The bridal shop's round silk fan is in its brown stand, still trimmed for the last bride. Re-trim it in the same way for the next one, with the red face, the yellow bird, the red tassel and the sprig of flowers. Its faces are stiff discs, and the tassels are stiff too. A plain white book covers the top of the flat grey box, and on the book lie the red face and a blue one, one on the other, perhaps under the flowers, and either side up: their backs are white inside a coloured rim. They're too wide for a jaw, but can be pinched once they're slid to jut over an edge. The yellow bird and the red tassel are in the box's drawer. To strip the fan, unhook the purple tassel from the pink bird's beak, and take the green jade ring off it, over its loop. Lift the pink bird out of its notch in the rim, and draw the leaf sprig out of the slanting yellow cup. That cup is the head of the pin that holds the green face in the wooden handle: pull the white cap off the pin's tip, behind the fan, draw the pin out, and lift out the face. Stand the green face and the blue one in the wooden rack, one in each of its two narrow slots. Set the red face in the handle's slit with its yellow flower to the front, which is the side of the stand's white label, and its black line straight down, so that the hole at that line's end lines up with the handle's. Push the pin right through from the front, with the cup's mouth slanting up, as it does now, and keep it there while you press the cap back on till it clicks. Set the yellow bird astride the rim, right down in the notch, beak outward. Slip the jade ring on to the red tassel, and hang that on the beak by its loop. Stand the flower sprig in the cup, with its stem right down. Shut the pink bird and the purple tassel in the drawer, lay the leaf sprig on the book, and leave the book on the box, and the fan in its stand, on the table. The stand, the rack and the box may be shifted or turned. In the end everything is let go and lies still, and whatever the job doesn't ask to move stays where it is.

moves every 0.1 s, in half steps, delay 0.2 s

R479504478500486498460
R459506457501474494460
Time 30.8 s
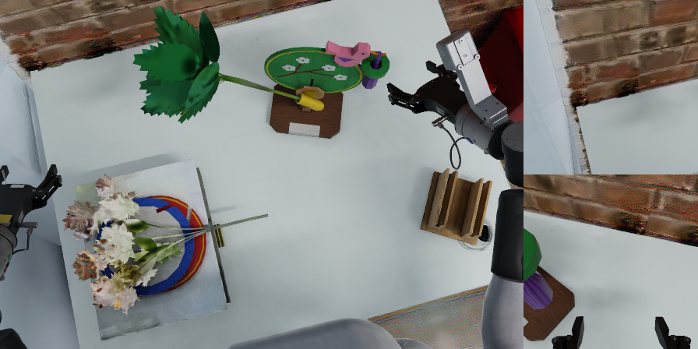C575 R565734359459560568586501551070e594724239 L412731318502559581600499498071e444722196

R466510460501478494466
R463510457501478496485
R454510450501472494495
R464508460501478494500
R465510458501478494500
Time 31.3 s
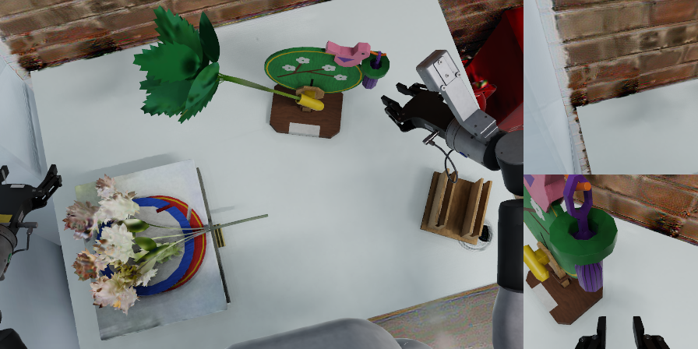C575 R557735350448561561575497566025e598722235 L412731318502559581600499498071e444722196

R456510450501472494500
R464510460499476496500
R464508460499476496500
R453508452501472494500
R464508460501478494500
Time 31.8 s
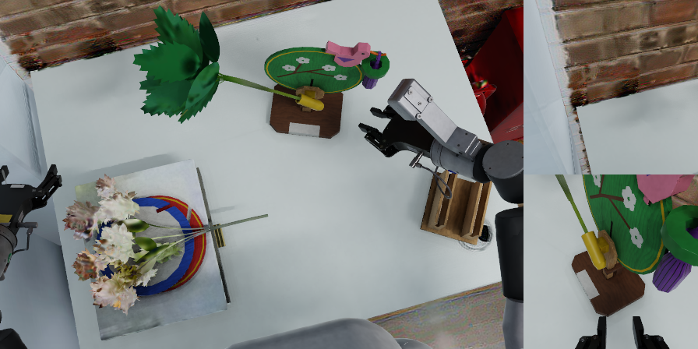C575 R547737340439563549559494581025e604720233 L412731318502559581600499498071e444722196

R464506460501478494500
R453506454501472494500e538478513
R464504463501478494500e538478515
R465506466503476492500
R453502456503470494500
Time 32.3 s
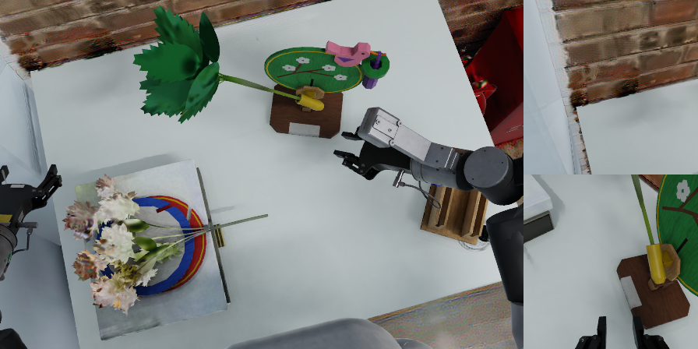C575 R536738329433565536540491591025e610717234 L412731318502559581600499498071e444722196

R463500467501478496500
R462496471503478494500e526482537
R449496463503470492500e530478552
R464496472503478492500
R462494473503478494500
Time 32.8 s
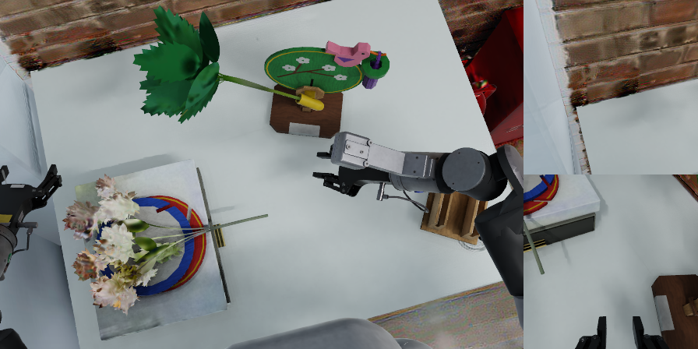C575 R526739320429567522518488598025e615713240 L412731318502559581600499498071e444722196

R449494463503470492500
R462494475503478494500e511480553
R466492482503480496500e511478553
R467496478503478494500
R463492478503478494500
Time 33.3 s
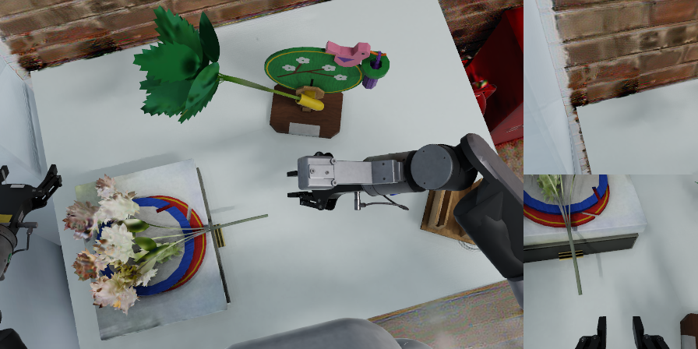C575 R515737312430570508497486599025e617710252 L412731318502559581600499498071e444722196

R476496488503488496500
R479496490502490498500e506482536
R480498488502490498500e508476538
R487498494503490496500
R487498492501492496500
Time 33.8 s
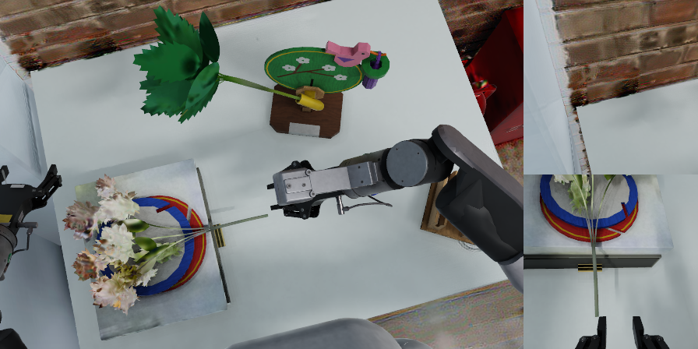C575 R508736307431572499483485597025e616708261 L412731318502559581600499498071e444722196

R489498494500492498500
R489498494502494498500e502486523
R490498496502496498500e506482523
R493498495502494498500
R491498494500494498500
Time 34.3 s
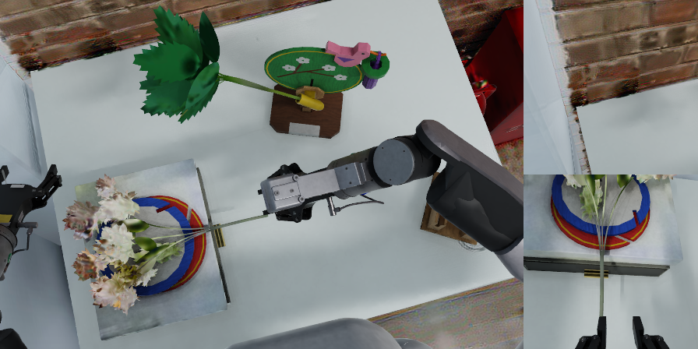C575 R505736305433574495476484596025e616705267 L412731318502559581600499498071e444722196

R494500497
hold
hold
hold
hold
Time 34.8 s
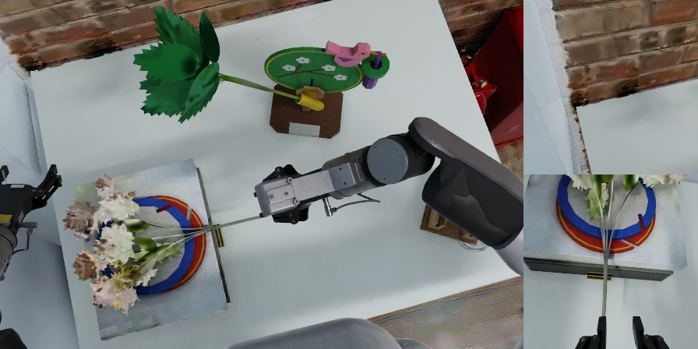C575 R504736304434574494473484595025e614704271 L412731318502559581600499498071e444722196

R477512490496500487500
R453524478490502474500
R440518474488500476500
R444514481491500478500e433482574
R460512487495500483500e453474563
R472512495500498490500
R480516499
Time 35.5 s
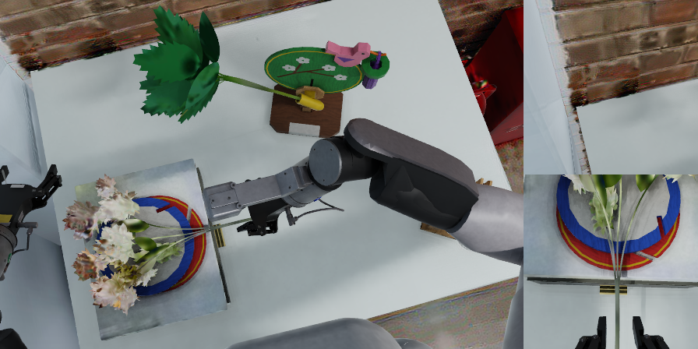C575 R494742299449585487474499596025e602704283 L412731318502559581600499498071e444722196

R485518495498500498500
R490514496
R492512497e498490510
R492512499e500488510
R498512502
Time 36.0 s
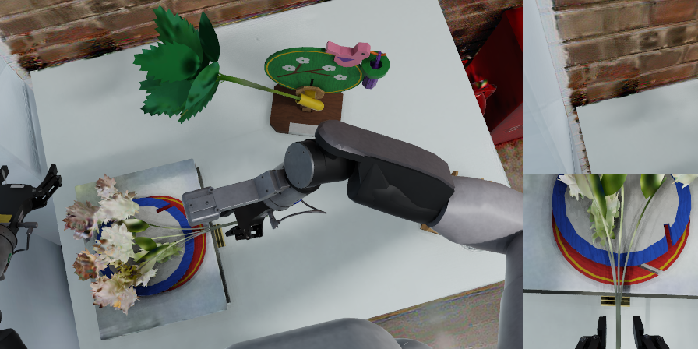C575 R490745297452587486473501596025e596703287 L412731318502559581600499498071e444722196

R496512501
R496508499
R496508497
R496508497
R496508497500500500475
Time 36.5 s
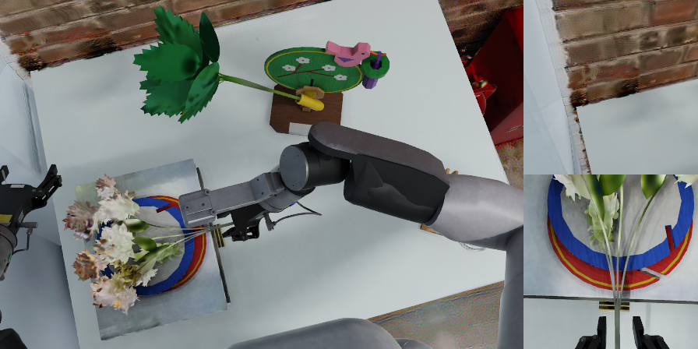C575 R488747298453587487473500596025e596702288 L412731318502559581600499498071e444722196

R498504498500500500475
R500502500500500500487
hold
hold
hold
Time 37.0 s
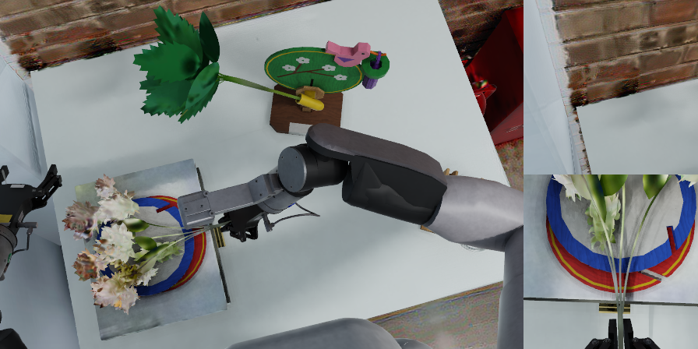C575 R488748297453587487473500596005e596703287 L412731318502559581600499498071e444722196

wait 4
R504482501
R508462501
R529448507501504508496
R549448510501508516496
R565464509501512520496
R570472504498512522496
R575478502499512520496e598478423
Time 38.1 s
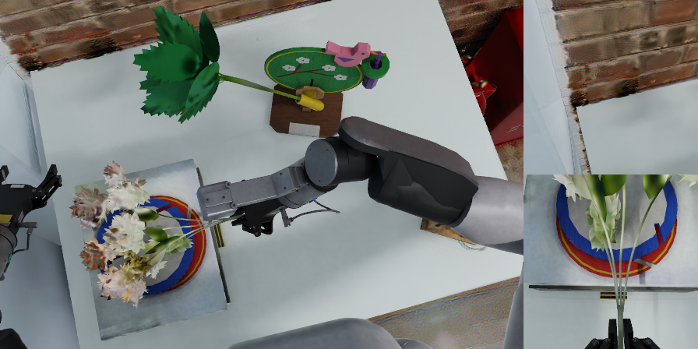C575 R494739299445583489476498597005e604701284 L412731318502559581600499498071e444722196

R548490502498508510496
R548490502498508510496
R556476503499510520496
R574478506499512520496
R551494500498508510496
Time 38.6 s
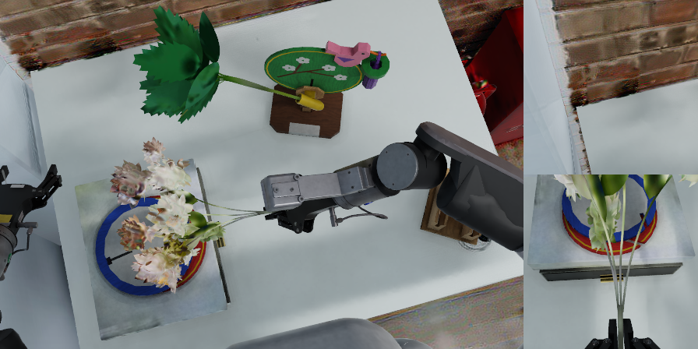C575 R508732300431572493485495599005e623696269 L412731318502559581600499498071e444722196

R551494500498508510496
R559478500499510518496
R576482505499512518496
R550500494497506508496e526454454
R549502496495508507496e510490439
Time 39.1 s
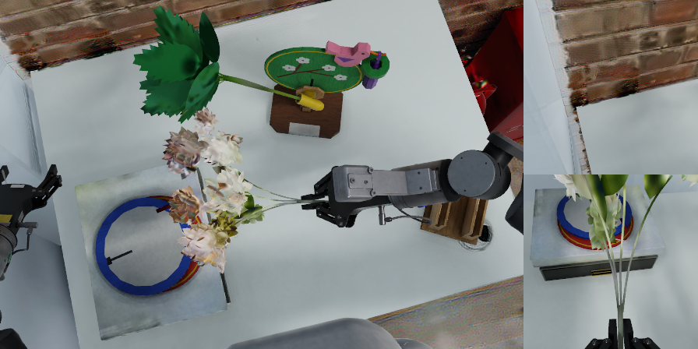C575 R521725302419559500495492600005e638683253 L412731318502559581600499498071e444722196

R558480504497512518496
R567480509495516517496
R566482515495520515496
R565476521495522515496
R554480517496518513496
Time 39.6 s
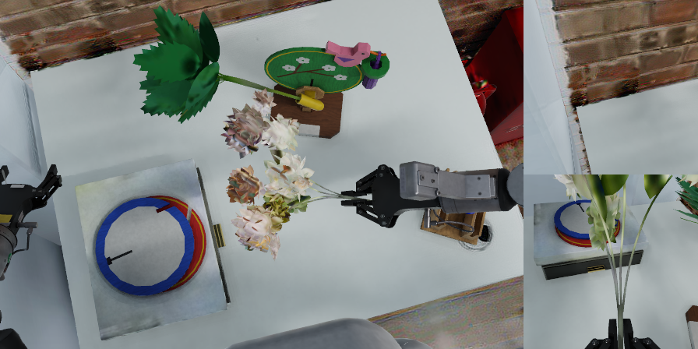C575 R535721303413549507504494600005e640680235 L412731318502559581600499498071e444722196

R553480525494520511496
R557478534490526509496
R542484527493520505496
R537484531494522501496
R544480542488528500496
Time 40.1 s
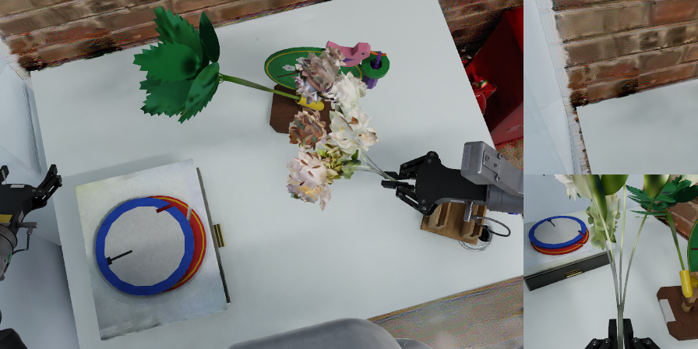C575 R549716310411541521523501597005e636684221 L412731318502559581600499498071e444722196

R530484529494520501496
R529484531494520499496e489514490
R541480543488530498496
R527478535494520499496
R525480533494520499496
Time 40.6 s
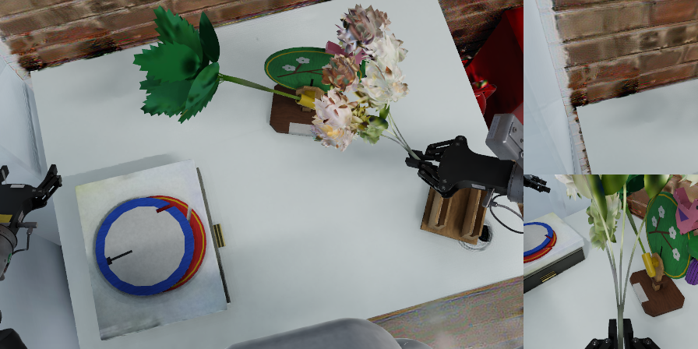C575 R559713318418545535544509590005e635686218 L412731318502559581600499498071e444722196

R539478545488530498496
R527480531494520499496
R525482533496518497496
R535484544488528496496
R536492553489530494496
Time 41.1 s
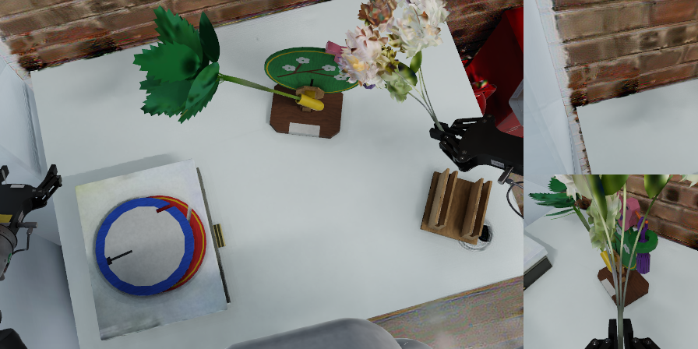C575 R567710327428550548561515577005e634688219 L412731318502559581600499498071e444722196

R528504551489526492496
R518528548486524489496
R510540546484522485496
R498552538486514486496
R490554535488510486496e513486557
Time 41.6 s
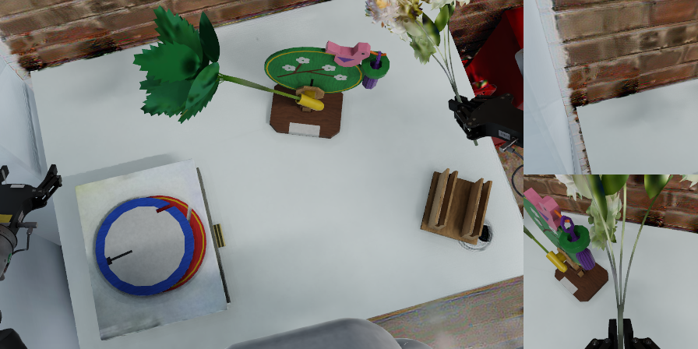C575 R576715340447562557581518556005e634691227 L412731318502559581600499498071e444722196

R491554527488508486496e518476552
R492556523489506484496
R490560525486506486496
R487562526486506486496e507476568
R492534521493504491496e514464549
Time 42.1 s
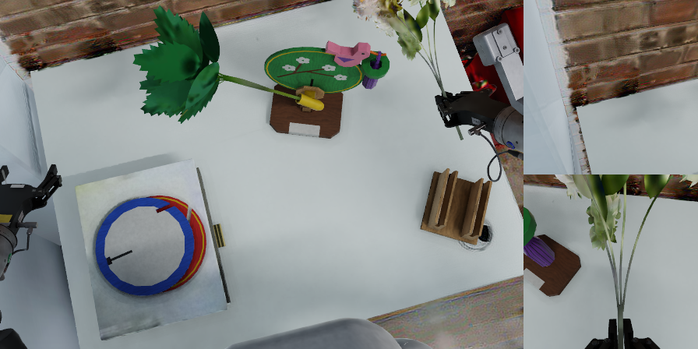C575 R575730347462576553588512545005e636689241 L412731318502559581600499498071e444722196

R497538520494504489496
R494554523490506486496
R489562529486506486496e479510567
R488530522493504493496e490496549
R492528523495504491496
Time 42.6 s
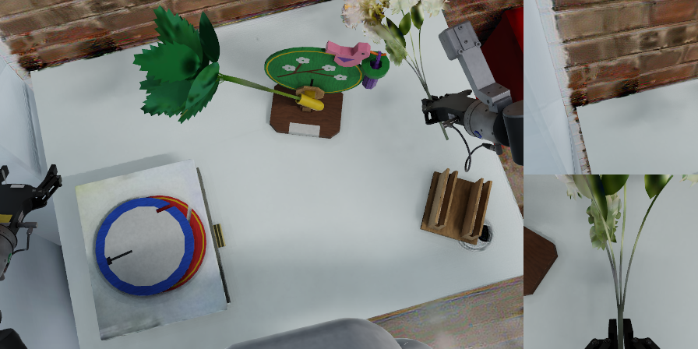C575 R574745352475585547592506539005e635687254 L412731318502559581600499498071e444722196

R496544522494504489496
R486548520493504493496
R489522514e489500529
R490518509e503482521
R503522507
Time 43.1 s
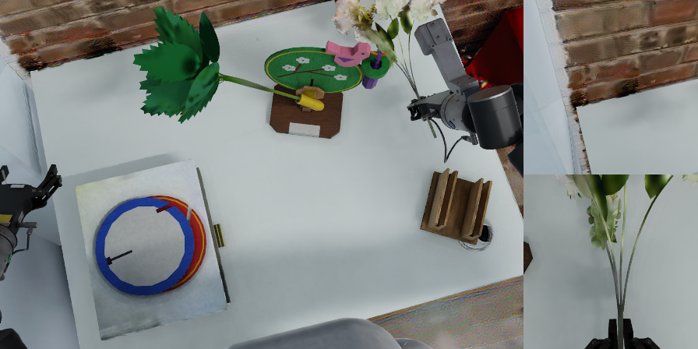C575 R573756356484589542594501535005e630692263 L412731318502559581600499498071e444722196

R502524502
R498514502
R496510501
R496510501e502488511
R498512502e504484513
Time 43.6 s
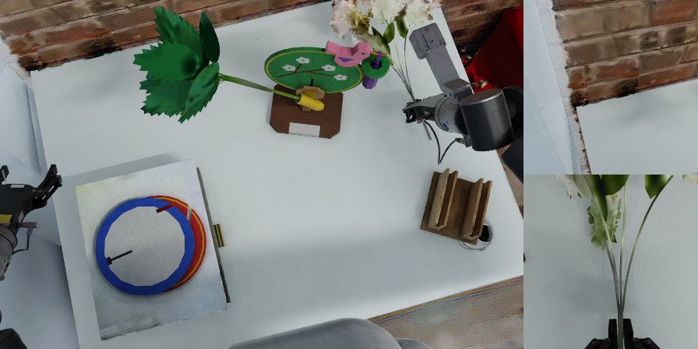C575 R573761357484589542594500535005e630691265 L412731318502559581600499498071e444722196

R502510502
R500508502
R498506502
R498508502
R498504502
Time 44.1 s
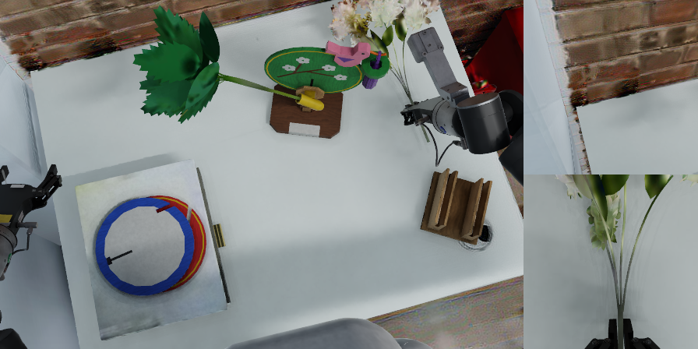C575 R573764357484589542594500535005e630689266 L412731318502559581600499498071e444722196

hold
R496498501
R496498501
R496498501
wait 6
R500500500498500500518
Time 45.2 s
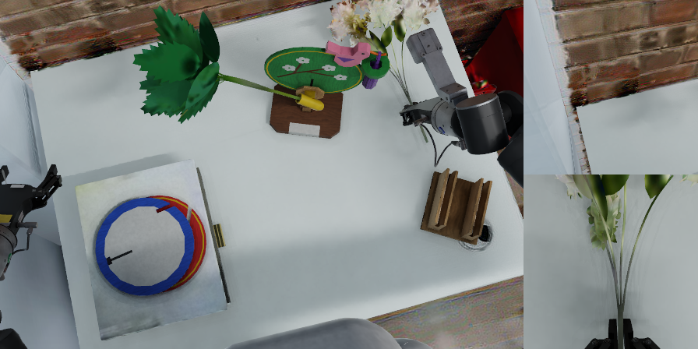C575 R573765357484589542594500535005e630690266 L412731318502559581600499498071e444722196

R500500500498500500518
R500500500500502500514
hold
hold
hold
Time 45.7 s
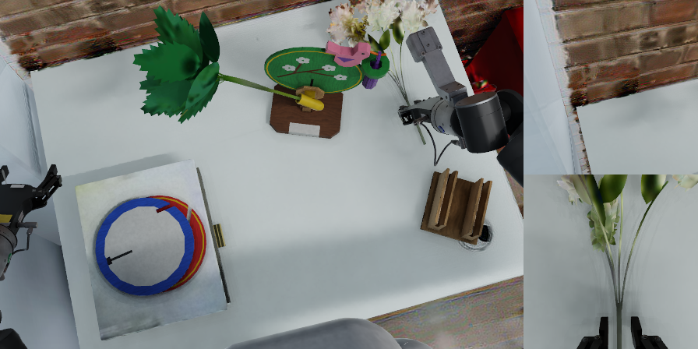C575 R572765357484589542594500535021e630690266 L412731318502559581600499498071e444722196

hold
R504474487
R510446475
R489448470507496507500
R462466463512494514500
R443488456513492520500
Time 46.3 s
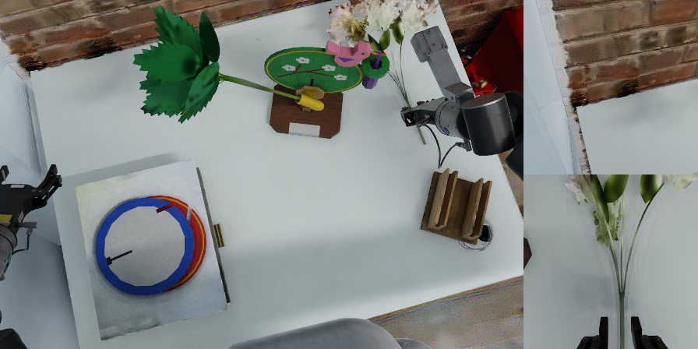C575 R572758354482588543594502534021e633686264 L412731318502559581600499498071e444722196

R438498459514490523500
R449504463511492518500
R449504463509494518540
R441500466513492520540
R445502466511492518536
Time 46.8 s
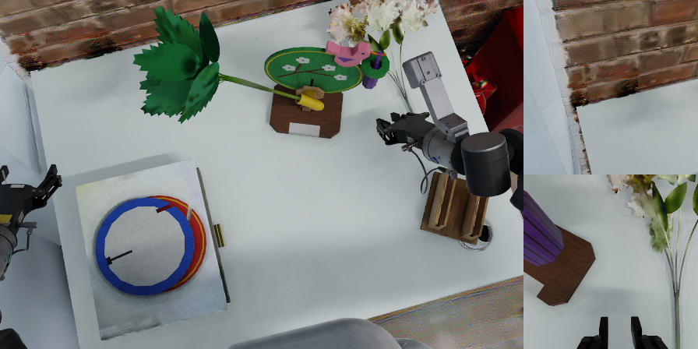C575 R558754346464577553590514541027e637681258 L412731318502559581600499498071e444722196

R444504462509492518517
R435500463511492520507
R439500463509492518500e490534476
R439498463508488513500
R437494465508486512500
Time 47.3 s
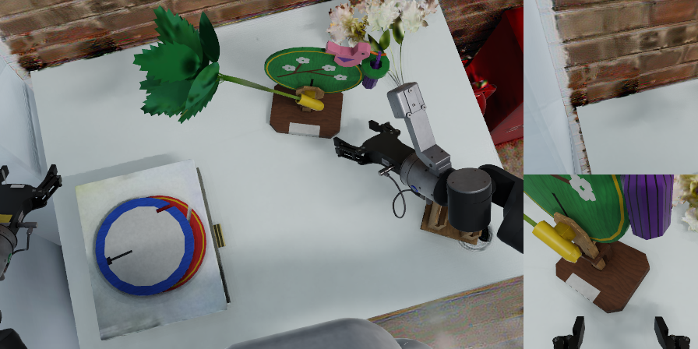C575 R542753339448563558584524549069e637684254 L412731318502559581600499498071e444722196

R437492467509486510500
R436488469509484506500
R432484468508482503500
R430482468508482501500
R457486481506488501500
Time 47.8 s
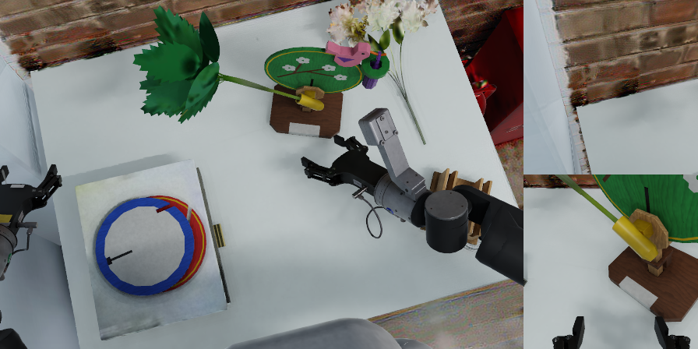C575 R527751331437554555575525561069e634692251 L412731318502559581600499498071e444722196

R459486481502486498500
R447486475505482493500e478528509
R432476470507478495500e472536511
R451482480504486499500
R454482482505486497500
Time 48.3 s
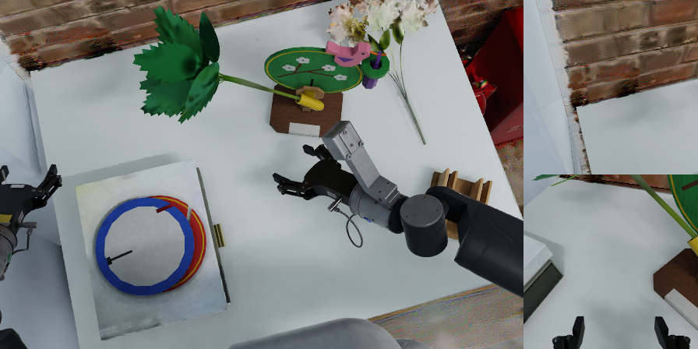C575 R514748324431554548566520572069e629697253 L412731318502559581600499498071e444722196

R444484472505480493500
R432474468507476493500
R454480482505484497500
R452480482505484497500
R443484474506480491500
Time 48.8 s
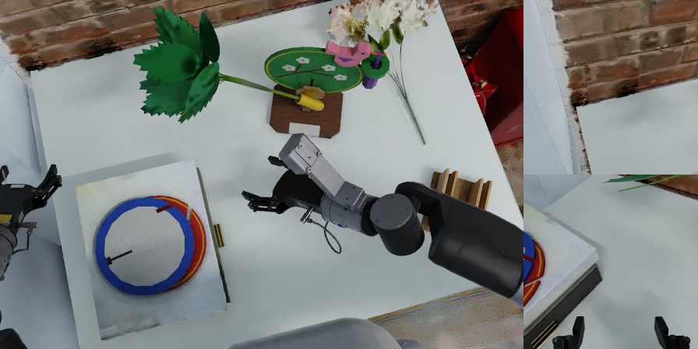C575 R501744317427556539555515582069e623703258 L412731318502559581600499498071e444722196

R432476470505478493500
R452478482505486497500
R454482482507484497500
R445484475507480493500
R434478471506478491500e439522538
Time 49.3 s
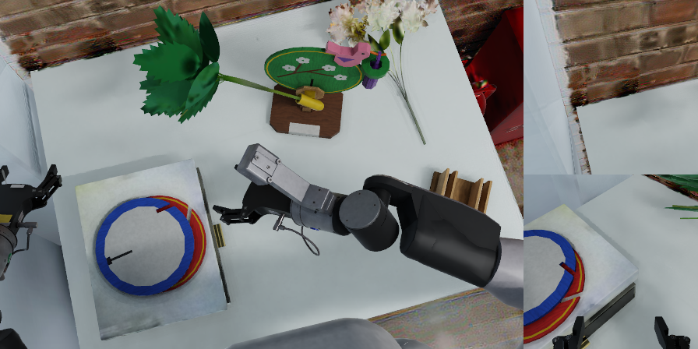C575 R489741311425559529542509590069e614708265 L412731318502559581600499498071e444722196

R452482482505484495500e455514527
R450484482504484499500
R445490475505480495500
R432484468505476493500
R456488483505486495500
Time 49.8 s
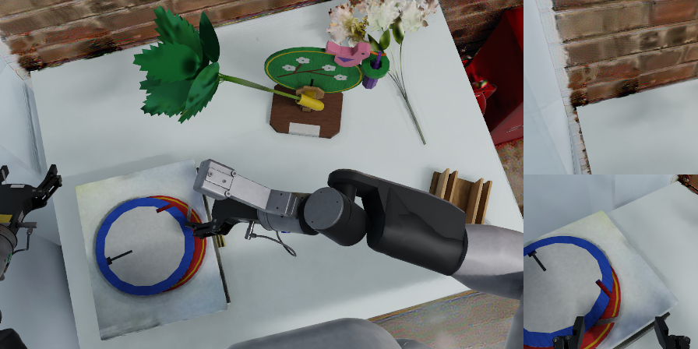C575 R476738304424562519527503596069e603711273 L412731318502559581600499498071e444722196

R456494483504484499500
R446504473503478496500e458482544
R434502469503476496500
R458498483502486498500
R461506481502484500500
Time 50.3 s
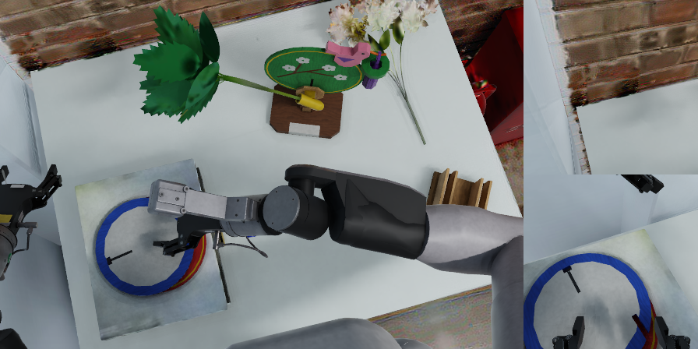C575 R462737297424565507510501600069e591709282 L412731318502559581600499498071e444722196

R448514471502478500500
R439518467502476500500
R459510481500484500500
R460514485500486498500
R454516484502486500500
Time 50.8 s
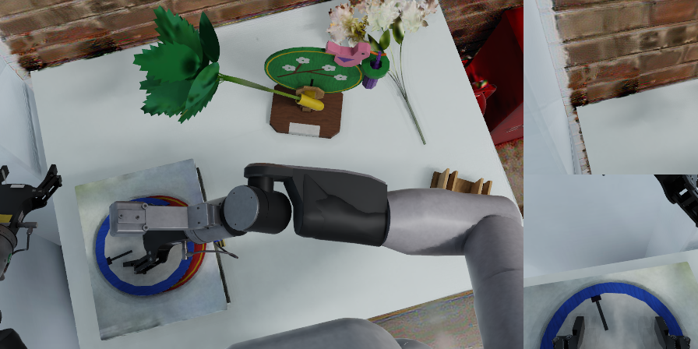C575 R450739289424564494493500600069e580706289 L412731318502559581600499498071e444722196

R452514482502488500500
R465512488500490500500
R471508493
R475510502
R478508500
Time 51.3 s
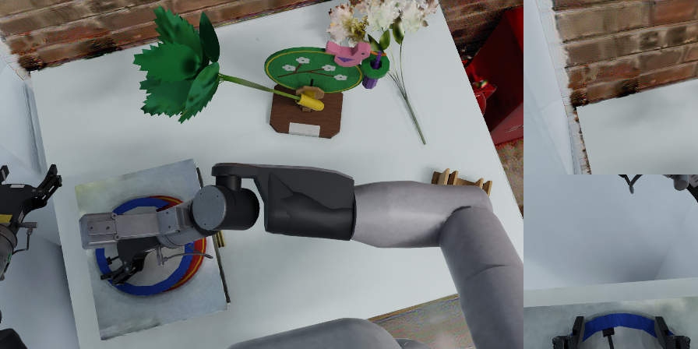C575 R440742285424564486482501598069e570704292 L412731318502559581600499498071e444722196

R482506501
R486506500
R488506500
R490506500
R489504502
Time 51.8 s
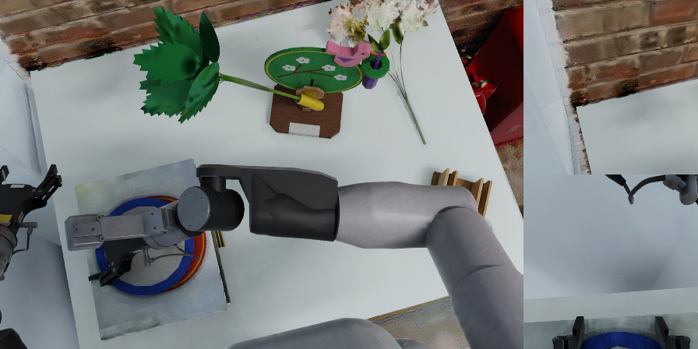C575 R435743285424564486482501598069e566704291 L412731318502559581600499498071e444722196

R489504502
R493504503
hold
hold
hold
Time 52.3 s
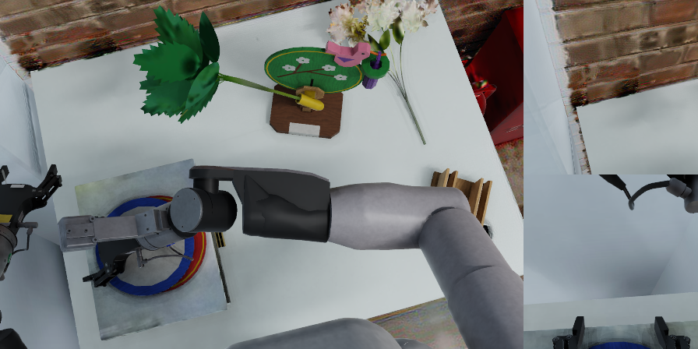C575 R433744285424564486482501598069e563704291 L412731318502559581600499498071e444722196

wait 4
R498504498
R498510498
R498512498
R500512498
R500510498
R500510498
R500510498
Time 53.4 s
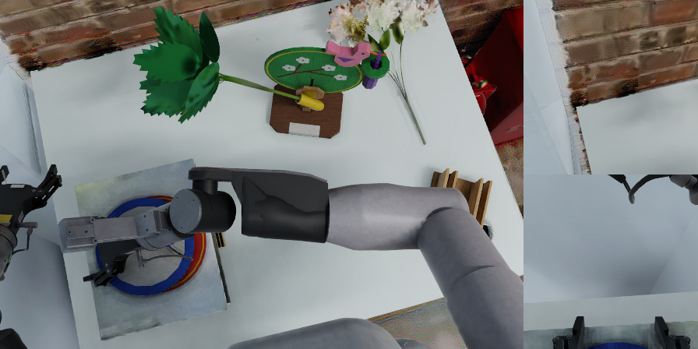C575 R432746285424564486482500598069e563704291 L412731318502559581600499498071e444722196

R502510498
R502510498
R502510498
R500500500
R500500500500500500500
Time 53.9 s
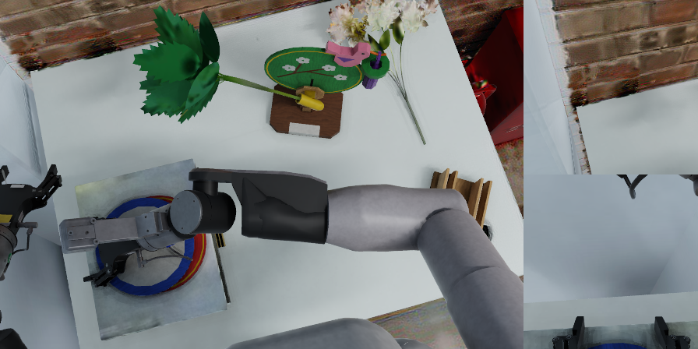C575 R432747285424563486482500598070e563705290 L412731318502559581600499498071e444722196

hold
hold
hold
R514504500
R524504500499502496500
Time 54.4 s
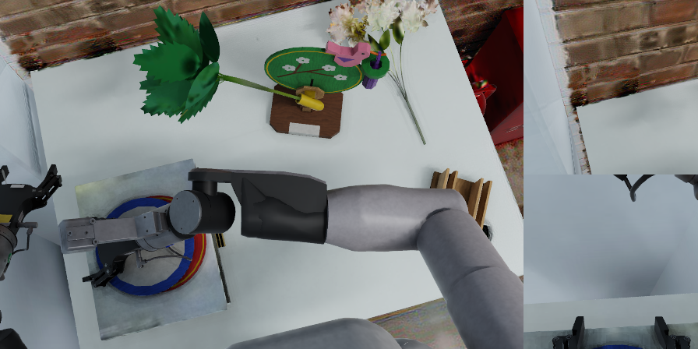C575 R432746285424563486482500598070e563705290 L412731318502559581600499498071e444722196

R530504503
R532502505
R533502508
R533504508
R535504508
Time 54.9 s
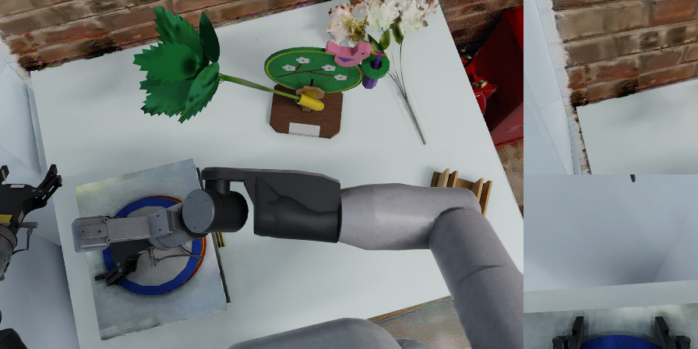C575 R438747286425564486482500598070e568705291 L412731318502559581600499498071e444722196

R535504508
R535504508
R536506506
R535506508
R537506508
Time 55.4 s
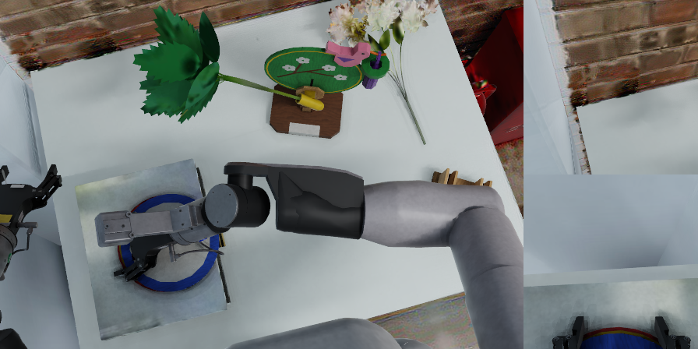C575 R445746287424564486482500598070e576704291 L412731318502559581600499498071e444722196

R537506508
R537508508
R524500504
R512492502
R514492502
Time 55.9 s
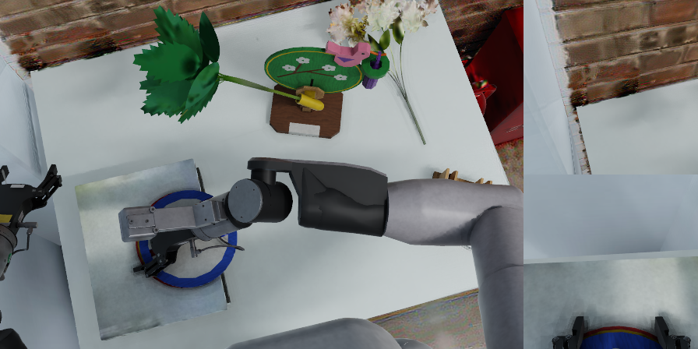C575 R453746289424564486482500598070e583703292 L412731318502559581600499498071e444722196

R517494505
R517498505e515504492
R513500504e514506490
R514500502
R512502502
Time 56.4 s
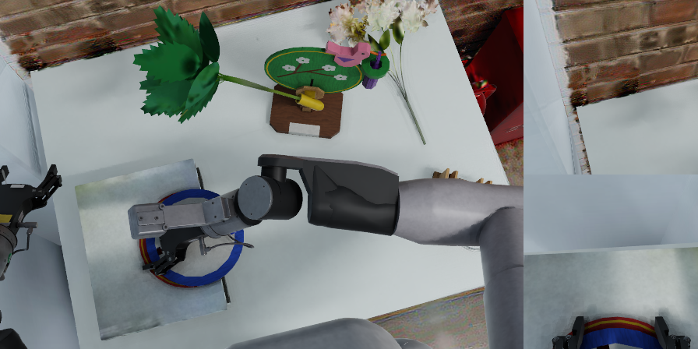C575 R456745290425565486482500598070e586703291 L412731318502559581600499498071e444722196

R512502502
R514502502
R514504502
R508504501
R504504501
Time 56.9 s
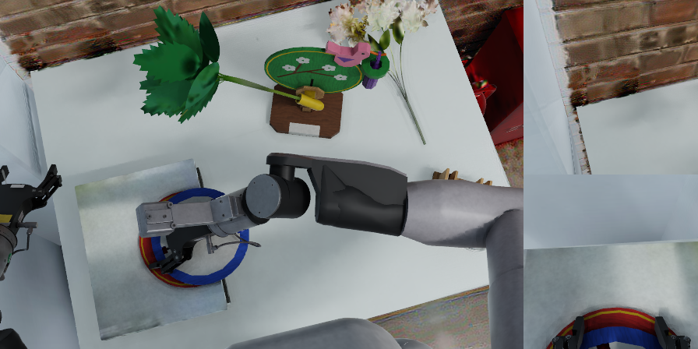C575 R459745290425564486482500598070e588703290 L412731318502559581600499498071e444722196

R504504501
R504504501
R504504501
R504504501
R504504501
R502504500
R502504500
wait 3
R502482500498502500500
R504462503498506500500
R520458515496518499500
R534464526490530500500
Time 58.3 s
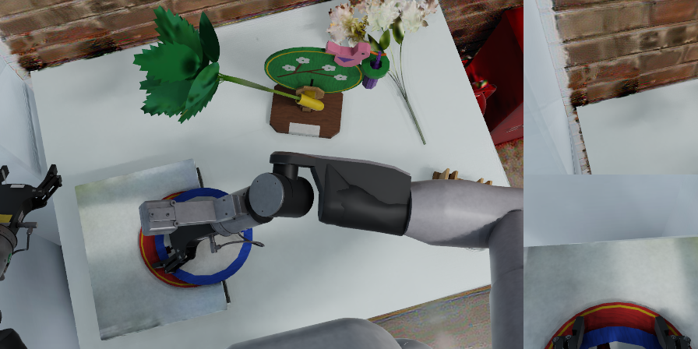C575 R460744290425565487484502599070e590703290 L412731318502559581600499498071e444722196

R546472530488536500500
R548474528488536500500
R546474526488534500460
R546474528488536500460
R546474530490534498468
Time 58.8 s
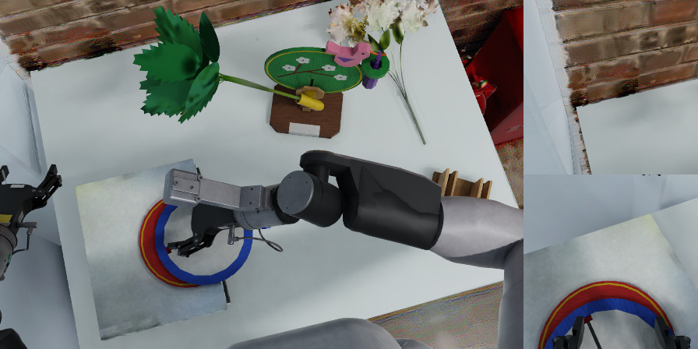C575 R471737298426567502512510599064e597708282 L412731318502559581600499498071e444722196

R544476528494530499487e510518465
R541476533498528498500e508510479
R544478538503524492500
R540478539508520491500
R534476538510518491500
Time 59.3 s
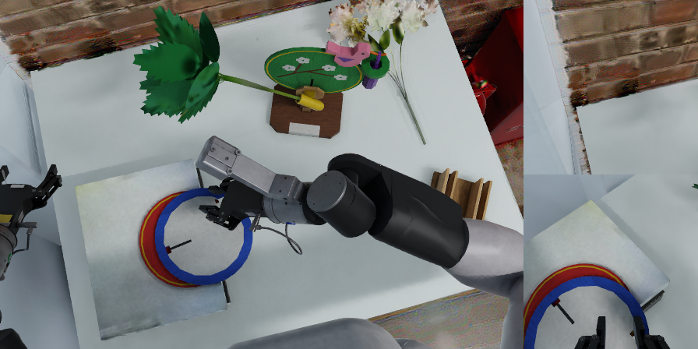C575 R484734306433571519540514591026e600712273 L412731318502559581600499498071e444722196

R537480543514514486500e516468539
R537480547521510483500e518460548
R536480553526506480500
R534482550526504478500
R532482550528502478500e513446553
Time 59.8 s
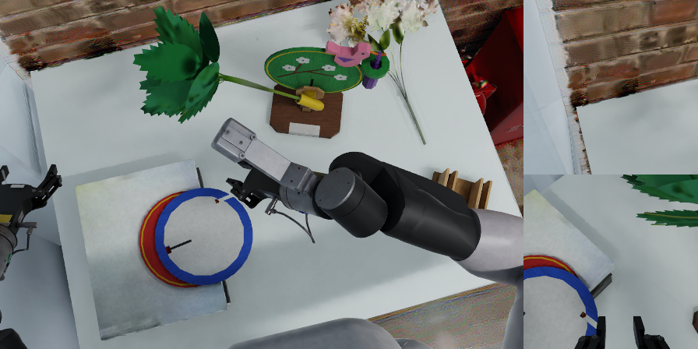C575 R495731317447577536553497585026e603708277 L412731318502559581600499498071e444722196

R534484552530498477500e515438553
R535482557533498475500
R535482557533500473500
R517488531519500485500e504452535
R513488529516498489500e503458529
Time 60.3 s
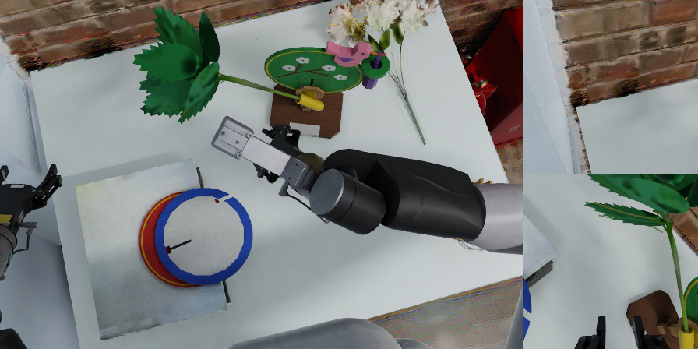C575 R505729329464575555549465580026e605697287 L412731318502559581600499498071e444722196

R520486536519500485500
R519488534519500485500
R505490517511498494500e501468520
R506490515509498495500e503464521
R509488520512500492500
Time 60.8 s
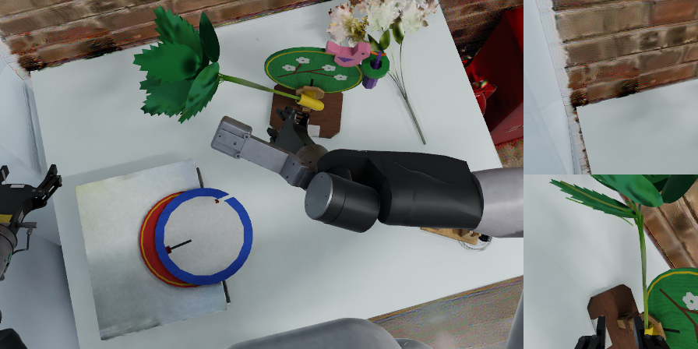C575 R510728337474571565543448574026e606690293 L412731318502559581600499498071e444722196

R507490517511500494500
R502492511507500495500e497470518
R502492511507500495500e496462522
R502486514509500497500
R502490512507500497500
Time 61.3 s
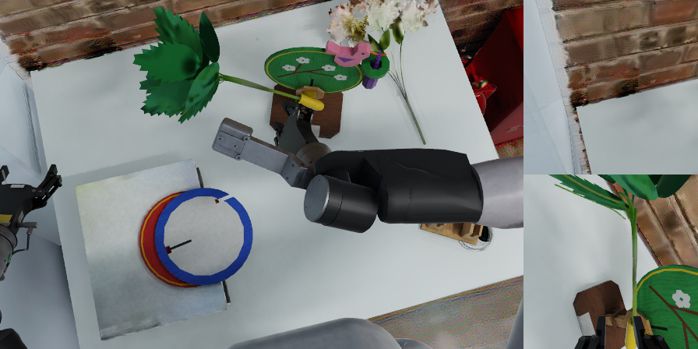C575 R512728340478568570539440570026e606683296 L412731318502559581600499498071e444722196

R504490513507500497500e498470514
R500492510507498497500e497462518
R499488508
R497490504
R496492501
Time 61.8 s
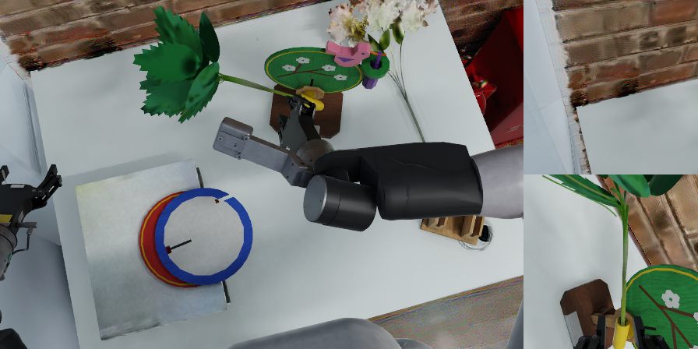C575 R514728342480566573536436568026e606677299 L412731318502559581600499498071e444722196

R496494501
R494494499
R496494501
R496494501
R496494501
R494492501
R494492499
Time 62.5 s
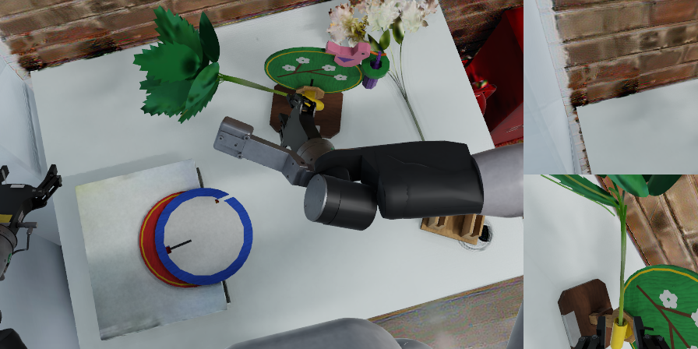C575 R514727342481565573536435567026e606677299 L412731318502559581600499498071e444722196

R496496499
R494496499
R494496499
R496496499
R496496499
R496496499
R496496499
R496496499
R496496499
R496496499
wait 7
R497514518
R493524529500500498500
R497528532
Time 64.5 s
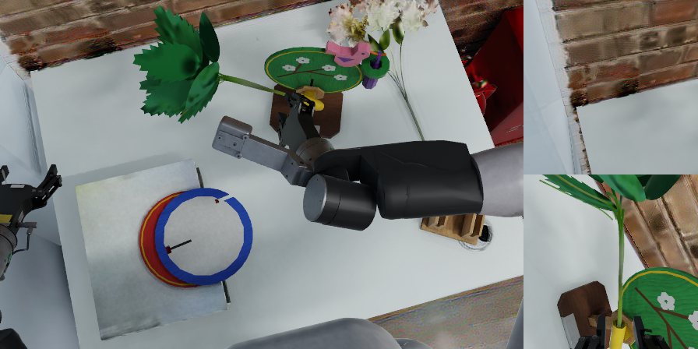C575 R513727343480565573536435567026e605676300 L412731318502559581600499498071e444722196

R496522526501502496500e481472517
R499518520e483466519
R499508520
R499510516
R498510512
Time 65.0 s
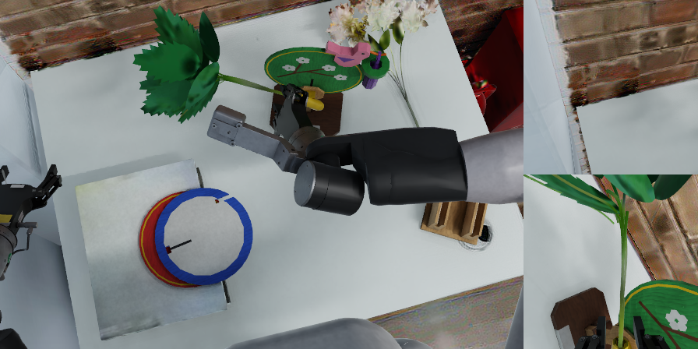C575 R512732349482565574536435567026e602673302 L412731318502559581600499498071e444722196

R498510510e490478509
R498510510e490474511
R500504510
R501504508
R499508508
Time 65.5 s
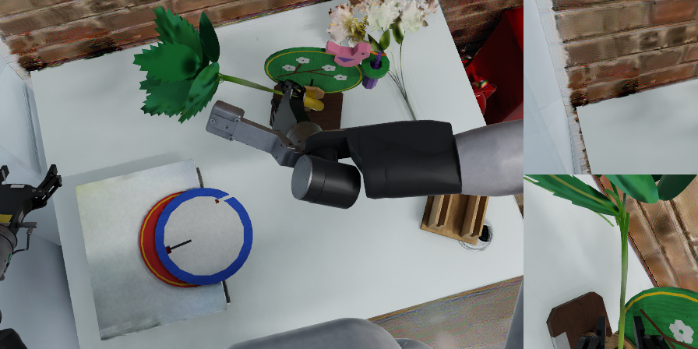C575 R511734351482565574536434567026e600669304 L412731318502559581600499498071e444722196

R501506506500500500474
R502504502500500498474e497488504
R502502502500500498486e497488504
R502500502500500500495
R502500502500500500495
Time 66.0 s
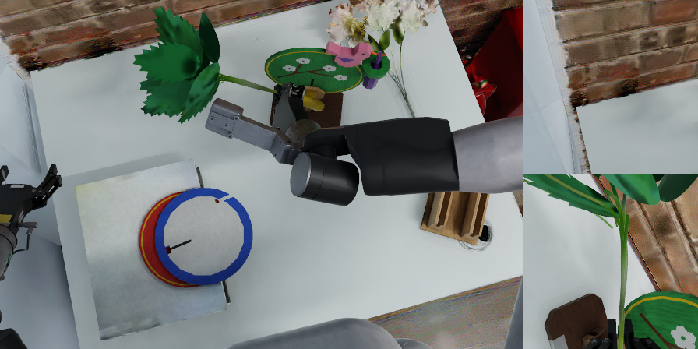C575 R511735352482565574535434567006e599668305 L412731318502559581600499498071e444722196

R502502502500500500495
hold
hold
hold
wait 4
R486492502
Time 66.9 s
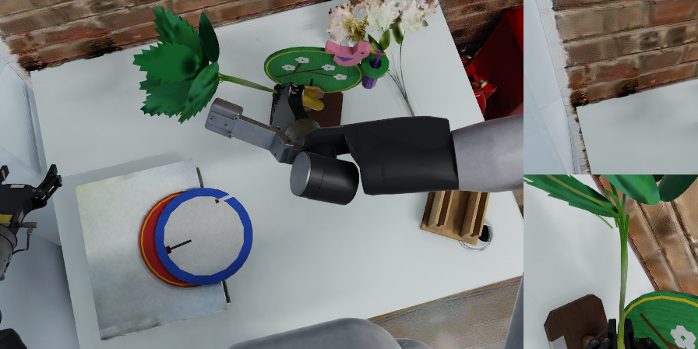C575 R511735353482565574535434567006e599668305 L412731318502559581600499498071e444722196

R469484503
R457476505
R453472504
R453472504e457478517
R453474504e457472517
R456478497504488501495
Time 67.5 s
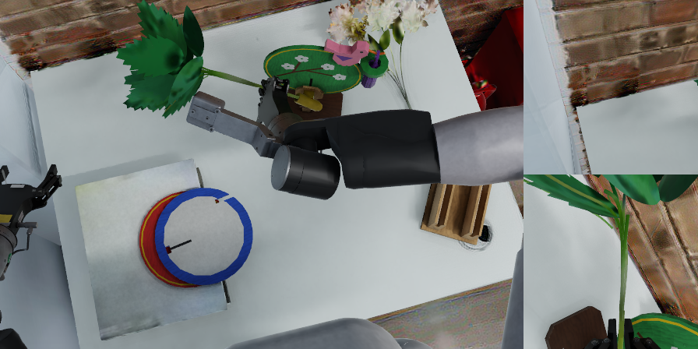C575 R504732354482566573535435567006e593667307 L412731318502559581600499498071e444722196

R457486489504480499495
R463498478504470499495
R462500471504462499495
R473504469505462497495e512458500
R472500473507462497495
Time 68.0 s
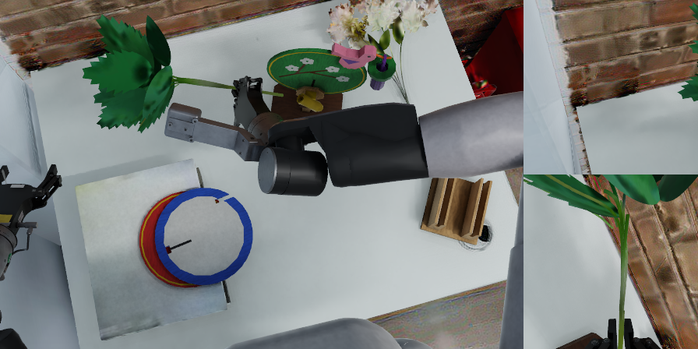C575 R493729351470564571523433570006e588661309 L412731318502559581600499498071e444722196

R470500473507462497495
R472502473505462497495
R470502471505462497495
R472502473507462497495
R470502473506462499495e502486498
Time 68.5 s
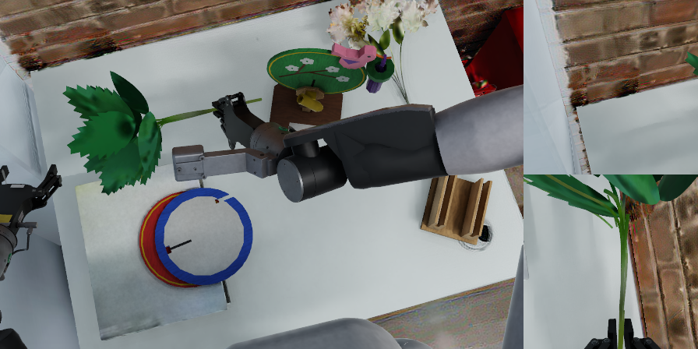C575 R485731343448562558496430571006e590652309 L412731318502559581600499498071e444722196

R470504473506462499495e500490498
R468504474504464499495
R466506474505464497495
R460502471505462497495
R459504469503462496495
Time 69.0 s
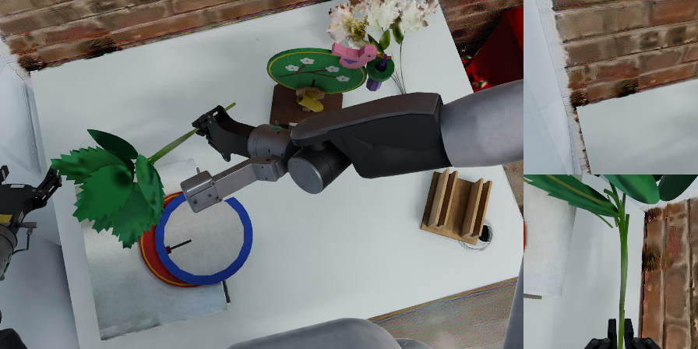C575 R477732335431561539471427562006e590648309 L412731318502559581600499498071e444722196

R453504468503462496495e477508506
R451504467503462496495e472516508
R445506462498462498495
R442506460499462496495
R438506461501462496495
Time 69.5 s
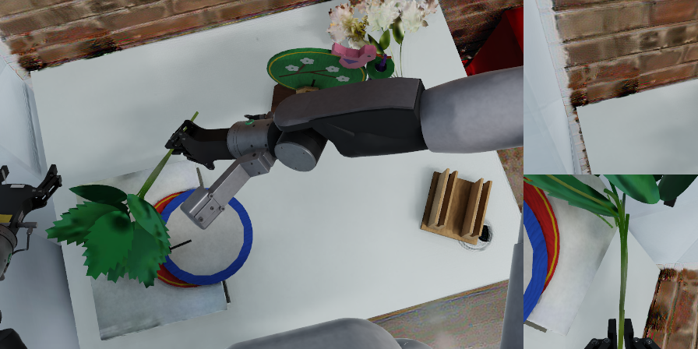C575 R466733326424563514449428547006e583647310 L412731318502559581600499498071e444722196

R434504458501462496495
R434506458499462496495
R434506458499462496495e429532498
R458504475498478498495e458530499
R462506475498484500495
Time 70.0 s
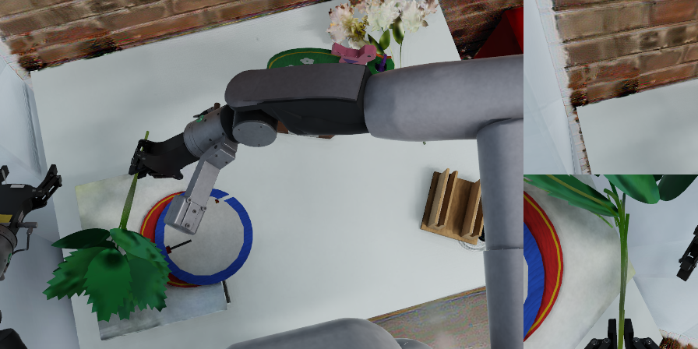C575 R451735316427567486432431526006e567649311 L412731318502559581600499498071e444722196

R464512474498480498495
R466508476498482498495
R480516488498492500495
R489522492500496502495e492534497
R493524491e498536498
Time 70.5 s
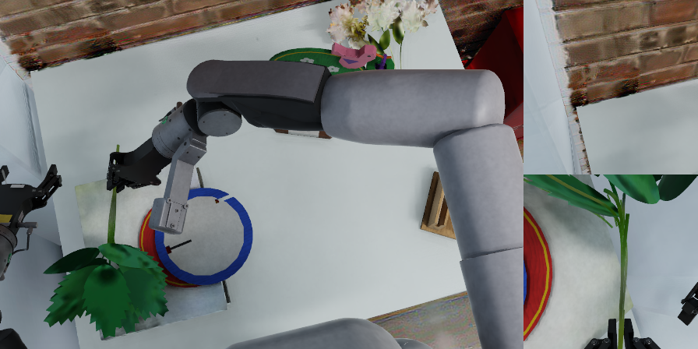C575 R443737311432568474427433515006e557655310 L412731318502559581600499498071e444722196

R493518491
R497514495
R497512495
R497512495
R497510495
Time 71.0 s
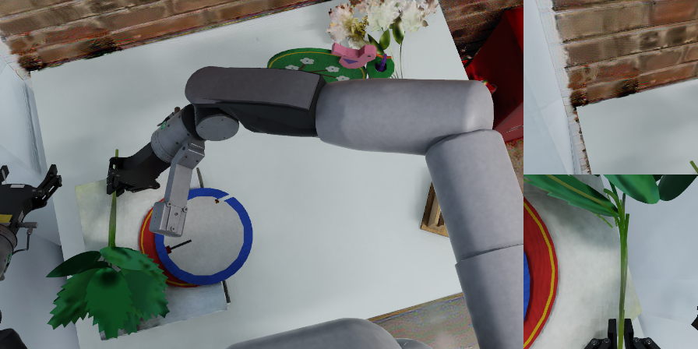C575 R442742311432568474428433514006e556660309 L412731318502559581600499498071e444722196

R497510493e502522498
R497510493e502524498
R497504495
hold
R498500500498500500515
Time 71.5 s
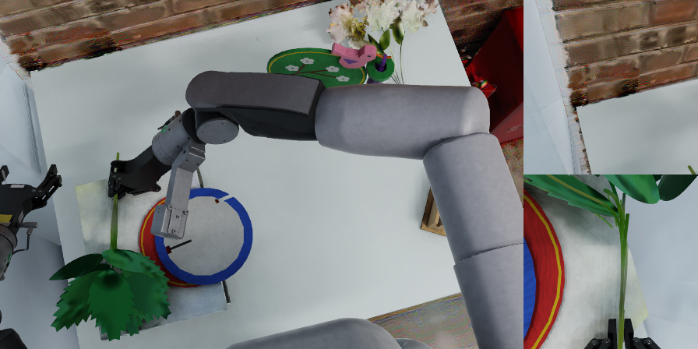C575 R442745310432568473427433514006e556663309 L412731318502559581600499498071e444722196

R498500500498500500515
R496498497500500500512
R495498493
R497498493
R497498495
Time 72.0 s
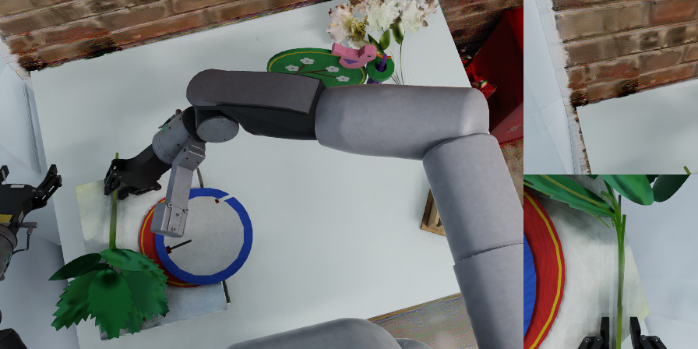C575 R442745311432568473427433514019e556663309 L412731318502559581600499498071e444722196

R497498495
R497498495
R497498495
R497498495
R497498495
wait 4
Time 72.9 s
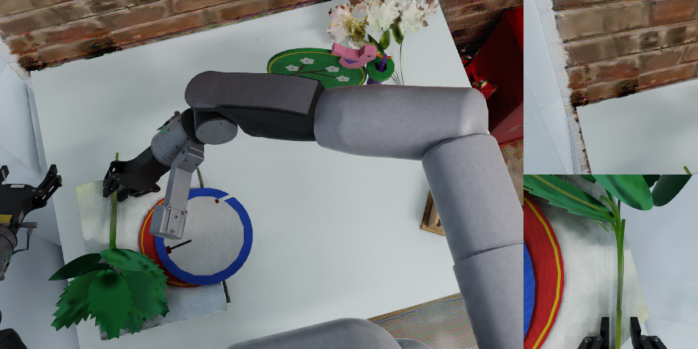C575 R442745310432568473427433514019e557663309 L412731318502559581600499498071e444722196

R515484507
R532468514
R550466517494506499500
R558472508488510498500
R569486499482514497500
R574492492479518494500e585508502
R560498492483514495500e569512499
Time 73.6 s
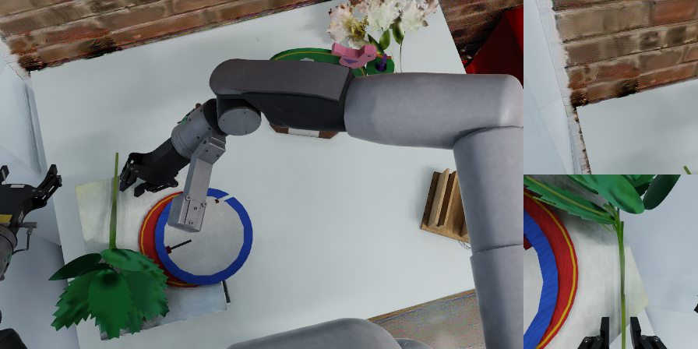C575 R452739311431567472427435521019e566659311 L412731318502559581600499498071e444722196

R557496487482516497540
R567498487478518496540
R560500492482514497530
R560502494483516495511
R567500487479518494500
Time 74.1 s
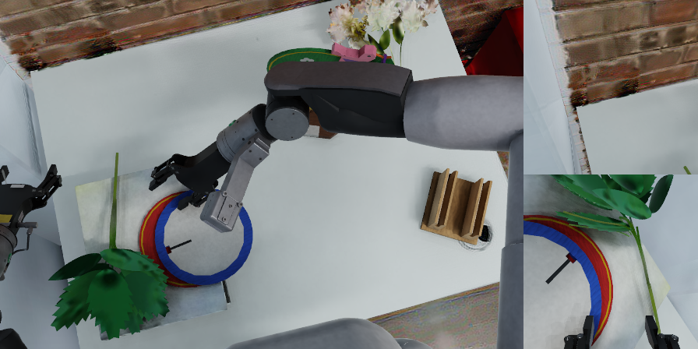C575 R467737308429564471430443542055e584660310 L412731318502559581600499498071e444722196

R560500492483514495500
R560502492481516495500e563514478
R567504489476520496500e572520470
R548508492482516499500
R546514492480516497500
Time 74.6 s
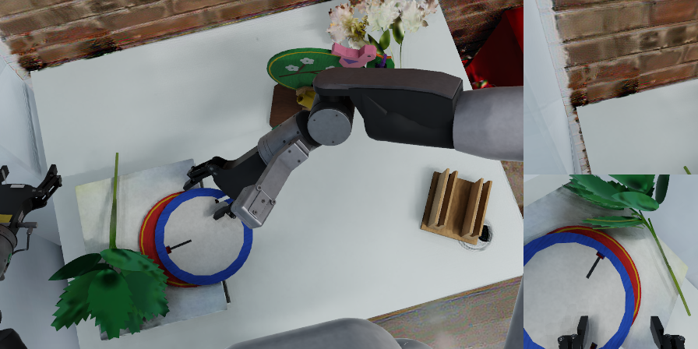C575 R482737305428562470435454561061e598660306 L412731318502559581600499498071e444722196

R555518489474522498500
R562532490472524497500
R556540491472526497500
R546546492472526499500
R542552493472526499500
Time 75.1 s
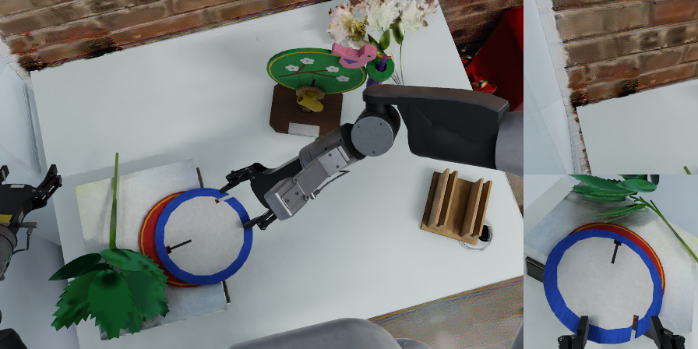C575 R494740303423557471447470579061e611663300 L412731318502559581600499498071e444722196

R527536496482516499500
R523534498484512499500
R520532499484514501500
R525540498484516499500e513528482
R517526497488510498500e511522486
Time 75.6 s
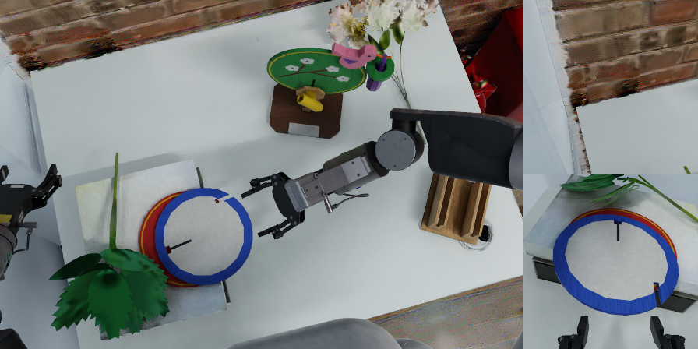C575 R501749302418551474461485591061e615668296 L412731318502559581600499498071e444722196

R512522498490508498500
R510520500492510501500
R512520500492510501500
R512518498492506501500
R510516500494506499500
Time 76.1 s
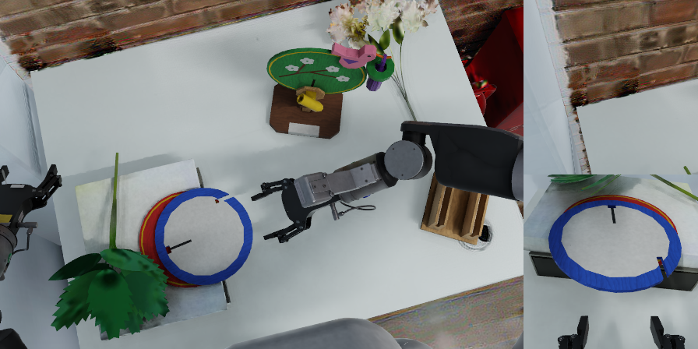C575 R504754302416549476470494595061e617672293 L412731318502559581600499498071e444722196

R509514497494504499500
R509512497494504499500
R511516498494506499500
R509514497496504499500
R508510499
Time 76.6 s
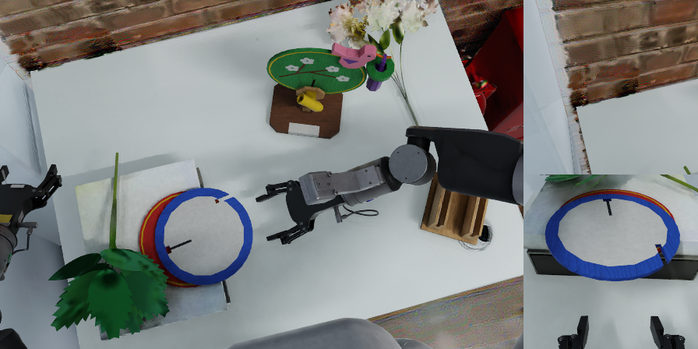C575 R505756302415547478474499596061e617673293 L412731318502559581600499498071e444722196

R504504501
R504504499
R504504499
R504504499
R504504499
R504504499
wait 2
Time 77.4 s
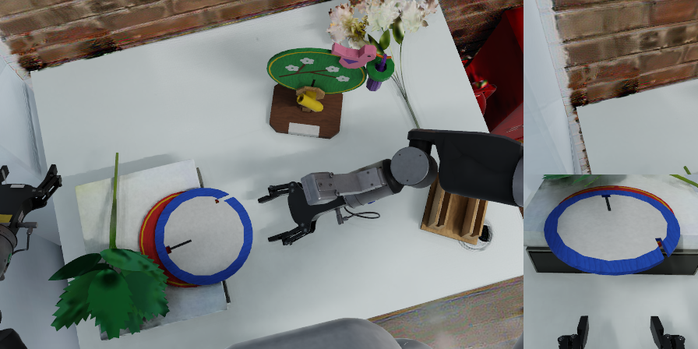C575 R506758302415547478475500597061e617674292 L412731318502559581600499498071e444722196

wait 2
R473512493498500502500
R448524485497500506500
R454516484
R460514485
R457512491
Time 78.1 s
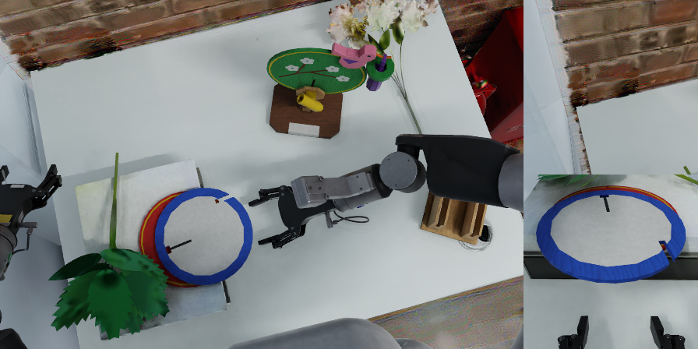C575 R501761300414545478475501597061e614677294 L412731318502559581600499498071e444722196

R460508487499500504500
R467504492e484522501
R471502493
R473500493
R481500495
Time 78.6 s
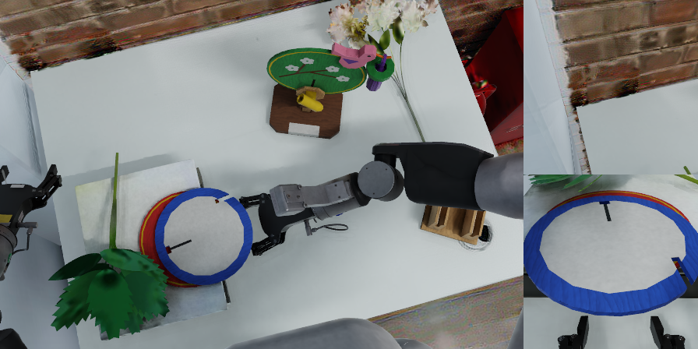C575 R492763298413544478476501597061e608681296 L412731318502559581600499498071e444722196

R484500497
R484500497
R484498497
R484498497
R486498498
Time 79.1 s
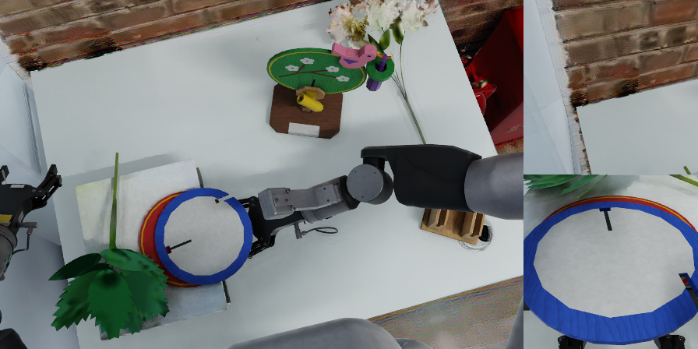C575 R488763297413544478475501597061e606683297 L412731318502559581600499498071e444722196

R488498498
R488498498
R490498500500500500460
R494498501500500500460
R498498502502500500460
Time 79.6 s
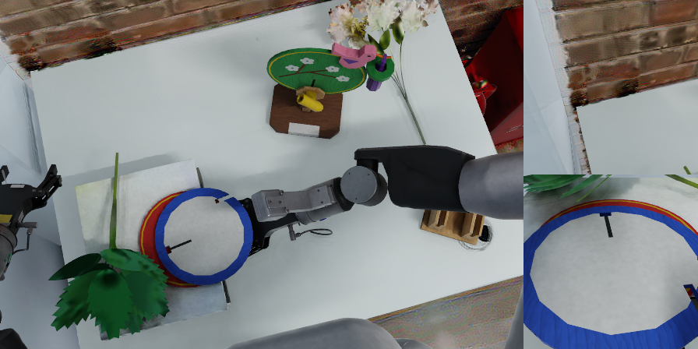C575 R486763296413544478475501597055e604684297 L412731318502559581600499498071e444722196

R497498504502500500460
R497498504502500500460
R497498504502500500460
R497498504
R497498504
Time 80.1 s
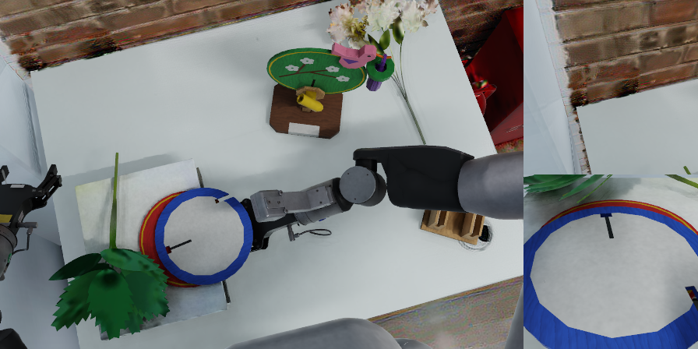C575 R486764296413544477475501597041e604684297 L412731318502559581600499498071e444722196

R497498504
R498498502
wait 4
R509498506
R519498507
R544498514
R564498519
R544498516
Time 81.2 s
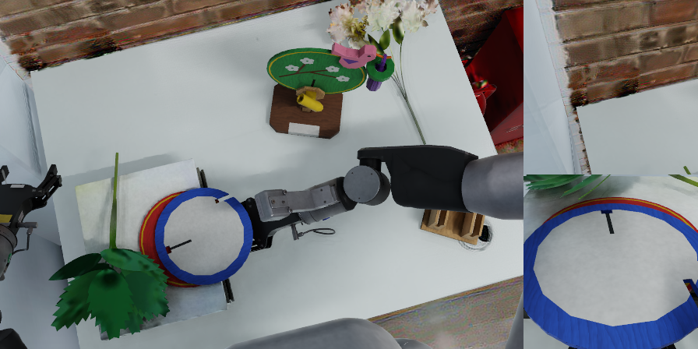C575 R489764297413544477475500597041e606683296 L412731318502559581600499498071e444722196

R544498516
R560498518
R546498516e530496481
R544498516e528498478
R558498518
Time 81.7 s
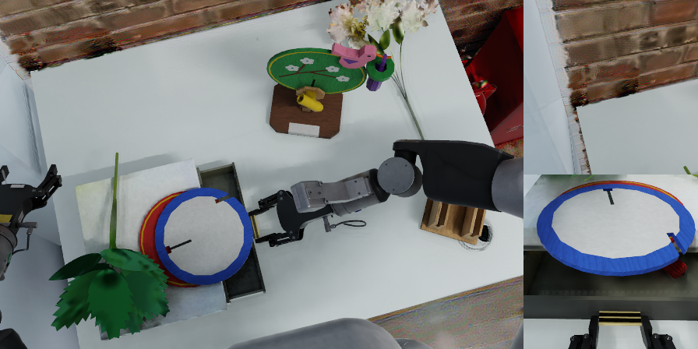C575 R502764300413544477475500597041e614680293 L412731318502559581600499498071e444722196

R546498516
R540498515
R544498516
R546498516
R525498510
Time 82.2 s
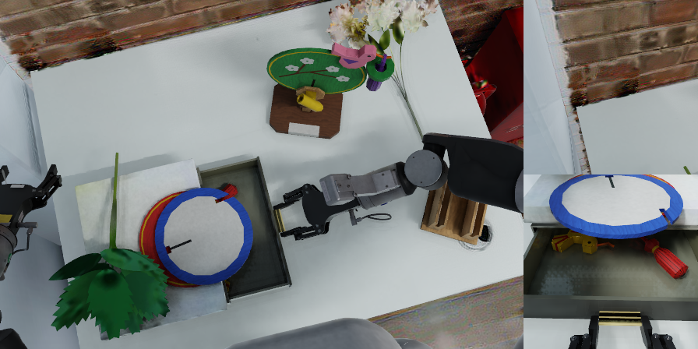C575 R513764303413544477474500597041e619678289 L412731318502559581600499498071e444722196

R521498510
R523498510
R525498510
R521498510
R517498509
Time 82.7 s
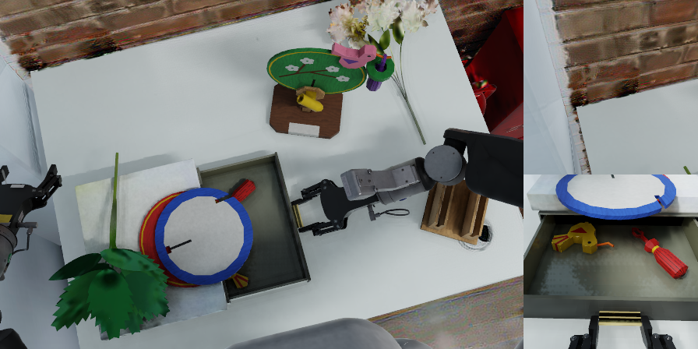C575 R520764305413544477474500597041e622676287 L412731318502559581600499498071e444722196

R513498506
R511498506
R513498506
R513498506
R509498506
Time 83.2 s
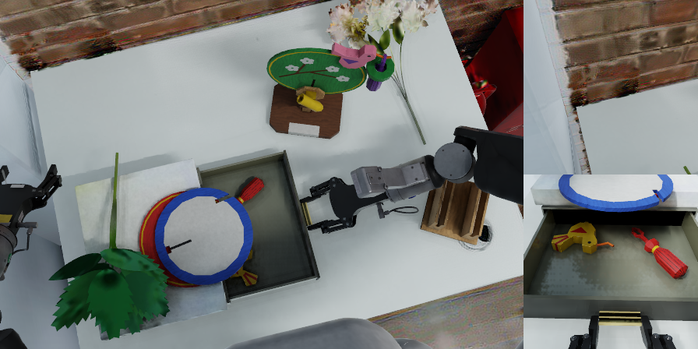C575 R524764306413544477474500597041e623676286 L412731318502559581600499498071e444722196

R503498505
R501498504
R501498504500502500520
R499498504500502500520
R500498502500502500518
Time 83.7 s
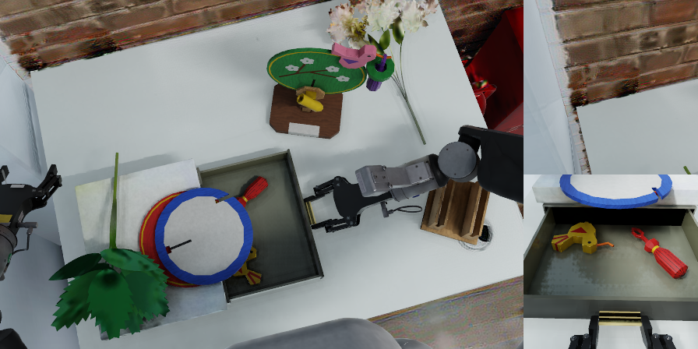C575 R525764306413544477474500597041e623675286 L412731318502559581600499498071e444722196

R498498500500500500505
hold
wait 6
R504466499498500502500
R506432499
R494440497488510502500
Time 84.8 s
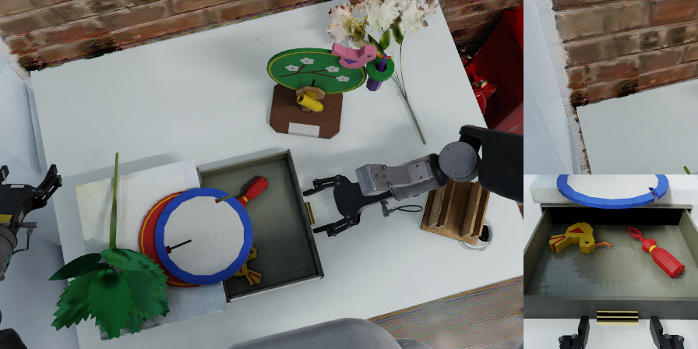C575 R526762306413544478475500597060e624675285 L412731318502559581600499498071e444722196

R480460486477516504500
R472480471471518505500
R471488469467520505500
R471492465465518504464
R471490465467518505464
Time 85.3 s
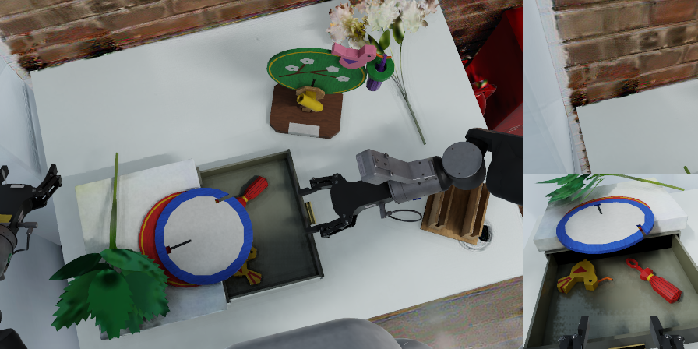C575 R521751303409538481486517598060e628671282 L412731318502559581600499498071e444722196

R469490464467520505476
R471490465466520507494
R473494467466518507500e504518487
R475496469464518506500e504520487
R476494474464520506500
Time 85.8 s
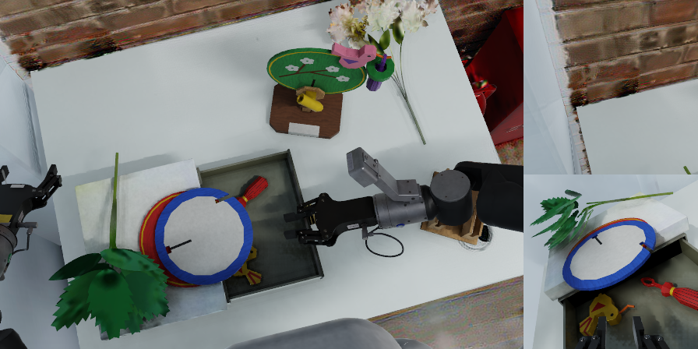C575 R513747296405528488501545589025e629673281 L412731318502559581600499498071e444722196

R478496474466518507500
R479496478468518509500
R483498483468518509500
R487500484466518508500
R488500488468518511500
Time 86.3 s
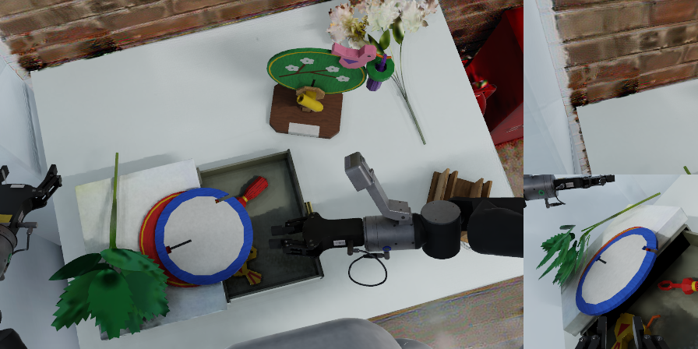C575 R507745292402518498511570571025e628677279 L412731318502559581600499498071e444722196

R489502490467518513500
R493504493467518513500
R497508495468518511500
R498508500468518511500
R500508502469520513500
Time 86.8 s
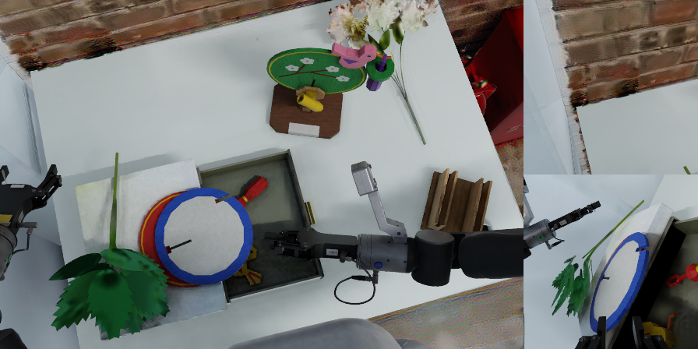C575 R505744291401509511513588545025e627682277 L412731318502559581600499498071e444722196

R502508502469520513500e497528479
R502510500467518513500e498528477
R502510502467518513500
R500510500472516511500
R500508500476514512500
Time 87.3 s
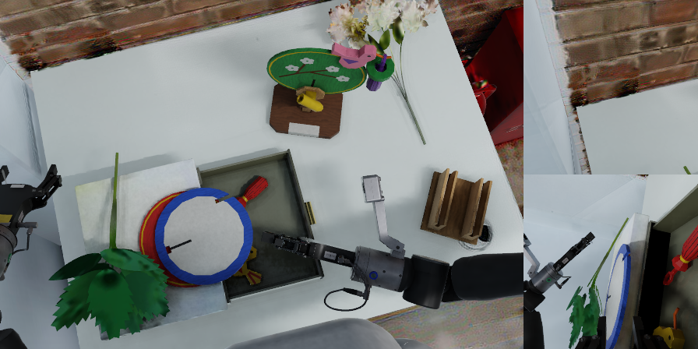C575 R505745293404502526507598517025e626688274 L412731318502559581600499498071e444722196

R500506498483510507500
R500506498489506504500
R500504498494502501500
R500504498
Re504504490
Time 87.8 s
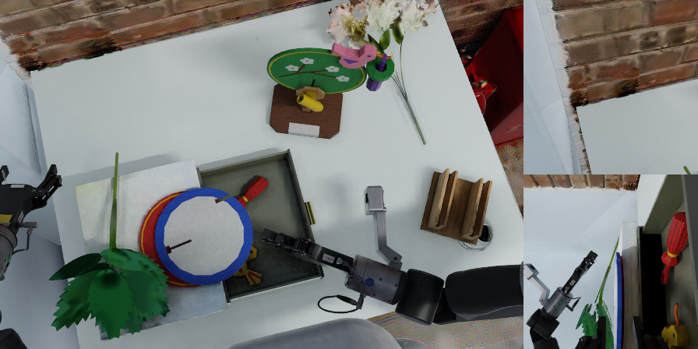C575 R505745293406500535500600501025e625691272 L412731318502559581600499498071e444722196

Re504504490
R502504498
R503504496
R503504496
R502504498
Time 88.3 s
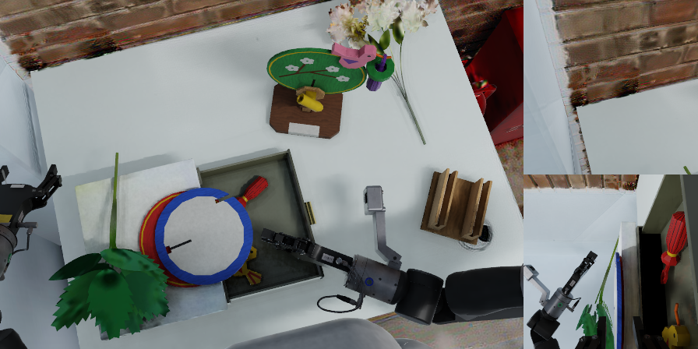C575 R504746294406500535500600500025e626692271 L412731318502559581600499498071e444722196

R502504498
R502504498
R502504498
R502504498
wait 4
R485500506
R472500509
R467494513
R474496512
R478496510e491516494
R482496509e493516491
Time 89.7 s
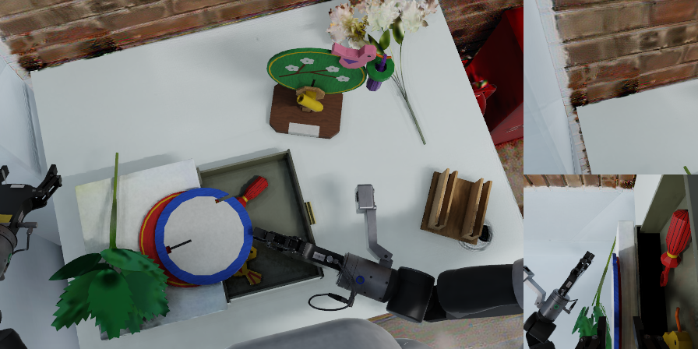C575 R500746294406501535501600499025e624694272 L412731318502559581600499498071e444722196

R487498504
R489500502
R488498502
R485498504
R487496506
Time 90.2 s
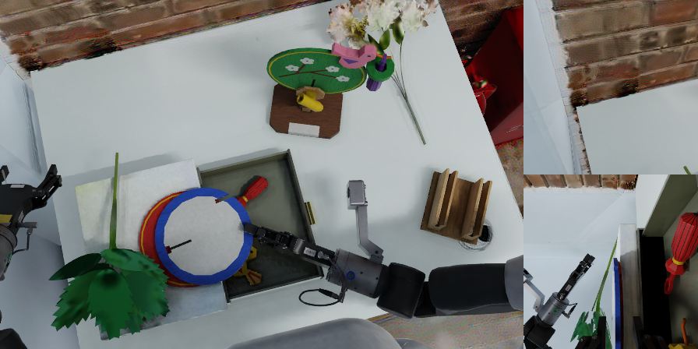C575 R497746296406501535501600500025e622696271 L412731318502559581600499498071e444722196

R491496505502502502475
R495496503502502502475e499506494
R498498502500500500487
hold
hold
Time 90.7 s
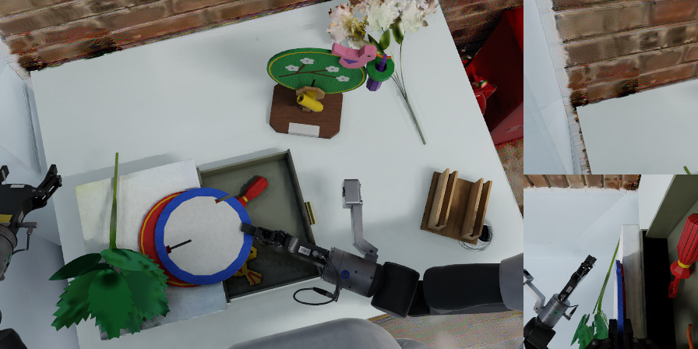C575 R495746297407500536500600500005e621698271 L412731318502559581600499498071e444722196

hold
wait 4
R523496506
R545492512
R564488519
R569486522504504501496
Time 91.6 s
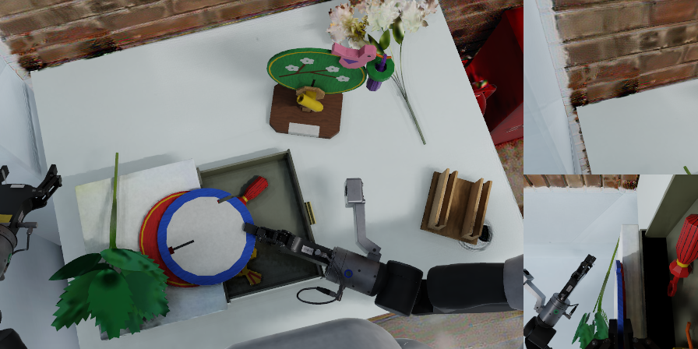C575 R498745297406501535500600500005e623696270 L412731318502559581600499498071e444722196

R546486516e527476482
R525476506513508496496e522484479
R518462499522514491496
R515454494526520488496
R507450493528520489496
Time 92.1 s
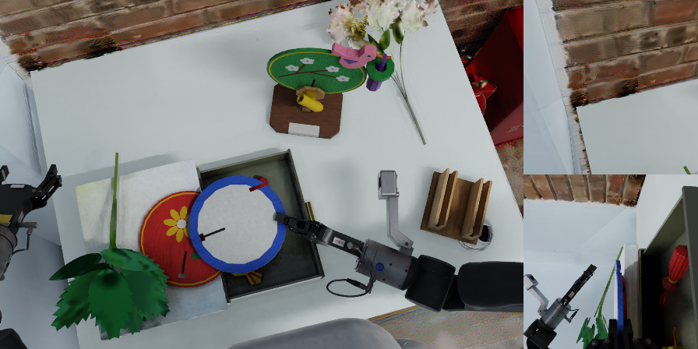C575 R510742301408502540505600507005e630689267 L412731318502559581600499498071e444722196

R504450488526518490496
R506450491526520488496
R506450489528520489496
R506448489528520491496
R506452491528520489496
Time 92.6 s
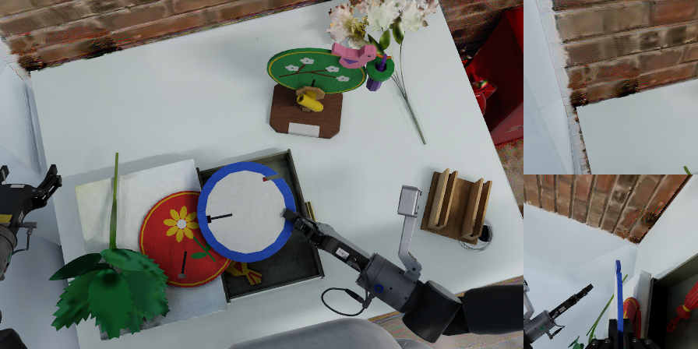C575 R513732301418501557522593530005e632686265 L412731318502559581600499498071e444722196

R504450490528518489496
R504450490526518490496e499524469
R505450493526520490496e502530454
R516464490524522488496
R520468489522522488496
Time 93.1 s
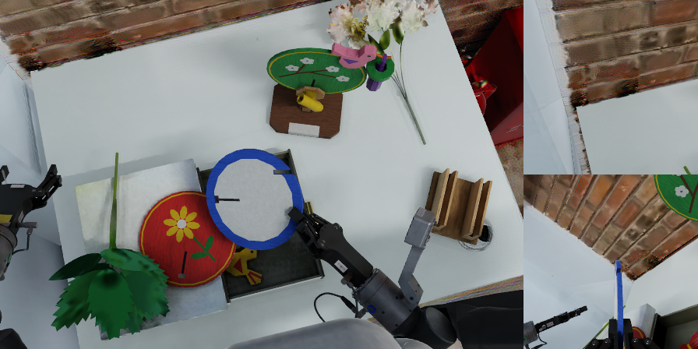C575 R515720299429494570541578548005e632690262 L412731318502559581600499498071e444722196

R526476488521522485496
R531480487521522483496
R537488486517524483496e505510434
R543492485517526483496e504508430
R551502484515526482496
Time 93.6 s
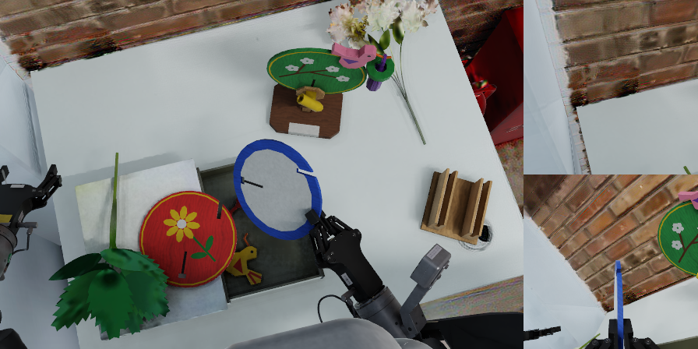C575 R522714297444487581562558552005e632694250 L412731318502559581600499498071e444722196

R556510483514526480496
R560514482512526478496
R564518480510528477496e502488417
R566520481508528479496e499484409
R572524482506530479496
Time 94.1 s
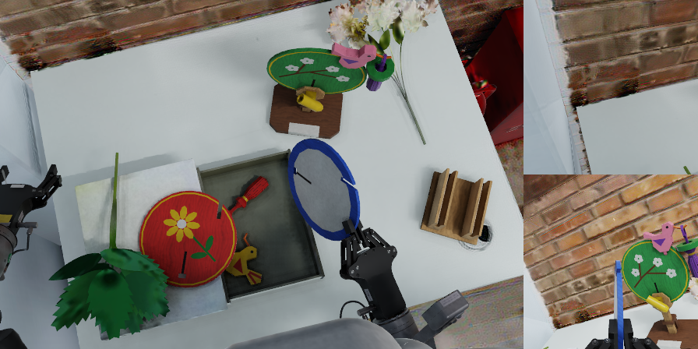C575 R536714294462483591583537542005e633694235 L412731318502559581600499498071e444722196

R543514487504516487496
R540510489502516488496e494482440
R557508487503524484496e489476421
R547512488498518488496
R546508490495518491496
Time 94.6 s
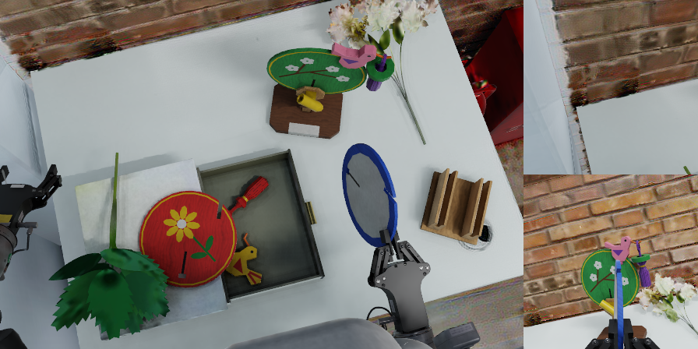C575 R551718291479482596594522525005e632690219 L412731318502559581600499498071e444722196

R560504492496524487496e485470435
R544502491497518491496e478472427
R552504491493520493496
R564502491491524490496
R550500492493520493496e477468443
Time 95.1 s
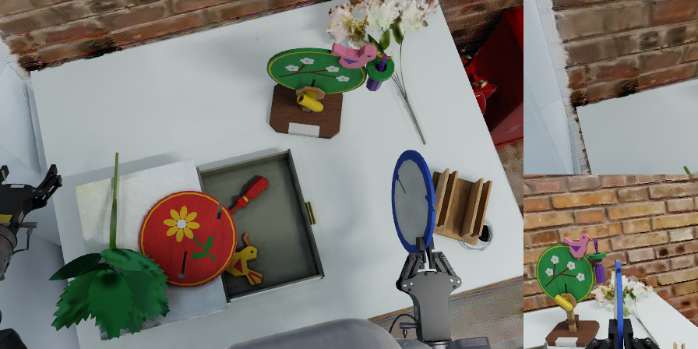C575 R564720289496487599599513506005e629684205 L412731318502559581600499498071e444722196

R548498494493520495496e467466432
R560500492491524494496
R554498493491520492496
R529498497495512495496e471476457
R523498498496510497496e460478449
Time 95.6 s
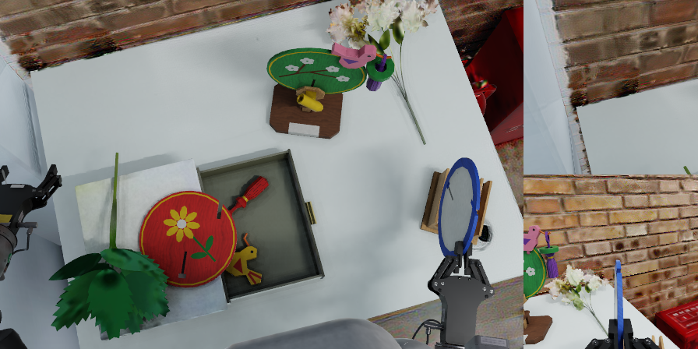C575 R579721287515494599599506486005e625677194 L412731318502559581600499498071e444722196

R531498495496512497496
R527496496496510497496
R520498499496508499496e464482463
R516498501496506499496e455482456
R519496497498508498496
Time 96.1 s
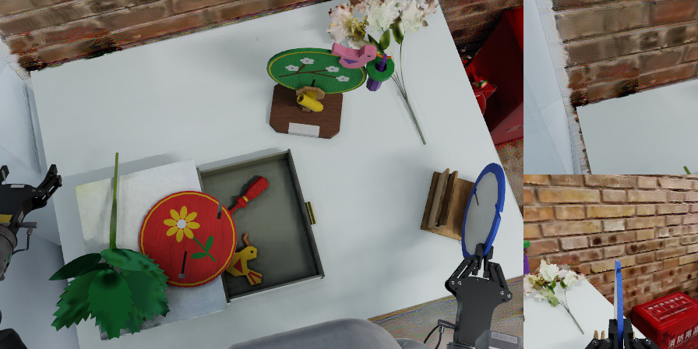C575 R586721287523498597597502477005e620672187 L412731318502559581600499498071e444722196

R508496499
R506496501500502500496
R510496500498504498496e475490480
R512498500e469490477
R512498498498504500496
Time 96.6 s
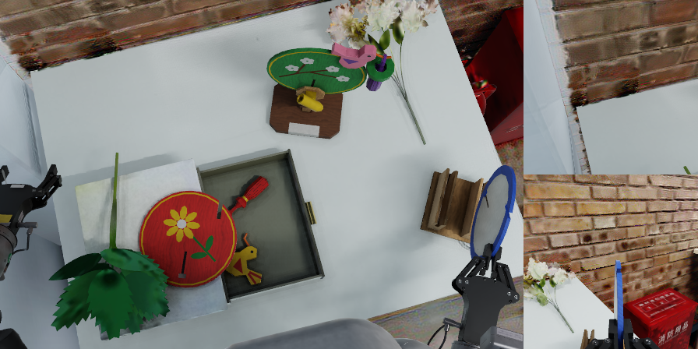C575 R589721286528500596596501472005e614670182 L412731318502559581600499498071e444722196

R504496501
R498496502
R498496502
R498498502
R498498502
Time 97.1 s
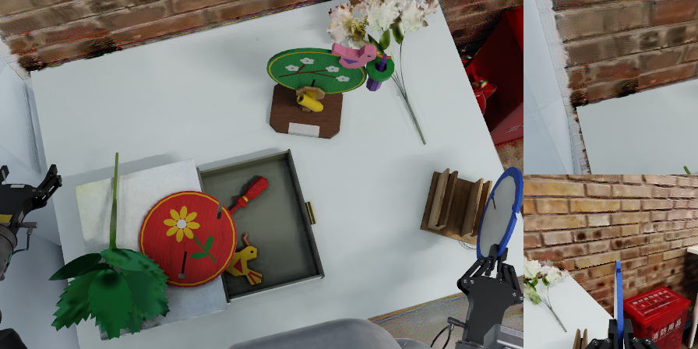C575 R591721286530501595595500470005e611668179 L412731318502559581600499498071e444722196

R498498502
R498498502
R498498502
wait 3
R504502511
R509506522
R508506528
R506508527502498500496
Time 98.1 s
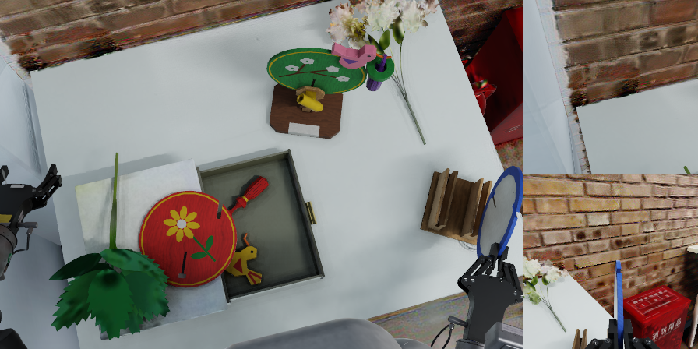C575 R592722287530501595595500470005e611669179 L412731318502559581600499498071e444722196

R505518521
R501526516
R502530512e491532505
R502534511e489530504
R502528511
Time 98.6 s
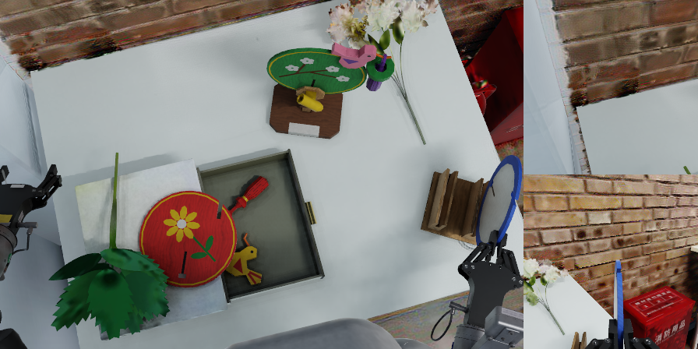C575 R593726292529501596596500471005e613675182 L412731318502559581600499498071e444722196

R502526511
R501518506
R501512504
R500506502
hold
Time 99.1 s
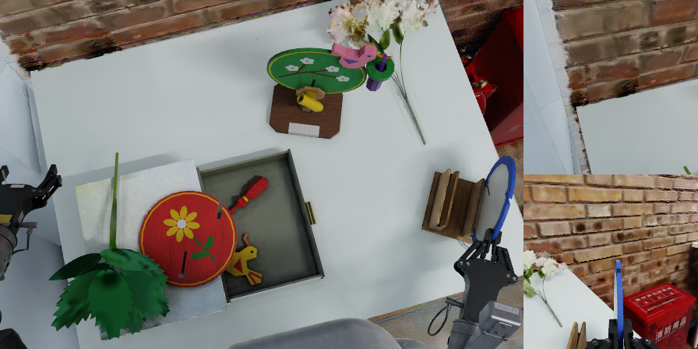C575 R594732294529501596596500471005e612680183 L412731318502559581600499498071e444722196

R498500500502500500518
R498500502502500500518
R500500502500500500515
hold
hold
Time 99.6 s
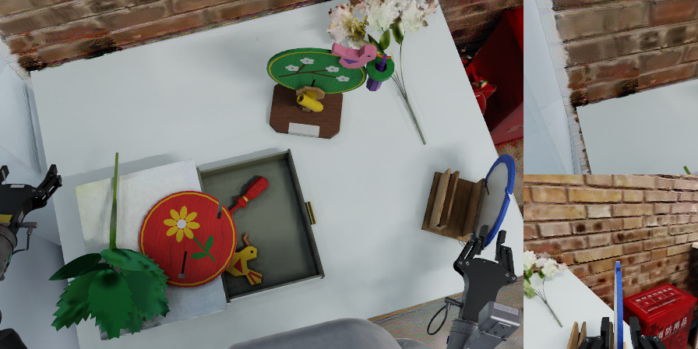C575 R594733294529500596596500471020e611681183 L412731318502559581600499498071e444722196

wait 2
R492496474
R485490447
R461486467500490498500
R442482505503480494500
R457484515505484495500
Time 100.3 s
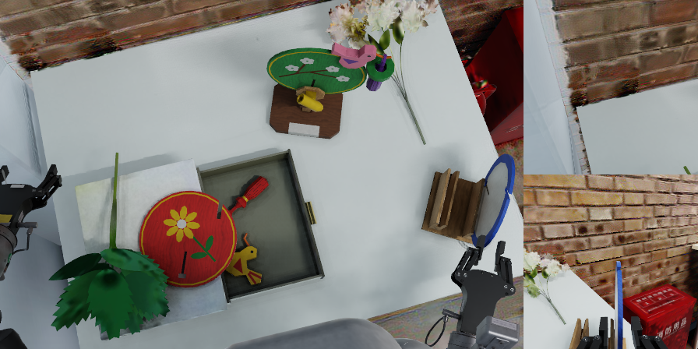C575 R591731289528499596596500472022e610678181 L412731318502559581600499498071e444722196

R460482524505484495500
R446480533505478493500
R439474538509476493500
R439474538509476493516
R438474540508476491516
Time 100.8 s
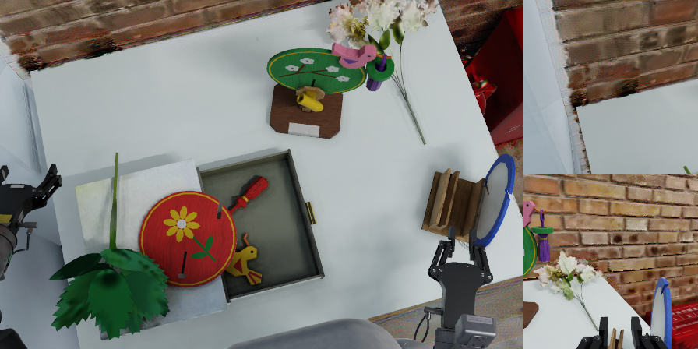C575 R578727294511495599599495489022e612679183 L412731318502559581600499498071e444722196

R439472538508476491511
R439472538509476493500
R437472538509476493500
R439474538509476493500
R441472539509476493500
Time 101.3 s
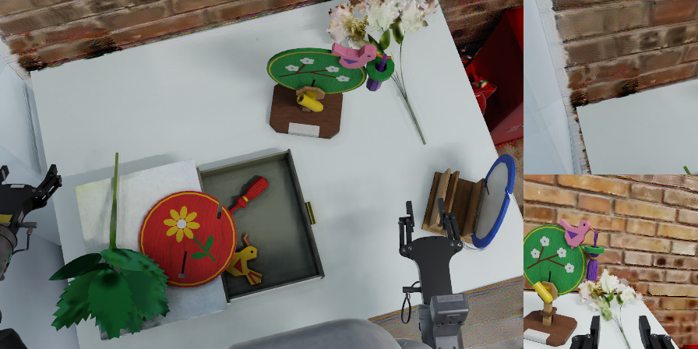C575 R563721303489489599599487510038e617685190 L412731318502559581600499498071e444722196

R440472541508476491500
R441470539510476491500e510530536
R441468539509474493500e509530540
R442470541507476493500
R449470536507478493500
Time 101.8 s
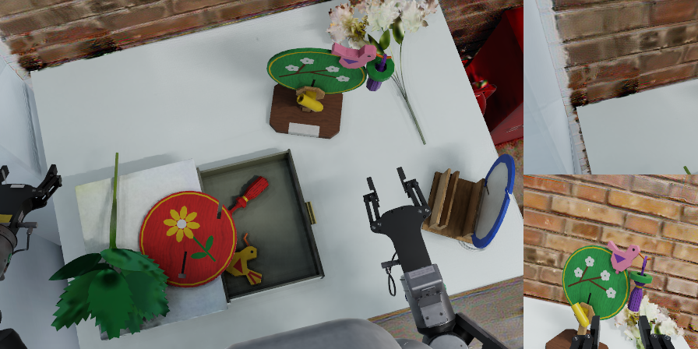C575 R548716312467485593593480530038e621691200 L412731318502559581600499498071e444722196

R460468536505474493500
R463466538501468492500
R482460534495468493500
R502460527491468494500
R519470519485468495500
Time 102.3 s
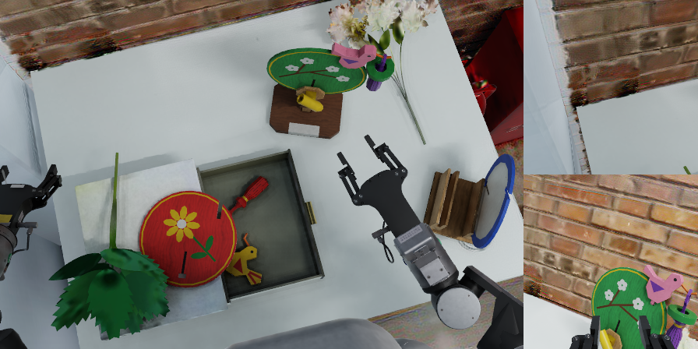C575 R537710321444488582582475552038e629692214 L412731318502559581600499498071e444722196

R533478520481468495500
R538494527481468493500
R542510538483468491500
R542524550485472491500
R539530557487474492500e509478577
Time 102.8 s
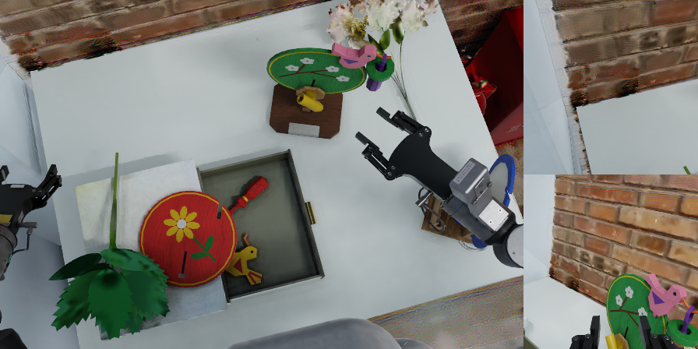C575 R543704328423501563563485577038e641675228 L412731318502559581600499498071e444722196

R529524547491480492500e505486566
R526524551493482495500
R526532551491480494500
R524534551493480493500
R515520531499488494500
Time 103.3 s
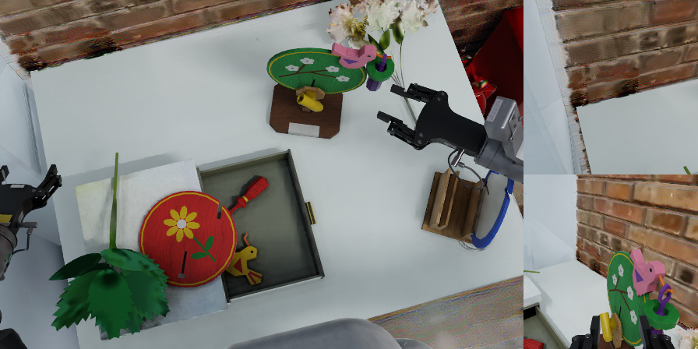C575 R551711339411510545545494589038e643666247 L412731318502559581600499498071e444722196

R508526512498490488500
R511520516495490495500
R512524522495488495500
R513528520495488493500
R510526514495490495500
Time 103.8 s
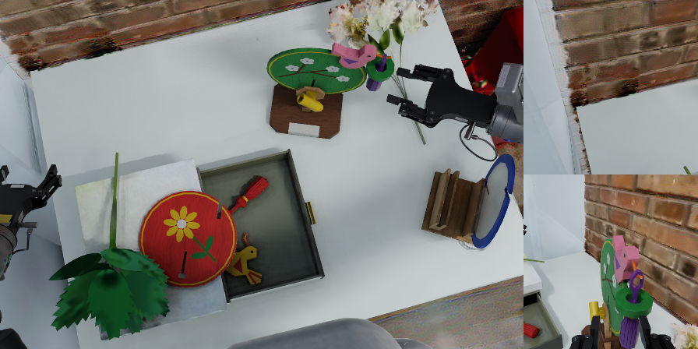C575 R554714347407514535535496594038e637649271 L412731318502559581600499498071e444722196

R510518514496494497500
R506514511498494498500
R505510507
R503508507498498498500e497508504
R505508507498496498500e497510506
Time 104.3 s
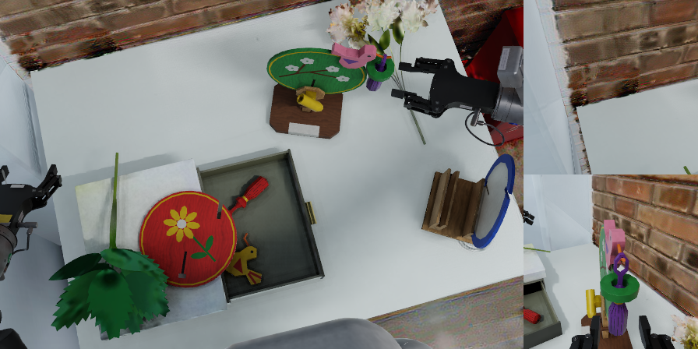C575 R557719350406517529529498596038e631649280 L412731318502559581600499498071e444722196

R507506509
R507510509498496500500
R505506507
R503506505
hold
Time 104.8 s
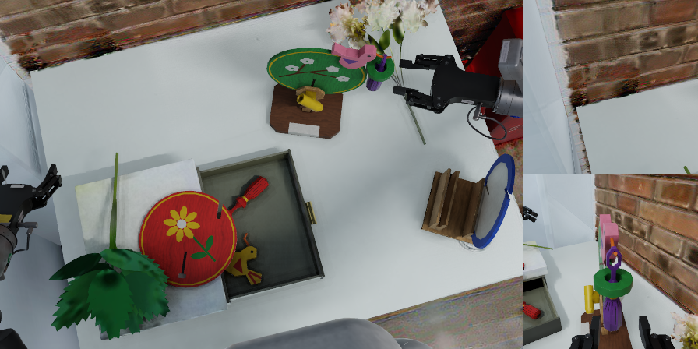C575 R558720352405518525526499597038e630650283 L412731318502559581600499498071e444722196

hold
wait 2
R486512500500496498500
R474524498498492498500
R470528495498490498500
R478526496498492498500
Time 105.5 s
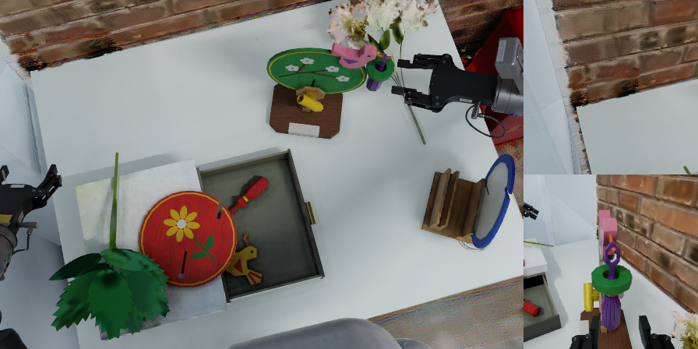C575 R556722352405518524524499597038e628651285 L412731318502559581600499498071e444722196

R486518498
R488510500
R488504502
R485502504
R486502502
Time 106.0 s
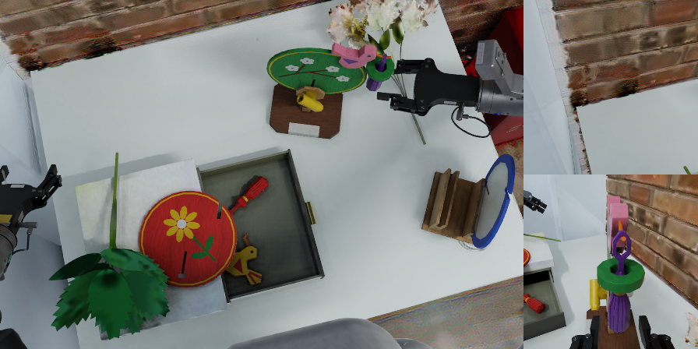C575 R552726352404520519520500598038e624653290 L412731318502559581600499498071e444722196

R488504500
R488504500
R488504500
R492502501500498500462
R496500499500498500462
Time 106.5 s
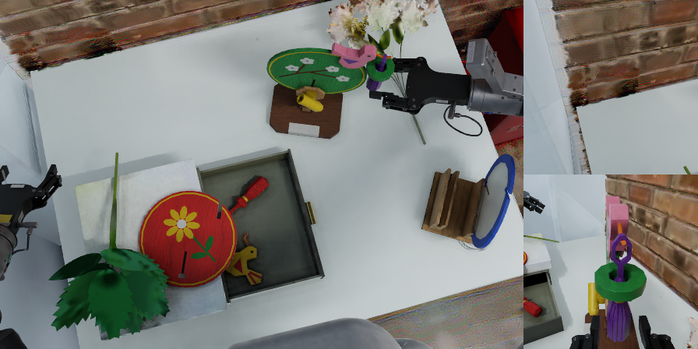C575 R549727353404520519520500598038e623653291 L412731318502559581600499498071e444722196

R500500500500500500475
R500500500500500500479
R500500500500500500479
R500500500500500500479
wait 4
R502496500 L530492501503508496491
R502492500 L559484500505518493491
R504488501 L575482498507522493494
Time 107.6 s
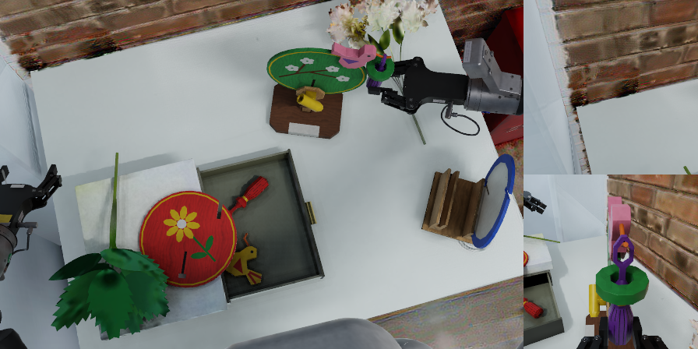C575 R548727353404520518519500598022e622653292 L413731318503559581600498497069e445722196

R504492499 L543490499505512497500
R511494498 L547490500505512497500
R515496496 L563484498507518493500
R518494499 L577482499508522491500
R514496500 L547490500503514496500
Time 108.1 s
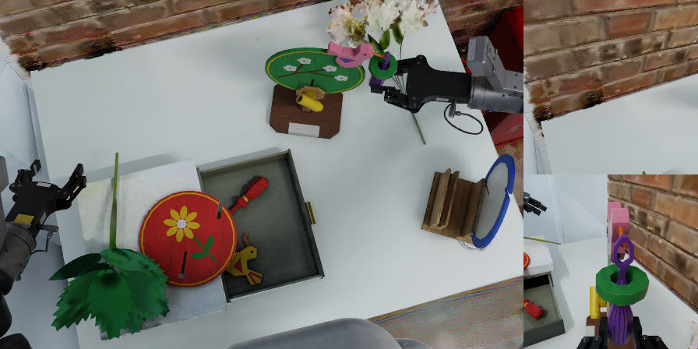C575 R549725353404519518519500598022e623652290 L427727318518554583598494483063e445721194

R514496500 L547490500505514497500
R517496497 L561484500507518493500
R519494495 L575482498506520491500
R513496496 L547490498503512494500
R504498478 L549492500505510497500
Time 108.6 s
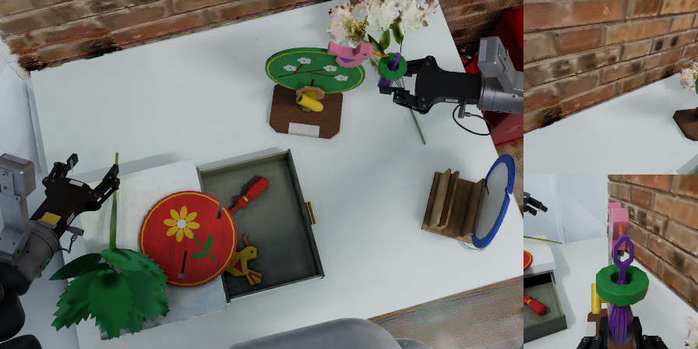C575 R552724352404519518519500598022e625652288 L442723318533548581594490468063e446721193

R497500457 L564490503505514495500
R496498449 L577488503505518493500
R497494469 L546490502503510494500
R486496477500502500490 L548492502503508496500
R470502473501502496490 L564494505503510494500
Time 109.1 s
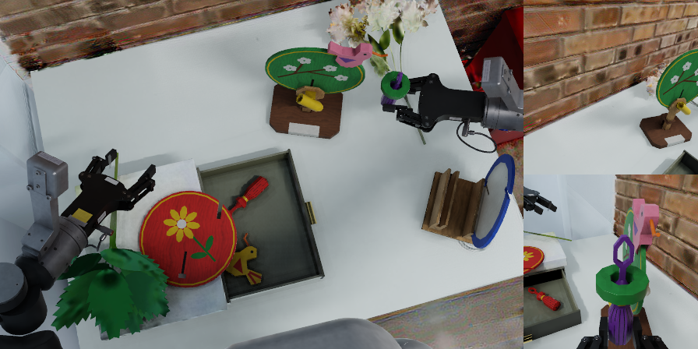C575 R553724344404520518518500598022e629650284 L456721318544543578589487457063e448722193

R463504465501502494490 L576492507503512492500
R477498480e516502478 L546494504503506496500
R463500490501502494490e508502489 L546496506503504496500
R444508497502504490490 L562500506501506496500
R427510490500500488490 L578500507501508494500
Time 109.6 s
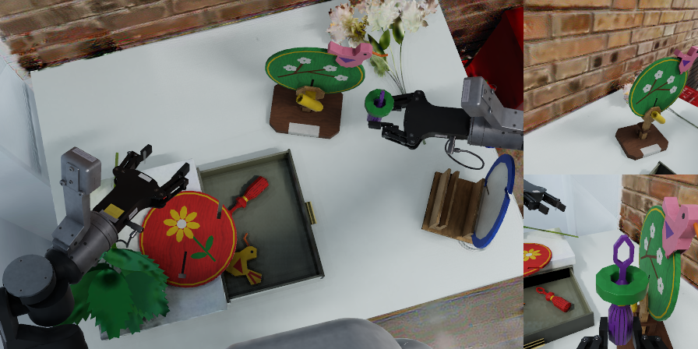C575 R546726338405525520520498598022e631648281 L469720319551540576586485451063e451723194

R451506492501500492490 L548498504
R451506490502500490490e497502506 L548498506501504496500
R440512492502502486490e492504511 L560502508499502496500
R431508490502502490490 L572502508499504494500
R449508489499500492490 L552498505501504496500
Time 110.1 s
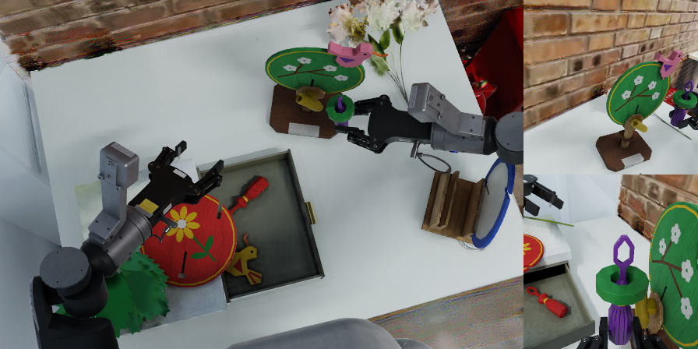C575 R533729337409535523523495597022e629647284 L483721321555538574583482447063e456724196

R457508489499500492490 L542500505501504496500
R461508493501500492490e492508511 L537500506
R461506491501498494490e494512509 L536502504e497500504
R471506493501502496490 L530500503498502498500e491500505
R477506494 L524502502
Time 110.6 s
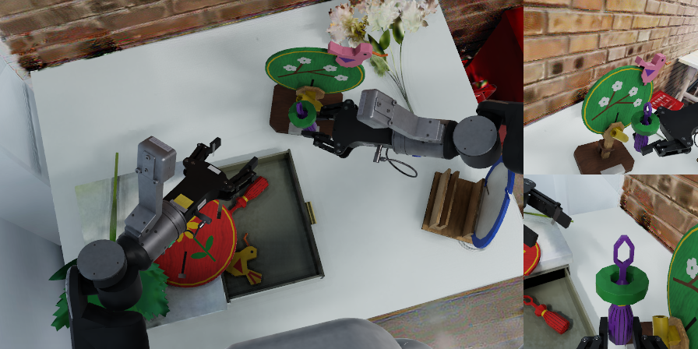C575 R521732336412542524523492597022e625646288 L495721322558536573581479446063e462725198

R481504493501500496490 L518500503
R488502496 L512500502
R488500498 L510502502500500498500
R488500500500500498490e502510500 L510502502e490500500
R488502500e502510498 L512502502e486498502
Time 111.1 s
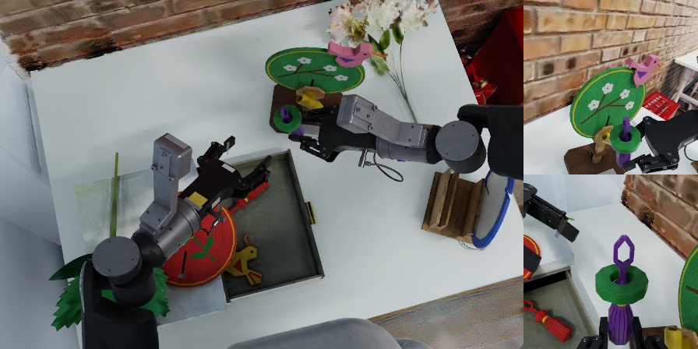C575 R516733335414544525524491597022e623647290 L500721322559536572580478445063e461725198

R488500498 L512502500
R490502498500500498490 L512500502500502500500
R494502497 L506500501
hold
hold
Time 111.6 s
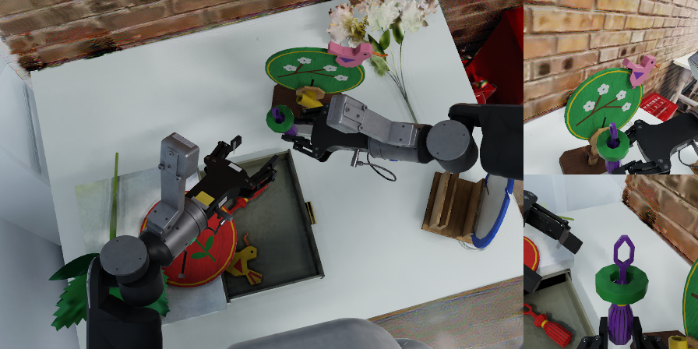C575 R514733335415545525524491597022e622648291 L502721323560536572580477445063e460725199

hold
L515494521
L524490537
L524488539500502502500
L519492532e493502541
L516494527
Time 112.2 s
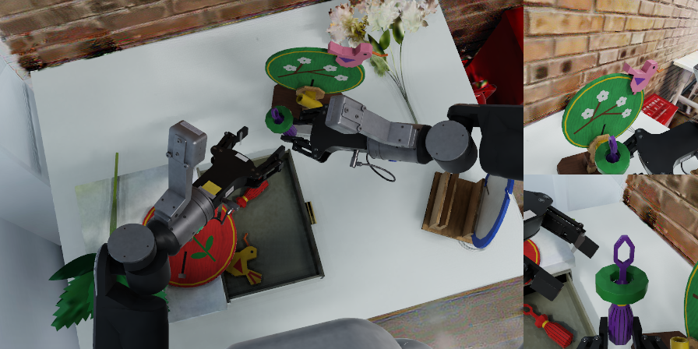C575 R513733335415545525524491597022e622648291 L505720327560536571580477444063e461726204

L515498521
L511500516
L510500514
L508500513e485498516
L508498513e481498515
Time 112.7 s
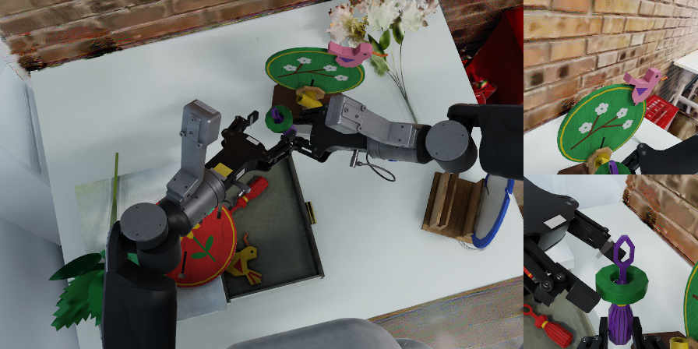C575 R513733335415545525524491597022e622648291 L509719332560537571580478444063e461726211

L506502511
L507500509
L505500509
L503498507500500500460
L502498502500500500460e489498504
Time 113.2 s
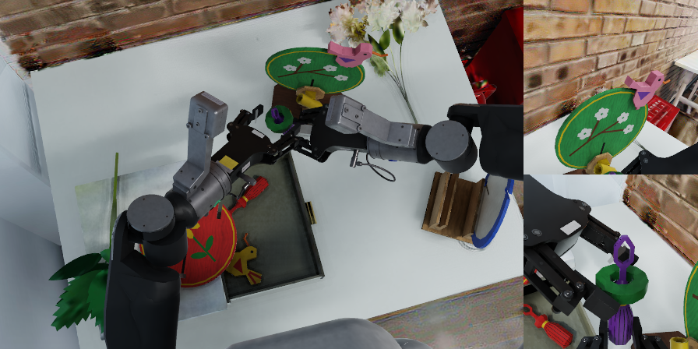C575 R513733335415545525524491597022e622648291 L511720335560537571580477444063e459726214

L500500500500498500460e488498502
L498502502500498502460
L500500500500500500460
L498500500500500500460
hold
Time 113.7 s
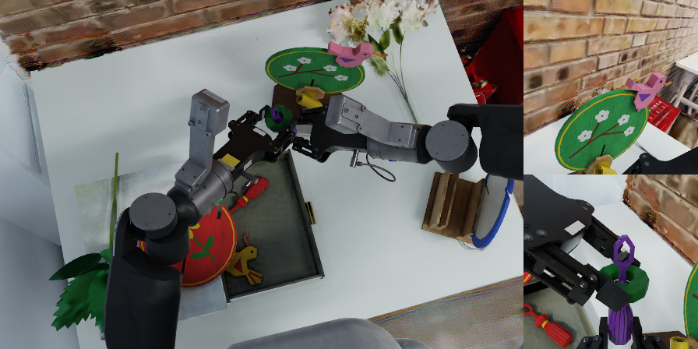C575 R514733335415546525524491597022e622648291 L511719336560537571580477444042e458726215

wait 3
L494482501
L490466500
L488454502
L488452500
L488450502e480494523
L488450502e476494524
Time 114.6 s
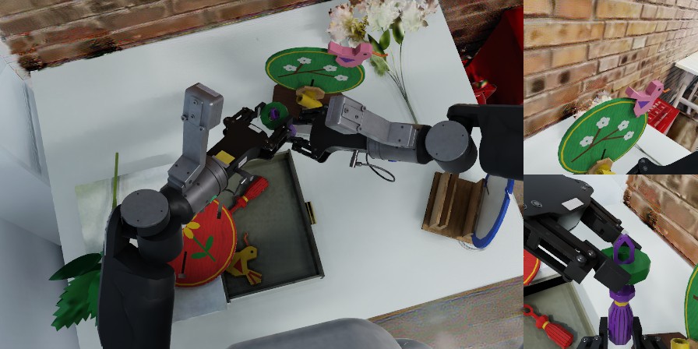C575 R513733334414545525523491597022e622648291 L509714335560538571580477445042e457726217

L471472479
L459486455
L463502457
L456520472499496504490
L446534483499494504490
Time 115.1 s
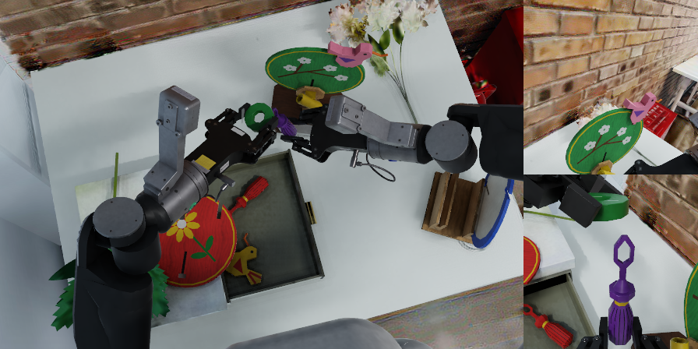C575 R513733335415545525524491597022e622648291 L503706330560537571580477444042e451725215

L442542484499492504490
L441544486499490506490
L441546488497490508490e467486454
L441546490497490506490e468484458
L439550490496486510490
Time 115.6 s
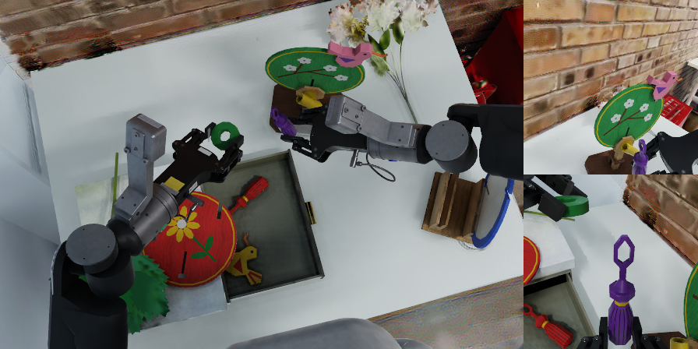C575 R513733335415545525524491597022e622648291 L490714326554539575584480449042e446723204

L440552486496482512490
L448544485496484510490
L448542483494482509490
L442544482496478513490
L454536482496480512490
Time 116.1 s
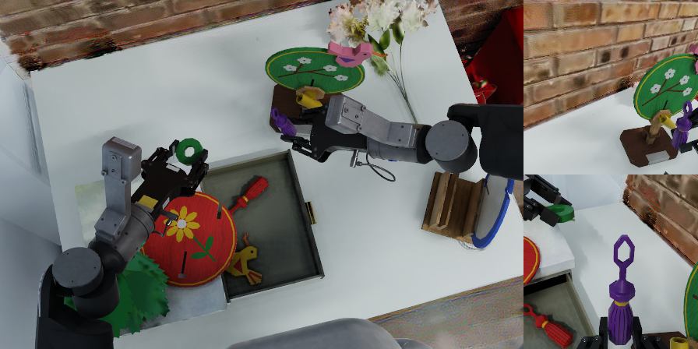C575 R513733335415545525524491597022e622648291 L475725324540545580591487462042e443720193

L457538481494480511490
L454538482494480511490
L462536484496482510490
L474532487497488508490
L484532489497492504490
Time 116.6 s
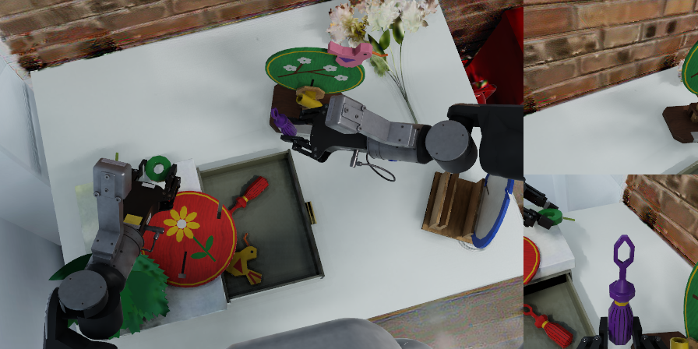C575 R513733335415545525524491597022e622648291 L462735320519551584598496480042e446719185

L489530494497494504490
L491532492496494501490
L493534493496496501490
L495538491494498501490
L496544489492498501490
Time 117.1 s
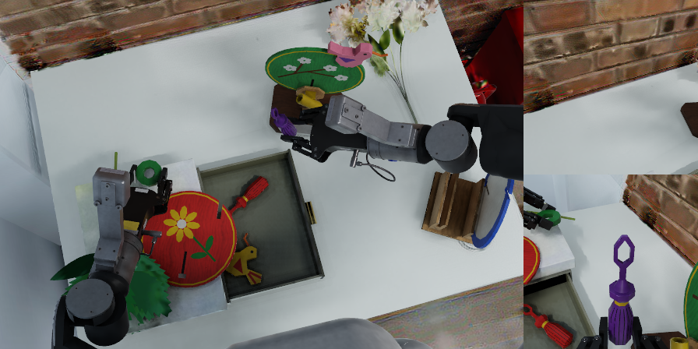C575 R513733335415545525524491597022e622648291 L458738319513550586599500485042e449719183

L496550489492498501490
L494552487490498500490
L494552485488498500490
L494554485488498500490
L494552485490498500490
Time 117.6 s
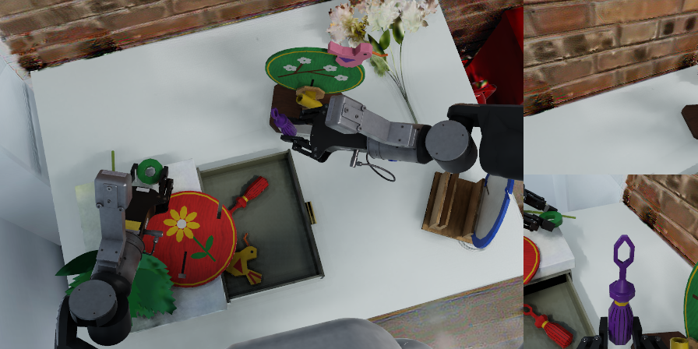C575 R513733335415545525524491597022e622648291 L459738320513548587599501485042e449719182

L494552485488498500490
L493554483486498500514
L493554483486498500514
L493554483486498500513
L493554483486498500500
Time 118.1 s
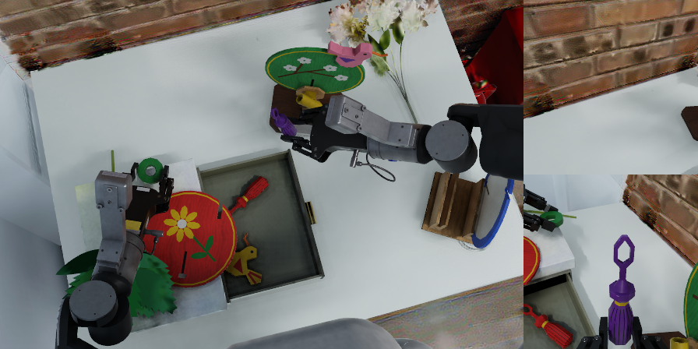C575 R513733335415545525524491597022e622648291 L459738320513547587599501485048e449718182

L493554483486498500500
L493554483486498500500
L493554483486498500500
L493554483486498500500
L493554483486498500500
L493554483486498500500
L493554483486498500500
L493554483486498500500
L493554483486498500500
L493554483486498500500
L493554483486498500500
L500500500500500500500
hold
L498506498
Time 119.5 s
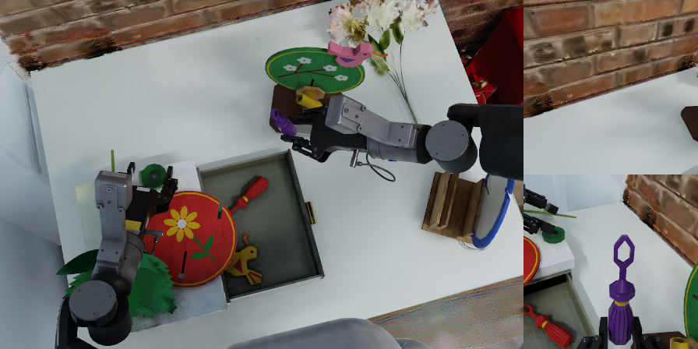C575 R513733335415545525524491597022e622648291 L459738320513547587599500485055e449718182

L500508498
L500506498
L500504498
L500504498
L500506498
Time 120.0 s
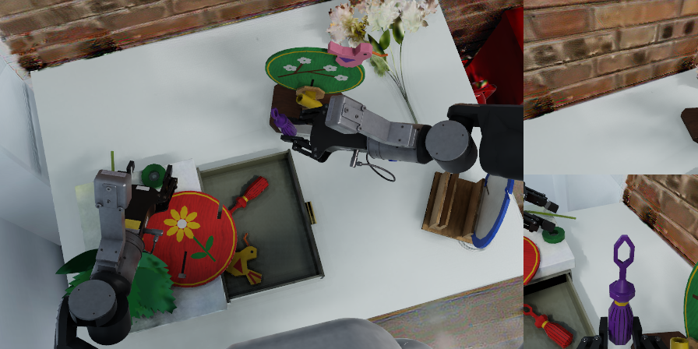C575 R513733335415545525524491597022e622648291 L459737320513547587599501485055e449719182

L500506498
R502500502e500498500 L500506498
R509502506501502496490e503496496 L500506498
R521502510501502494490e508490491 L500506498
R532498514503502492490e513486484 L500504498
R545500520504504488490e518484479 L500504498
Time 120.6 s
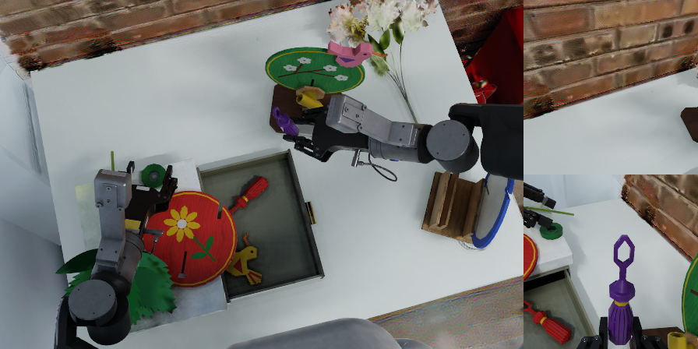C575 R515734335416547526524491597022e623648290 L459737320513547587599501485055e449719182

R555500523504506487490e521482473 L500504498
R563498523504506487490e523482469 L500504498
R569498524503508484490e526482464 L500504498
R575498523503510484490e529486460 L500504498
R576496519502510486490e530490454 L500504498
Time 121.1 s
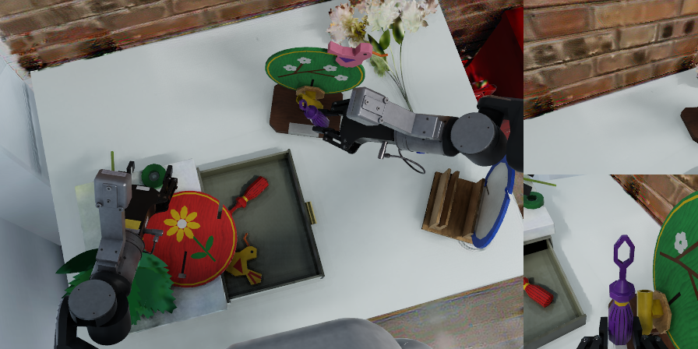C575 R529736340423556531528486595022e627644285 L459737320513547587599501485055e449719182

R579498515500510488490e532496453 L500504498
R575500513498512489490e531502450 L500504498
R570502508496512489490e531510450 L500504498
R557504497495512491490e529520450 L500504498
R544504493493510495490e526528452 L500504498
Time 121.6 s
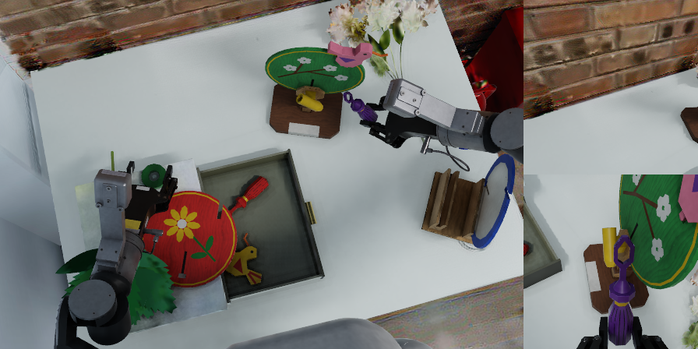C575 R549739343435567536535484592022e635643274 L459737320513547587599501485055e449719182

R527508484490508498490e523538457 L500504498
R511510482490506500490e518546463 L500504498
R490512476489502504490e513552470 L500504498
R472510475489500506490e508558479 L500504498
R455512468487496506490e502562490 L500504498
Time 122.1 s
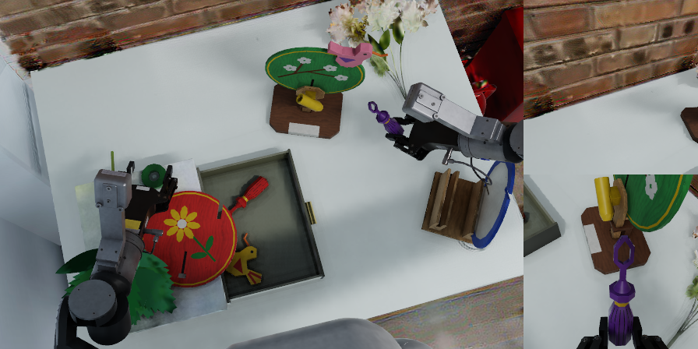C575 R559744338442574533541491591022e640652263 L459737320513547587599501485055e449719182

R435508465487490506490e496564501 L500504498
R420500466489486506490e488562512 L500504498
R410494467491482507490e482558523 L500504498
R405488464491478505490e476554533 L500504498
R403486459491476503490e471548542 L500504498
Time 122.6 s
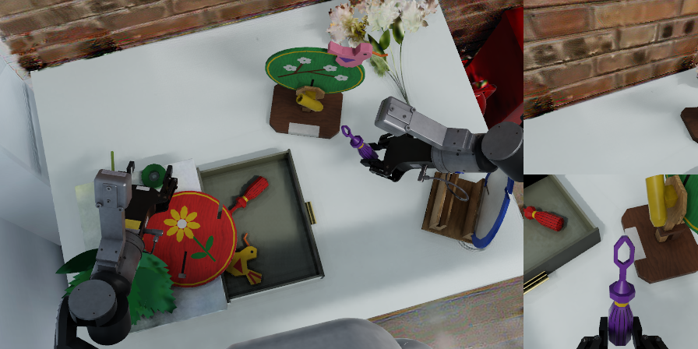C575 R547749327438576519535505594022e640666263 L459737320513547587599501485055e449719182

R403480459496474499490e467538549 L500504498
R410478458499470496490e462528556 L500504498
R418474458499468494490e459518560 L500504498
R429476464501470492490e457508562 L500504498
R441476466504470488490e455498561 L500504498
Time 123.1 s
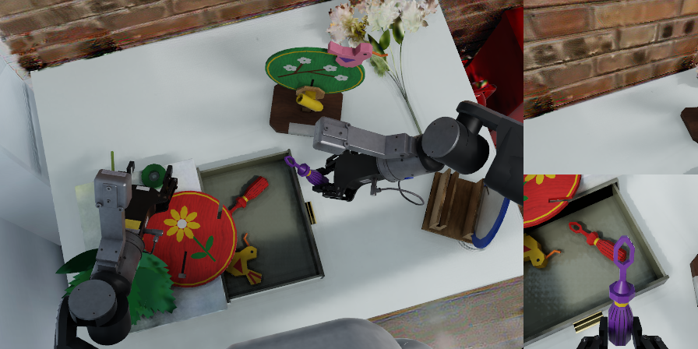C575 R526747315438579499514512598022e632676274 L459737320513547587599501485055e449719182

R452478470507472485490e455490561 L500504498
R464480476509472483490e456482557 L500504498
R475482480511474482490e457474554 L500504498
R484484487511478482490e459468548 L500504498
R491486492511480482490e462466544 L500504498
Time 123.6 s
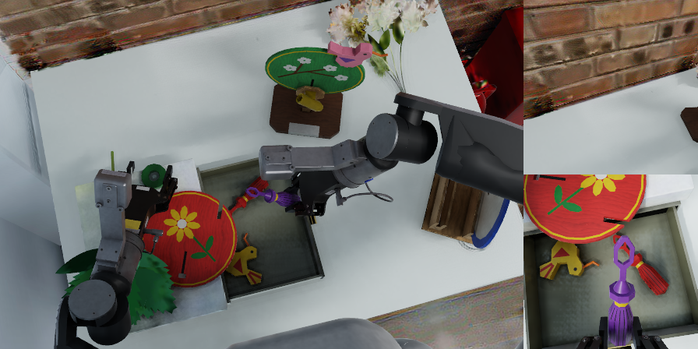C575 R515744307452587487491509599022e621675288 L459737320513547587599501485055e449719182

R498488498513482482490e465464537 L500504498
R504488501513486482490e470464532 L500504498
R508488503511488484490e473466526 L500504498
R507488507511490486490e476470520 L500504498
R507490507508492489490e481476515 L500504498
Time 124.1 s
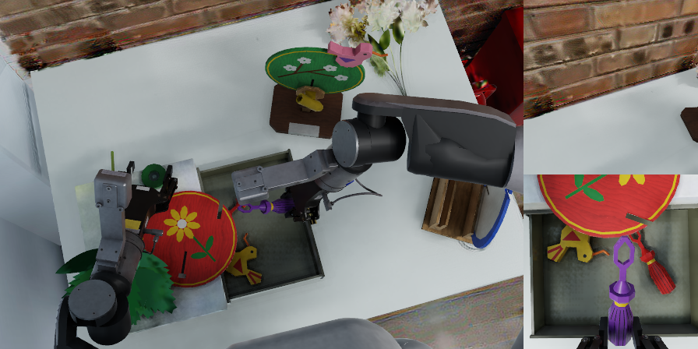C575 R515743305469594490478504598022e613668297 L459737320513547587599501485055e449719182

R503492505507494493490e488482510 L500504498
R503496505505496495490e493488507 L500504498
R500496502e495494503 L500504498
L500504498
L500504498
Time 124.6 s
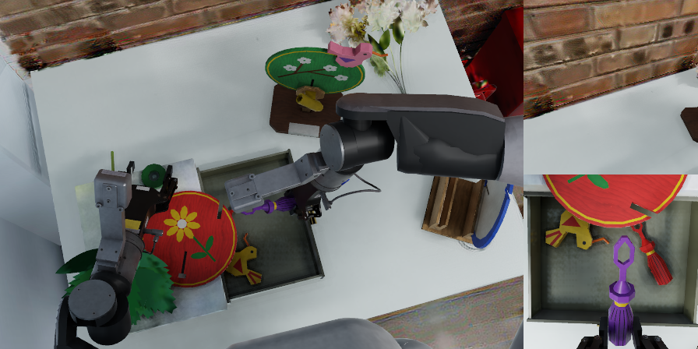C575 R516741305477597493473501596022e609663300 L459737320513547587599501485055e449719182

L500504498
L500504498
L500504498
L500504498
L500504498
L500504498
R498524502 L502486502
R497550504500498500490 L503466505
R498566498498496498490 L509450520
R499566496 L513448529
R497562495498496498490 L512466522
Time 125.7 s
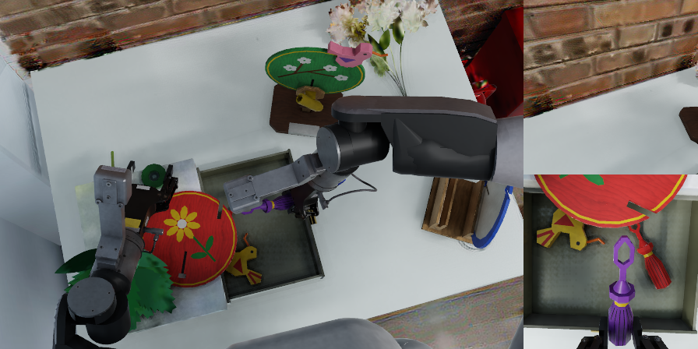C575 R516747307477597494472499596022e608665301 L459735320513549586599500485055e449719184

R499558496e480512509 L506480511
R499546496e485508508 L502494502502500500478
R501534496 L502494502502500500478
R499522496 L502496502500500500486
R501516494 L502496500
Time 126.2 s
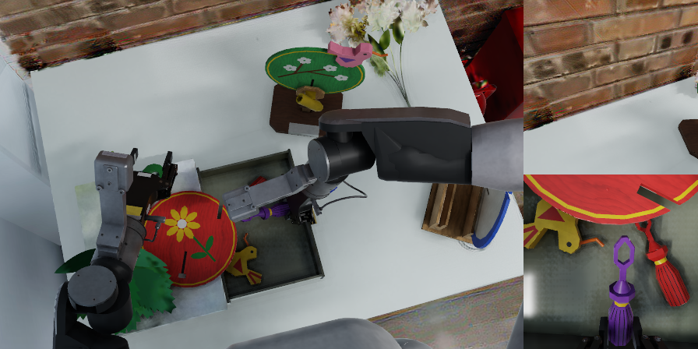C575 R515759307478597493470500595022e604669302 L461730324513548587599500485042e449721189

R501508496 L502494502
R501504496 L502494502
R500504498500500500514 L502494502
R500504498500500500510 L502494502
R500502498500500500508 L502494502
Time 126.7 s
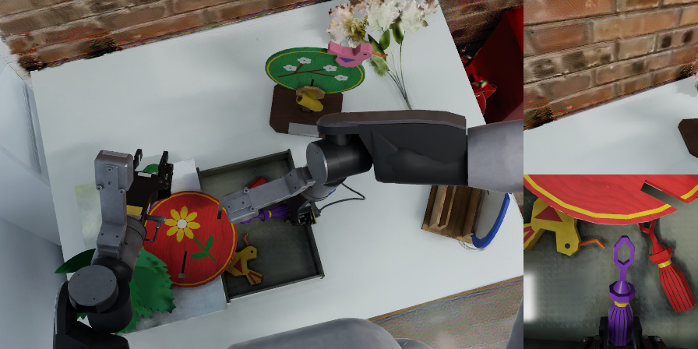C575 R515762307478597493470500595022e604670302 L461730324512549586599500486034e449721189

L502496500
hold
hold
R504472499
R506442501
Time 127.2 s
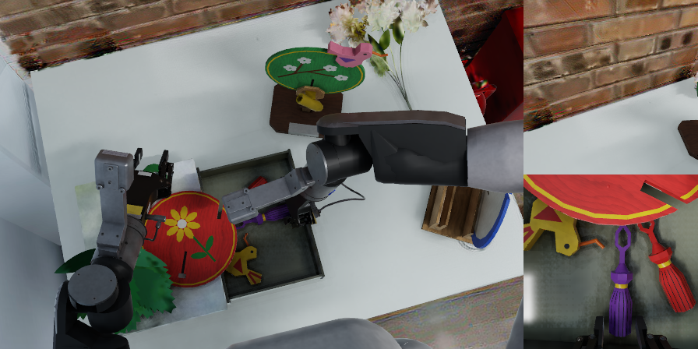C575 R514762307478597493470500595031e604669302 L461729324513548587599500485034e449721189

R503424509501502504500
R516432525500506512500
R531442536499508520500e567464463
R541446543501512520500
R546450542501512520500
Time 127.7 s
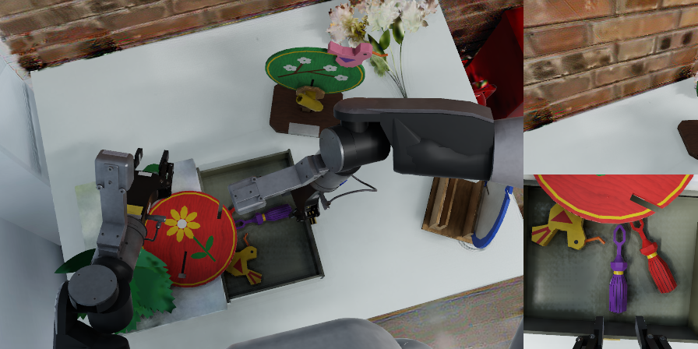C575 R517749308473596492472500596031e610664299 L461729324513548587599500485034e449721189

R544450542498512522500
R545450544498512522500
R529468531500508514500
R532470530500508514505
R535458532499508520505
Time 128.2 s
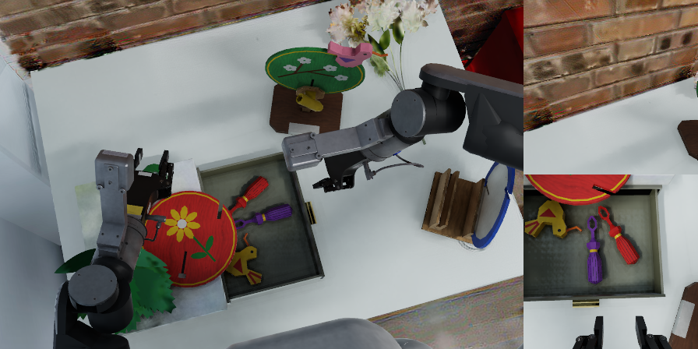C575 R526737318455589495480496598031e626659287 L461729324513548587599500485034e449721189

R547452546498514522500
R531468532500510514500 Le490496498
R531470532500508512500 Le488496498
R535458534499508520500
R545450546500514522500
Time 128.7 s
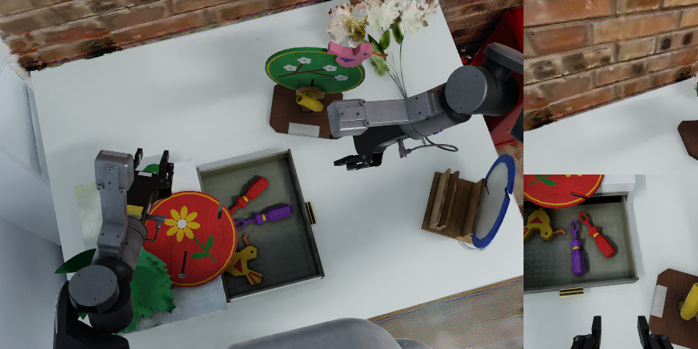C575 R534728325442581497487495599035e634657277 L461729324512548587599500486034e449721189

R532470530500510512500
R530470529500508514500
R535456534499508520500
R549452545498512522500
R532470530500508514500
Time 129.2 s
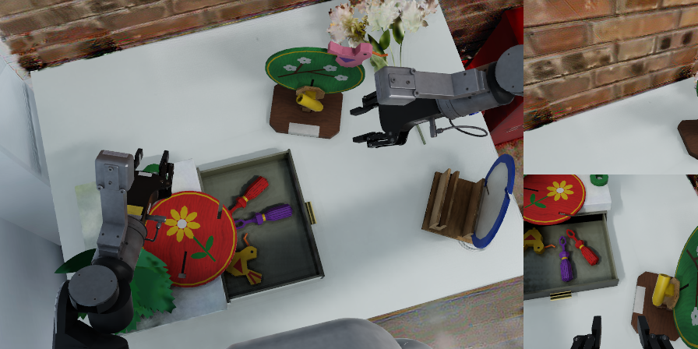C575 R541719332429571500495495600035e637656271 L461729324513548587599500485034e448721189

R529470531500508514500
R528456537499508520500
R537456545499512520500
R524472528500508512500
R512478526500506510500
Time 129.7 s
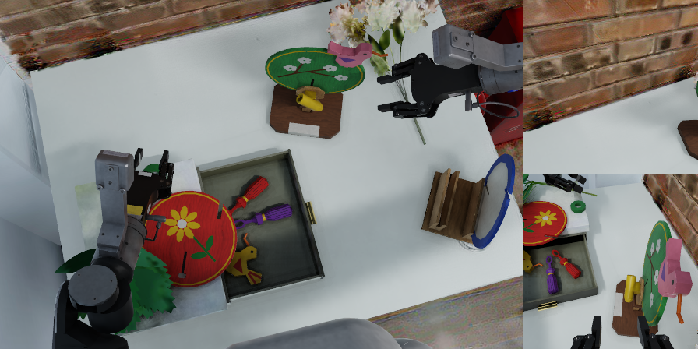C575 R549709341419558505503496600035e639656268 L461729324513548587599500485034e448721189

R504474527498504512500
R504478527498504510500
R501482520501504508500
R501484516501502508500
R502486514499502506500
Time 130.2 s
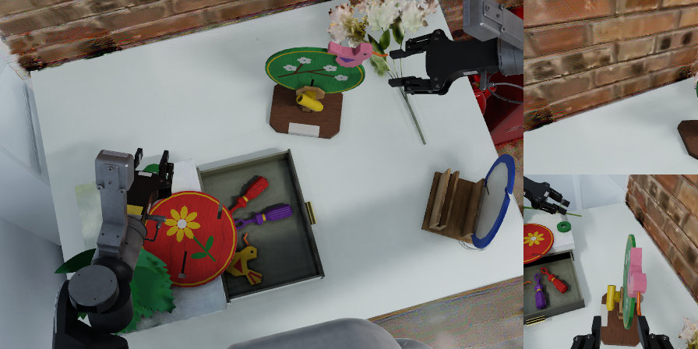C575 R552703348414550509508497600035e638656269 L461729324513548587599500485034e448721189

R501492508
R499492506499500504500
R499490508
R500490510499502504500 Le488496498
R498490510499502506500 Le488496498
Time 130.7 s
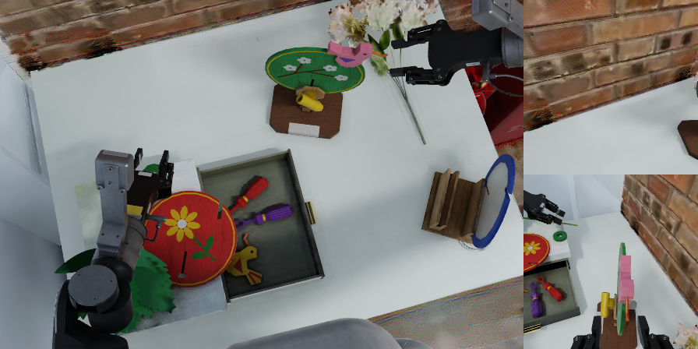C575 R552700350412547510510498600035e638656270 L461729324513548587599500485034e448721189

R499492508
R499496504
hold
hold
hold
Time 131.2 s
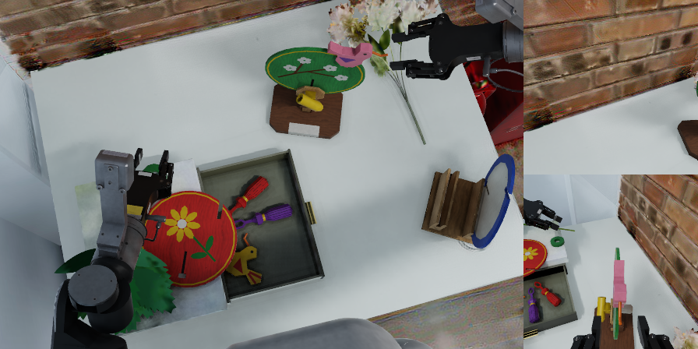C575 R551699352411544510511498599035e637656271 L461729324513548587599500485034e446720189

L506498503502502498500e498500502
L519492509503504494500e495500507
L540486515504508490500e491502517
L559476522508514487500e486502524
L575468525511518484500e481502531
L587464525510520479500e477500539
L597458524508522475500e474500546
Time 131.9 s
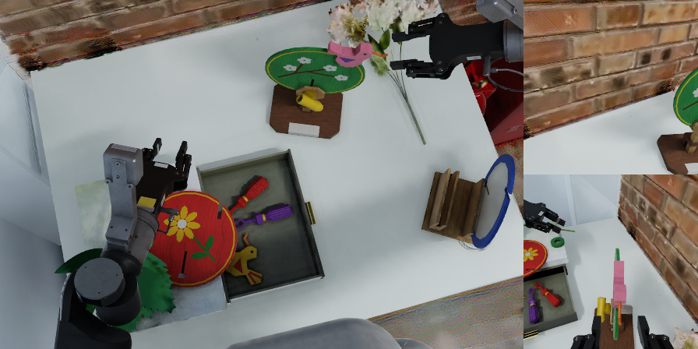C575 R551699352411544510511499599035e637656271 L471725327523542588597493478034e444721193

L602456521508522475500e471498552
L603458515506522475500e469494554
L604462509503524472500e466490557
L599468504499522471500e463486561
L589476501494520475500e463482561
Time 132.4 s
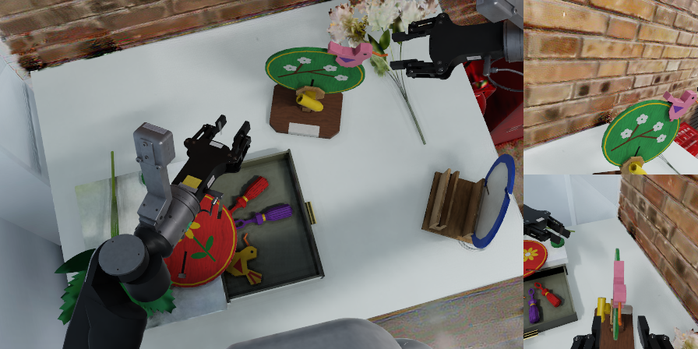C575 R551699352411544510510499599035e637656271 L497714332549528583586471459034e437720205

L580486497490518476500e463476561
L567496497486516477500e464472559
L555510497481512481500e464468557
L540520501478508484500e464466555
L528532503476504486500e465462551
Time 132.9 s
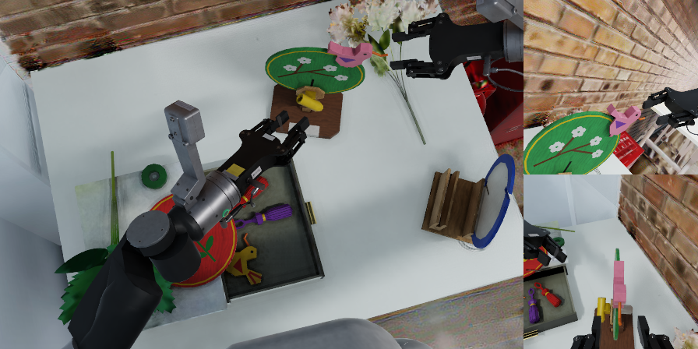C575 R551699352411544510510499599035e637656271 L518710331567520571568446451034e428714219

L513540508475500490500e468460545
L501548508473496493500e471460542
L490550511472492495500e473460538
L482552511474492500500e474462532
L474550512476492500500e477464527
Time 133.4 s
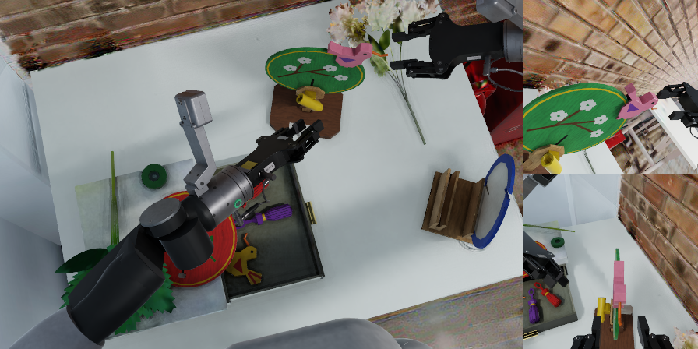C575 R551699352411544510510499599035e637656271 L523719332570528566560427466034e420705231

L470544511480490501500e480468521
L470542511481488503500e485472518
L474534508486490502500e487476514
L479524507489494502500e490482511
L485516504494496501500e495490505
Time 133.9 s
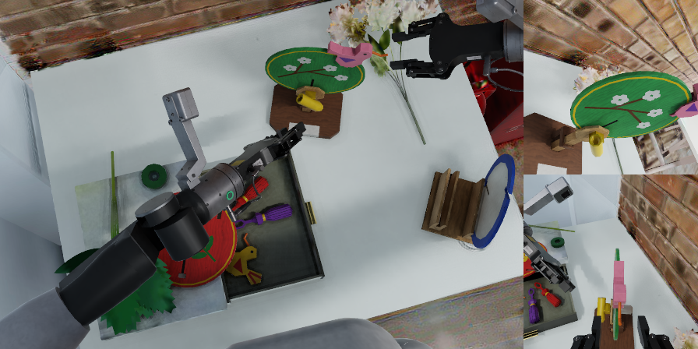C575 R551699352411544510510499599035e637656271 L516731334564540565561422488034e415697236

L495504503e498496502
hold
hold
hold
hold
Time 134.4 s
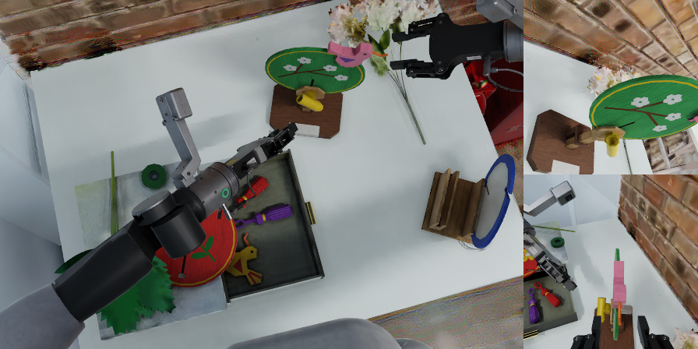C575 R551699352411544510510499599035e637656271 L514734335562543565562422492034e415695238

R483506503500502498500 L516508523
R466512507499502496500 L529516543
R461514502499500494500 L535516546
R473510502 L523512530
R475510502 L521510522
R475516502 L519512521
R476518500 L519510519
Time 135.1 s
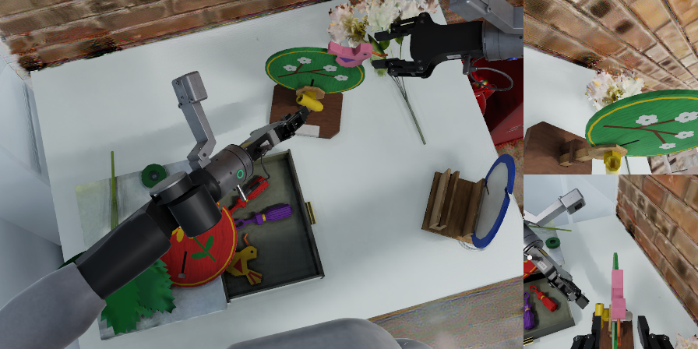C575 R545701354412547511512498599035e636657274 L519737344562543565562422493034e421698245

R484514497 L512508512
R486512498 L511506508
R486512500 L509504506
R486512498 L509504506
R488510498 L507504505
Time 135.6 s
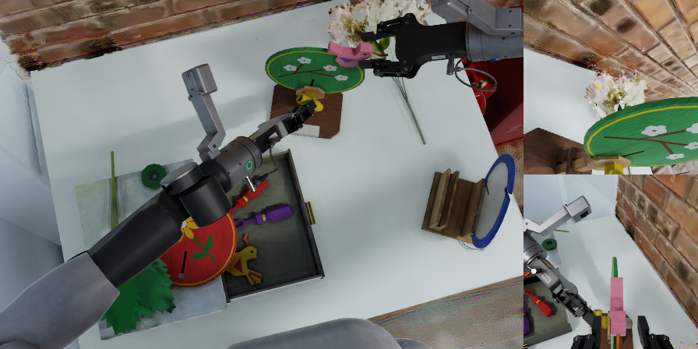C575 R541703354412547511512498599035e634657276 L522739347562543565562422493034e425699248

R490510498 L507504505
R490510498 L507504505
R490510498 L507504505
R494508499498498500465 L506502503500500502466
R496506497498498500465 L504500499500500502466
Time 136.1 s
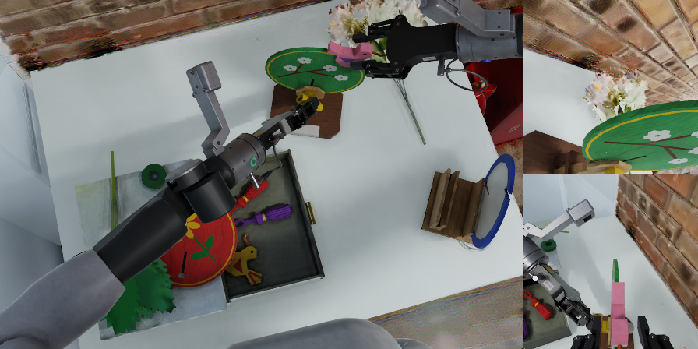C575 R538704354412547511512498599035e634658278 L524740349562543565562422493034e426699249

R500504500498500500478 L502498498502500500479
R500504498500500500487 L502498498502502500484
R500504498500500500487 L502498498500502500484
R500506498500500500487 L502498498500500500484
R500506498
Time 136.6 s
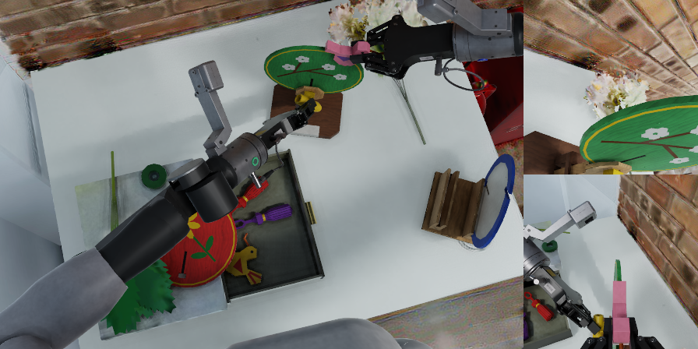C575 R537704354412547510511499599014e633658278 L524740349562544565563422493017e427700250

R500506498
R502504498
R502504498
R500504498
R500504498
R500504498
R500504498
R500504498
R500504498
R500504498
R504498499498500498490
R506490499
R504472499
R502454502
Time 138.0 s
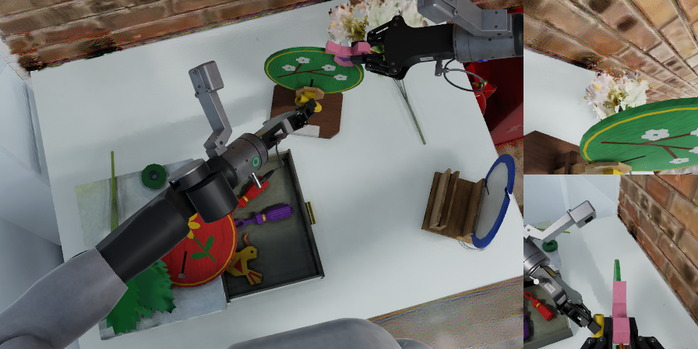C575 R537705354412547510511500599014e633658278 L524740349562544565563422493017e427700250

R500446502502502500490
R500448498500502500490
R493482479488508498490
R488516462476516496490
R487538447472518495490
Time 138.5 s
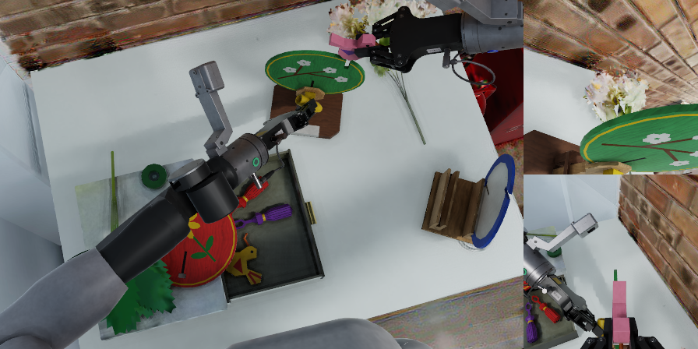C575 R538697353414549510513503599014e634656276 L524740349562544565563422493017e427700250

R487546445470518495490
R492530462480510497490
R490530464480510497490
R489538458474518496490
R492530464482512497490
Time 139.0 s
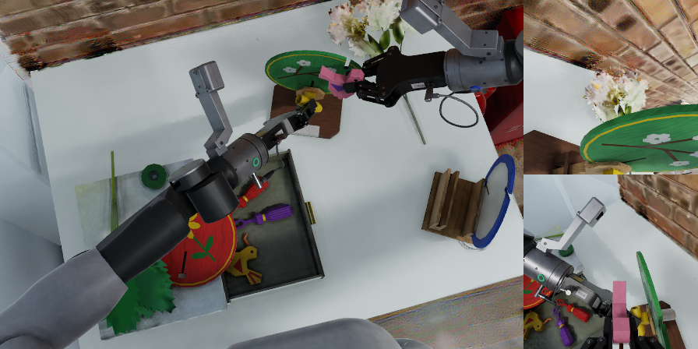C575 R534705342417555511528523593014e637656271 L524740349562544565563422493017e427700250

R492530464480512497490
R489540456472518495490
R490530462482510497490
R490530464482510497490
R487538457474516496490
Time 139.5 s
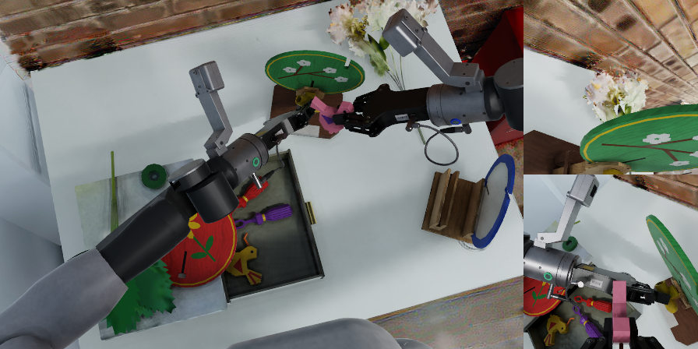C575 R532714332421560510541540582014e638657269 L524740349562544565563422493017e427700250

R490530462480510497490
R486528463482510497490
R481536458478516496490
R481534456480512497490
R479532458482512497490
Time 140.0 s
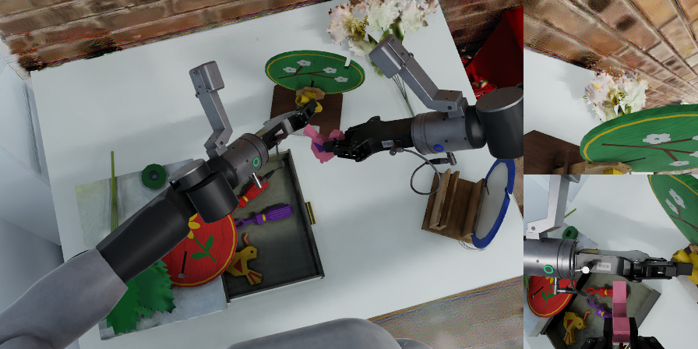C575 R529722323424564508552553567014e639657268 L524740349562544565562422493017e427700250

R473536453480516497490
R472534451480512497490
R470534450481512495490
R466534450481514495490
R463536443480512497490
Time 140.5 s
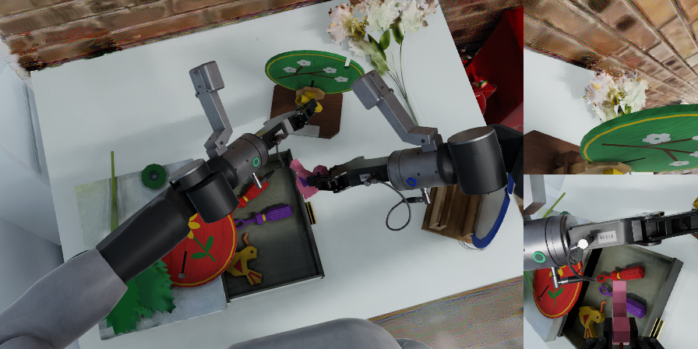C575 R523731312427568507562561549014e637659271 L524740349562544565563422493017e427700250

R463536445481514495490
R461536445481514495490
R457536442480512497490
R474524461486508498490
R476526463487508496490
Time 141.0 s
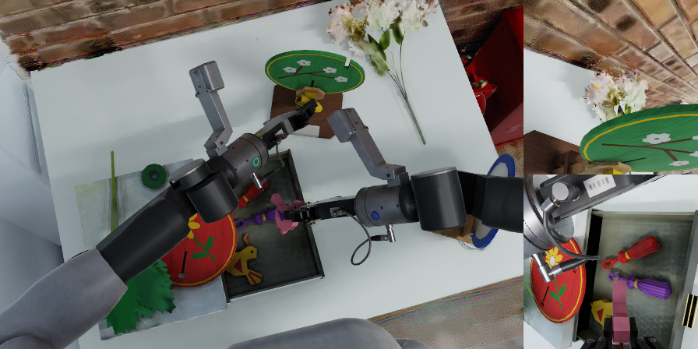C575 R514740300432573505571565529014e633663278 L524740349562544565563422493017e427700250

R473532465487512496490
R471532457486510498490
R484534473488508498490
R494534487492506501490
R500532498494506501490e497524495
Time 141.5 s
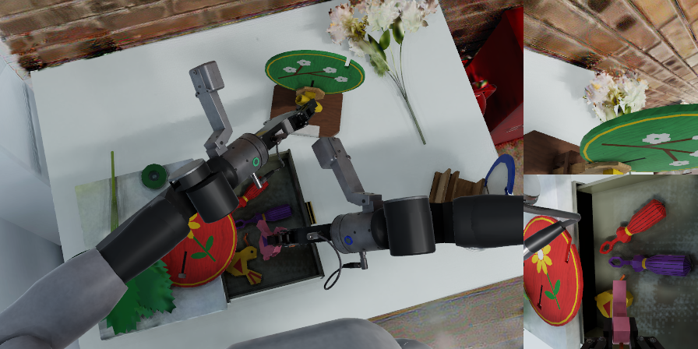C575 R508748291434575502575565514014e627668284 L524740349562544565563422493017e427700250

R502518498e501520492
R500514500498504500490
R500514502
R500516502498504500490
R500514502
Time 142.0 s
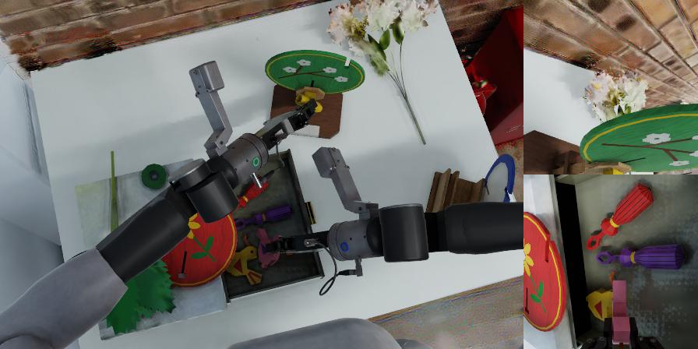C575 R508754289434575501575565509014e626672284 L524740349562544565563422493017e427700250

R500512500498504502490
R500508502
R500508502
R497510504500502500490
R498506502e501516492
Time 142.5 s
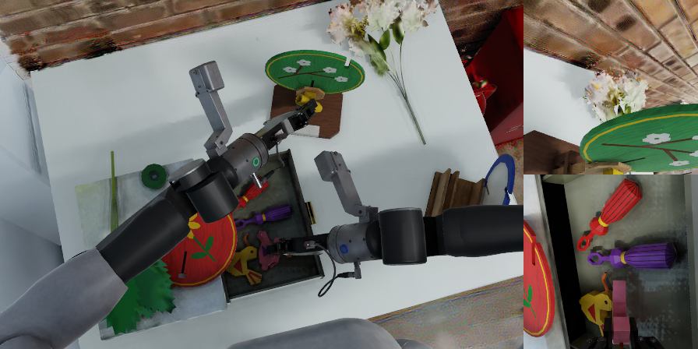C575 R508757289434575502575566506014e625674284 L524740349562544565563422493017e427700250

Re504512490
hold
R501500504
R501500506
R501500506
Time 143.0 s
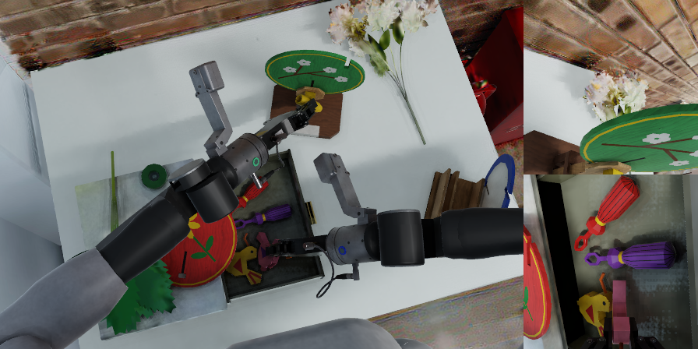C575 R508758288434575502575566505014e625676283 L524740349562544565563422493017e427700250

R501500506
R501500506
R499500506
R499498506
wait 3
R500500502500500500514
R500500502500500500511
R500500502500500500509
hold
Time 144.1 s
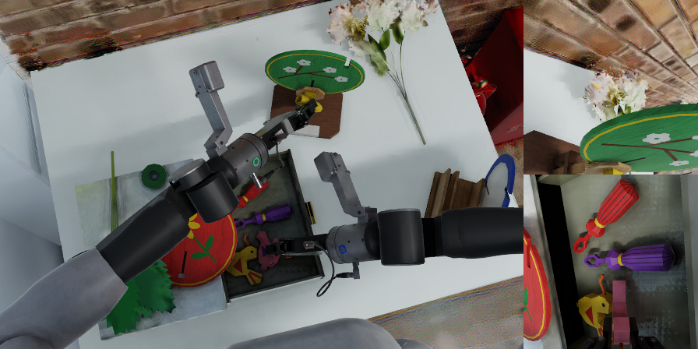C575 R508758289434575502575566505019e626676283 L524740349562544565563422493017e427700250

hold
hold
R508490499
R516482499
R522474500
R522472500
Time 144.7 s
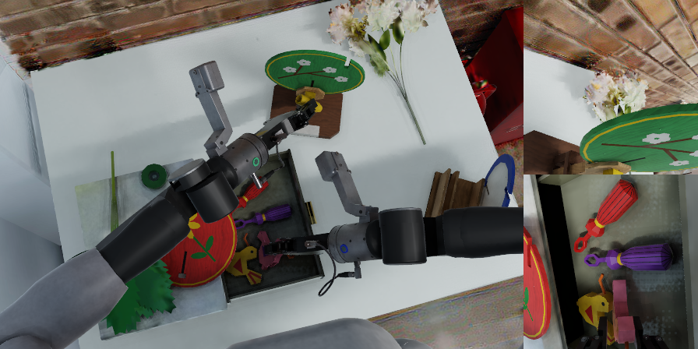C575 R509757289434575502575566505023e627675282 L524740349562544565563422493017e427700250

R525448506500500502500
R527426511497500504500
R534448538496498512500
R541480558493496517500
R546504566492500513500
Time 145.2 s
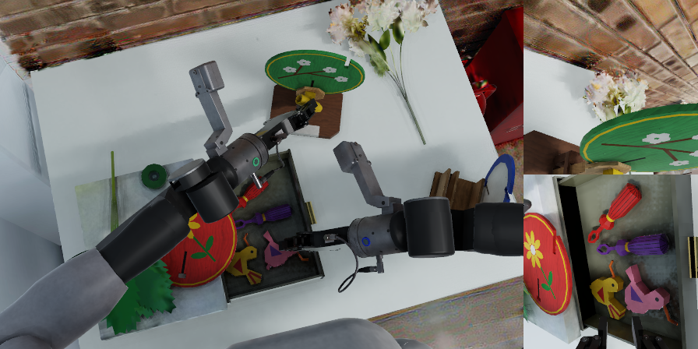C575 R515745289432573499573568504023e633667277 L524740349562544565563422493017e427700250

R542506564491498515500
R542508564491496519500
R549514571491498517500
R533514546494500509500
R529510543496500510517
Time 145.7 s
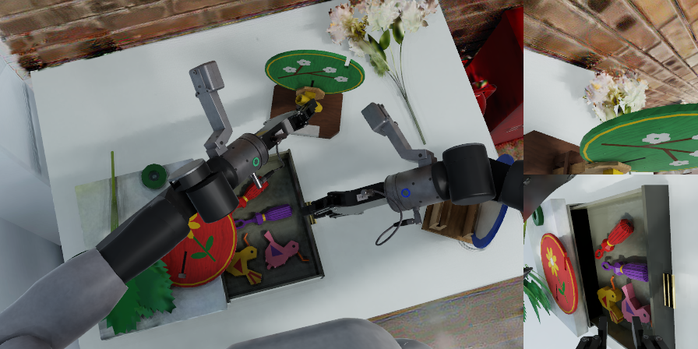C575 R524744304421560489560580501023e636664273 L524740349562544565563422493017e427700250

R532502548493498515517
R542506566493500515511
R526508541497500508500
R524502540499504506500
R528490549500504510500
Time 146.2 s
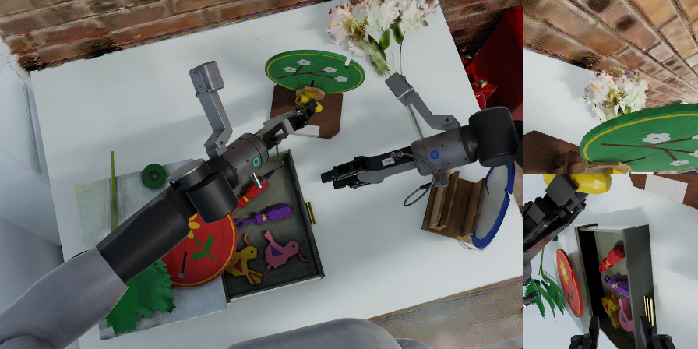C575 R533744317414549486550586498040e633667276 L524740349562544565563422493017e427700250

R540492565500506510500
R524496539499504506500
R520492538504508503500
R524480549505510505500
R534474563507512505500
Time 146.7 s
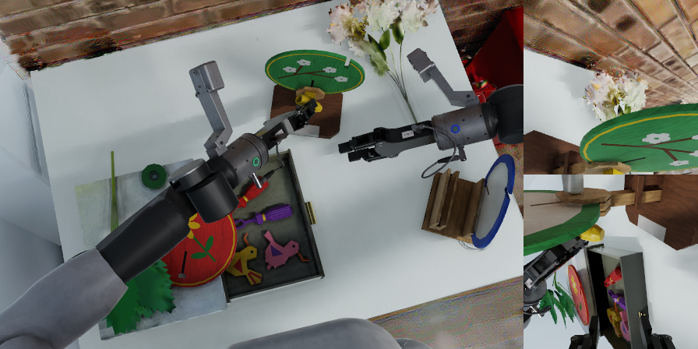C575 R539742328410543489544590496040e631668279 L524740349562544565563422493017e427700250

R524484540506508503500
R520482540506510503500
R524474551508514503500
R532464562512516504500
R522476540508510501500
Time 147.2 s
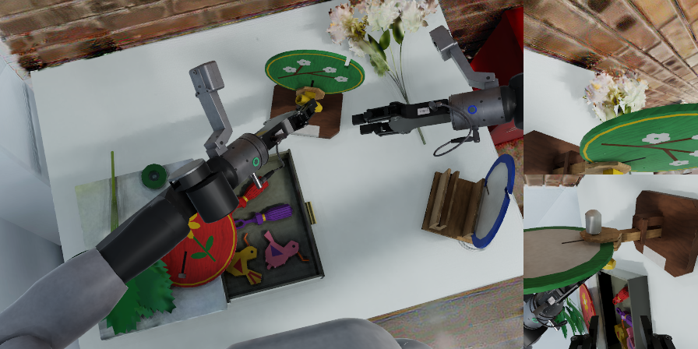C575 R544737340408539499539592497040e632668279 L524740349562544565563422493017e427700250

R519478544508512501500
R521474556508516503500
R524472561508516503500
R490500547501514506500
R461522536494510509500
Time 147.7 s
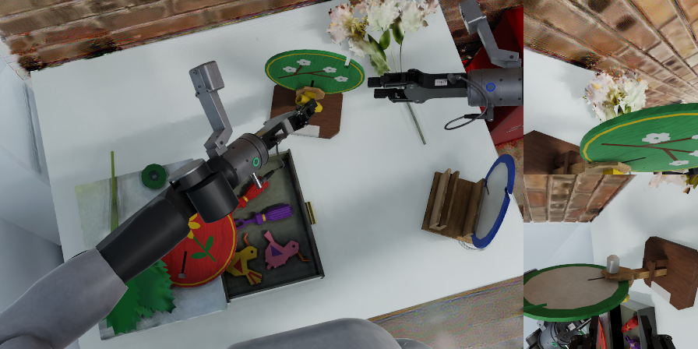C575 R550730353408536513536593498040e632667278 L524740349562544565563422493017e427700250

R452534520492506509500
R474524512495504505500
R475520502496498501500
R474516500498494500500
R472514499498494500500e482524511
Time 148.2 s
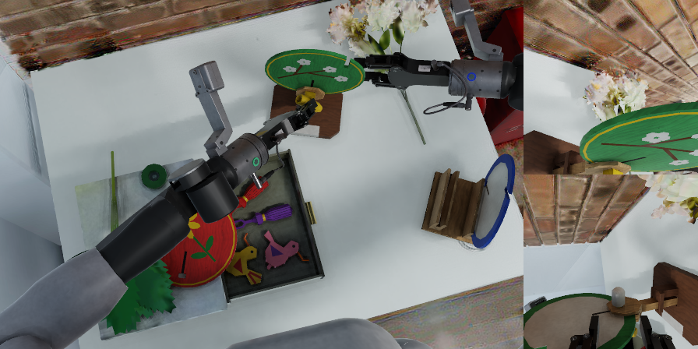C575 R543732361407531519530595494040e627671283 L524740349562544565563422493017e427700250

R478510500500494500500e487522506
R484510499
R486510498
R492508499
R492508499498498500500
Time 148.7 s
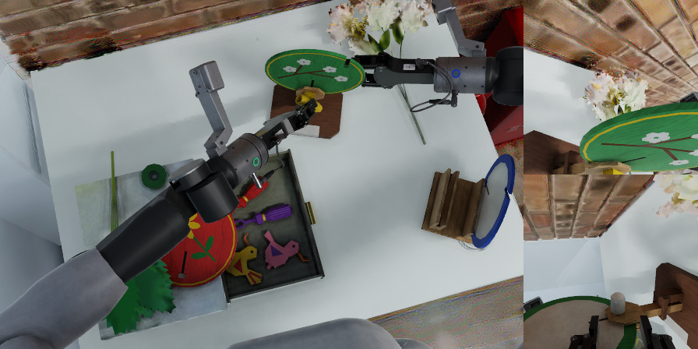C575 R538734361406530515530595495040e624675286 L524740349562544565563422493017e427700250

R490508500498496500500
R486506500
R488504500
R494504499
hold
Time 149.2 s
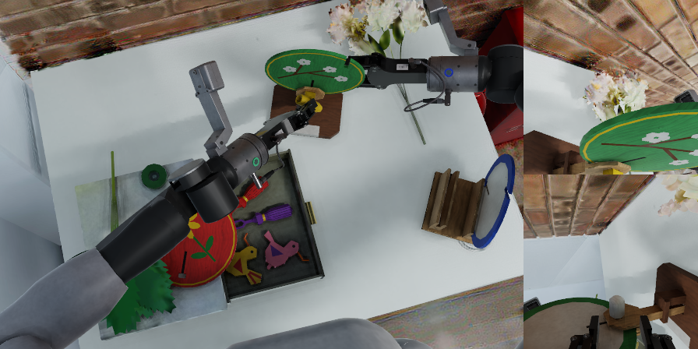C575 R535736362406530513530595494040e622676287 L524740349562544565563422493017e427700250

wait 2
R480508499500494500500
R466510498500492500500
R460508499500492500500
R470506499500494500500
R480506499
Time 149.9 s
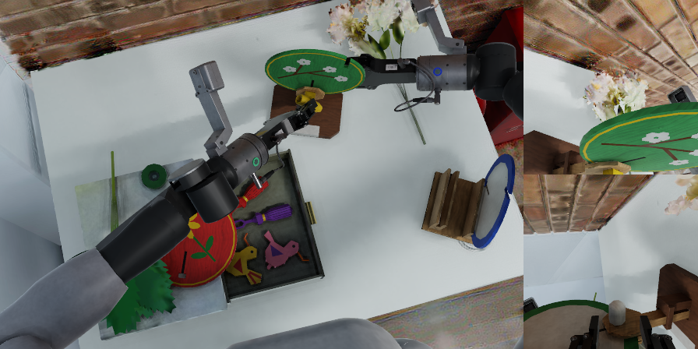C575 R531737361405530510530595495040e619678290 L524740349562544565563422493017e427700250

R486504500
R488506502
R488506502
R488506500
R490504500
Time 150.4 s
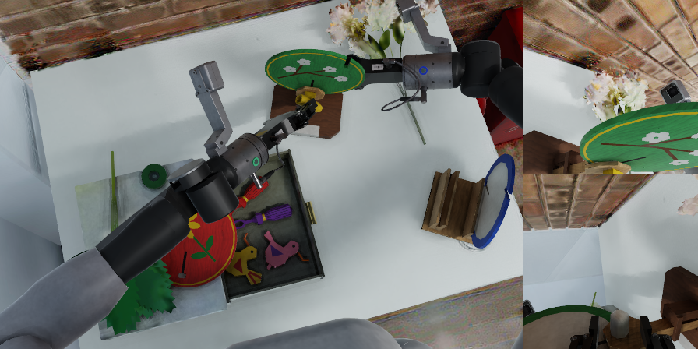C575 R526738361405530508530595496040e616679292 L524740349562544565563422493017e427700250

R490504500
R490506500
R494504499500498500460
R498504498500498500460
R500502500500500498473
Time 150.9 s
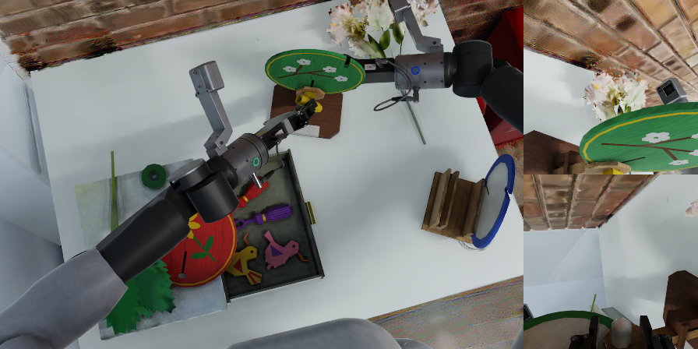C575 R523739362405530508530595496033e614680292 L524740349562544565563422493017e427700250

R500500500500500500483
R502500498500500500483e501508494
R502500498500500500483
hold
hold
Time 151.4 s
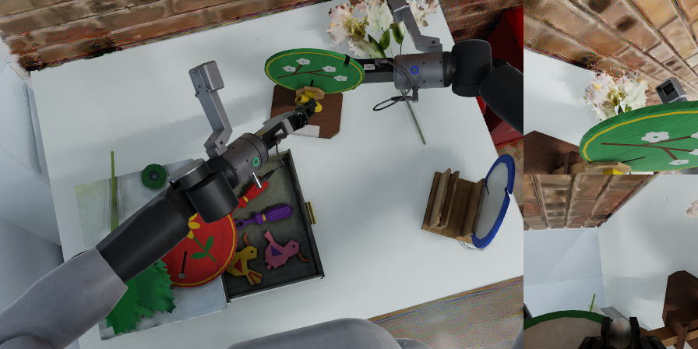C575 R523739362405531508530595496018e614680292 L524740349562544565563422493017e427700250

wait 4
R501502508
R501502516
R504500527
R505500533
R521494532500506498490
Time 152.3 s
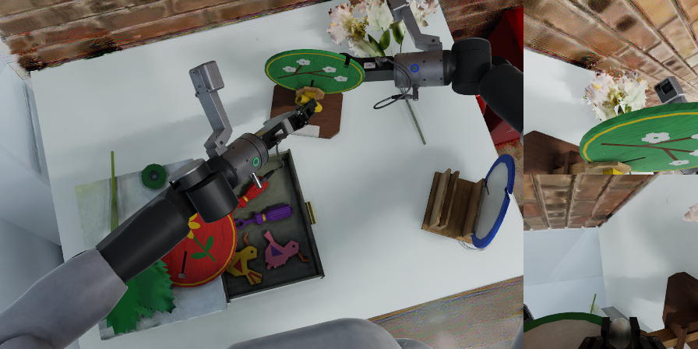C575 R523739363405530507530595496018e613681293 L524740349562544565563422493017e427700250

R536488526500510498490
R559480514502516500490
R568476503504518501490
R574480492502518498490
R571484488514508498490
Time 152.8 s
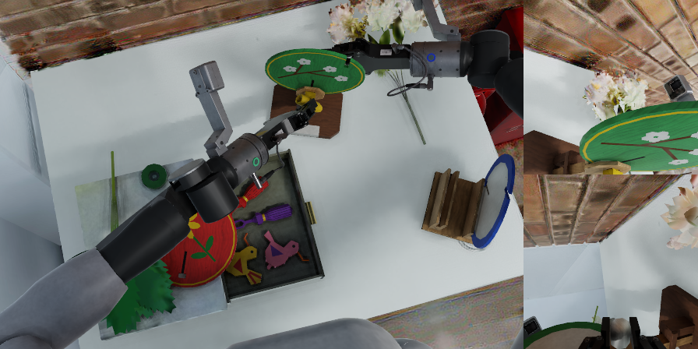C575 R532736369406530516530595495018e616679291 L524740349562544565562422493017e427700250

R572488482525500498490
R568492479531494497490
R564494478535488496490
R557496477535486496490
R555498477533488495490
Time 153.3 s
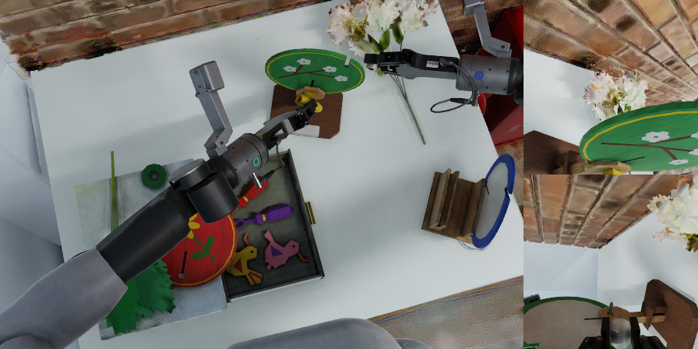C575 R549732364406527522531594514018e627674282 L524740349562544565562422493017e427700250

R541498470531486497490
R530496465531482497490
R511496457529480499490
R500496453529478499490
R479496444527474498490
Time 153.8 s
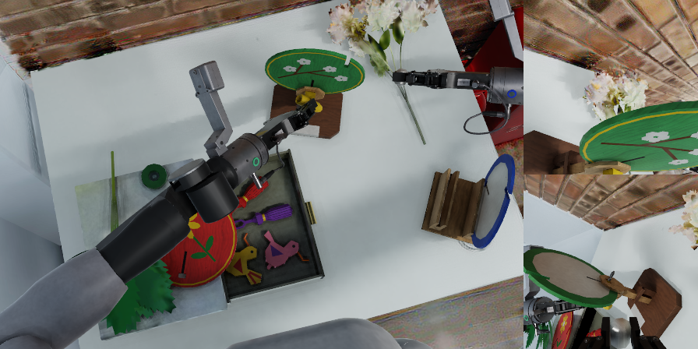C575 R559731356404524516528584546018e630672279 L524740349562544565562422493017e427700250

R468492440524474500490
R458490438522472500490
R455492440518474499490
R463490457514480500490
R465490458514480500490
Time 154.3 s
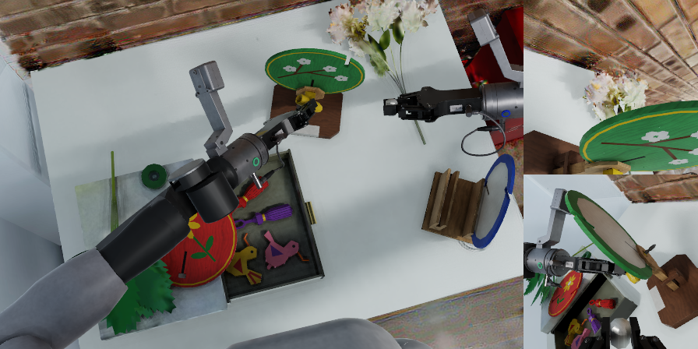C575 R552730341403523498516571569018e632671277 L524740349562544565562422493017e427700250

R458490450518476501490
R461490455514480500490
R461490455514480500490
R458492448518476501490
R463492457516480501490
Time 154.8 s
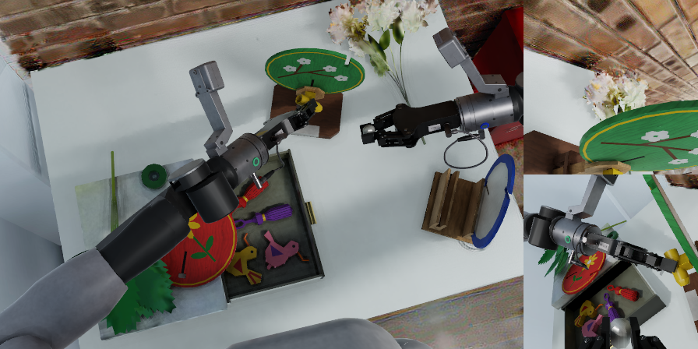C575 R543728329405525483502561580018e632670277 L524740349562544565562422493017e427700250

R461492457514480500490
R456490450518476501490
R459490455516480503490
R457492456514484502490
R454498450516486503490
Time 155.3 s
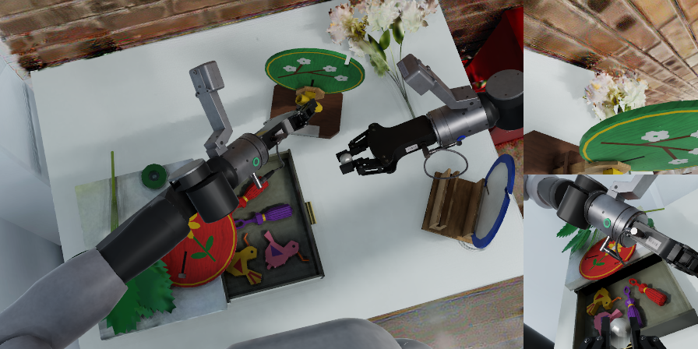C575 R533727317410529469486548586018e631670278 L524740349562544565562422493017e427700250

R455496452513488504490
R455500452513492506490
R450504449513496506490
R452506445511496508490
R452508447511502510490
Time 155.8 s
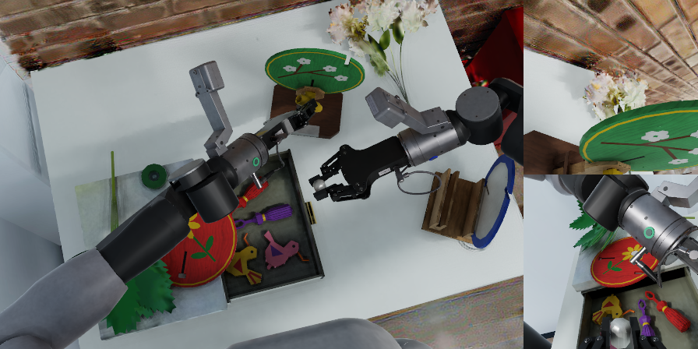C575 R522727306412531465477535591018e631670278 L524740349562544565562422493017e427700250

R450512447510506512490
R449512441510506512490
R470508462505504507490
R466508460505506509490
R454514458508512512490
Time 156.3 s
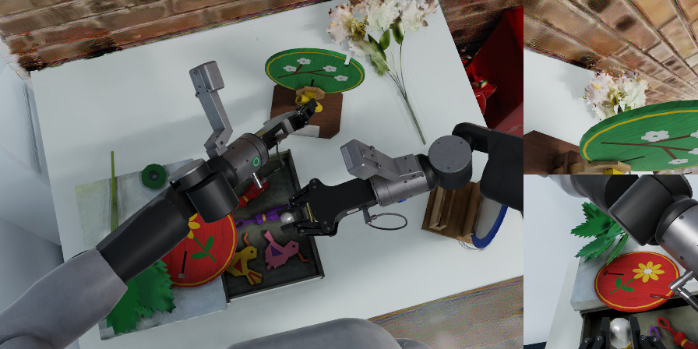C575 R511729294408527471477523595018e631673277 L524740349562544565562422493017e427700250

R447516440508510515490
R465510458504506511490
R465510458502506511490
R452512458508512513490
R445516442508512515490
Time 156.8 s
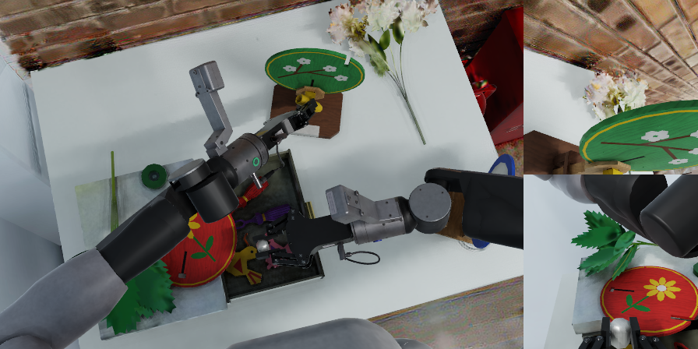C575 R501732286404520482484514598018e630678277 L524740349562544565562422493017e427700250

R465510456503506509490
R465510458503506509490
R456510460508512512490
R456512450504510513490
R464512460502506511490
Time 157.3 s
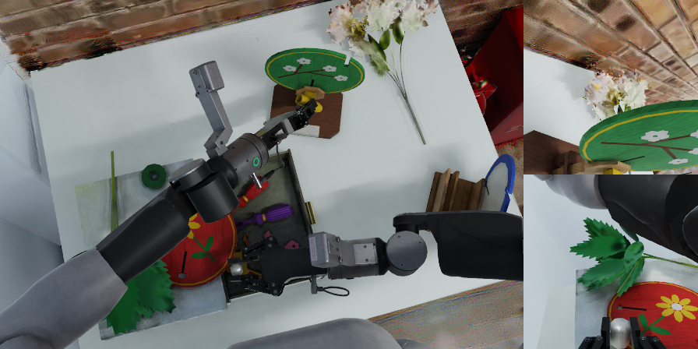C575 R490735276401511493493504600018e625687277 L524740349562544565562422493017e427700250

R480508476501504506490
R486512486501504504490
R488518488
R486520486500502502490
R489514490
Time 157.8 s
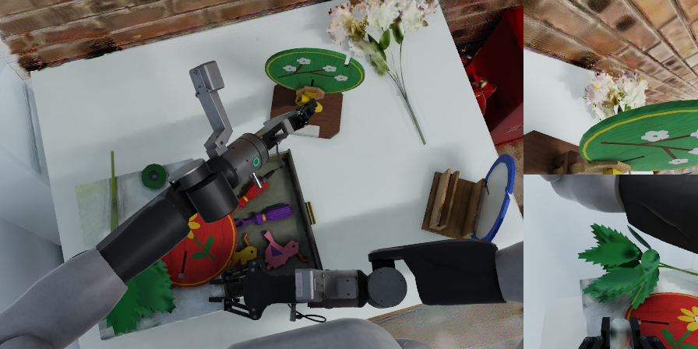C575 R483738270400505498498500600018e620696275 L524740349562544565562422493017e427700250

R495512495
R498512498
R500514498
R500514498
R498510500
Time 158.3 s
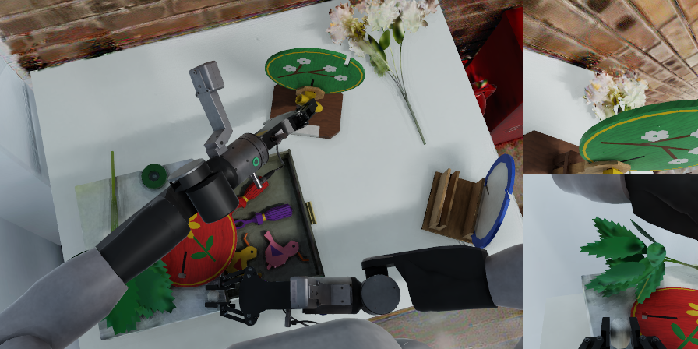C575 R482742268400504499499500600018e617699274 L524740349562544565562422493017e427700250

R498508498
R498506498
R500506498
hold
hold
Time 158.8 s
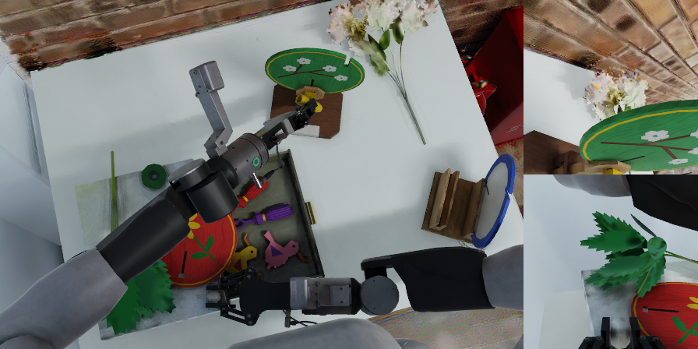C575 R482744268400504499499500600018e617700274 L524740349562544565562422493017e427700250

hold
hold
R498500498502500502517
R498500500502500500517
R500500502500500500514
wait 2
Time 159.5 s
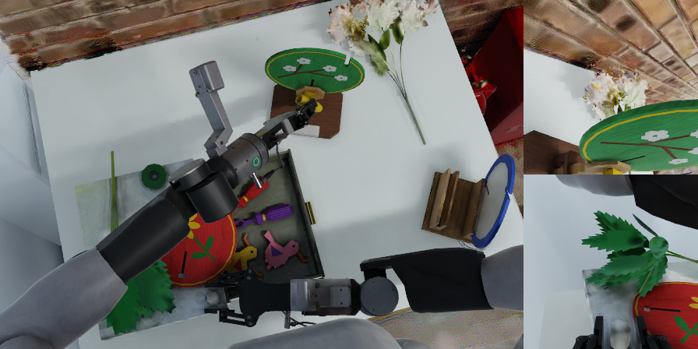C575 R482744268400504499499500600032e616700274 L524740349562544565562422493017e427700250

hold
hold
R524494502
R550486502
R559484520497496491500
R554482540495492483500
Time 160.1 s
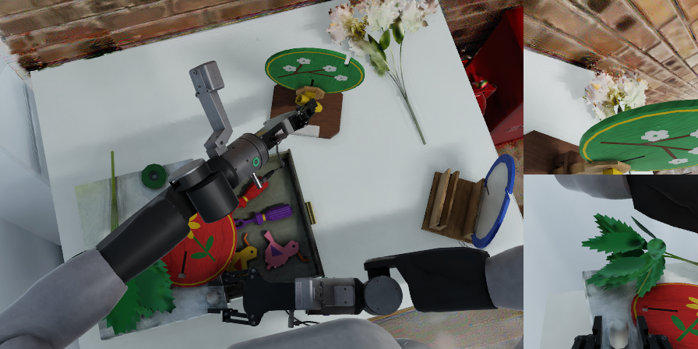C575 R485743268400503499499500600033e618698274 L524740349562544565562422493017e427700250

R539480547498494486500
R534480552500492486500
R535482555497488481500
R537476567499490482500
R537474567499490482500
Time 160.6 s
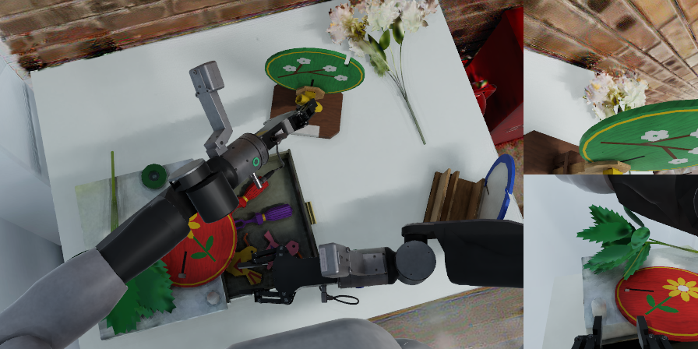C575 R497740276402516490491506599033e627685275 L524740349562544565562422493017e427700250

R540476565499488482500
R537476567499490482500
R539478569499492482500
R539478567499492484500
R537478567499494484500
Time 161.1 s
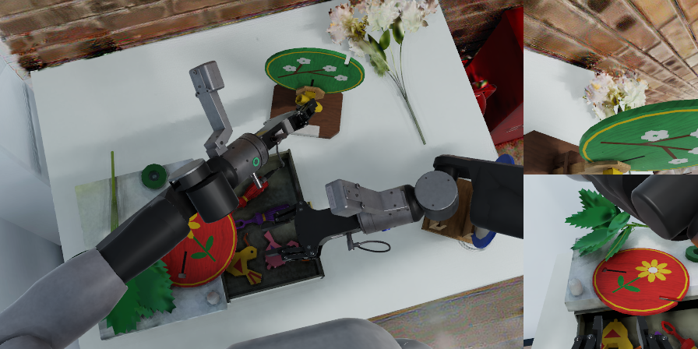C575 R507735291408532479482513597033e631674277 L524740349562544565562422493017e427700250

R537478567500496486500
R539476567504498490500
R540480565502500490500
R540480565503504494500
R539478567505506497500
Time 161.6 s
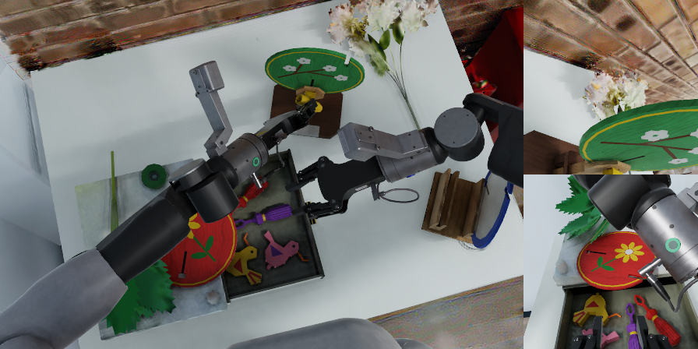C575 R517730305414543473478517596033e632669278 L524740349562544565562422493017e427700250

R540480564505508497500
R540480564506512501500
R542480562507514505500
R545482560507514505500
R545482560507514505500
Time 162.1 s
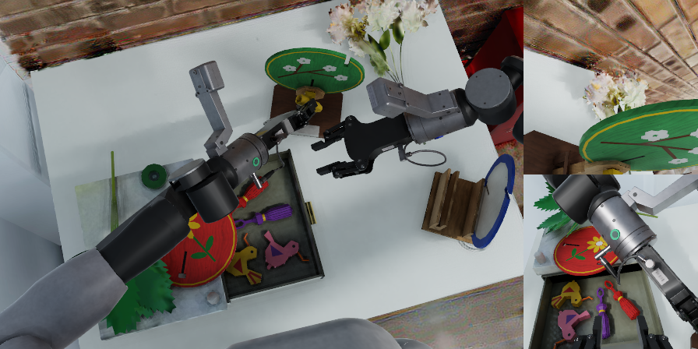C575 R527725321413545480485514598033e633666277 L524740349562544565562422493017e427700250

R543482560507514505500
R543482560507516505500
R543480560507516505500
R543482558507516505500
R540484553507514505500
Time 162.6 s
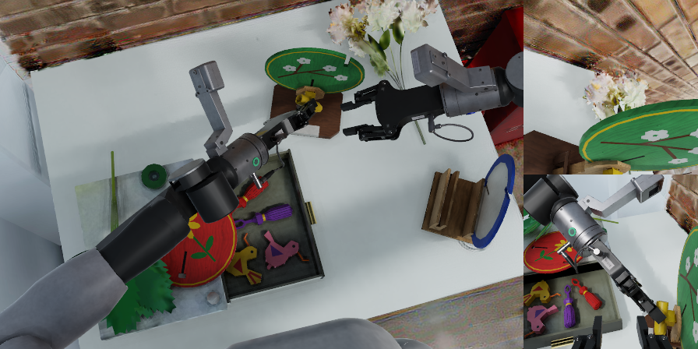C575 R537720336409541494496507600033e634665275 L524740349562544565562422493017e427700250

R527490535504508503500
R522494528504508503500
R520492528503508505500
R520494526504508503500
R517496519
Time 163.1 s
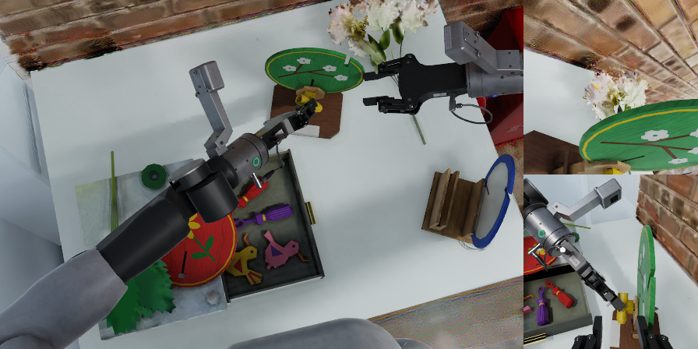C575 R544717346407537504505502600033e635664274 L524740349562544565562422493017e427700250

R513496516502504502500
R510494516
R503498507
R503498507500502500500
R505496509502504500500
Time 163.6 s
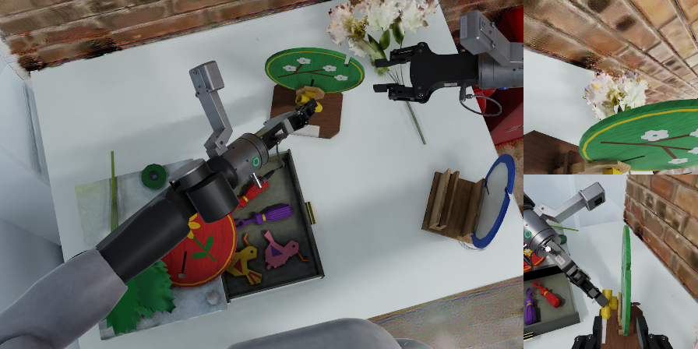C575 R548716350407535508509501600033e635664274 L524740349562544565562422493017e427700250

R506496511
R508496512502504502500
R505496509
hold
hold
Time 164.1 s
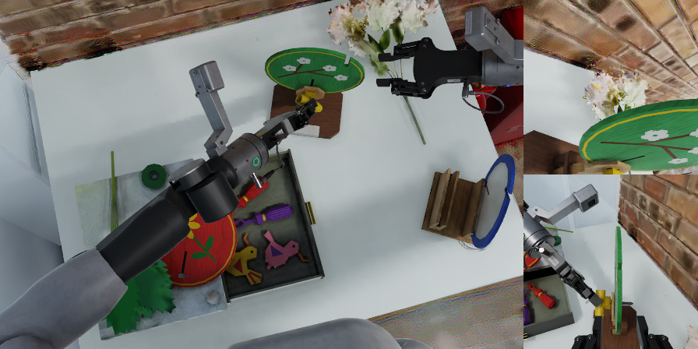C575 R549715352407534511511500599033e635664274 L524740349562544565562422493017e427700250

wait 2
R481508503
R465514504
R462516500
R468514497
R480510497
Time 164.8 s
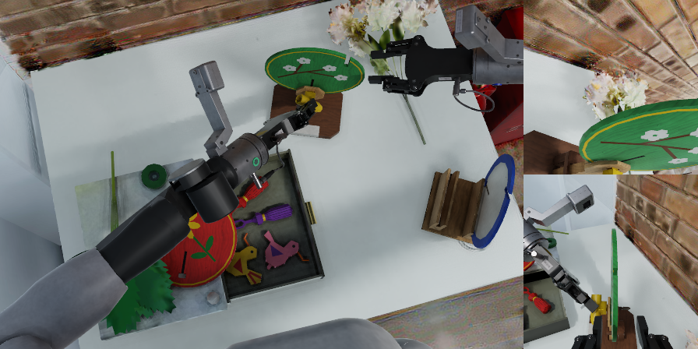C575 R546716354407534512513500599033e634665276 L524740349562544565562422493017e427700250

R484508497
R484508499
R484508499
R486508498
R486508498
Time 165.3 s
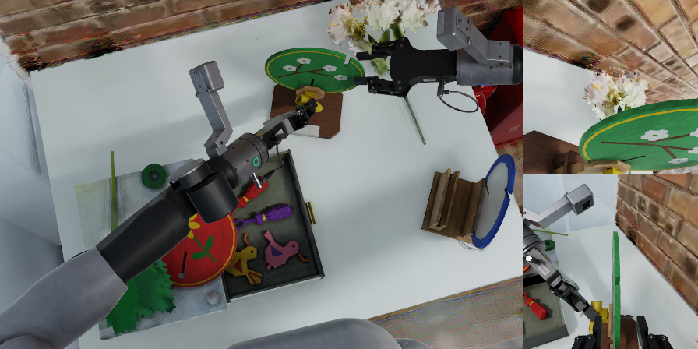C575 R541718354407534512512500599033e632667278 L524740349562544565562422493017e427700250

R490506496
R490506496
R490508498
R490506498
R496504497500498500467
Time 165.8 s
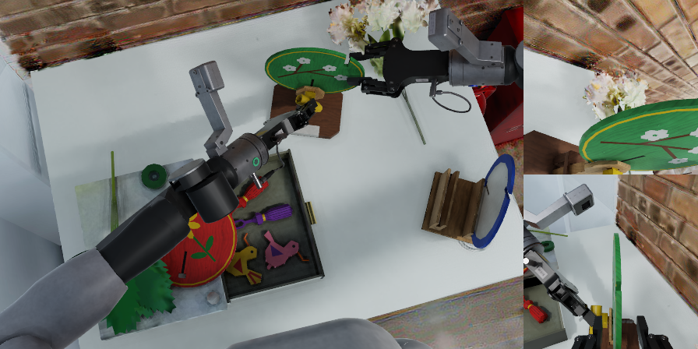C575 R538719354407534512512500599033e632668279 L524740349562544565562422493017e427700250

R500504498500498500467
R500504498500500498479
hold
hold
hold
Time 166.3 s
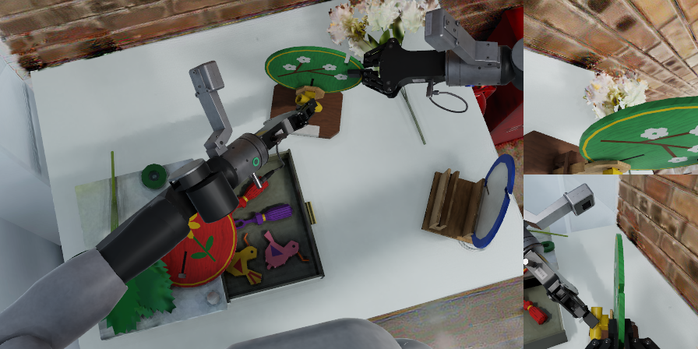C575 R537719354407534511512500599005e631668279 L524740349562544565562422493017e427700249

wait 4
L498500488
L496500473
L498500463
L496502461
L497502459
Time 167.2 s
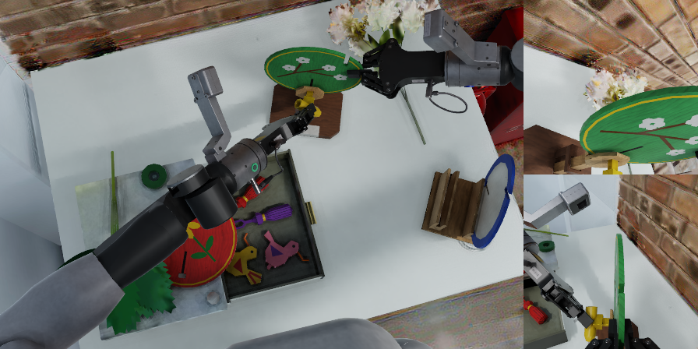C575 R537719354407534511512499599005e631668279 L524740346562544565563422493017e425700248

L495502459
L469494479
L443488499
L427480514
L428476516
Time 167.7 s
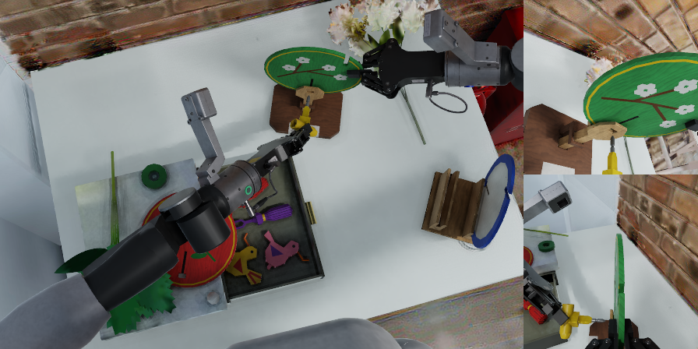C575 R537719354407534511512499599005e631668279 L520739338563544565562422492017e420699242

L435478515
L439482514
R502484500 L458486511
R502466500 L472492509
R500452502 L487496504
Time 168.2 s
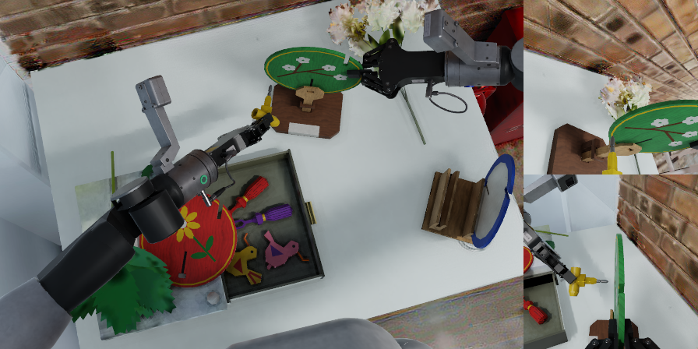C575 R537719354407534511512500599005e631668279 L505735341562544565562422492017e412693237

R498442502 L493498503
R479446507505504509496
R462450510506508513496
R441464510510512516496
R431472513511516518496
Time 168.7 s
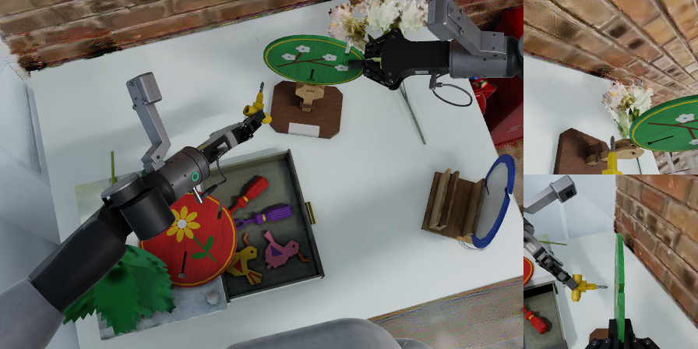C575 R536710355407533514515499599005e633666278 L503734341562544565563422492017e411692237

R428480506509514518496
R428482504509516520496
R426484504510520522496
R442490496508514515496
R454494484506518515496
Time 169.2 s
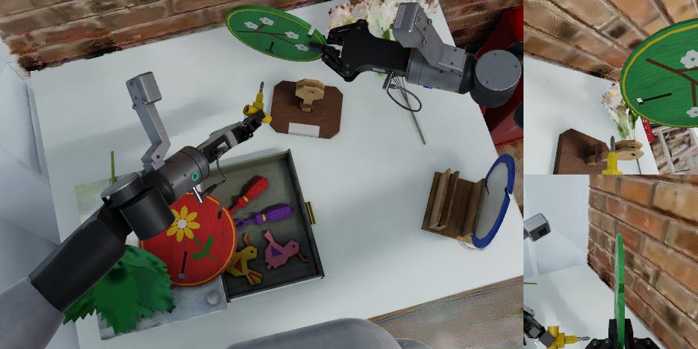C575 R520705359407517533532493595005e631668279 L502734342562543565562422492017e411692237

R460492483509526518496
R475506457505528517496
R497512445503530517496
R521518437500528512496
R533522437498524510496
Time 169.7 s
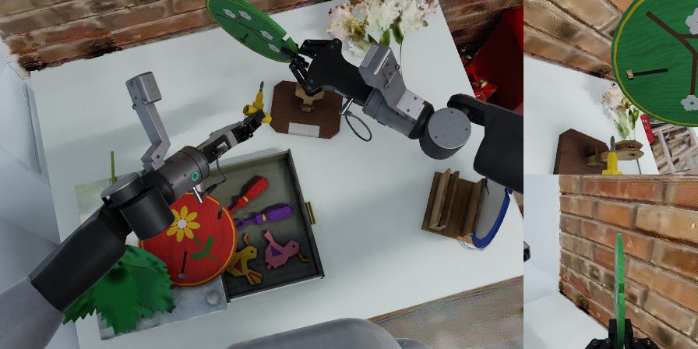C575 R512704356416502555554491584005e630673279 L502734342562544565562422492017e411692237

R536520443497522508496
R538522445497522508496
R540518444497524508496
R541524440495524505496
R523514461497512504496
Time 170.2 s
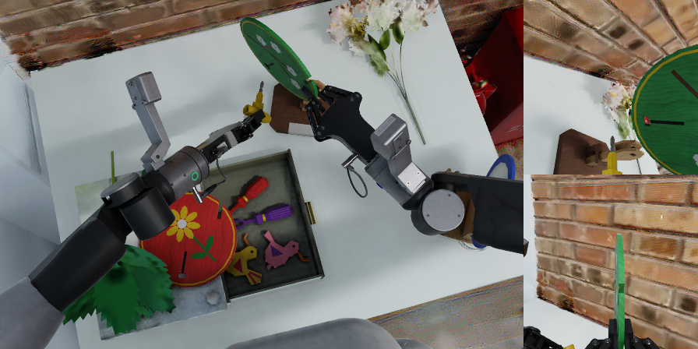C575 R520709342431496573573494568005e633674273 L502734342562544565562422492017e411692237

R524516464497512506496
R540514456499522506496
R541526440495524507496
R521518461495514505496
R522518463497514506496
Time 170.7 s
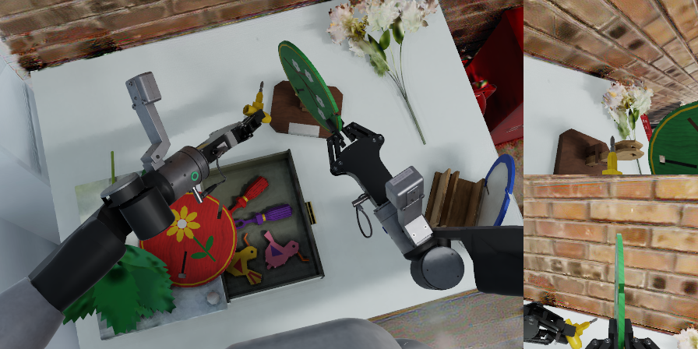C575 R530712330446493584584497554005e634677270 L502734342562544565562422492017e411692237

R536514455499520506496
R538528442495524507496
R522520463495514505496
R520520463495512503496e506538440
R538516456499522504496e511552388
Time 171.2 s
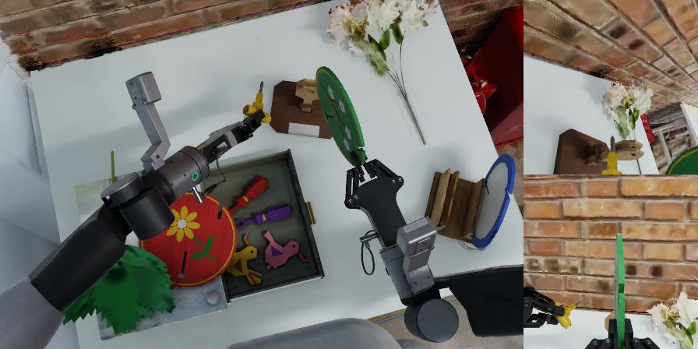C575 R538716320461492592592501539005e633684265 L502734342562544565562422492017e411692237

R551534440495528505496
R540532456493520505496
R541534460491520503496
R546520457497524504496e488522378
R551530448493528505496
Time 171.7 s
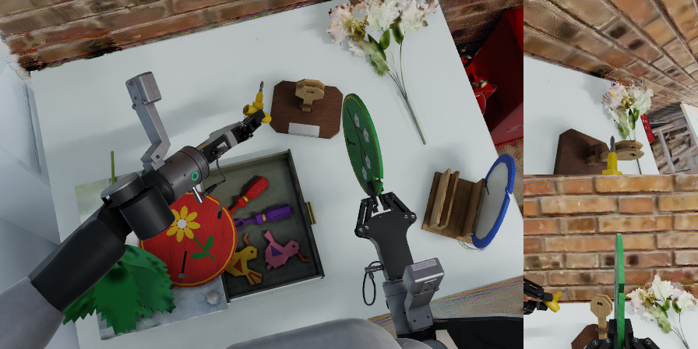C575 R545719309476490596597504525005e633692244 L502734342562544565562422492017e411692237

R559534451491530503496
R562530456492532501496e467496373
R555524463494528499496e468490391
R556522467492526497496
R557520475492526497496
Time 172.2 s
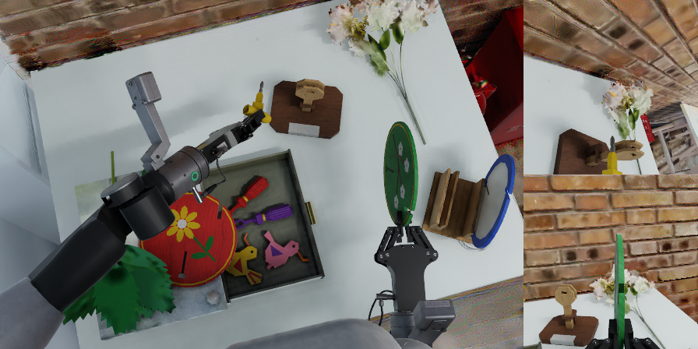C575 R558724298498492600600506502005e628695217 L502734342562544565562422492017e411692237

R552516478492524497496e468482428
R533510487494516499496e470486440
R528510489496514499496
R530508491496514497496
R528508491496512497496e471486455
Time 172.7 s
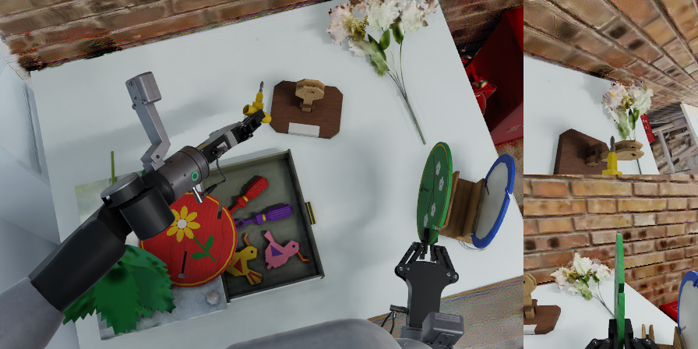C575 R568727293516497599599503484005e621691200 L502734342562544565562422492017e411692237

R523506494498510500496e464482447
R524506492498510500496
R519506495498508498496
R512504498e469488464
R511502498498504500496e459484455
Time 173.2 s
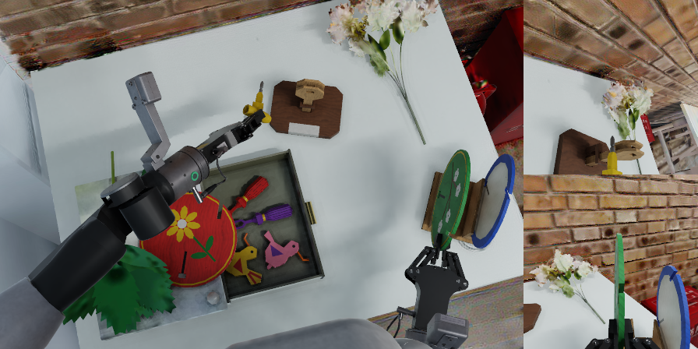C575 R573729291524499597597501476005e616689192 L502734342562544565562422493017e411692237

R519504493498508500496
R519504493498508500496
R513502496e463488467
R508502499e467488470
R511502498
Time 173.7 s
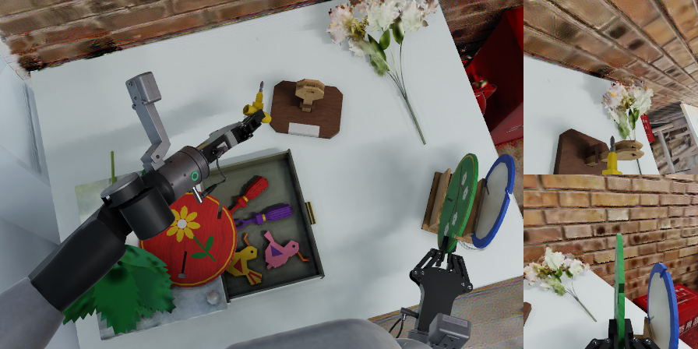C575 R575729290527500596596500473005e610687186 L502734342562544565562422493017e411692237

R506500501
R504500501
hold
hold
hold
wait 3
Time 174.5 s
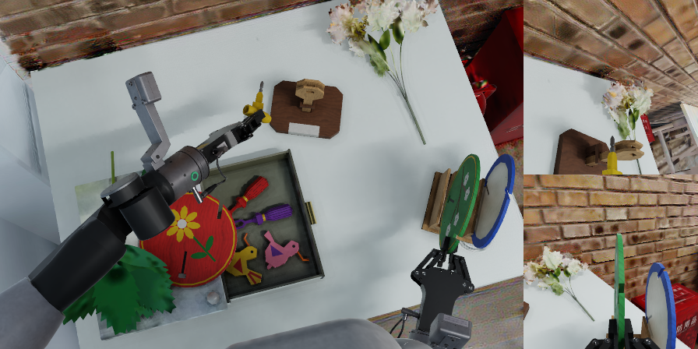C575 R576729290528500596596500472005e606685182 L502734342562544565562422493017e411692237

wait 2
R505504509
R507508519
R506512523e477514494
R507514521e471514491
R510524514
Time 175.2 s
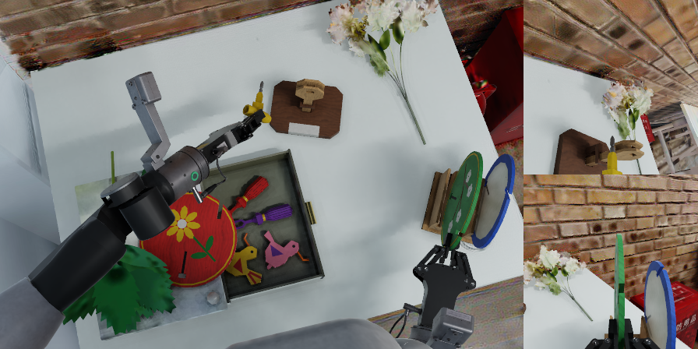C575 R577731292528501596596500472005e606687183 L502734342562544565562422493017e411692237

R504528513
R502530512
R502530511
R502526511
R501522508
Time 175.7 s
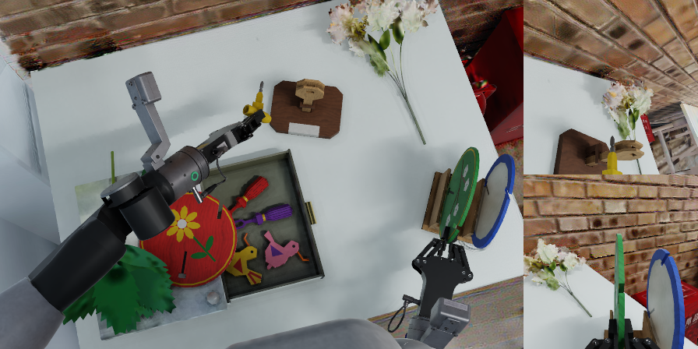C575 R578737296528500596596500472005e602691183 L502734342562544565562422493017e411692237

R501514506e489512502
R499510504
R502506502
hold
R500502502500500500518
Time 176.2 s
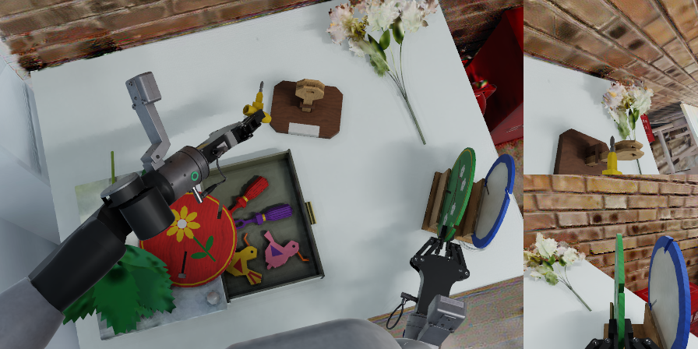C575 R579741297528500596596500472005e601694184 L502734342562544565562422493017e411692237

R500500502500500500518
R500500502500500500514
hold
hold
hold
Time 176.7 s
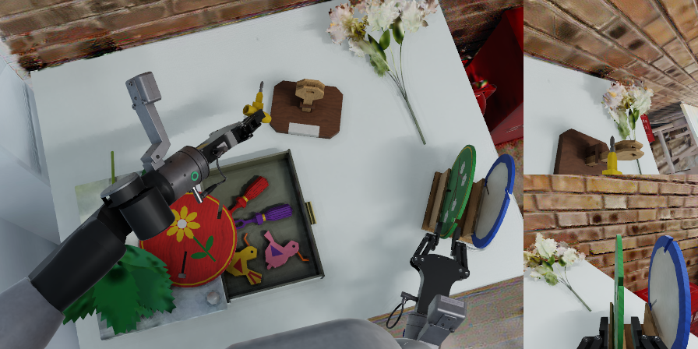C575 R579741297528500596596500472021e601694184 L502734342562544565562422493017e411692237

hold
R492496474
R484492449
R467500458494494509500
R454504482491486519500
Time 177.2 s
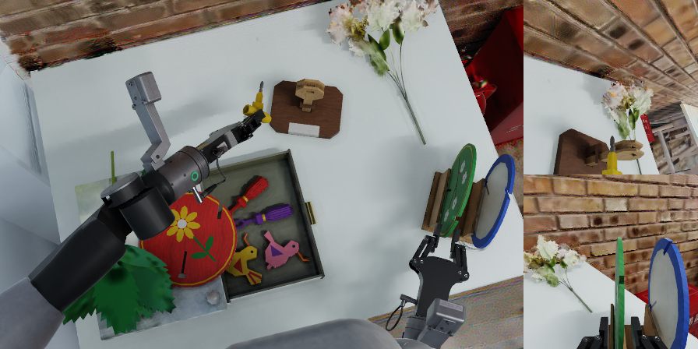C575 R578740294528499596596500472021e601693184 L502734342562544565562422493017e411692237

R444502505492480525500
R441504512491476527500
R437502516491476529500
R436500518491476529500
R435502513489476529500
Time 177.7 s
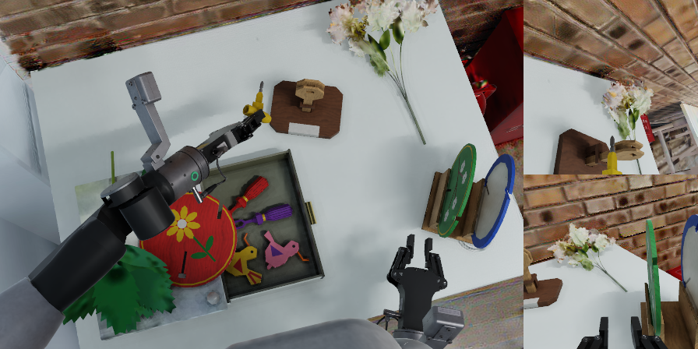C575 R565742292513511598597517485021e606689185 L502734342562544565562422493017e411692237

R435502511489476529500
R434502507489476529500
R434502505491476529500
R435504503489476529500
R435504503489476527500
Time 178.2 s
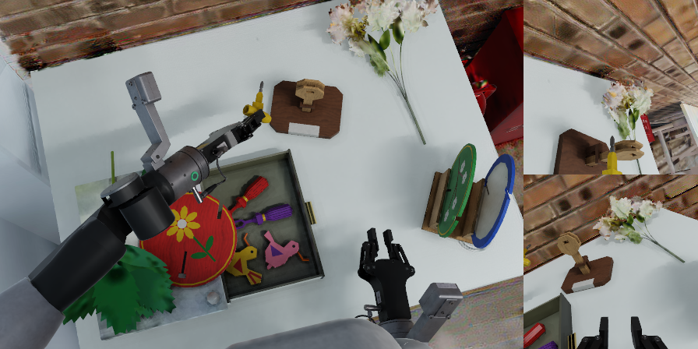C575 R549743295489522597591542501021e616691194 L502734342562544565562422493017e411692237

R437502504489476527500
R441502502489476527500
R443500503489476527500
R445502503487476526500
R449500504487476526500
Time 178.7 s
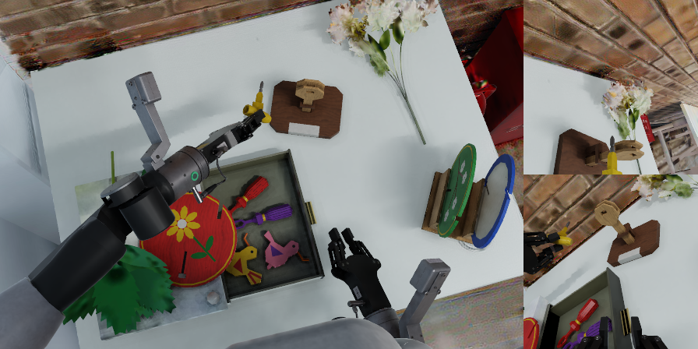C575 R533745295463527589575565512021e624694206 L502734342562544565562422493017e411692237

R451500504487476526500
R455500503488476524500
R457502503488476524500
R459504503488476524500e512506551
R461504506488476524500e508510548
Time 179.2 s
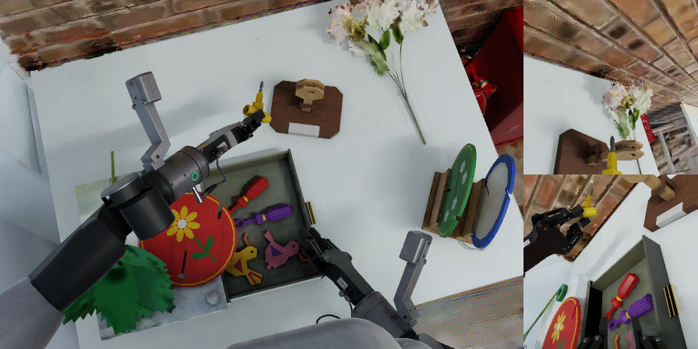C575 R520746295438525575553584515021e628696218 L502734342562544565562422493017e411692237

R461502504488476522500
R461502506488476522500
R460504508488476524500
R462504510488478524500
R478504509494488513500
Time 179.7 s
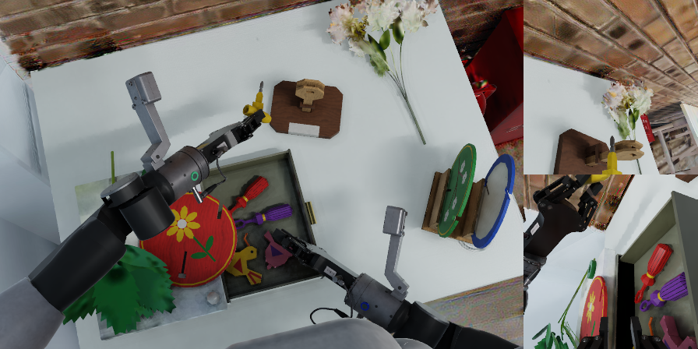C575 R509746295419517555528595512021e629699228 L502734342562544565562422493017e411692237

R481502505494490511500
R476504500489486514500
R475504504491486515500
R485502504496492510500
R489504502497494508500
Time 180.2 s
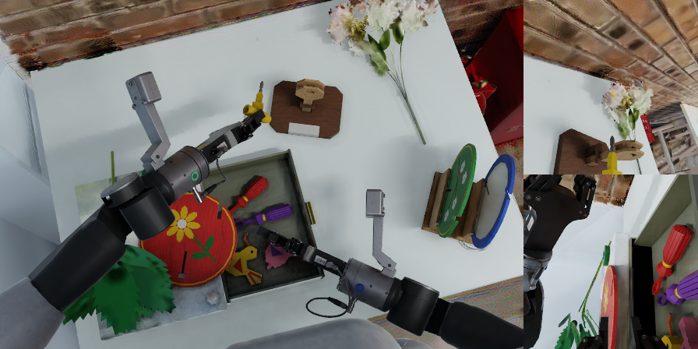C575 R502746295410508542512599506021e625704233 L502734342562544565562422493017e411692237

R488504500495494507500
R486504502495494507500
R486502502495492507500
R489502502495494505500
R491502503497496506500
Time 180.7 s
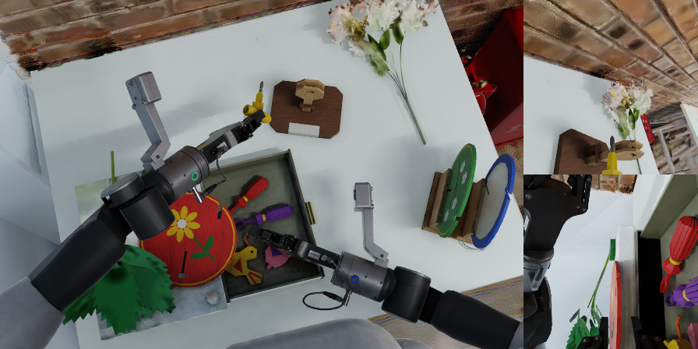C575 R499746296407503536504600503021e623707235 L502734342562544565562422493017e411692237

R490504498497494506500
R492504499
hold
hold
hold
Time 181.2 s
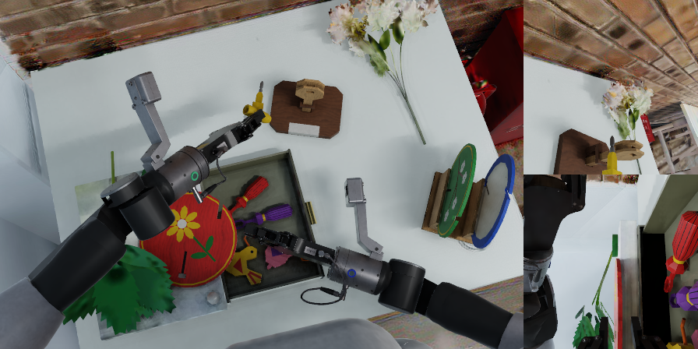C575 R497746296405500532500600500021e620709238 L502734342562544565562422493017e411692237

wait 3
R488502500500486500500
R476500500500472500500
R472496509502478500500
R474494512502488500500
R477498506500492500500
R487498504
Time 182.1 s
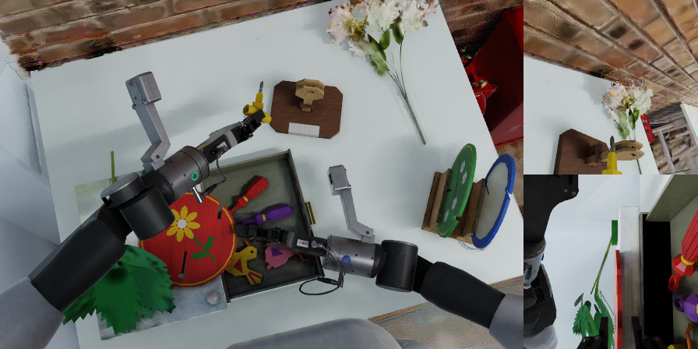C575 R493747295402500518500600500021e618711243 L502734342562544565562422493017e411692237

R489500504
R488500502
R488498502
R488500502
R492500501
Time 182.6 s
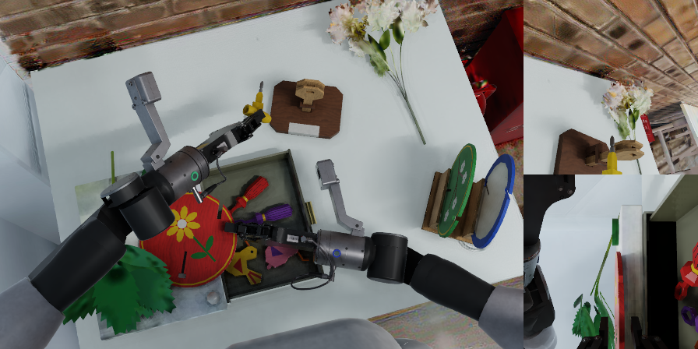C575 R489747296401500516500600500021e615713246 L502734342562544565562422493017e411692237

R492500501
R492500501
R494500501502498500479
R498502500502498500479
R500500500500500500489
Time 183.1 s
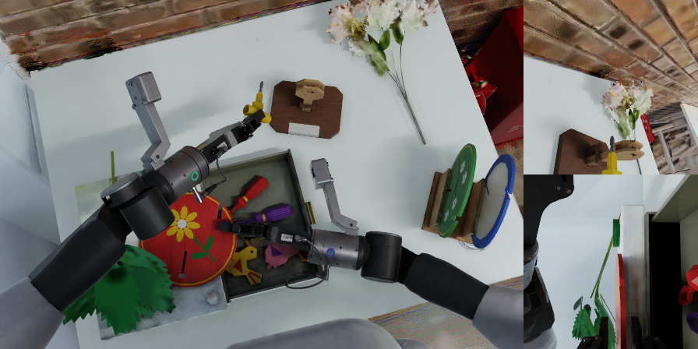C575 R487746297401500515500600500016e614714246 L502734342562544565562422493017e411692237

hold
hold
hold
hold
hold
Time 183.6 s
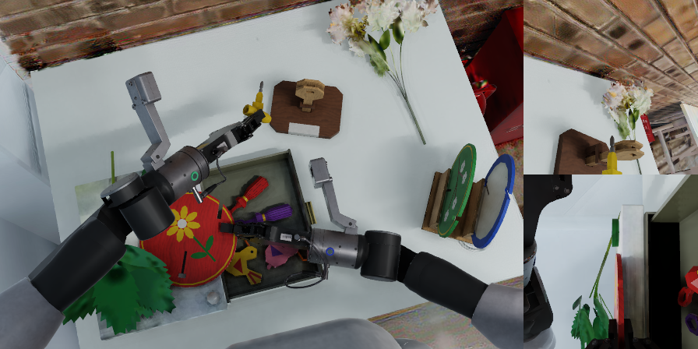C575 R486747297401500515500600500005e614714246 L502734342562544565562422493017e411692237

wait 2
R515496505502506500496
R531492509502512500496
R549490510504520499496
R559486510509528497496
R557480501517528497496
R550474494523524494496
R548470494528524492496
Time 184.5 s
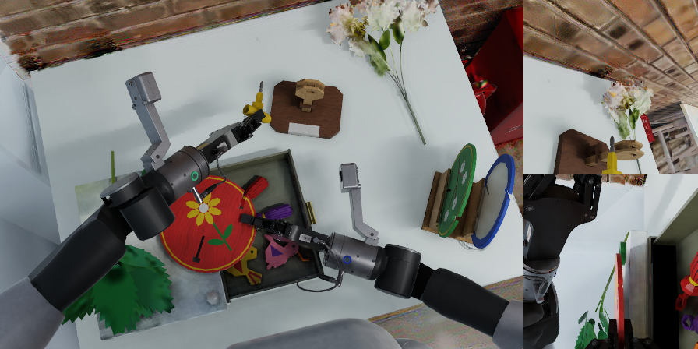C575 R496743300405499532501600506005e620709240 L502734342562544565562422493017e411692237

R548468494527524494496
R548470492527522494496
R548472494528522492496
R548472494528524492496
R548470494530524493496
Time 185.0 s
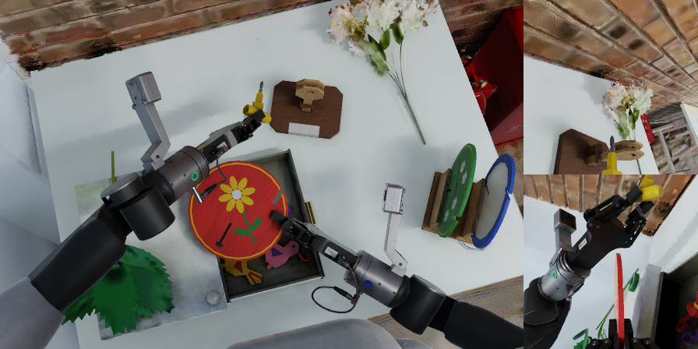C575 R509735301415493552511595530005e626702230 L502734342562544565562422493017e411692237

R545472495527524494496
R545470497527524494496
R543468497528522492496
R543468499528522492496
R535462508528518491496
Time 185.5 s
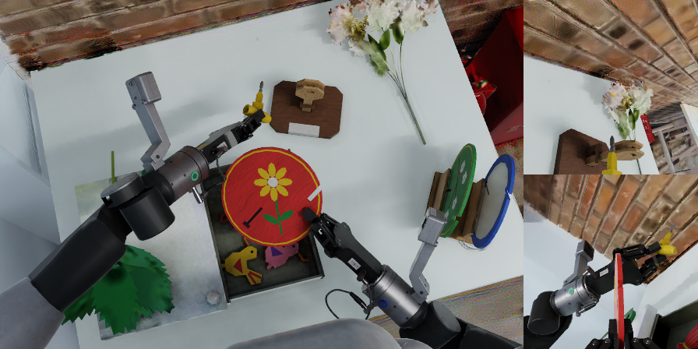C575 R521726301428481567526582551005e628698223 L502734342562544565562422493017e411692237

R528456517526514488496
R515446529525508486496
R506440536523502484496
R502456525518500489496e517486529
R495456528514498488496
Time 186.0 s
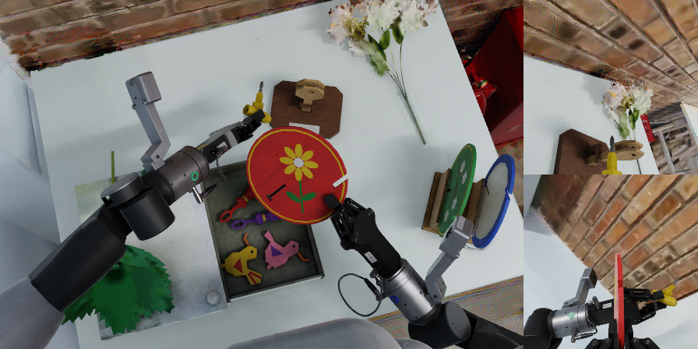C575 R528715305434472570541565564005e630695222 L502734342562544565562422493017e411692237

R488450535515494484496
R487436540519492483496
R487438542517492483496
R484438544517492483496
R484438546517490483496
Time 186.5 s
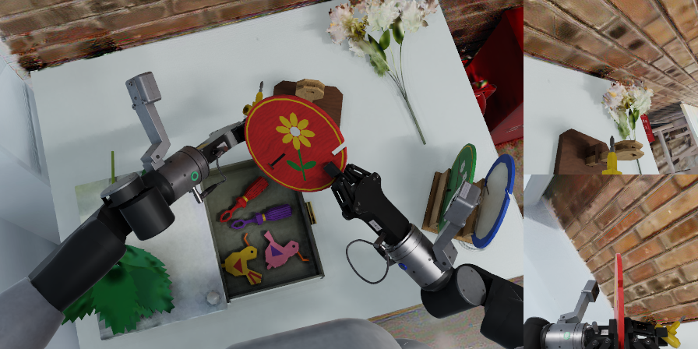C575 R527704314428473564546551573005e635691231 L502734342562544565562422493017e411692237

R491460527512494488496
R497464532514492486496
R496464548515486480496
R499464542515490484496
R505478543517486483496
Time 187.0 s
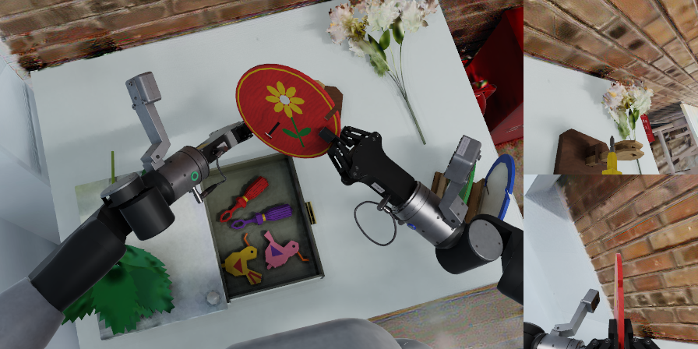C575 R524693323420477556546537581005e638685241 L502734342562544565562422493017e411692237

R509492552518478479496
R527504567520478477496
R533518566520476479496
R525516547512486488496
R525516545512488490496 L522508491
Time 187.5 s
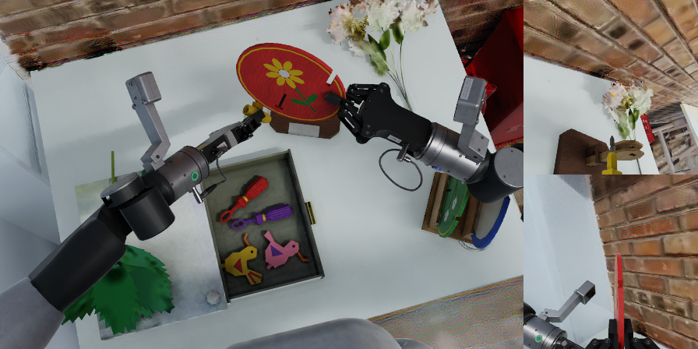C575 R527692334408485536534517593005e639681252 L502734342562544565562422493017e411692237

R530532541513478484496 L545514485
R529524545510484488496 L548514482
R525516547510488491496 L548514482
R522524540510484489496 L545514485
R521522542508488491496 L548514480
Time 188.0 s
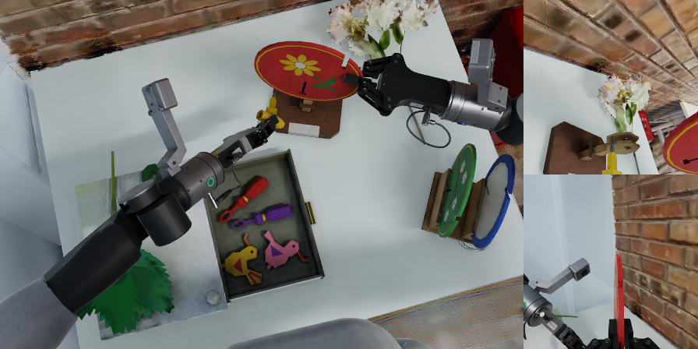C575 R533699344402493520519505598005e634687261 L508736340562544566563423493017e414694238

R511508530505494497496 L529508487
R504510523 L526508492
R503514521 L527508496
R503516519 L527510494
R503512517502500498496 L521508495
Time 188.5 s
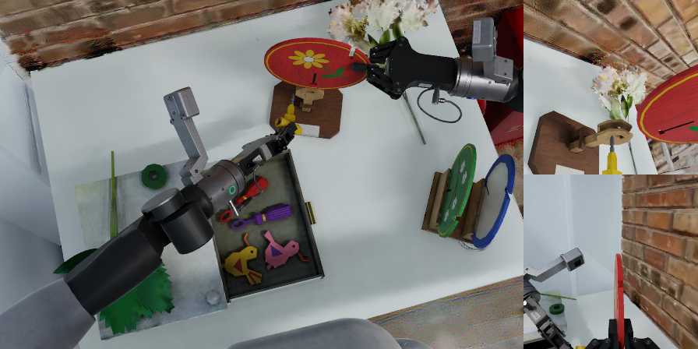C575 R537704350401497512512501599005e628692268 L516738338562543566563422492017e417697240

R500506510e498492514 L512506498
R501502508e502488511 L512504500
R503504507 L512506500
R503506509 L514504500
R501504506 L514506500
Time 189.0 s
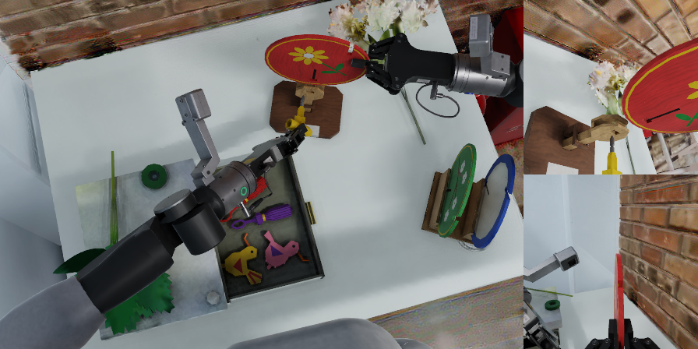C575 R537706353401498512512500599005e626692270 L520739337562543565563422492017e420699241

R499502504 L512504500
L510504500
L506504499
L504504499
L502502498
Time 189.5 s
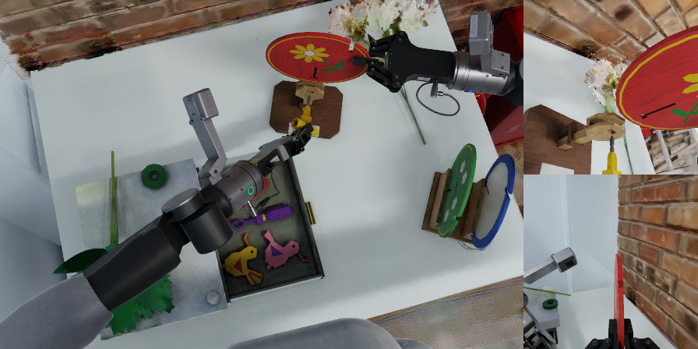C575 R537706354401498512512500599005e625692271 L523740338562543565562422492017e421700243

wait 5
R498506500
R498510500
R496512499
R498508500
R498508500
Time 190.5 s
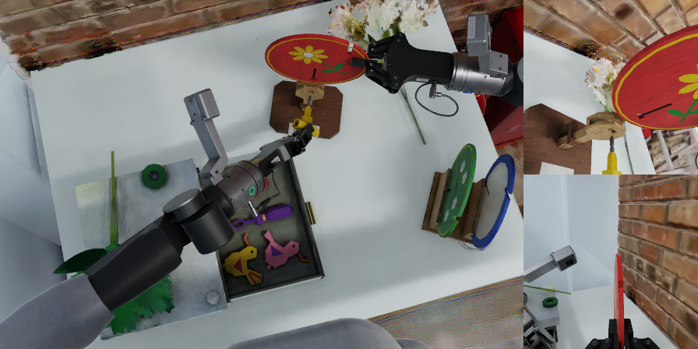C575 R537708354401498512512500599005e625693271 L523740338562544565562422493017e421700243

R500510500
R500512500
R500508500e503490507
R500508500e503488507
R502510500
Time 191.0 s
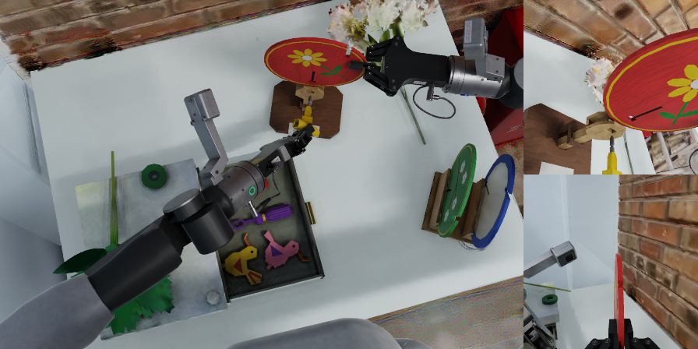C575 R536710354401498512512500599005e624694272 L523740338562544565562422493017e422700243

R502512502
R502508502
R500508500
R500510500
R500512500
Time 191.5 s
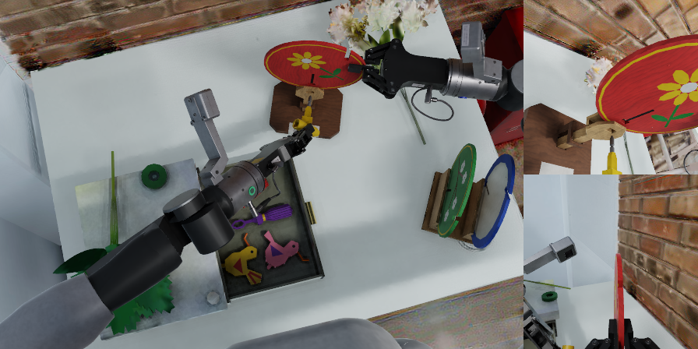C575 R537713354401498512512500599005e624693272 L523740338562544565562422493017e422700243

R500508500
R500508500e501492506
R500510500e501492508
R502512500
R502508500
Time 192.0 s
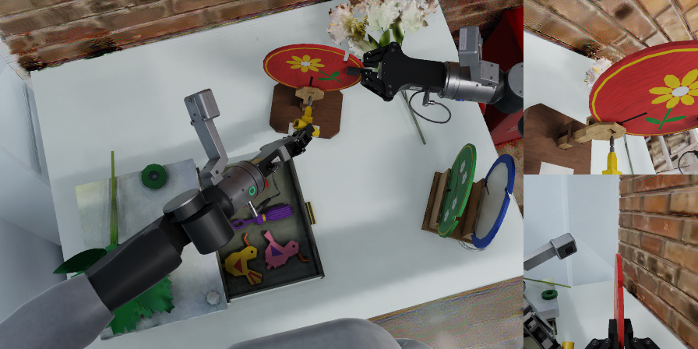C575 R536715354401498512512500599005e623693273 L523740338562544565562422493017e422700243

R502508500
R500510500
R500508500
R500506500
R500506500
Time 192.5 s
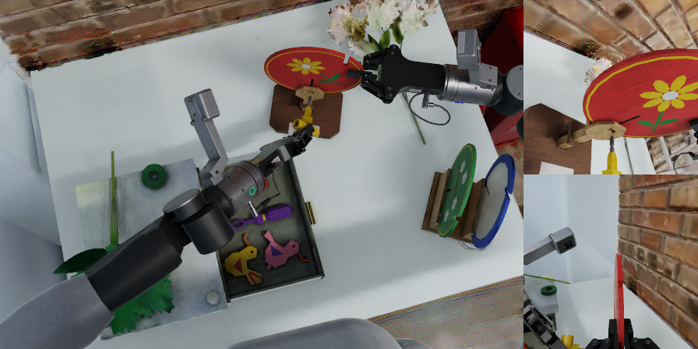C575 R537717354401498512512500599005e623693274 L523740338562544565562422493017e422700243

R500504500e501492506
Re503490507
R502504500
R502504500
R502504500
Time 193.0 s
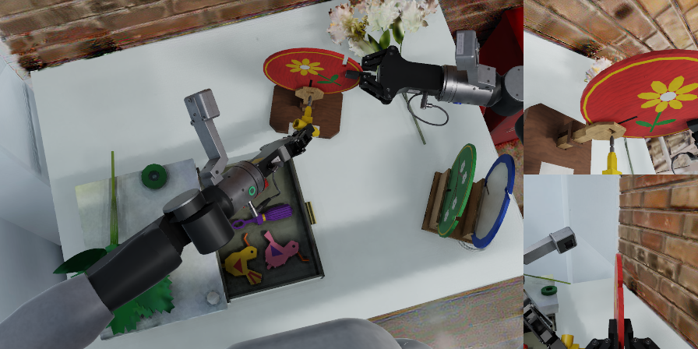C575 R536718354401497511511499599005e623693274 L523740338562544565562422493017e422700243

R502504500
R502502500
R500500500
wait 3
L499500506
L498500510
L500500514
L499498516
L499496516
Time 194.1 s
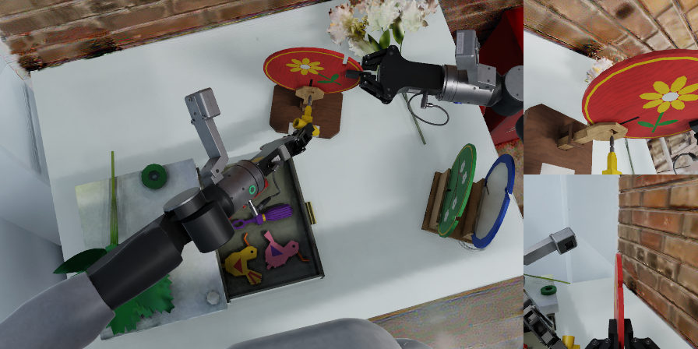C575 R536718354401498512512500599005e623692274 L523740338562544565563422493017e422700243

L499496516
L499498518
L497500516
L498500514
L499500516
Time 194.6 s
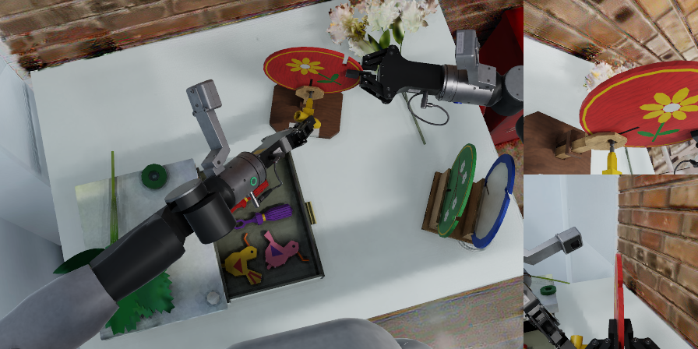C575 R536718354401498512512500599005e623692274 L524740342562543565562422492017e423700245

L499500516
L498500514
L497500516
L497500516
L497500516
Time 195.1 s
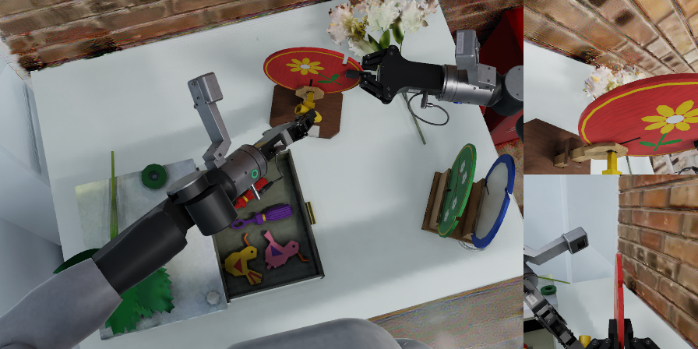C575 R536718354401498512512500599005e623692274 L524740345562543565562422492017e425700247

L499500516
L500500514
L500500512
L500500514
L500500510
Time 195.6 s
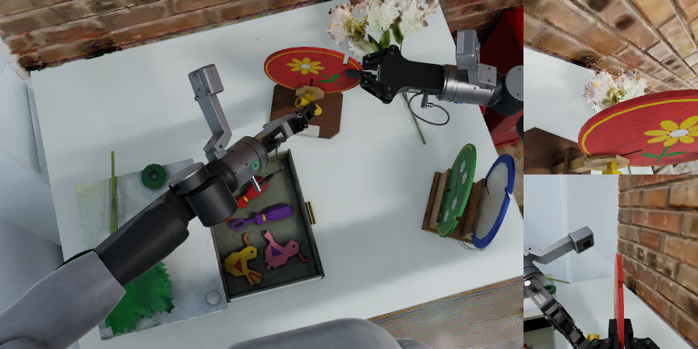C575 R537718354401498512512500599005e623692274 L524740348562543565562422492017e426700249

L499500508
L499500504
hold
hold
hold
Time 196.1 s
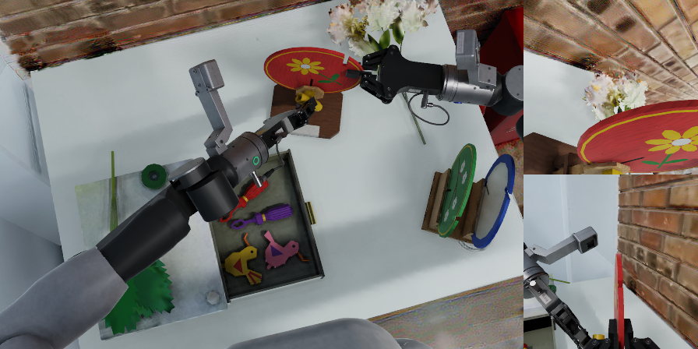C575 R537718354401498512512500599005e623692274 L524740349562543565562422492017e427700250

R500500500500500500526
R500500500500500500526
R500498502502500502520
R502496502502500502505
R501496504
R503496505
R503494505
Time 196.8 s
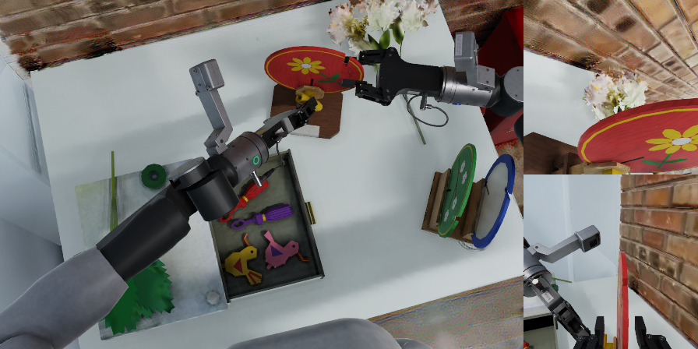C575 R536718353401498511511500599030e623692274 L524740349562543565562422492017e427699250

R530486501500502488500
R557478497498502473500
R550478482509494473500
R526482464518486479500
R506488452523480482500
R498488449525478484500
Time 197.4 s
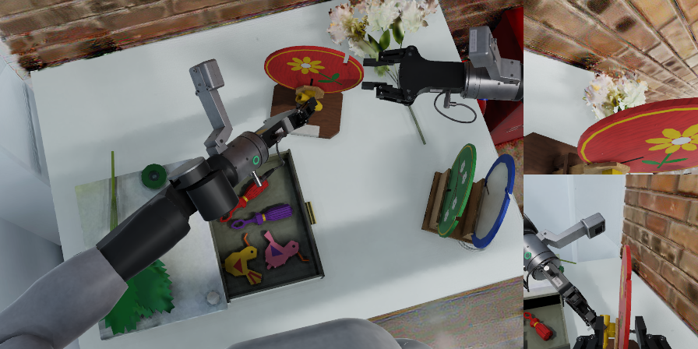C575 R544716350401513508508496600030e630684272 L524740349562543565562422492017e427699250

R485490443521478485508
R480494440518478487508
R472496438512482490505
R468500438506486491500e515466494
R474502449501490492500e511470496
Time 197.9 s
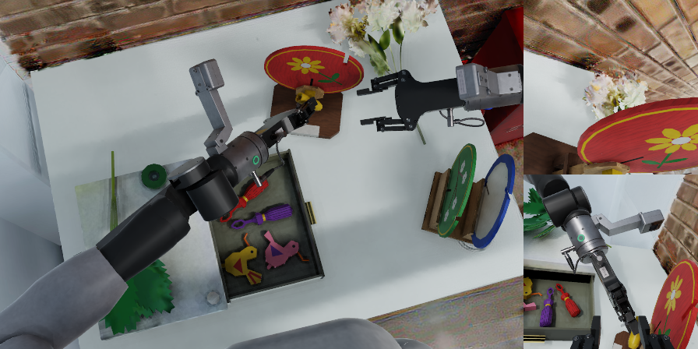C575 R541715335404526492486478597037e634677270 L524740350562543565562422492017e427699250

R471502453499492494500
R464502449497494493500
R459506440497492493500
R476504463499494496500
R476504463496494497500
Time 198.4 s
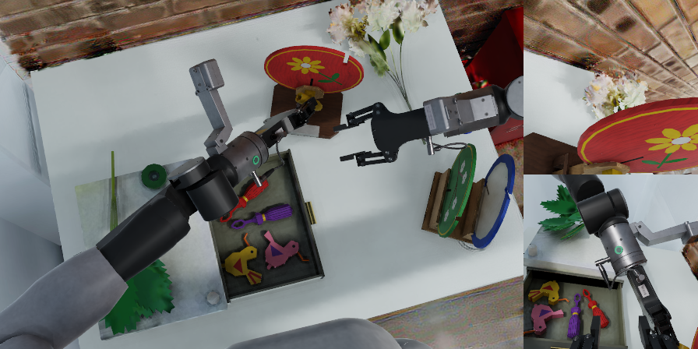C575 R532717321407533484477480595037e636673269 L524740350562543565562422492017e427699250

R465506454495494495500
R457506440495492495500
R472500461496496497500
R472502461496496497500
R464506451497494495500
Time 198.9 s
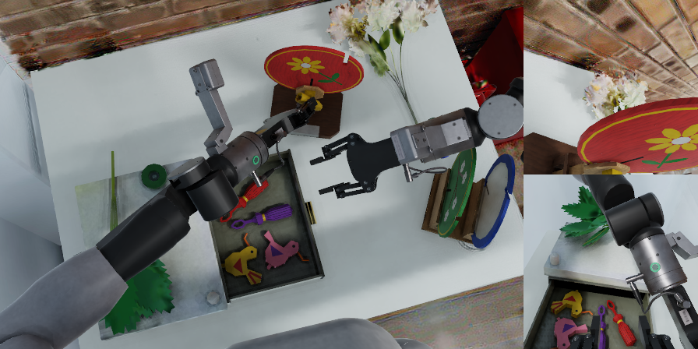C575 R524719310410536477470485594037e636673268 L524740350562543565562422492017e427699250

R457506440495492495500
R472502461496494497500
R472502463496496497500
R463508453496496497500
R457506442494494499500
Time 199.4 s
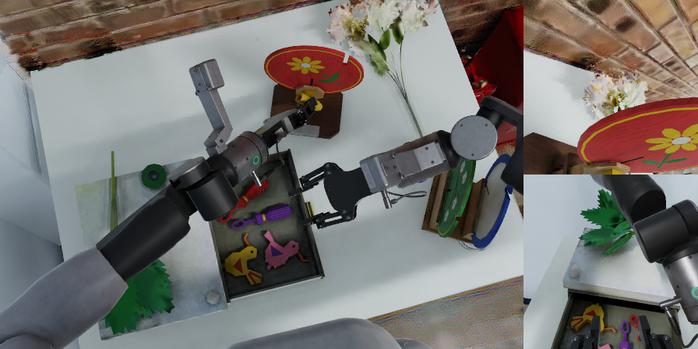C575 R516721298412539472465490593037e635675269 L524740350562543565562422492017e427699250

R457512442494498501500
R457516444493500503500
R468516452493500503500
R469520456492506509500e496512497
R465530454492514513500e497516491
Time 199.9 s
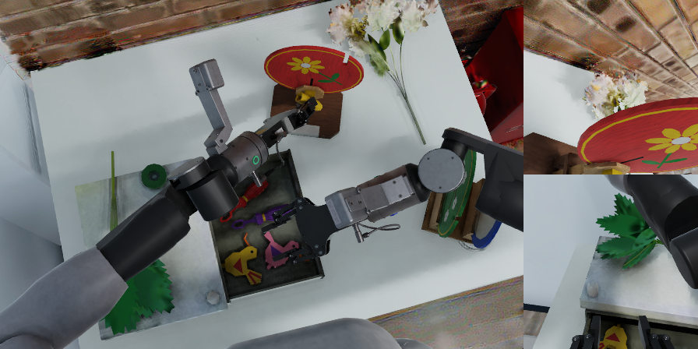C575 R506724285413538468464495593037e633680269 L524740350562543565562422492017e427699250

R480524464495508507500
R483526469494512513500
R476534474494522521500
R487534471490514512500
R490530476492514511500
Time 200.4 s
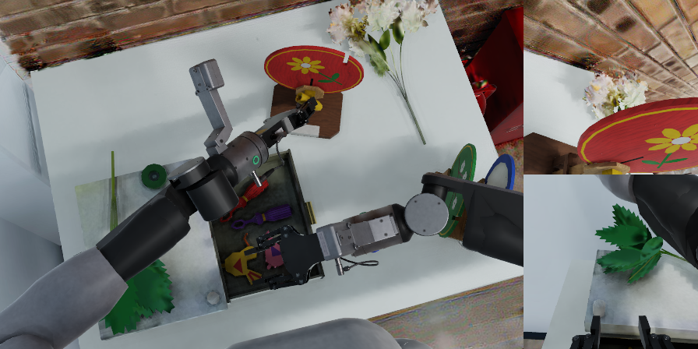C575 R499730277406527477475494597037e632684267 L524740350562543565562422492017e427699250

R486528486495518515500
R488534476491516515500
R492522487494510509500
R493518491497508508500
R493516495497510508500
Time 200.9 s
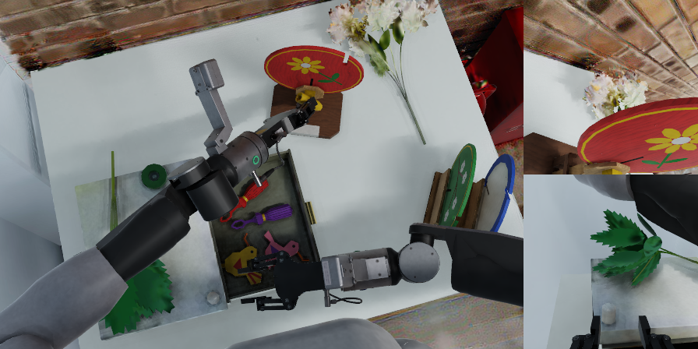C575 R496737271402514488488497599037e630692262 L524740350562543565562422492017e427699250

R493516491495510507500
R495512493497508506500
R497512495499506506500
R496510497499506506500
R496512497497506504500
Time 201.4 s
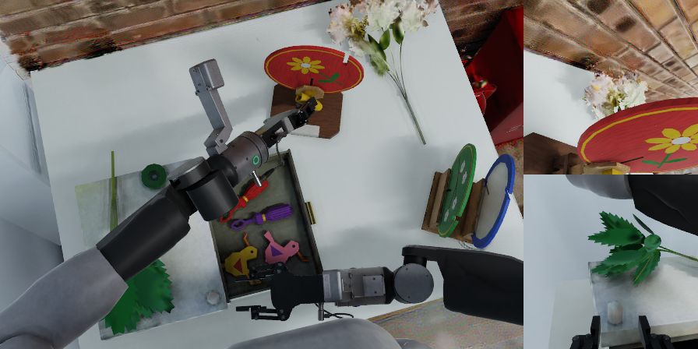C575 R494741269400507495495499600037e628696259 L524740350562543565562422492017e427699250

R496510497497506504500
R498508498499506504500
R498506500
hold
R501500504
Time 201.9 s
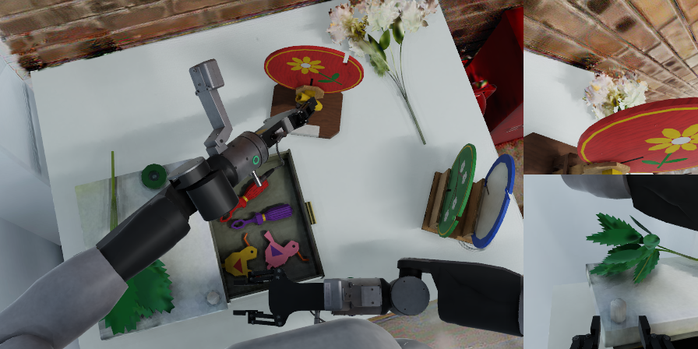C575 R493743268400504499499499600037e627699257 L524740350562543565562422492017e427699250

R501500504
R501500504
R501500504
R501500504
R501500504
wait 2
R483504503
R469506503
R463502502
R470502499
R480502501
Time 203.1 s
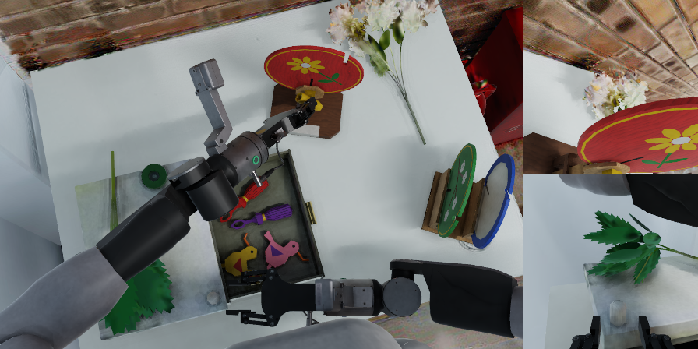C575 R490744268400504500500500600037e625702256 L524740350562543565562422492017e427699250

R484500501
R484500501
R484500499
R486500500
R488500500
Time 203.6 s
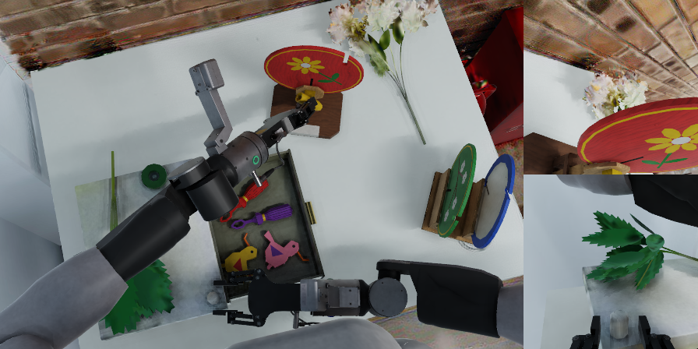C575 R485744268400504500500500600037e621705256 L524740350562543565562422492017e427699250

R488498500
R488500502
R492500501500498500463
R496500501500498500463
R498498500500500500476
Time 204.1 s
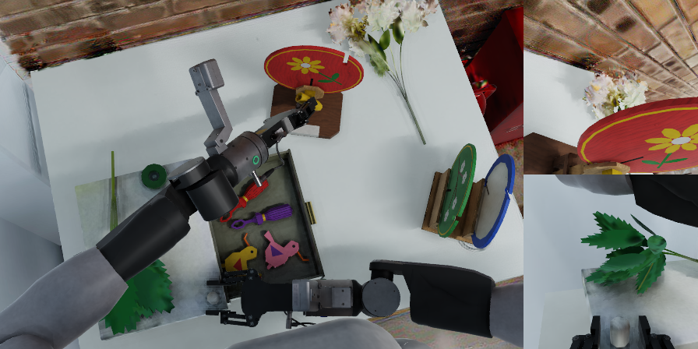C575 R483744268400504500499500600031e620707256 L524740350562543565562422492017e427699250

R498498500500500500483
R498498500500500500483
R498500498500500500483
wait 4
R503472505496498497490
R508446512494498497490
R527450535491498490490
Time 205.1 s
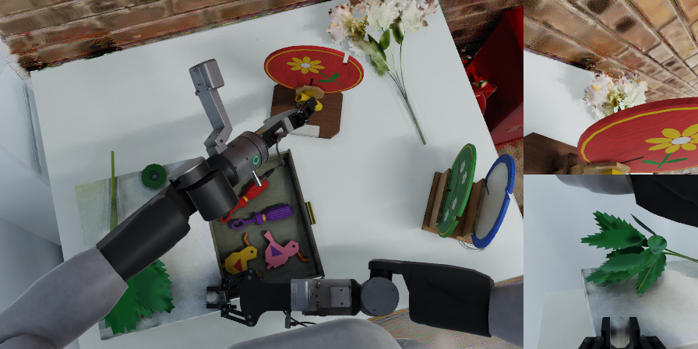C575 R482744268400504499499501600018e620706257 L524740350562543565562422492017e427699250

R540472549485496481490
R540482551487498482490
R540480553489498482490
R543482556485496479490
R539480555487496484490
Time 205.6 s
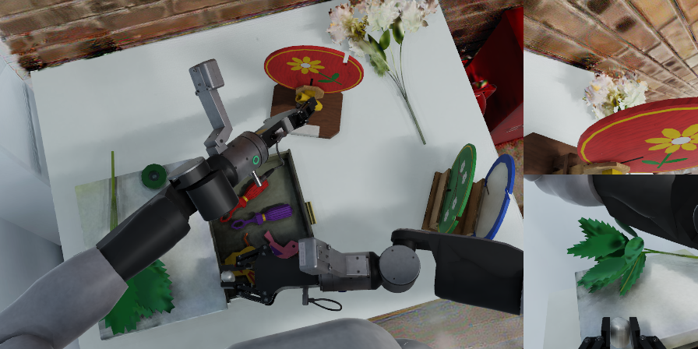C575 R490736276401516496498514599018e627696262 L524740350562543565562422492017e427699250

R539480555487496484490
R543482558485496479490
R539480555489498482490
R539478557487498484490
R545482558483498481490
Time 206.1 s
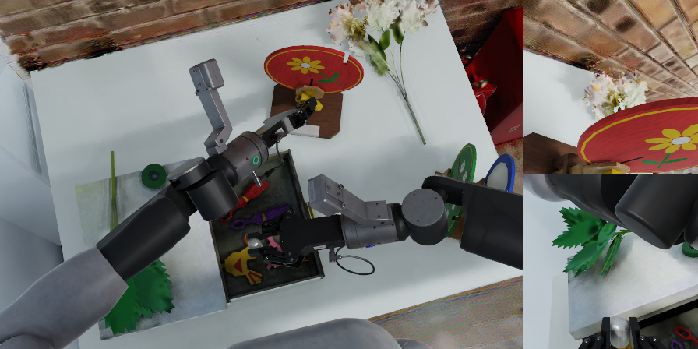C575 R500733288406532488498530595018e632685267 L524740350562543565562422492017e427699250

R539482559489500484490
R539482559488502488490
R545482560484504489490
R544484562486504489490
R543486560485506493490
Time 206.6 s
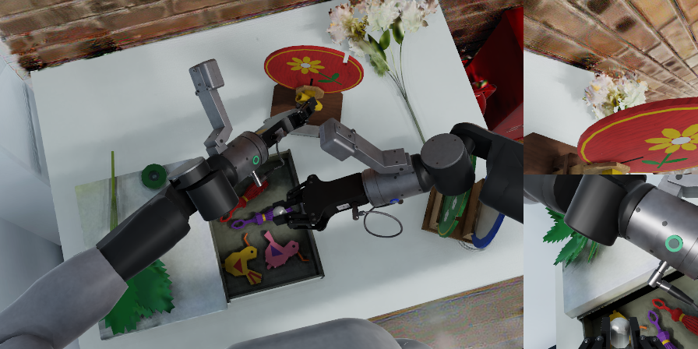C575 R510729300412542480502545589018e633679270 L524740350562543565562422492017e427699250

R544486562483510495490
R545488560483510495490
R545488560484512499490
R546488563483516503490
R549492561482516501490
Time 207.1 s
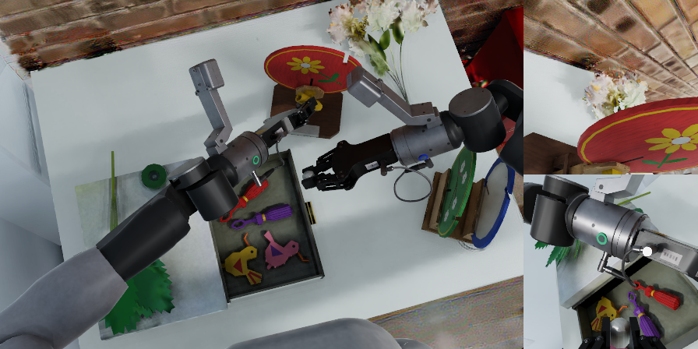C575 R521727313413544478510559580018e633677272 L524740350562543565562422492017e427699250

R551492561481516503490
R548490563483518505490
R548492563481520505490
R547492561481518505490
R549492561483518505490
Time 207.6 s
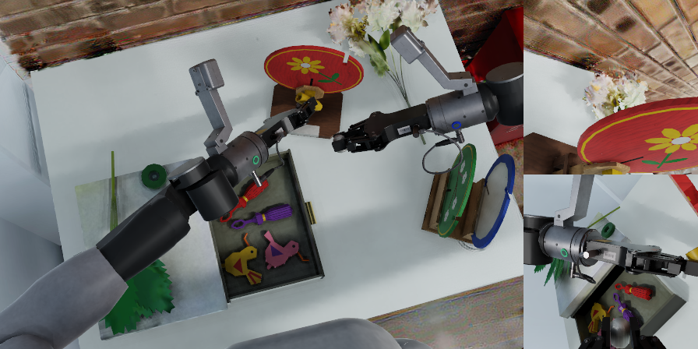C575 R533726327409538484519572566018e633676273 L524740350562543565562422492017e427699250

R547490561483518507490
R547490561481518507490
R546490563481520505490e489498518
R545492560483518505490e489496518
R540496564479520505490
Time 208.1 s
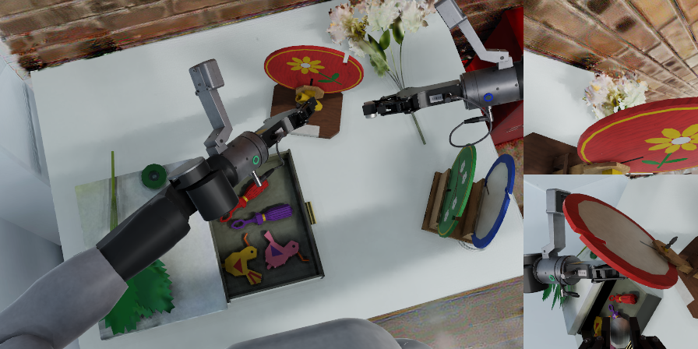C575 R546725342406532492525584549018e631678275 L524740350562543565562422492017e427699250

R533500570475526506490
R517500545485516504490
R497506540485516504490
R485512550477524504490
R466522545475526504490
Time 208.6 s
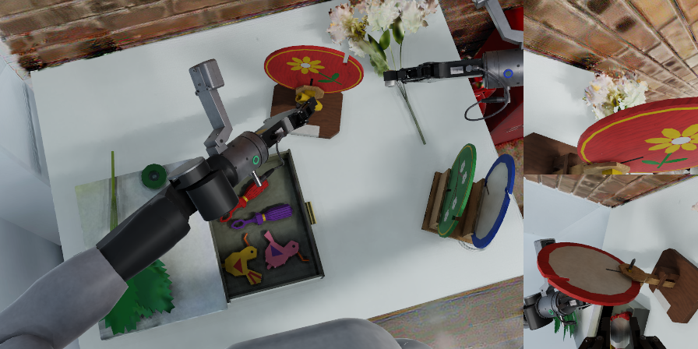C575 R553725355404529503529592528018e627680279 L524740350562543565562422492017e427699250

R451530536475526502490
R461522518483514503490e490504509
R457520513485512504490e490500512
R451524526482516499490
R455516517486510500490
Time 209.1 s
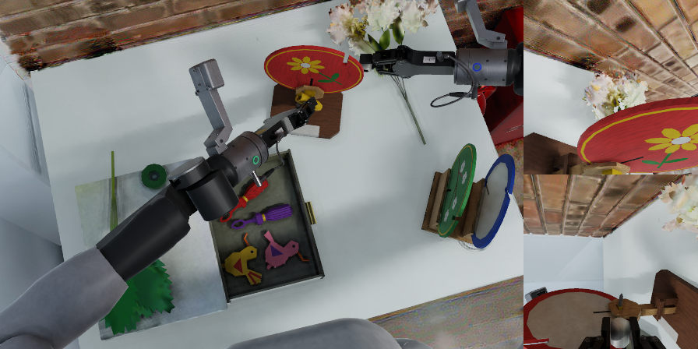C575 R545731365406529517530595503018e623685281 L524740350562543565562422492017e427699250

R454512510494500501490
R454510510498494502490
R452510508498490502490
R472502508
R478498509502496502490
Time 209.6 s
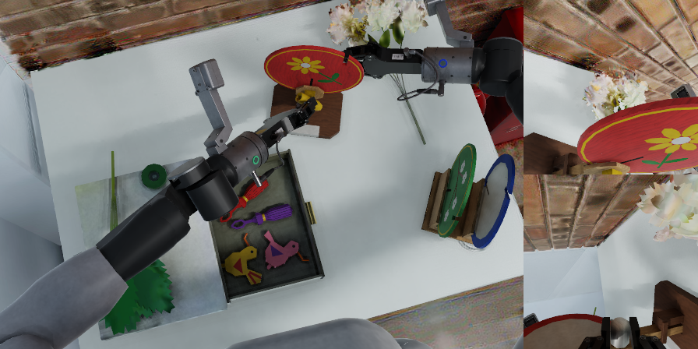C575 R533737368406531517531595494018e617688285 L524740350562543565562422492017e427699250

R479502507502494502490e480492523
R475500504500494502490e478488525
R483500507500496498490
R485496506502496500490
R485498504
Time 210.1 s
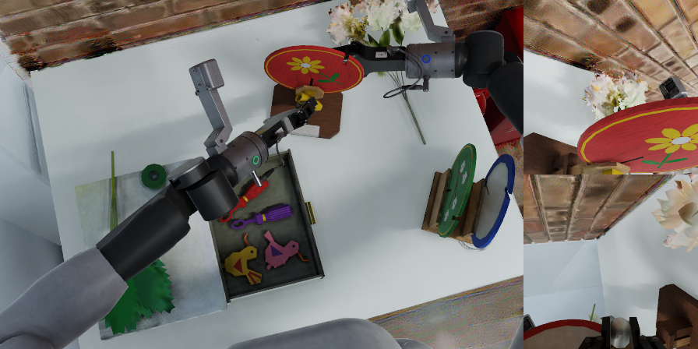C575 R528739368406531512530595495018e611688290 L524740350562543565562422492017e427699250

R487498504500496502490
R487498504
R487498506502498500490
R491498505e491484515
R497496506e496484512
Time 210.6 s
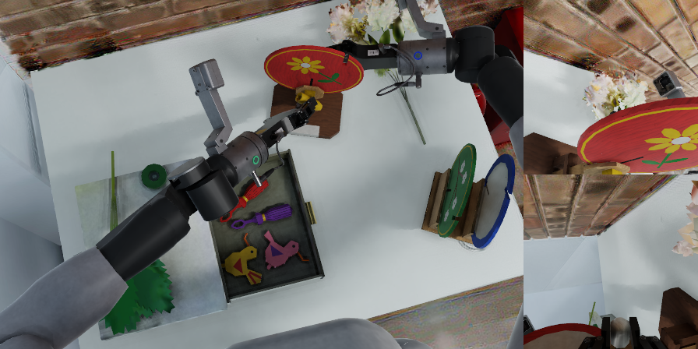C575 R525740368405531508531595496018e608688292 L524740350562543565562422492017e427699250

R503496505
R503494505
R504496503
R501494504
R501496504
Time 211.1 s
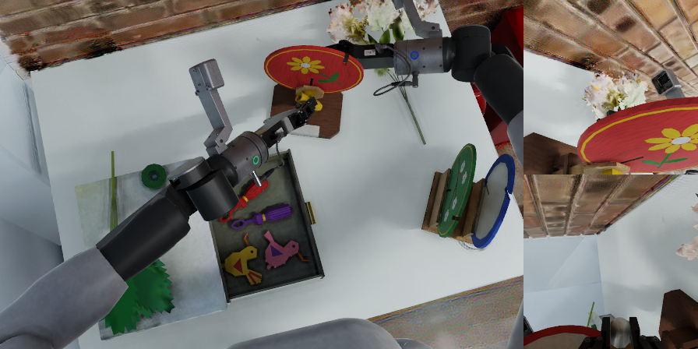C575 R524740369405531508531595497018e607686294 L524740350562543565562422492017e427699250

R501496504
R502494502
R500494502
R500494502
R501496504
R501496504
R501496504
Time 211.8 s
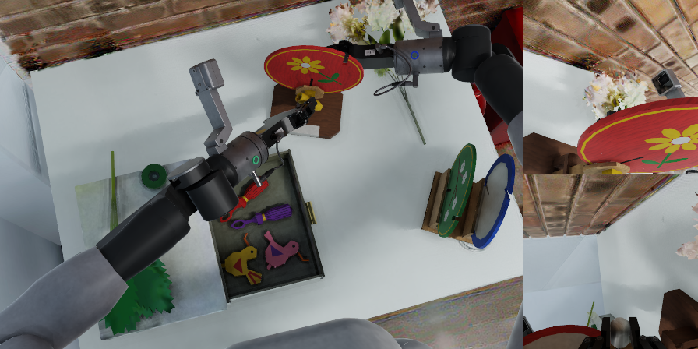C575 R524740369405531508531595497018e607686294 L524740350562543565562422492017e427699250

R500494502
R500494502
R500496502
R502496502
R502496502
R502496502
R502496502
R502496502
R500496502
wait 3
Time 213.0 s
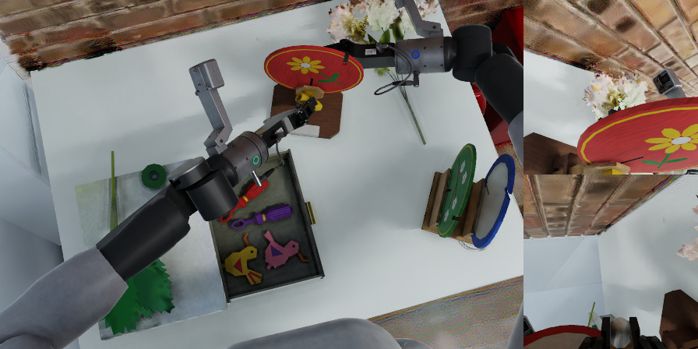C575 R524739369405531508530595497018e608686294 L524740350562543565562422492017e427699250

R499498496
R499498492
R500502486
R501504482
R499504480
R496504473e515490496
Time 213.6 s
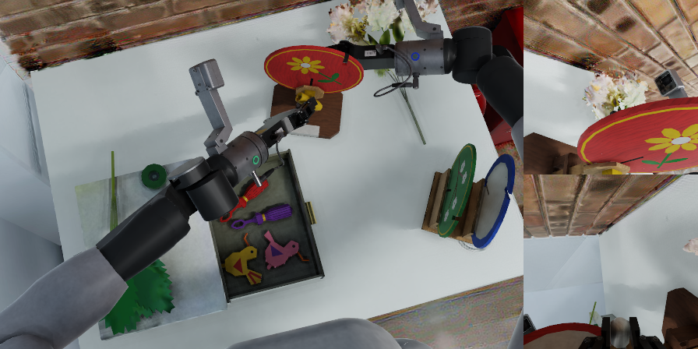C575 R524738368405530509530595497018e610686293 L524740349562544565562422492017e427699250

R493506470e513488496 L497500504
R492508464496494499490 L497500504
R488508463494492501490 L495500505
R486508461494492501490 L495500507
R485510459494492501490 L494500511
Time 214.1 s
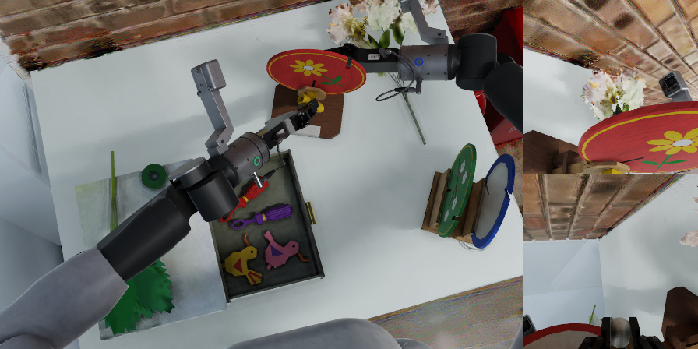C575 R525738367406531513531595498018e613684291 L525740349563544564562422492017e427699250

R500500500500500500490 L500500500500500500490
R500500500
hold
R499500496
R499502496
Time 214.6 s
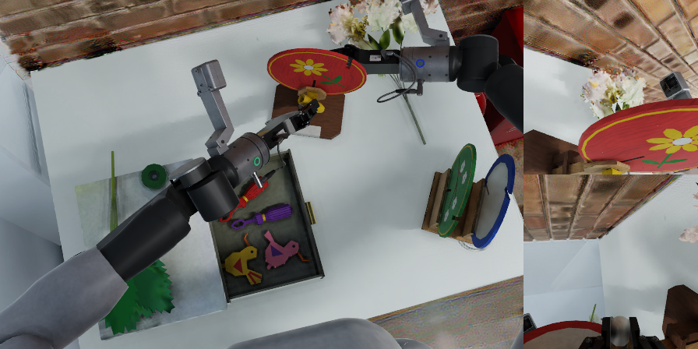C575 R525738366406531513531595498017e614683291 L525740349563544564562422492017e427699250

R499502496
R498502498
R499502506
R500502514
R496502524500504500490
R496504524498506500490
R495504519
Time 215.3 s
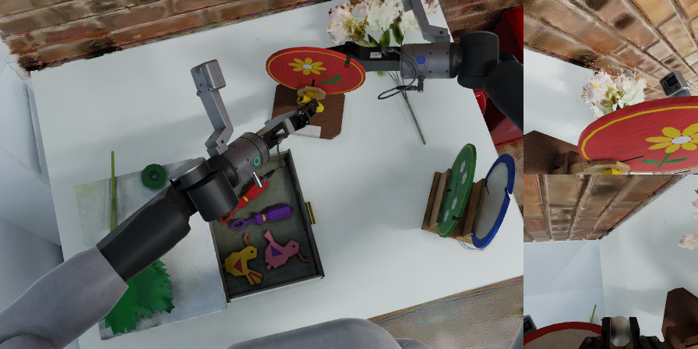C575 R526738368406531513531595497017e613684292 L525740349563544564562422492017e427699250

R496502513498502502490
R496500512498502502490
R496500510498504500490
R496502512
R496500510500502502490
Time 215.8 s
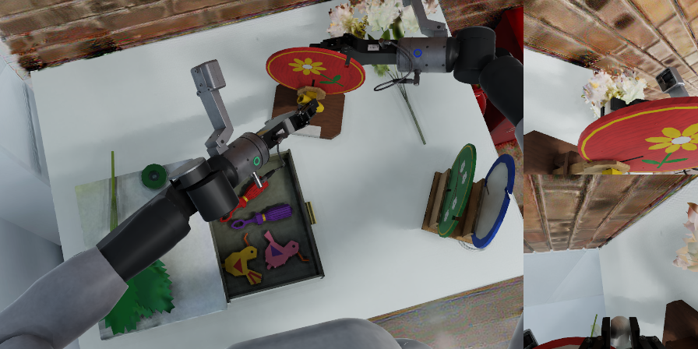C575 R525739372406531516530595495017e610685293 L525740349563544564562422492017e427699250

R498502510
R497502508
R497502504
hold
hold
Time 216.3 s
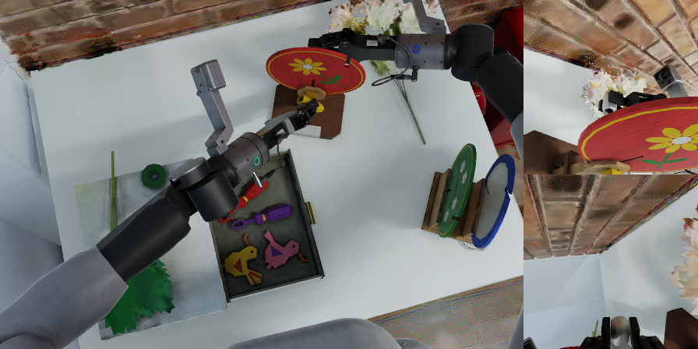C575 R525739375406530517530595494017e608685294 L525740349563544564562422492017e427699250

hold
R501502494500496500490
R504502490500490500490
R505504495498490500490
R502502498500494500490
R500502498500494498490
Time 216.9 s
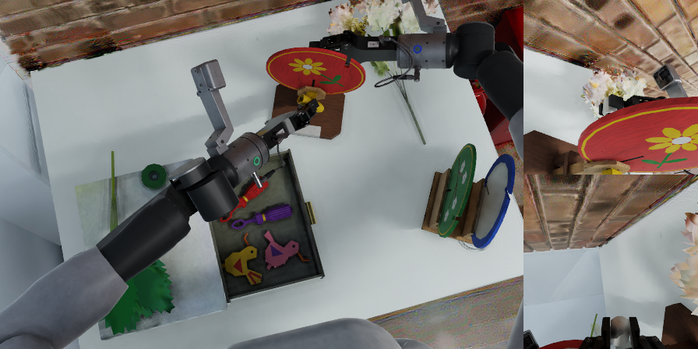C575 R525739373406530513530595495017e607685295 L525740349563544564562422492017e427699250

hold
hold
hold
hold
R498500486
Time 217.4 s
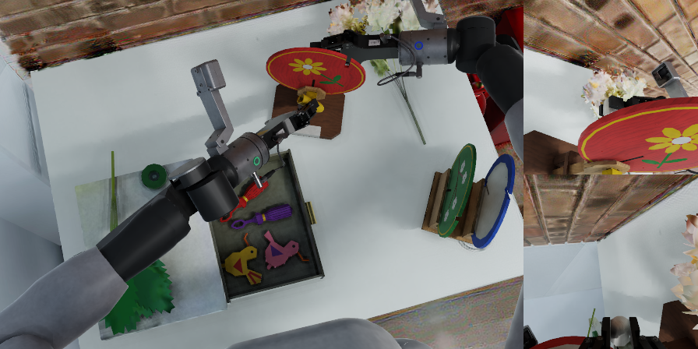C575 R526739373405531510531595496017e605685296 L525740349563544564562422492017e427699250

R498500477
R500502474
R503502484
R502502488
R500500490
R500502486
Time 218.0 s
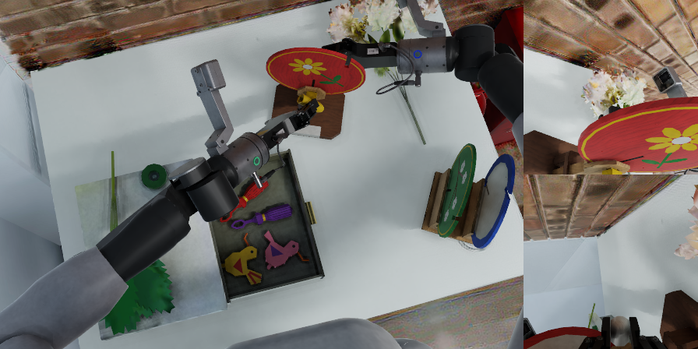C575 R525739369405531509531595496017e609684294 L525740349563544564562422492017e427699250

R502502486
R502502490
R501502492e510490500
R500500490e511490498
R499500492
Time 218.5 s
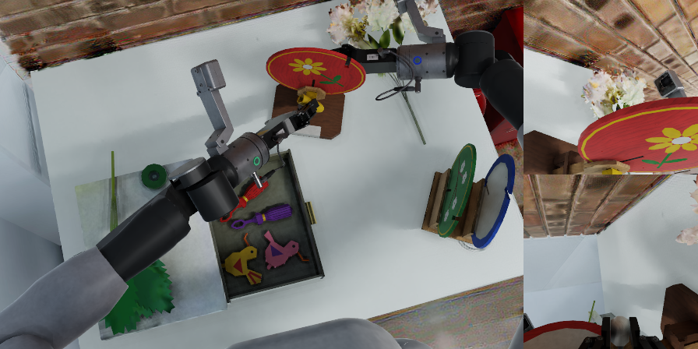C575 R525739366405531510531595496017e611684292 L525740349563544564562422492017e427699250

R499500496
hold
hold
R497498493
R497498491
R496498489
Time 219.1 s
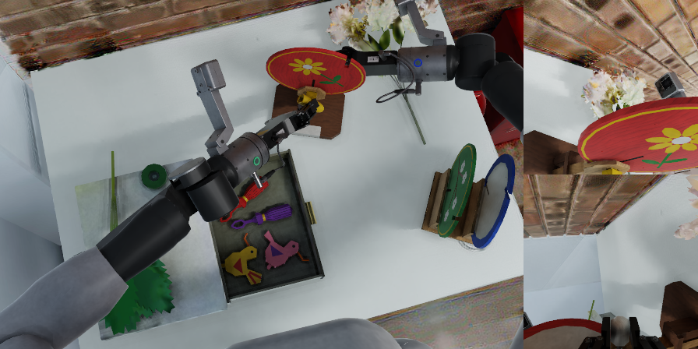C575 R525739366406531510531595496017e612683292 L525740349563544564562422492017e427699250

R495498491
R497498491
R496500489
R496500489
R497500491
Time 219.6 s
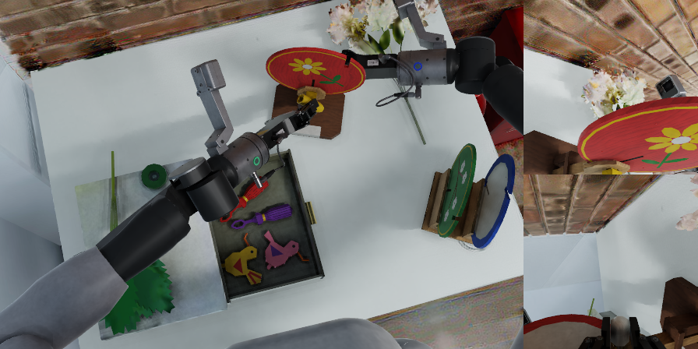C575 R525739364406531510531595496017e614683291 L525740349563544564562422492017e427699250

R497498493
R497498495
hold
hold
hold
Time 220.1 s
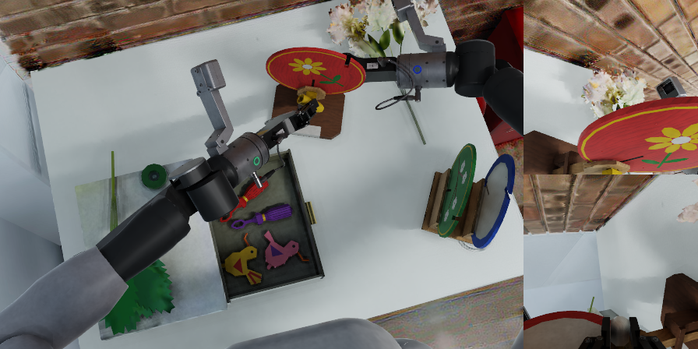C575 R524739363406531510531595496017e615682291 L525740349563544564562422492017e427699250

hold
R497500495
R497500493 L500498502
R495502491 L499498504
R494502489 L499498506
R494502487 L497496506
R492504485 L497496506
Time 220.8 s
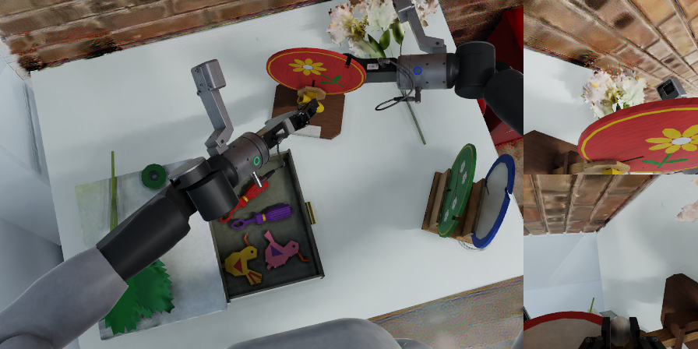C575 R524739363406531511531595496017e615682290 L525740349563544564562422492017e427699250

R494504489 L499496506
R492504487 L497494508
R492506485 L497494508
R491506482 L496494510
R491506482 L496494510
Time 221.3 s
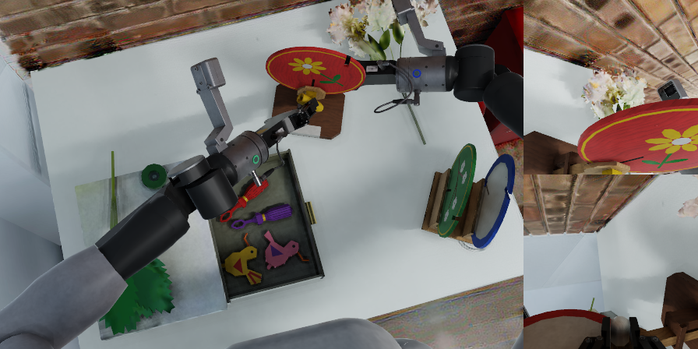C575 R524739362406531512531595496017e616682289 L525740349563544564562422492017e427699250

R491506482e501510494 L496494510
R491506482 L496494510
R491506482 L496494510
R489506482 L494494509
R489506482 L494494509
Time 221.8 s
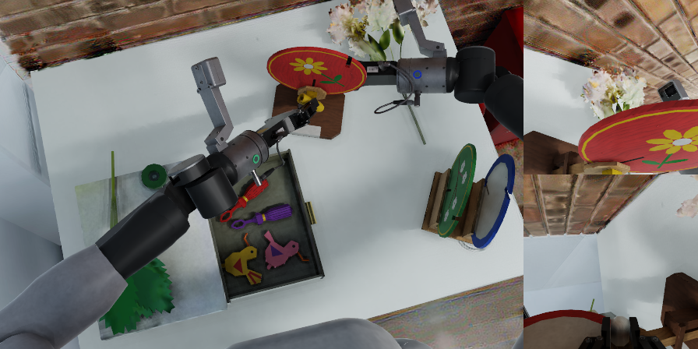C575 R524739362406531512531595496017e617683289 L525740349563544563562422492017e427699250

R489506482 L494494509
R489506482 L494494509
R489506480 L494492511
R488508478 L494492511
R488508474 L492492513
R487508471498494502490 L491490515
R487508471496494501490 L491490515
R486508473496494501490 L491490515
R486508473496494499490 L491490515
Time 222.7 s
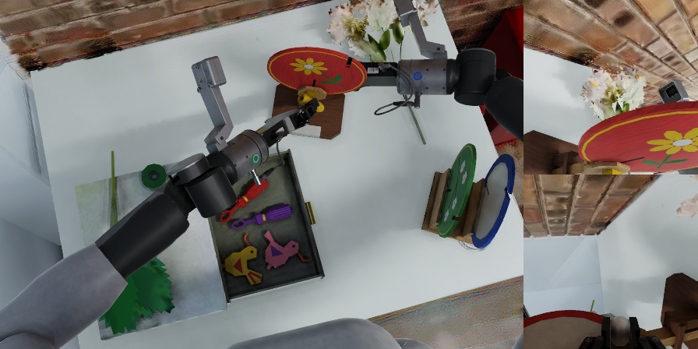C575 R525739362406531514530595497017e617683288 L525740349564545563562422492017e427699251

R486508473496492499490 L491490515
R486508473496492501490 L491490515
R486508473496492501490 L491490515
R484508473496492501490 L489490516
R484508473496492501490 L489490516
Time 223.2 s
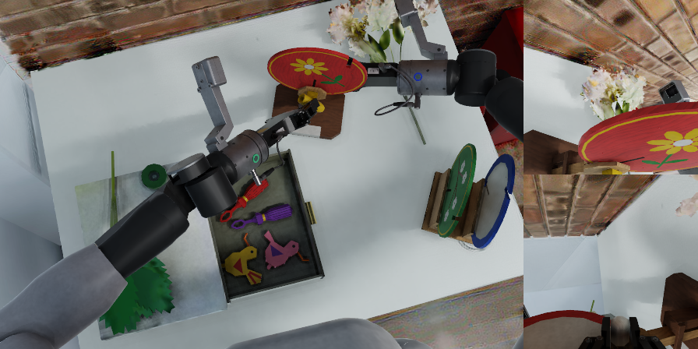C575 R525739362406531514530595497017e618683288 L525740349564545563562422492017e427699251

R487508480496494501490 L492492513
R490506484496494499490 L494494509
R491506482496492499490 L494494509
R492504487496494499490 L495496507
R493504493496494499490 L495496505
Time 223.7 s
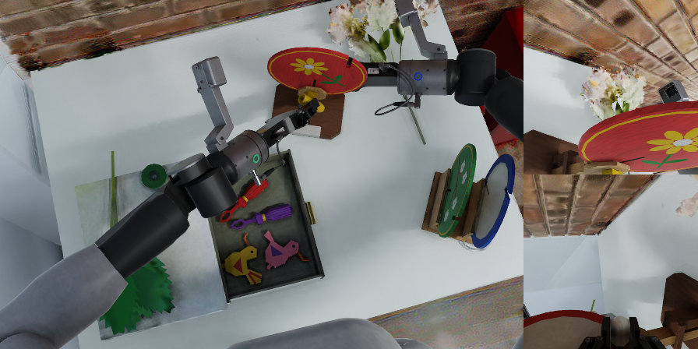C575 R525739362406530513530595497017e617683288 L525740349564544563562422492017e427699251

R495504493 L495496505
R496502497 L498498502
R500502500 L500500500
R502502502 L500500500
hold
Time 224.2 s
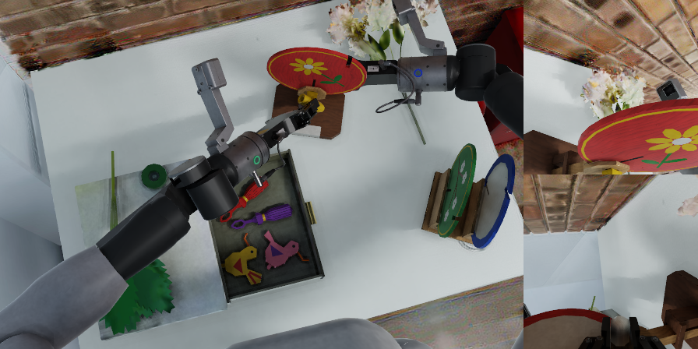C575 R524739362405531510530595496017e616683289 L525740349563544564562422492017e427699250

hold
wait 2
R502502500500502500519 L500500500500500500518
R502502500500502500519 L500500500500500500518
R502502500500500500516 L500500500500500500515
R504502501
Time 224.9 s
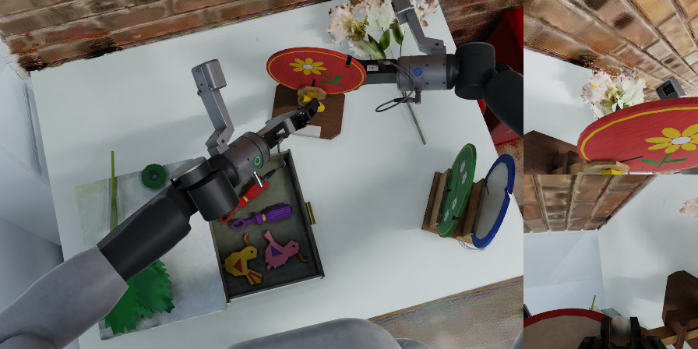C575 R524739362405530510530595496026e615683290 L525740349563544564562422492024e427699250

hold
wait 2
R524494500500504500500 L483488483
R547486498500506500500 L466476464
R555486497500508498500 L462480463499506506500
R549486498500508500500 L469486468500512510500
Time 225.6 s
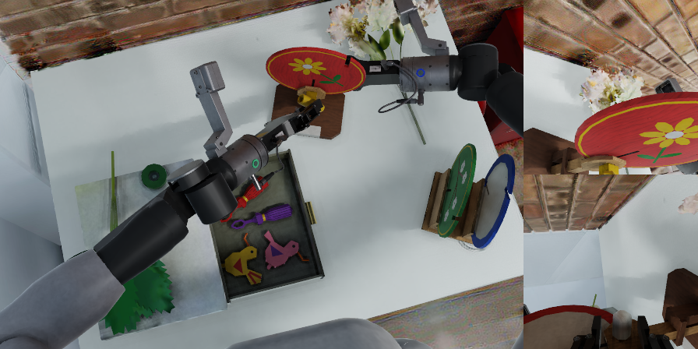C575 R527738361405530510530595496035e617683289 L524738346563544564562422492033e425699249

R535492498 L480492476501522516500
R523494498 L487500480500528522500
R511496498 L488500486502528525520
R504498501 L488500488502528525520
L488502488500530526513
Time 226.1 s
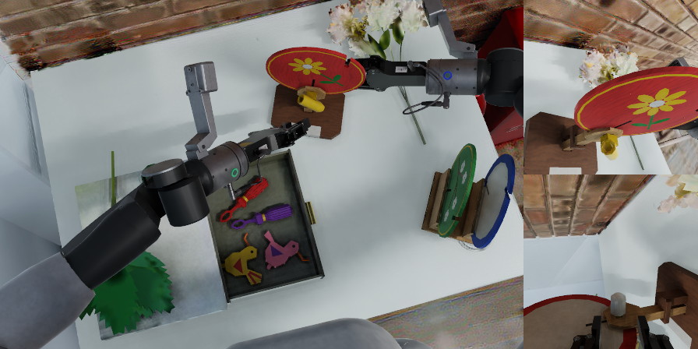C575 R535736361406530514530595494035e623679285 L519737338567552552569431480037e418692247

L488500488502530527500
L490498484502528523500
L489500480502528523500
L486502475502530525500
L486500473502530525500
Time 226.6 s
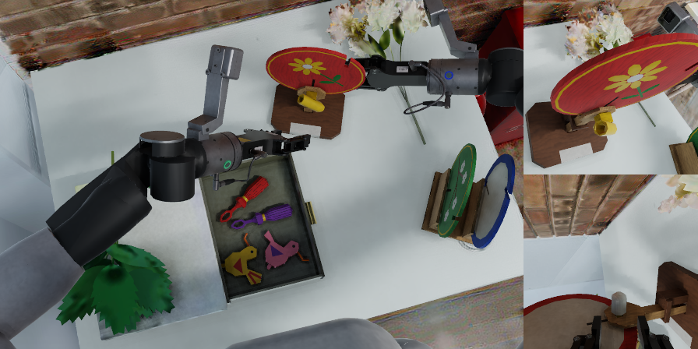C575 R536735361406530514530595495035e623679284 L517738333566567534575447460053e417683253

L483502469502530523500
L482502464502530523500
L480502460502530523500
L479500458505532521500
L475502453505532521500
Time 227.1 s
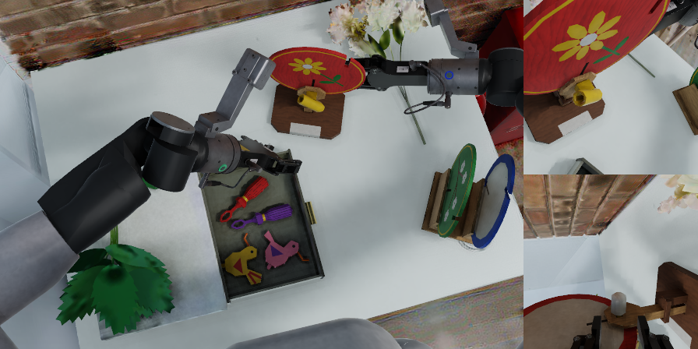C575 R536735361406530514530595494035e623679284 L513739324557580518570463439053e416675257

L474504449504530523500e490440509
L474504447504530523500e492432511
L470502450504532523500
L468502448504532523500
Re501508494 L469502446504530523500
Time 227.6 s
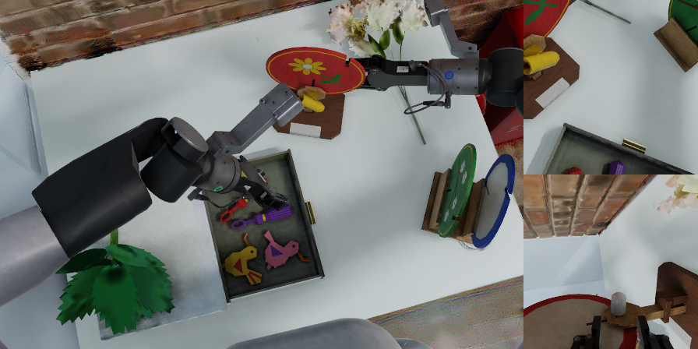C575 R536736361406530514530595494035e623679284 L507740311544589507555478420053e415664259

Re501508494 L469504442504530523500e501432506
L468504440504530523500e505424507
L467502446506528523500
L471502455505524519500
L478502460504520515500e510450504
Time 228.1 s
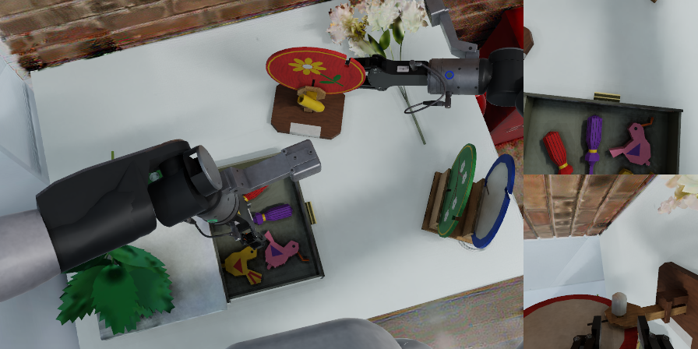C575 R536735361406530514530595494035e623680284 L500742297526596501535491407053e415651260

L488500478503510509500e513450504
L487500484503508507500
L487500484503510509500
L489500480501510508500e513466504
L490500484501508506500e515460505
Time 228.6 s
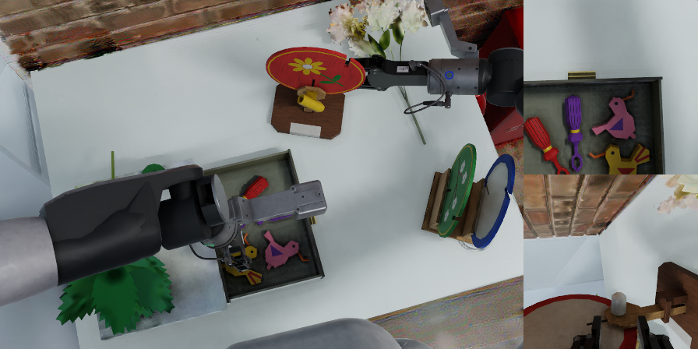C575 R536735361406530514530595494035e623680284 L496742289517599501523497403053e417642261

L489500490503506505500
L491500490503504505500
L493500491501504504500e514472502
L491500490501504504500e518466503
L489500494503506507500
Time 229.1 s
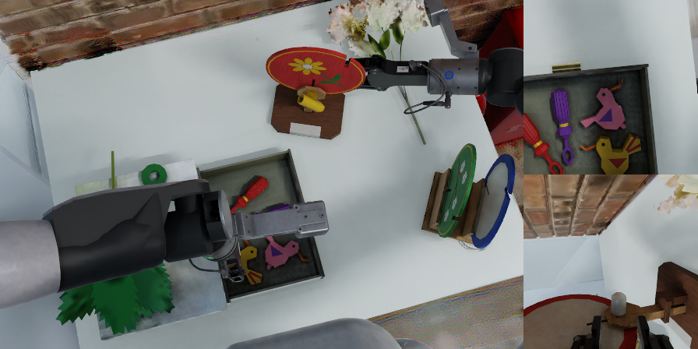C575 R536735361406530514530595494035e623680284 L494743285513599501517499401053e419637261

L495500495
hold
hold
hold
hold
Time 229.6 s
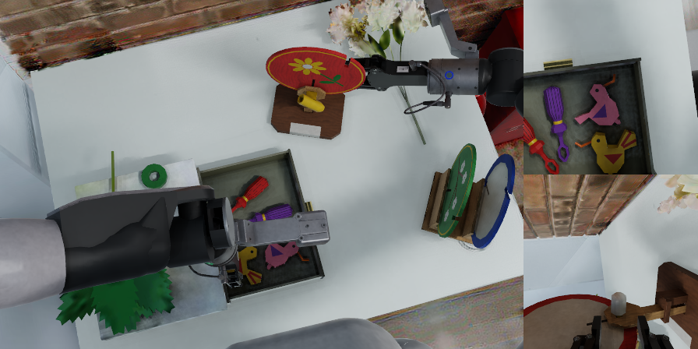C575 R536735361406530514530595494035e623680284 L493743284510599501514500401053e422633263

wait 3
R529492497511494496500 L500526500500498502500
R558484495521486493500 L500552500499498506500
R560480506519490495500 L501550494495498505500
R558478506521490495500 L501554494495498505500
R563476498527484494500 L500564500499498508500e533534532
R550482502519490495500 L501550494e528522525
R535482500519492497500 L503536496
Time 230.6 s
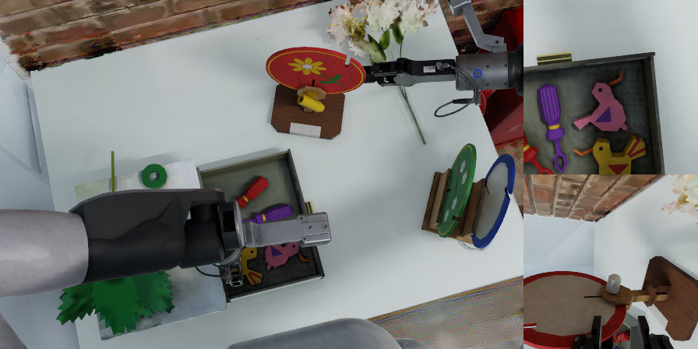C575 R548733359406533508534593515035e625677283 L493754285505600501516500401053e426639267

R530480489529486497500 L500536500
R521480485533484497500 L500536498
R503482480532484501500 L501530496
R488486476534482504500 L502520498
R484490473534484502500 L500514498
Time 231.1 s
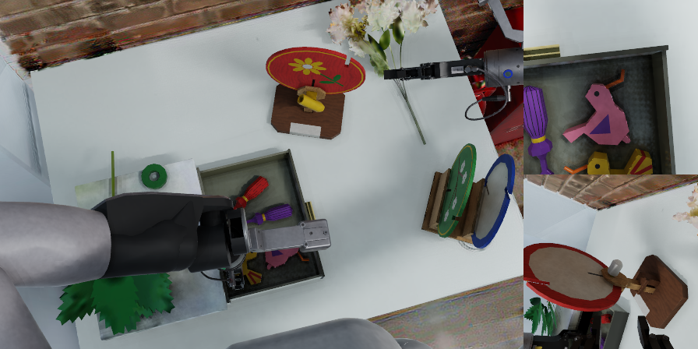C575 R555729357406534505533585541035e628674281 L493763284504600501516500401053e430644271

R481490470532484501500 L500508500500500500460
R483490471532484501500 L500504500500500500460
R483488471534484504500 L500502502500500500460e492514497
R483488471534482504500 L499502504500500500461e492514497
R483490471532482501500 L500502502500498500460
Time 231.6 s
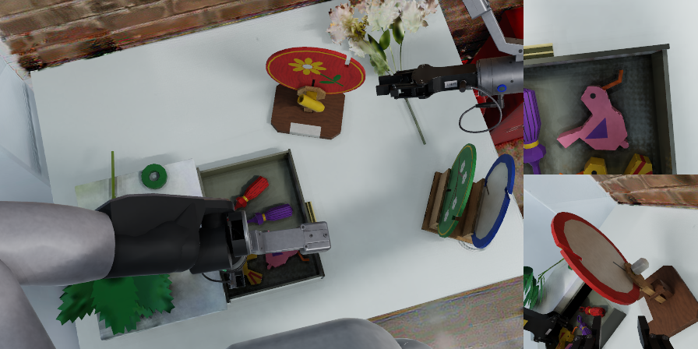C575 R551726350405532502524568569035e631672278 L493765284504600500515500401040e430646272

R480488472532484503500 L500502502500498500460
R482488473534484504500 L507488505
R483490471534484502500 L515474507
R482488473532484501500 L522452512
R482488473532484503500 L526440513
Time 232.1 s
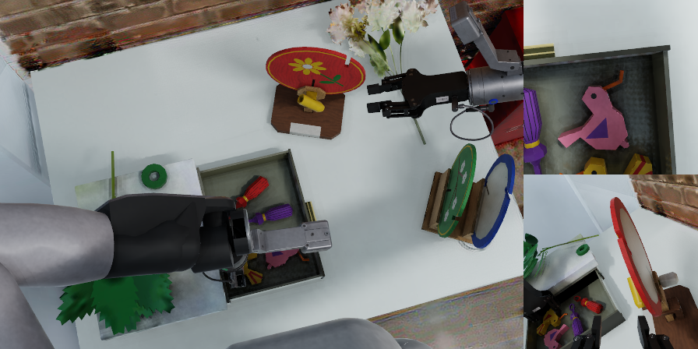C575 R546724343405530497510543590035e632671276 L493764284503600500516499401040e430646272

R482488475532484503500 L528436529505512497490
R484490475530486503500 L526440541507522493490e525428496
R489492484520490501500 L516458535507516495490e523440496
R490494484520490501500 L509462542507520497490
R487492482526488502500 L515456545507528493490
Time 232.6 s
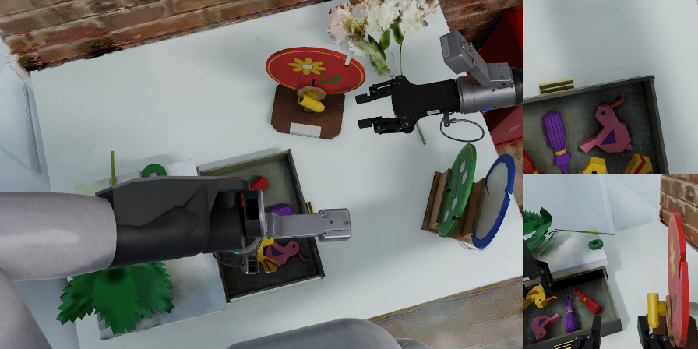C575 R542722337405530492497517599035e633670275 L500750289506600501508501400040e433636271

R489492484520492501500e504486499 L511460544507522495490
R490492484522492502500e504486499 L511460542507522495490
R489488482528488503500 L516456549507528493490
R490490486520490501500 L511462542507522495490
R490492486520492501500 L511462542507522495490e499486492
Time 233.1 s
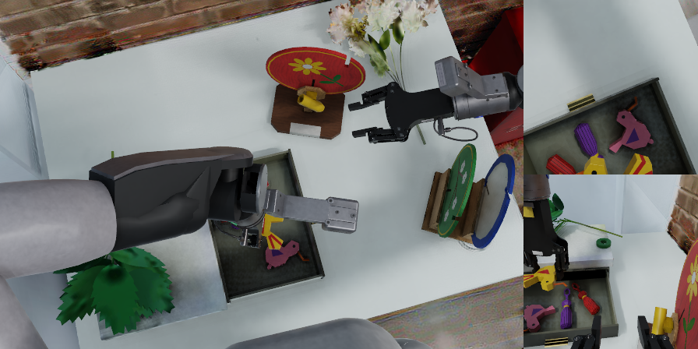C575 R539721333405530490488496599035e634669275 L504740299512599504485506401040e436626269

R490490486528490503500 L517454545507528493490e497488493
R492490487522490504500 L515460543507520493490
R492492488522492502500 L513460545507520493490
R490494486528490503500 L516454547505528493490
R492492487520492503500 L515458543507522495490
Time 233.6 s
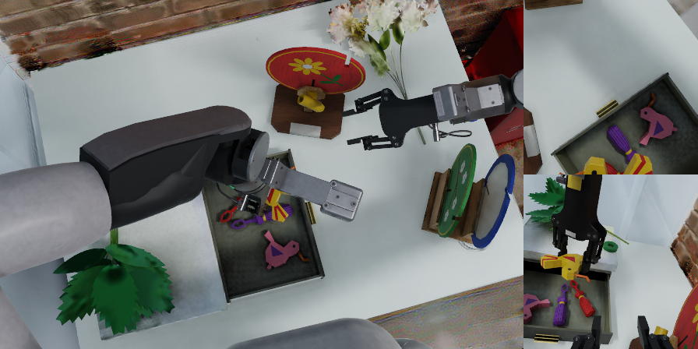C575 R536719330406531488480475595035e634668274 L507731309518598506465512407040e437621267

R492494487522492504500 L513462541507522495490
R492494487528490503500 L514462537505524493490
R494494489520494501500 L511470532505514495490
R493492491524494504500 L507482521503510496490
R492492487532490505500 L508484515502510498490
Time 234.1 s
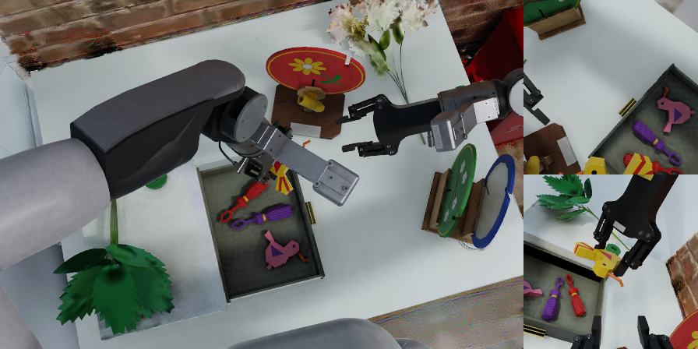C575 R534718327406532488473454585035e635667273 L510721318525597506447519417040e438620267

R492492485534488506500 L504490511
R492492487534490506500 L504496503
R492494488534490506500
R494494489534490506500
R493492491536490506500
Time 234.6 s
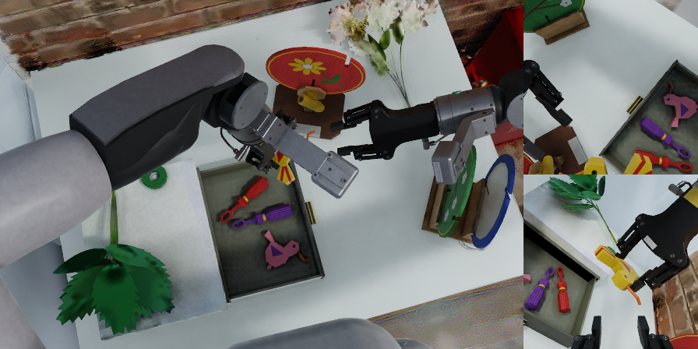C575 R532717324406531489469431565035e636667272 L512719321526596506443520420040e439620267

R496492489536492506500
R496494489535492508500
R496496489533490508500
R495494491533490508500 Le492508501
R495494491533492508500 Le492508501
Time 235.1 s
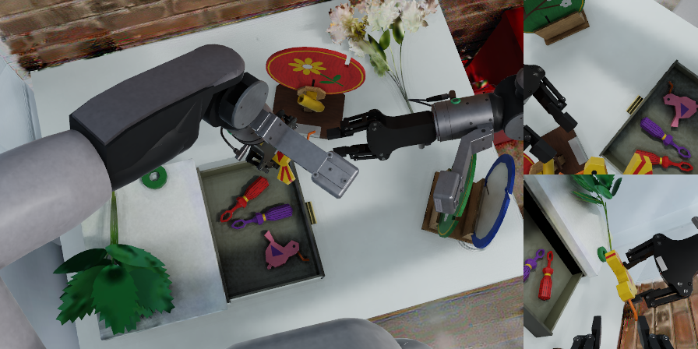C575 R530715323405529491470412536035e637666270 L512719321526596506443520420040e439620267

R493494491534492506500
R495496491534492506500
R495494491531492507500
R497496491528494505500
R499496496518496503500
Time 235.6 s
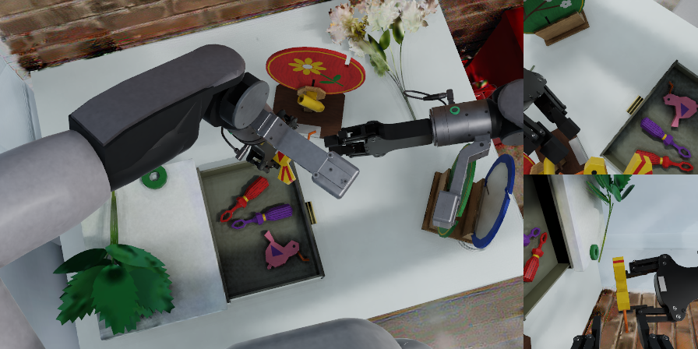C575 R529714321404526493474404503035e637667269 L512719321526596506443521421040e438621267

R499498496510498502500
hold
hold
hold
hold
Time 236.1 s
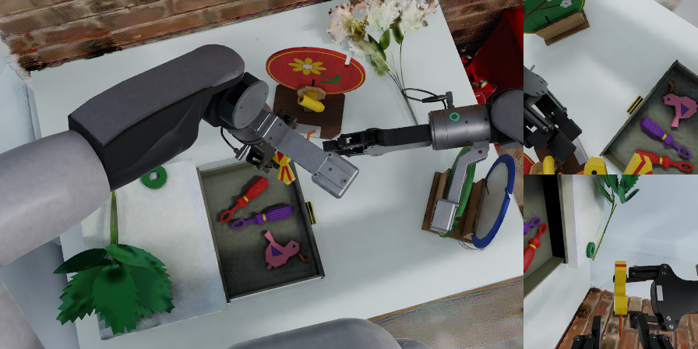C575 R528714320403525493476403491035e637667268 L512719321526596506443521420040e438621267

R472504499
R441508498498498500500
R452502496
R464502496
R464508500
R466506496
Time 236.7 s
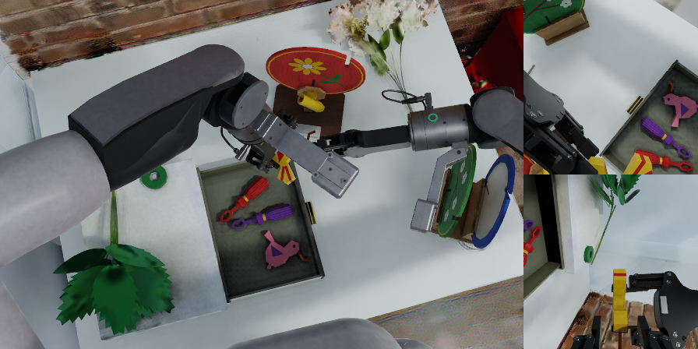C575 R520715320404525493475403491035e635671271 L512719321526596506443521420040e438621267

R476502496
R488500498500500500465
R494498499500500500465
R498498500500500500478
R500500500500500500487
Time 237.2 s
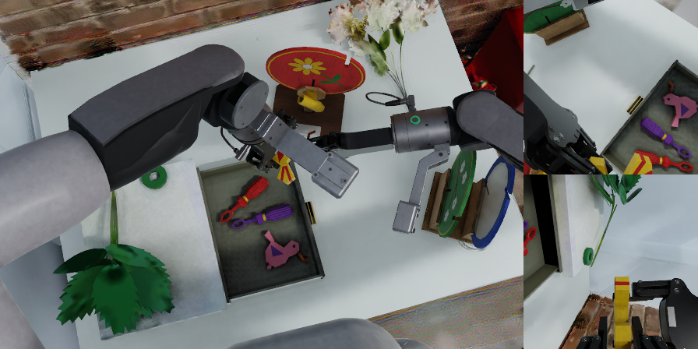C575 R515716320404525493475403491018e633674273 L512719321526596506443521420040e438621267

R500500500500500500487
R500500500500500500487
L500500500500500500516
L500500500500500500516
L500500500500500500515
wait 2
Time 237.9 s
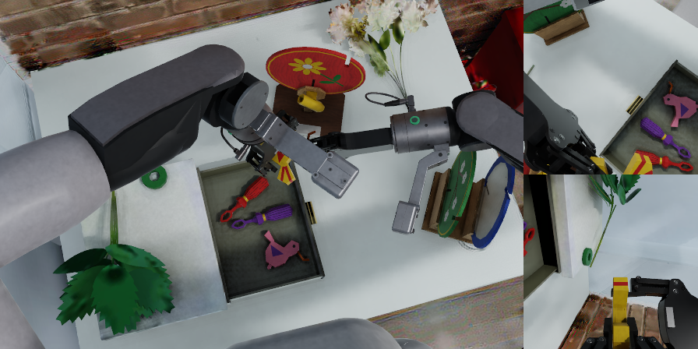C575 R515716320403525493476403491014e633674273 L512719321526596506443520420053e438620267

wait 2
L490474498
L480448497500496500500
L476458498500482500500
L474486498500470500500
R498496512489508494490 L470504495498466502500
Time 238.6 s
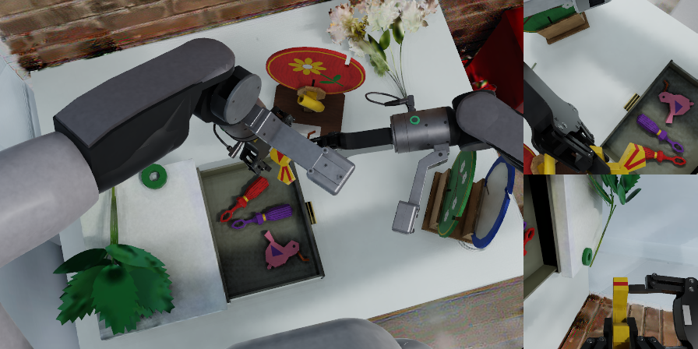C575 R515716320403525493476403491014e633674273 L509713320526596506446520418055e436618265

R498492524476516488490 L468506495496464501500
R497488528472518485490 L468508495498462502500
R497488528472520483490 L468508495498462502500
R495488528474520485490 L469508493496464501500
R496486526474518485490 L468508495496464501500
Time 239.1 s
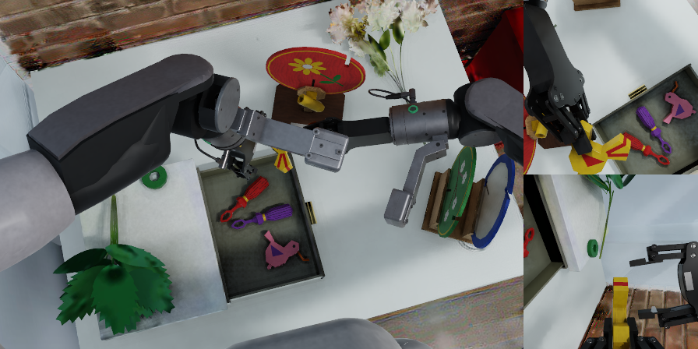C575 R515715324406533499467406512014e633672274 L501714320522597512476518405055e431617261

R496488526472518485490 L471508493498464502500
R493484527474518485490 L473508493498464502500
R494484525474518485490 L473508491496464501500
R496482526472518487490 L471510493496464501500
R498480524471518489490 L471510493496464501500
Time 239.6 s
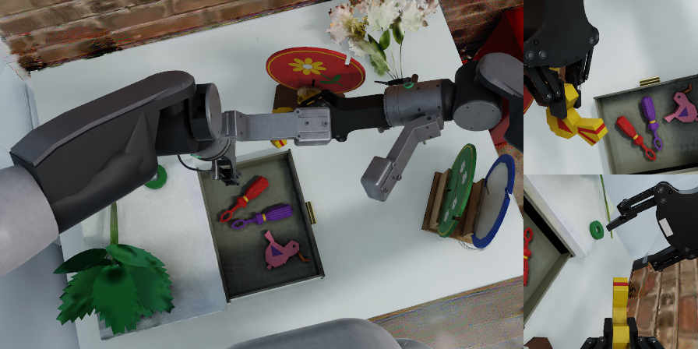C575 R515713332412547506459419542014e632670276 L493716319515598516509515402055e427618259

R502480527473520489490 L473510493496464501500
R506478525473520489490 L470510495498464500500
R510474524473520491490 L469512493498464498500e489498490
R514472523475522492490 L463512492496464497500e494486485
R519472521475524494490 L454510498498464500500
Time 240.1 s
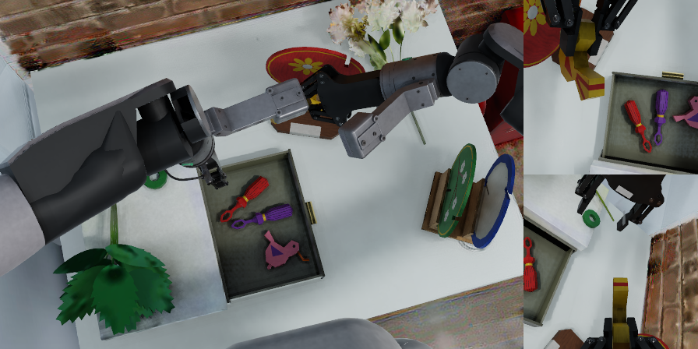C575 R516710337419558507462439569014e630669280 L485718317509598517542512410055e422623257

R523470518472524495490 L452512496498464498500
R529470519472524495490 L453516492497464495500e488490478
R534466518474524496490 L449518491497464493500e486488475
R538464516474526498490 L441514498501462494500
R542462515474526498490 L442516496499462492500
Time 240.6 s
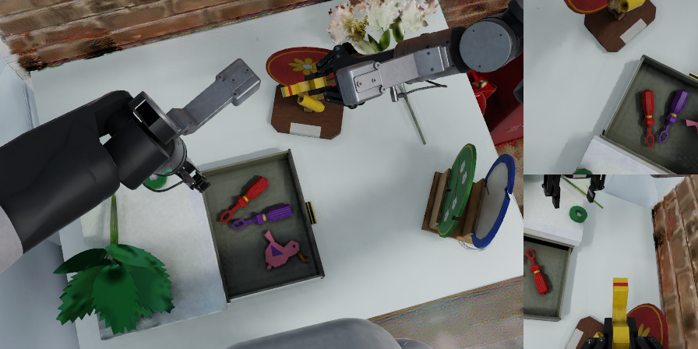C575 R522704342425565508476462589014e630667281 L474722316507598517570507429055e419622253

R544462514474526498490 L444516495499462492500
R544460516476526500490 L450514496499466492500
R544462514476528500490 L456512495499472494500e464530472
R527476509486516500490 L474508498501484496500e473530481
R521478510488512500490 L492506497501492496500
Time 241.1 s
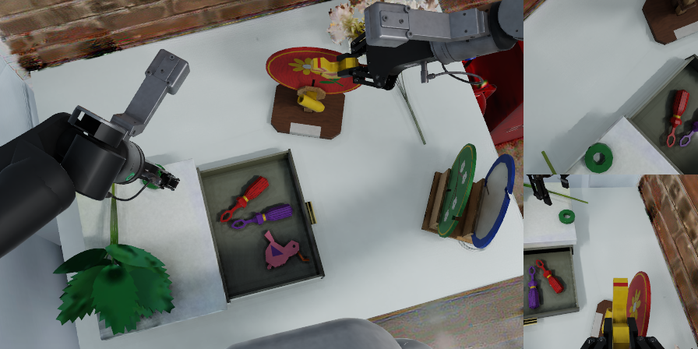C575 R533695345428569509499486599014e632663279 L461725315508598519589502454055e413623246

R525480510482516499490 L494504499500494498500
R520478512486514500490 L494502499
R508490515494508501490 L496502499e488516496
R499500518 Le490518496
R497504518498502502490
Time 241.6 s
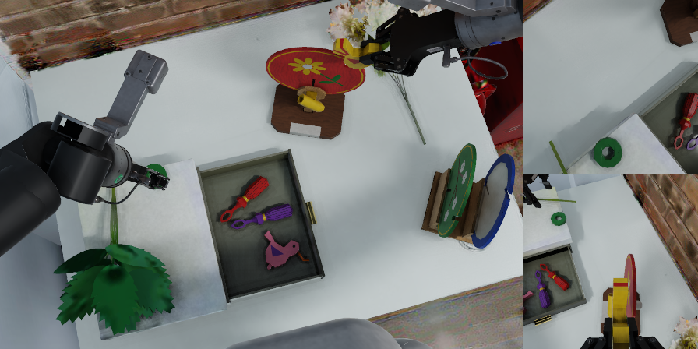C575 R539691348430571510512498599014e632662279 L457726314508598519592500461055e409627244

R496504513e494490509
R496504512e494490509
R499500508
R499500508
R497504508
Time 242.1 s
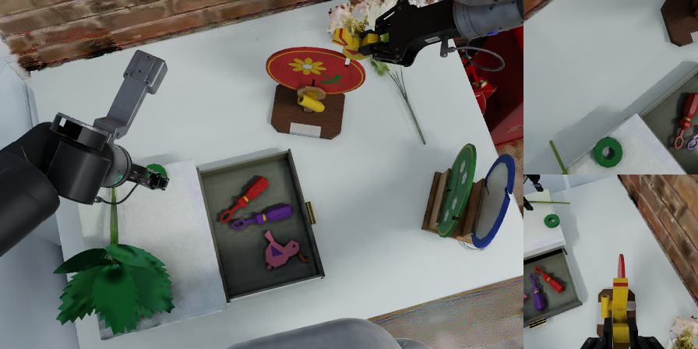C575 R539692351430571510514499599014e631661281 L458727314508598519592500461055e408629243

R494504509
R495504505
hold
hold
hold
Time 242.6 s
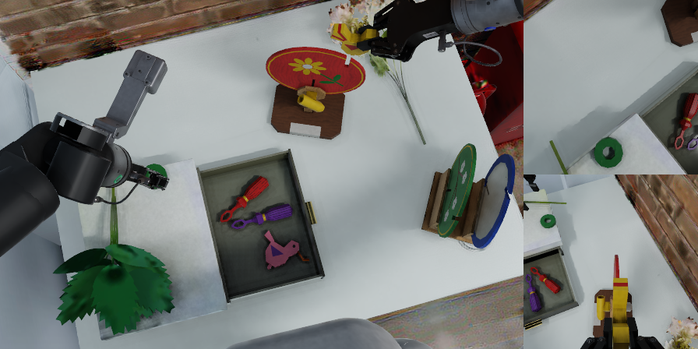C575 R539692353430571510514499599014e630661282 L458727314508598519592500461055e408629243

R498504498498500500490
R496510497
R497514495496500499490
R497510495
R496508497
R498512498
R498514498
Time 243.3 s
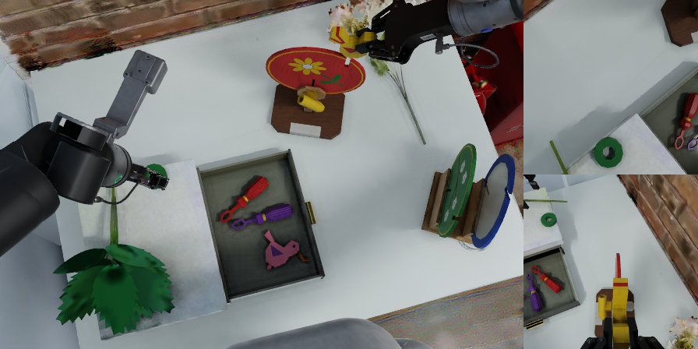C575 R538694353431571509514501599014e630662283 L458727314508598519592500461055e408629243

R500510498
R500510498
R500512498
R500514498
R500510498
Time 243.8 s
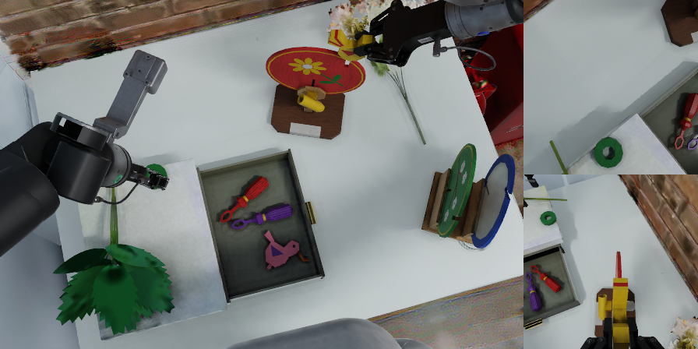C575 R538696353430571509514501599014e630662282 L458727314508598519592500461055e408629243

R500510498
R500514498
R500500500
R500500500500500500490
R500500502
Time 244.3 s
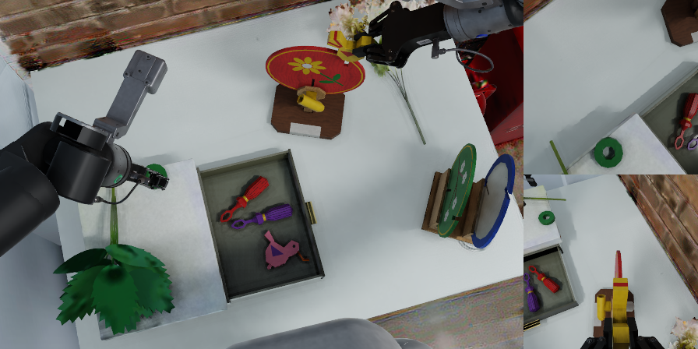C575 R538697353430571510514500599014e630662282 L458727314508598519592500461055e408629243

hold
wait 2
R500504498
R500510498
R500510498
R500512498
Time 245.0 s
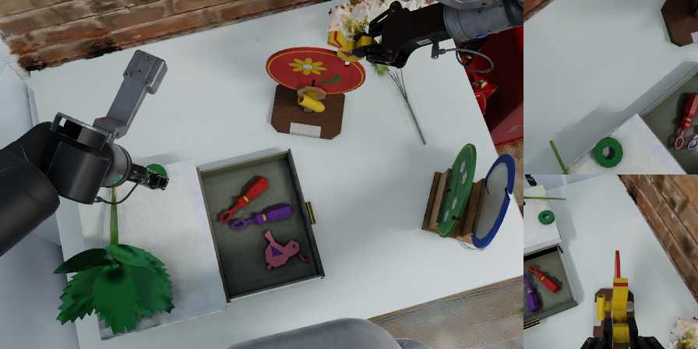C575 R538698353430571510514500599014e630663282 L458727314508598519592500461055e408629243

R500512498
R502512498
R502512498
R500514498
R500512498
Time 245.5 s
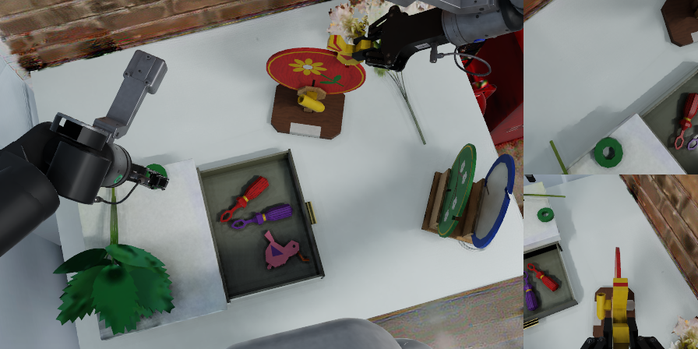C575 R538700353430571510514500599014e630663282 L458727314508598519592500461055e408629243

R500510498
R500508500
R500508500
R500506500
R500504500
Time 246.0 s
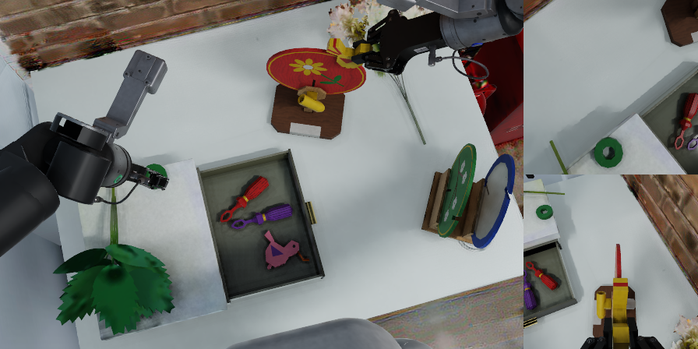C575 R538703353430571510514500599014e630663281 L458727314508598519592500461055e408629244

hold
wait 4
R500502500500500500519 L501530506
R500502500500500500519 L502558512
R500500500500500500516 L503548505
L503548505
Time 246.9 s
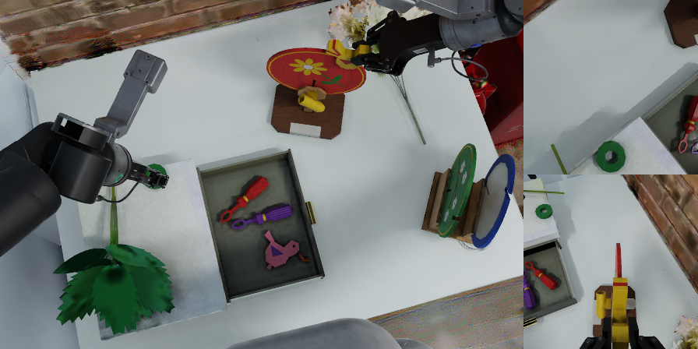C575 R538703353430571510514500599022e630664281 L457730316508598520592500461055e408630245

L504558515e500544524
R511474498 L505558507e500548522
R523450496 L508546503
R510452491510494491500 L505530505
R490470484515486484500 L505524505
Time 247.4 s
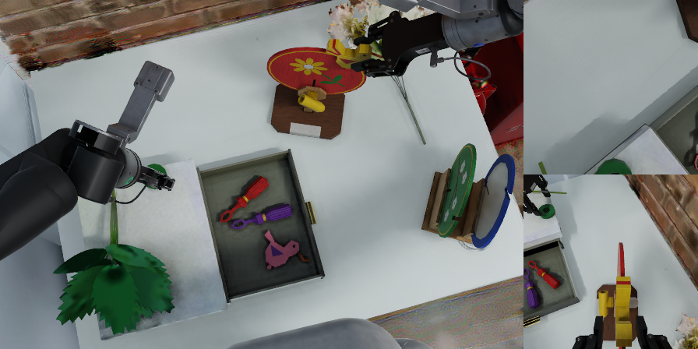C575 R539701352430571509514501599032e630663281 L458743318508598519592500461055e409638250

R470484473520480479500 L504516503
R464492472522478475500 L502512500
R457498466520476475507 L502506500500500500460
R457500466520476477507 L502504500500500500460
R455514466518476477500e477478527 L502502500500500500460e496510497
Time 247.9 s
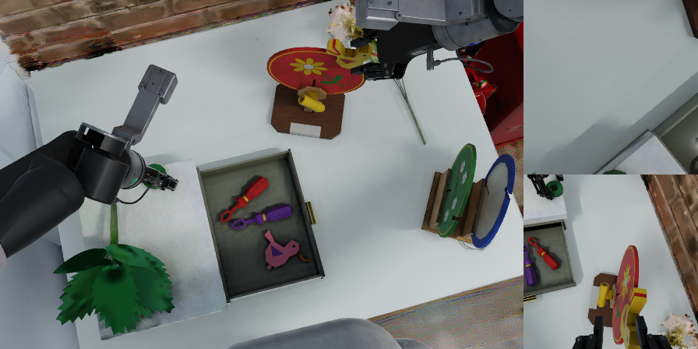C575 R536697348442581512499485599033e629660284 L458747319508598519592500461049e410641252

R453526468516478476500e475476530 L502502498500500500460e496510497
R454538470514480480500 L502502498500500498460
R454546472509482483500 L500502498498500500460
R465542478504486487500
R465544478502488488500 L502488498
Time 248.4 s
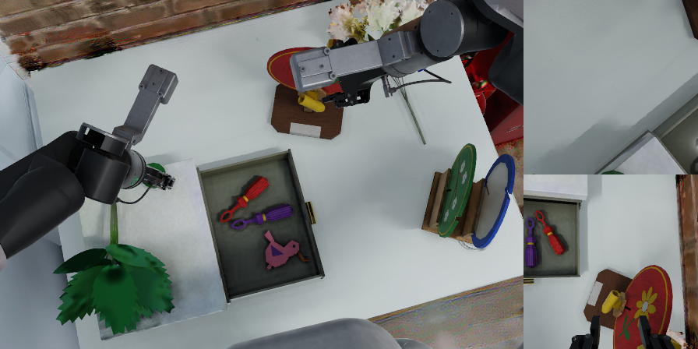C575 R526703341456589514478474594038e623657291 L458747319508598520592500461043e409642252

R465554478502488488500 L502474498
R462564473502488486500e463494528 L502464502
R477542482501492492500e477488518 L501476504
R477534482502490490500 L511470510502502498490
R471544479504488487500 L522456514502506498490
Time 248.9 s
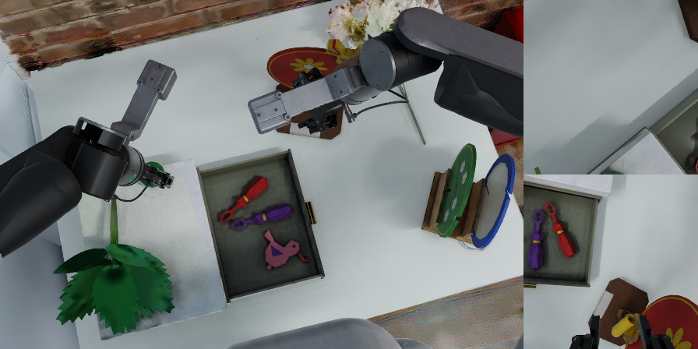C575 R517716335465593512466475591038e614658298 L458743319508598518592500461043e409640251

R466556472503486484500 L527446521504506499490
R469556466503484482500 L531444523504508499490
R469558464504484478500 L532440526504510501490
R473550465503484480500 L532444526504508499490
R473546465505482481500e435484526 L529452523504506499490
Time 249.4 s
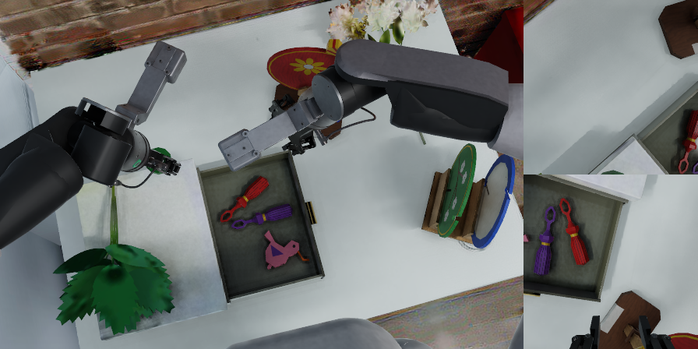C575 R511728330476596512454478586038e604658304 L463732322510598519590499457043e411636252

R475544465506484479500e431478525 L523460518502504500490e523464510
R479538468506484479500 L520464515502506500490e523464508
R487520484504490488500 L508478512
R490516486503492492500 L503488507
R490518488504494490500 L504492503
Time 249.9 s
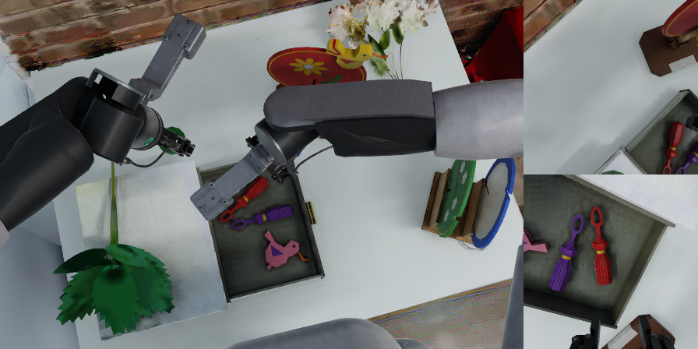C575 R505740321491599513439484578038e589656309 L469722327512597521588500453043e415629254

R489520484502492490500e458486507 L506492503
R490516486501492492500e464482506 L506492503e512478500
R493510493503494492500 L504492503e514476500
R495508495503496494500 L499494504
R496504497 L502496502
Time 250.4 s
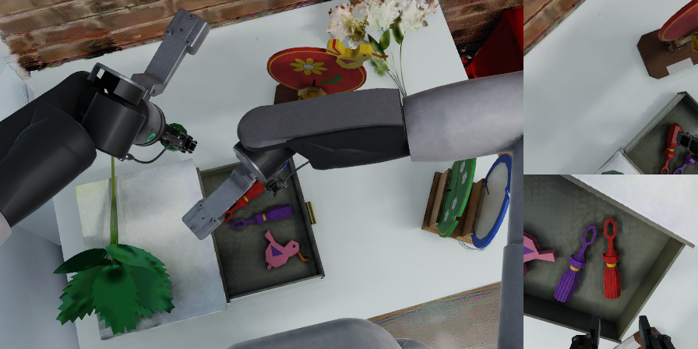C575 R503744318497599514434488574038e581654311 L470721327512597521588500453043e417627255

R498504498503498496500
R497506495503496496500
R495508493501496496500
R495508495501498496500e478486500 Le508486499
R497506495e484486501 Le508486499
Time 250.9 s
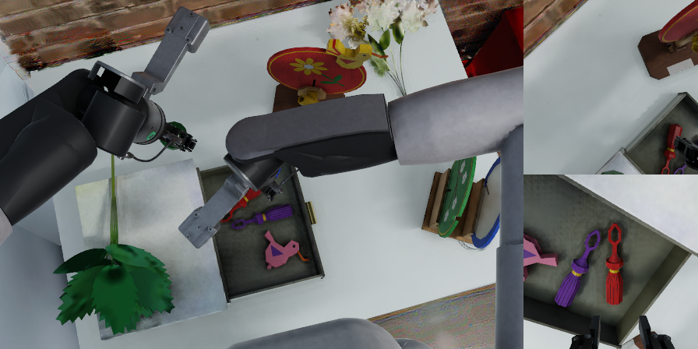C575 R502746317500599515432489572038e577653311 L470720328511597521588500453043e418625255

R500498502
hold
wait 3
R503528507
R504558511
R507556505
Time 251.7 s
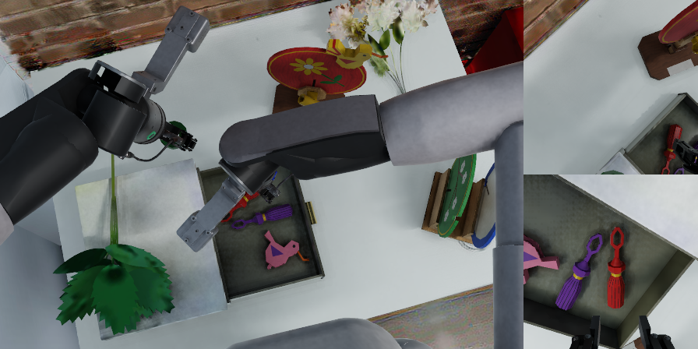C575 R502747316501599516431489572038e575653311 L470720328511597521588500453043e419624255

R506550501
R501550506
R504546503
R502534500
R500522502
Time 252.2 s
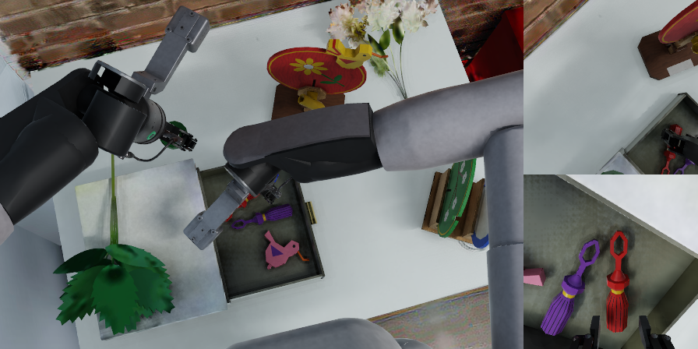C575 R503760318501599516431489572038e574659311 L470720328511597521588500453043e419624255

R500516502
R500508500500498500462
R500504498500498500462
R498502500500500500475
R498502500500500500479
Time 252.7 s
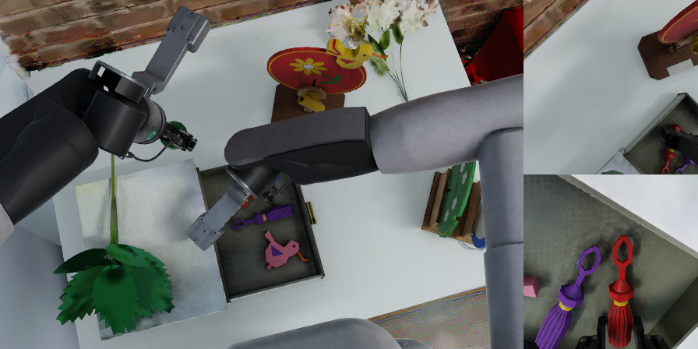C575 R503764319501599516431490572024e573662311 L470720328511597521588500452043e419624255

R498502500500500500479
R500502500500500500479
R502480502
R505460505
R506456513494506511490
R506466515490512523490
R509476518487516528490
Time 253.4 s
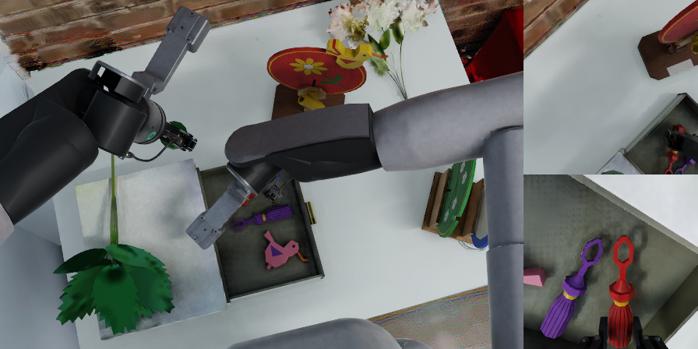C575 R503760319500599514431490572022e576660311 L470720328511597521588500452043e419624255

R510482512485516528490
R512484514485518530490
R510484512483518530490
R512486512483516530490
R510486514485516530490
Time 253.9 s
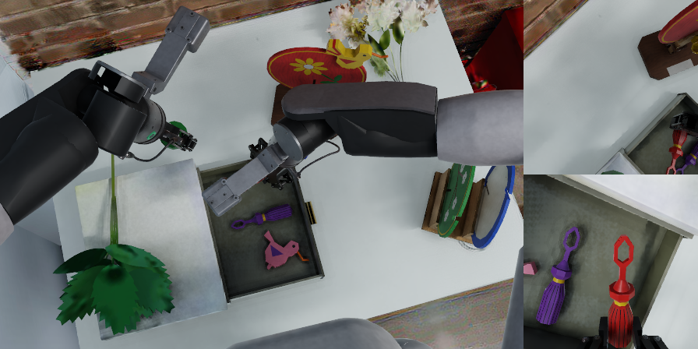C575 R504753322477597504445484582022e594662307 L470720328511597521588500452043e419624255

R512486512485518530490
R511486510485518530490
R511490508487514526490 L529488499504504490490
R511492506490512523490 L556476495506506479490
R511494508491512519490 L560472496504506478490
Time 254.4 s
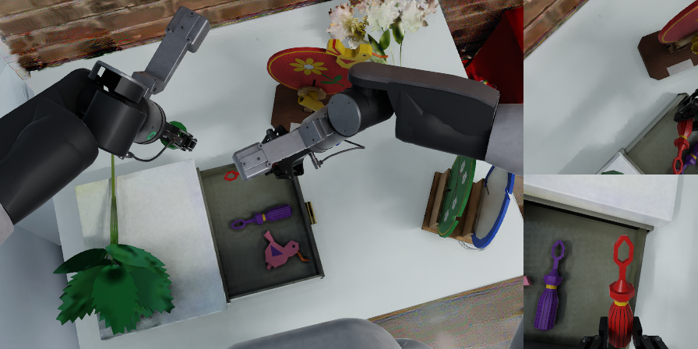C575 R506749325451587496461483590022e609667300 L471720328512597521588499452043e419624255

R509494506491512519490 L557474497504506478490
R507494505490510521490 L561474496504506476490
R509496506491510519490 L556476495503506480490
R507500505494508509490 L531486497502502488490
R506498503494506511490 L527490498502502490490
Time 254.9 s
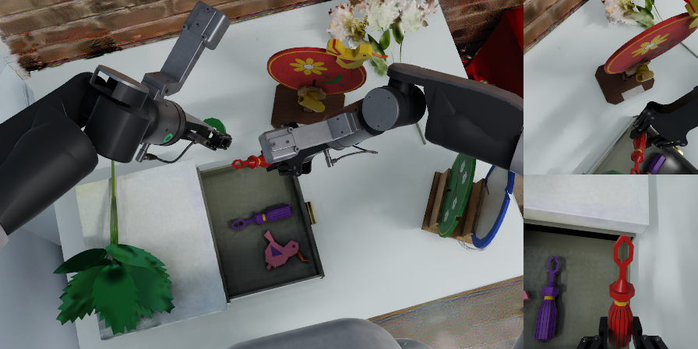C575 R507747326435576494473484595022e617669294 L487713327532592523583484447043e417625253

R504494503493506515490 L529488499502502488490
R509498506494508513490 L529488497502502490490
R506498503496508512490 L521490497501502492490
R506498503496506510490 L516494499501502494490
R506496503494506513490 L514494500501502494490
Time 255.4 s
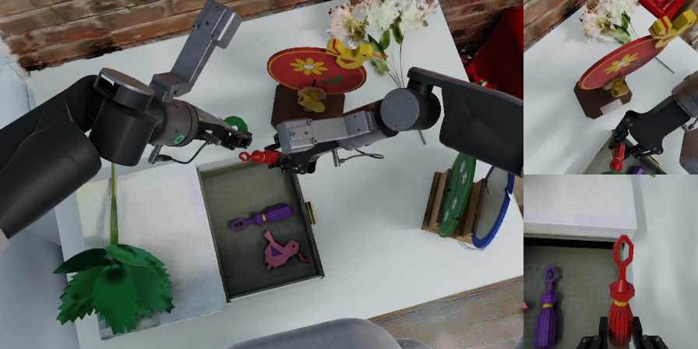C575 R507746327427568494480487597022e620671291 L494710326541588524580478445043e416626253

R505494505493508515490 L512496500
R509498506493510515490 L510496500503500496490
R506498503494506513490 L508496499e492514499
R508498503491508515490 L504498499e492516501
R508494503491510519490
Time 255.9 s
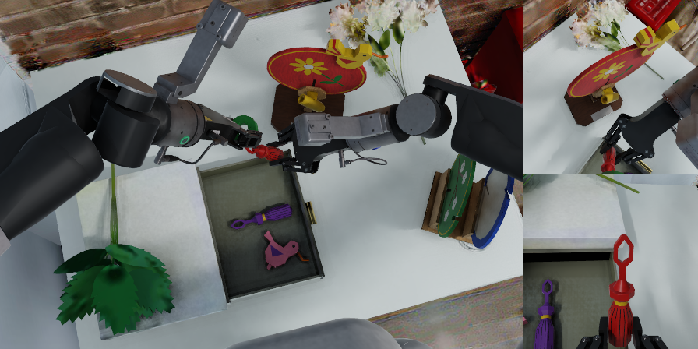C575 R508744327418557496487489599022e622672288 L498708326545586525579475444043e416627253

R510498504493508515490
R506500503496506510490
hold
hold
hold
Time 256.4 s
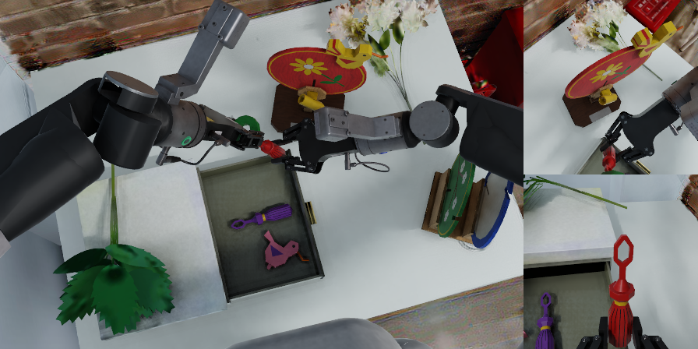C575 R509743328412547498494494600022e624674286 L498708326545586525579475444043e415629253

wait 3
L504516503498500498490
L508528503
L510532500499500496490
L506520499
L505518497
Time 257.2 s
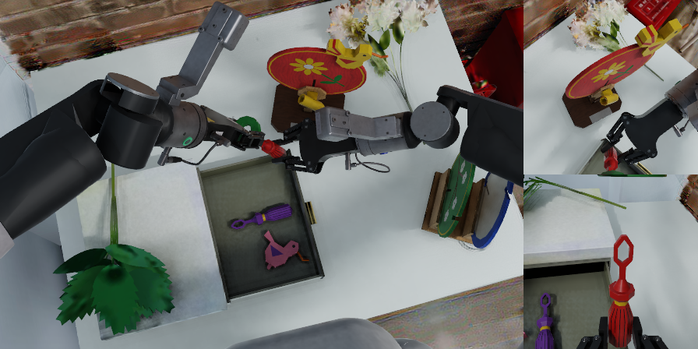C575 R509743328412547498495494600022e624674286 L499711326546585525579474444043e415630254

L506516499
L506518499
L506516499498500500490
L504516501
L504516501e499518506
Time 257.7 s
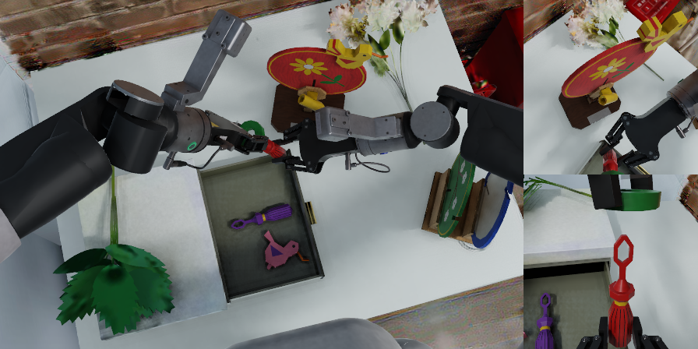C575 R509743328412547498495494600022e624674286 L500715326547585524578473444043e415633256

L504514501498500498490e497520506
L504508499
hold
hold
hold
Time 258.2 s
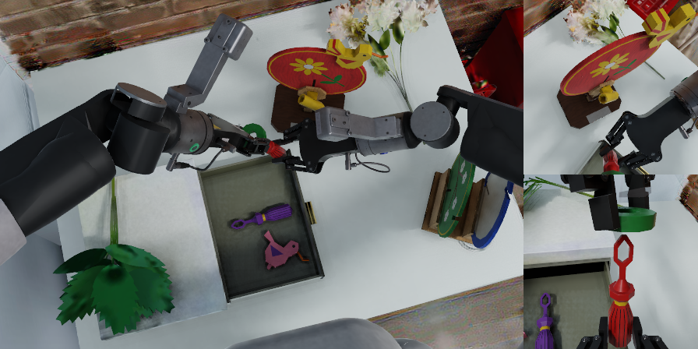C575 R509743328412547498495494600022e624674286 L501718326548585524578472444043e415636257

hold
L506510501
L512520502
L514530500
L512534500
L512534500
L512534500
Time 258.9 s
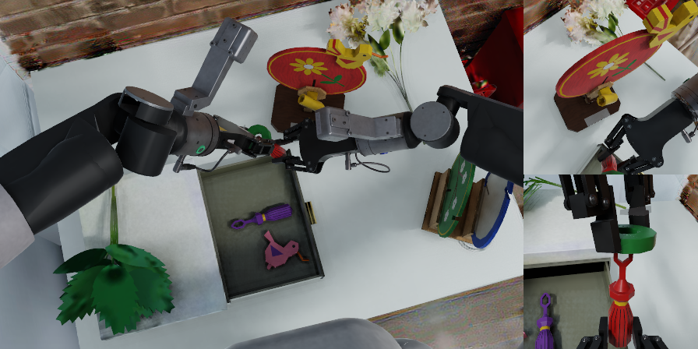C575 R509743328412547498495494600022e624674286 L503722327548584524578471444043e416637259

L510530502
L508528499
L506520501
L504514499
L502506500
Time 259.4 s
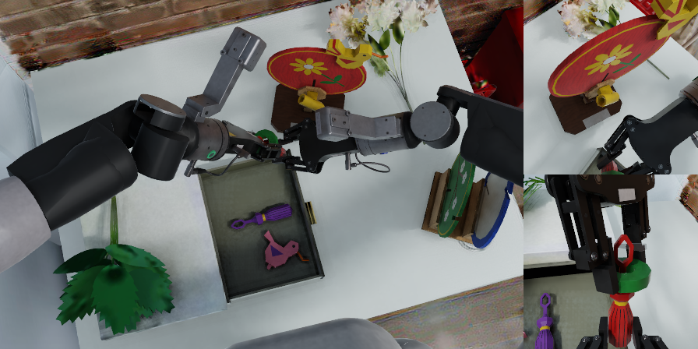C575 R509743328412547498495494600022e624674286 L505728327548584524578471444043e418641262

L500504500
L498504500500500502516
L498504500500502502516
L500502498500502500514
hold
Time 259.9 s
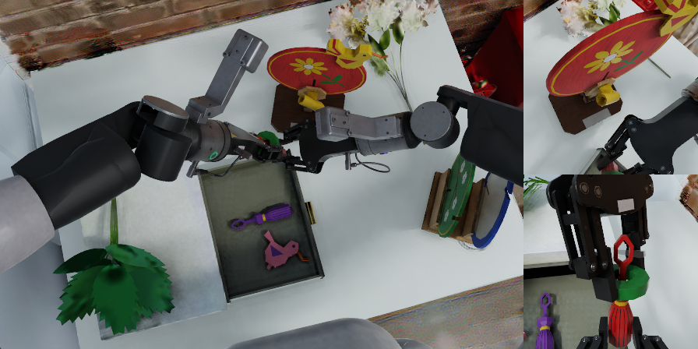C575 R509743328412547498495494600022e624674286 L506730327548585524578472444049e419641262

hold
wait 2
L488474498
L478448496
L475436502
L480442501
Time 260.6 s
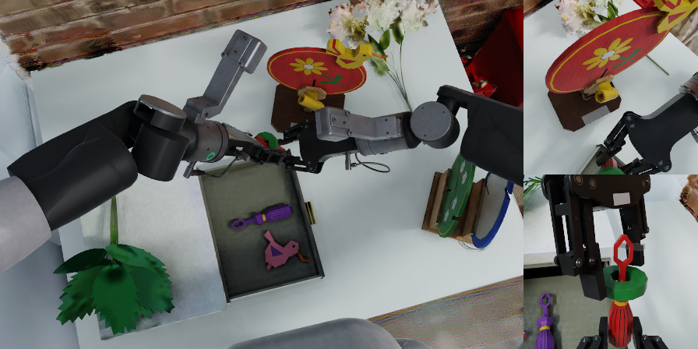C575 R509743328412547498495494600022e624674286 L504727326548585522577471444057e418640261

L486460500
L494472501
R528486505498494502490 L498486500
R553472511495488503490 L500492500e496506497
R563468525496490501490 L500496500e496510499
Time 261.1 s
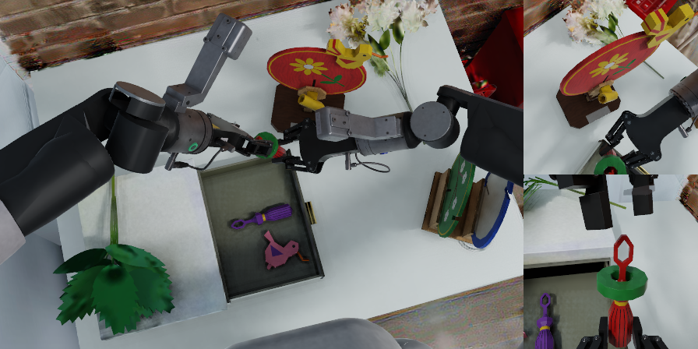C575 R510743327411546497493494600022e624674286 L500718326548585523578471444057e415635257

R561466524498490502490
R561464522497490504490
R559468522497490504490
R559470524497494504490 L512514478496506510460
R559470524497498504490 L526528454495514519460
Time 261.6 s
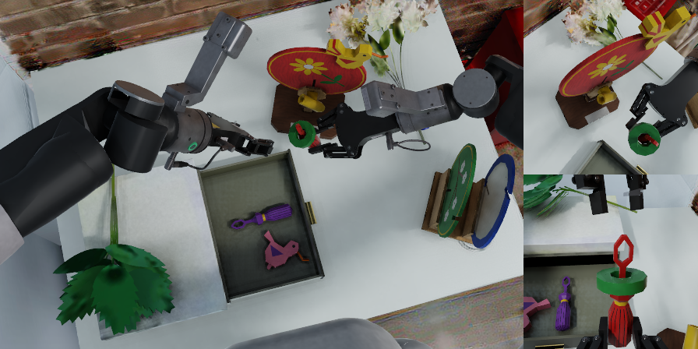C575 R525735330411543484482499598022e627670284 L501717326548584523577471444057e415636257

R555472521499500504490 L536532443492518521464
R555472523499506506490 L537534447495520519483
R559472524499512506490 L539538452495522519494
R549480520501512504490 L533532459495520515500
R551482521501518506490 L540534470500524514500
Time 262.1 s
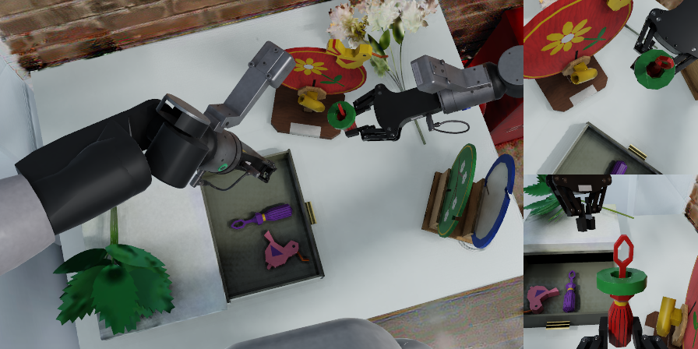C575 R539727335409538484482500598022e630668281 L507724316537592514574480435009e421634262

R557480526501526508490 L546542477504532513500
R542490515501520504490 L536530482501522508500e532518528
R533492520501516506490 L536530490501522506500
R535488532500518512490 L549538498507532507500
R530498540500514510490 L557542489505534507500
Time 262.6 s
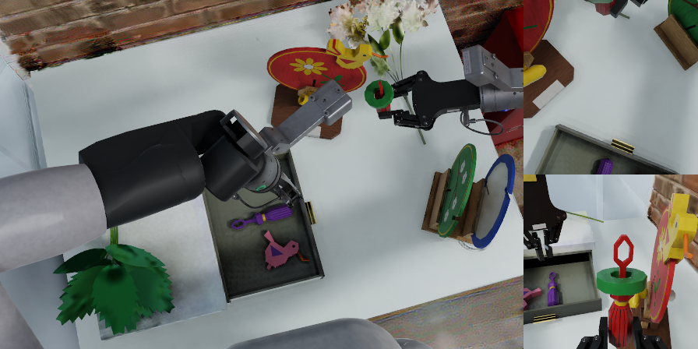C575 R550723341406533500499498600022e635665274 L516732310529595508560489421009e432636271

R513508533499504508490 L548536490505530505500
R500508526499500508490 L537532494503524505500
R497504516 L521518495501512504500
R497502508 L517514497502510502500
R497502506500498502490 L516516499502512502500
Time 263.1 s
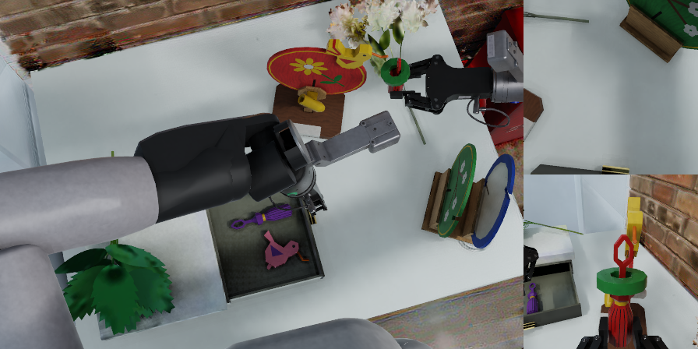C575 R555722349403525507507499600022e633667276 L526740309526596506539496408009e442641277

R497500506 L519516497502512502500
R497502506502500502490 L517514497502510502500
R497500504 L513510496502508502500
R500502502 L511510498502506502500
L511508498500506502500
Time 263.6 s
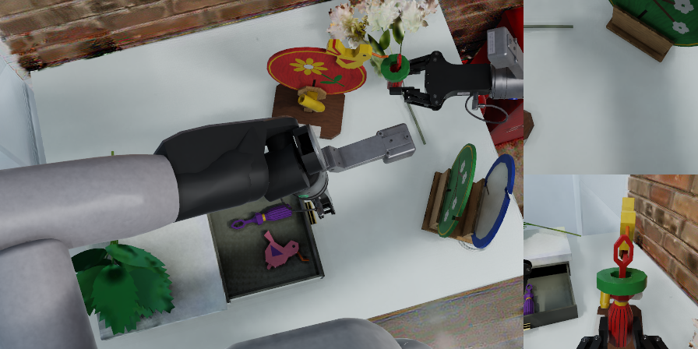C575 R555722351403523507507498600022e632668278 L530744309525597506530498405009e447642279

L511510498500506502500
L510510500502506500500e507516505
L509506497e500518502
L505502497
hold
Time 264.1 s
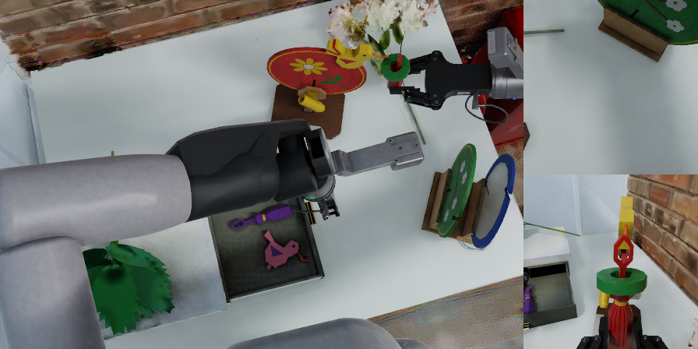C575 R555722351403523507507498600022e632668278 L532746309523597506525500403009e450643280

hold
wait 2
R491498503 L500530498
R485494504 L498560498
R483494503 L497564491
R483496503 L497562493
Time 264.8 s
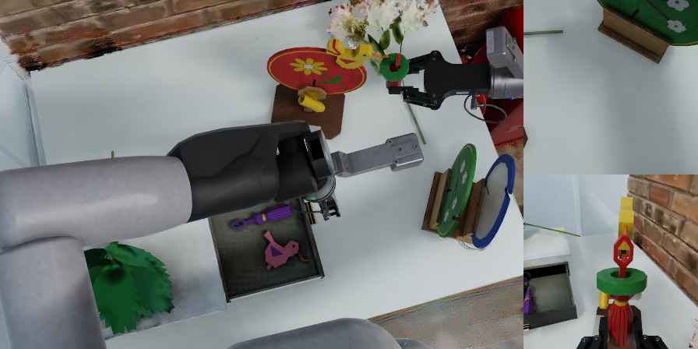C575 R554722351403523507507499600022e632668278 L533749309524597506525500403009e450647280

R483500503 L497568495e502564500
R488500502 L495558493e496562499
R489502502 L486532487
R488504502 L475510492500500502500
R492508501 L449504487499500506500
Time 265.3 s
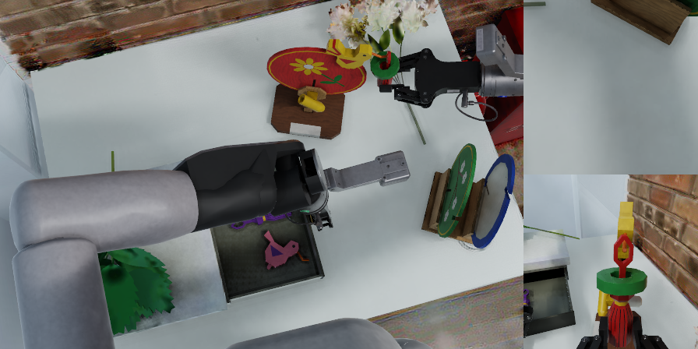C575 R551722352403523507507498600022e631669279 L531764308524597506525500403009e450658280

R496510499 L434502483498500510500e456494486
R500508500 L449502487499500508500e465500488
R500508500 L454500486497500506500
R500506500 L442498482497500508500
R500506498 L449500487499500508500
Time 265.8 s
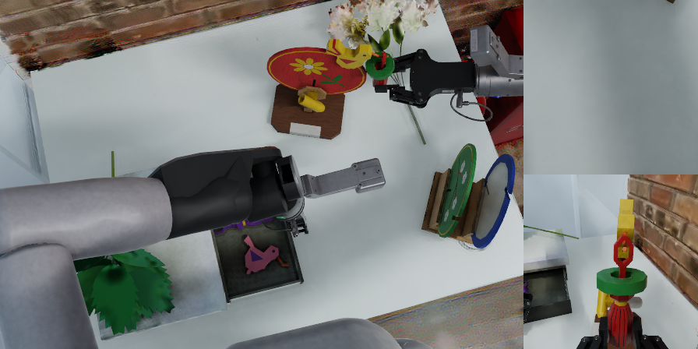C575 R549723352403523507507498600022e630669280 L520765305519598505525500403009e442657278

L449500487499500506500
L436500485499500508500
L447500487497500508500
L451500488499500508500
L449500487499500508500
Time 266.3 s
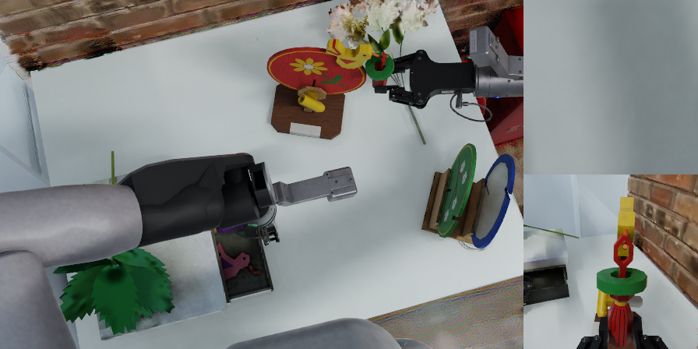C575 R549724352403523507507498600022e630670280 L507765301514599503525500403009e435654275

L445500487499500508500e484474489
L469500493e495478495
L474500496
L474500496499500504500
L471500493
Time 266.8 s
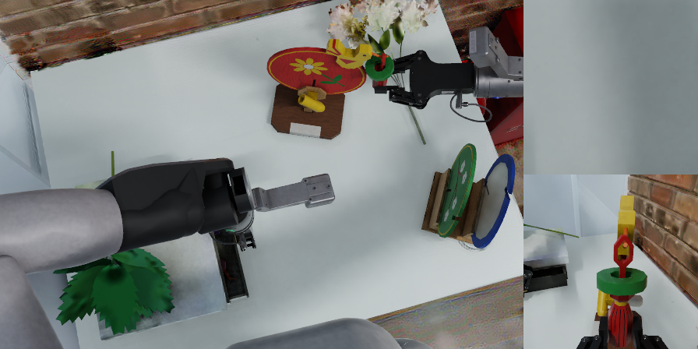C575 R549724352403523507507498600022e630670280 L497765299509600502525500403009e432650273

L477498494
L481498495499500504500
L484498497
L486500498
L486500498
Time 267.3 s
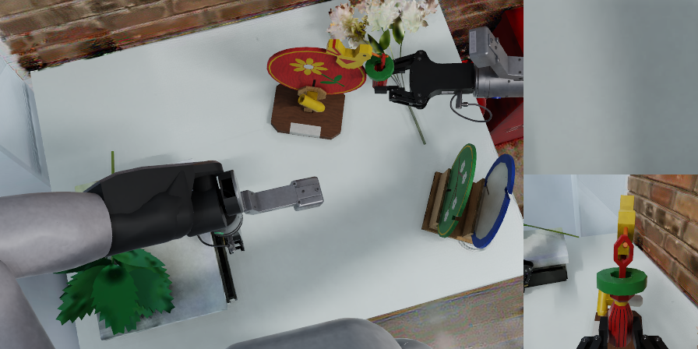C575 R549724352403523507507498600022e630670280 L492765298507600502525500403009e429648272

L487500496
L488500496
L492500499500500502500
L494500499
L496500499
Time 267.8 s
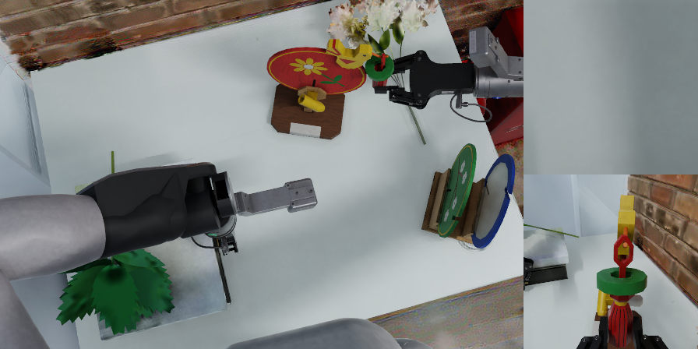C575 R549724352403523507507498600022e630670280 L490765297506600502525500403009e428647271

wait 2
R500500500500500502515 L496500499
R500500500500500502515 L496500499
R500500500498500500513 L494500499
L494500499
R520490499499500492500 L515486505
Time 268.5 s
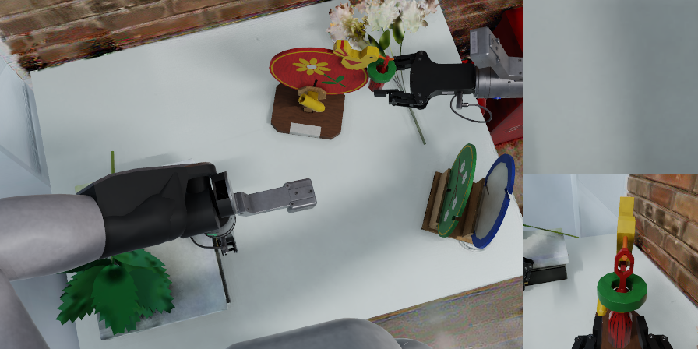C575 R550724352403523507507499600034e630669280 L489765297506600502525500403009e428647271

R545482497501500484500 L539472511502498500500
R546484506495504479500 L543468519512490490500
R533492512490506478500 L531474519519484481500
R511502516486510477500 L518482511522480479500
R502510523484512475500 L517484509522478479500
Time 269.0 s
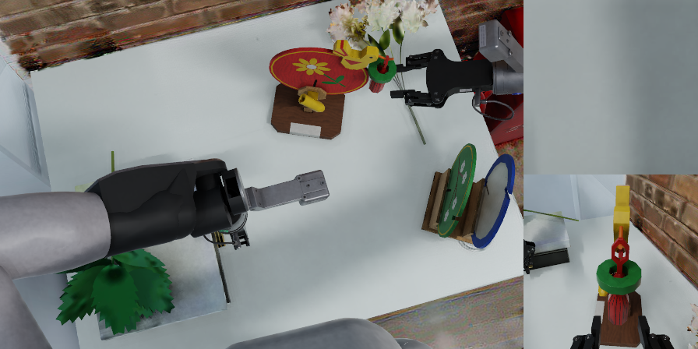C575 R557724351407535507508502600036e633665277 L495760300509599508530505405009e428647270

R497512520482512475486 L517484507522478477521
R496512522482514475486 L517484507522480477521
R492514521482512475491 L517486505522480477514
R492514521482512475500 L517484507522478477500
R495512519484514477500 L515484507520478477500
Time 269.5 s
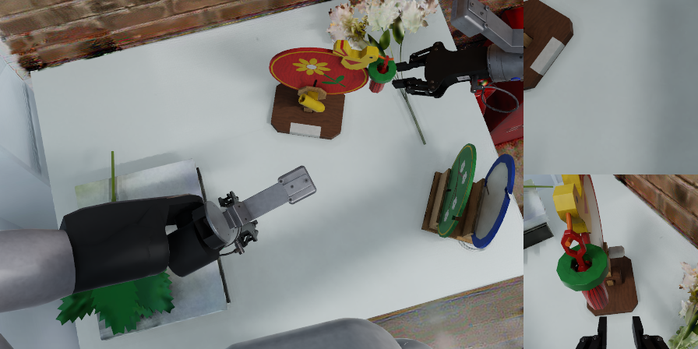C575 R559729356419558509523516596023e633663278 L498755305523592532549518415028e417655262

R497512516484516477500 L515484509522480479500
R500516510483518479500 L513488506519482481500
R501516508485518479500 L514490502515484482500
R506516503487520480500 L508496501510488488500
R508514501489522482500 L506498499507492493500
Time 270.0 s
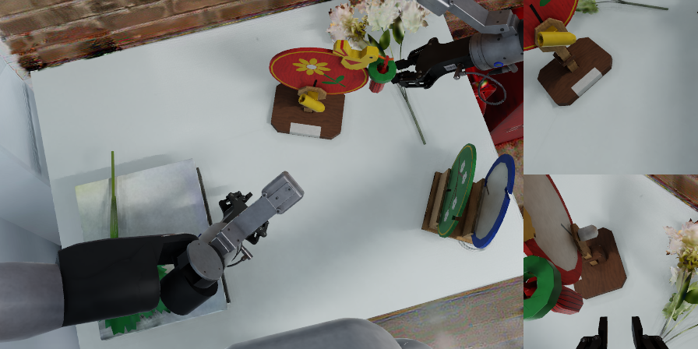C575 R560734360436576510542524588023e631662281 L502751308531578554567523429029e412663257

R511516496489524482500
R515516492491524482500 L505500497
R518516487493526483500
R523520484493528483500
R524522480494530485500
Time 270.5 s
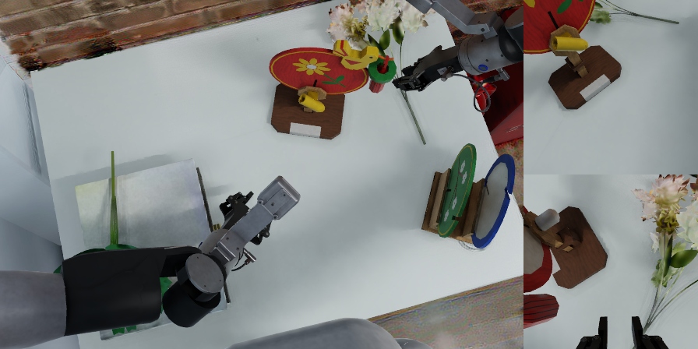C575 R564739359454587514564523573023e631661282 L502751309531574559571523434029e412666255

R526522478496530485500
R517514483497516491500
R515510484497514493500
R518512489497520491500
R517514485498518489500
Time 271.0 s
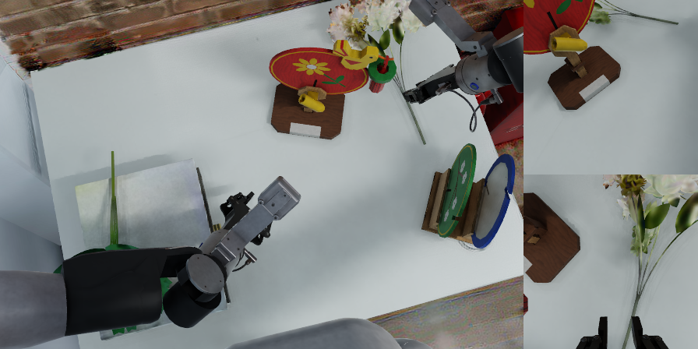C575 R570744356469593520582516555023e633662278 L503751308531574559571523434029e412666255

R508508489497510493500
R505504493498508498500
R507504495499510496500e500488502
R507506493499510496500e500488502
R507502497501508496500
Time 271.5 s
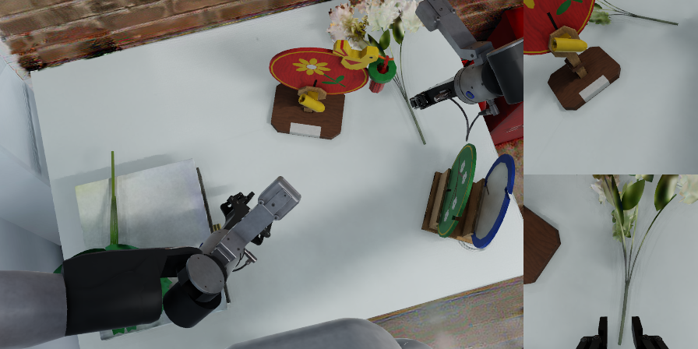C575 R573747353478595522589511544023e634662277 L503750309531574559571523434029e412666255

R504500499501508496500
R505502495499506496500
R505504495498506498500
R500502498
hold
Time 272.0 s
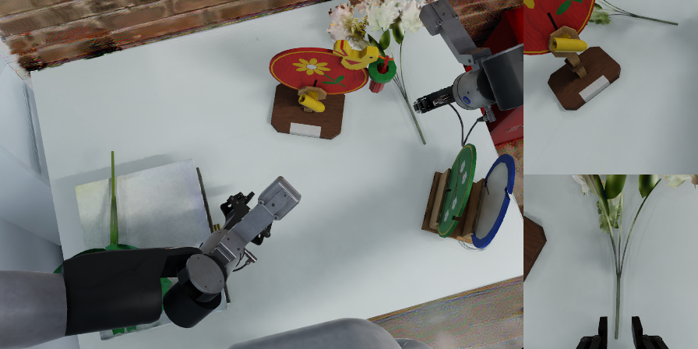C575 R575748352483596523593507537023e634661277 L503750309531574559571523434029e412666255

hold
hold
R493528507
R489558514
R490568512
R492558509
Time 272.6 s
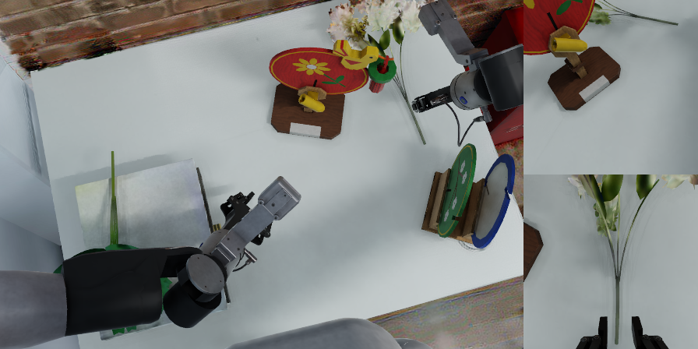C575 R575751353483596523593507536023e633662279 L503750309531574559571523434029e412666255

R492550509
R493540505
R493532503
R495520503
R498514502
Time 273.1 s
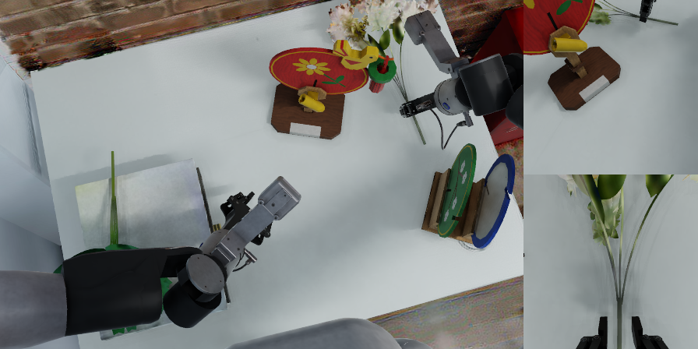C575 R573764356484596523593507536023e628666284 L503750309531574559571523434029e412666255

R500506502500500500477
R500504500500500500477
R500502500500500500488
hold
hold
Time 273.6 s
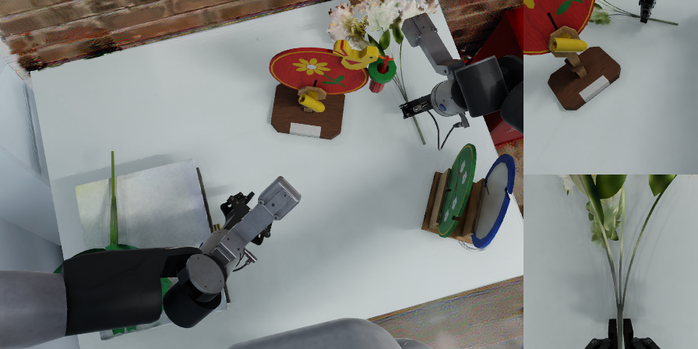C575 R572766356484596523593507536005e628666284 L503750309531574559571523434029e412666255

hold
R501472494506500501496
R502446488510500504496
R501418494513494506496
R502408502515486505496
R498394512516474503496
R495388517514466502496
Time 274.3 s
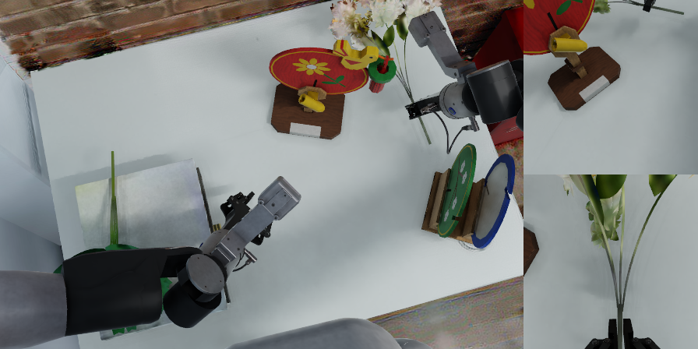C575 R573756354481594528592507540005e632663279 L503750309531574559571523434029e412666255

R494382523516466503496
R496382524518466501496
R494382521518466501496
R493384519516468503496
R482390513515472505496
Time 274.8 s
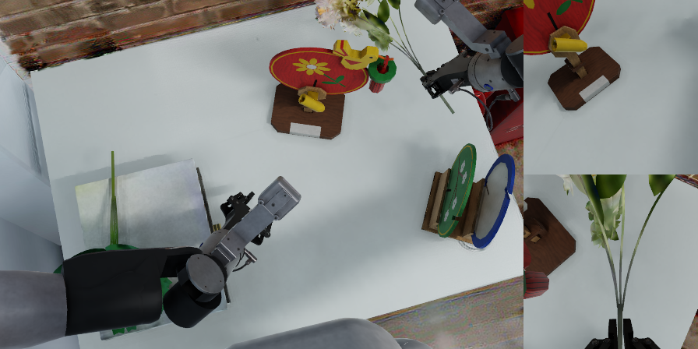C575 R572730357471591531575501567005e637657272 L503750309531574559571523434029e412666255

R472394508515476505496
R456406497515480507496
R445410491517484509496
R429422478515490509496
R418428470514496511496
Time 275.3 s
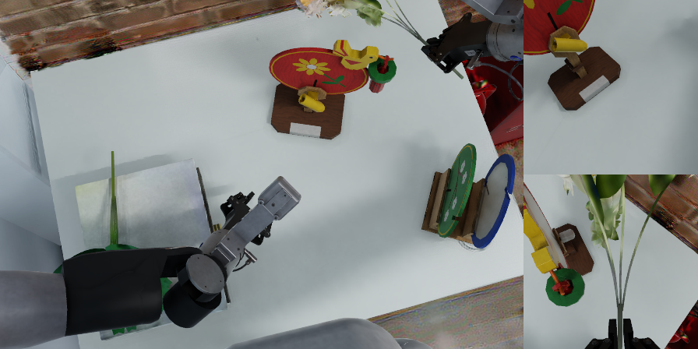C575 R564706358460585534558494582005e637655271 L503750309531574559571523434029e412666255

R422444469512498510496
R432458472511498508496
R437464475509498508496
R460478483505498505496
R458488485508498503496
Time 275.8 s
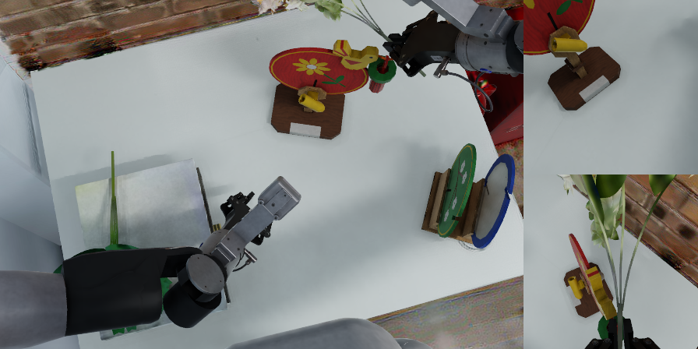C575 R546691351453578541557491582005e637654272 L503750309531574559571523434029e412666255

R440490482511498506496
R441492478509494506496e491488515
R444510484512494502496e491488517
R439516492518494503496
R446518485512492502496
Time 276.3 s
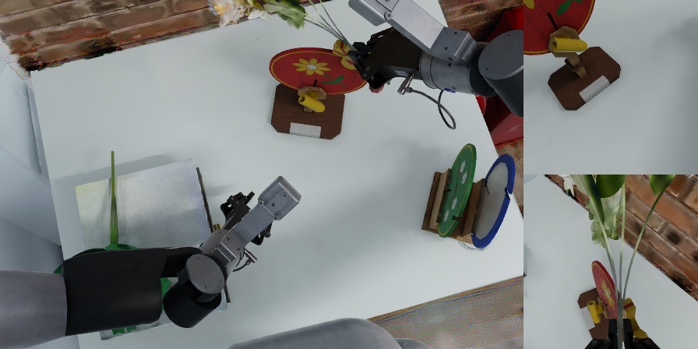C575 R534690348449572546556487582005e635653275 L503750309531574559571523434029e412666255

R455536490510492500496
R452546498514492498496
R451558492512490498496
R452560494512490498496
R454562496512490498496
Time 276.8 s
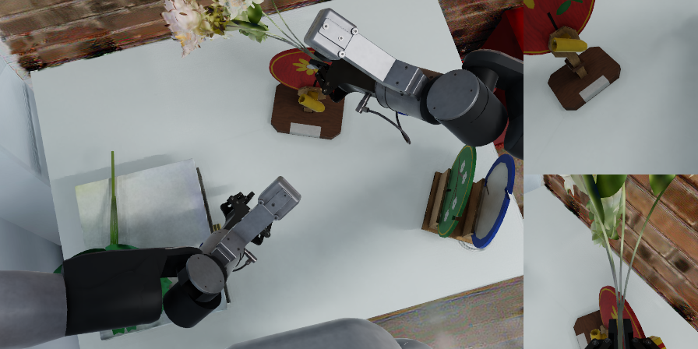C575 R521697347445565553551476582005e631654281 L503750309531574559571523434029e412666255

R452564496512490498496
R470544497508494499496
R474546500504494499496
R472546509506496499496
R472548508504496499496
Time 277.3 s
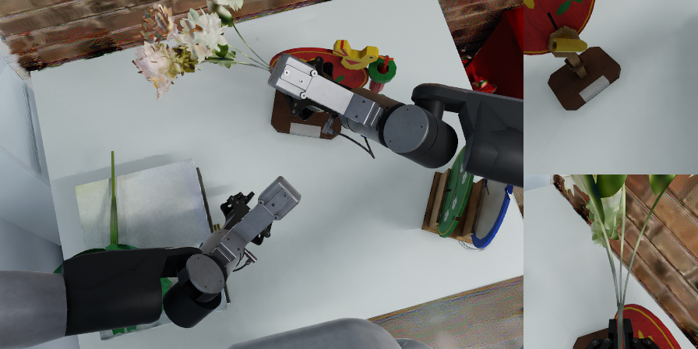C575 R511709347442559556545466583005e626658288 L503750309531574559571523434029e412666255

R479534505
R487526508
R488522510
R490520511
R490516509
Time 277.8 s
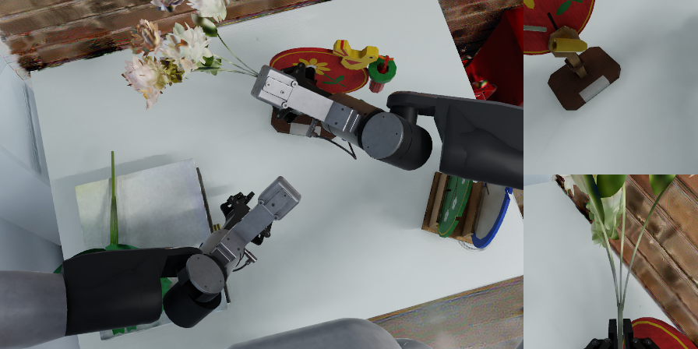C575 R506718350441558556543463583005e621662292 L503750309531574559571523434029e412666255

R493512507
R495510505
R495510505
R495510505
R493508505
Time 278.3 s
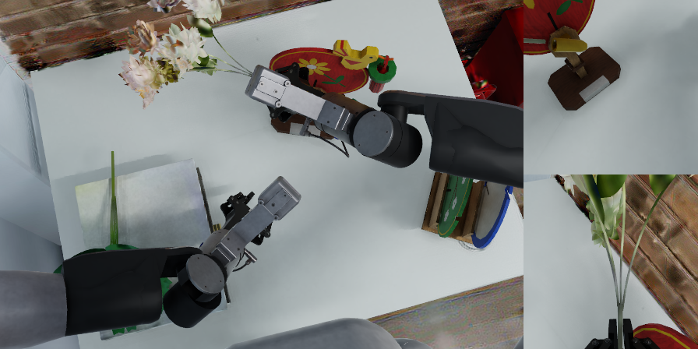C575 R504722351441558556542463583005e619663294 L503750309531574559571523434029e412666255

R495506505
R497502504
hold
hold
hold
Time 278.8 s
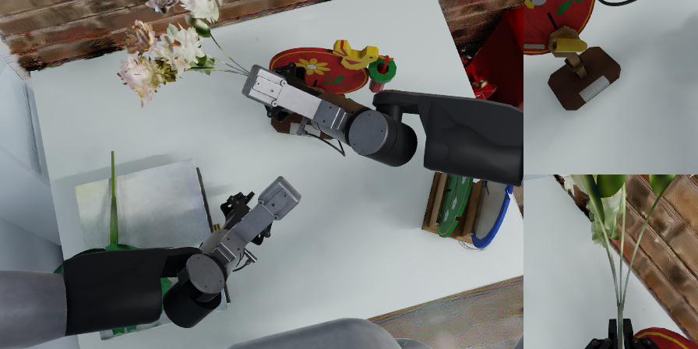C575 R503724352441558556543463583005e617664295 L503750309531574559571523434029e412666255

R504500499
R510502500
R510504500
R510504500
R511506498
R512508498
R509506497
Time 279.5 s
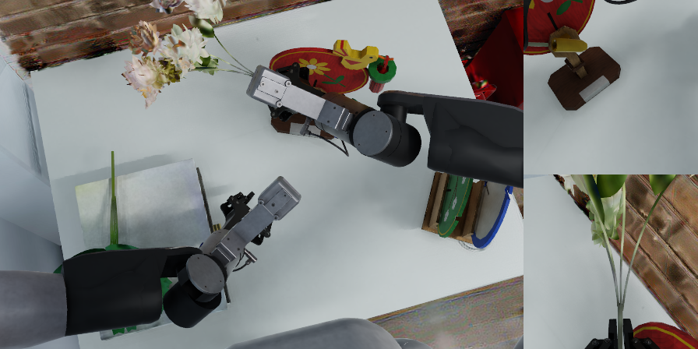C575 R505724352441558556543463583005e618664294 L503750309531574559571523434029e412666255

R507506497
R509506497
R511510496
R509506497
R509508497
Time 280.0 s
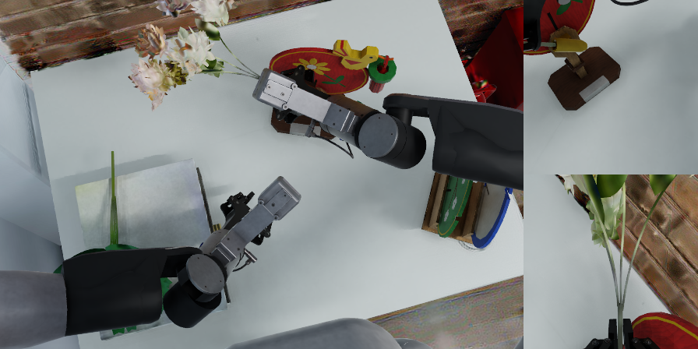C575 R506726352441557556543463583005e620664293 L503750309531574559571523434029e412666255

R509506497
R511510498
R509506497
R511506498
R511506498
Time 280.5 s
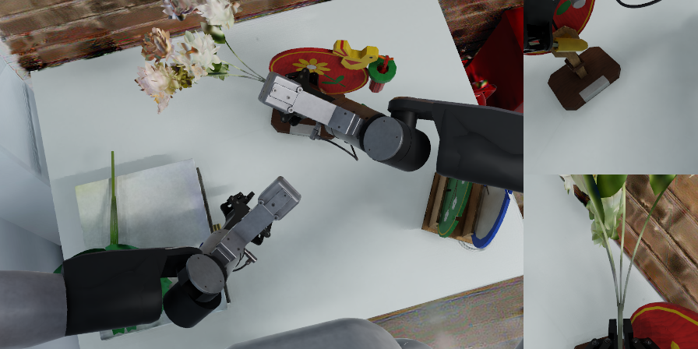C575 R508727352441558556543463583005e621664292 L503750309531574559571523434029e412666255

R511510498
R509508497
R509508497
R511508498
R512508498
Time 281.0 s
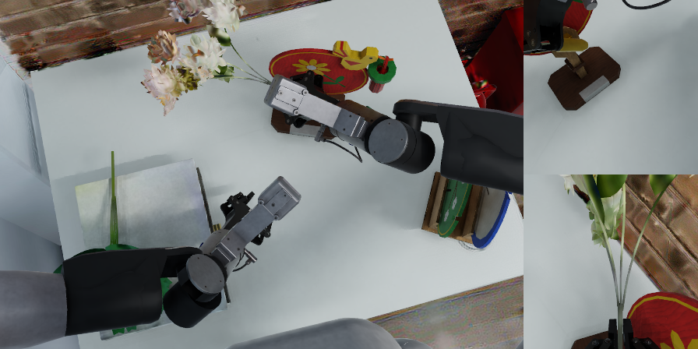C575 R510729352441557556543463583005e622664291 L503750309531574559571523434029e412666255

R511508498
R509508497
R511508498
R511510498
R509508497
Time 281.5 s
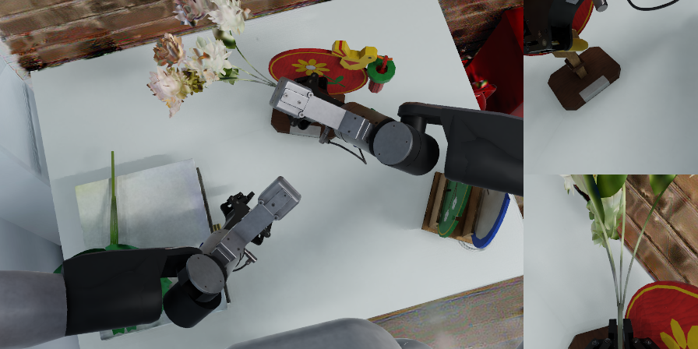C575 R512730351441557556543463583005e623664290 L503750309531574559571523434029e412666255

R508506499
R508504499
R508506499
R508506499
R508506499
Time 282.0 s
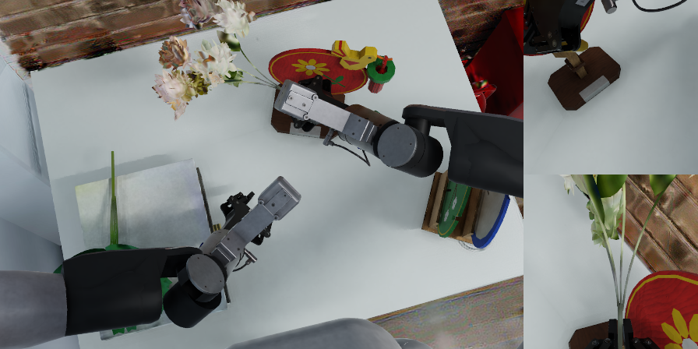C575 R514732351441558556542463583005e624664289 L503750309531574559571523434029e412666255

R508506499
R506504499
R504504501
R504502501
hold
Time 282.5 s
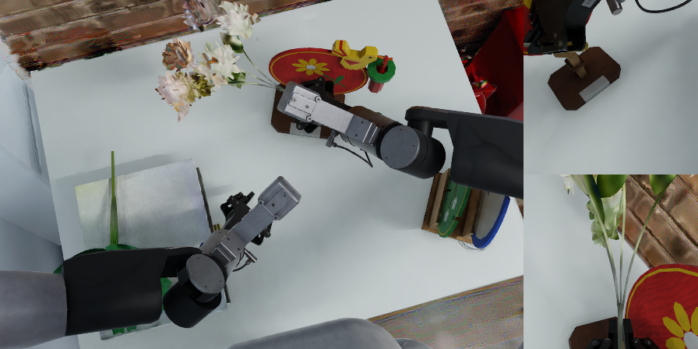C575 R515733351441557556543463583005e624664288 L503750309531574559571523434029e412666255

hold
hold
hold
R502502500502500500515
R502500500502500500515
R502502500500500500512
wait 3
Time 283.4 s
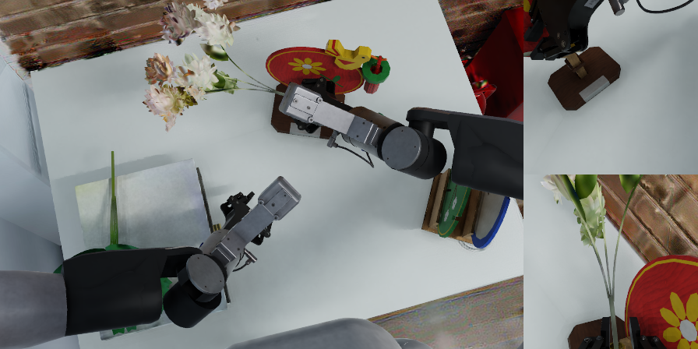C575 R515733351441557556542463582018e625664288 L503750309531574559571523434029e412666255

hold
R510488489
R522478477
R537464472500498500500
R545458473500496500500
R565446474502490500500
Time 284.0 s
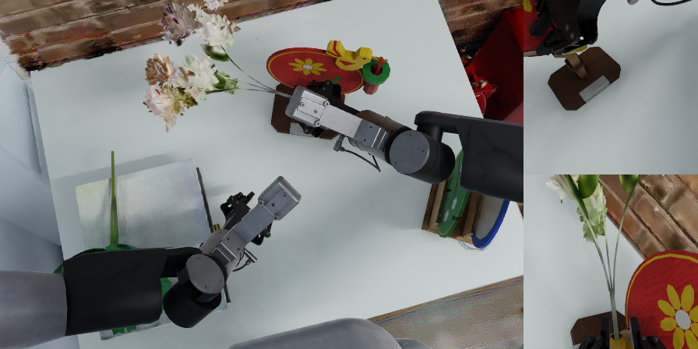C575 R518731348440558556542463583018e628663284 L503750309531574559571523434029e412666255

R580436473502486500500
R580438483502490500500
R567442487504492501500
R546458492504494501532
R531472497502498500532
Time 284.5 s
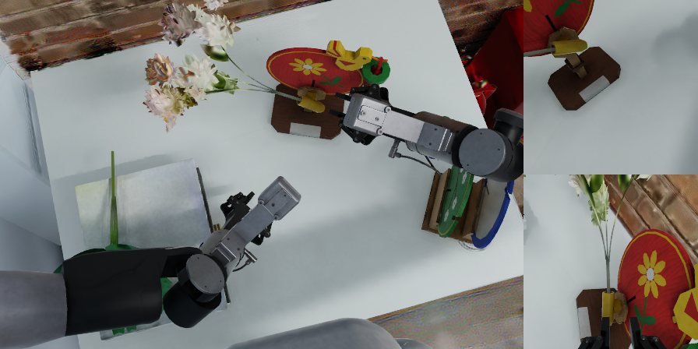C575 R534718340435558549532463587018e640656265 L503750309531574559571523434029e412666255

R512486498500500500521
R502492500
R498496500
R498496502
R498496502
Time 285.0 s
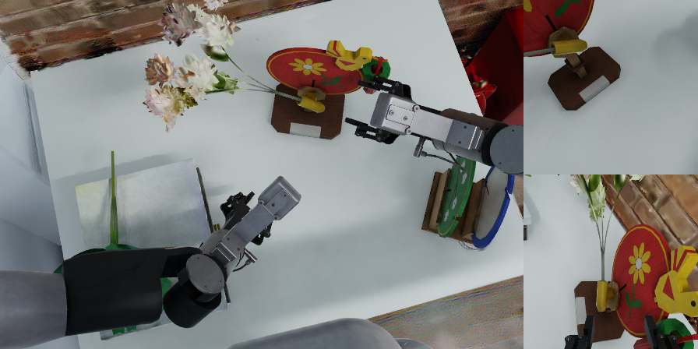C575 R540714339434558548531463588050e643655256 L503750309531574559571523434029e412666255

hold
hold
hold
hold
hold
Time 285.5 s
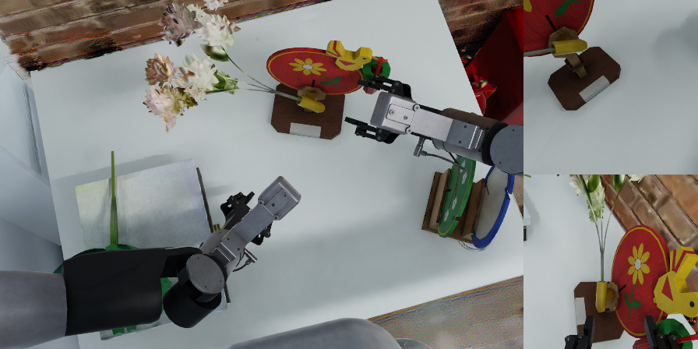C575 R539714339434558548531463588050e643655257 L503750309531574559571523434029e412666255

hold
hold
hold
hold
hold
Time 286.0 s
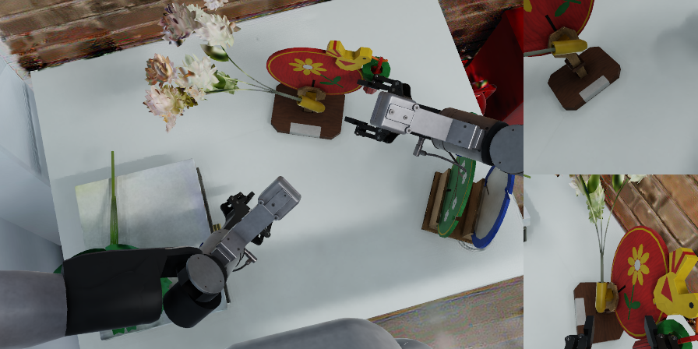C575 R539714339434558548531463588050e643655257 L503750309531574559571523434029e412666255

done
